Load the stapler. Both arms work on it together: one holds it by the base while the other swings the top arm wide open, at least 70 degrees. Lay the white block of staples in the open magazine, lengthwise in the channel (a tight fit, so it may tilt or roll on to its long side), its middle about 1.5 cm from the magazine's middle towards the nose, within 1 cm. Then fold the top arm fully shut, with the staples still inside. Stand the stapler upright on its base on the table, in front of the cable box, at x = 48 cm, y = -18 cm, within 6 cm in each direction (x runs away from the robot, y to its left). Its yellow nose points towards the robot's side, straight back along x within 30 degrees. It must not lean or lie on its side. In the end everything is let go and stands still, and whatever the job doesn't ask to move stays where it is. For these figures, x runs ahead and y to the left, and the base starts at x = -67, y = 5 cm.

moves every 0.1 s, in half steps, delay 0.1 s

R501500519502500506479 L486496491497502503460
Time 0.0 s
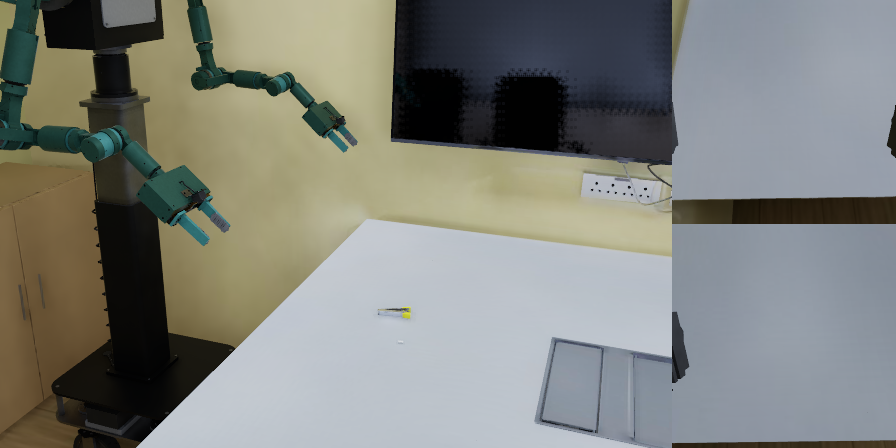C520 R434637621571564471464499407080e314591666 L513641837568568472463500407080e396591888 E500550

R502496533504498509480 L468500484492504507460
R507496568507496517488 L441496469484506515470
R509498595510496526500 L419492456478508521481
R514496613512496530500 L404488447475512525492
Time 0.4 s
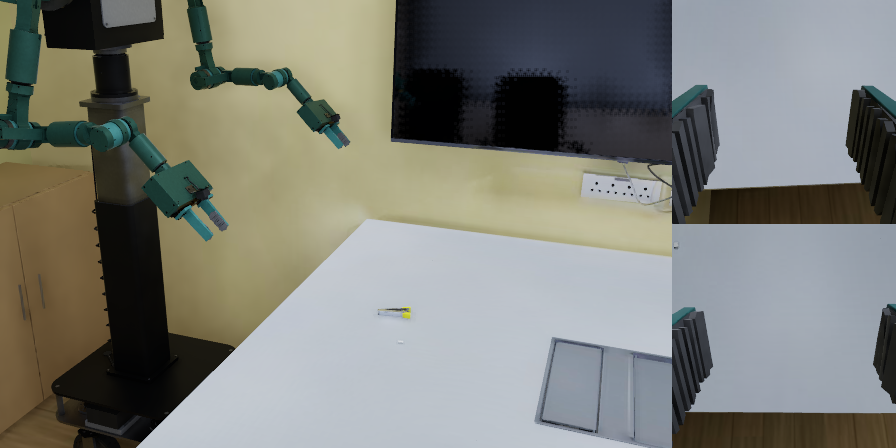C520 R434638635562575477466499406061e321591673 L502638829560570461458485410044e394591891 E500550

R513496615510494531500 L400486447474512527500
R512496618512494530500 L397484446472512528500
R512494618512496530500 L397484446472512526500
R512494618510496531500 L400486447473510525500
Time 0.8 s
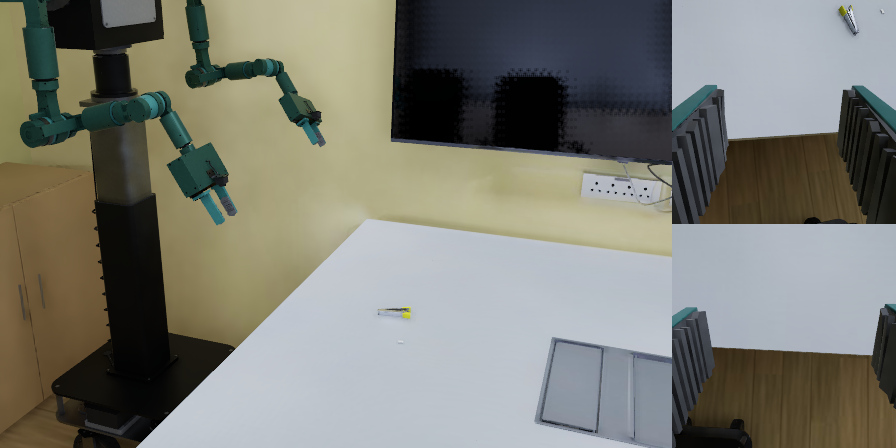C520 R435639660543589486471499404060e337588685 L481633817542569441455460421041e389590896 E500550

R512494620509494529500 L400484447473510525500
R511496616508494527500 L400482447473512525500
R511496616508496525500e566462530 L400484447474512527500
R514494617508496525500e566460521 L402484446474512527500
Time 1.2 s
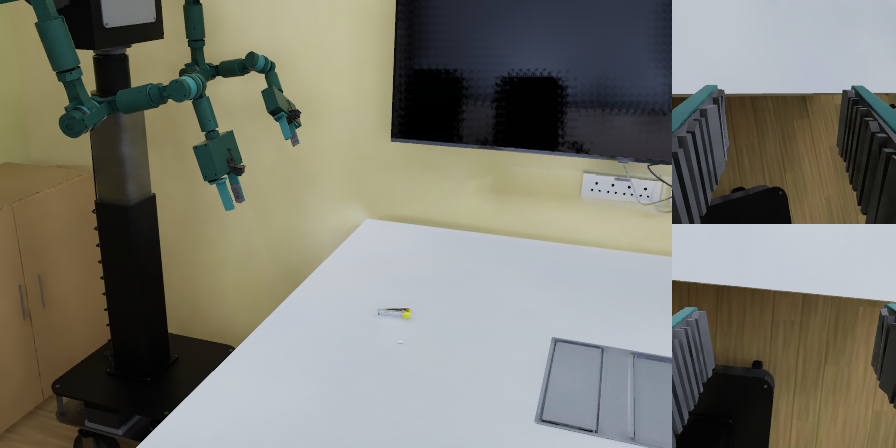C520 R437639687523597494475500403060e352580696 L460629805523562425457437435041e384589899 E500550

R513494615506494526500 L402482446473510525500
R513492611505494524500 L402480446472510526500
R511494605506496521500 L402480446472512528500
R511494577504498516500e555454502 L402480446474510527500
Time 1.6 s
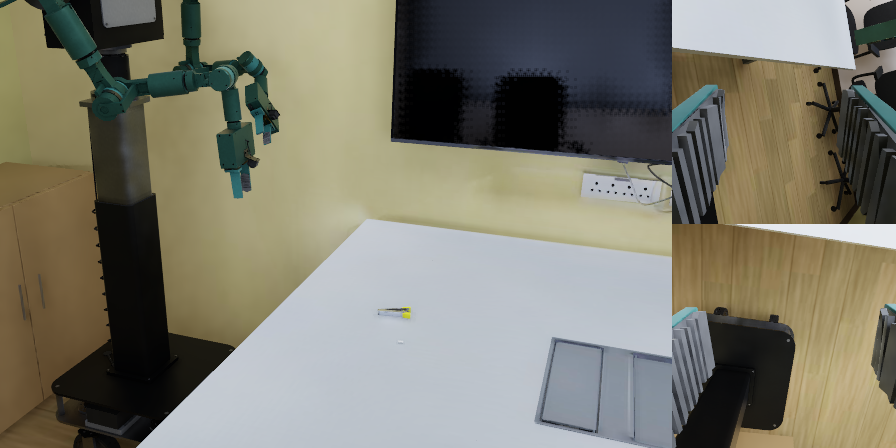C520 R438640711504600498480499402060e365571702 L439623792504547412465418455041e378588899 E500550

R509492550504498509500e542468486 L401480444474510527500
R507494517 L399480445474512527500
R503494503 L404480445474512527500
R502496499 L404480445474510527500
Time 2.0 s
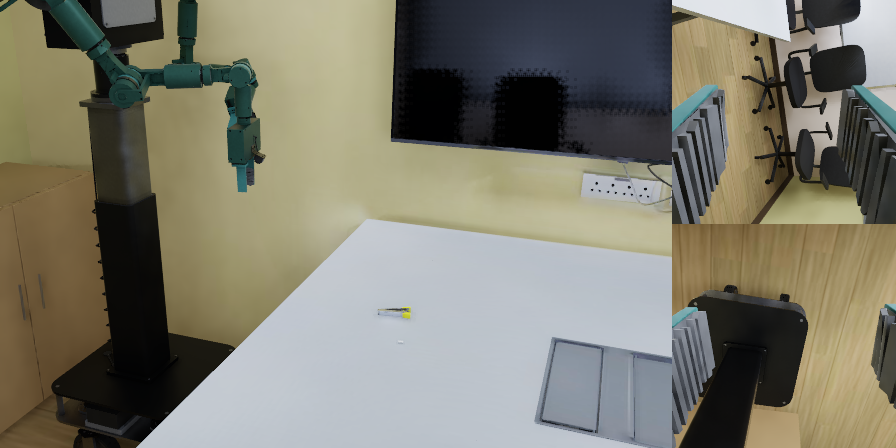C520 R439640718500600500481500402060e372565702 L418618780489528405478406475041e373588895 E500550

R502496499e508500476 L404480445474510527500
R502496499e510500470 L409480448473510525500
R504496494 L415480452475510525500
L439488466484506519500e499500486
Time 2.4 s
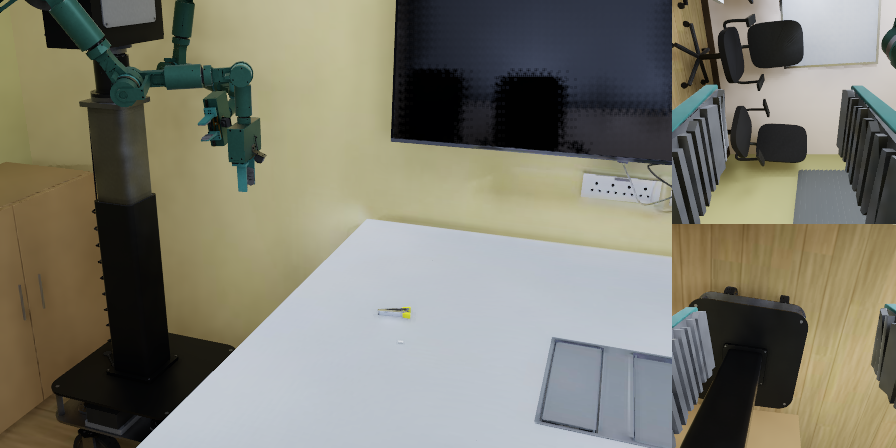C520 R440639717500600500481500402060e373566700 L398613769477505403494400496041e368587889 E500550

L461492477490504513500e506502498
L481500490497502508500
Re505500481 L495504498
Re506500483 L498506501
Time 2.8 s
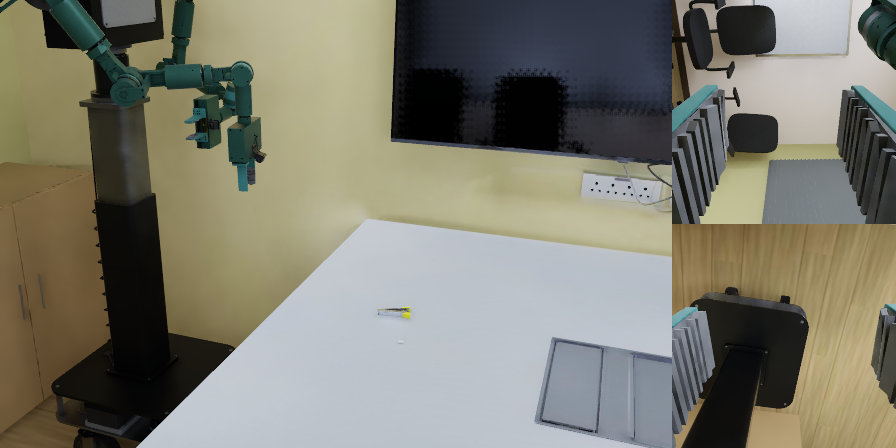C520 R440639718500600500480500402060e373566699 L393612766475499403499400501041e368588887 E500550

L498504501
L497504499
L497504499
hold
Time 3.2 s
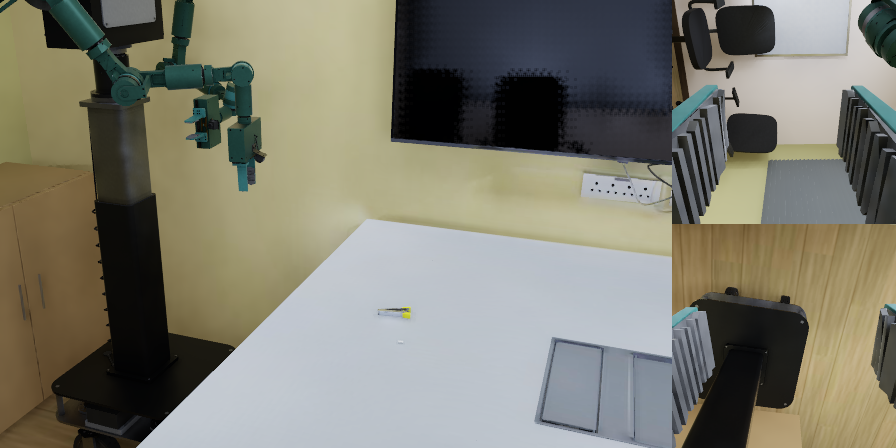C520 R440639718500600500481500402060e373566697 L393612766475499403499400501041e368588887 E500550

hold
hold
hold
R500514500e500514500 L500514500e498514501
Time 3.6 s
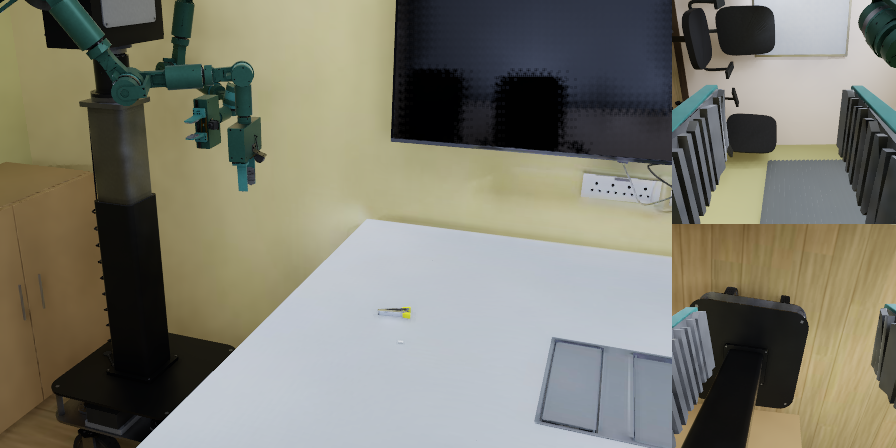C520 R440639718500600500480500402060e373567697 L393612766475499403500400501041e368589887 E500550

R500528500e500528500 L500528500e498528501
R498536501e500536500 L500536500e498536501
R500536500e500536500 L500536500e499534503
R500536500e501534502 L500536500e501536502
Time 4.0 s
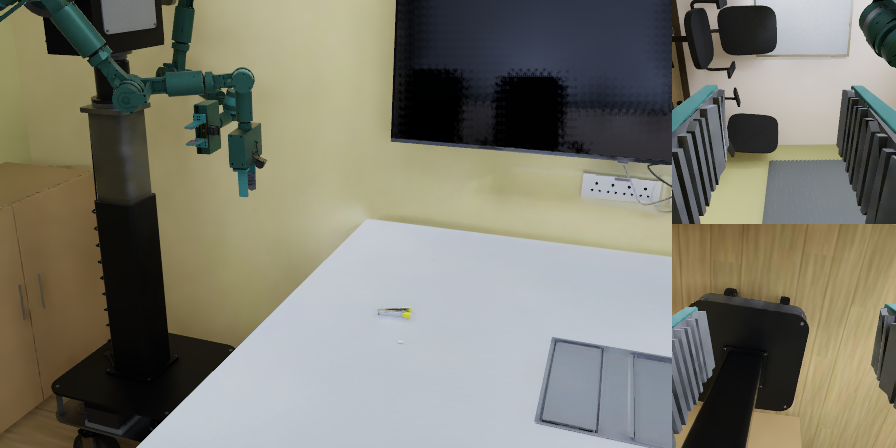C520 R440645718500600500480500402060e373571697 L393618766475499403500400501041e368594887 E500550

R500536500e500534500 L500536500e498536501
R500536500e500536500 L500536500e498536501
R500536500e500536500 L500536500e499536503
R500536500e500536500 L500536500e499536503
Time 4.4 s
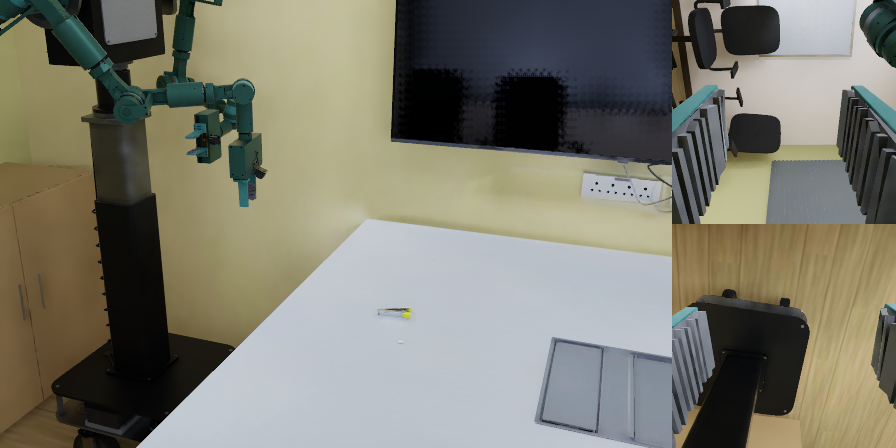C520 R440652717500600500480500402060e373578697 L393625766475499403500400501041e368601887 E500550

R500536500e500534500 L500536500e498534501
R500536500e500534500 L500536500e498534501
R500536500e500536500 L500534500e499536503
R500536500e500536500 L500536500e499536503
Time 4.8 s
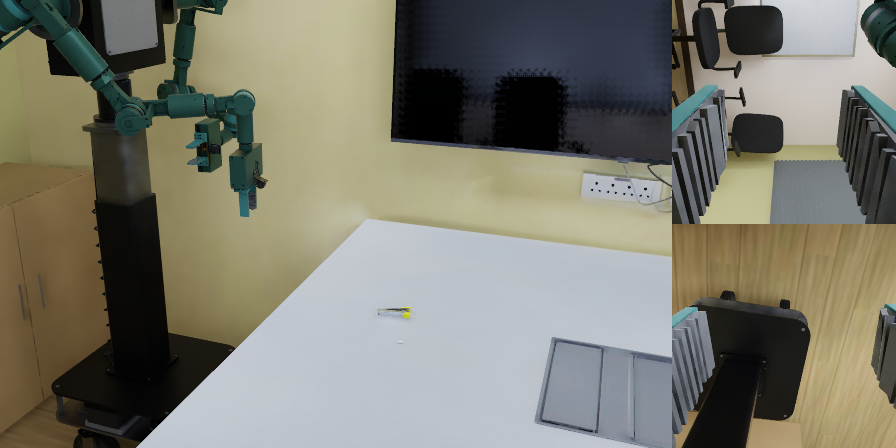C520 R440659717500600500480500402060e373585697 L393632766475499403500400501041e368608887 E500550

R500536500e500536500 L501536502e498536501
R500536500e500536500 L500536500e498536501
R500536500e500536500 L500536500e498536501
R500536500e500534500 L500536500e499536503
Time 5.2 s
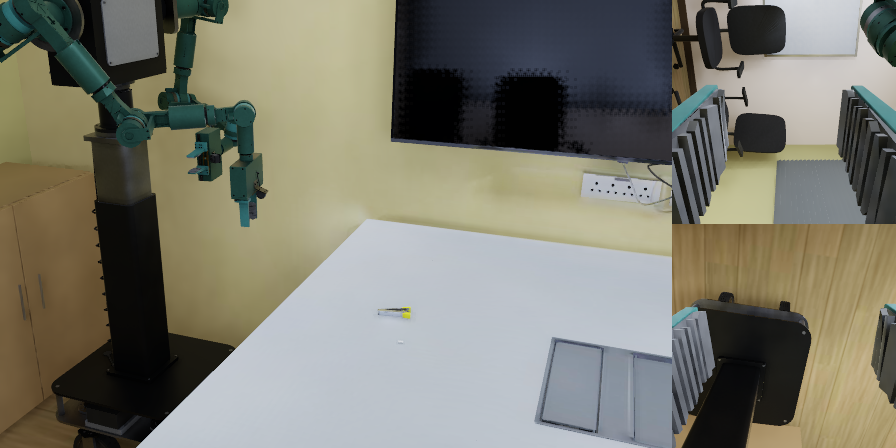C520 R440666717500600500480500402060e373592697 L393639766475499403500400501041e368615887 E500550

R500536500e500534500 L500536500e499536503
R500536500e500534500 L500536500e498536501
R498536501e500536500 L500534500e498536501
R500536500e500536500 L500534500e499536503
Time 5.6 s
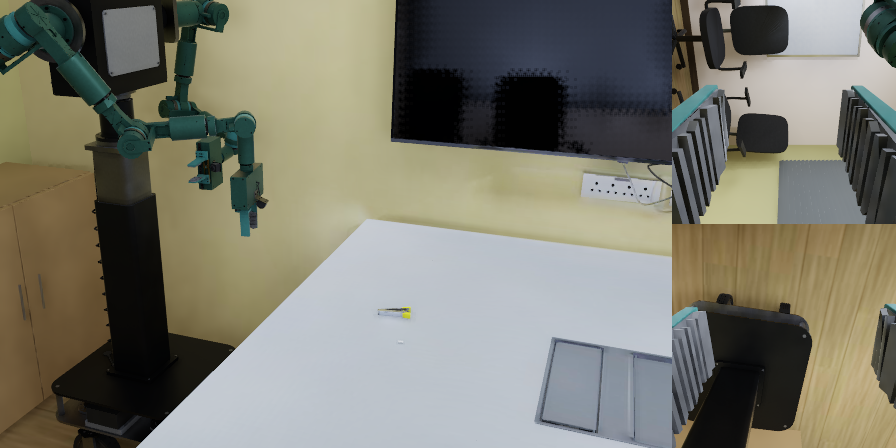C520 R440673718500600500480500402060e373599697 L393646766475499403500400501041e368622887 E500550

R500536500e502534499 L500536500e499536503
R500536500e502534499 L500536500e500536500
R501536502e501534502 L500536500e498536501
R500536500e501536502 L500536500e498536501
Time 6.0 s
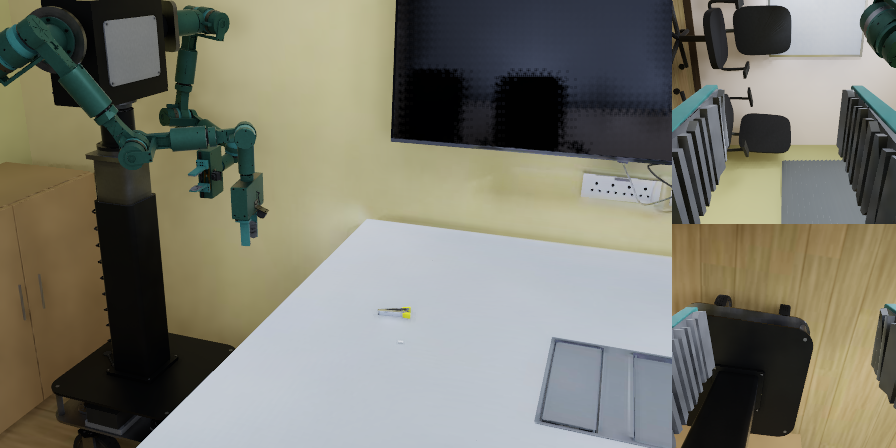C520 R440680718500600500481500402060e373606697 L393653766475499403500400501041e368629887 E500550

R500536500e500536500 L500536500e498536501
R500536500e502534499 L500536500e499536503
R500536500e500534500 L500536500e499536503
R500536500e500534500 L500536500e498536501
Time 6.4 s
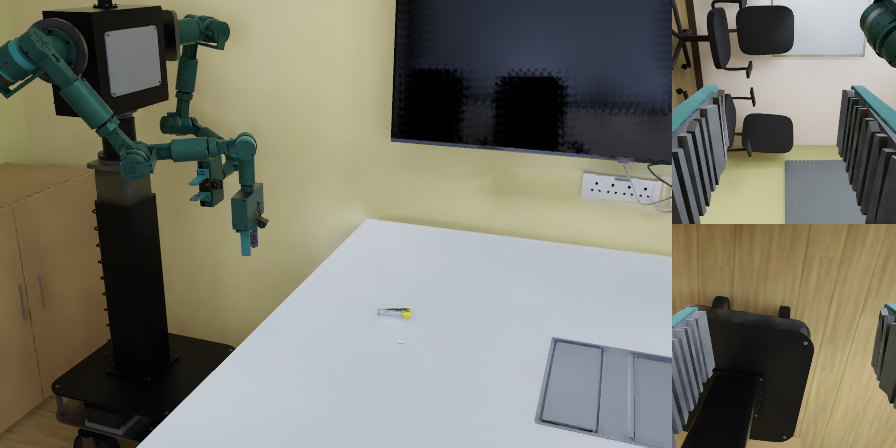C520 R440687717500600500480500402060e373614697 L393660766475499403500400501041e368636887 E500550

R500536500e500536500 L500534500e498536501
R500534500e500536500 L500534500e499536503
R500536500e500534500 L500536500e499536503
R500524500e500522500 L500524500e498524501
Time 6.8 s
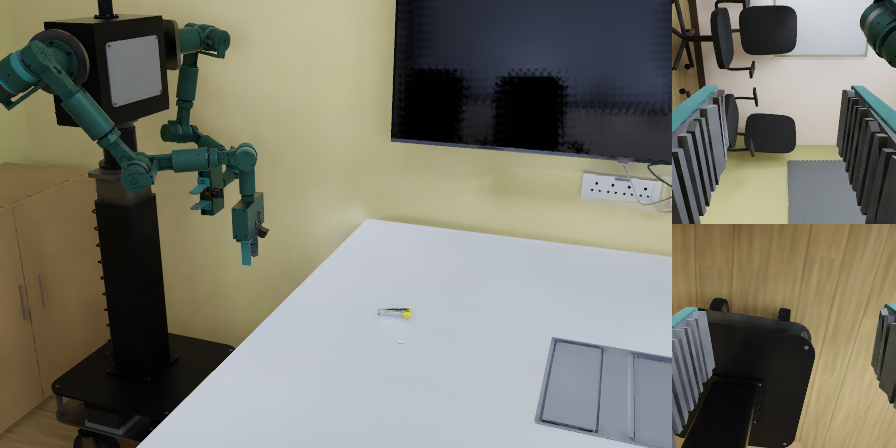C520 R440694717500600500480500402060e373619697 L393667766475499403500400501041e368642887 E500550

R500512500e500510500 L500512500e498512501
R500506500e500506500 L500506500e498508501
R500506500e500508500 L500506500e499508503
R500506500e500510500 L500504500e497510503
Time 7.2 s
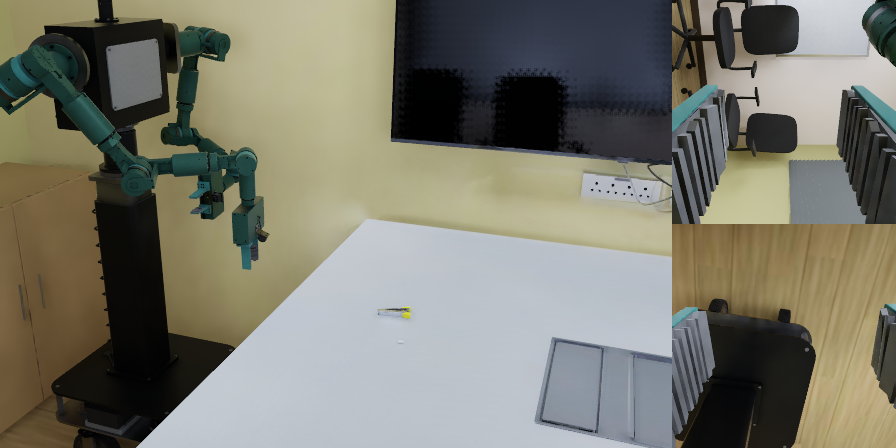C520 R440696718500600500481500402060e373622697 L393669766475499403500400501041e368644887 E500550

R500506500e502512499 L500504500e496512501
R500508500e500510500 L500508500e498510501
R500506500e501508502 L500506500e498508501
R500506500e501508502 L500506500e498510501
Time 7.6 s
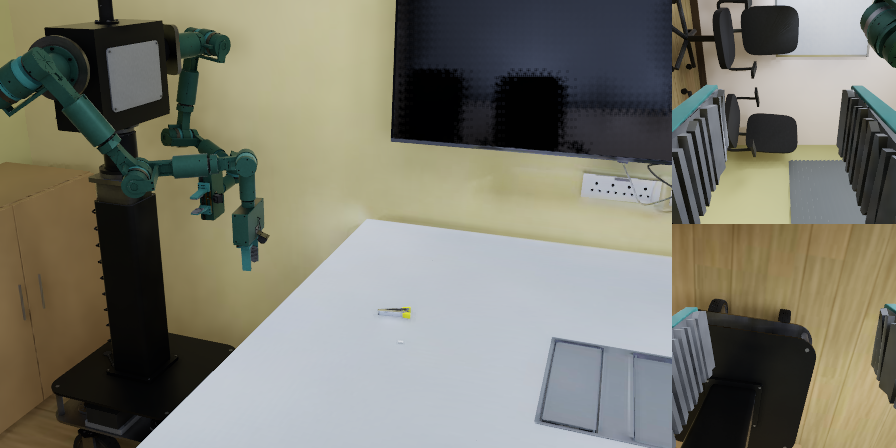C520 R440697717500600500480500402060e373623697 L393670766475500403500400500041e368645887 E500550

R500506500e502510499 L500506500e497512503
R500508500e502508499 L498508501e499510503
R500506500e500506500 L500506500e498508501
R500506500e500510500 L500506500e498510501
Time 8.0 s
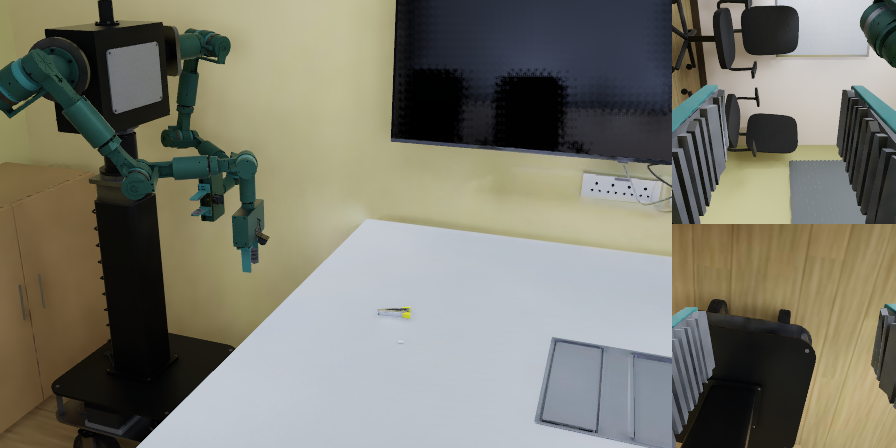C520 R440698718500600500481500402060e373624697 L393671766475499403500400501041e368646887 E500550

R498506501e500512500 L500504500e496510501
R498504501e500506500 L500504500e498506501
Re501502502 Le499502503
Re503500501 Le499502503
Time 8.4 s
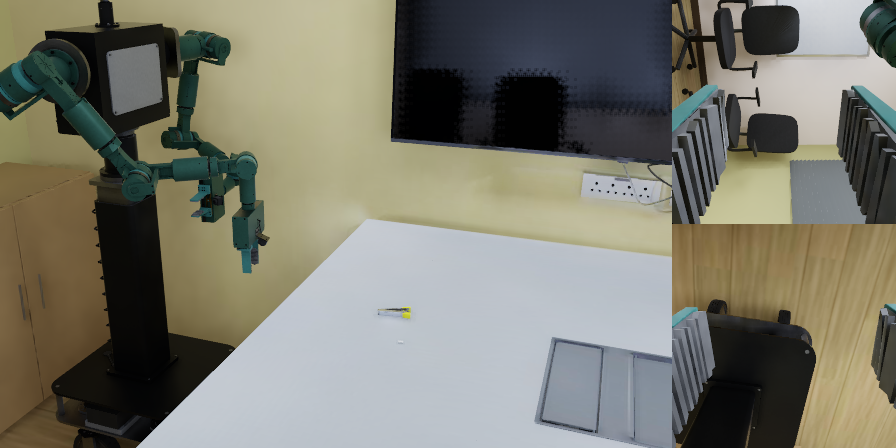C520 R440698718500600500481500402060e374625697 L393671766475499403500400501041e368647887 E500550

Re502500499 Le498502501
Re502500499 Le498502501
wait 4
B505499502
B510498504
B514498505
B517497505
B518496505
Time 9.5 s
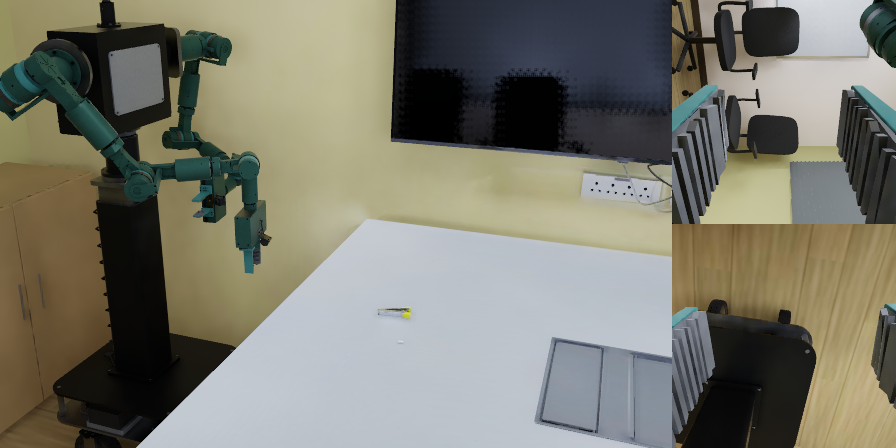C520 R443698717500600500481500402060e376625696 L396671765476499403500400501041e370647886 E500550

B518496505
B519496505
B519496505
B519496505
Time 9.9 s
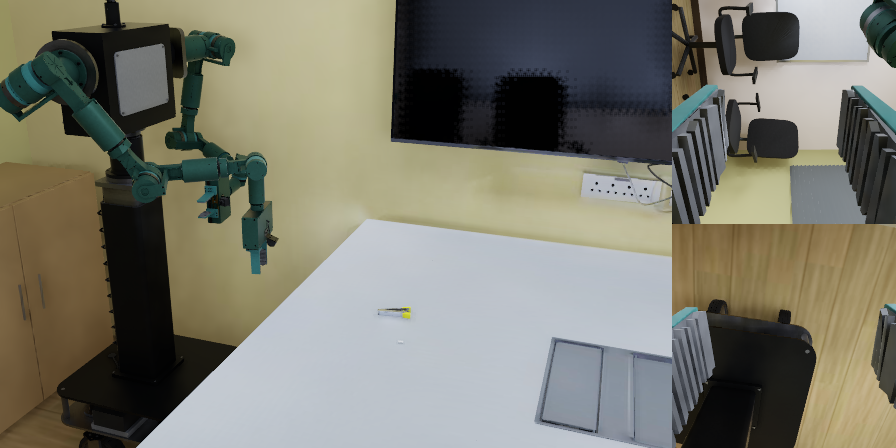C520 R448698716500600500482500402060e381625694 L400671763477499403500400501041e373647884 E500550

B519496506
B518496506
B518497506
B518497505
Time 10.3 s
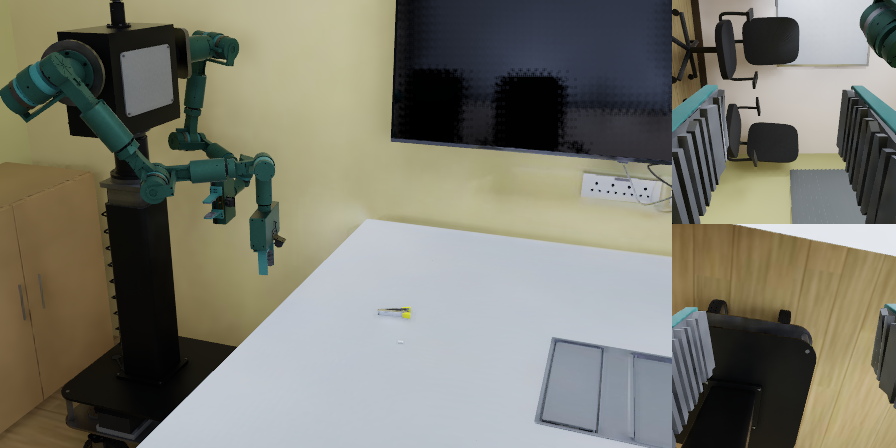C520 R453698714500600500483500401060e387625692 L405671761478499403500400501041e376647882 E500550

B518497505
B518496505
B518496506
B518496506
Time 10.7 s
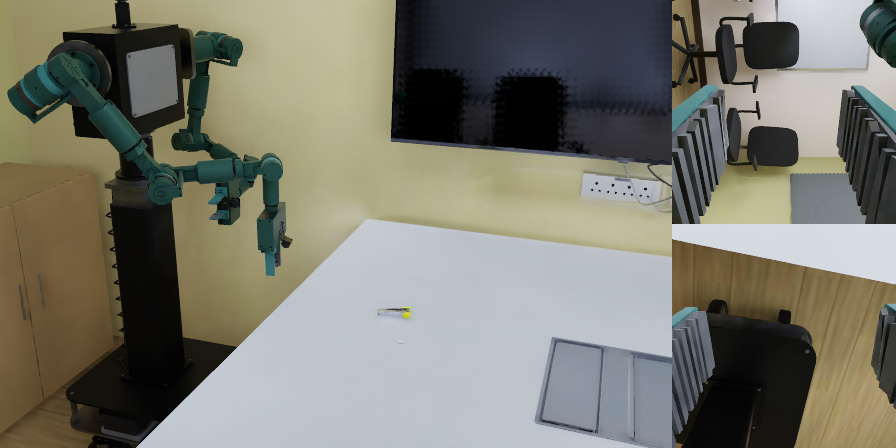C520 R457698713500600500484500401060e392625690 L409671759479499402500400501041e379647880 E500550

B519496505
B519496505
B519496505
B519496506
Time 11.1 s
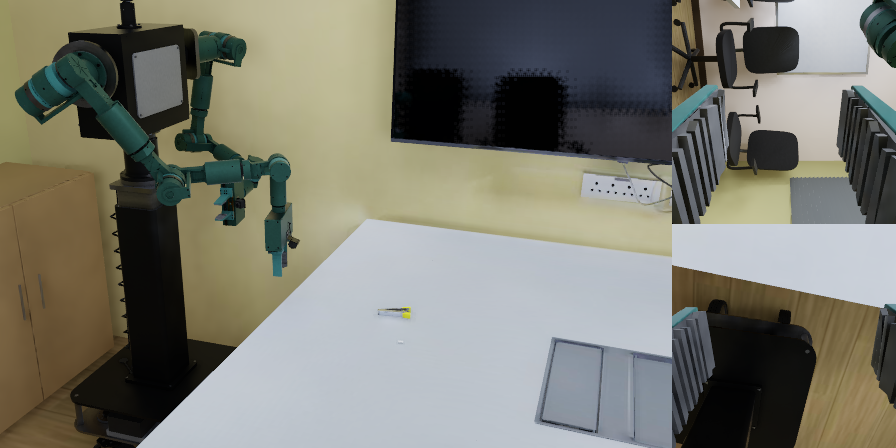C520 R462698712500600500485500401060e397625688 L413671757480499402500400501041e382647877 E500550

B518496506
B518496505
B518497505
B518497505
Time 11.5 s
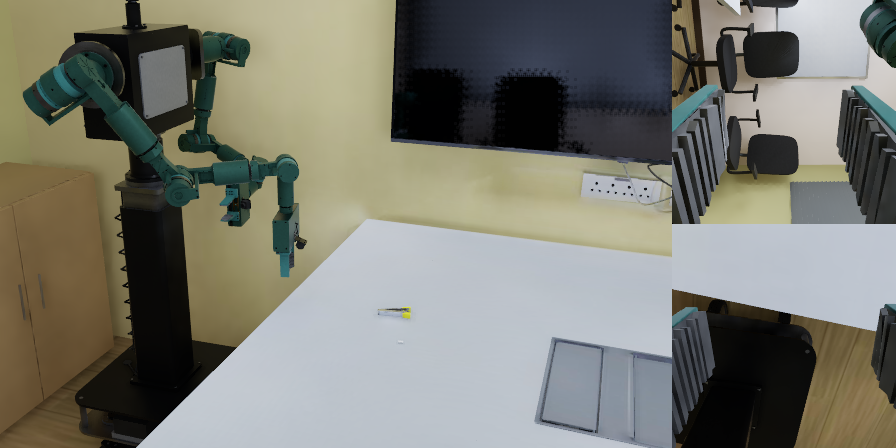C520 R467698710500600500486500401060e402625686 L418671756481499402500400501041e386647875 E500550

B518497505
B518496506
B518496506
B518496506
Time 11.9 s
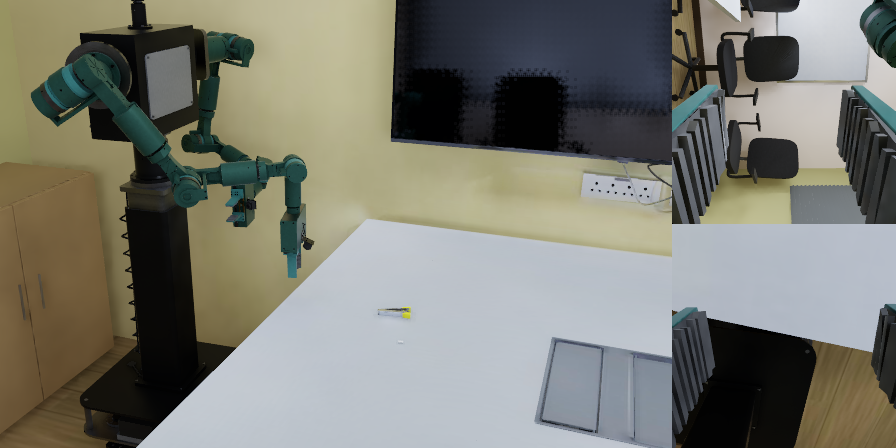C520 R472698709500600500487500401060e407625684 L422671754482499402500400501041e389647873 E500550

B519496505
B519496505
B519496505
B518496505
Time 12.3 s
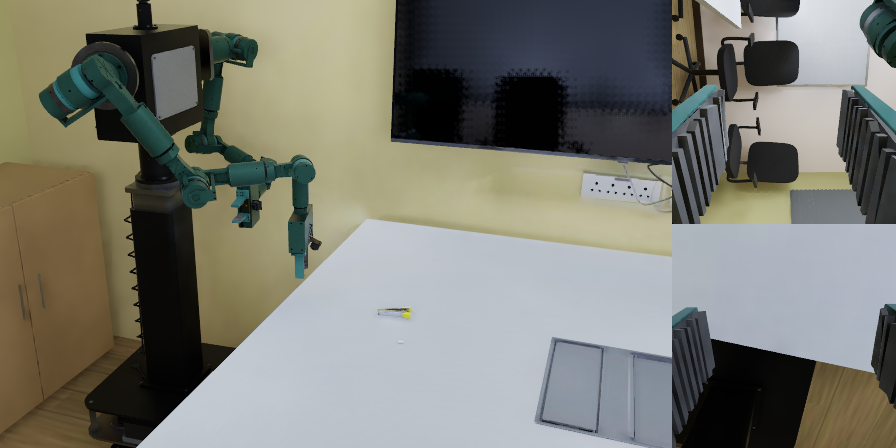C520 R477698708500600500488500401060e413625682 L427671752483499401500400501041e392647871 E500550

B518496506
B518496506
B518497506
B518497505
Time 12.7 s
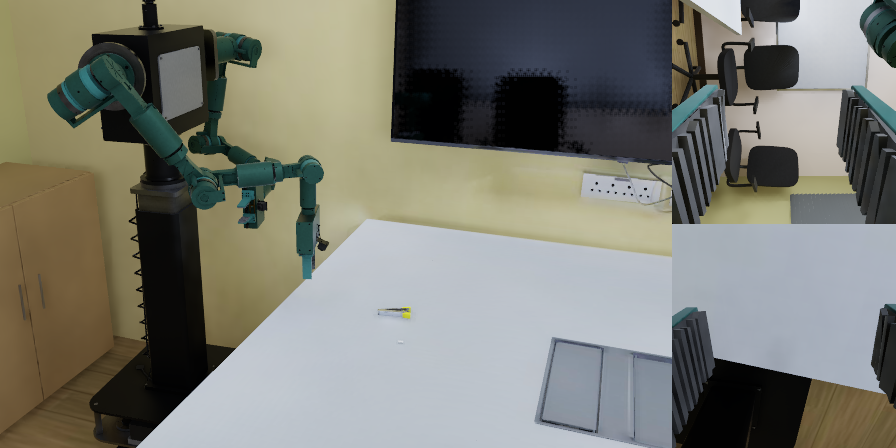C520 R482698707500600500490500401060e418625681 L431671751484499401500400501041e395647869 E500550

B518497505
B518496505
B519496505
B519496506
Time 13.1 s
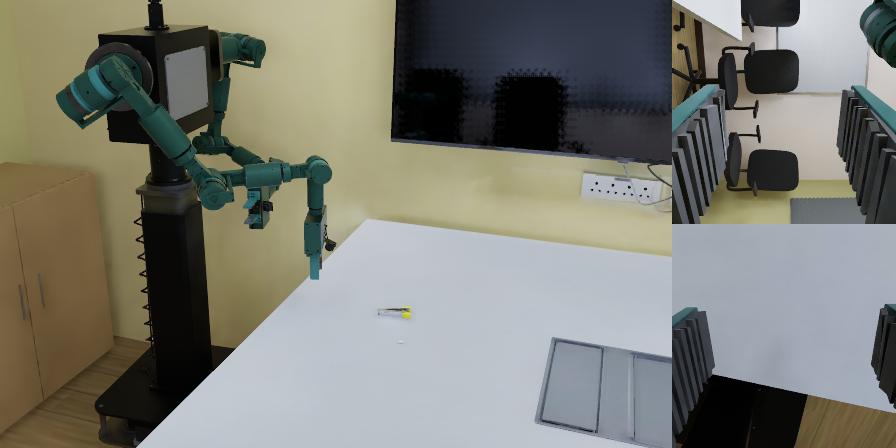C520 R487698706500600500491500400060e423625679 L436671749485499401500400501041e399647868 E500550

B519496506
B519496506
B518496505
B518496505
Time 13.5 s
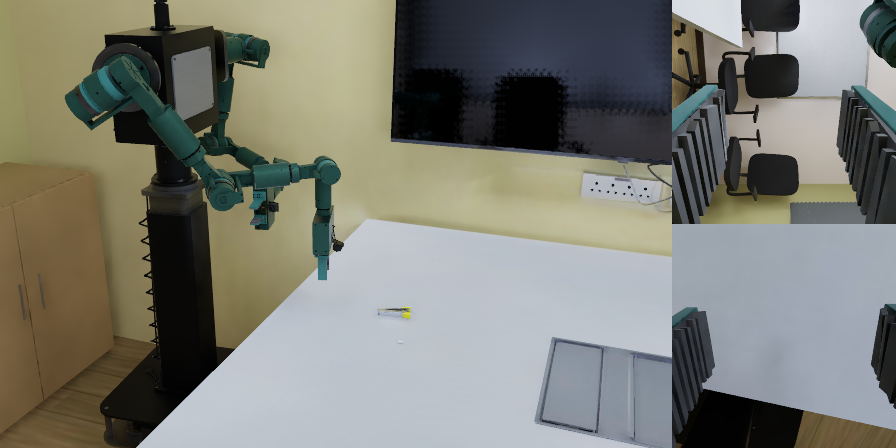C520 R492698705500600500492500400060e429625677 L441671748486499401500400501041e402647866 E500550

B518496505
B518496506
B518496506
B518497506
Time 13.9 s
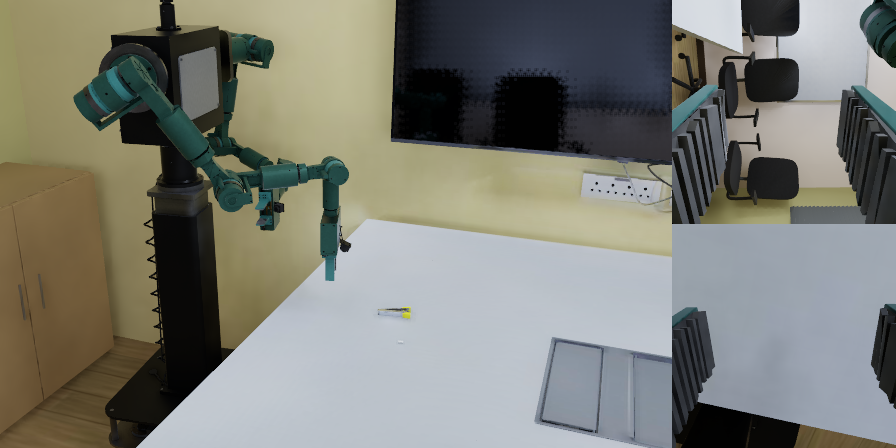C520 R497698705500600500493500400060e434625676 L445671746487499401500400501041e405647864 E500550

B518497506
B518497505
B518496505
B518496505
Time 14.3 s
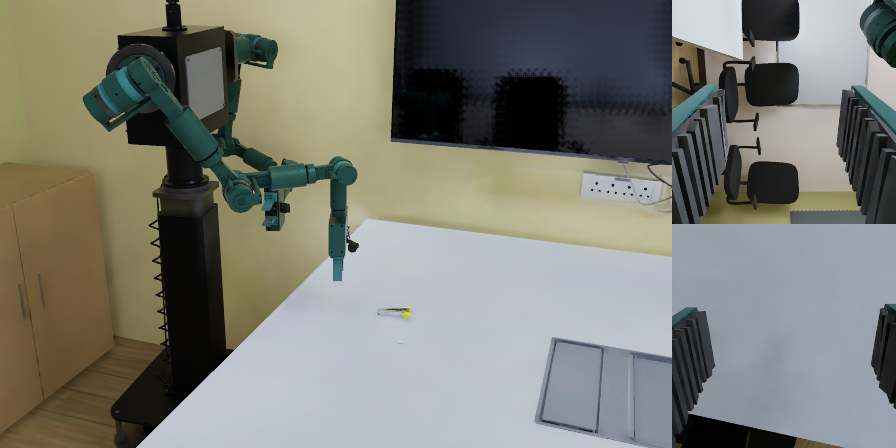C520 R502698704500600500494500400060e439625675 L450671745488499401500400501041e408647862 E500550

B519496505
B519496506
B519496506
B518496506
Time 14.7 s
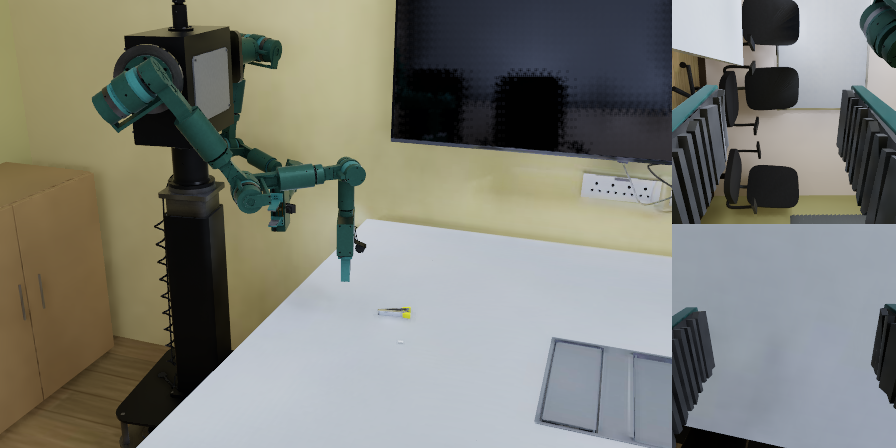C520 R508698703500600500495500400060e445625673 L454671744489499401500400501041e412647860 E500550

B518496505
B518497505
B518497505
B518497505
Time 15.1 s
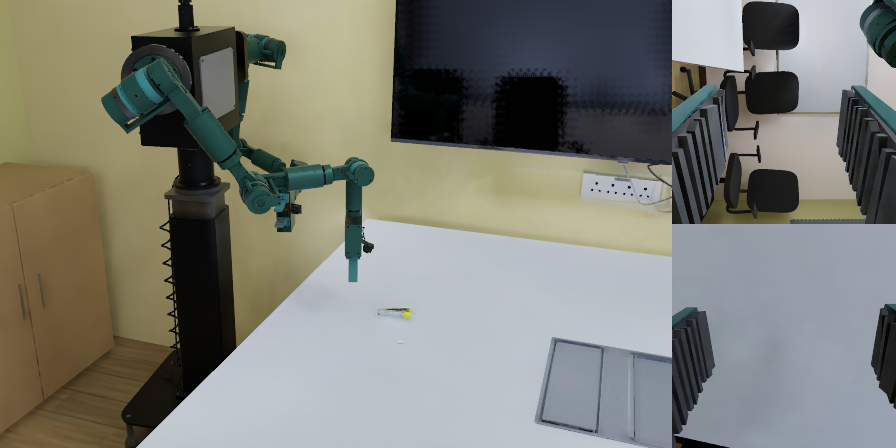C520 R513698702500600500496500400060e450625672 L459671743490499400500400501041e415647859 E500550

B518496506
B518496506
B519496506
B519497505
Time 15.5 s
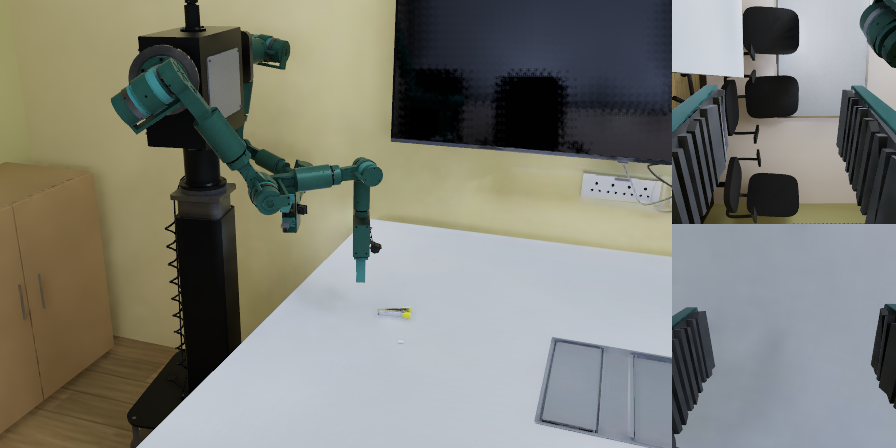C520 R518698702500600500497500400060e455625670 L464671741491499400500400501041e419647857 E500550

B519497505
B518497505
B518497505
B518497506
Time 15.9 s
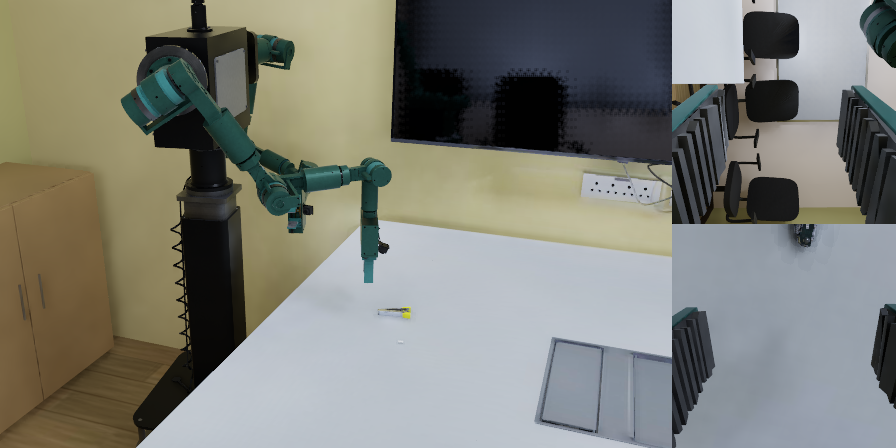C520 R523698701500600500498500400060e461625669 L468671740492499400500400501041e422647855 E500550

B518497506
B518497505
B518497505
B518497505
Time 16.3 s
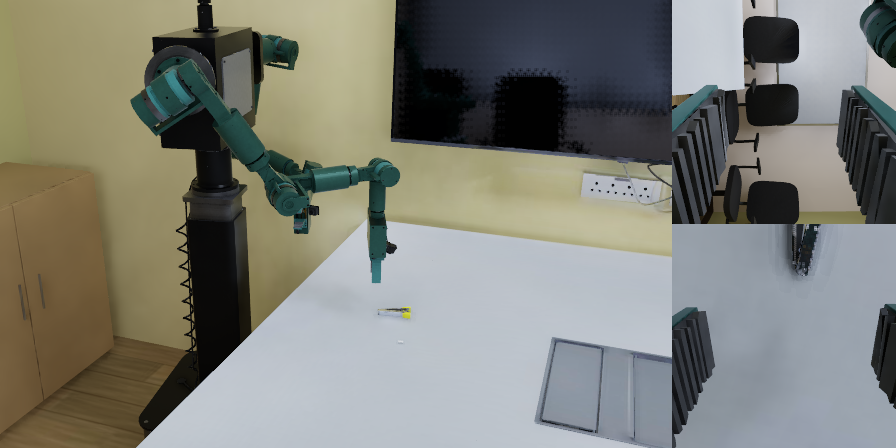C520 R528698700500600500499500400060e466625668 L473671739494499400500400501041e425647854 E500550

B519497506
B519497506
B519497506
B519498505
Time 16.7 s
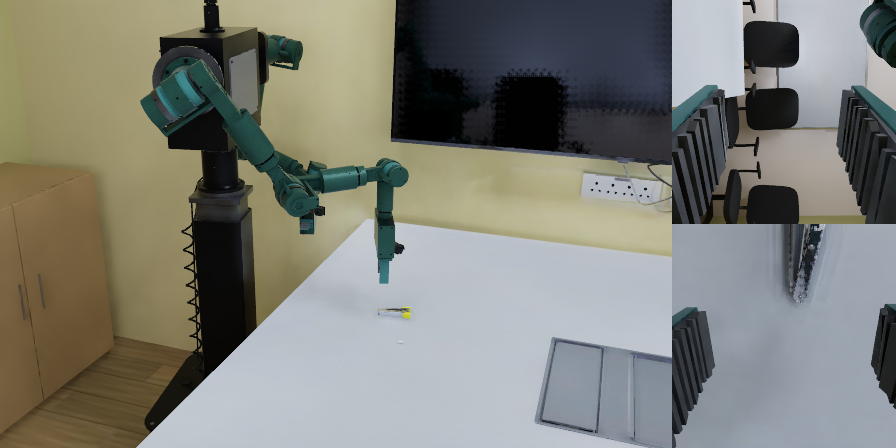C520 R533698700500600500500500400060e472625667 L478671738495499400500400501041e429647852 E500550

B518498505
B518498505
B518498505
B518498506
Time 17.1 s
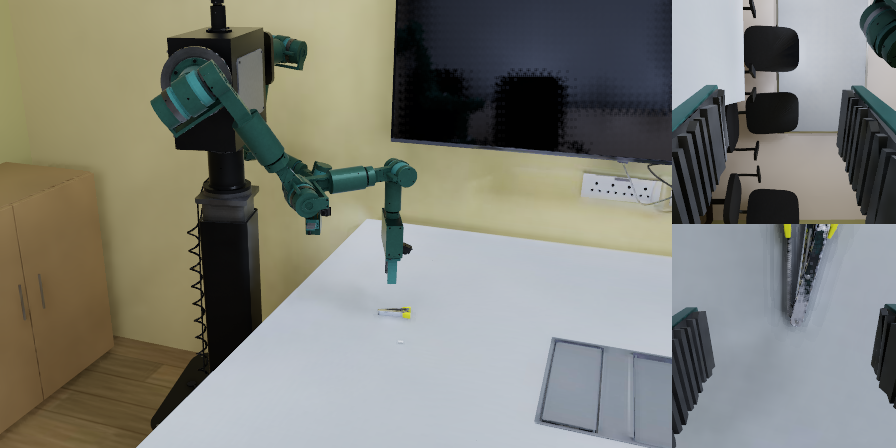C520 R538698700500600500501500400060e477625666 L482671737496499400500400501041e432647850 E500550

B519498506
B519498505
B519498505
B519498505
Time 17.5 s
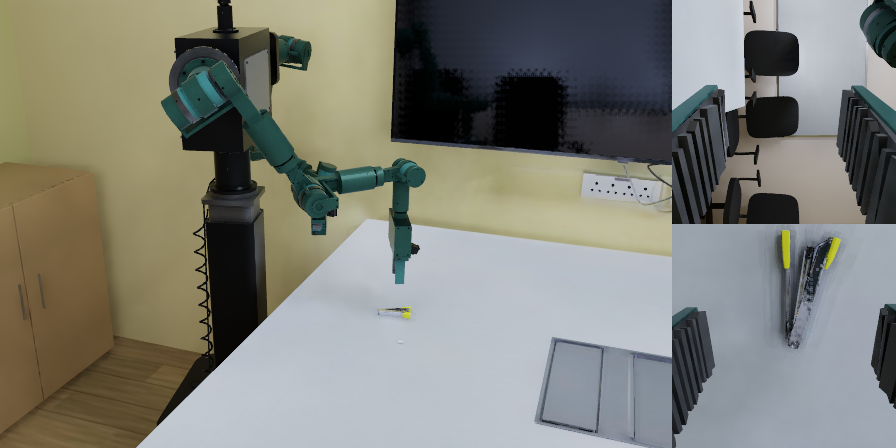C520 R543698699500600500502500400060e482625665 L487671736497499400500400501041e436647849 E500550

B518498506
B513498504
B509499502
hold
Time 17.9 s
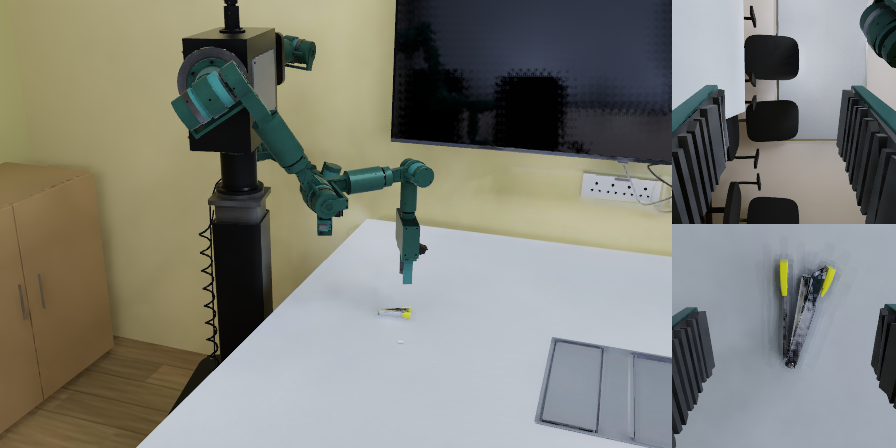C520 R547698699500600500503500400060e487625664 L491671735498499400500400501041e439647848 E500550

hold
hold
hold
hold
R496512501500500500488
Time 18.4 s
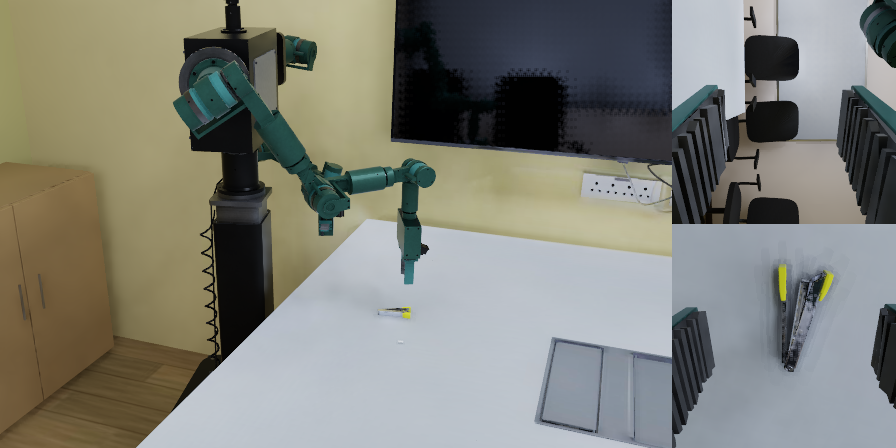C520 R548698699500600500503500400060e487625664 L491671735498499400500400501041e439647848 E500550

R492522497500500500488
R483542494498500500494
R475558493
R471562494e482524476
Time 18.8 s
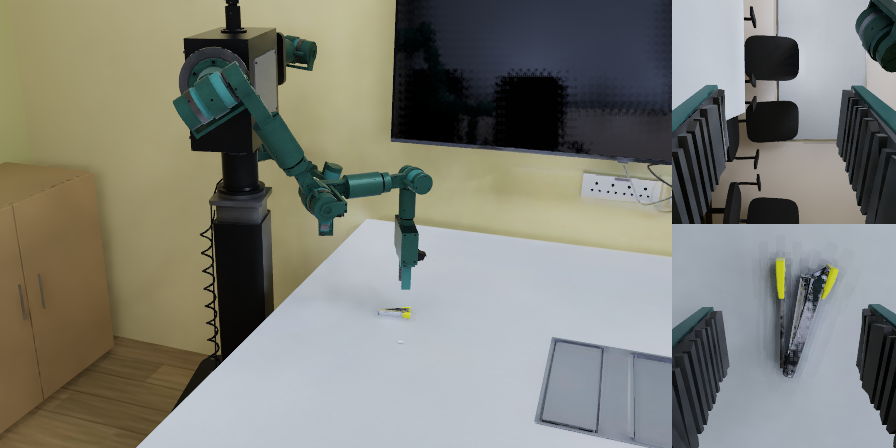C520 R544706698500600500503500400048e485627662 L491671735498499400500400501041e439647848 E500550

R473562494e486522474
R481546493
R487530496
R494514499
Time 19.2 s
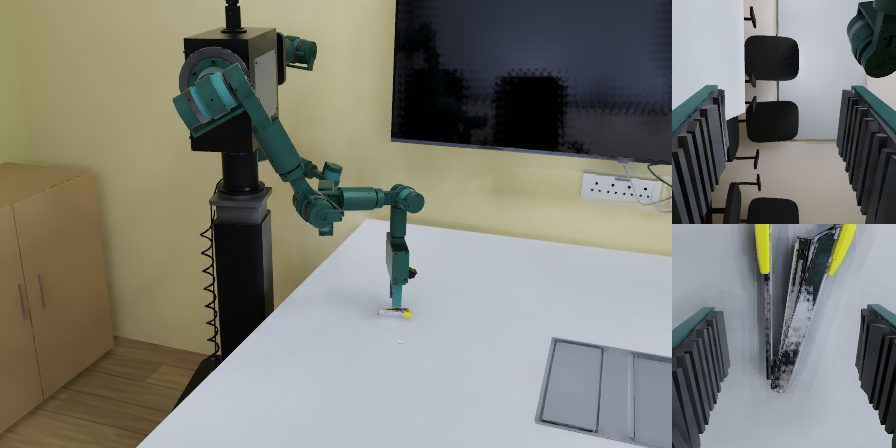C520 R540716697500600499503499400048e482631660 L491671735498499400500400501041e439647848 E500550

R498504498
hold
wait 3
R498506500
R496508501
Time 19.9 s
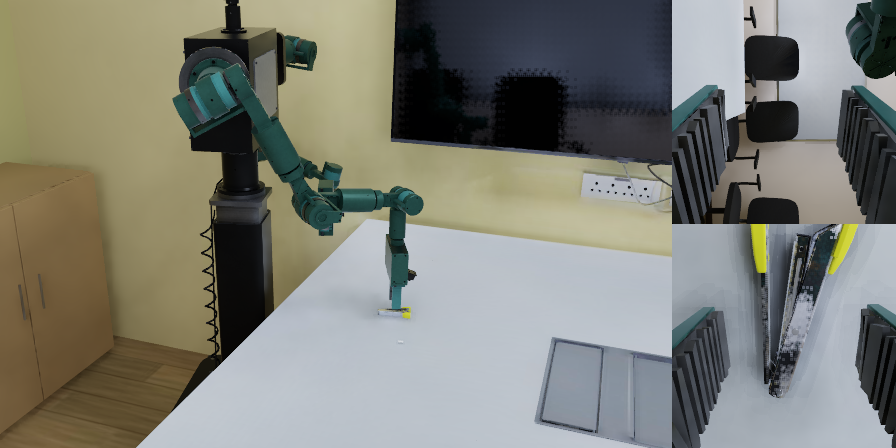C520 R540716697500600499503499400048e482631659 L491671735498499400500400501041e439647848 E500550

R492514501
R488520500 Le510502517
R488522498 Le513504520
R488522500e497510482
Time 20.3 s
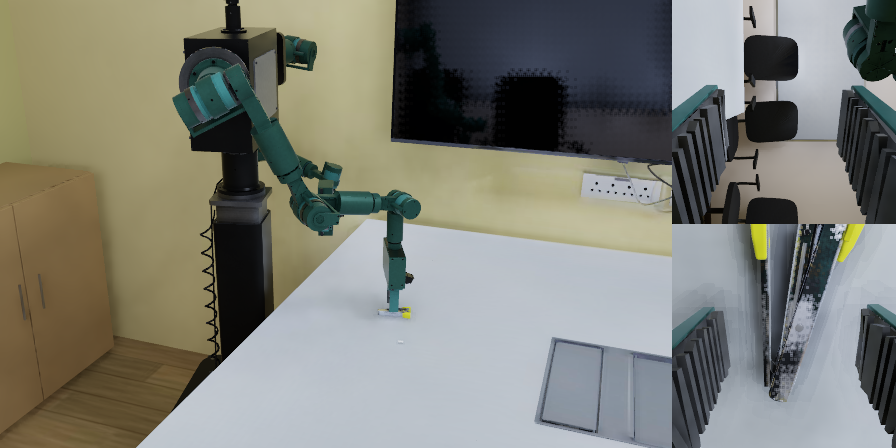C520 R538720697500600499503499400048e481632659 L491671735498500400500400500041e440647849 E500550

R490516499e499508482
R495510497
R498506500
Le508502513
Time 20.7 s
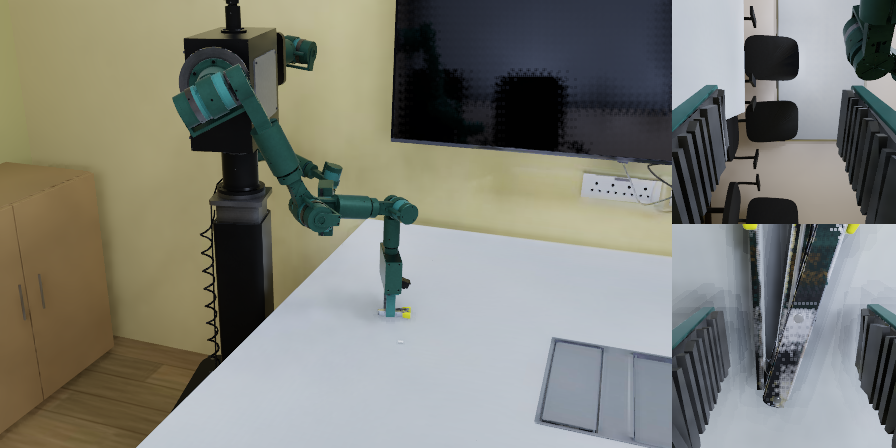C520 R536722697500600499503499400048e480633657 L491671735498499400500400501041e440647850 E500550

R500500500502500500495 Le508502513
R502500500502500500495
R500502500500500500494
R500502500500500500494
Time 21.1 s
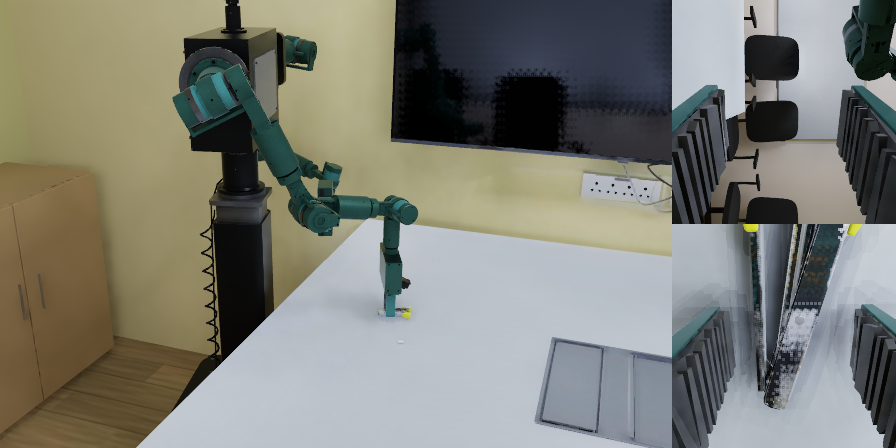C520 R536722696500600500503500400041e480633657 L491671735498499400500400501041e441647851 E500550

R500500500500500500494
R500500500500500500494
R500502500500500500494
R500502500500500500494
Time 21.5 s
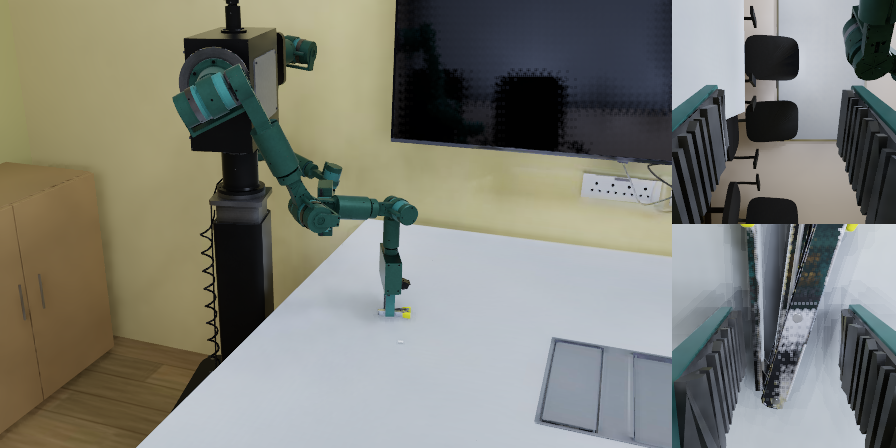C520 R536722696500600500503500400033e480633657 L491671735498499400500400501041e441647851 E500550

R500500500500500500494
R500502500500500500494
R500502500500500500494
R500500500500500500494
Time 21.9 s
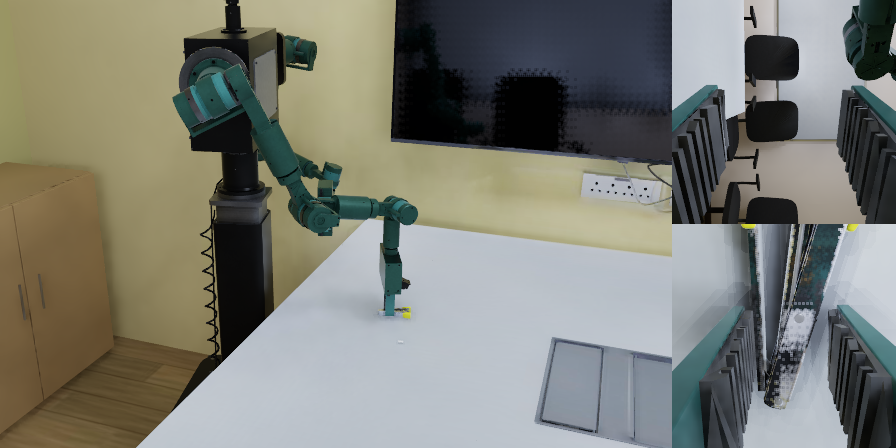C520 R536722696500600500503500400025e480633657 L491671735498499400500400501041e441647851 E500550

R500502500500500500494
R500502500500500500494
R500500500500500500494
R500500500500500500494
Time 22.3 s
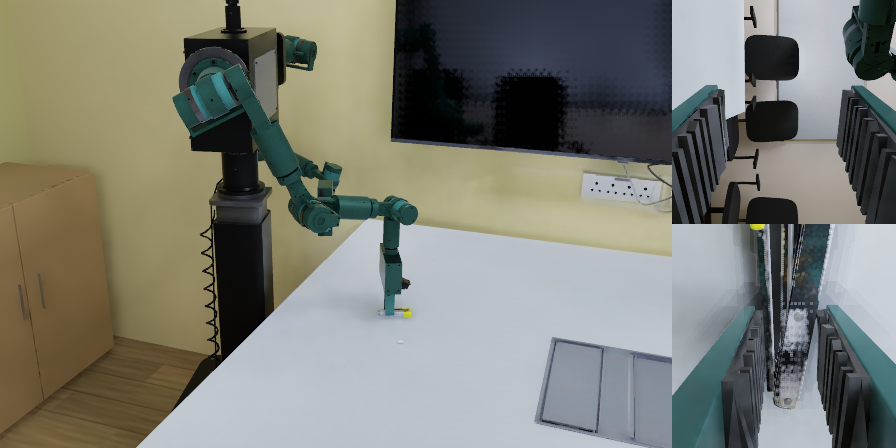C520 R536722697500600500503500400018e480633657 L491671735498499400500400501041e441647851 E500550

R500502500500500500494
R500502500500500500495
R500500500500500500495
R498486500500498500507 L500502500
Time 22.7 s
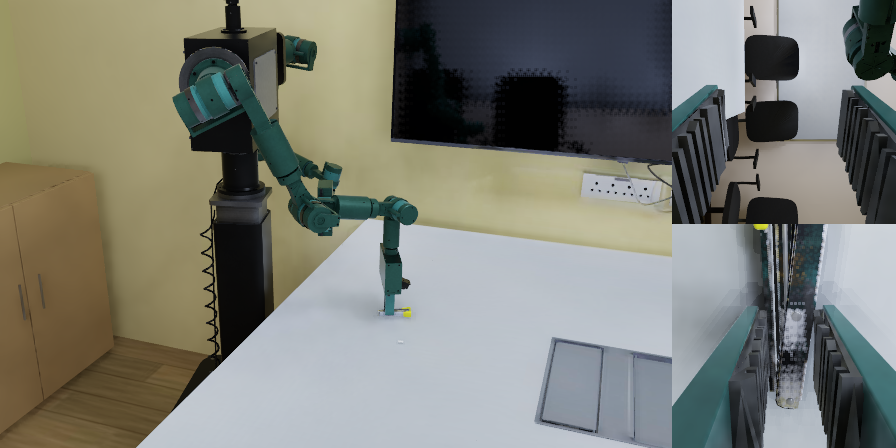C520 R536722697500600500503500400017e480633657 L491671735498499400500400501041e441647851 E500550

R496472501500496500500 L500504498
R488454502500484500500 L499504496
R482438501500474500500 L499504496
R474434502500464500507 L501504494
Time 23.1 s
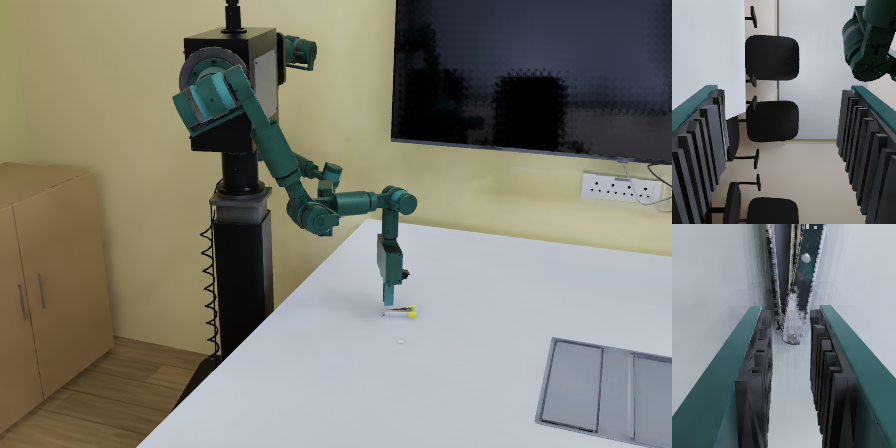C520 R534712697500600500515500401014e479634654 L491672735498500400500400500041e442647851 E500550

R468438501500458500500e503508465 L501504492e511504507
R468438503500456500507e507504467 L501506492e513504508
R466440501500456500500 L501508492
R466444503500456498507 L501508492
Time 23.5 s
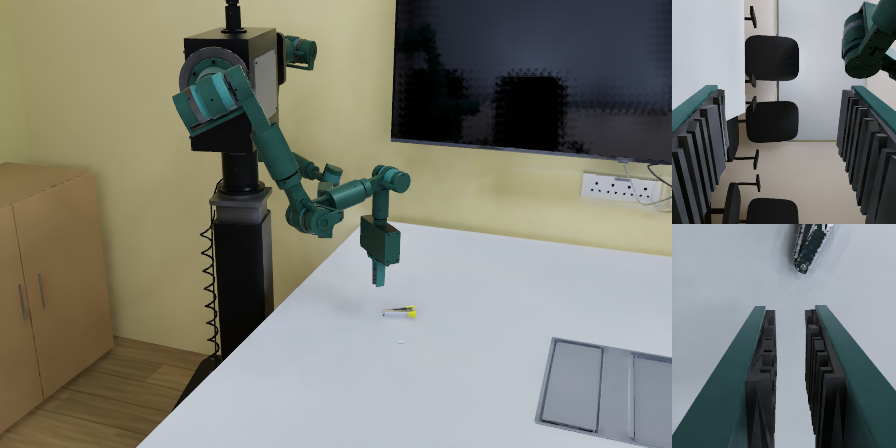C520 R526698698500600500546500411011e480635649 L491673733498500400500400500041e443648851 E500550

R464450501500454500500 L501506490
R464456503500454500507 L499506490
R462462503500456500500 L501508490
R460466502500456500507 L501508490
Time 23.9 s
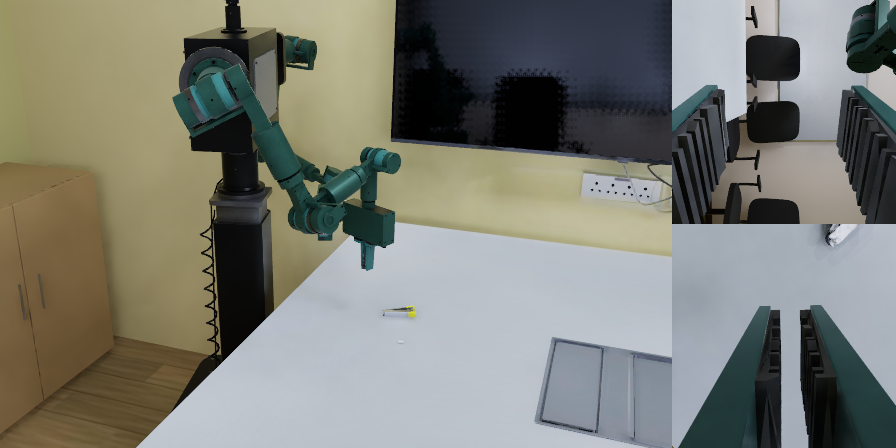C520 R518688699500600500574500432007e481635645 L491674731498500400500400500041e444648850 E500550

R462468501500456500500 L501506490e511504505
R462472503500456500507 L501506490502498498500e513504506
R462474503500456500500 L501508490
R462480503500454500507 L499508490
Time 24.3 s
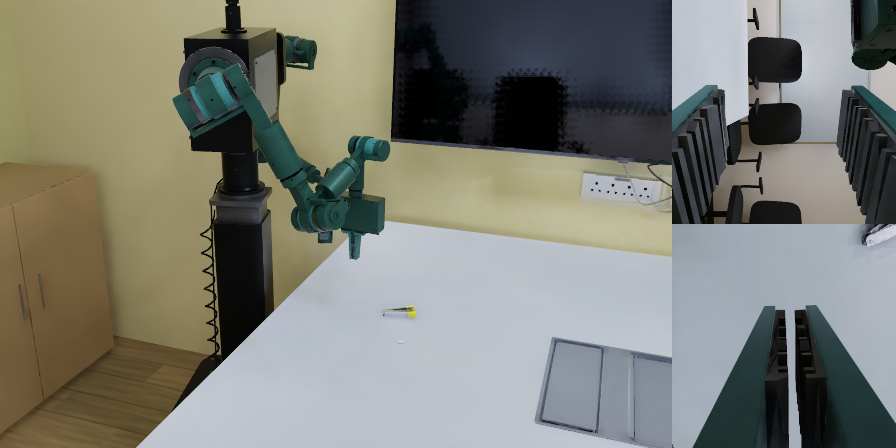C520 R510682700500600501592501461004e483634642 L491675729498500400499400500041e446648849 E500550

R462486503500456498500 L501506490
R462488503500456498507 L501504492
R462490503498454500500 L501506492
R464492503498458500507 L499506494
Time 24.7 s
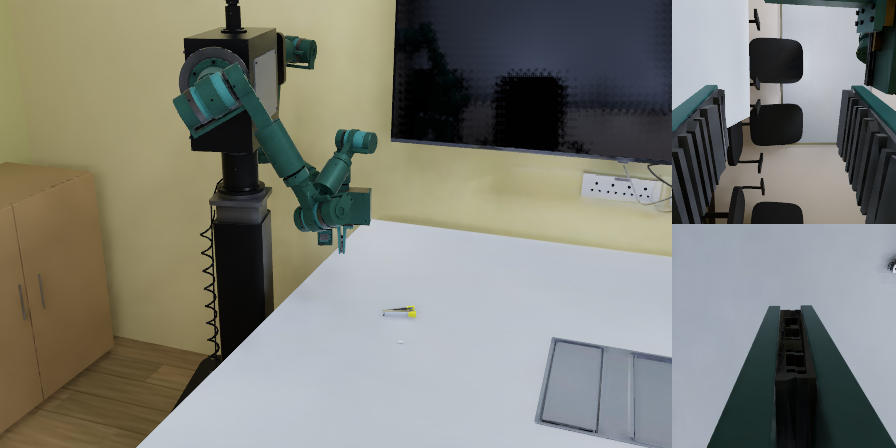C520 R501679700500600500600500495000e485633640 L491676727498500400499400500041e447648848 E500550

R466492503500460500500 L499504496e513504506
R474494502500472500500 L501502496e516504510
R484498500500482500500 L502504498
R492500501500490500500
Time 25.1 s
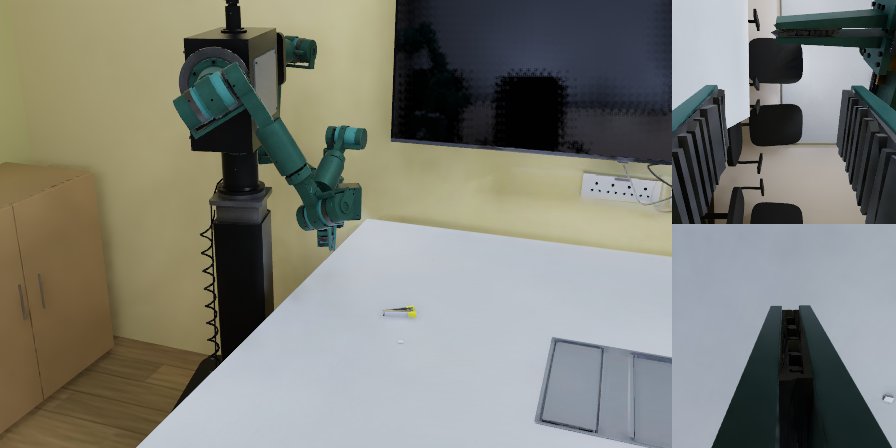C520 R495677701500600500598500517000e486632640 L491677726499500400499400500041e448649848 E500550

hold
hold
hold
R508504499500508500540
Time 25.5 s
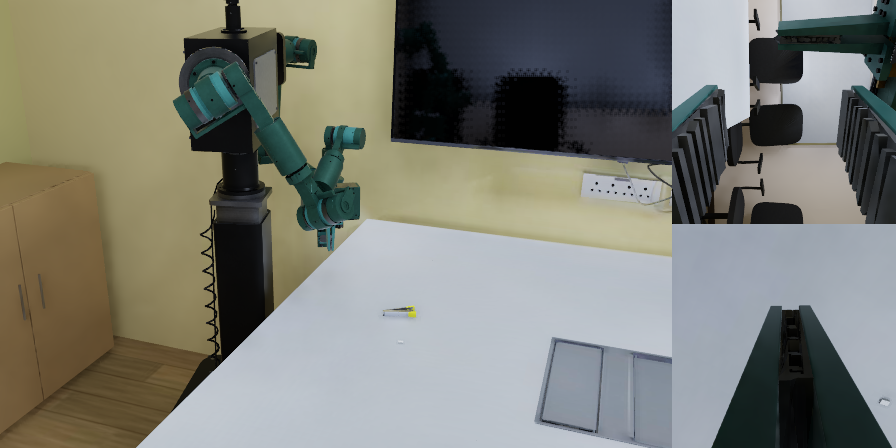C520 R495677701500600500598500519000e486632640 L491677726499500400499400500041e448649848 E500550

R516506498500516500540
R530512498500528500540
R540516496500538500529
R546518495500544500518
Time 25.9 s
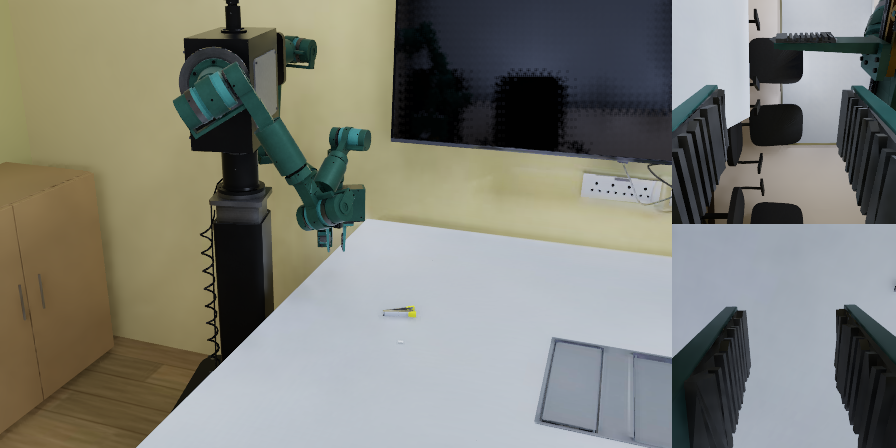C520 R501679700500600500600500499043e486632640 L491677726499500400499400500041e448649848 E500550

R546520497500544500506
R548522497500546500500
R548520495500546500500
R548518495500546500500
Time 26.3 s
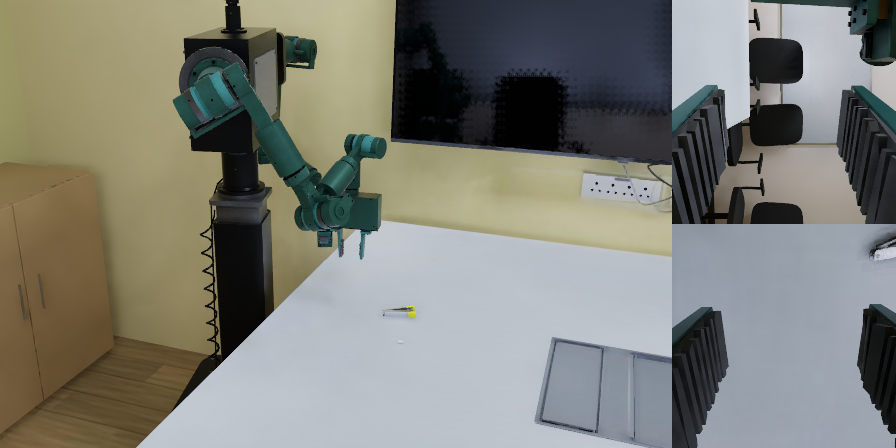C520 R512683699500600500593499464049e485633641 L491677726499500400499400500041e448649848 E500550

R548520497502546500500
R546524497502546500500
R546528495500546502500
R544534496500546502500
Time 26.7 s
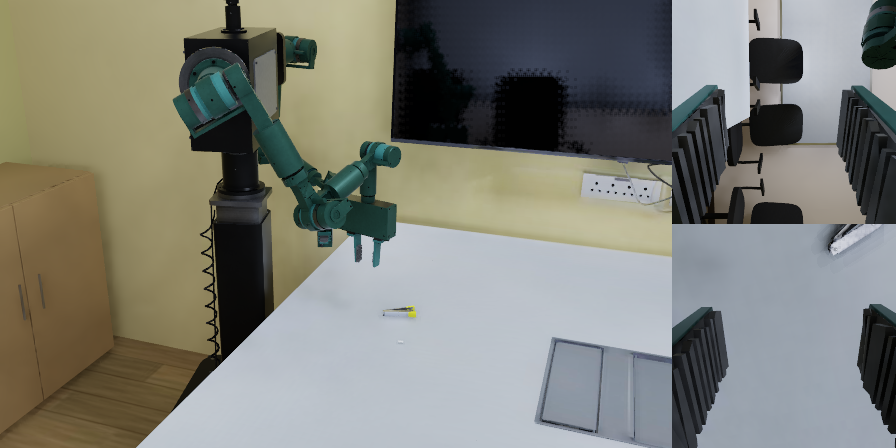C520 R523688698500600500575500434049e484633644 L491677726499500400499400500041e448649848 E500550

R544538496500546500500
R542540496500546500500
R542542496500546500500
R542542496500544500500
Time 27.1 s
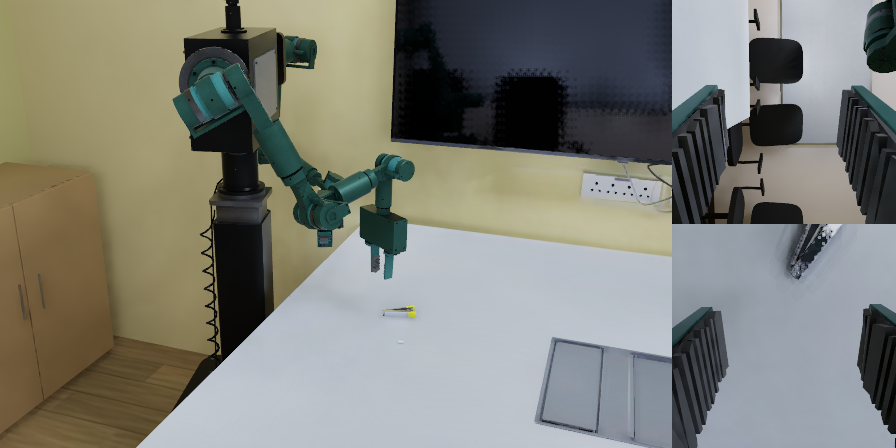C520 R532697697500600500547500412049e484633649 L491677726499500400499400500041e448649848 E500550

R542542496500544500500
R538548497500538500500
R534550499500530500500
R524554501500518500500
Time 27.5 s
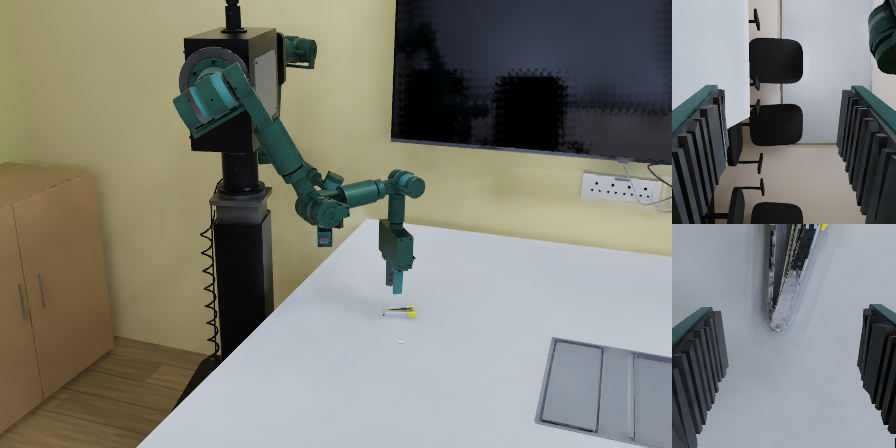C520 R540707696500600500519500402049e485631653 L491677726498500400499400500041e448649848 E500550

R517556504500506500500
R513542504
R508528503
R502512502
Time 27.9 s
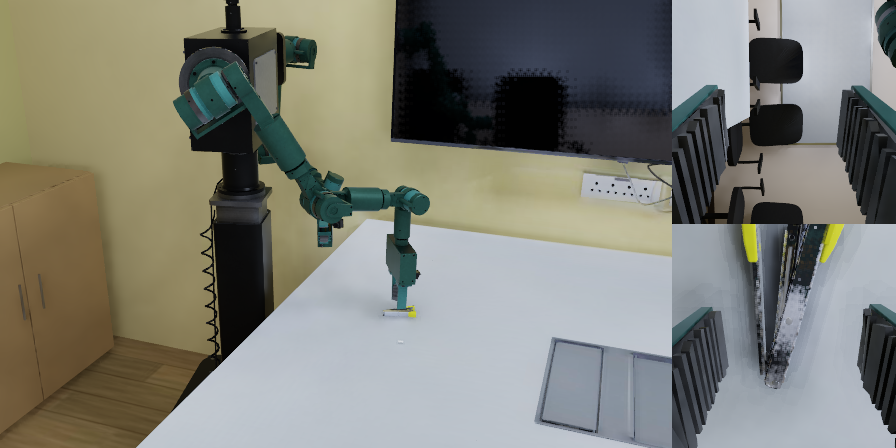C520 R543716696500600500517500401049e487628656 L491677726498500400499400500041e448649848 E500550

hold
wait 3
R498504500
R496508501
R498508498
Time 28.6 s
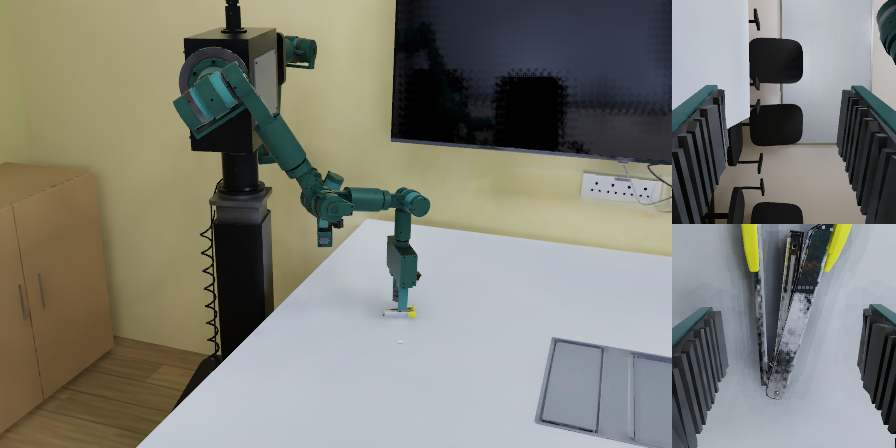C520 R543717696500600500517500401049e487628656 L491677726498500400499400500041e448649848 E500550

R498508498
R496508501
R496506501
R496506501
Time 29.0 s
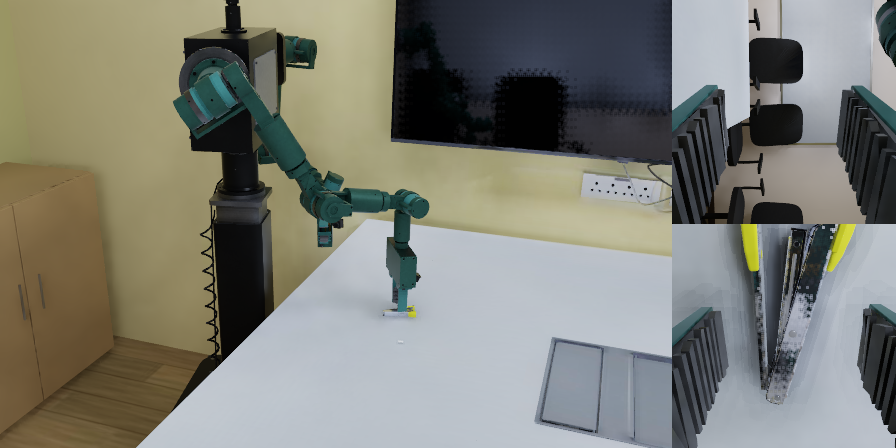C520 R542718696500600500517500401049e487628656 L491677726498500400499400500041e448649848 E500550

R496508501
R496508501
R496508501e505500489
R496510501e507500489
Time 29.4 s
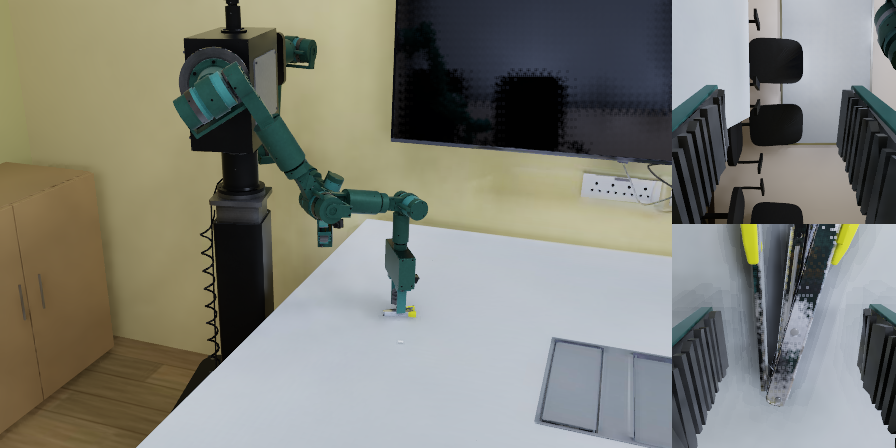C520 R541720697499600500517500401049e487628656 L491677726498500400499400500041e448649848 E500550

R498508498
R498506500
R496506501
R496508499
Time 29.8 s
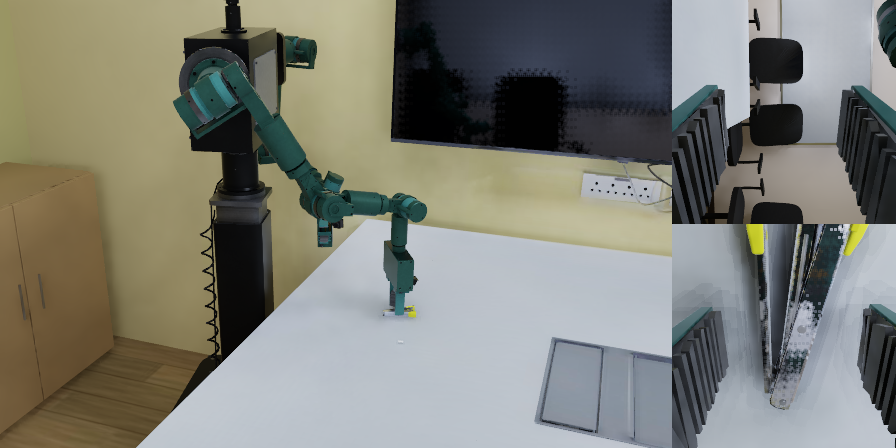C520 R541721697500600500517500401049e487628655 L491677726498500400499400500041e448649848 E500550

R496508501
R496508501
R498508500
R498508500
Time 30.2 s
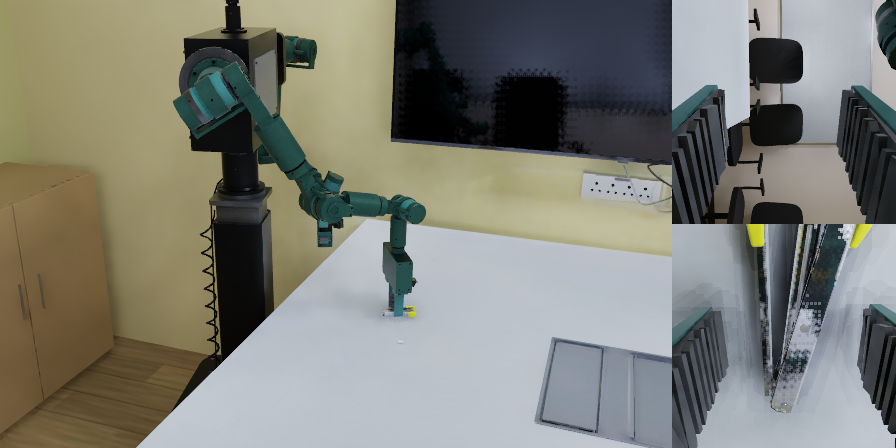C520 R540722697500600500517500401049e487629655 L491677726498500400499400500041e448649848 E500550

R500506500
R500508500
R500508500
R500508500
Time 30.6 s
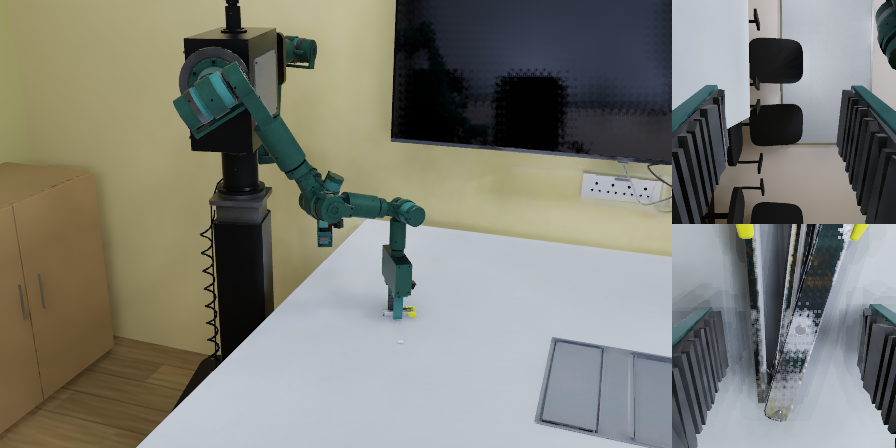C520 R540723696500600500517500401049e487629656 L491677726498500400499400500041e448649848 E500550

R500500500
R500500500
R498502498
R498498498
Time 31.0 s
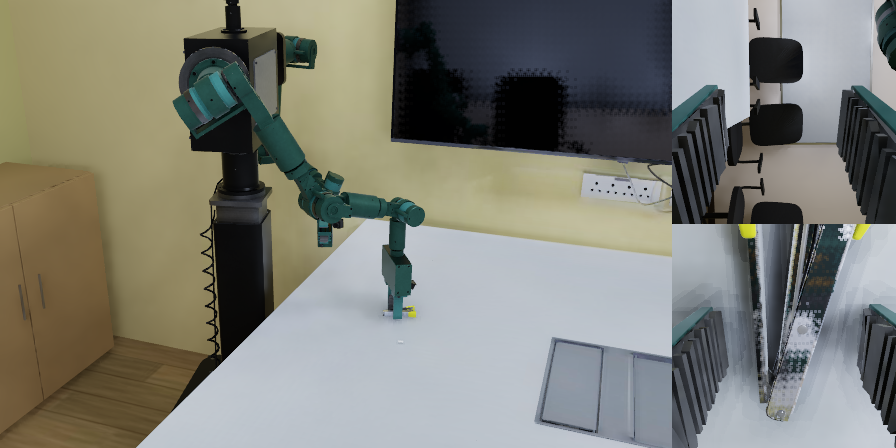C520 R540723697500600500517500401049e486629655 L491677725498500400499400500041e448649848 E500550

hold
hold
hold
hold
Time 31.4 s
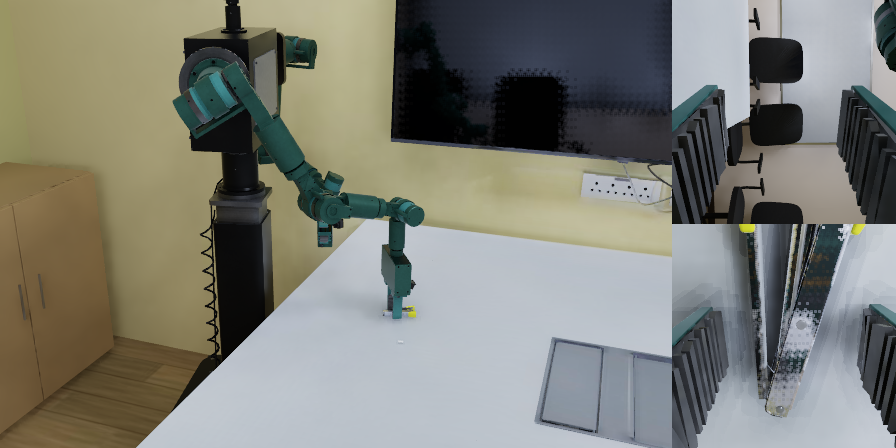C520 R539723696500600500517500401049e486629655 L491677725498500400499400500041e448649848 E500550

hold
R500500500
R502500500498498500495
R502500500498498500495
R500500502500500500494
R500500500500500500494
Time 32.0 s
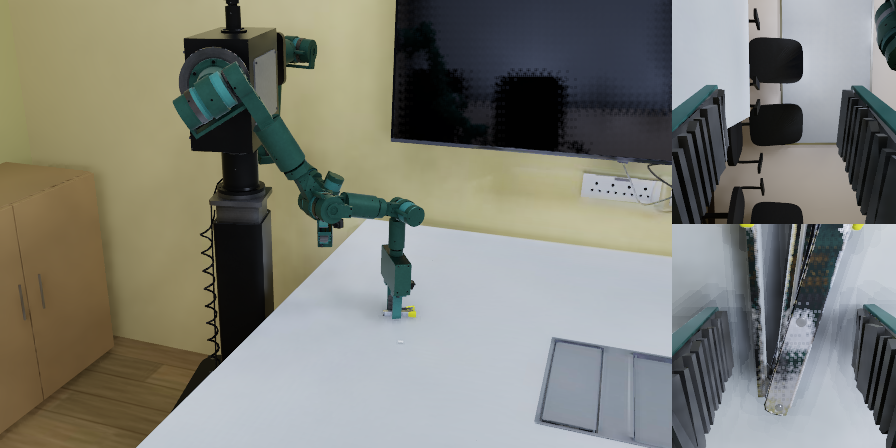C520 R539723696500600499517500401043e486629655 L491677725498500400499400500041e448649848 E500550

R500500500500500500494
R500502500500500500494
R500502500500500500494
R500500502500500500494
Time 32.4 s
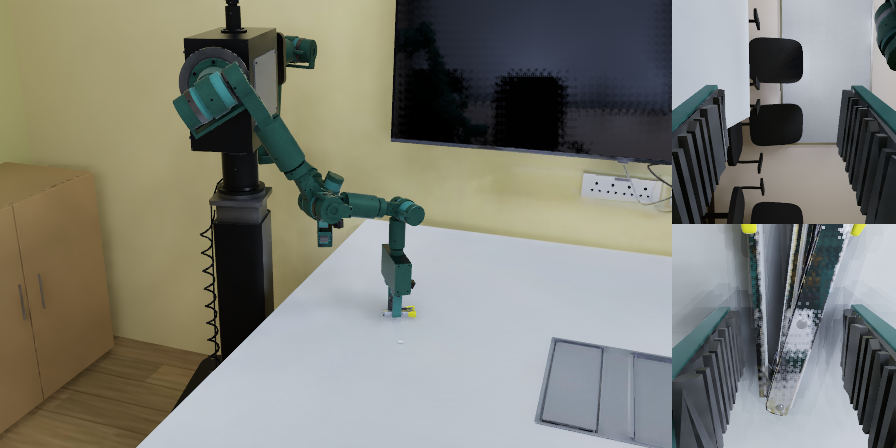C520 R540723696500600500517500401034e486629655 L491677725498500400499400500041e448649848 E500550

R500500500500500500494
R502502500500500500494
R500502502500500500494
R500500502500500500494
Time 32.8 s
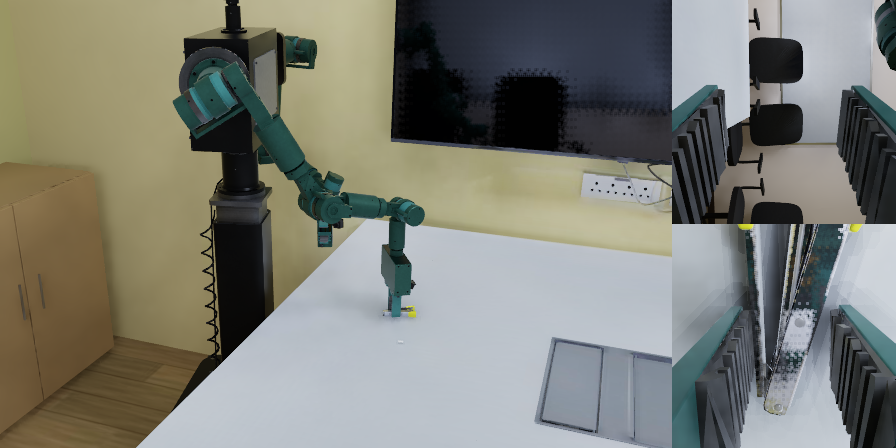C520 R539723696500600499517499401026e486629655 L491677725498500400499400500041e448649848 E500550

R500500500500500500494
R500502500500500500494
R500502500500500500494
R500500500500500500494
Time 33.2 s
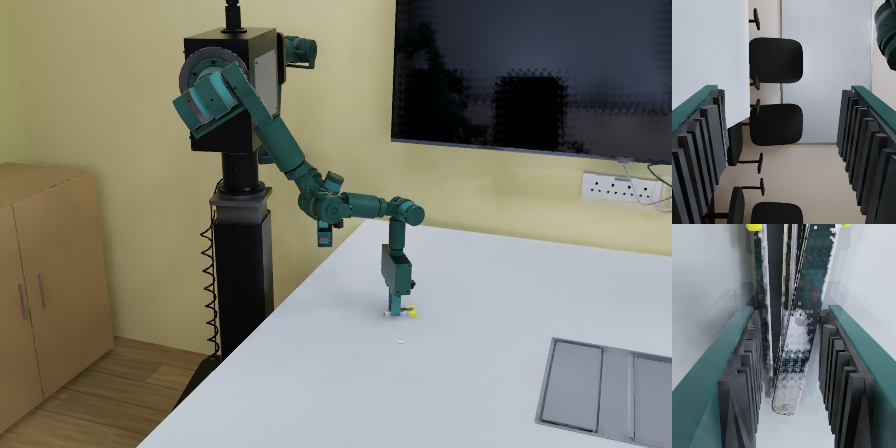C520 R539723696500600499517499401019e486629655 L491677725498500400499400500041e448649848 E500550

R500502500500498500494
R500502502500498500494
R500500500500500500495
R500500500500500500495
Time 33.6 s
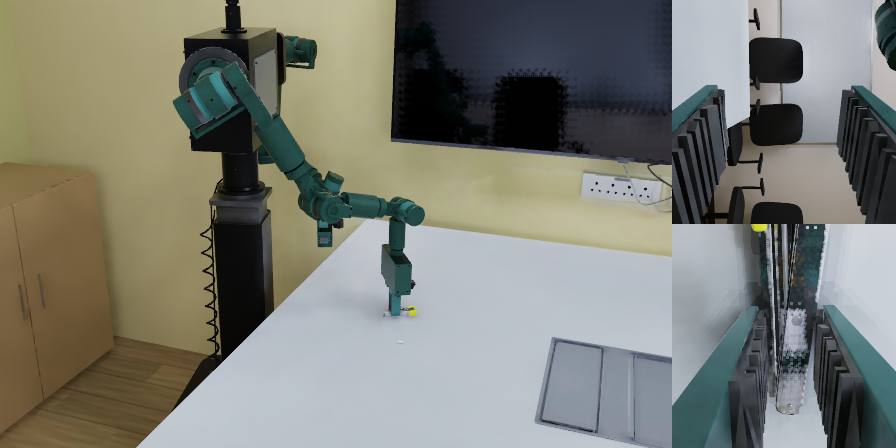C520 R540723696500600499517500402017e486629655 L491677725498500400499400500041e448649848 E500550

R500502500500500500507
hold
hold
hold
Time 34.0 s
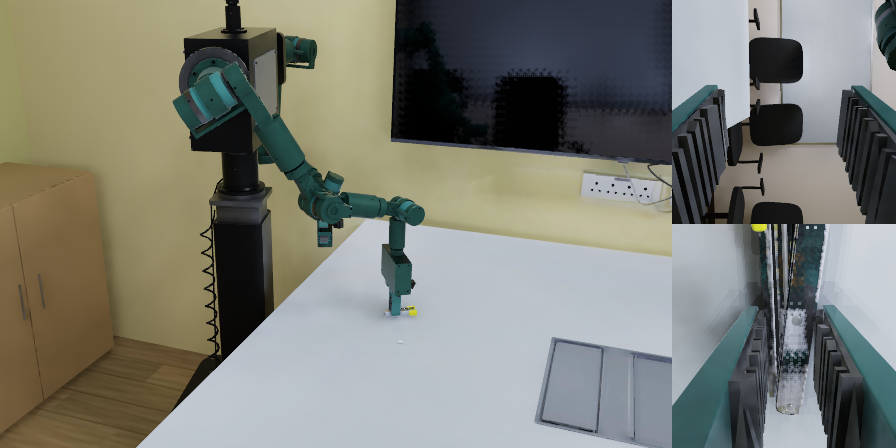C520 R540723696500600500517500402017e486629655 L491677725498500400499400500041e448649848 E500550

R500492502
R500482500
R494466499500492500500
R488450500500484500500
R476442501500474500500
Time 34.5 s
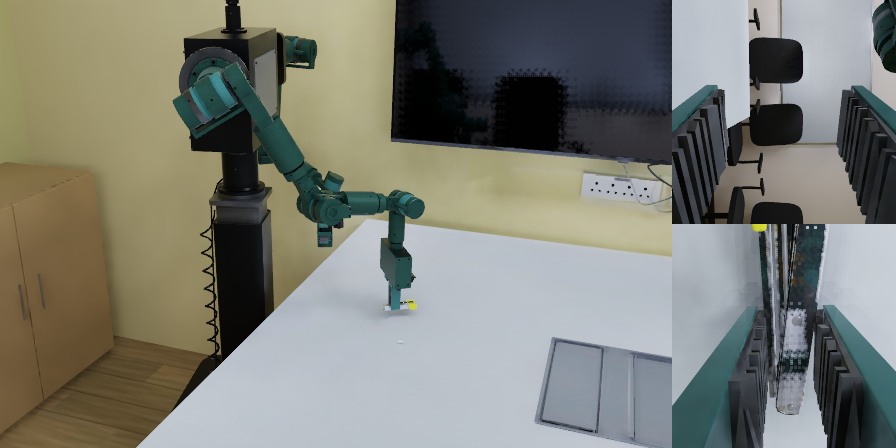C520 R538715697500600500523500403017e485631653 L491677725498500400499400500041e448649848 E500550

R468438503500464500500
R462436503500460500500
R462434503500458500500
R462438501500456500500
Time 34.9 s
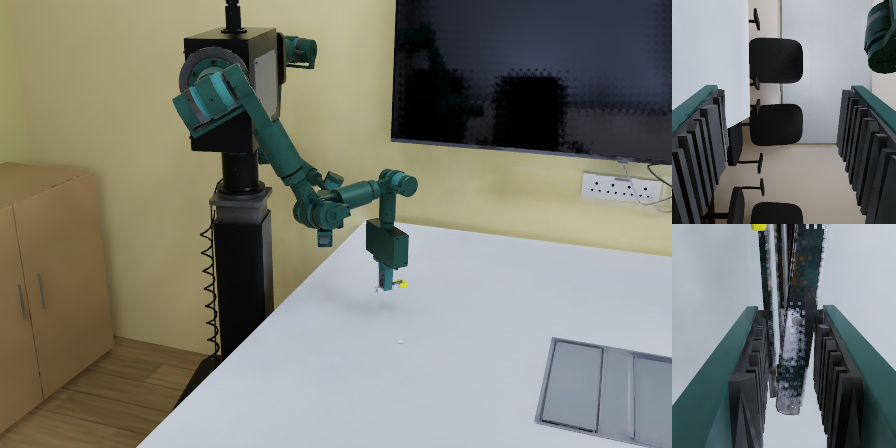C520 R531701698500600500551500414017e484633647 L491677726498500400499400500041e448649848 E500550

R462444501500458500500
R458452504500458500500
R458458502500456500500
R458462502500456500500
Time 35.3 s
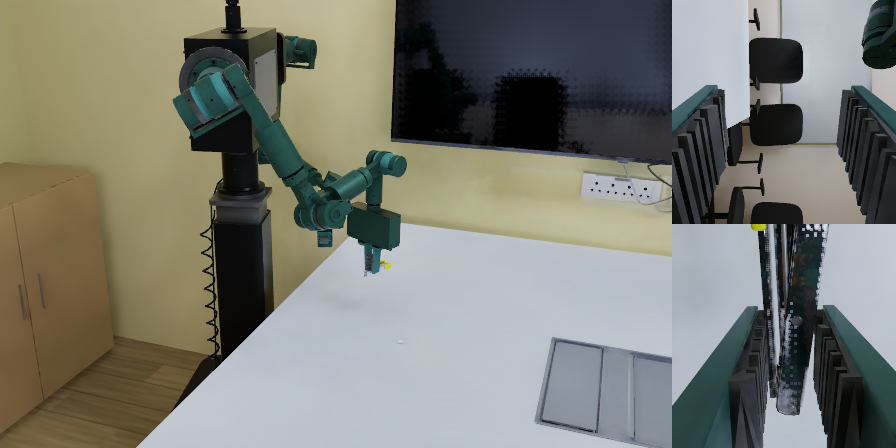C520 R521690698500600500576500435017e485633643 L491677726498500400499400500041e448649848 E500550

R458466504500458500500
R456470504500458500500
R456470504500456500500
R458476504500458500500
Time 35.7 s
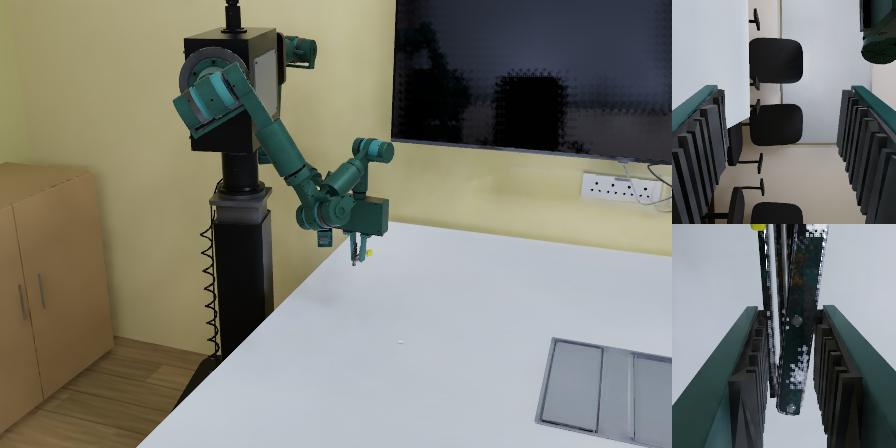C520 R512683699499600500593501464017e486632640 L491677726498500400499400500041e448649848 E500550

R456484504500458500500
R456488504500456500500
R458490504500456500500
R460492504500460500500
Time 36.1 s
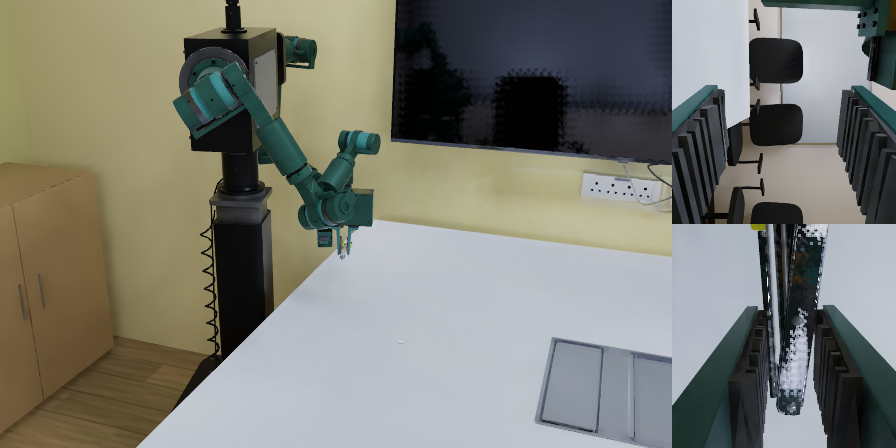C520 R502679700499600500600501497017e487631639 L491677726498500400499400500041e448649848 E500550

R460492504500462500500
R472494502500474500500
R482496501500484500500
R492498501500492500500
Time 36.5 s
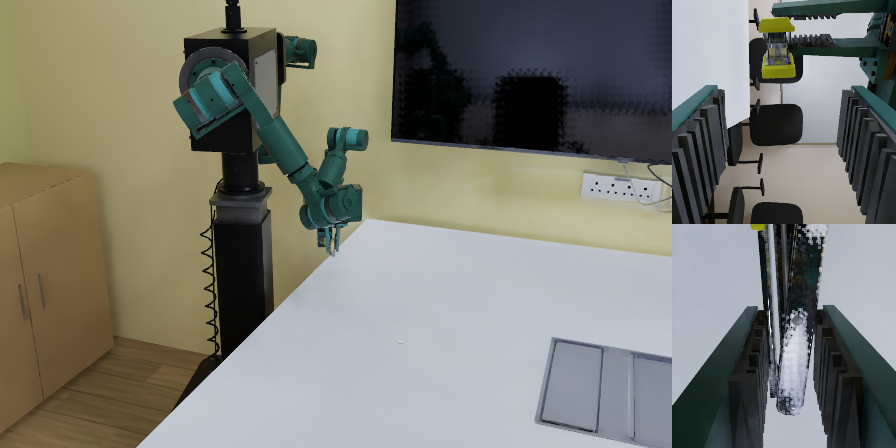C520 R496678701499600500599501517017e488631638 L491677726498500400499400500041e448649848 E500550

hold
hold
hold
L499500492
L500502484
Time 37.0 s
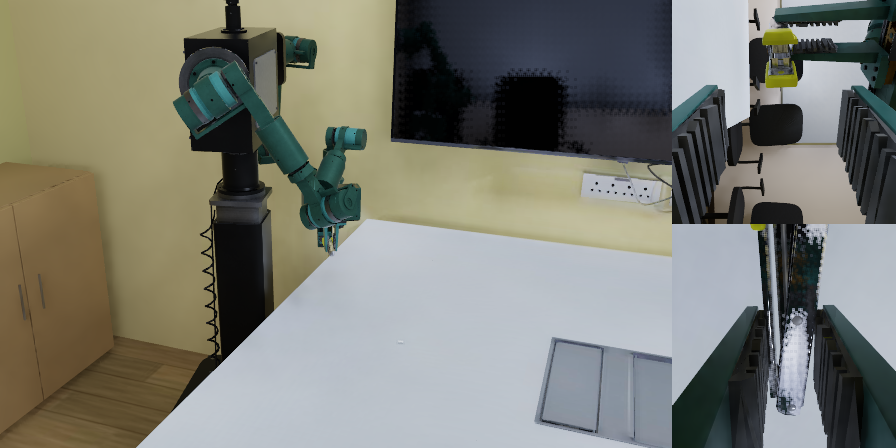C520 R496678701499600500598501518017e488631638 L491677725499500400499400500041e449649847 E500550

L502502469498500502500
L502502459
L502500457
L501500462e521504479
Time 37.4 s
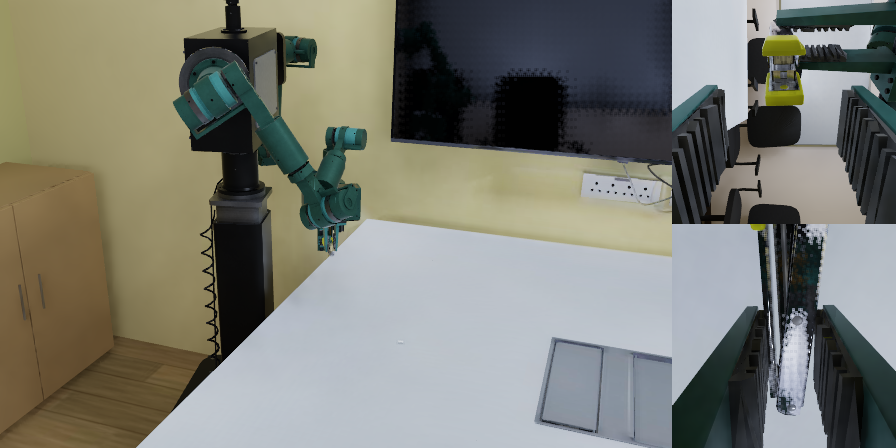C520 R496678701499600500598501518017e488631638 L491677718499499400500400501041e451649843 E500550

L499500468e522504487
L500500474
L499500482
L500500488
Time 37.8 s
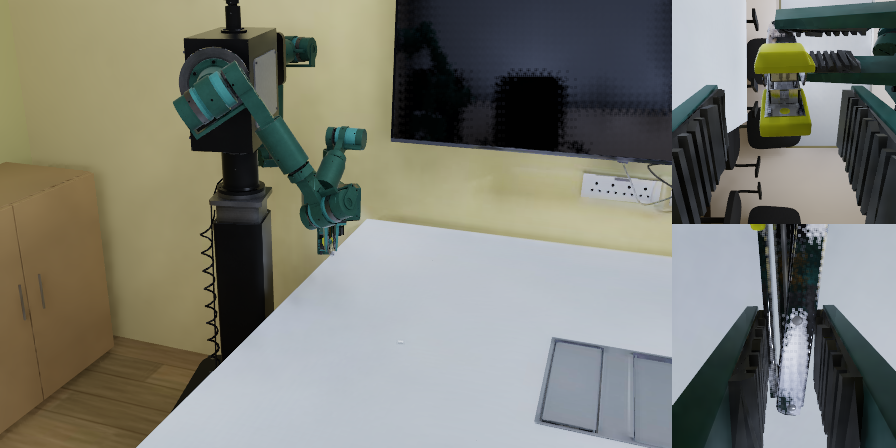C520 R496678701499600500598501518017e488631638 L491677712499499400500400501041e453649839 E500550

L501502494
hold
L500500500500500500460
L500500502500500500460
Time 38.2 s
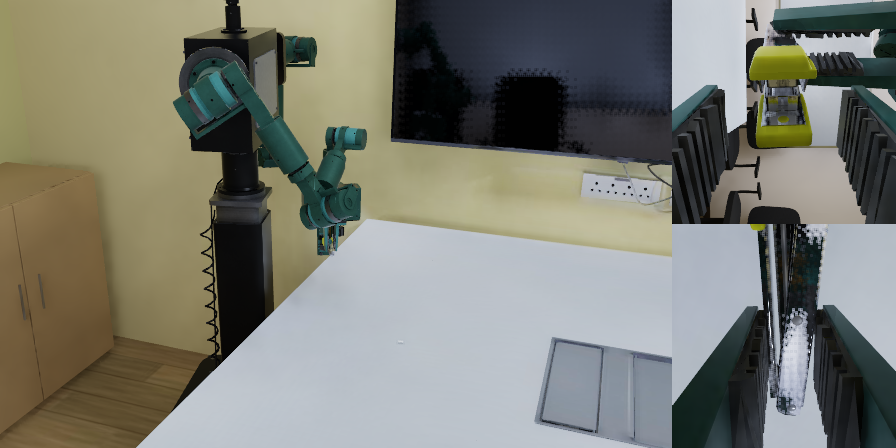C520 R496678701499600500598501518017e488631638 L491677711498500400500400500031e454649838 E500550

L500502500500500500469
L500502500500500500481
L500500500500500500482
L500502500500500500482
L500502500500500500482
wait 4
R500502500500500500519
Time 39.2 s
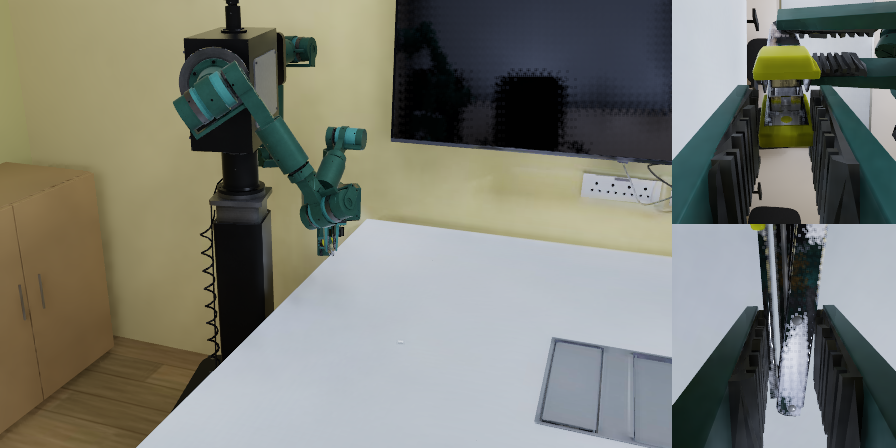C520 R496678701499600500598501518017e488631638 L491677711499500400500400500019e454649838 E500550

R500502500500500500519
R500502500500500500511
hold
hold
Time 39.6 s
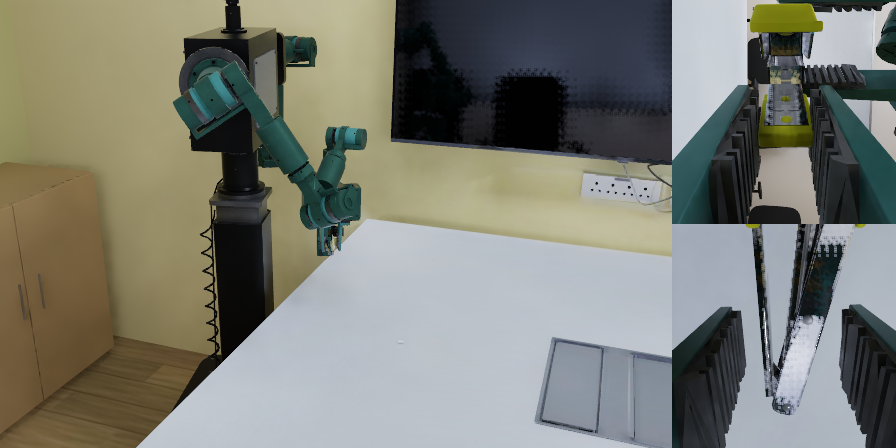C520 R496678701499600500598501518035e489630639 L491678711498500400500400500019e454649838 E500550

hold
R500486500
R500472500
R495452511496498499500
R493436519492496497500
R485440538485494496500 L500500500501500494490e514504514
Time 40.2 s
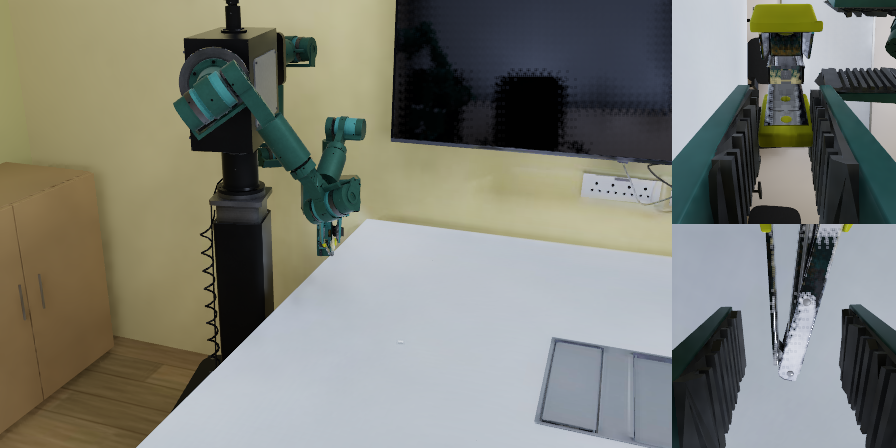C520 R495668702500600497598500519035e491626646 L491678711498500400500400500019e454650839 E500550

R479448551479492495500 L500500500502500488490e517504518
R482466545483492494500 L500502502507500477490
R485482535487494496500 L500502502509500466490
R492492517494498499500 L500504502510502460490
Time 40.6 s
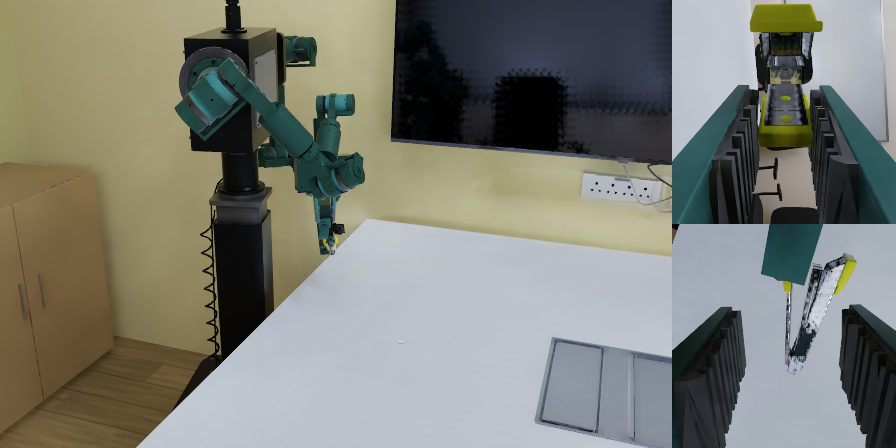C520 R491661711504599484597500524035e493619662 L491677711499504400483401496018e456650842 E500550

R499496506e514484502 L500504500510500458490
Re517486494 L500502500510500458490
L498504500510500458490
L500504502510500458490
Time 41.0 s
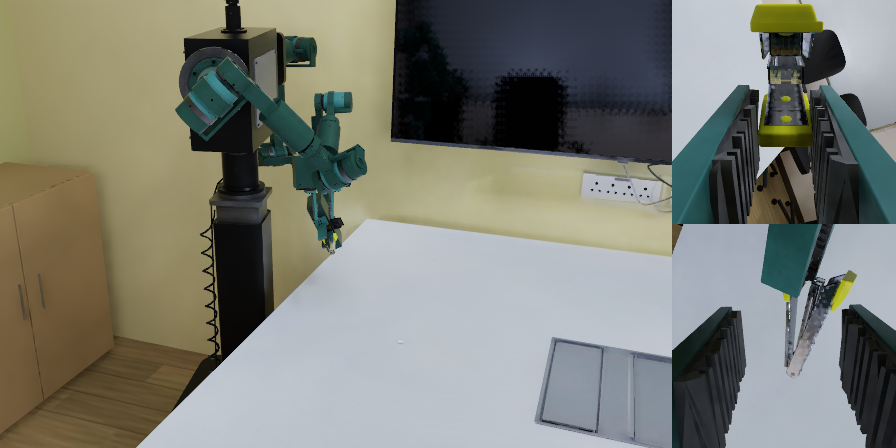C520 R491660712504599484597500524035e494617664 L492677711501512401453413489018e456650845 E500550

L500502502512500458490
L502502502512500456490
Re514488496 L502502500510500456490
Re516486496 L500502500510500456490
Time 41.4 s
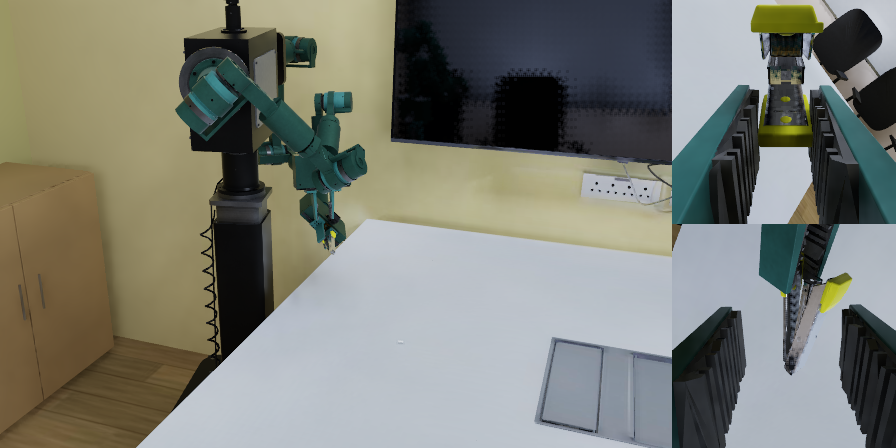C520 R491660712504599484597500524035e495616664 L492678711506519402427434482018e454649846 E500550

L498502500510500458490
L500502500510500458490
L500502500510500458490
L500502500510500458490
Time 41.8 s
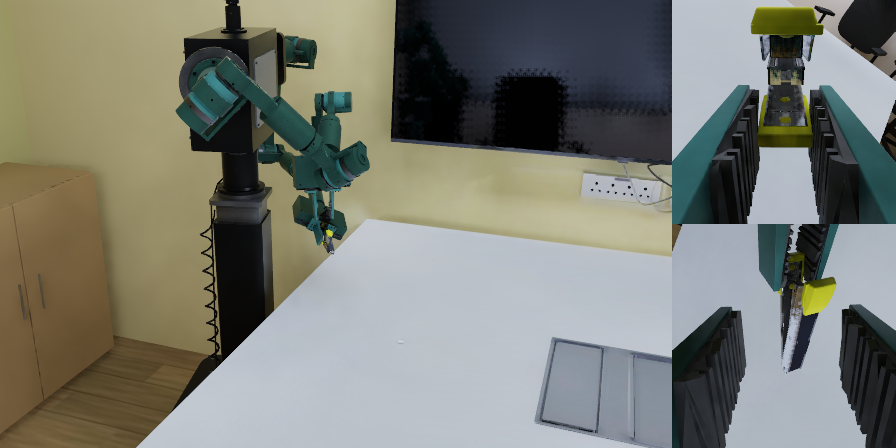C520 R491660712504599484597500524035e496615663 L492678711513524404410462478018e447648844 E500550

L500502500510500458490
Re514486496 L500500500510500460490
Re514486496 L500502500511500462490
L500502500507500475490e488498500
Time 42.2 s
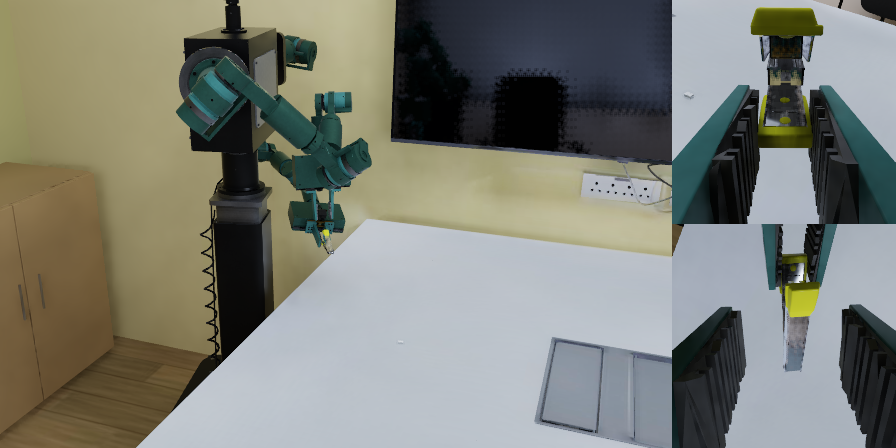C520 R491660712504599484597500524035e497614663 L492677711521526406403493477018e440647843 E500550

L500500500504500483490e497500505
L500502502503500490490
hold
hold
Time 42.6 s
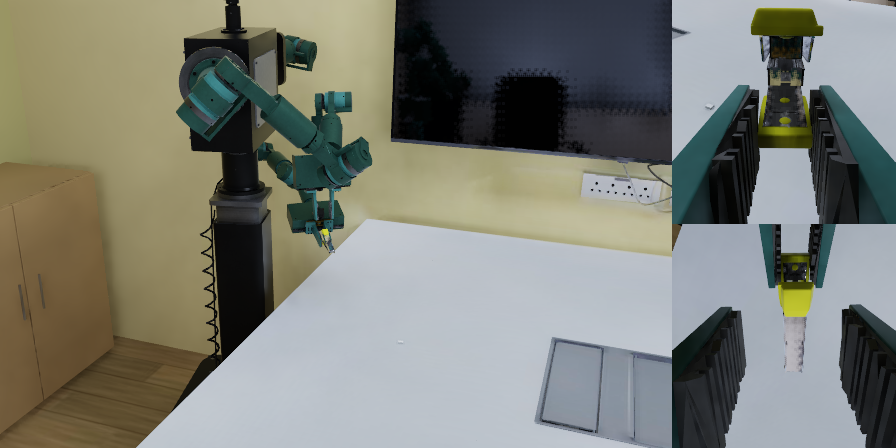C520 R491660712504599484597500524035e498613663 L493677711523525406403500476018e439646842 E500550

hold
hold
hold
R500508500
R500514500498500498500
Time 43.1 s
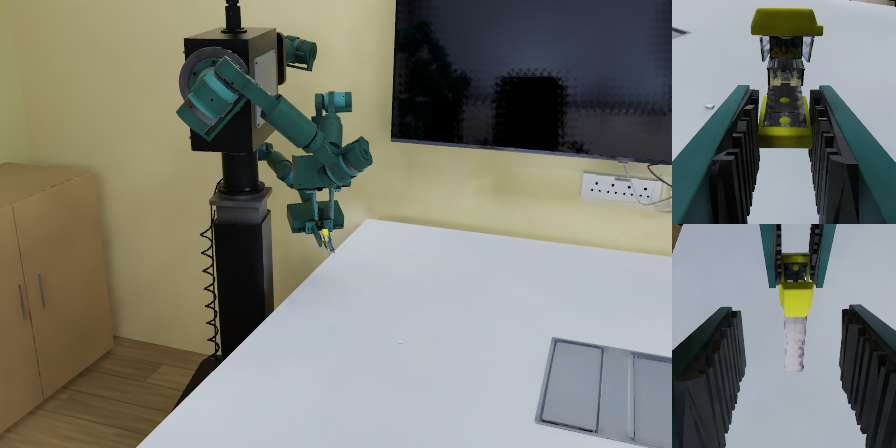C520 R491660712504599484597500524035e498613662 L493677711523525406403501476018e439646842 E500550

R502524500496498499500
R504532499
R504534497498498498500
R502534498
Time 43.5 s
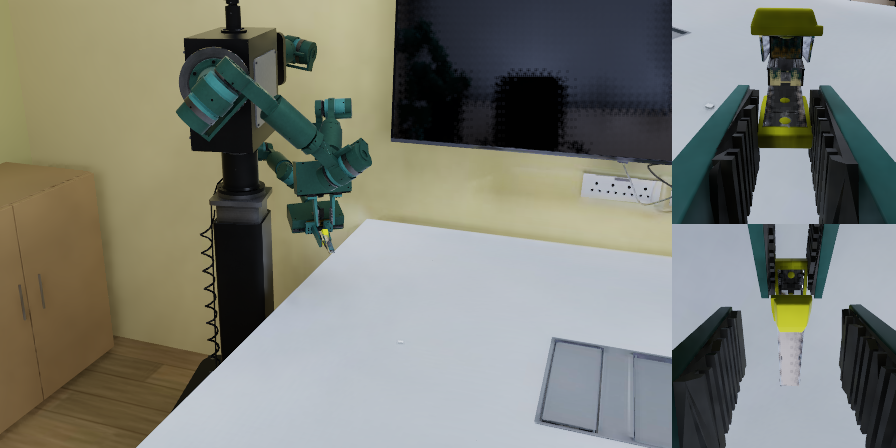C520 R492666712505598481597499525035e497615662 L493677711523525406403501476018e439646842 E500550

R501530496
R501522496
R501516496
R500510498
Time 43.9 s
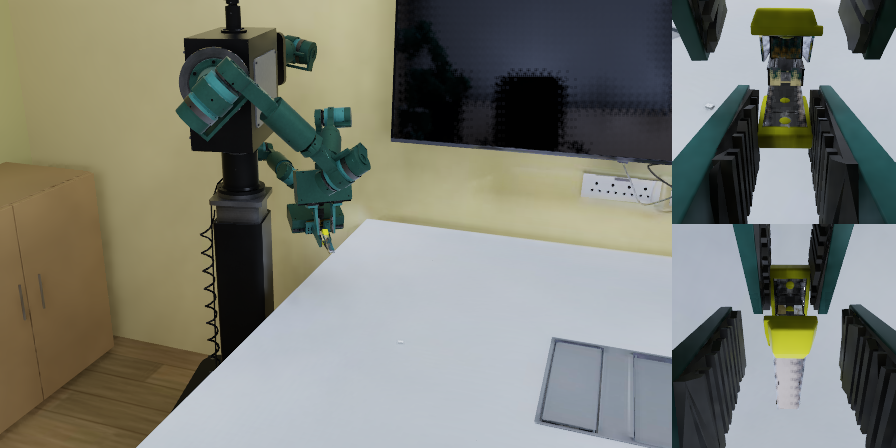C520 R492671711506598481597499526035e496616660 L493677711523525406403501476018e439646842 E500550

R500506500e506494499
Re506492501
R502500500498500500495
R500500500498500500495
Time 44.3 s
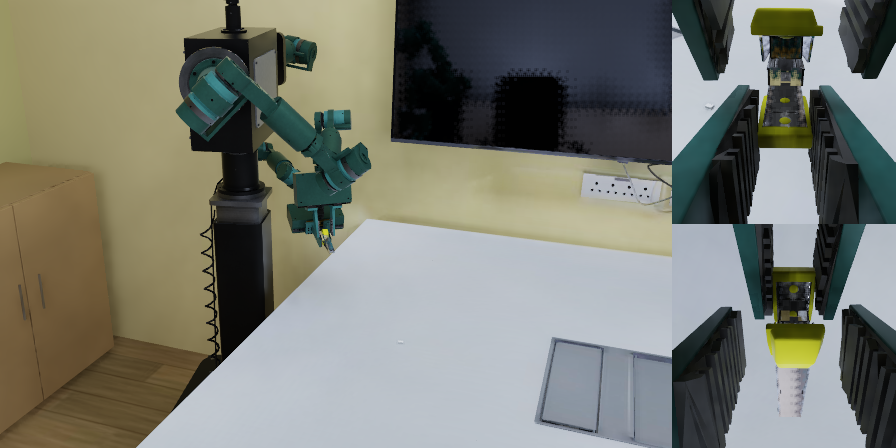C520 R492672710505598480597500525033e497616660 L493677711523525406403501476018e439646842 E500550

R500500500500500500494
R500502500500500500494
R500502500500500500494
R500500500500500500494
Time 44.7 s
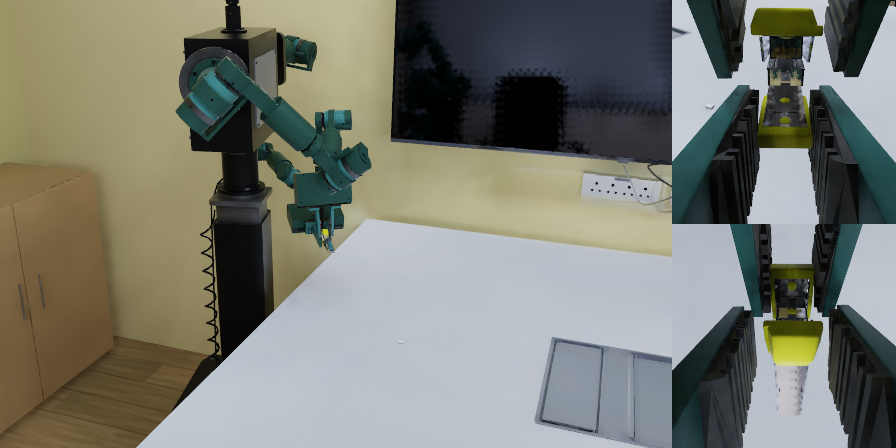C520 R492672710505598480597500525025e497616660 L493677711523525406403501476018e439646842 E500550

R500500500500500500494
R500502500500500500494
R500502500500500500494
R500500500500500500494
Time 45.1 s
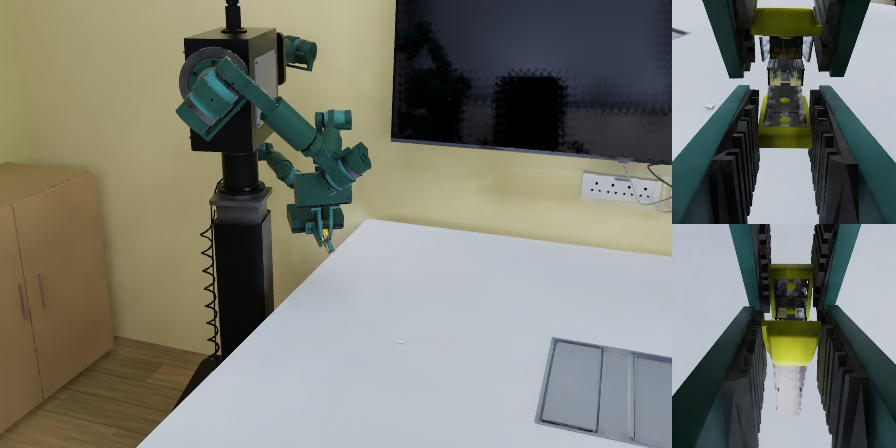C520 R492672710505598480597500525019e497616660 L492677711523525406403501476018e439646842 E500550

R500500500500500500495
R500502500500500500495
R500498498508500503507
R501492496515500504500
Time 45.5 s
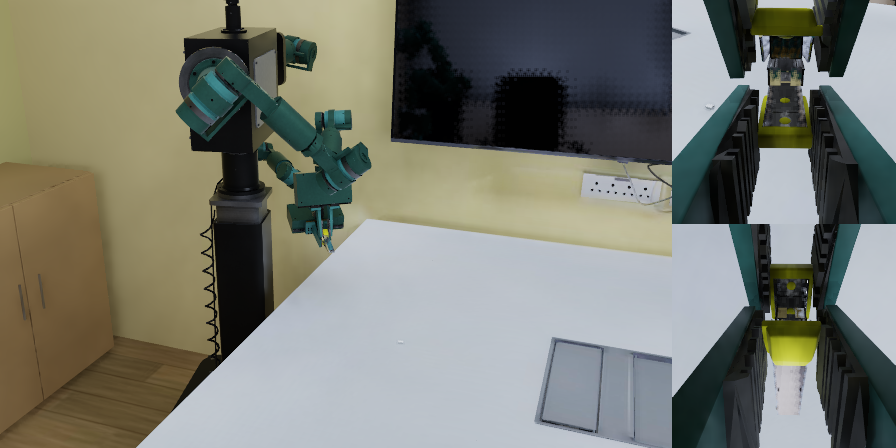C520 R492671710505598483597500525019e497617657 L493677711523525406403501476018e439646842 E500550

R503486493523500507500
R503482490532500510500
R504482487534500509500
R506484483534502509500
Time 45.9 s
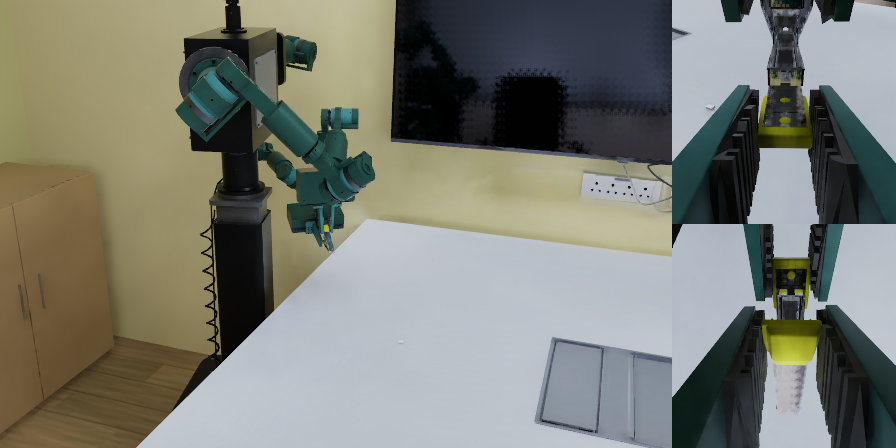C520 R493667709499600504597500526019e498620643 L493677711523525406403500476018e439646842 E500550

R506484483536502509500
R506486483534500509500
R505488479532500510500
R505488479534502509500
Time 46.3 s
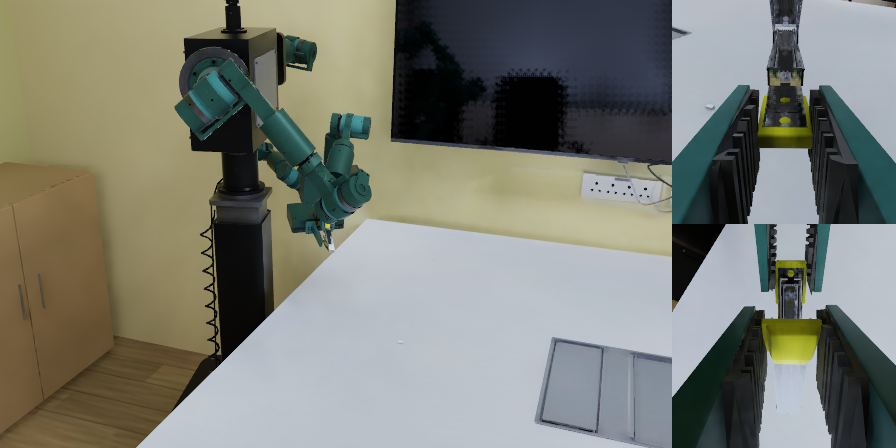C520 R493663706492595530596500526019e495623622 L493677711523525406403500476018e439646842 E500550

R505490479534502509500
R505492477534502509500
R505494475534502509500
R507492475534502509500e448496404
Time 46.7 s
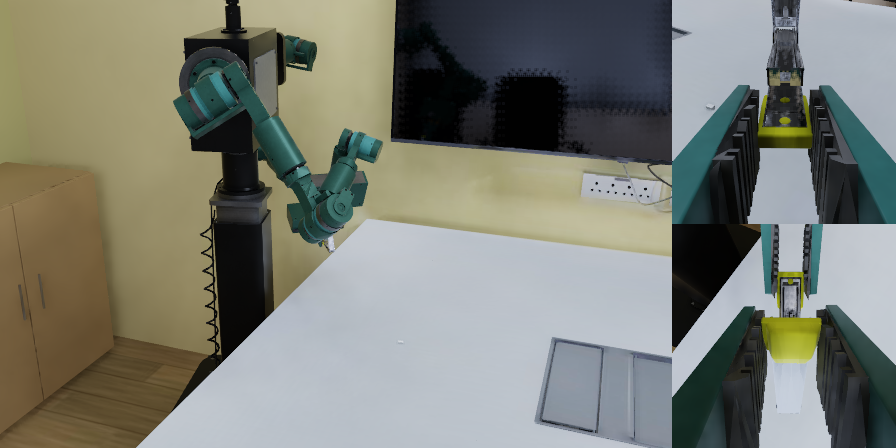C520 R494660702486583554596499526019e486626602 L493677712523525406403500476018e439646842 E500550

R505494475532500512500e448492415
R507498475532502512500
R507500475534502509500
R506500473534502509500
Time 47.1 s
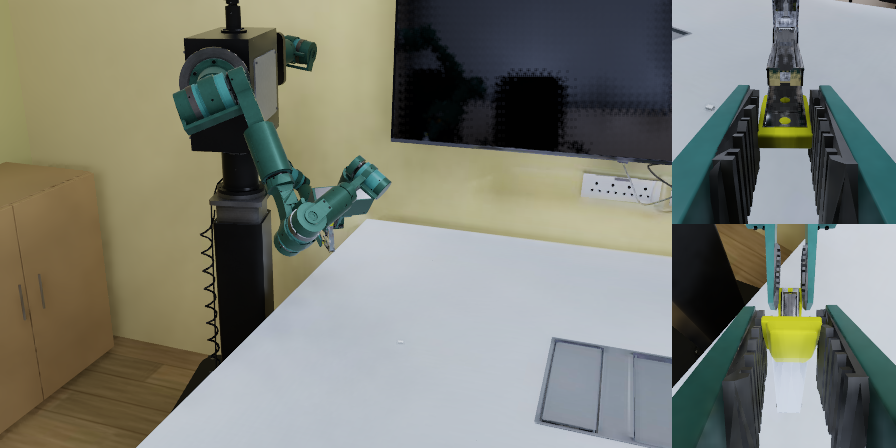C520 R495658698480565573596499526019e474626587 L493677711523525406403500476018e438646842 E500550

R506500473534502511500
R505504475532502512500
R503506477532502512500
R505506477534502511500
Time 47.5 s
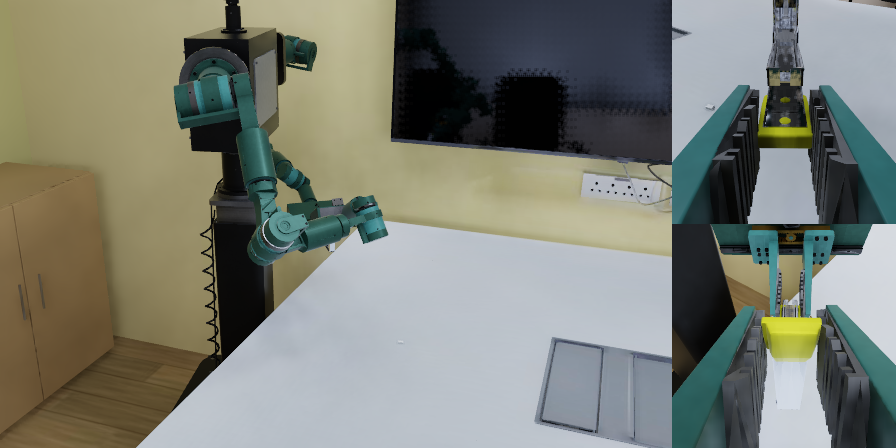C520 R497658692477543587596499526019e463628582 L493677711523525406403500476018e439646842 E500550

R505504481526502511500
R504504487517502508500
R503504493509500505500
hold
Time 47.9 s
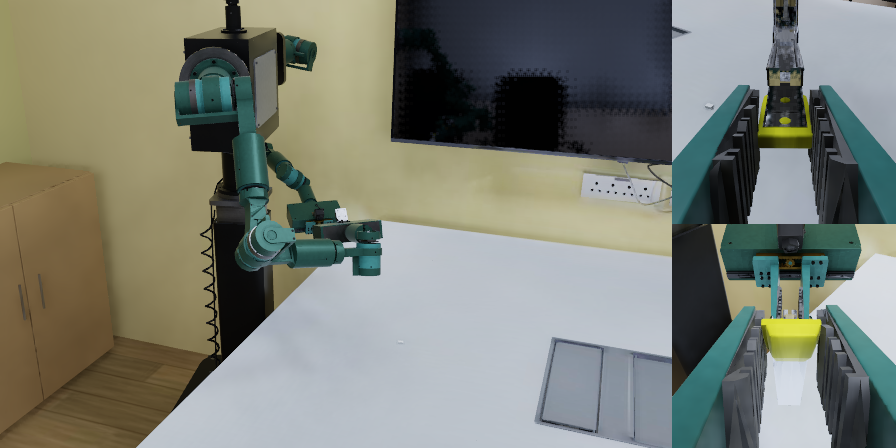C520 R497659689475528593597499526019e458631583 L492678711523526406403500476018e439646842 E500550

hold
hold
hold
R500502500500502502514
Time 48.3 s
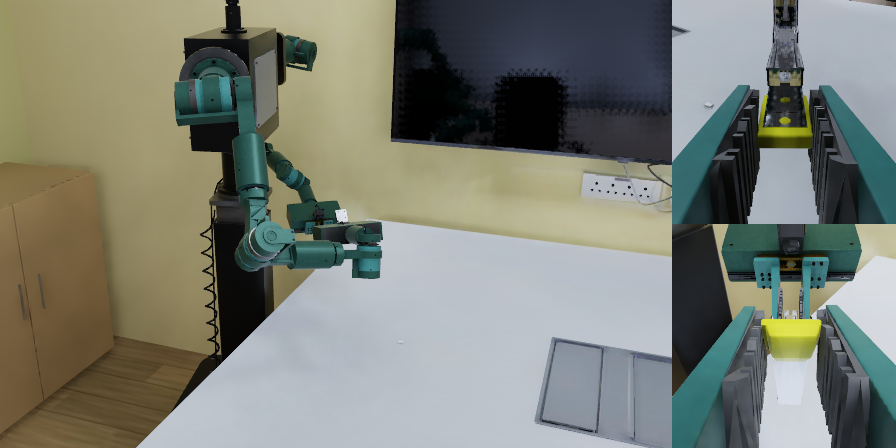C520 R497659689475528593597500526019e458632583 L492678711523526406403500476018e439646842 E500550

R500502500500500502511
hold
hold
hold
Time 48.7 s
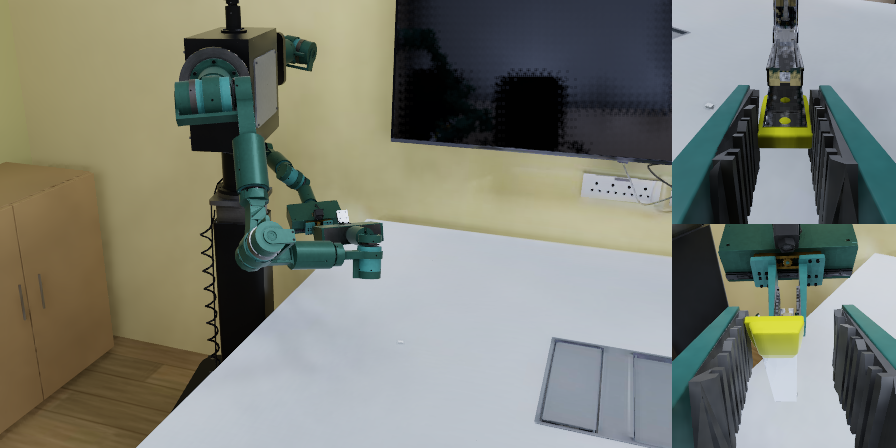C520 R498659689475529593597501525030e458631583 L492678711523526406403501476018e439646842 E500550

hold
R504498485498502500500
R508494471
R516498459495510505500
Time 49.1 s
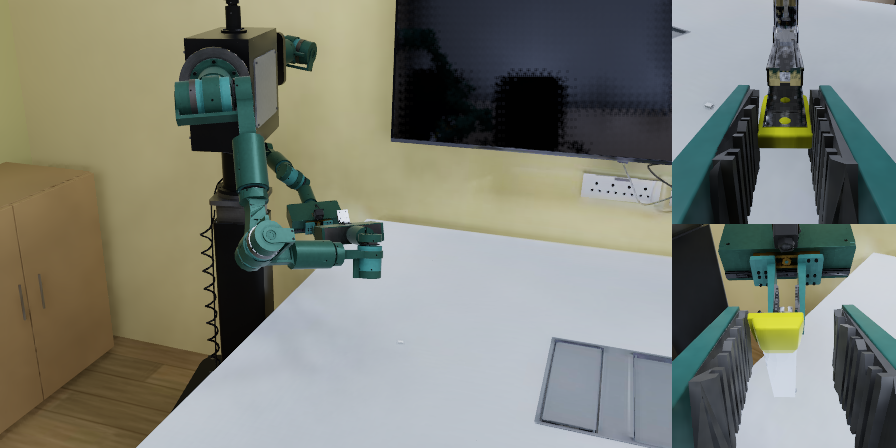C520 R499658686476529593597501525030e457630581 L492678711523526406403501476018e439646842 E500550

R524502454489516510500
R527516464484526516500
R529528478481532521500
R532532481477534521500
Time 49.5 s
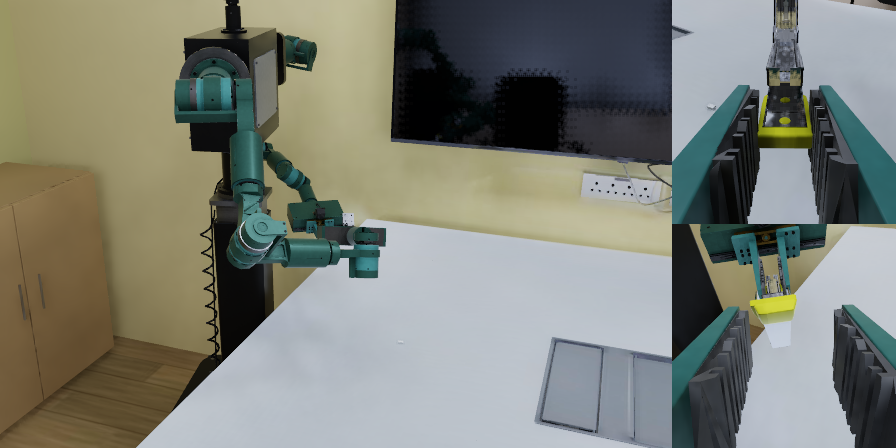C520 R503661679488537592599515507030e454625574 L493678712524525406403498475018e439646842 E500550

R534532483476536519500
R534532483476536518500 L496500499
R534532483478536519500 L495500497501502494490
R534532483478536519500e500488488 L497500496501502494490
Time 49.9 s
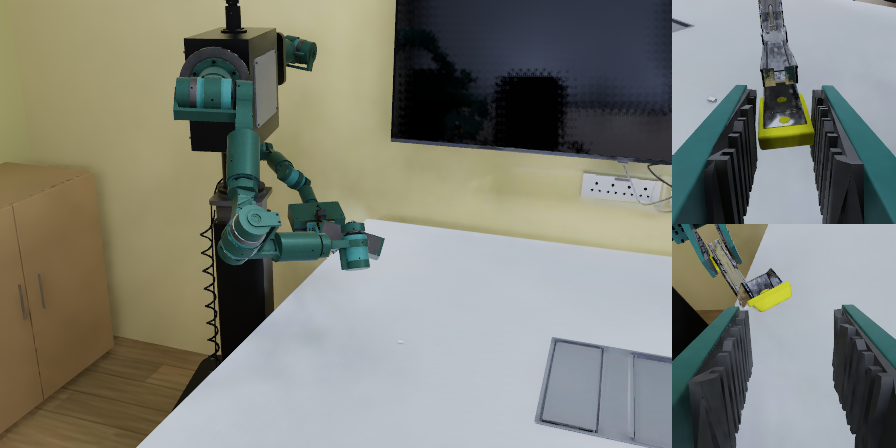C520 R509668675504553585593529478030e452621569 L494678712524526407403497474021e439646843 E500550

R534532483476536519500 L498500498501502494490
R536530483476536519500 L496500499501504496490
R536528483478536517500 L495500497
R536528483478536517500 L495502497
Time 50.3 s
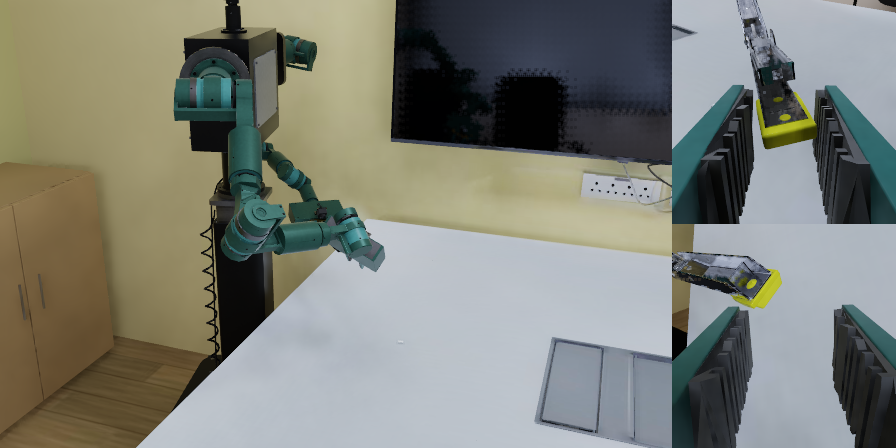C520 R514675672514568572578537449030e455619569 L495676712525524406403499474023e439646843 E500550

R538528483478536517500 L492504499
R534528483476534518500 L494504501
R528530486477534519500
R532528485478534519500
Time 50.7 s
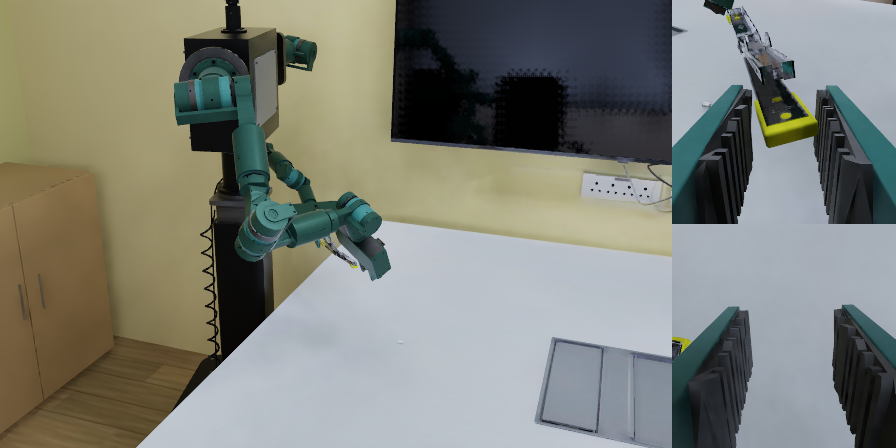C520 R523682667521582553554535423030e462622574 L492678711522526406403500477023e439646842 E500550

R530528486478534519500
R528530486477534520500
R529528488479532521500
R529528488479532521500
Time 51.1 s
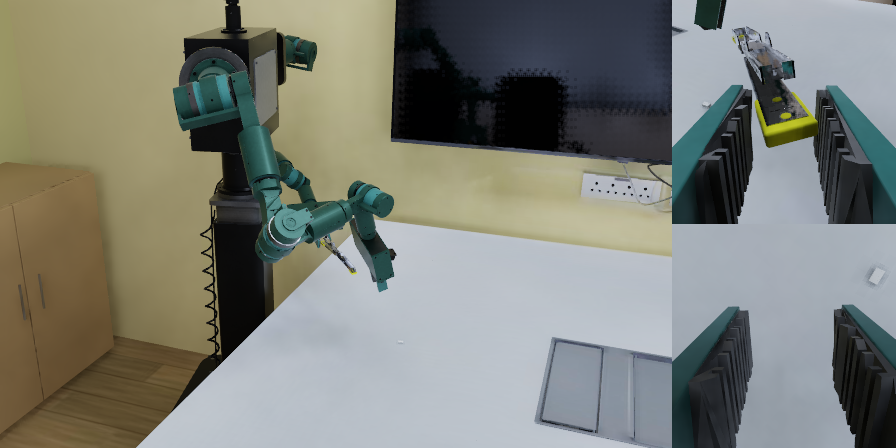C520 R528688664518593532527527408030e470627586 L492678711522526406403500477023e439646843 E500550

R526530484477534521500
R527528488479534519500
R527528488479534519500
R525530488479532519500
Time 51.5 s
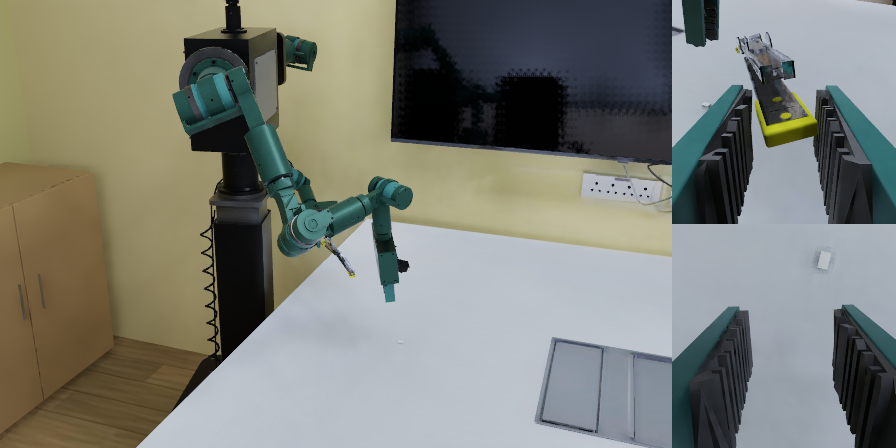C520 R534695660509599512498512401030e480630600 L492678711522526406403500477023e439646843 E500550

R525534490480532519500
R517550493486522514500
R512566496491514509500
R506558499497506505500
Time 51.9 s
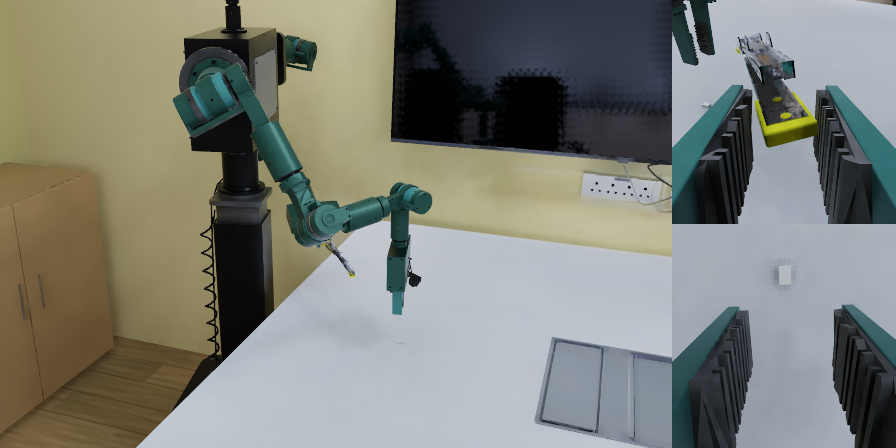C520 R538706657499600499479499402030e485630611 L492678711522526406403500477023e439646843 E500550

R500546502
R498524500
R498508500
hold
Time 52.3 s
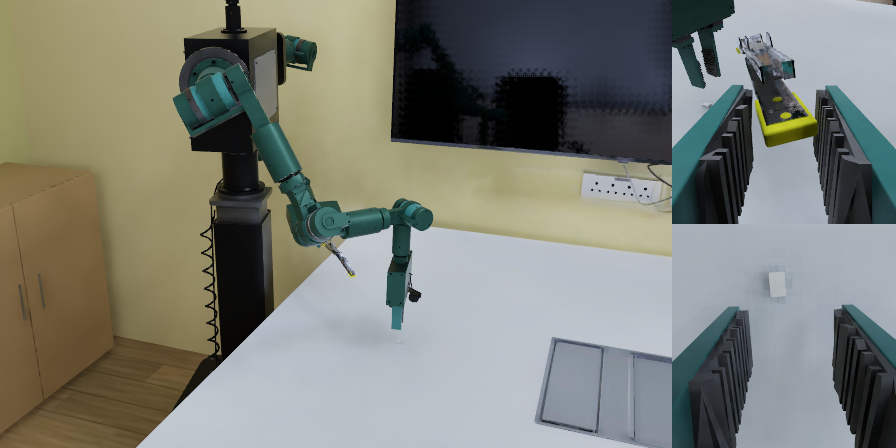C520 R538712658499600499479499402030e485632614 L492678711522526406403500477023e439646843 E500550

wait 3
R504508501500500500495
R508516503500498500495
R510528503500494500500
R515536504500494498500
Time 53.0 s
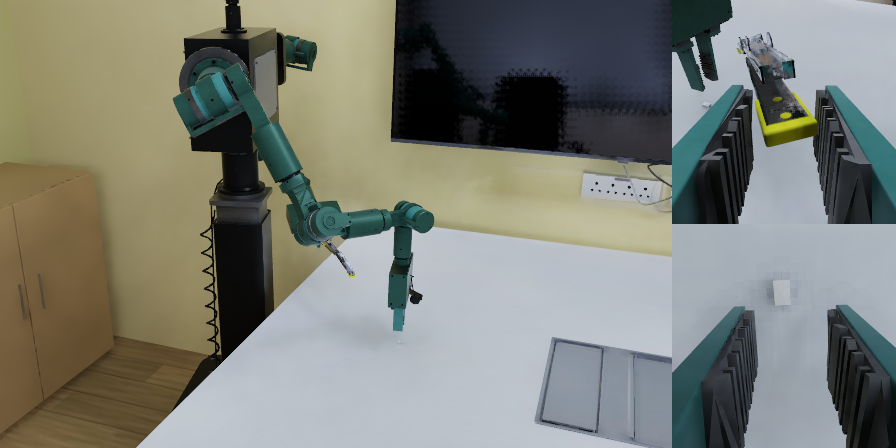C520 R540715658499600499481499402026e485632616 L492678711522526406403500477023e439646843 E500550

R511534505
R505530503500498500500
R502520502
R502512500
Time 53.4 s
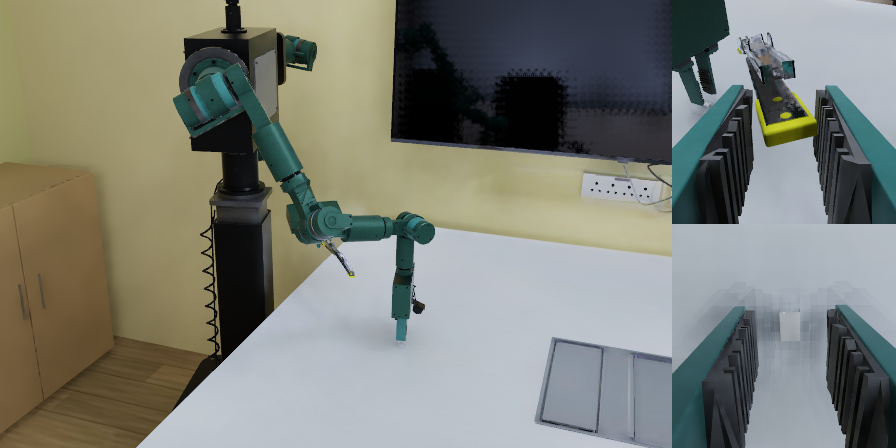C520 R541721658499600499483499401026e486632619 L492678711522526406403500477023e439646843 E500550

R500506500
hold
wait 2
R500504500
R500506500
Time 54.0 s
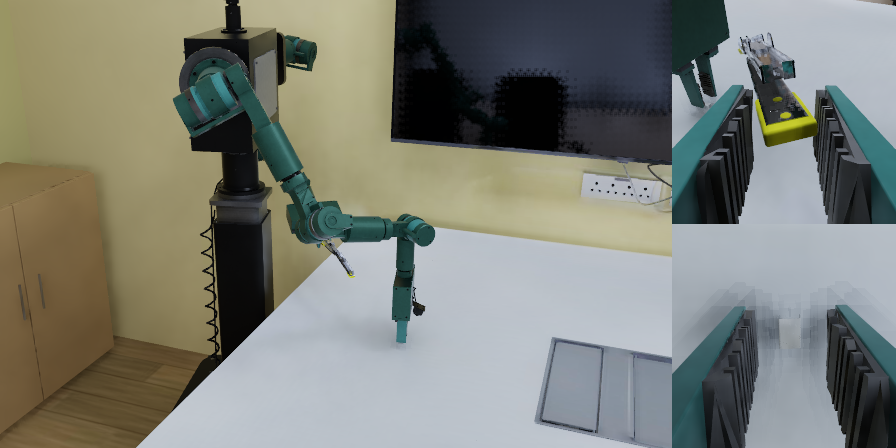C520 R541722658500600499483499401026e486632619 L492678711522526406403500477022e439646843 E500550

R500508500
R500510500
R500508500
R500508500
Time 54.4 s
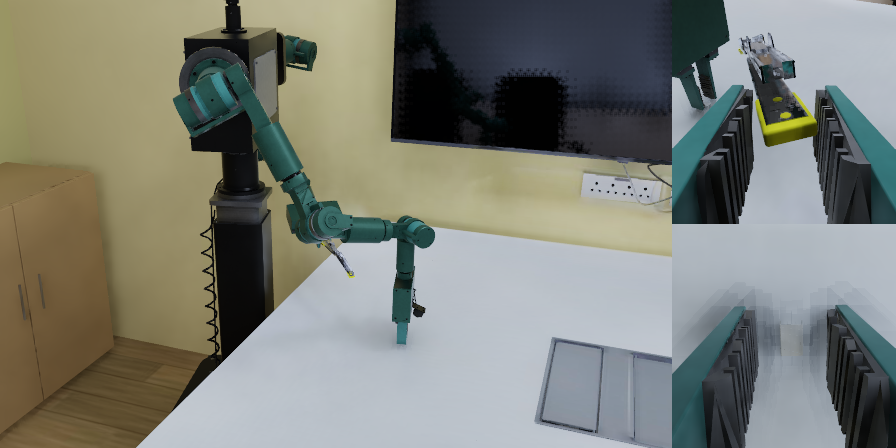C520 R541723658500600499483499401026e486632620 L492678711522526406403500477022e439646843 E500550

R500508500
R500508500
R500500500
R500500500
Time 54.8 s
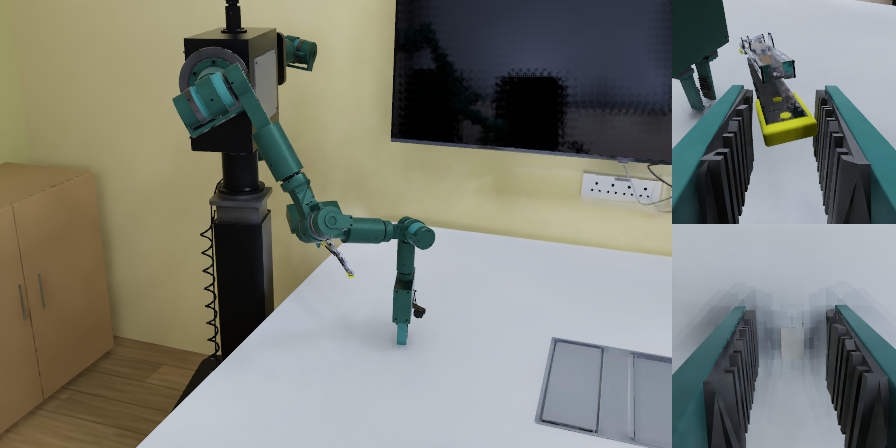C520 R541723658500600499483499401025e486632620 L492678711522526406403500477022e439646843 E500550

R498504500
R500500500
R500498500
hold
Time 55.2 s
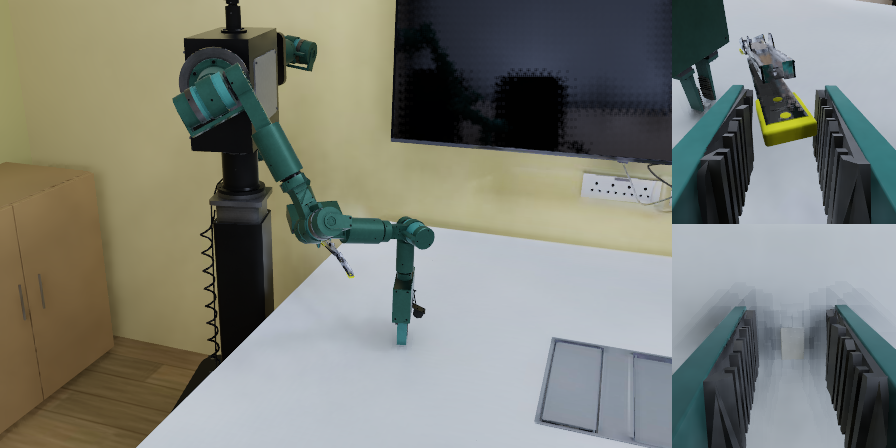C520 R541723659500600499483499401025e485632620 L492678711522526406403500477022e439646843 E500550

hold
hold
R500484500
R500466500
R498442502500490500508
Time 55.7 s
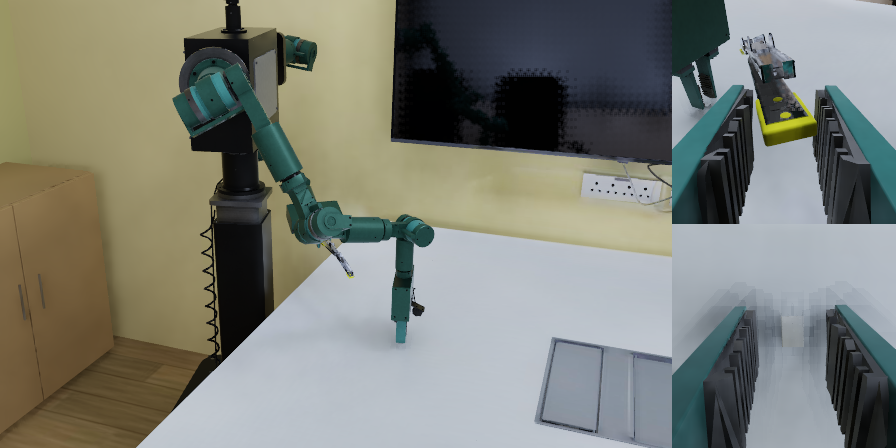C520 R541720659499600499483499401025e486632618 L492678711522526406403500477022e439646843 E500550

R497422505500482500508
R495420509500470500500
R492424513500460500500
R492428513500458500500
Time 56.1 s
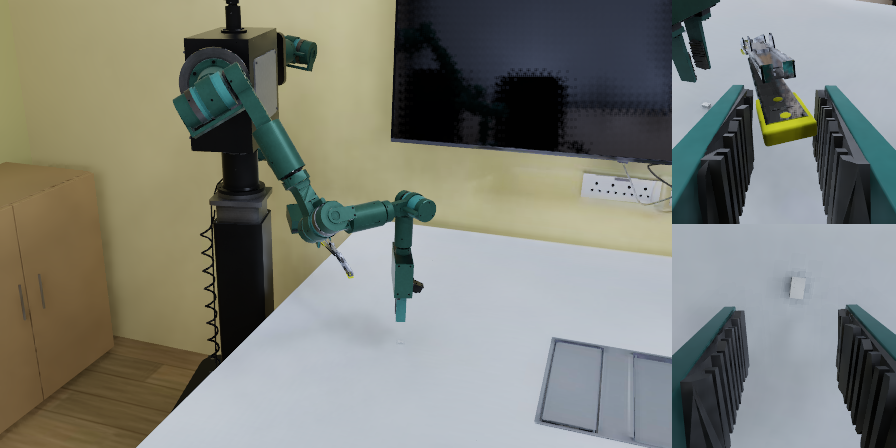C520 R539703661499600500505500400033e489628614 L492678711522526406403500477022e439646843 E500550

R492428515500454500500
R492428515500454500500
R492428515500454500500
R489432520500454500500e521480503
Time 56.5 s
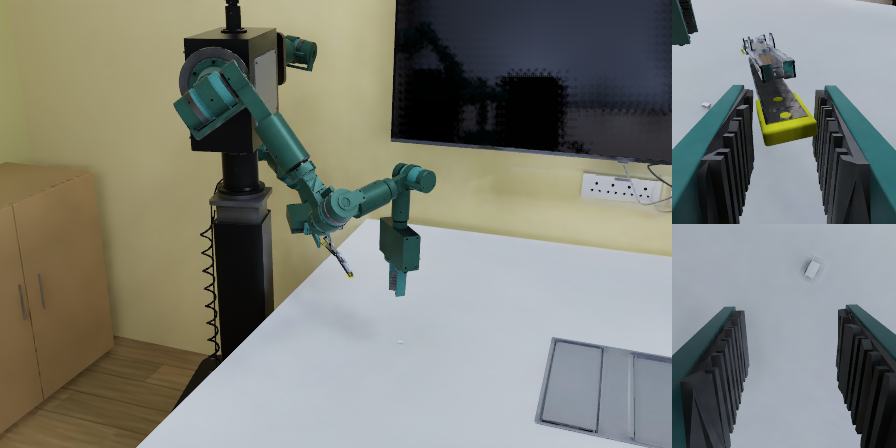C520 R537688664499600500539500408033e494622612 L492678711522526406403500477022e439646843 E500550

R485436520500456500500e519482507
R476450528500456500500
R469458535500454500500
R465464539500454500500
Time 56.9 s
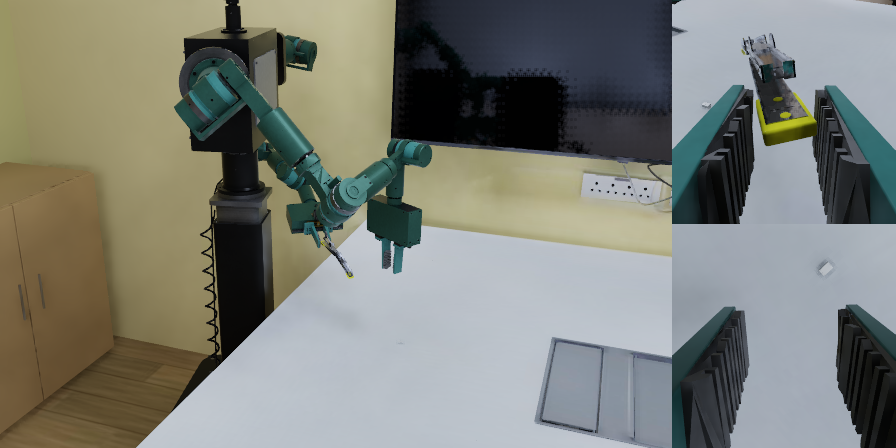C520 R532676670499600499568500427033e499618613 L492678711522526406403500477022e439646843 E500550

R464466542502454500500
R462466544502454500500
R460466542500454500500
R460468542500454500500
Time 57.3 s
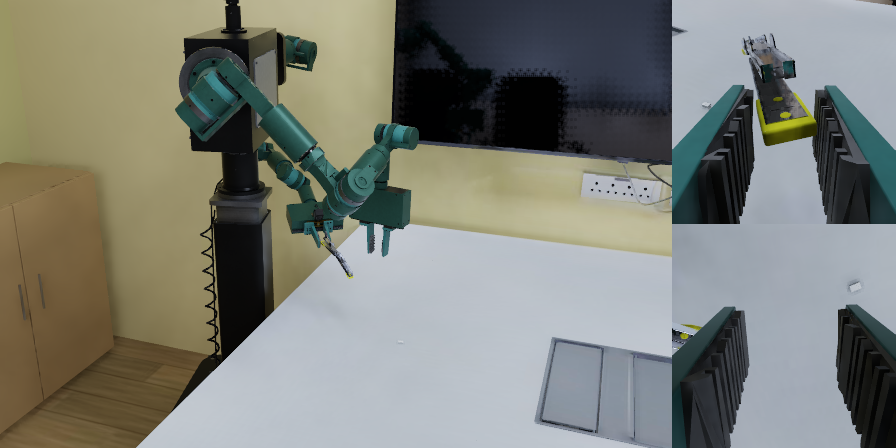C520 R523669679499600500589501455033e502616618 L492678711522526406403500477022e439646843 E500550

R462472542500454500500
R461484540502454502500
R461494538503454504500
R459506538505456503500
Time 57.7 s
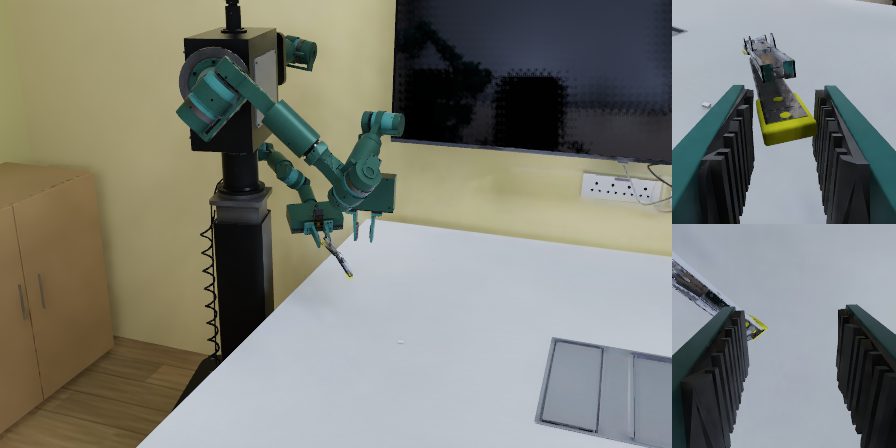C520 R515665687497600500599503488033e504614624 L492678711522526406403500477022e439646843 E500550

R457514538505456505500
R456518535505454507500
R456520535505454507500e492516525
R458520534505458505500e490516528
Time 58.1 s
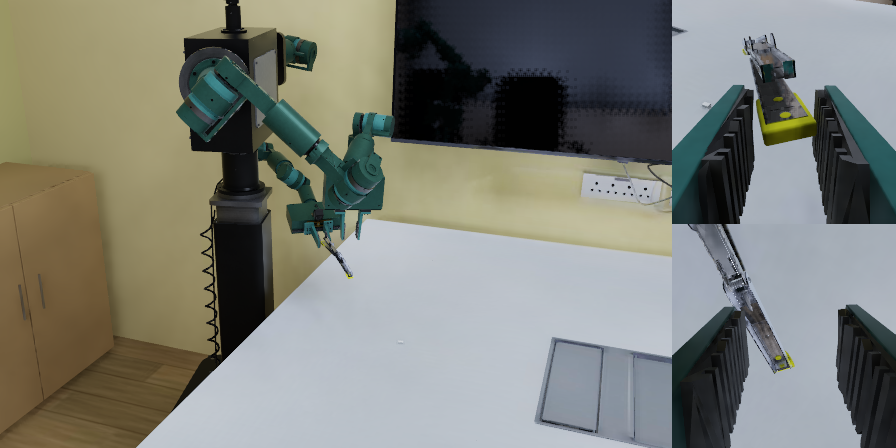C520 R506668695492600503597507524033e504614628 L492678711522526406403500477022e439646843 E500550

R460518532505460505500
R471514524503470504500
R482508515502482502500
R491504507502492502500
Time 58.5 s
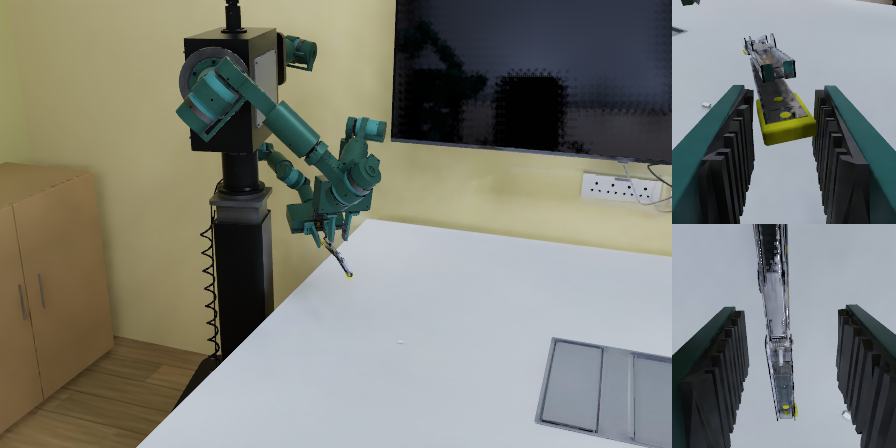C520 R499670700489599503589508545033e503616632 L492678711522526406403500477022e439646843 E500550

hold
hold
hold
R498506502
R496512503
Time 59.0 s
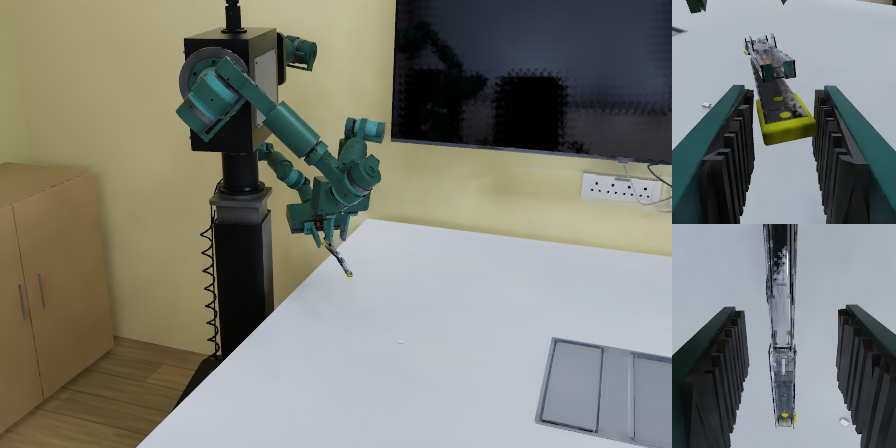C520 R499671700489599504589509545033e502617632 L492678711522526406403500477022e439646843 E500550

R494520503
R490526503
R490530501498500498495
R492532501498500498495
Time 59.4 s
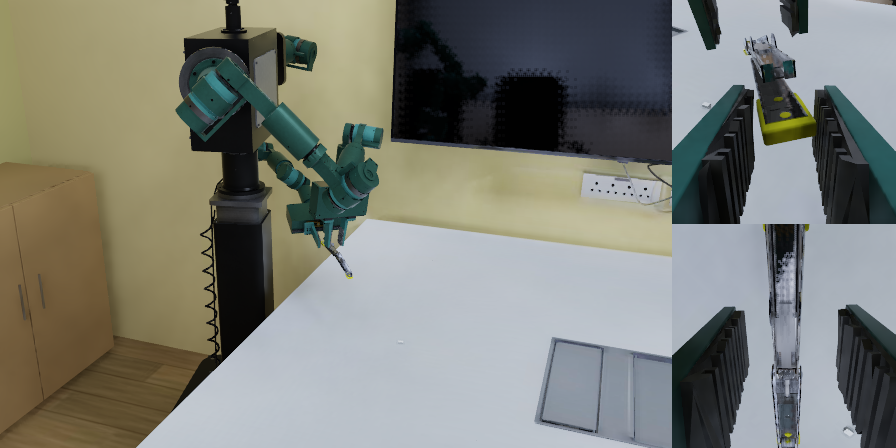C520 R497676701489599503589508545031e500619632 L492678711522526406403500477022e439646843 E500550

R494526503
R496522503
R498516500
R500510500
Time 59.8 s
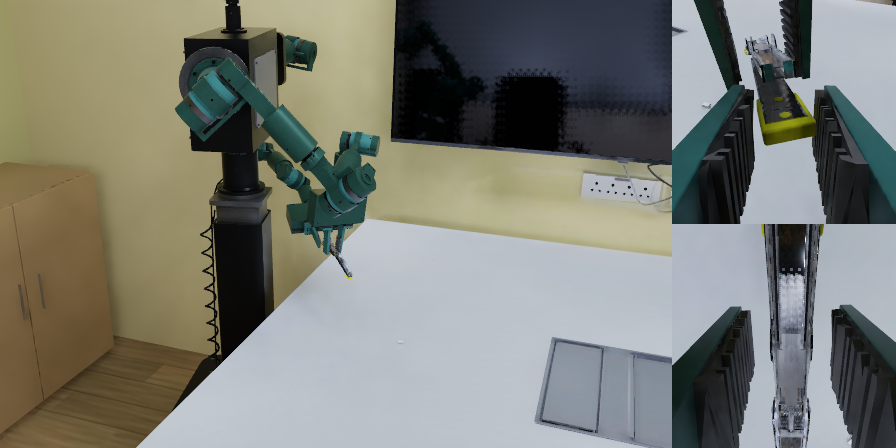C520 R496680701489599503589508545029e499620632 L492678711522526406403500477022e439646843 E500550

R500506500
hold
R500500500500498500495
R500500500500500500495
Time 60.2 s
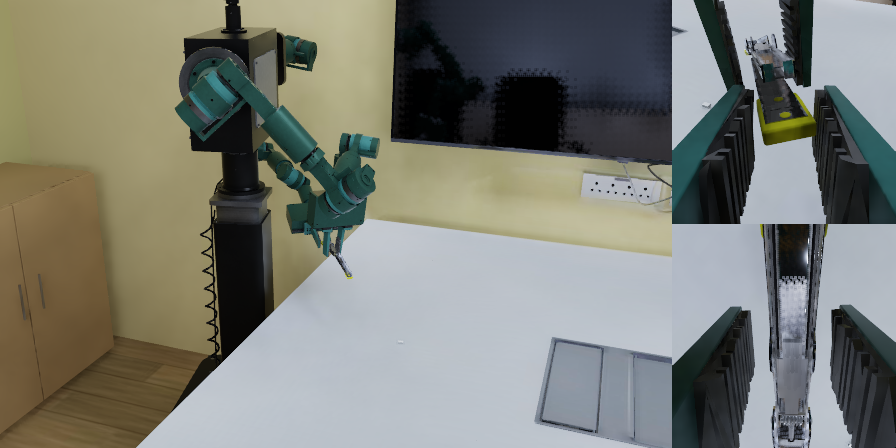C520 R496681701489599503589508546026e499621632 L492678711522526406403500477022e439646843 E500550

R500502500500500500492
R500502500500500500492
R500500500500500500492
R500500500500500500492
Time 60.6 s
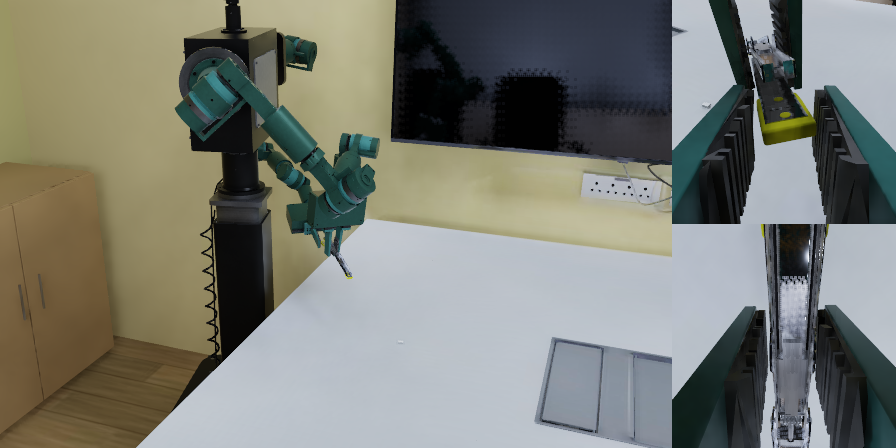C520 R496681701489599503589508546015e499621632 L492678711522526406403500477022e439646843 E500550

R500502500500500500493
R500502500500498500494
R500500500500498500495
R500500500500498500495
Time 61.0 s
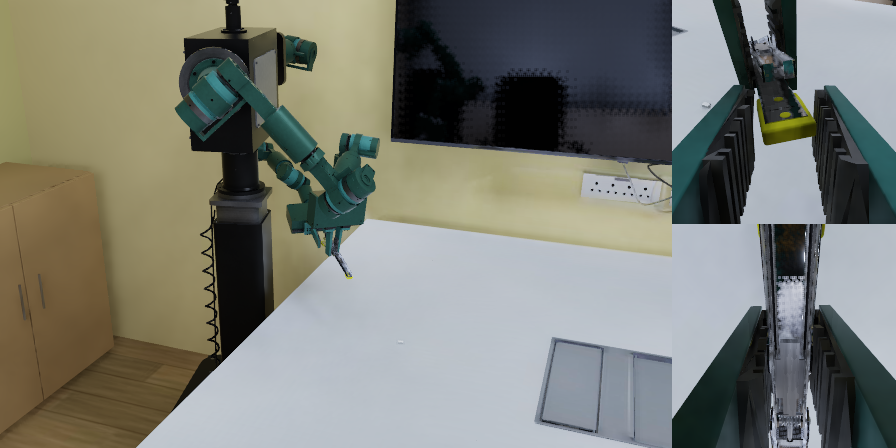C520 R496681701490599503589508545014e499621632 L492678711522526406403500477022e439646843 E500550

R500502500500498500506
hold
hold
hold
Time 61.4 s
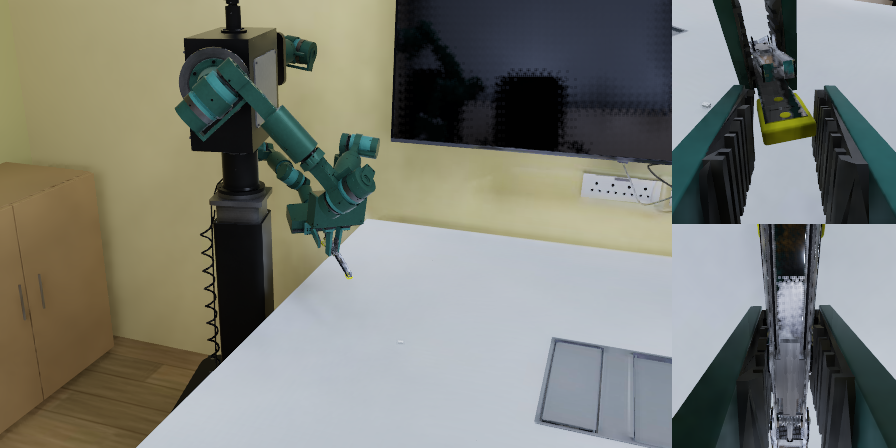C520 R496681701490599503589508545014e499621632 L492678711522526406403500477022e439646843 E500550

L500500500500498500514
L500500500500500500507
hold
hold
hold
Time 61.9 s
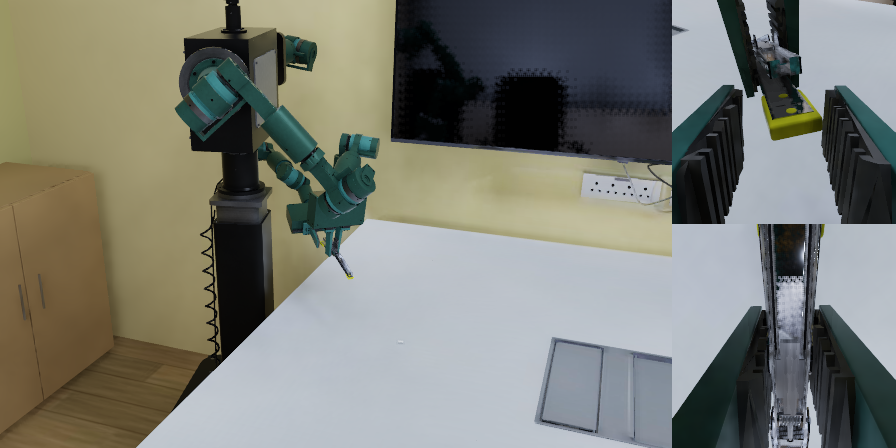C520 R496681701490599503588508547014e499621632 L492678712523526406403500477029e439646843 E500550

hold
hold
R500500500500506498500
R498500500500508498500
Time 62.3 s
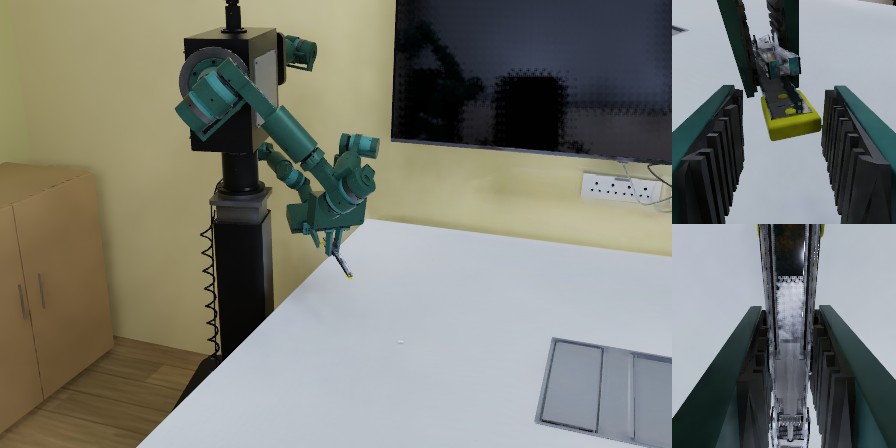C520 R496681701490599503589508544014e498621632 L492678712523526406403500477029e439646843 E500550

R496498499497514494500
R494498499497520490500
R492498499497520490500
R492498497497520490500
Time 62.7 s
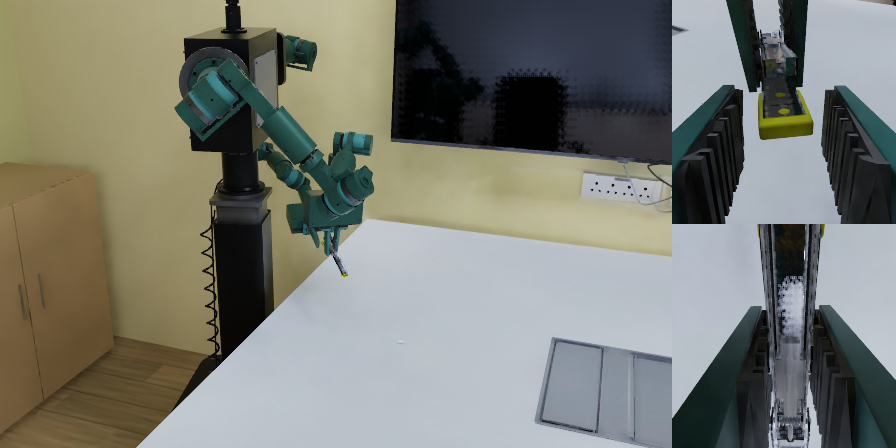C520 R495680701496600501595504532014e497622633 L492678712522526406403500477029e439646843 E500550

R494498499499514492500
R496500501499510496500
hold
hold
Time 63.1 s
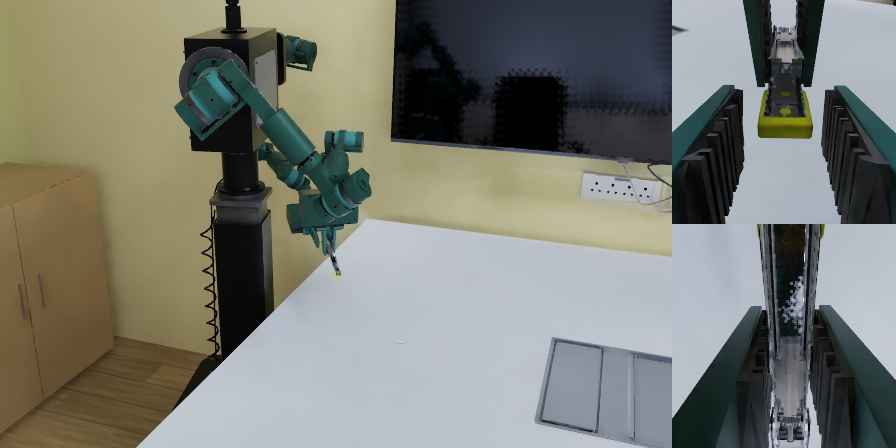C520 R494680701500600500597500524014e496624634 L492678712522526406403500477029e439646843 E500550

hold
hold
L500500500
L500496500
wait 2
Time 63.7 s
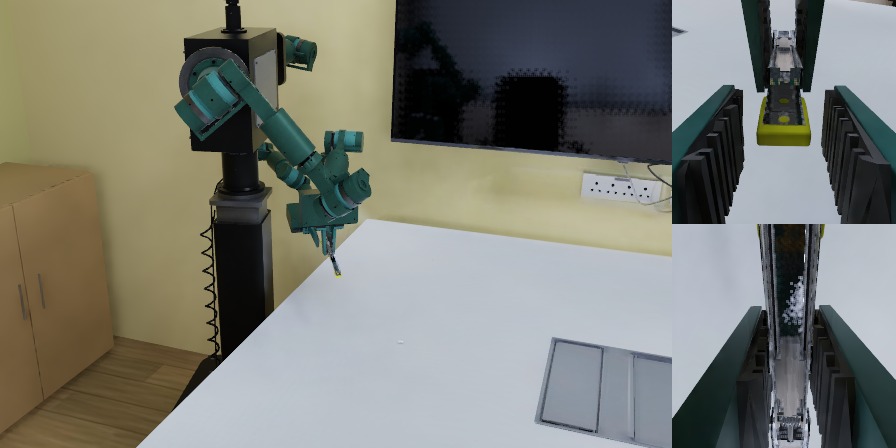C520 R494680701500600500597500524014e496624634 L492677711522526406403500477029e439646842 E500550

L500502500500498500471
L500502500500498498471
L500500500500500500481
L502500500500500500483
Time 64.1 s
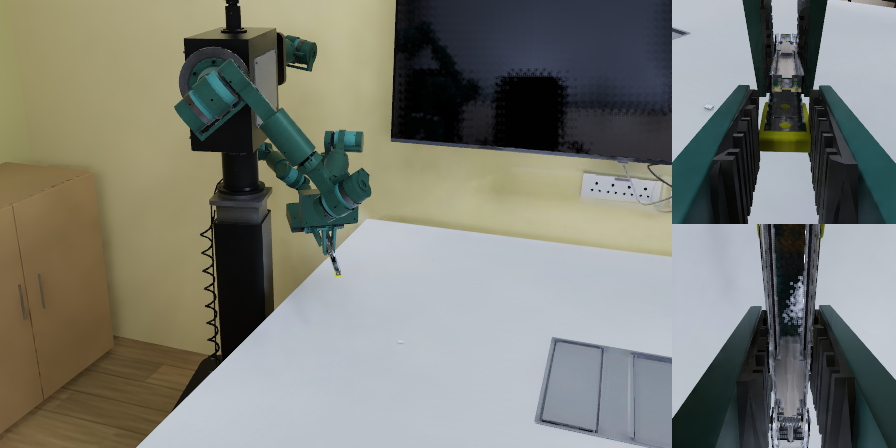C520 R494680701500600500597500524014e496624634 L492677711523525406403500476018e438646842 E500550

L500502500500500500483
L500502500500500500483
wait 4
R500502500500498500514
R500500500500498500514
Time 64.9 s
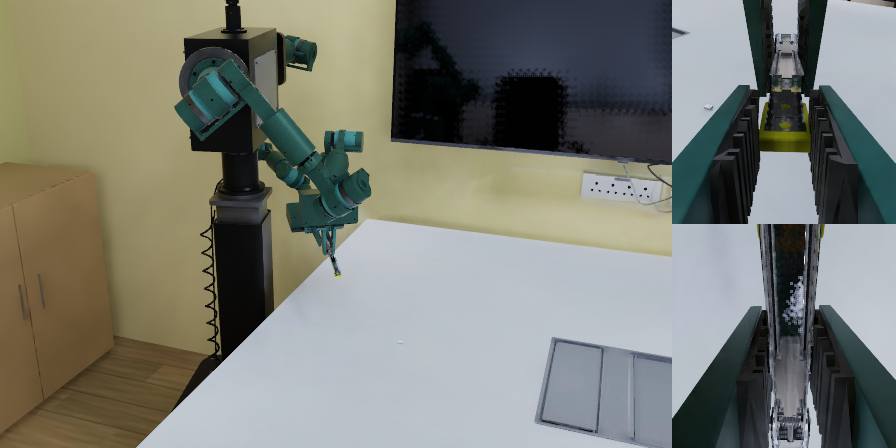C520 R494680701500600501597500525020e496624634 L492677711523525406403500476018e438646842 E500550

R500500500500502500507
hold
hold
hold
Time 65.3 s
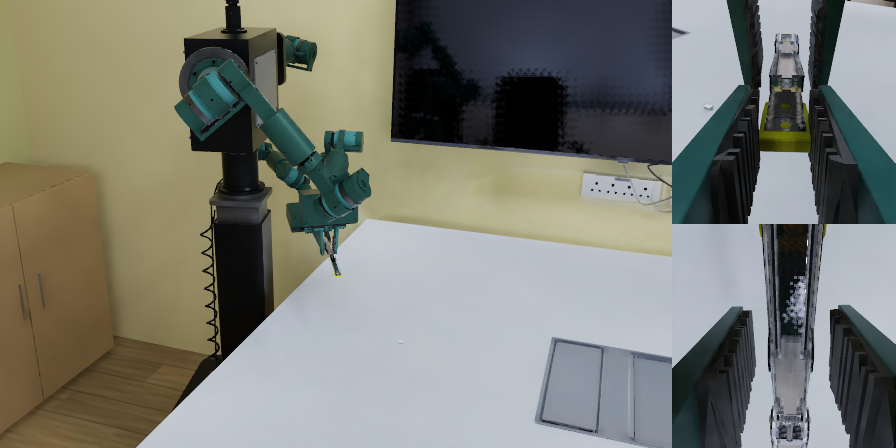C520 R494680701500600500597500524028e496623634 L492677711523525406403500476018e438646842 E500550

R500488500
R500476500
R504458499500502500500
R506442497500504500500
R522450487500516500500
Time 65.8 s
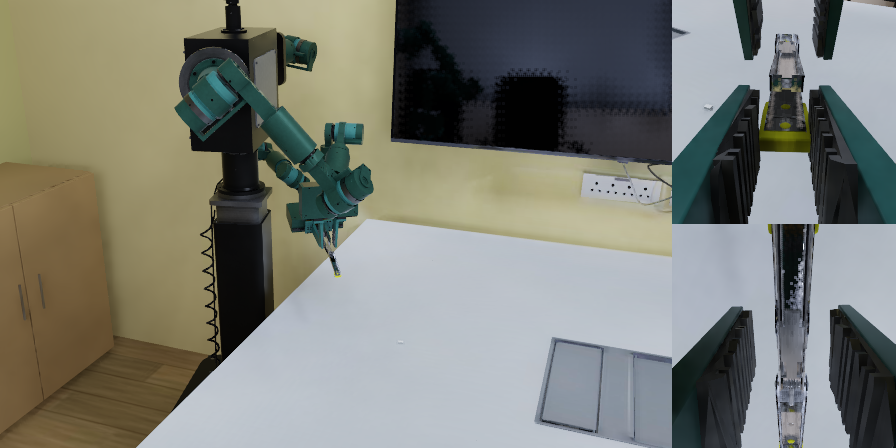C520 R494672700499600500597501523028e498621635 L492677711523525406403500476018e438646842 E500550

R539466478500528500500
R552484468500538500500
R561494463500544498500
R563498459498546498500
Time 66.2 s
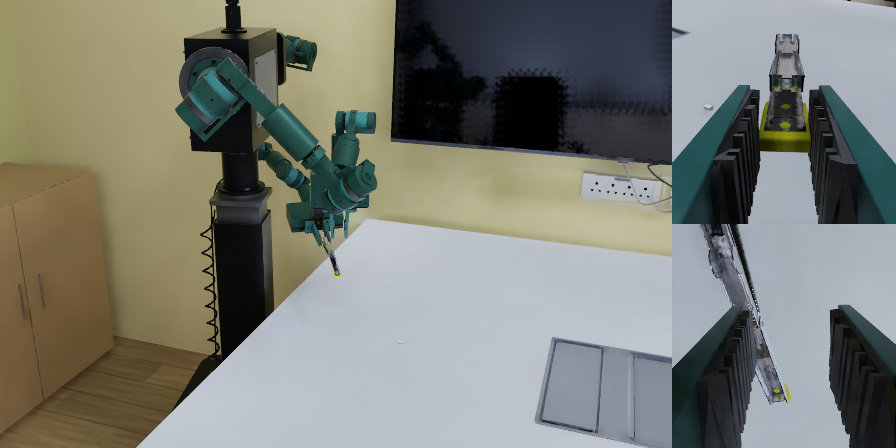C520 R505666695500600501600500496028e500619632 L492677711523525406403500476018e438646842 E500550

R563500459498546500500
R559504461500546500500
R557510462500546500500
R551524460500546500500
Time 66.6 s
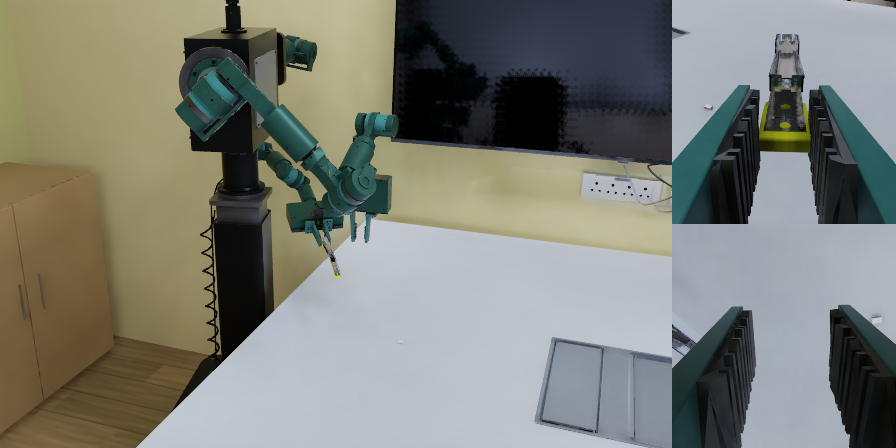C520 R518667686500600500592500462028e500619625 L492677711523525406403500476018e438646842 E500550

R543536460500546500500
R538542458500546500500
R536546458500546500500e473528482
R534548459500546500500e472528486
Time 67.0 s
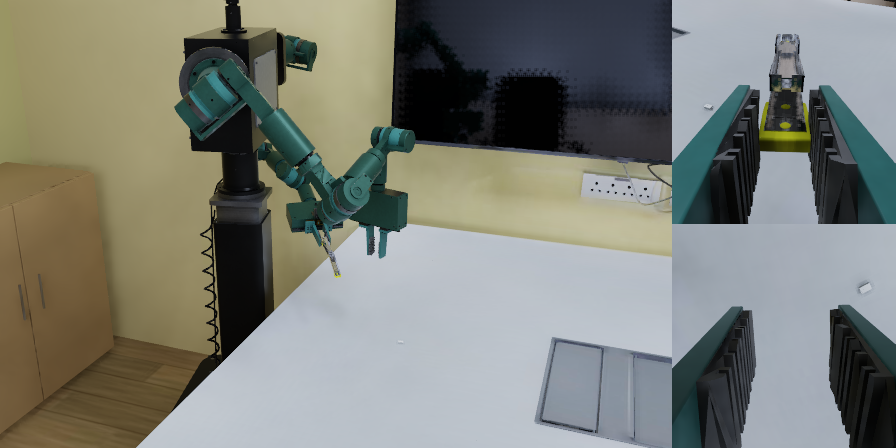C520 R527675677500600500573500432028e497622620 L492677711523525406403500476018e438646842 E500550

R534548459500546500500
R536548458500544500500
R535548461500546500500
R529554465500546500500
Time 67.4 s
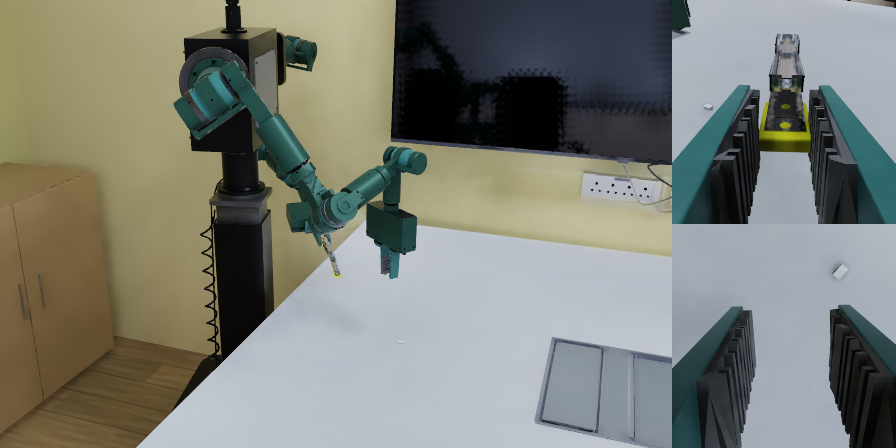C520 R535686668500600500545500411028e492627617 L492677711523525406403500476018e438646842 E500550

R526560468500546500500
R520568473500546500500
R513572478500546502500
R510576482500544502500
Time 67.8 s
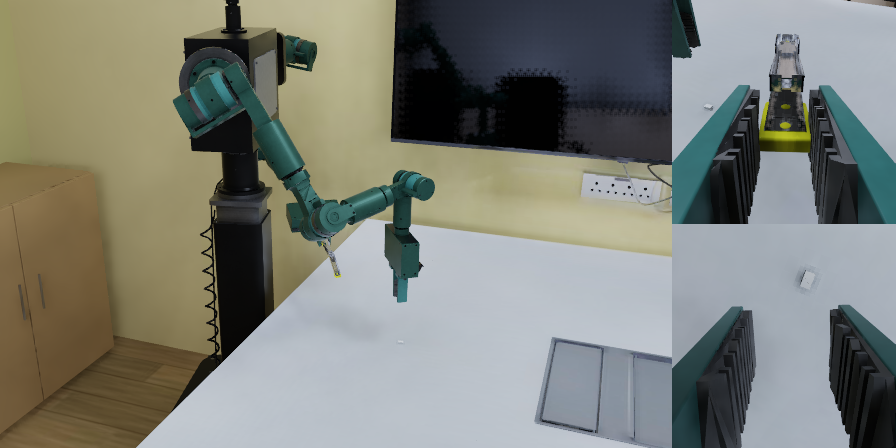C520 R540700662500600499511499401028e487631618 L492677711523525406403500476018e438646842 E500550

R510574484500542500500
R507568489500532500500
R505560493500522500500
R502552498500512500500
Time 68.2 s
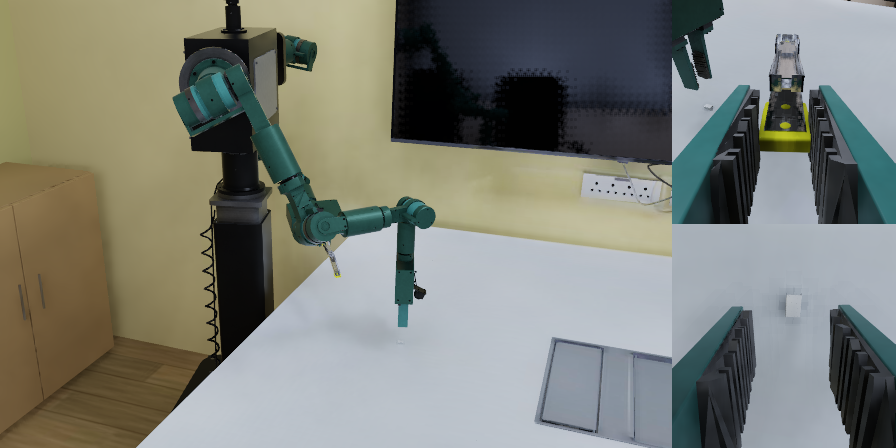C520 R542714659500600499486499401028e484634621 L492677711523525406403500476018e438646842 E500550

R500544500e489512520
R500530500
R498522502
R500510502
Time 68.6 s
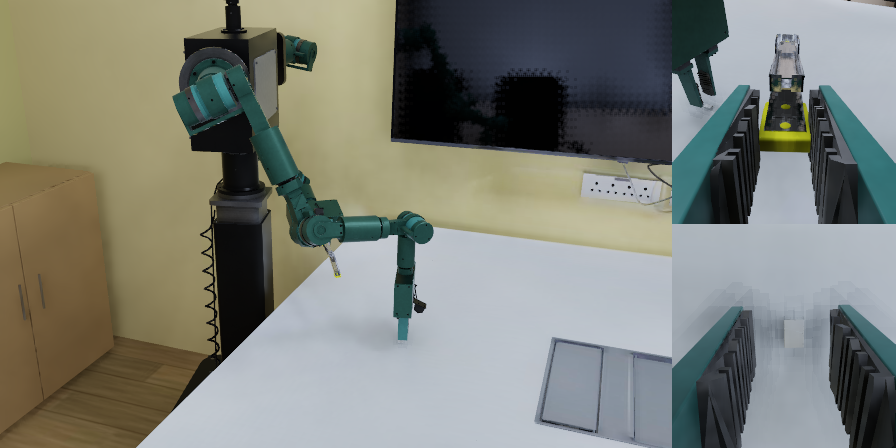C520 R542721659500600499484499401028e482635624 L492677711523525406403500476018e438646842 E500550

hold
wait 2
R498504498
R498508498
R498508498
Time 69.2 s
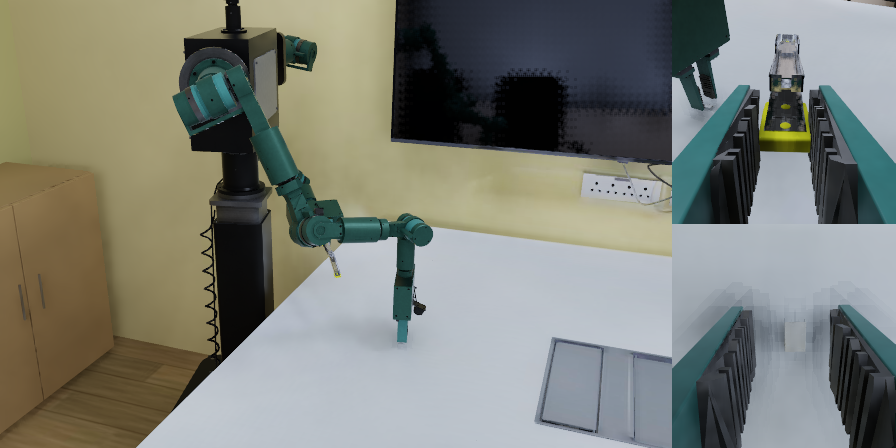C520 R542722659500600499484499401028e482636624 L492677711523525406403500476018e438646842 E500550

R498508498
R498508498
R500508500
R500508500
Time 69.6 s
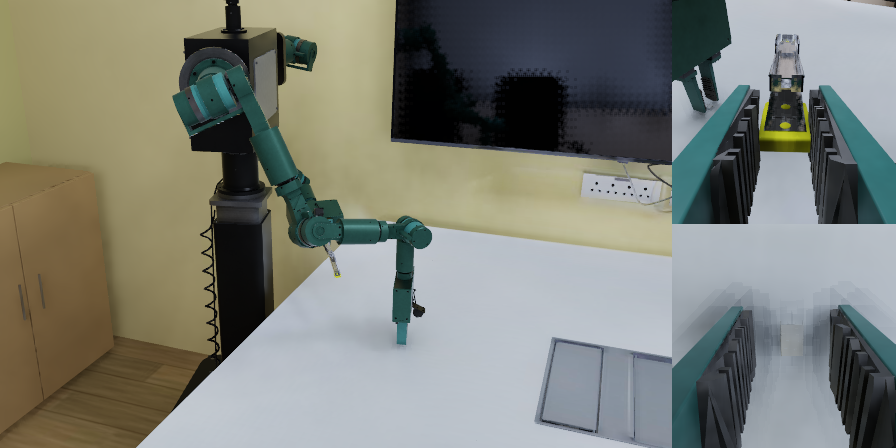C520 R541723658500600499484499401028e482636624 L492677711523525406403500476018e438646842 E500550

R500508500
R500500500
R500500500
R500502500
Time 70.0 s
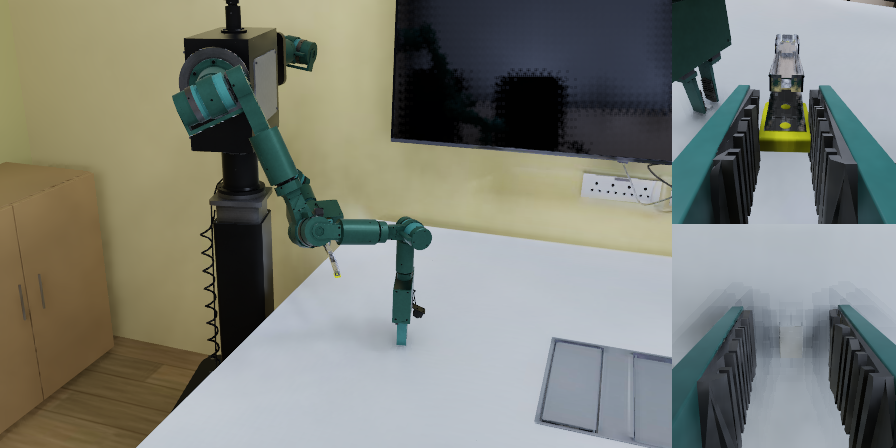C520 R541723658500600499484499401027e481636625 L492677711523525406403500476018e438646842 E500550

R500498500
R498498500
hold
hold
hold
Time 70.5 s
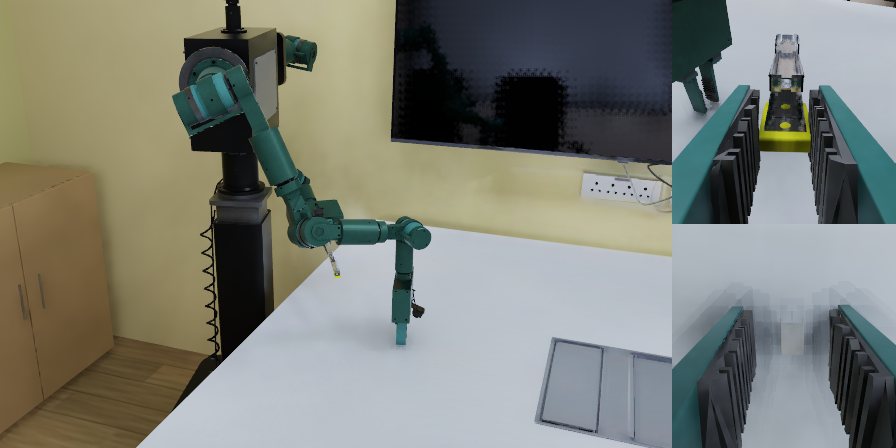C520 R541723659500600499484499401027e481636624 L492677711523525406403500476018e438646842 E500550

R500500500500500500495
R500500500500500500495
R500502500500500500494
R500502500500500500494
R500500500500500500494
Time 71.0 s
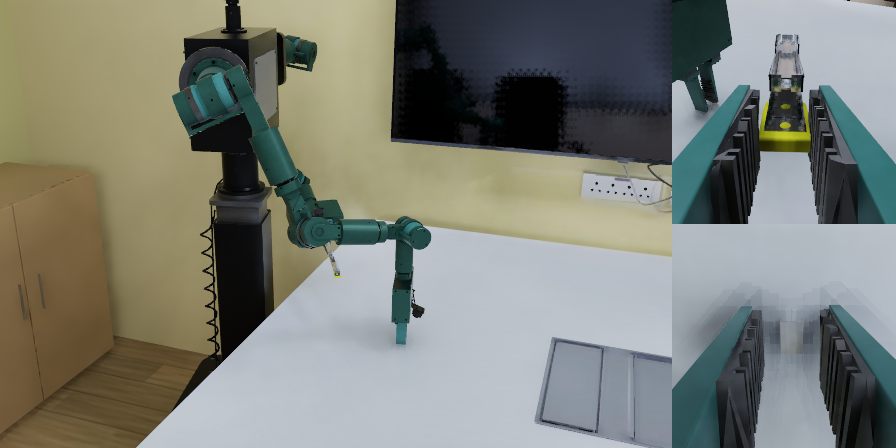C520 R541723658500600499484499401019e481636624 L492677711523525406403500476018e438646842 E500550

R500500500500500500494
R500502500500500500494
R500502500500500502495
R500500502500500500495
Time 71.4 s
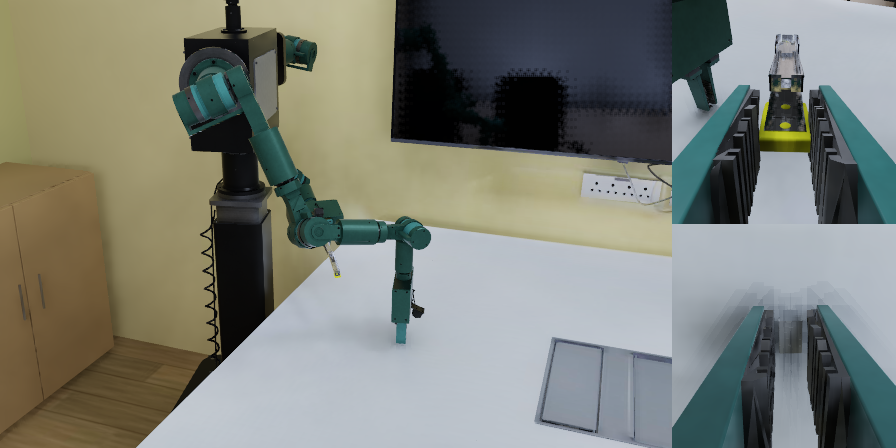C520 R541723658500600499484499401011e481636624 L492677711523525406403500476018e438646842 E500550

R502500502500500500495
R500502500500500500495
R500500500500498500495
R500500500500500500495
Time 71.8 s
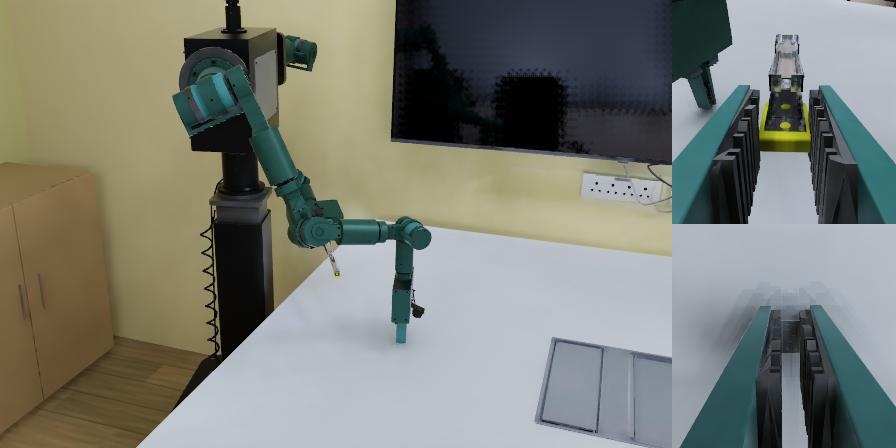C520 R541723659500600500484500401008e481636624 L492677711523525406403500476018e438646842 E500550

R502500502500500500507
hold
hold
hold
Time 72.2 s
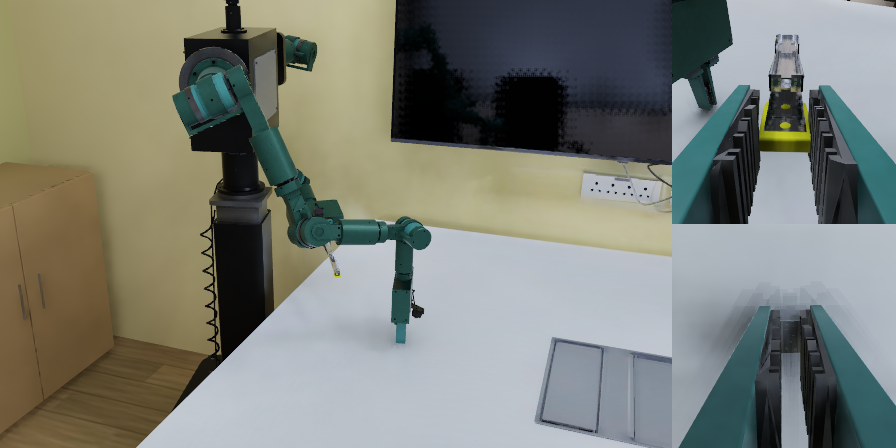C520 R541723658500600499484499401008e481636624 L492677711523525406403500476018e438646842 E500550

R498486502
R498468502500498500500
R493440509500486500500
R488420516500478500500
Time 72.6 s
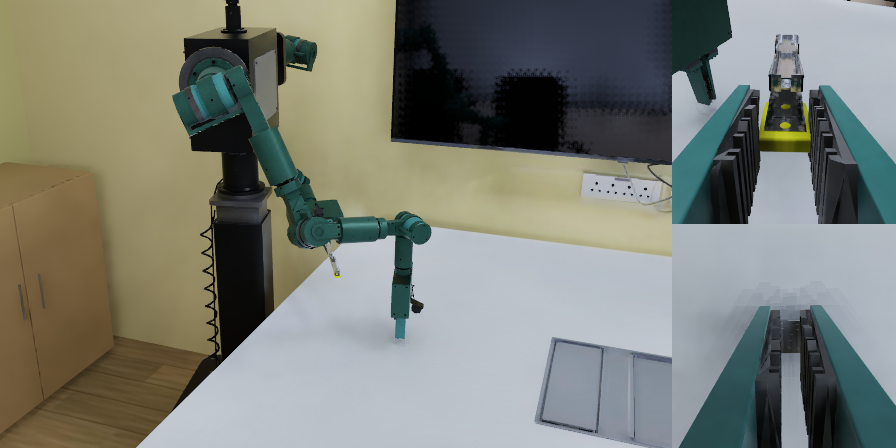C520 R539716660499600499489499401008e482635622 L492677711523525406403500476018e438646842 E500550

R481410523500466500500
R476408528500458500500
R474410530500456500500
R474412530502456500500
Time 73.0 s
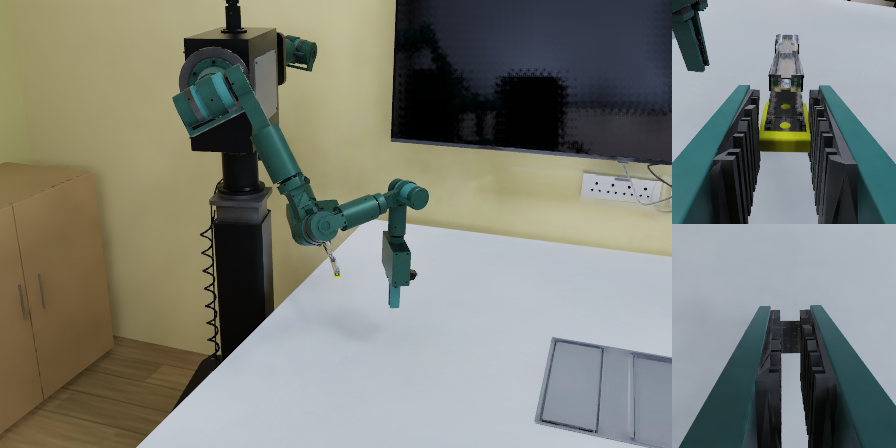C520 R534696666499600500518500402008e485633619 L492677711523525406403500476018e438646842 E500550

R478432527504458497500
R479450523505458495500
R481464523507456495500
R479478521509456495500e496502488
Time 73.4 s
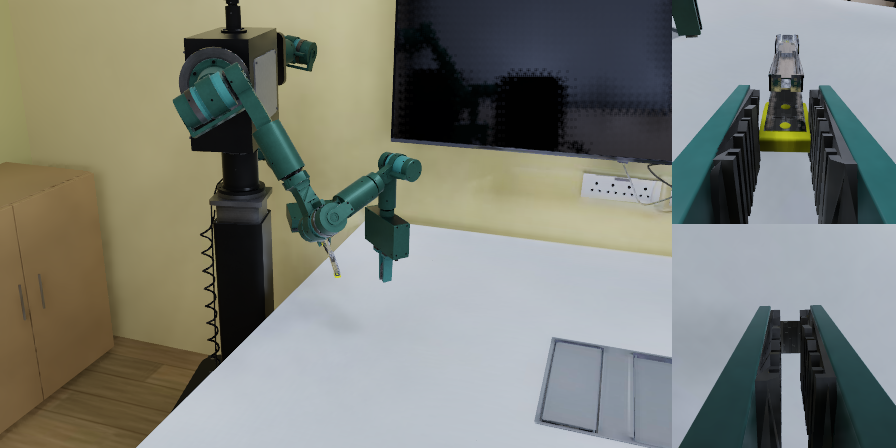C520 R529684671501600504549503413008e488630616 L492677711523525406403500476018e438646842 E500550

R481480521509458495500e494504487
R479482521509458495500
R479480521509458495500
R479480521509458495500
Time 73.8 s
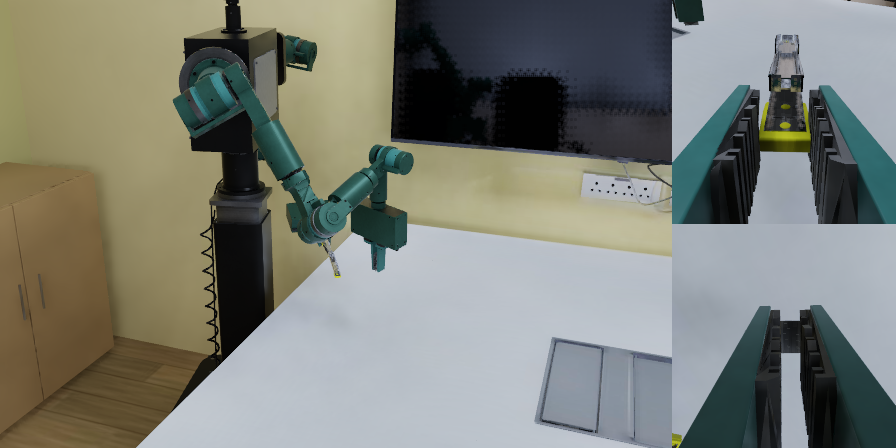C520 R525680676503599512575506434008e487629613 L492677711523525406403500476018e438646842 E500550

R481480523509458495500
R481480521510458497500
R481478521509456495500
R481480521509458495500
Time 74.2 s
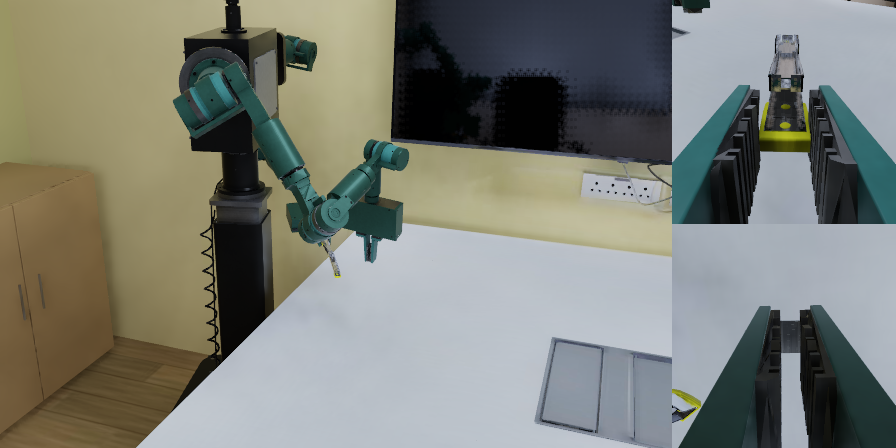C520 R520675681501598521593507463008e488627610 L492677711523525406403500476018e438646842 E500550

R481480521511458494500
R479480523511458494500
R479480521509458495500
R481480521509458495500
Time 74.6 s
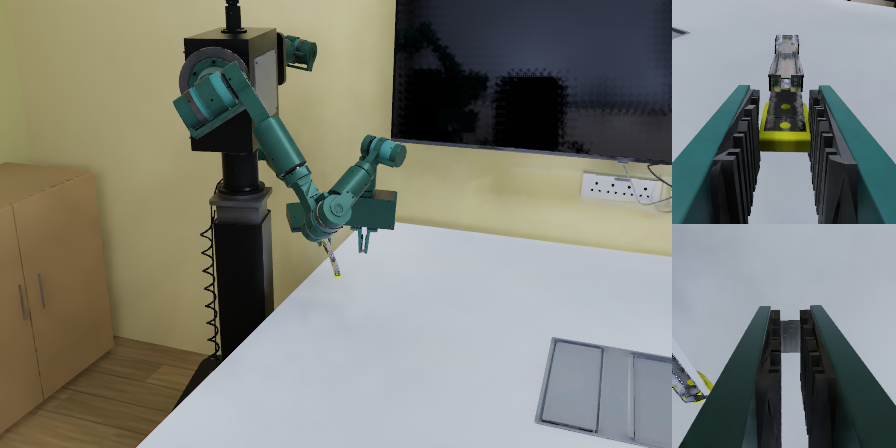C520 R515670686497596528600505495008e490625608 L492677711523525406403500476018e438646842 E500550

R478480527508460497500
R475482534508464497500
R463484554506476497500
R454486571504486497500
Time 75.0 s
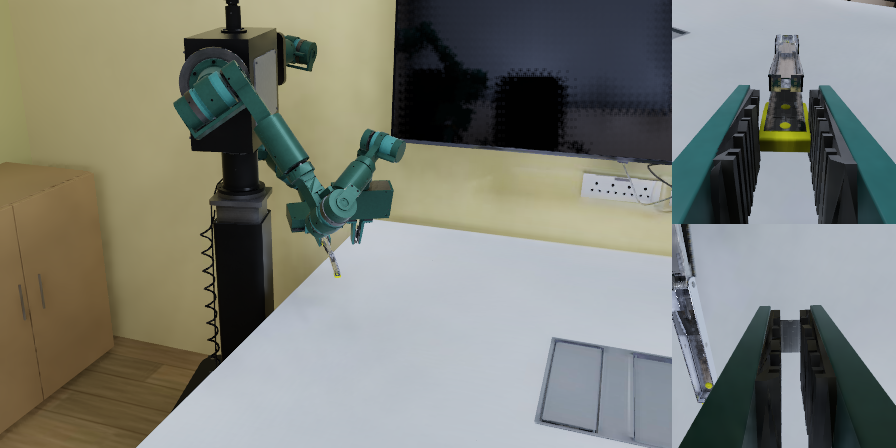C520 R509666693492594532598502520008e492624611 L492677711523525406403500476018e438646842 E500550

R445492570502492500500
R440498561
R443506537
R449512513
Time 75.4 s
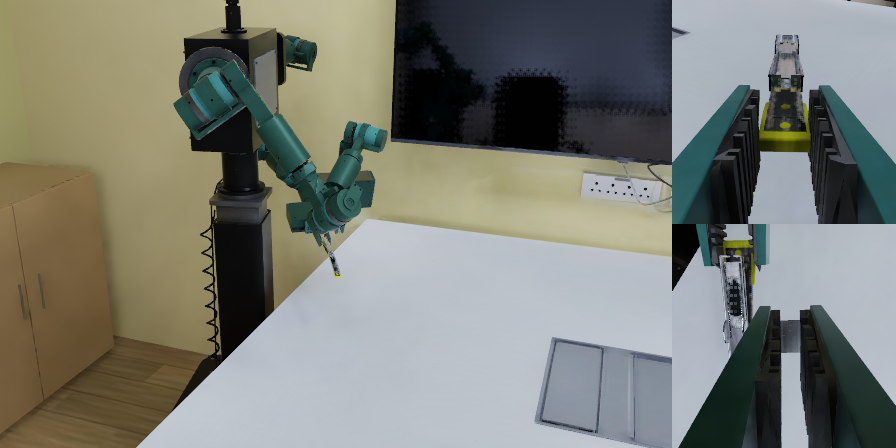C520 R497665706491594533597501524008e492627621 L492677711523525406403500476018e438646842 E500550

R466516503
R482520503
R492516503
R496512503
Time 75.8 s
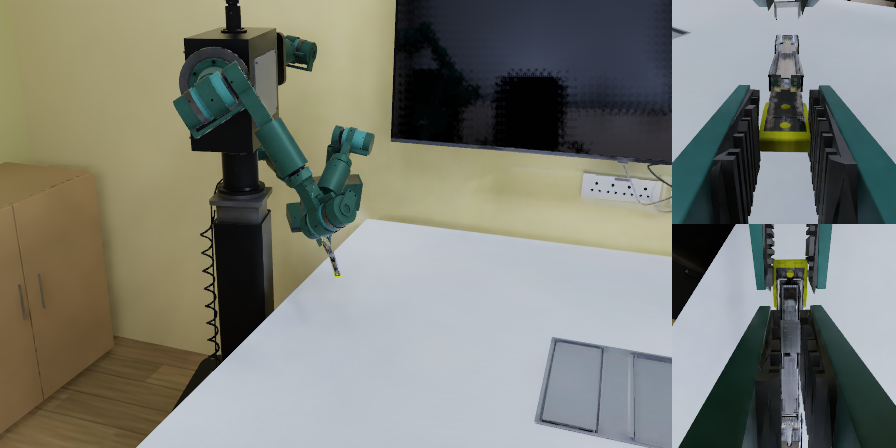C520 R492669706491594532597501524008e489630622 L492677711523525406403500476018e438646842 E500550

R500506500
hold
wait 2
R500504502
R500506502
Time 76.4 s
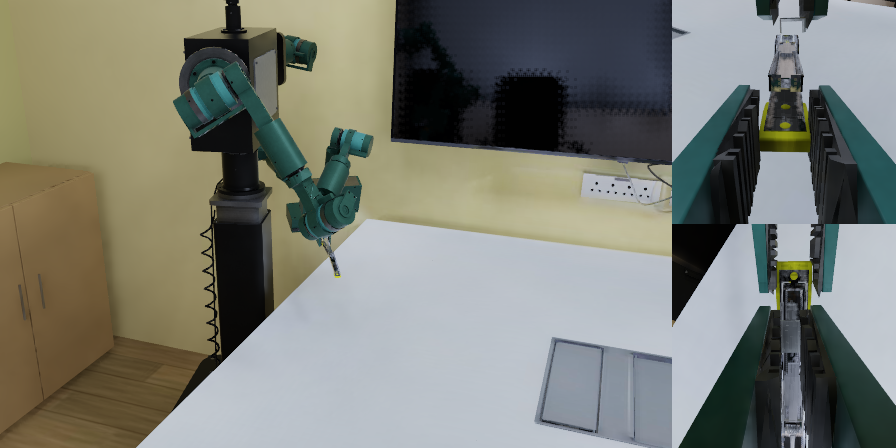C520 R492670706491594532597501524008e488630622 L492677711523525406403500476018e438646842 E500550

R500508502
R500506502
R500506502
R502508502
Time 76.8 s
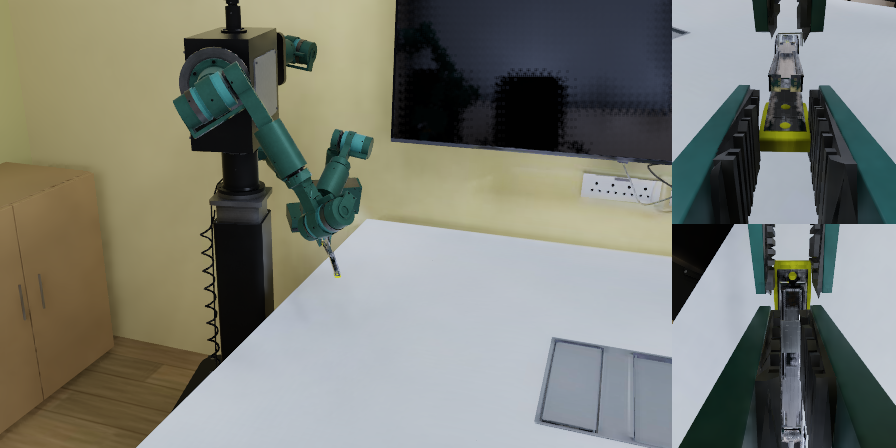C520 R492671707491594532597501524008e488631621 L492677711523525406403500476018e438646842 E500550

R502508502
R500506500e507494491
R500506500e507494491
R502506500
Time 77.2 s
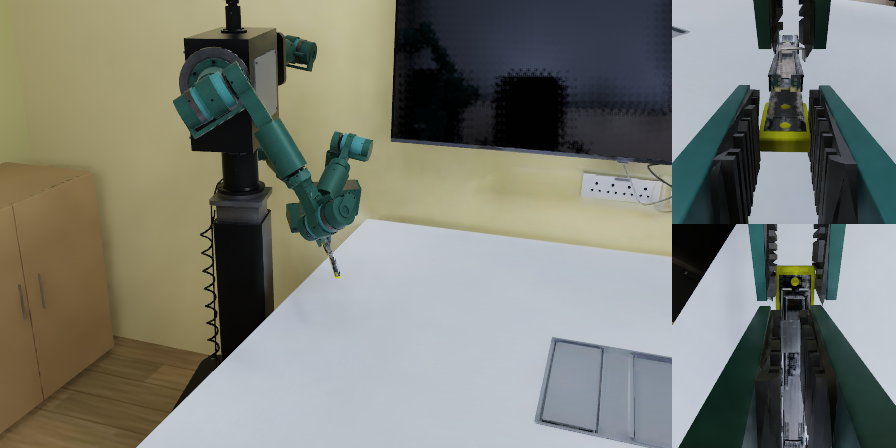C520 R492672707491594533597501524008e488630621 L492677711523526406403500476018e438646842 E500550

R500508502
R500506502
hold
hold
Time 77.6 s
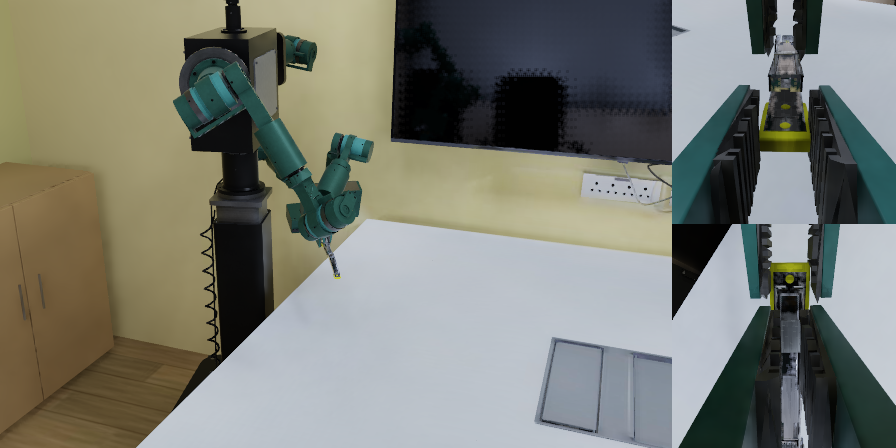C520 R492673707491594532597501524008e488630621 L492678712523526406403500476018e438646842 E500550

hold
hold
R500504500
R500508500
R500504502
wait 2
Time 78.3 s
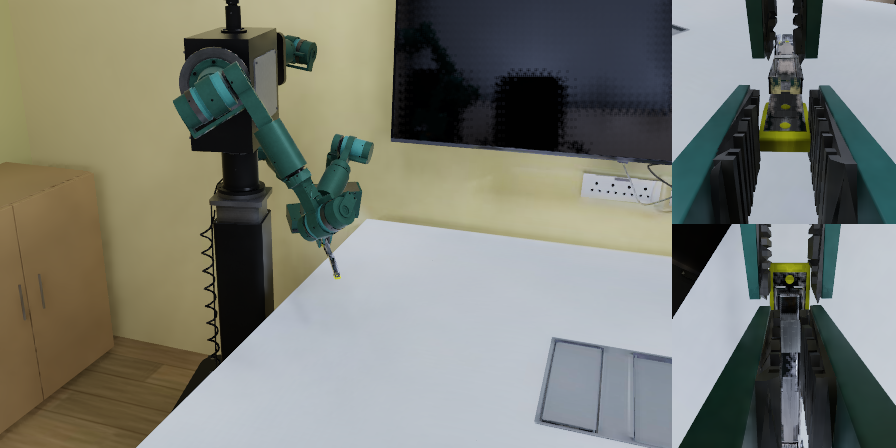C520 R492674708491594533597501524008e488631621 L492678712523526406403500476018e438646842 E500550

hold
R500502498
hold
R498500500
R498500498
R498500498500500500514
hold
R500502500500500500496
R500500500502500500494
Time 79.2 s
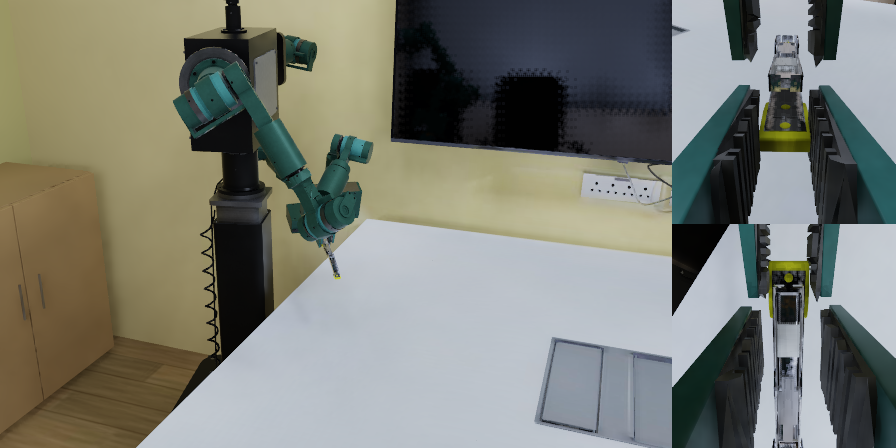C520 R493674708491594533597501524015e488631621 L492678712523526406403500476018e438646842 E500550

R498500500500500500495
hold
hold
hold
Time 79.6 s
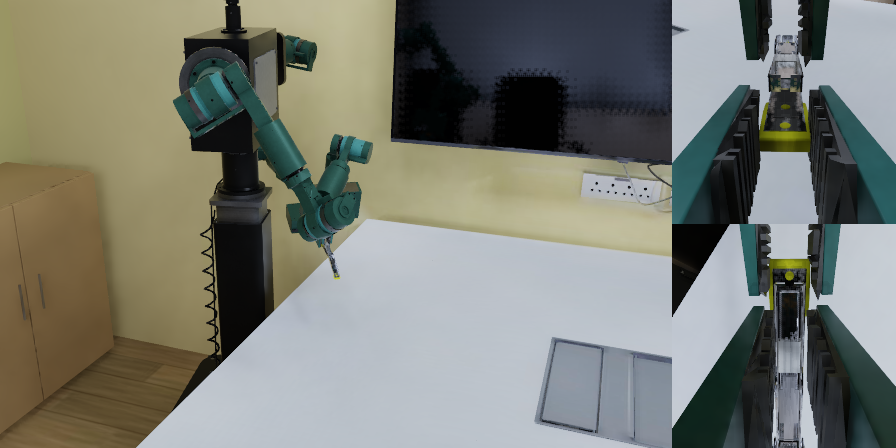C520 R492674707491594532597501524012e488631621 L492678712523526406403500477018e438646842 E500550

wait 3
R500500500
R500498498
R502496498
R502494498
R499486496
R501480494e517484492
R503474492e523480489
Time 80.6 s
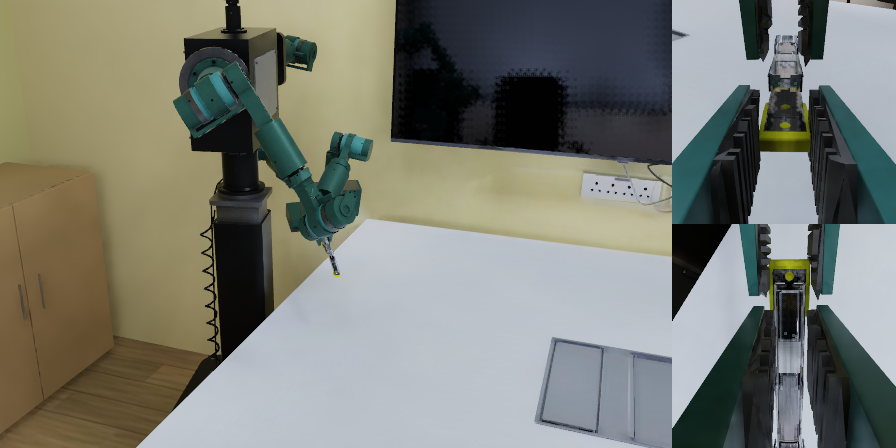C520 R493671706491594532597501523012e489629620 L492675711523524406403500476018e438646842 E500550

R503468490 L498504500
R501474490 L498508502
R501480492 L499512504
R502490498 L498506502
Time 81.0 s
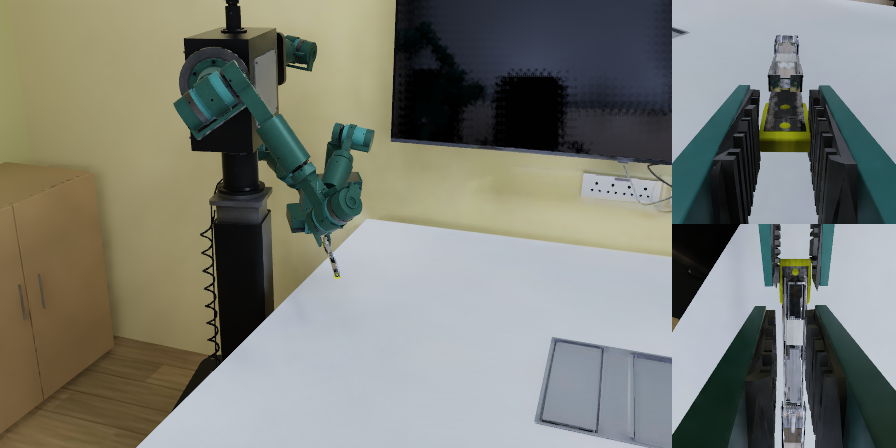C520 R493665705491594532597501524011e492626619 L492678712523526406403500476018e438646842 E500550

hold
hold
hold
R504500483510500501495
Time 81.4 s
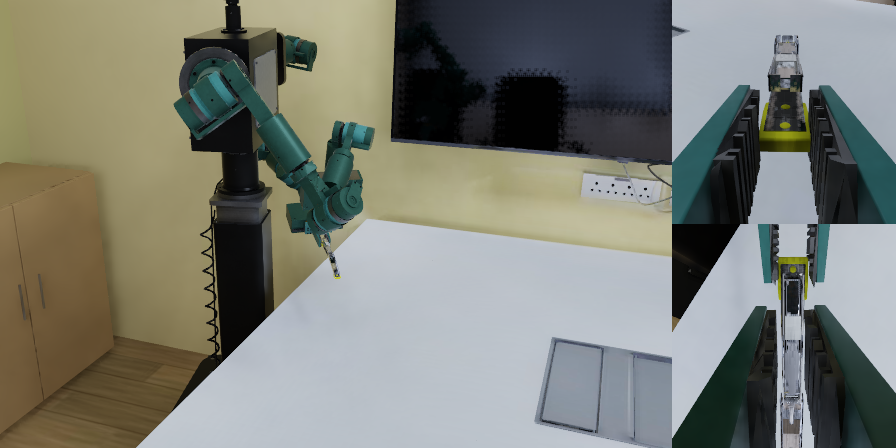C520 R493665705491594532597501524011e491626615 L492677712523526406403500476018e438646842 E500550

R508500469519500503495
R512500444529502508495
R518498425540502511500
R519506417542502512500
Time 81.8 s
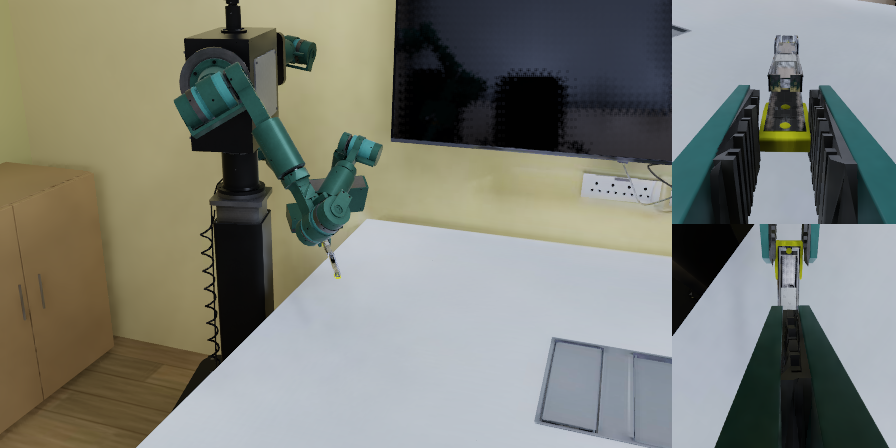C520 R495663695486583553597499526000e482625597 L492677712523526406403500476018e438646842 E500550

R517510421540504513500
R517520421540504513500e409472399
R516532423542502512500e418486435
R514540427540502515500
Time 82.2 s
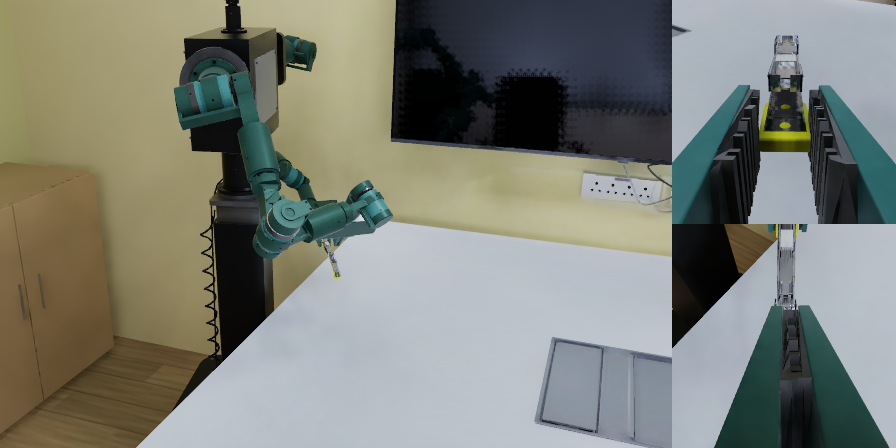C520 R500667678481561577597499525000e465622576 L492677712523526406403500476018e438646842 E500550

R513540434540504515500
R513552448536504511500
R507560463532500510500
R505564477527500508500
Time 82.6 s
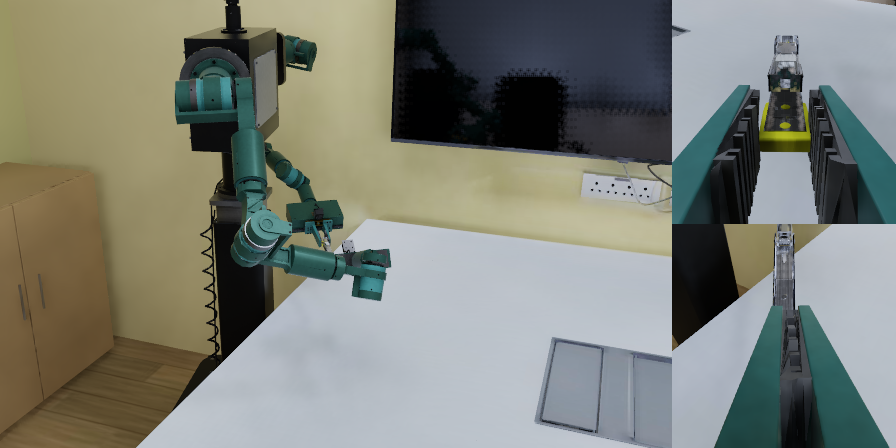C520 R502678666478537590597500524000e458627578 L492677712523526406403500476018e438646842 E500550

R506564487521502507500
R501558504515500506500
R498552516510500503500
R498540514506500501500
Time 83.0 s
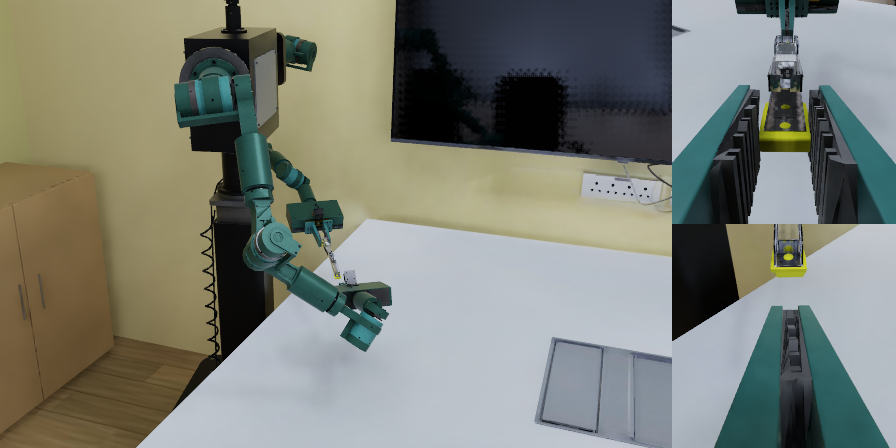C520 R502691665477525594597500523000e462634589 L492677712523526406403500476018e438646842 E500550

R497530510
R501514506
R500504502
hold
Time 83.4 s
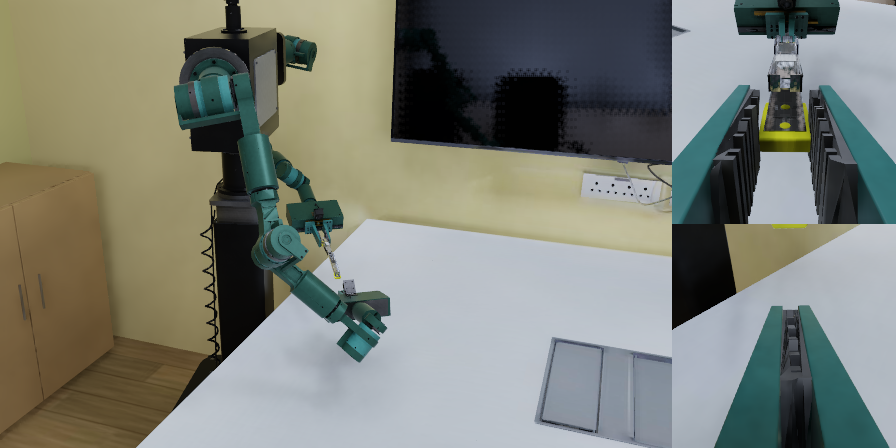C520 R502694666477524594597500523000e465635594 L492677712523526406403500476018e438646842 E500550

hold
R498500512
R495498523
R489498538
R485498549500500502500
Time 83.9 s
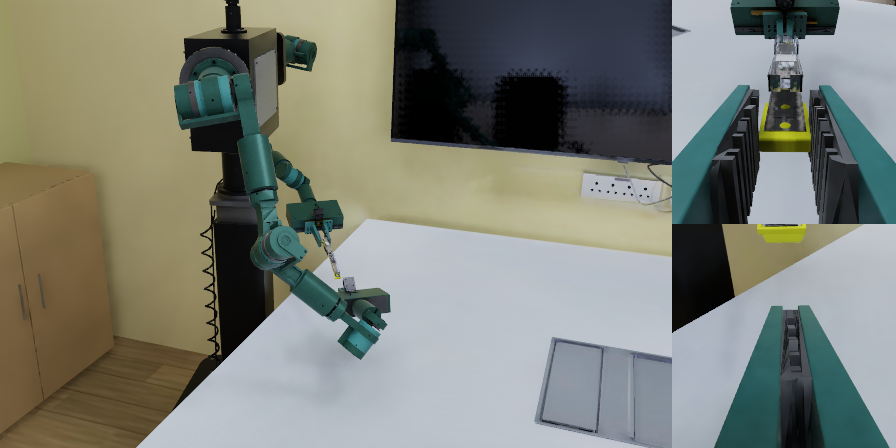C520 R501694671477524594597500524000e463636594 L492677712523526406403500476018e438646842 E500550

R487494540
R492490529498500500500
R497478510490500497500
R499470492483500496500
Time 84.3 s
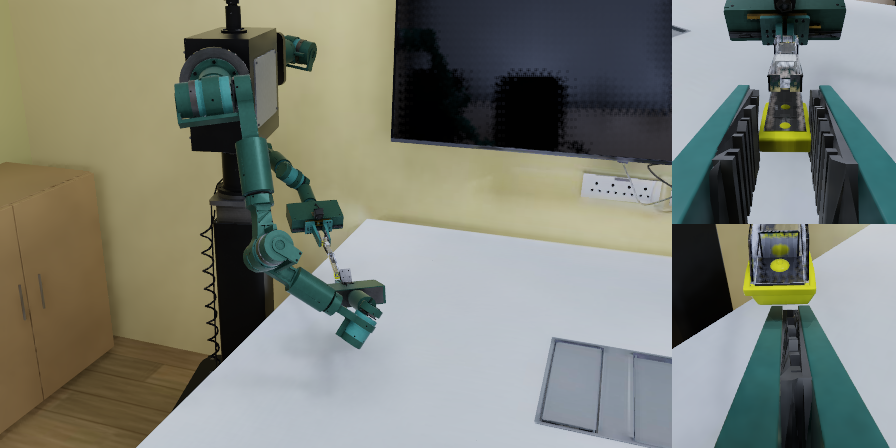C520 R500691677478527594597501523000e460636592 L492677712523526406403500476018e438646842 E500550

R500462486475500493500
R500456488466498491500
R499454492460498487500
R499458496456500486500e519454451
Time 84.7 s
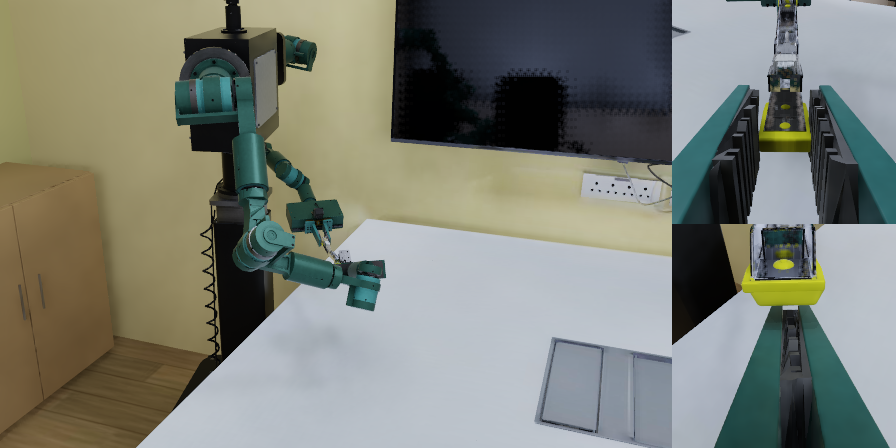C520 R500682676479549585597502523000e459629580 L492677712523526406403500476018e438646842 E500550

R498458502454498486500e536460471
R501460506454498486500
R501462510456498486500
R500464514456498486500
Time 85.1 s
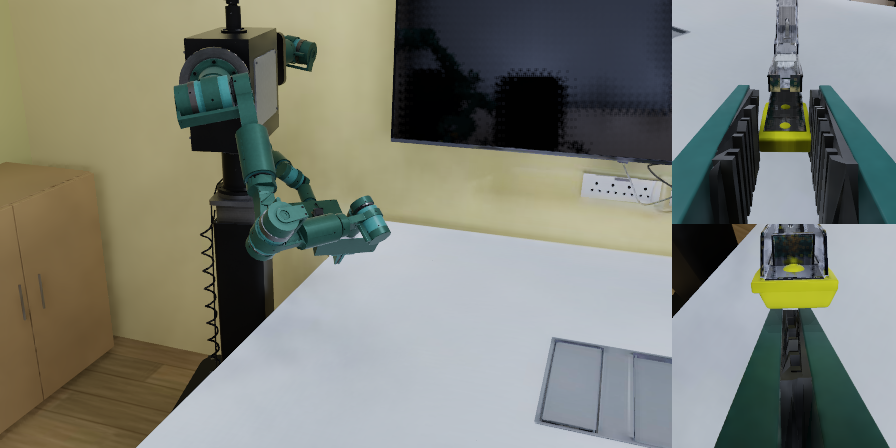C520 R499673677484577562597503522000e469621578 L492677712523526406403500476018e438646842 E500550

R501468520456498486500
R499470524456498486500
R499472533458496486500
R497474537460498488500
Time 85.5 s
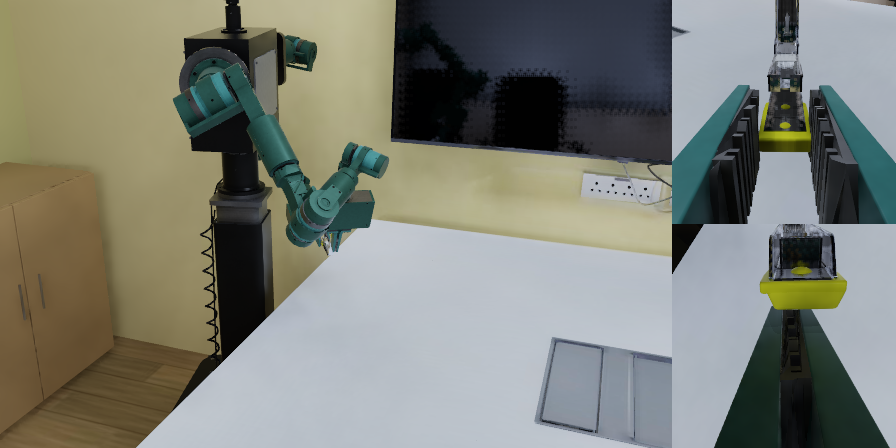C520 R498667682491594532597502523000e487620595 L492677712523526406403500476018e438646842 E500550

R494476543468498490500
R493480548475496491500e557482613
R490490546481498495500e540484599
R491496548483498494500
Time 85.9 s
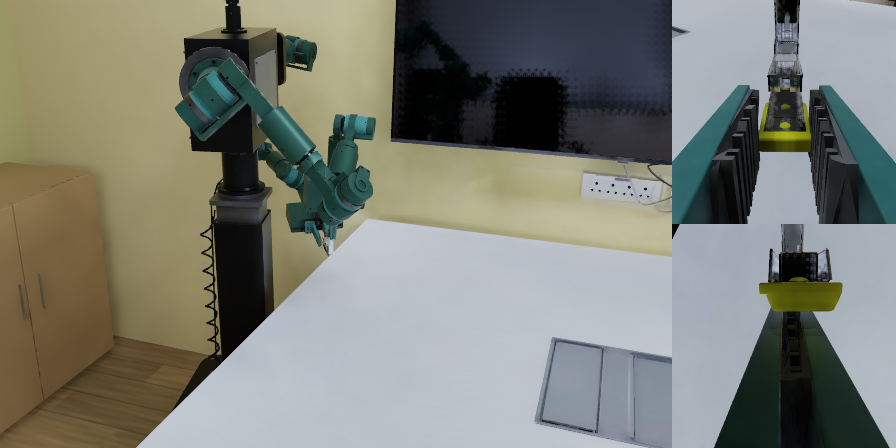C520 R496663691496599512597501524000e499618619 L492677712523526406403500476018e438646842 E500550

R488506546483500494500
R489512548483500494500
R489518540485498496500
R492520531488498498500
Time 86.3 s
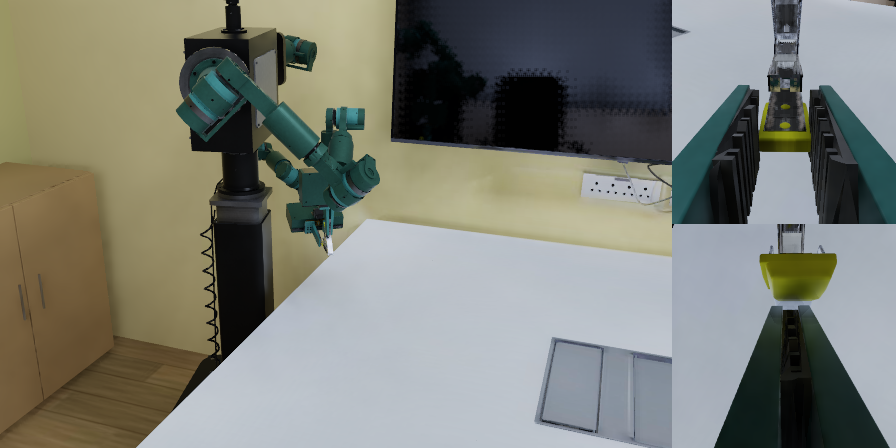C520 R494666700500600500597500524000e501618637 L492677712523526406403500476018e438646842 E500550

R493518523490500497500
R494516515492500497500
R495516511494500499500
R497518510494500499500
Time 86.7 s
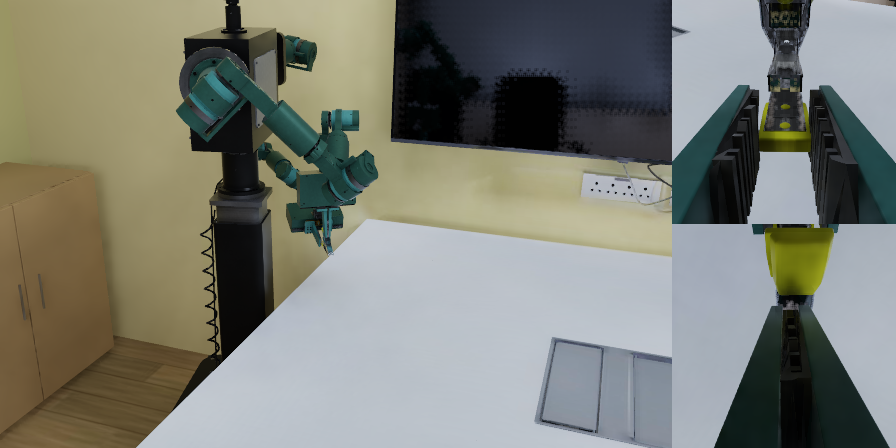C520 R493669703501600492597500524000e500618645 L492677712523526406403500476018e438646842 E500550

R499516508494500499500
R499512506
R499506504
hold
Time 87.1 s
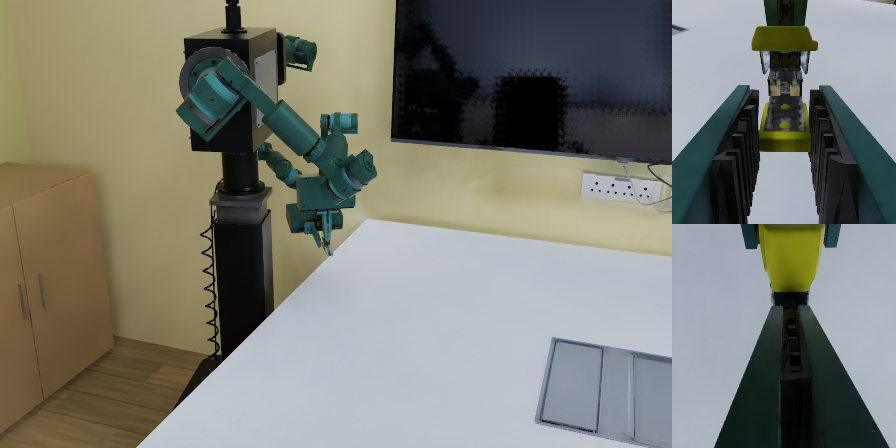C520 R493672704502599490597500523000e500618647 L492678712523526406403500476018e438646842 E500550

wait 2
R500504500
R500508502
R500506502
hold
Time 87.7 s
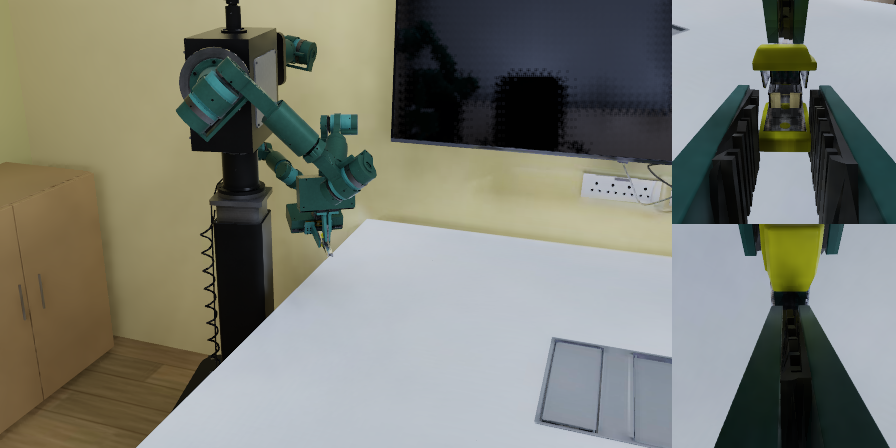C520 R493672705502599490597501524000e499618647 L492678712523526406403500476018e438646842 E500550

hold
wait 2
R500488500
R500472500
R502456486
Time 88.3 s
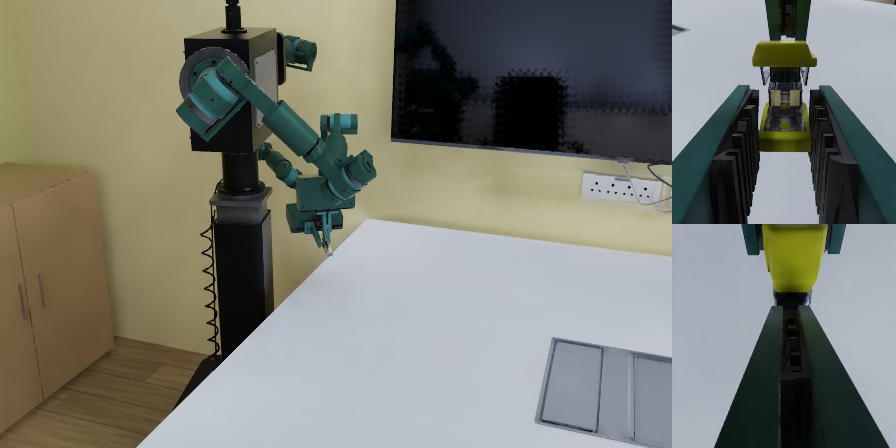C520 R493670705502599490597501524000e500617647 L492677712523526406403500476018e438646842 E500550

R506444473
R514452443
R521462420
R525472406
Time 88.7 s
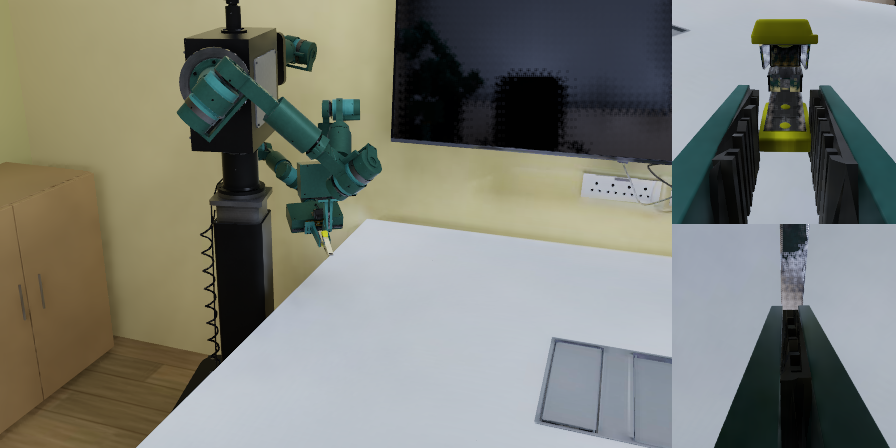C520 R495659694502600490597501524000e504614640 L492677712523526406403500476018e438646842 E500550

R528478399
R527480403
R524482410
R515488437
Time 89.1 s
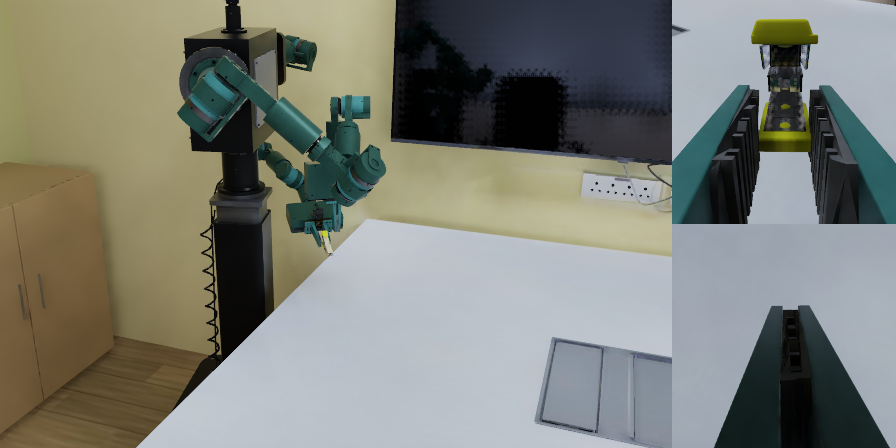C520 R500655674502600490597501524000e506611623 L492677712523526406403500476018e438646842 E500550

R510492456
R505496479
R501500494
hold
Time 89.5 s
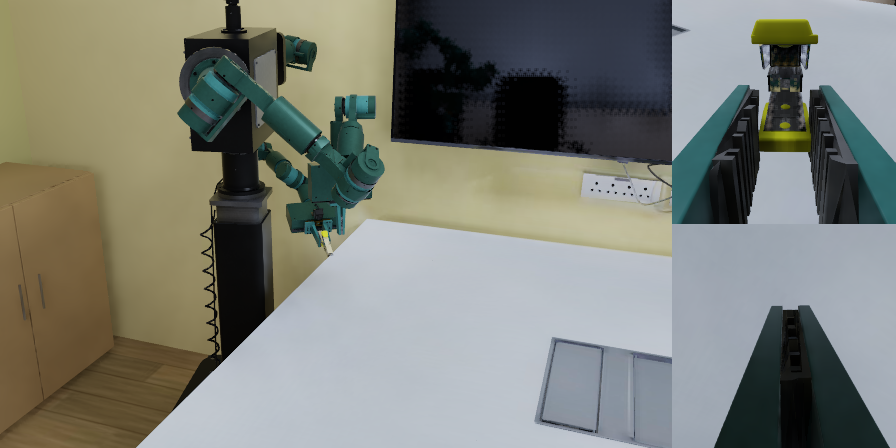C520 R502654668502599490597501523000e506609615 L492677712523526406403500476018e438646842 E500550

hold
L504500501e502502500
L518496501498496498490e504502499
L535490503494492497490e510504499
L553484507489488495490e516506498
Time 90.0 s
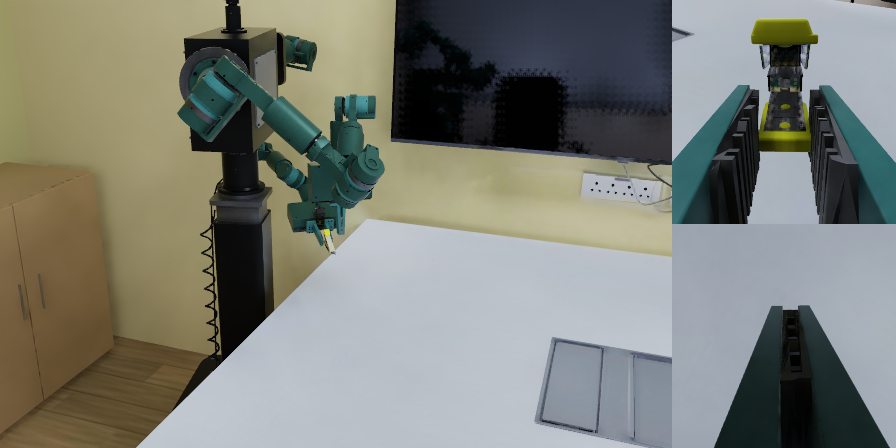C520 R502654668502599490597501523000e506609615 L496675712526523406404501473018e439646842 E500550

L572480510487484496490e520506495
L589476516487480496490e523508493
L604472524487476494490e527508492
L618472536487472492490e529508494
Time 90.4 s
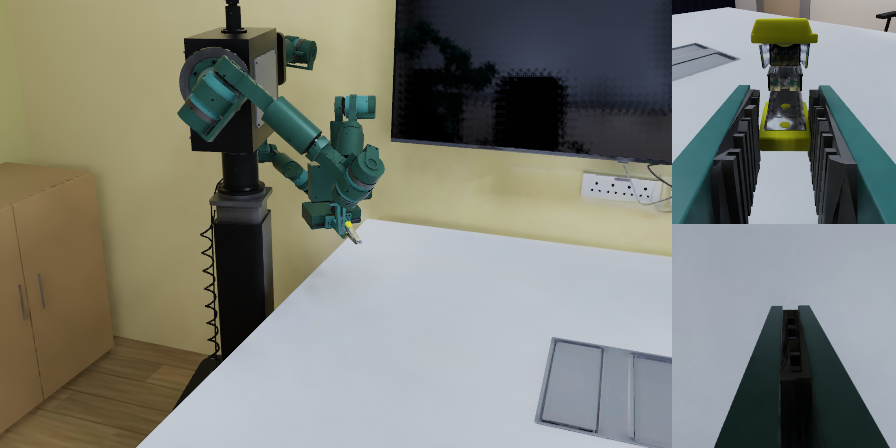C520 R502654668502599490597501523000e506609615 L514670715540513409409501459018e444647841 E500550

L632472548487466492490e533508491
L642474561487462494490e535508491
L646482572488458498490e541508492
L649488586492454499490e541508490
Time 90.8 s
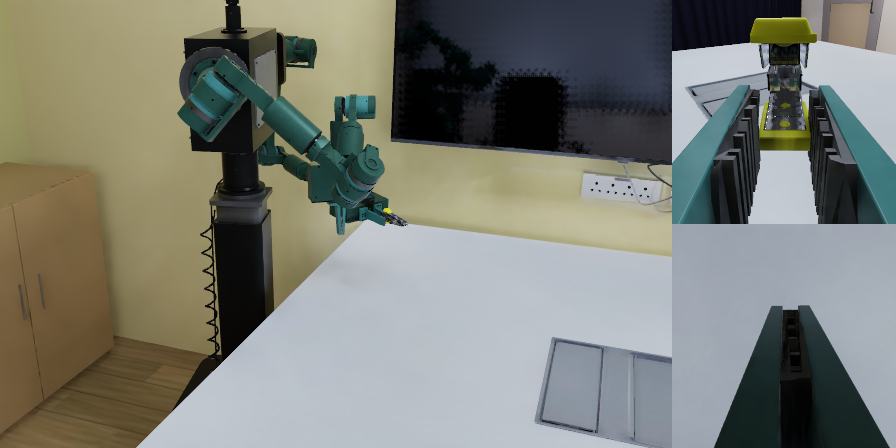C520 R502654668502599490597501523000e506609615 L544665728565502424424501435018e451649839 E500550

L645496601494452501490e539506490
L639506610495452505490e539506490
L627516615499452508490e541504490
L616526623502452512490e541504490
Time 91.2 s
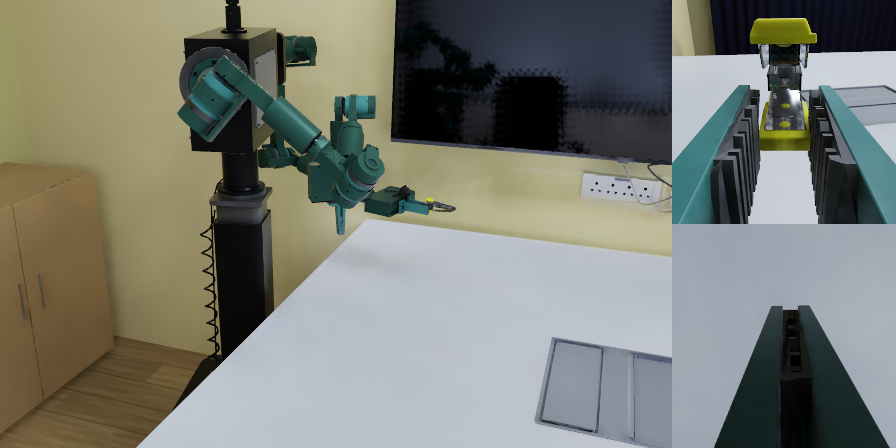C520 R502654668502599490597501523000e506609615 L574666752588503452452498412018e459650837 E500550

L600536619502454516490e539502488
L583544616503456520490e539500488
L566548608505460523490e535500491
L550552596506466525490e533500491
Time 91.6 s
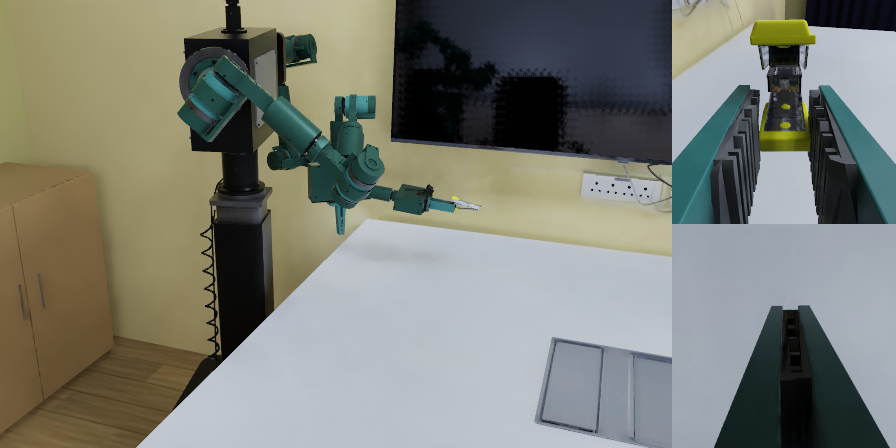C520 R502654668502599490597501523000e506609615 L593675777597517484484497401018e467650835 E500550

L538552585502470526490e531498492
L524550571501474524490e529498492
L514548559501480522490e523498495
L508542545501484522490e522498495
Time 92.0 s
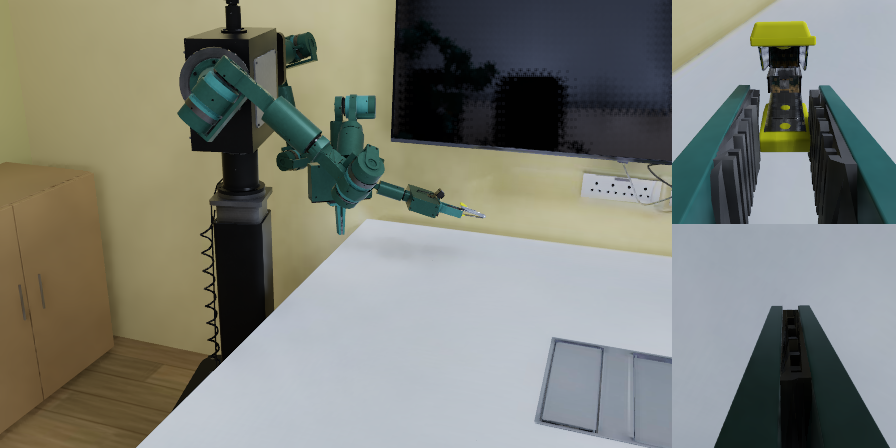C520 R502654668502599490597501523000e506609615 L599686793594535503504498400018e473649833 E500550

L502532532503488518490e518498496
L501524520502492512490e512500496
L500514512499496506490e506500499
L501504504e500500500
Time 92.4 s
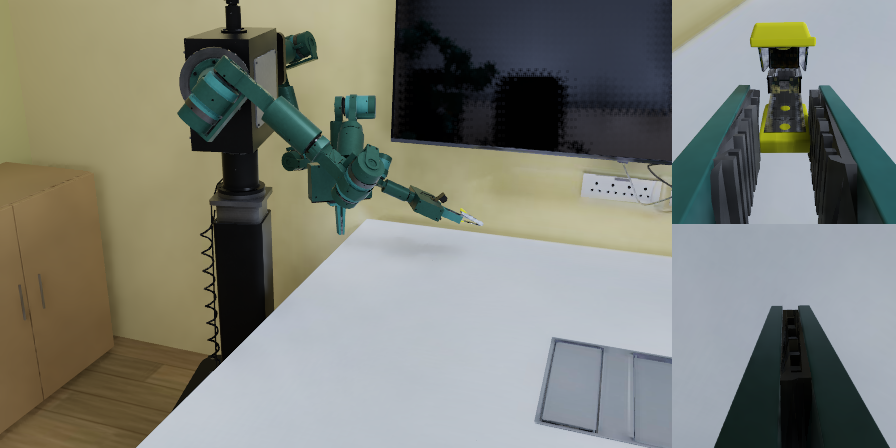C520 R502654668502599490597501523000e506609615 L599691798589544509510499401018e476649833 E500550

hold
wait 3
B500495495
B499491489
B499486485
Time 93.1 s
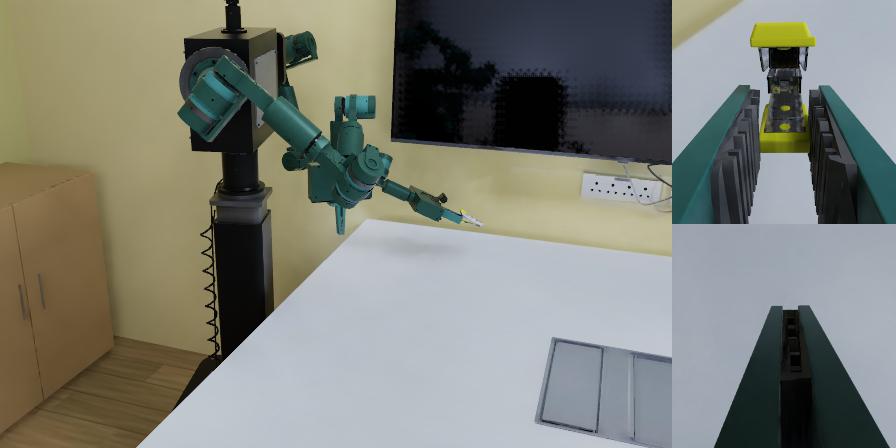C520 R501654668502599490597501523000e505609614 L599691798589545509510499401018e477649831 E500550

B499483482
B499482481
B499482480
B499483480
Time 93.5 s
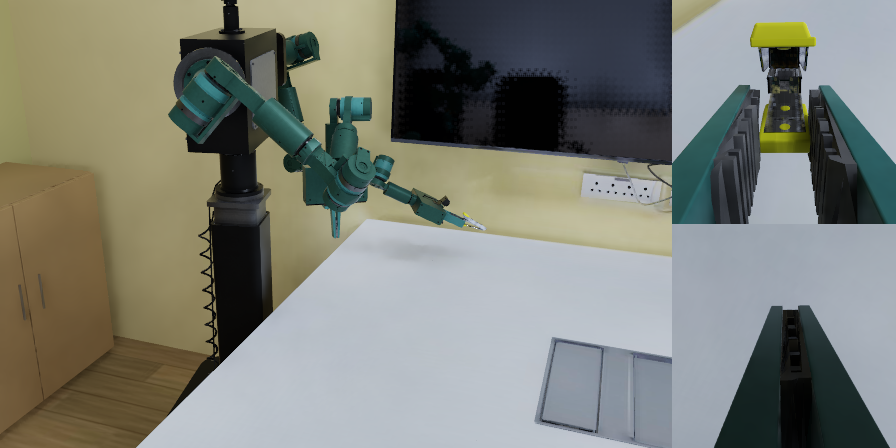C520 R498654661501599490598501520000e500609608 L600691788589545506507499400018e478649826 E500550

B499483480
B499483481
B500482481
B500482481
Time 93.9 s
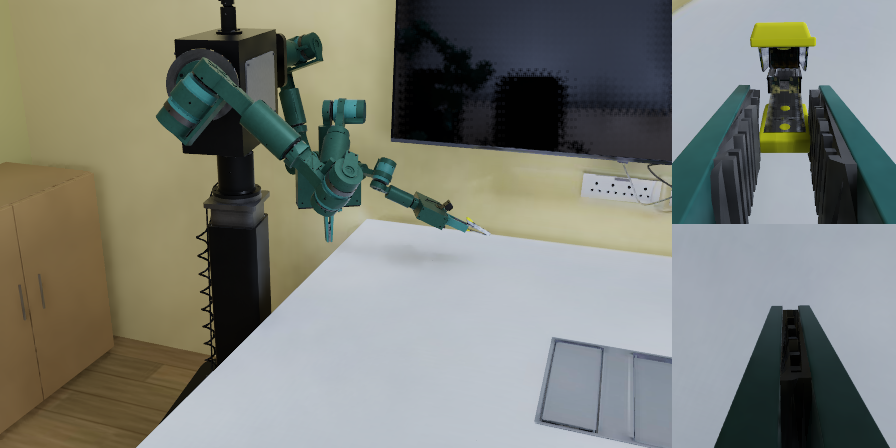C520 R494654654501599490599501516000e494609601 L601691777590545502503499400018e481649820 E500550

B500482480
B499482480
B499482480
B499483480
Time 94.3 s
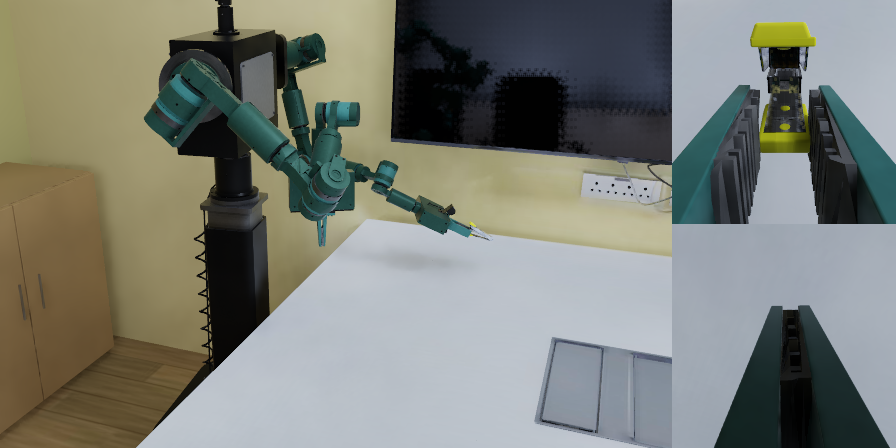C520 R489654648500599490599501512000e487609594 L601691766590545499499499400018e483649814 E500550

B499483481
B499483480
B499482480
B500482480
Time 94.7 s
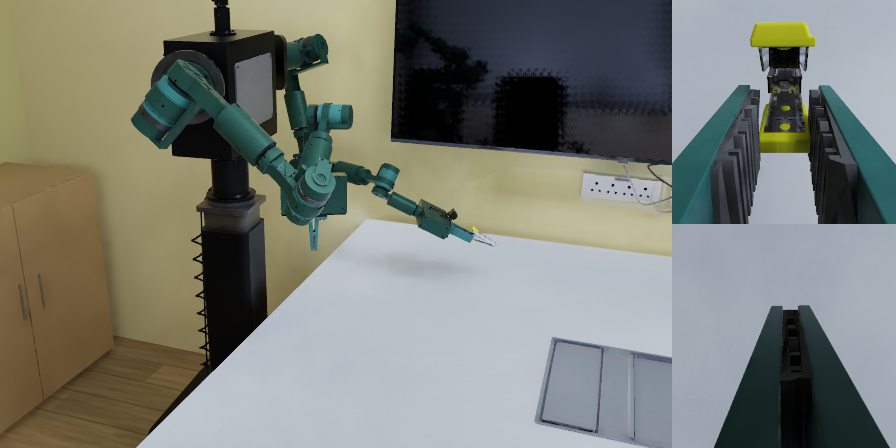C520 R485654641500599490600501508000e481609588 L601691755589545495495499400018e485649807 E500550

B500482480
B501482481
B501482481
B502483481
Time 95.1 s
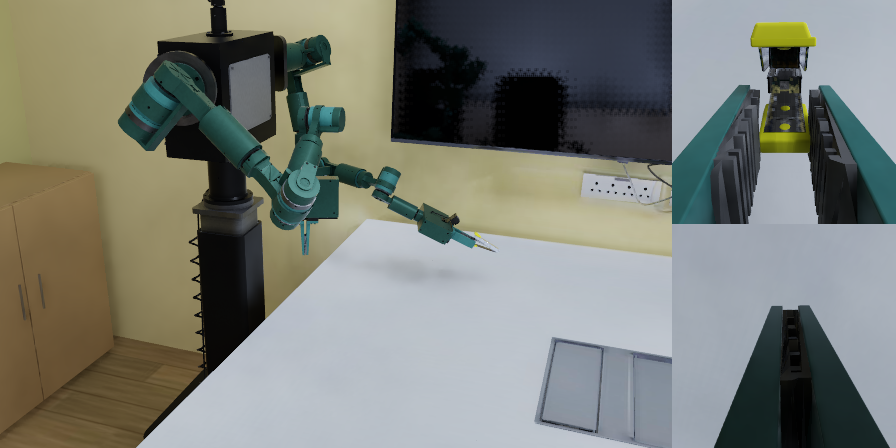C520 R480654635500599490600501504000e474609582 L601691744589545492491499400018e486649801 E500550

B502483481
B502483480
B502483480
B503482480
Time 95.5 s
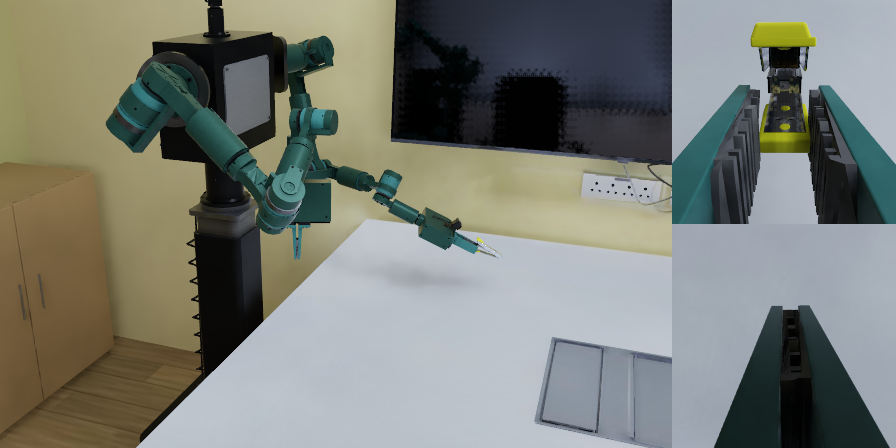C520 R476654628499599490600501501000e468609576 L600691733589545489488499401018e488649794 E500550

B503482480
B503482481
B503482481
B503483481
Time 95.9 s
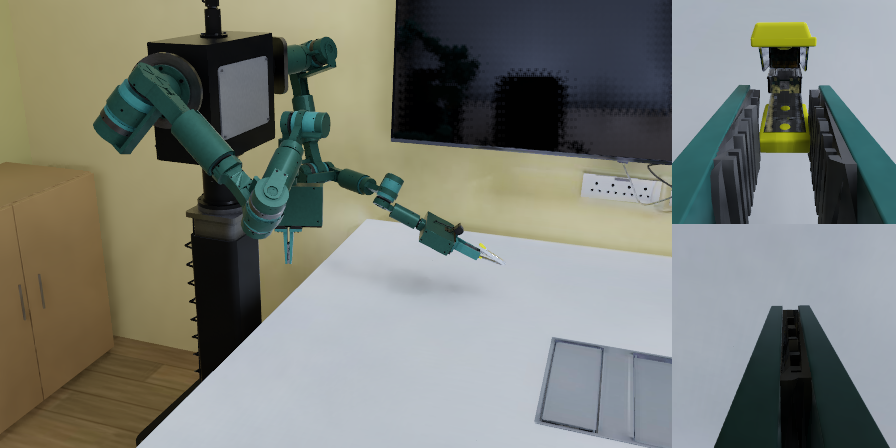C520 R471654622499599490600501497000e461609570 L600691722588545485484499401018e490649787 E500550

B503483480
B503483480
B502483480
B502482480
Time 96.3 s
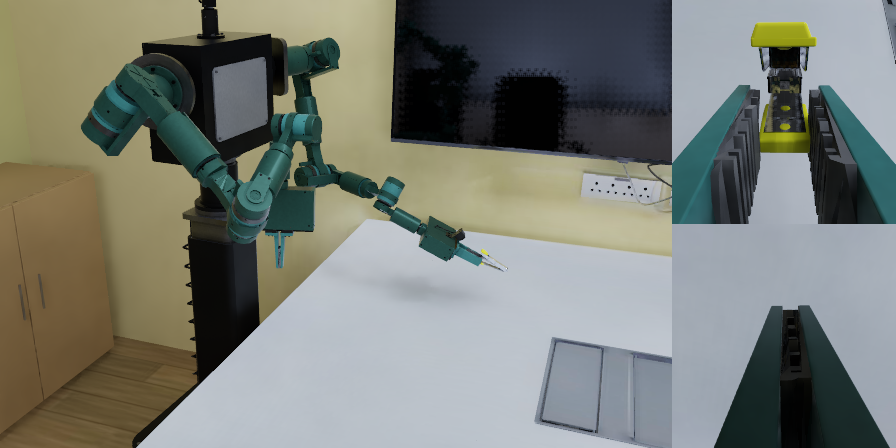C520 R467654616498599490600501493000e455609564 L599691711588545482480499402018e492649780 E500550

B502482481
B503482481
B503482481
B503483480
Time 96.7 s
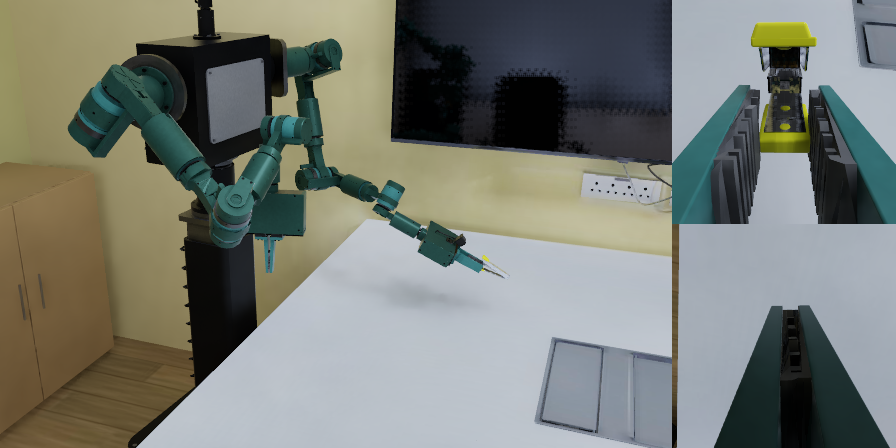C520 R462654610498599490599501489000e448609559 L598691700587545479476499403018e493649773 E500550

B503483480
B504483480
B504483480
B505483481
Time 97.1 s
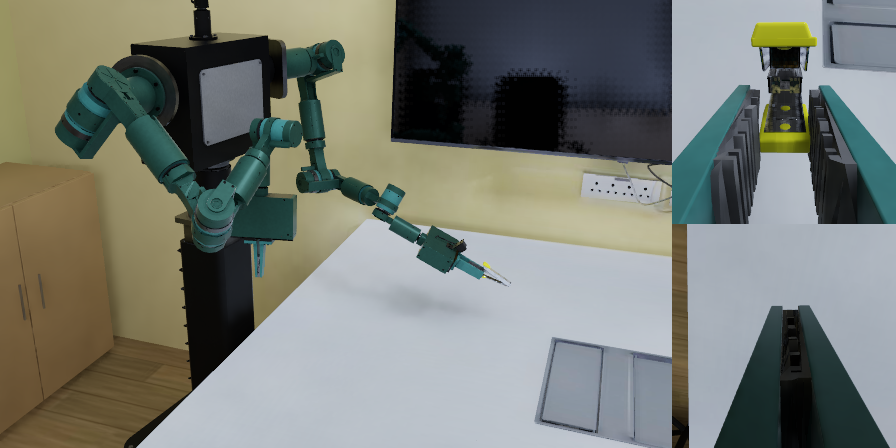C520 R457654604498599490599501485000e441609553 L596691689586545475473499404018e494649766 E500550

B505483481
B506483481
B506483480
B506483480
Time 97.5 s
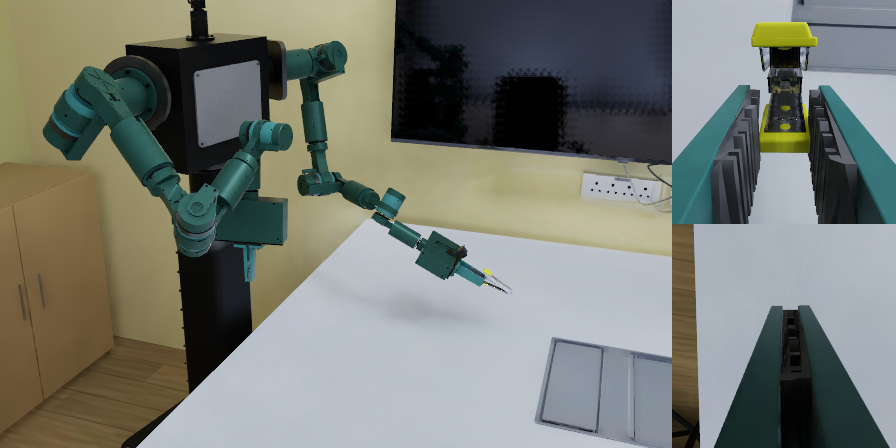C520 R452654598497599490598501482000e434609548 L594691678585545472469499405018e496649759 E500550

B506483480
B506484480
B506484481
B506484481
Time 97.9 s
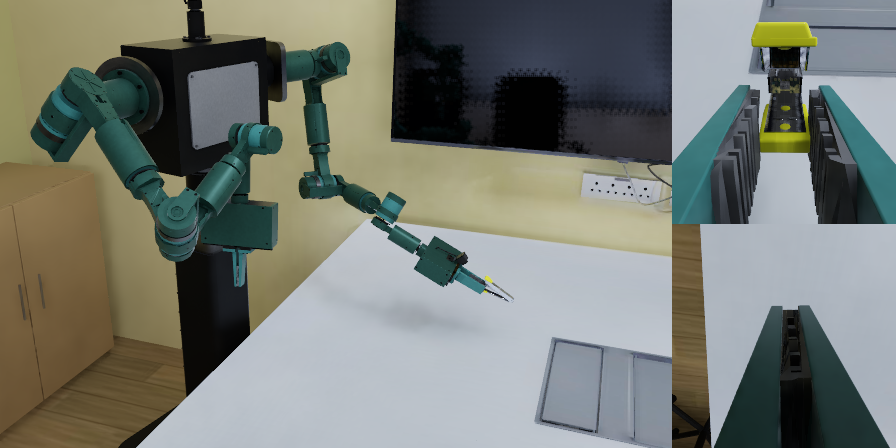C520 R447654593497599490598501478000e428609543 L593691666584545469465499406018e497649751 E500550

B506483480
B506483480
B506483480
B506483480
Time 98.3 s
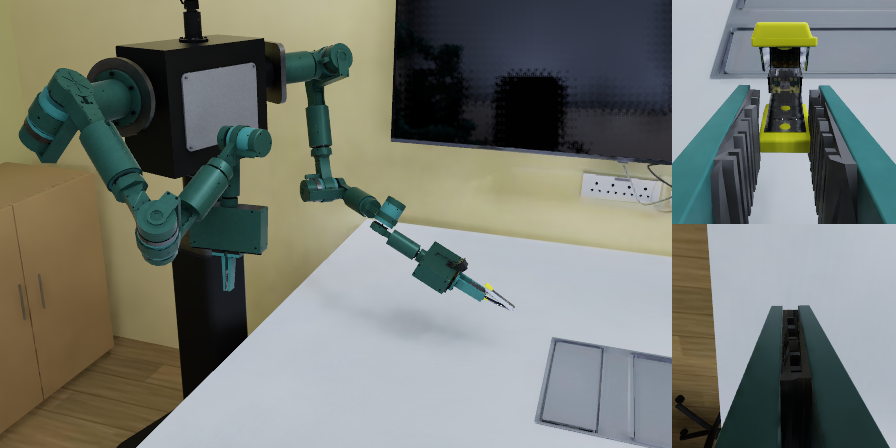C520 R442654587496599490597501474000e421609539 L590691655583545466462499408018e498649744 E500550

B506484481
B506484481
B506484481
B506483480
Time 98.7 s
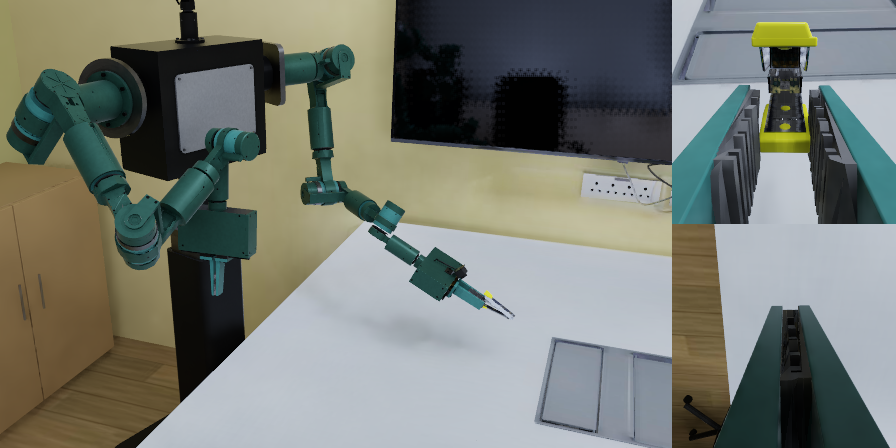C520 R437654582496599490596501471000e414609534 L588691645581545462458499409018e499649736 E500550

B506483480
B505487486
B503492491
hold
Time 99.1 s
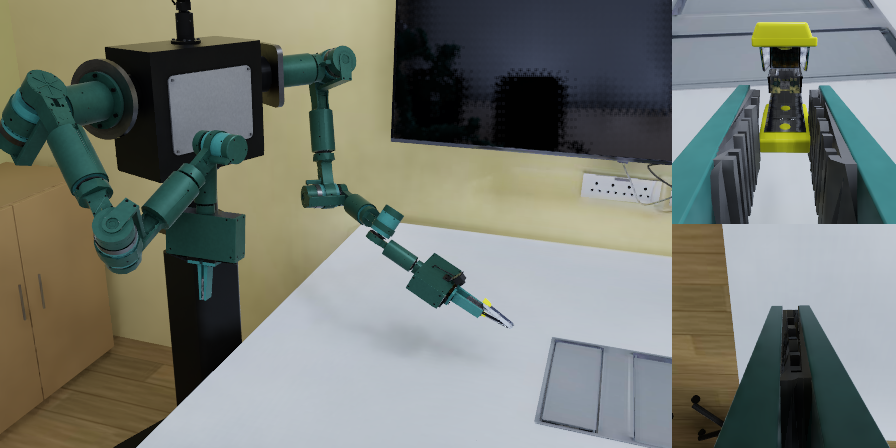C520 R433654578496599490595501467000e408609531 L585691635580545460455499411018e500649730 E500550

hold
hold
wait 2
L500512500
L500522500
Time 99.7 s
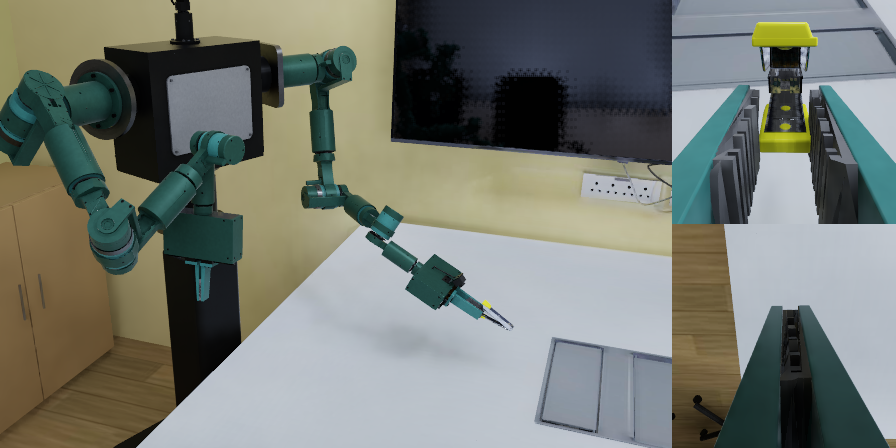C520 R432654577496599490594501467000e407609530 L585692634580544459455499411018e500649729 E500550

L500542500
L500558500
L500566500e522496489
L500564497e525494483
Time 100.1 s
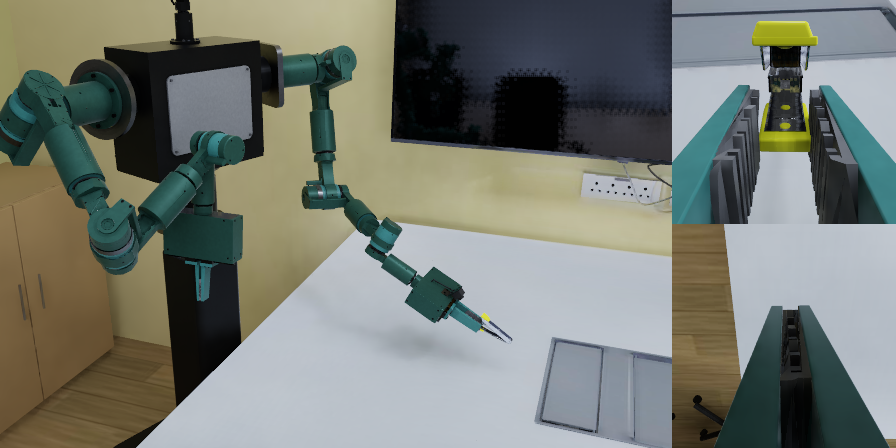C520 R432654577496599490594501467000e407609530 L584704634580545459455498411018e501648727 E500550

L504552499
L502542499
L500534500
L500524497
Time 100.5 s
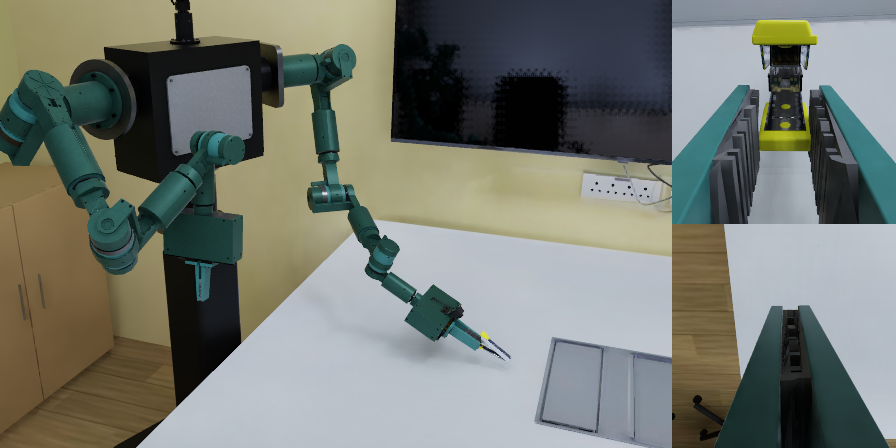C520 R432654577496599490594501467000e407609530 L585714635580545460455500410018e504647723 E500550

L500516497
L500508497
L500504500
Le510500505
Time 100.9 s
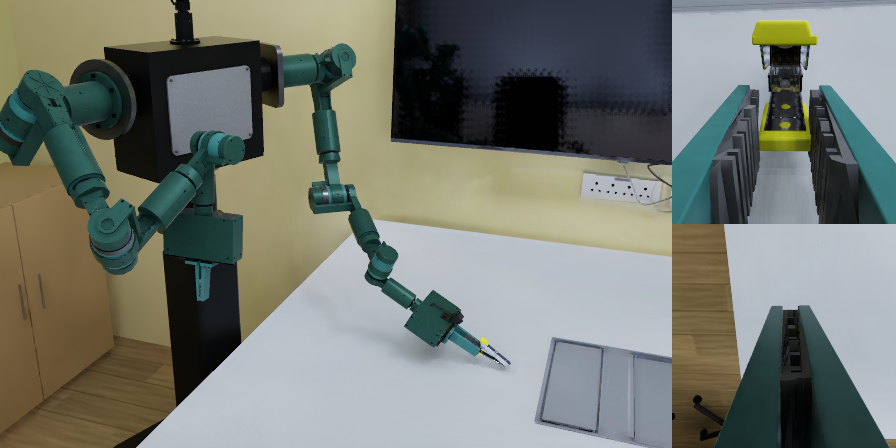C520 R432654577496599490594501467000e407609530 L585716634580545460455499411018e505647722 E500550

Le510500505
hold
hold
hold
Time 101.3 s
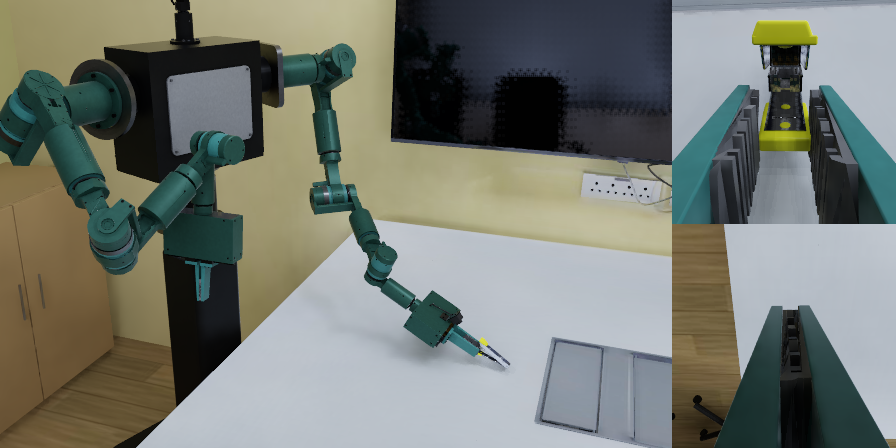C520 R432654577496599490594501467000e407609530 L585716634580545459455499411018e506647722 E500550

hold
hold
L500504500
L500508500
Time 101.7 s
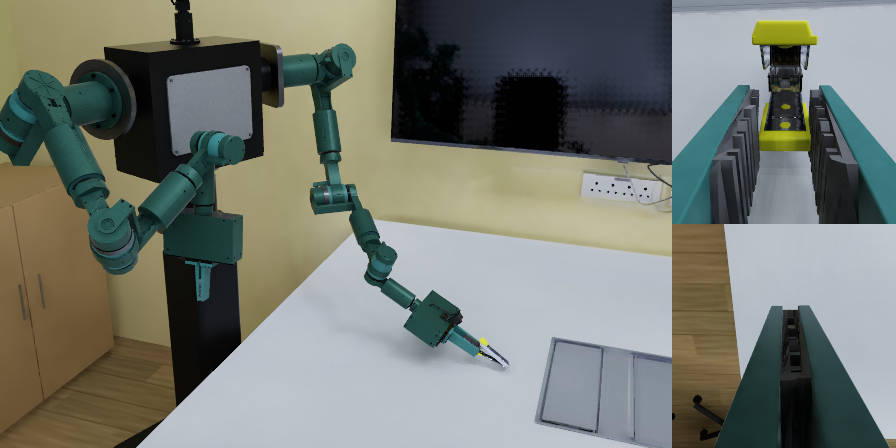C520 R432654577496599490594501467000e407609530 L585716634580545459455499411018e506647722 E500550

L500506500
L500506500
L500508500
L500508500
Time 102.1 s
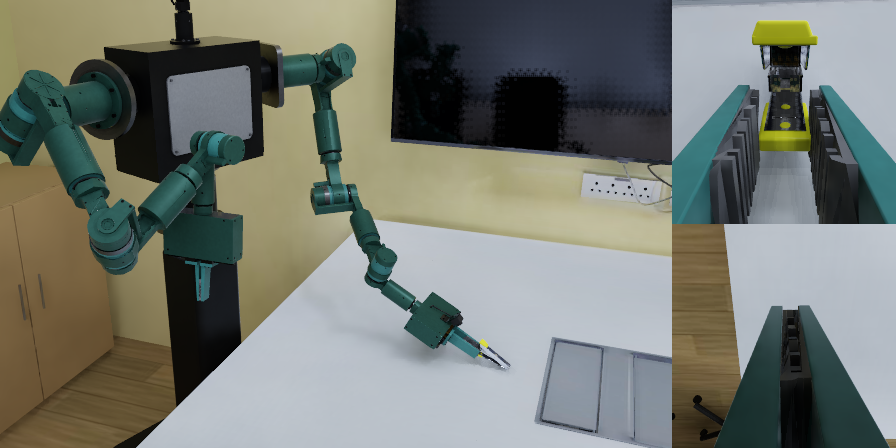C520 R432654577496599490594501467000e407609530 L585718634580545460455499411018e507646721 E500550

L500506500
L500508500
L500508500
L499508498
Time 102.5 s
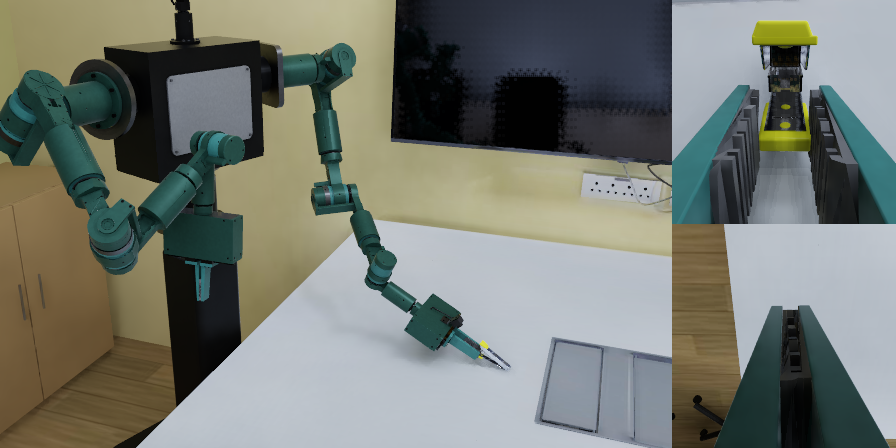C520 R432654577496599490594501467000e407609530 L586718634580544460455499411018e507646720 E500550

L500508500e513498497
L500508500e514498498
L500500500
L500500500
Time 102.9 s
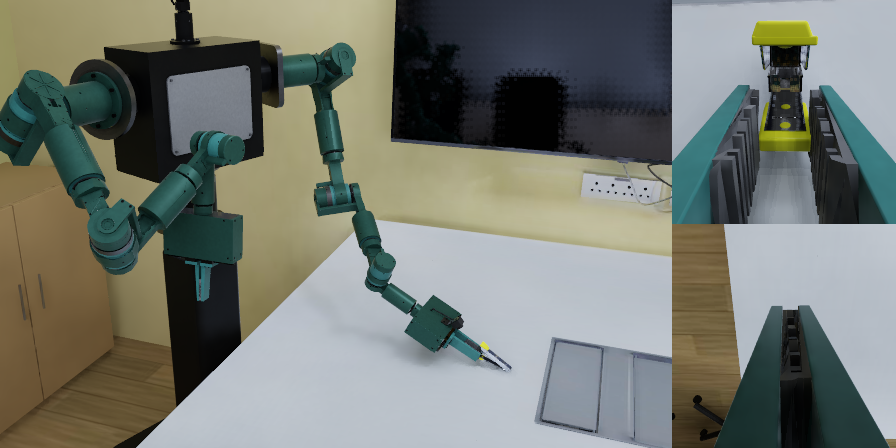C520 R432654577496599490594501467000e407609530 L585719633580544459455499411018e509645719 E500550

hold
hold
hold
hold
L500502500500500500514
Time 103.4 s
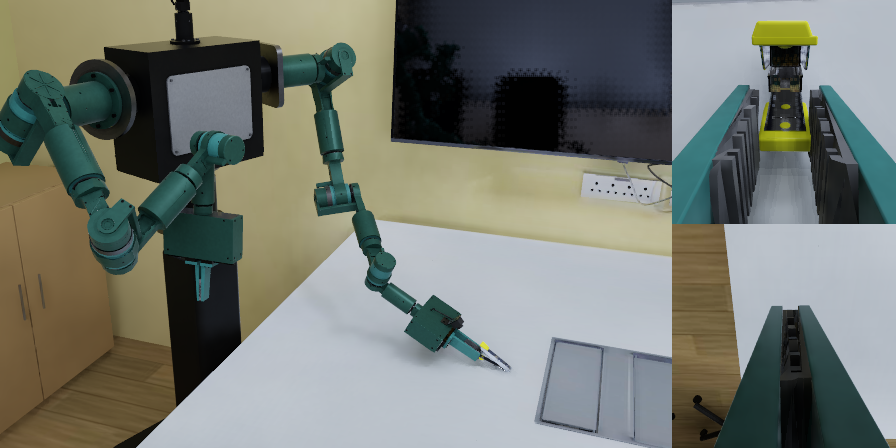C520 R432654577496599490594501467000e407609530 L585719633580544459455499411018e509645719 E500550

L500502500500500500506
hold
hold
hold
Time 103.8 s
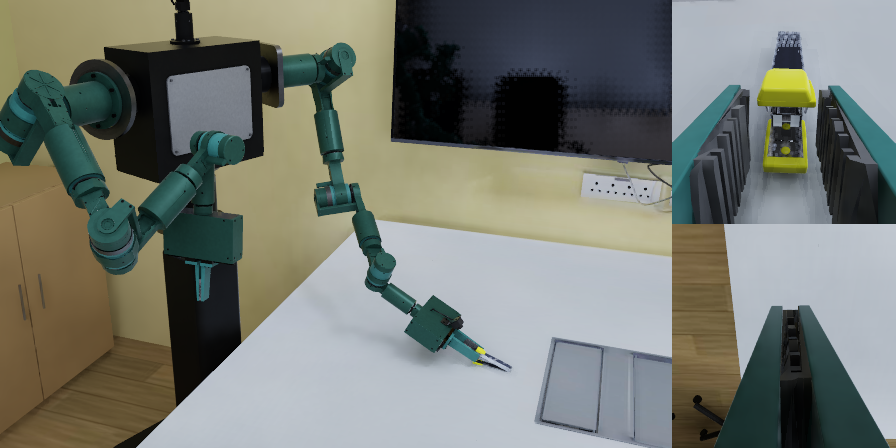C520 R432654577496599490594501467000e407609530 L585719633580544459455499411025e509645719 E500550

hold
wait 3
L500500500500500500512
L500500500500500500512
L500500500500500500505
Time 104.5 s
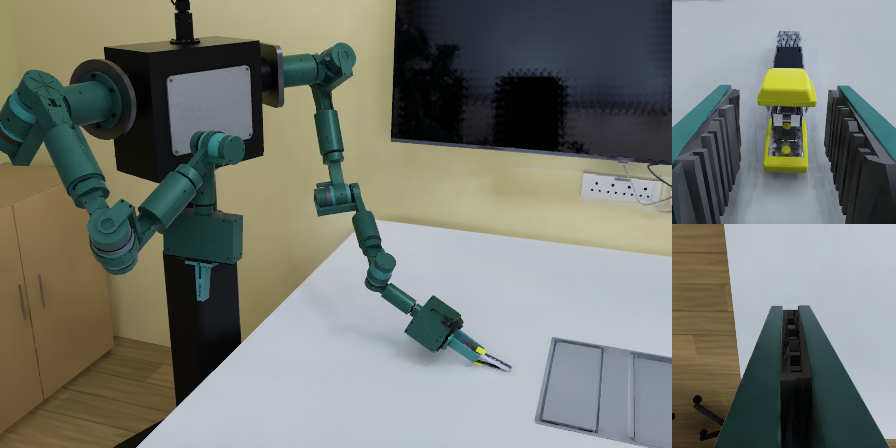C520 R432654577496599490594501467000e407609530 L585719633580544459455499411036e509645719 E500550

hold
hold
hold
L487496506500500500509
L475492514500500500509
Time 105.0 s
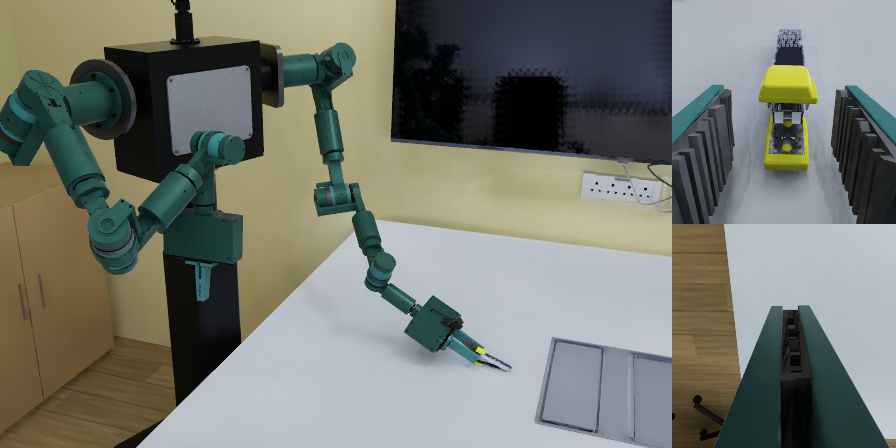C520 R432654577496599490594501467000e407609530 L584719634580544459455499411042e507646721 E500550

L453478525
L437462534
L434454536
L434448536
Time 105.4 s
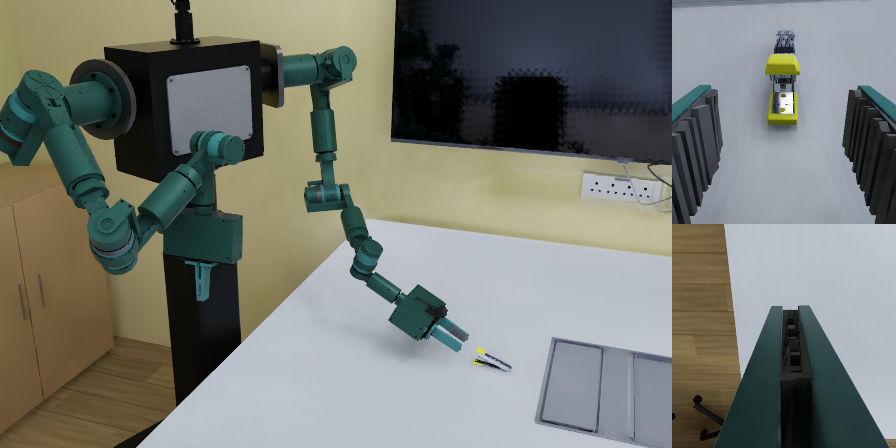C520 R432654577496599490594501467000e407609530 L573710640580544459454500411045e500649732 E500550

L451464526
L470478518e494502529
L485490510e506502516
hold
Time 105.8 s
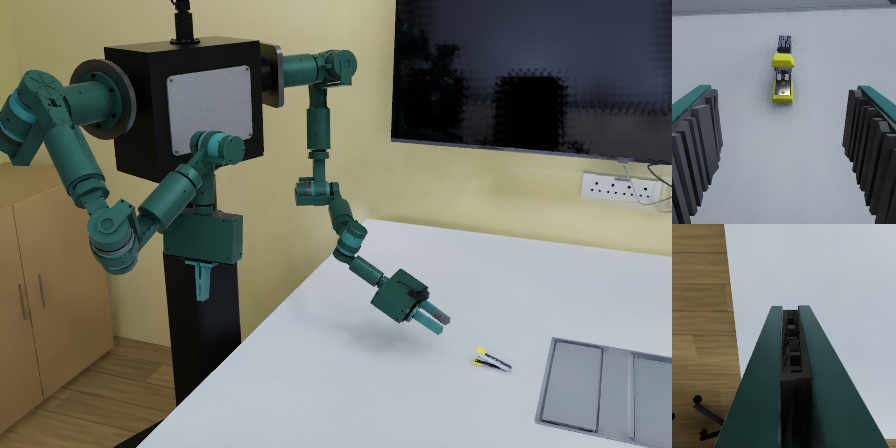C520 R432654577496599490594501467000e407609530 L565704643580544459455499411045e495650740 E500550

hold
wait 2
R500500500498500501540
R500500500498500501540
R501502502500500500537
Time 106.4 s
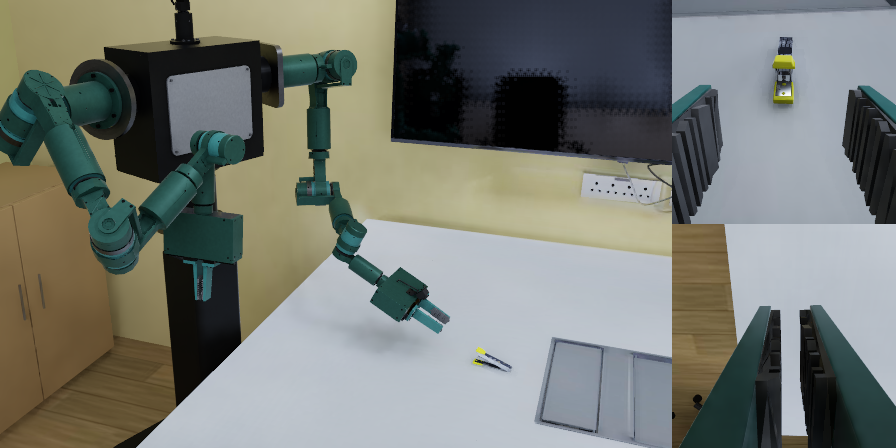C520 R432653578495599490595501467019e408609531 L565704643580544459455499411045e495650740 E500550

R500502500500500500525
R502500499500500500514
hold
hold
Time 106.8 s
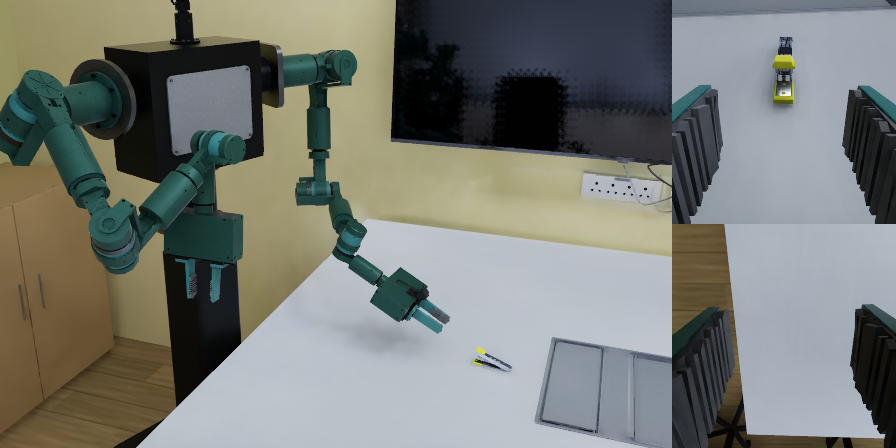C520 R432654578496599490595501467044e408609531 L565704643580544459455499411045e495650740 E500550

hold
hold
hold
hold
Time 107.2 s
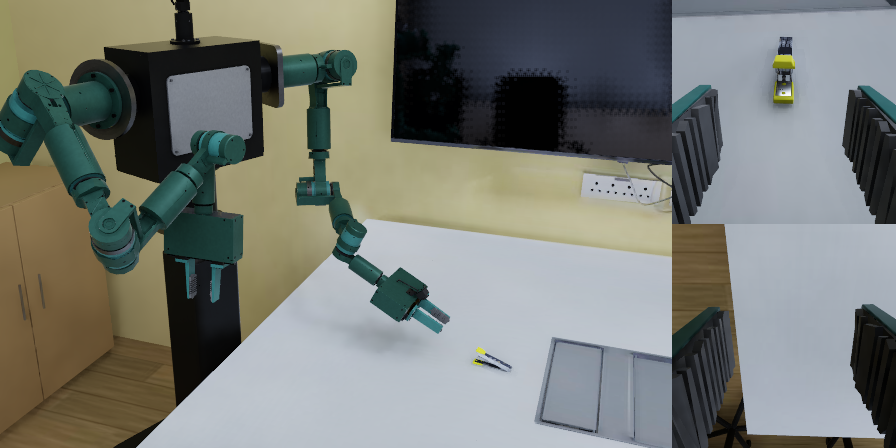C520 R432654578495599490595501467044e408609531 L565704644580544459455499411045e495650740 E500550

hold
hold
hold
hold
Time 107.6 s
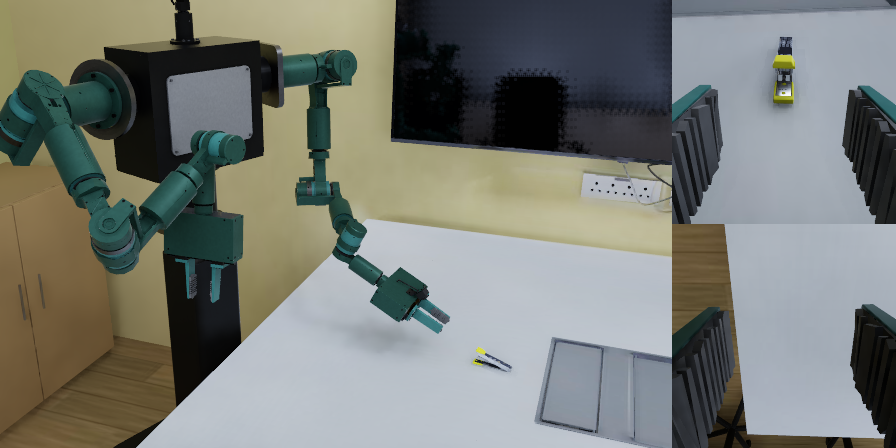C520 R432654578495599490595501467044e408609531 L565704644580544459455499411045e495650740 E500550

hold
hold
hold
hold
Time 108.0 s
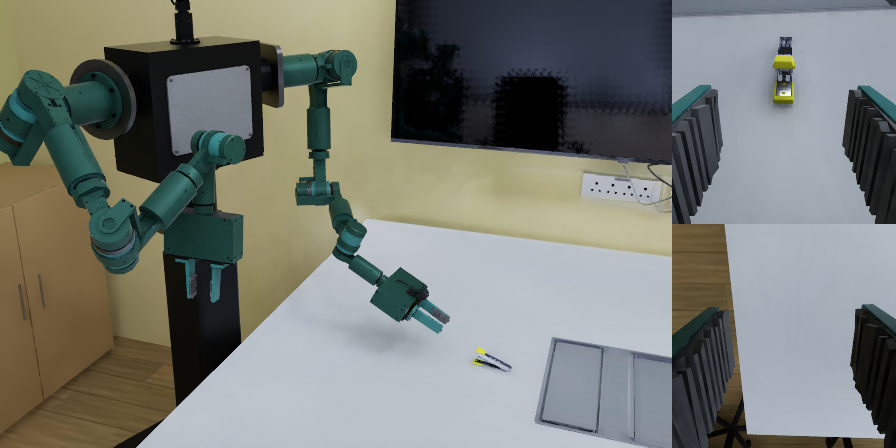C520 R432654578495599490595501467044e408609531 L565704644580544459455499411045e495650740 E500550

done
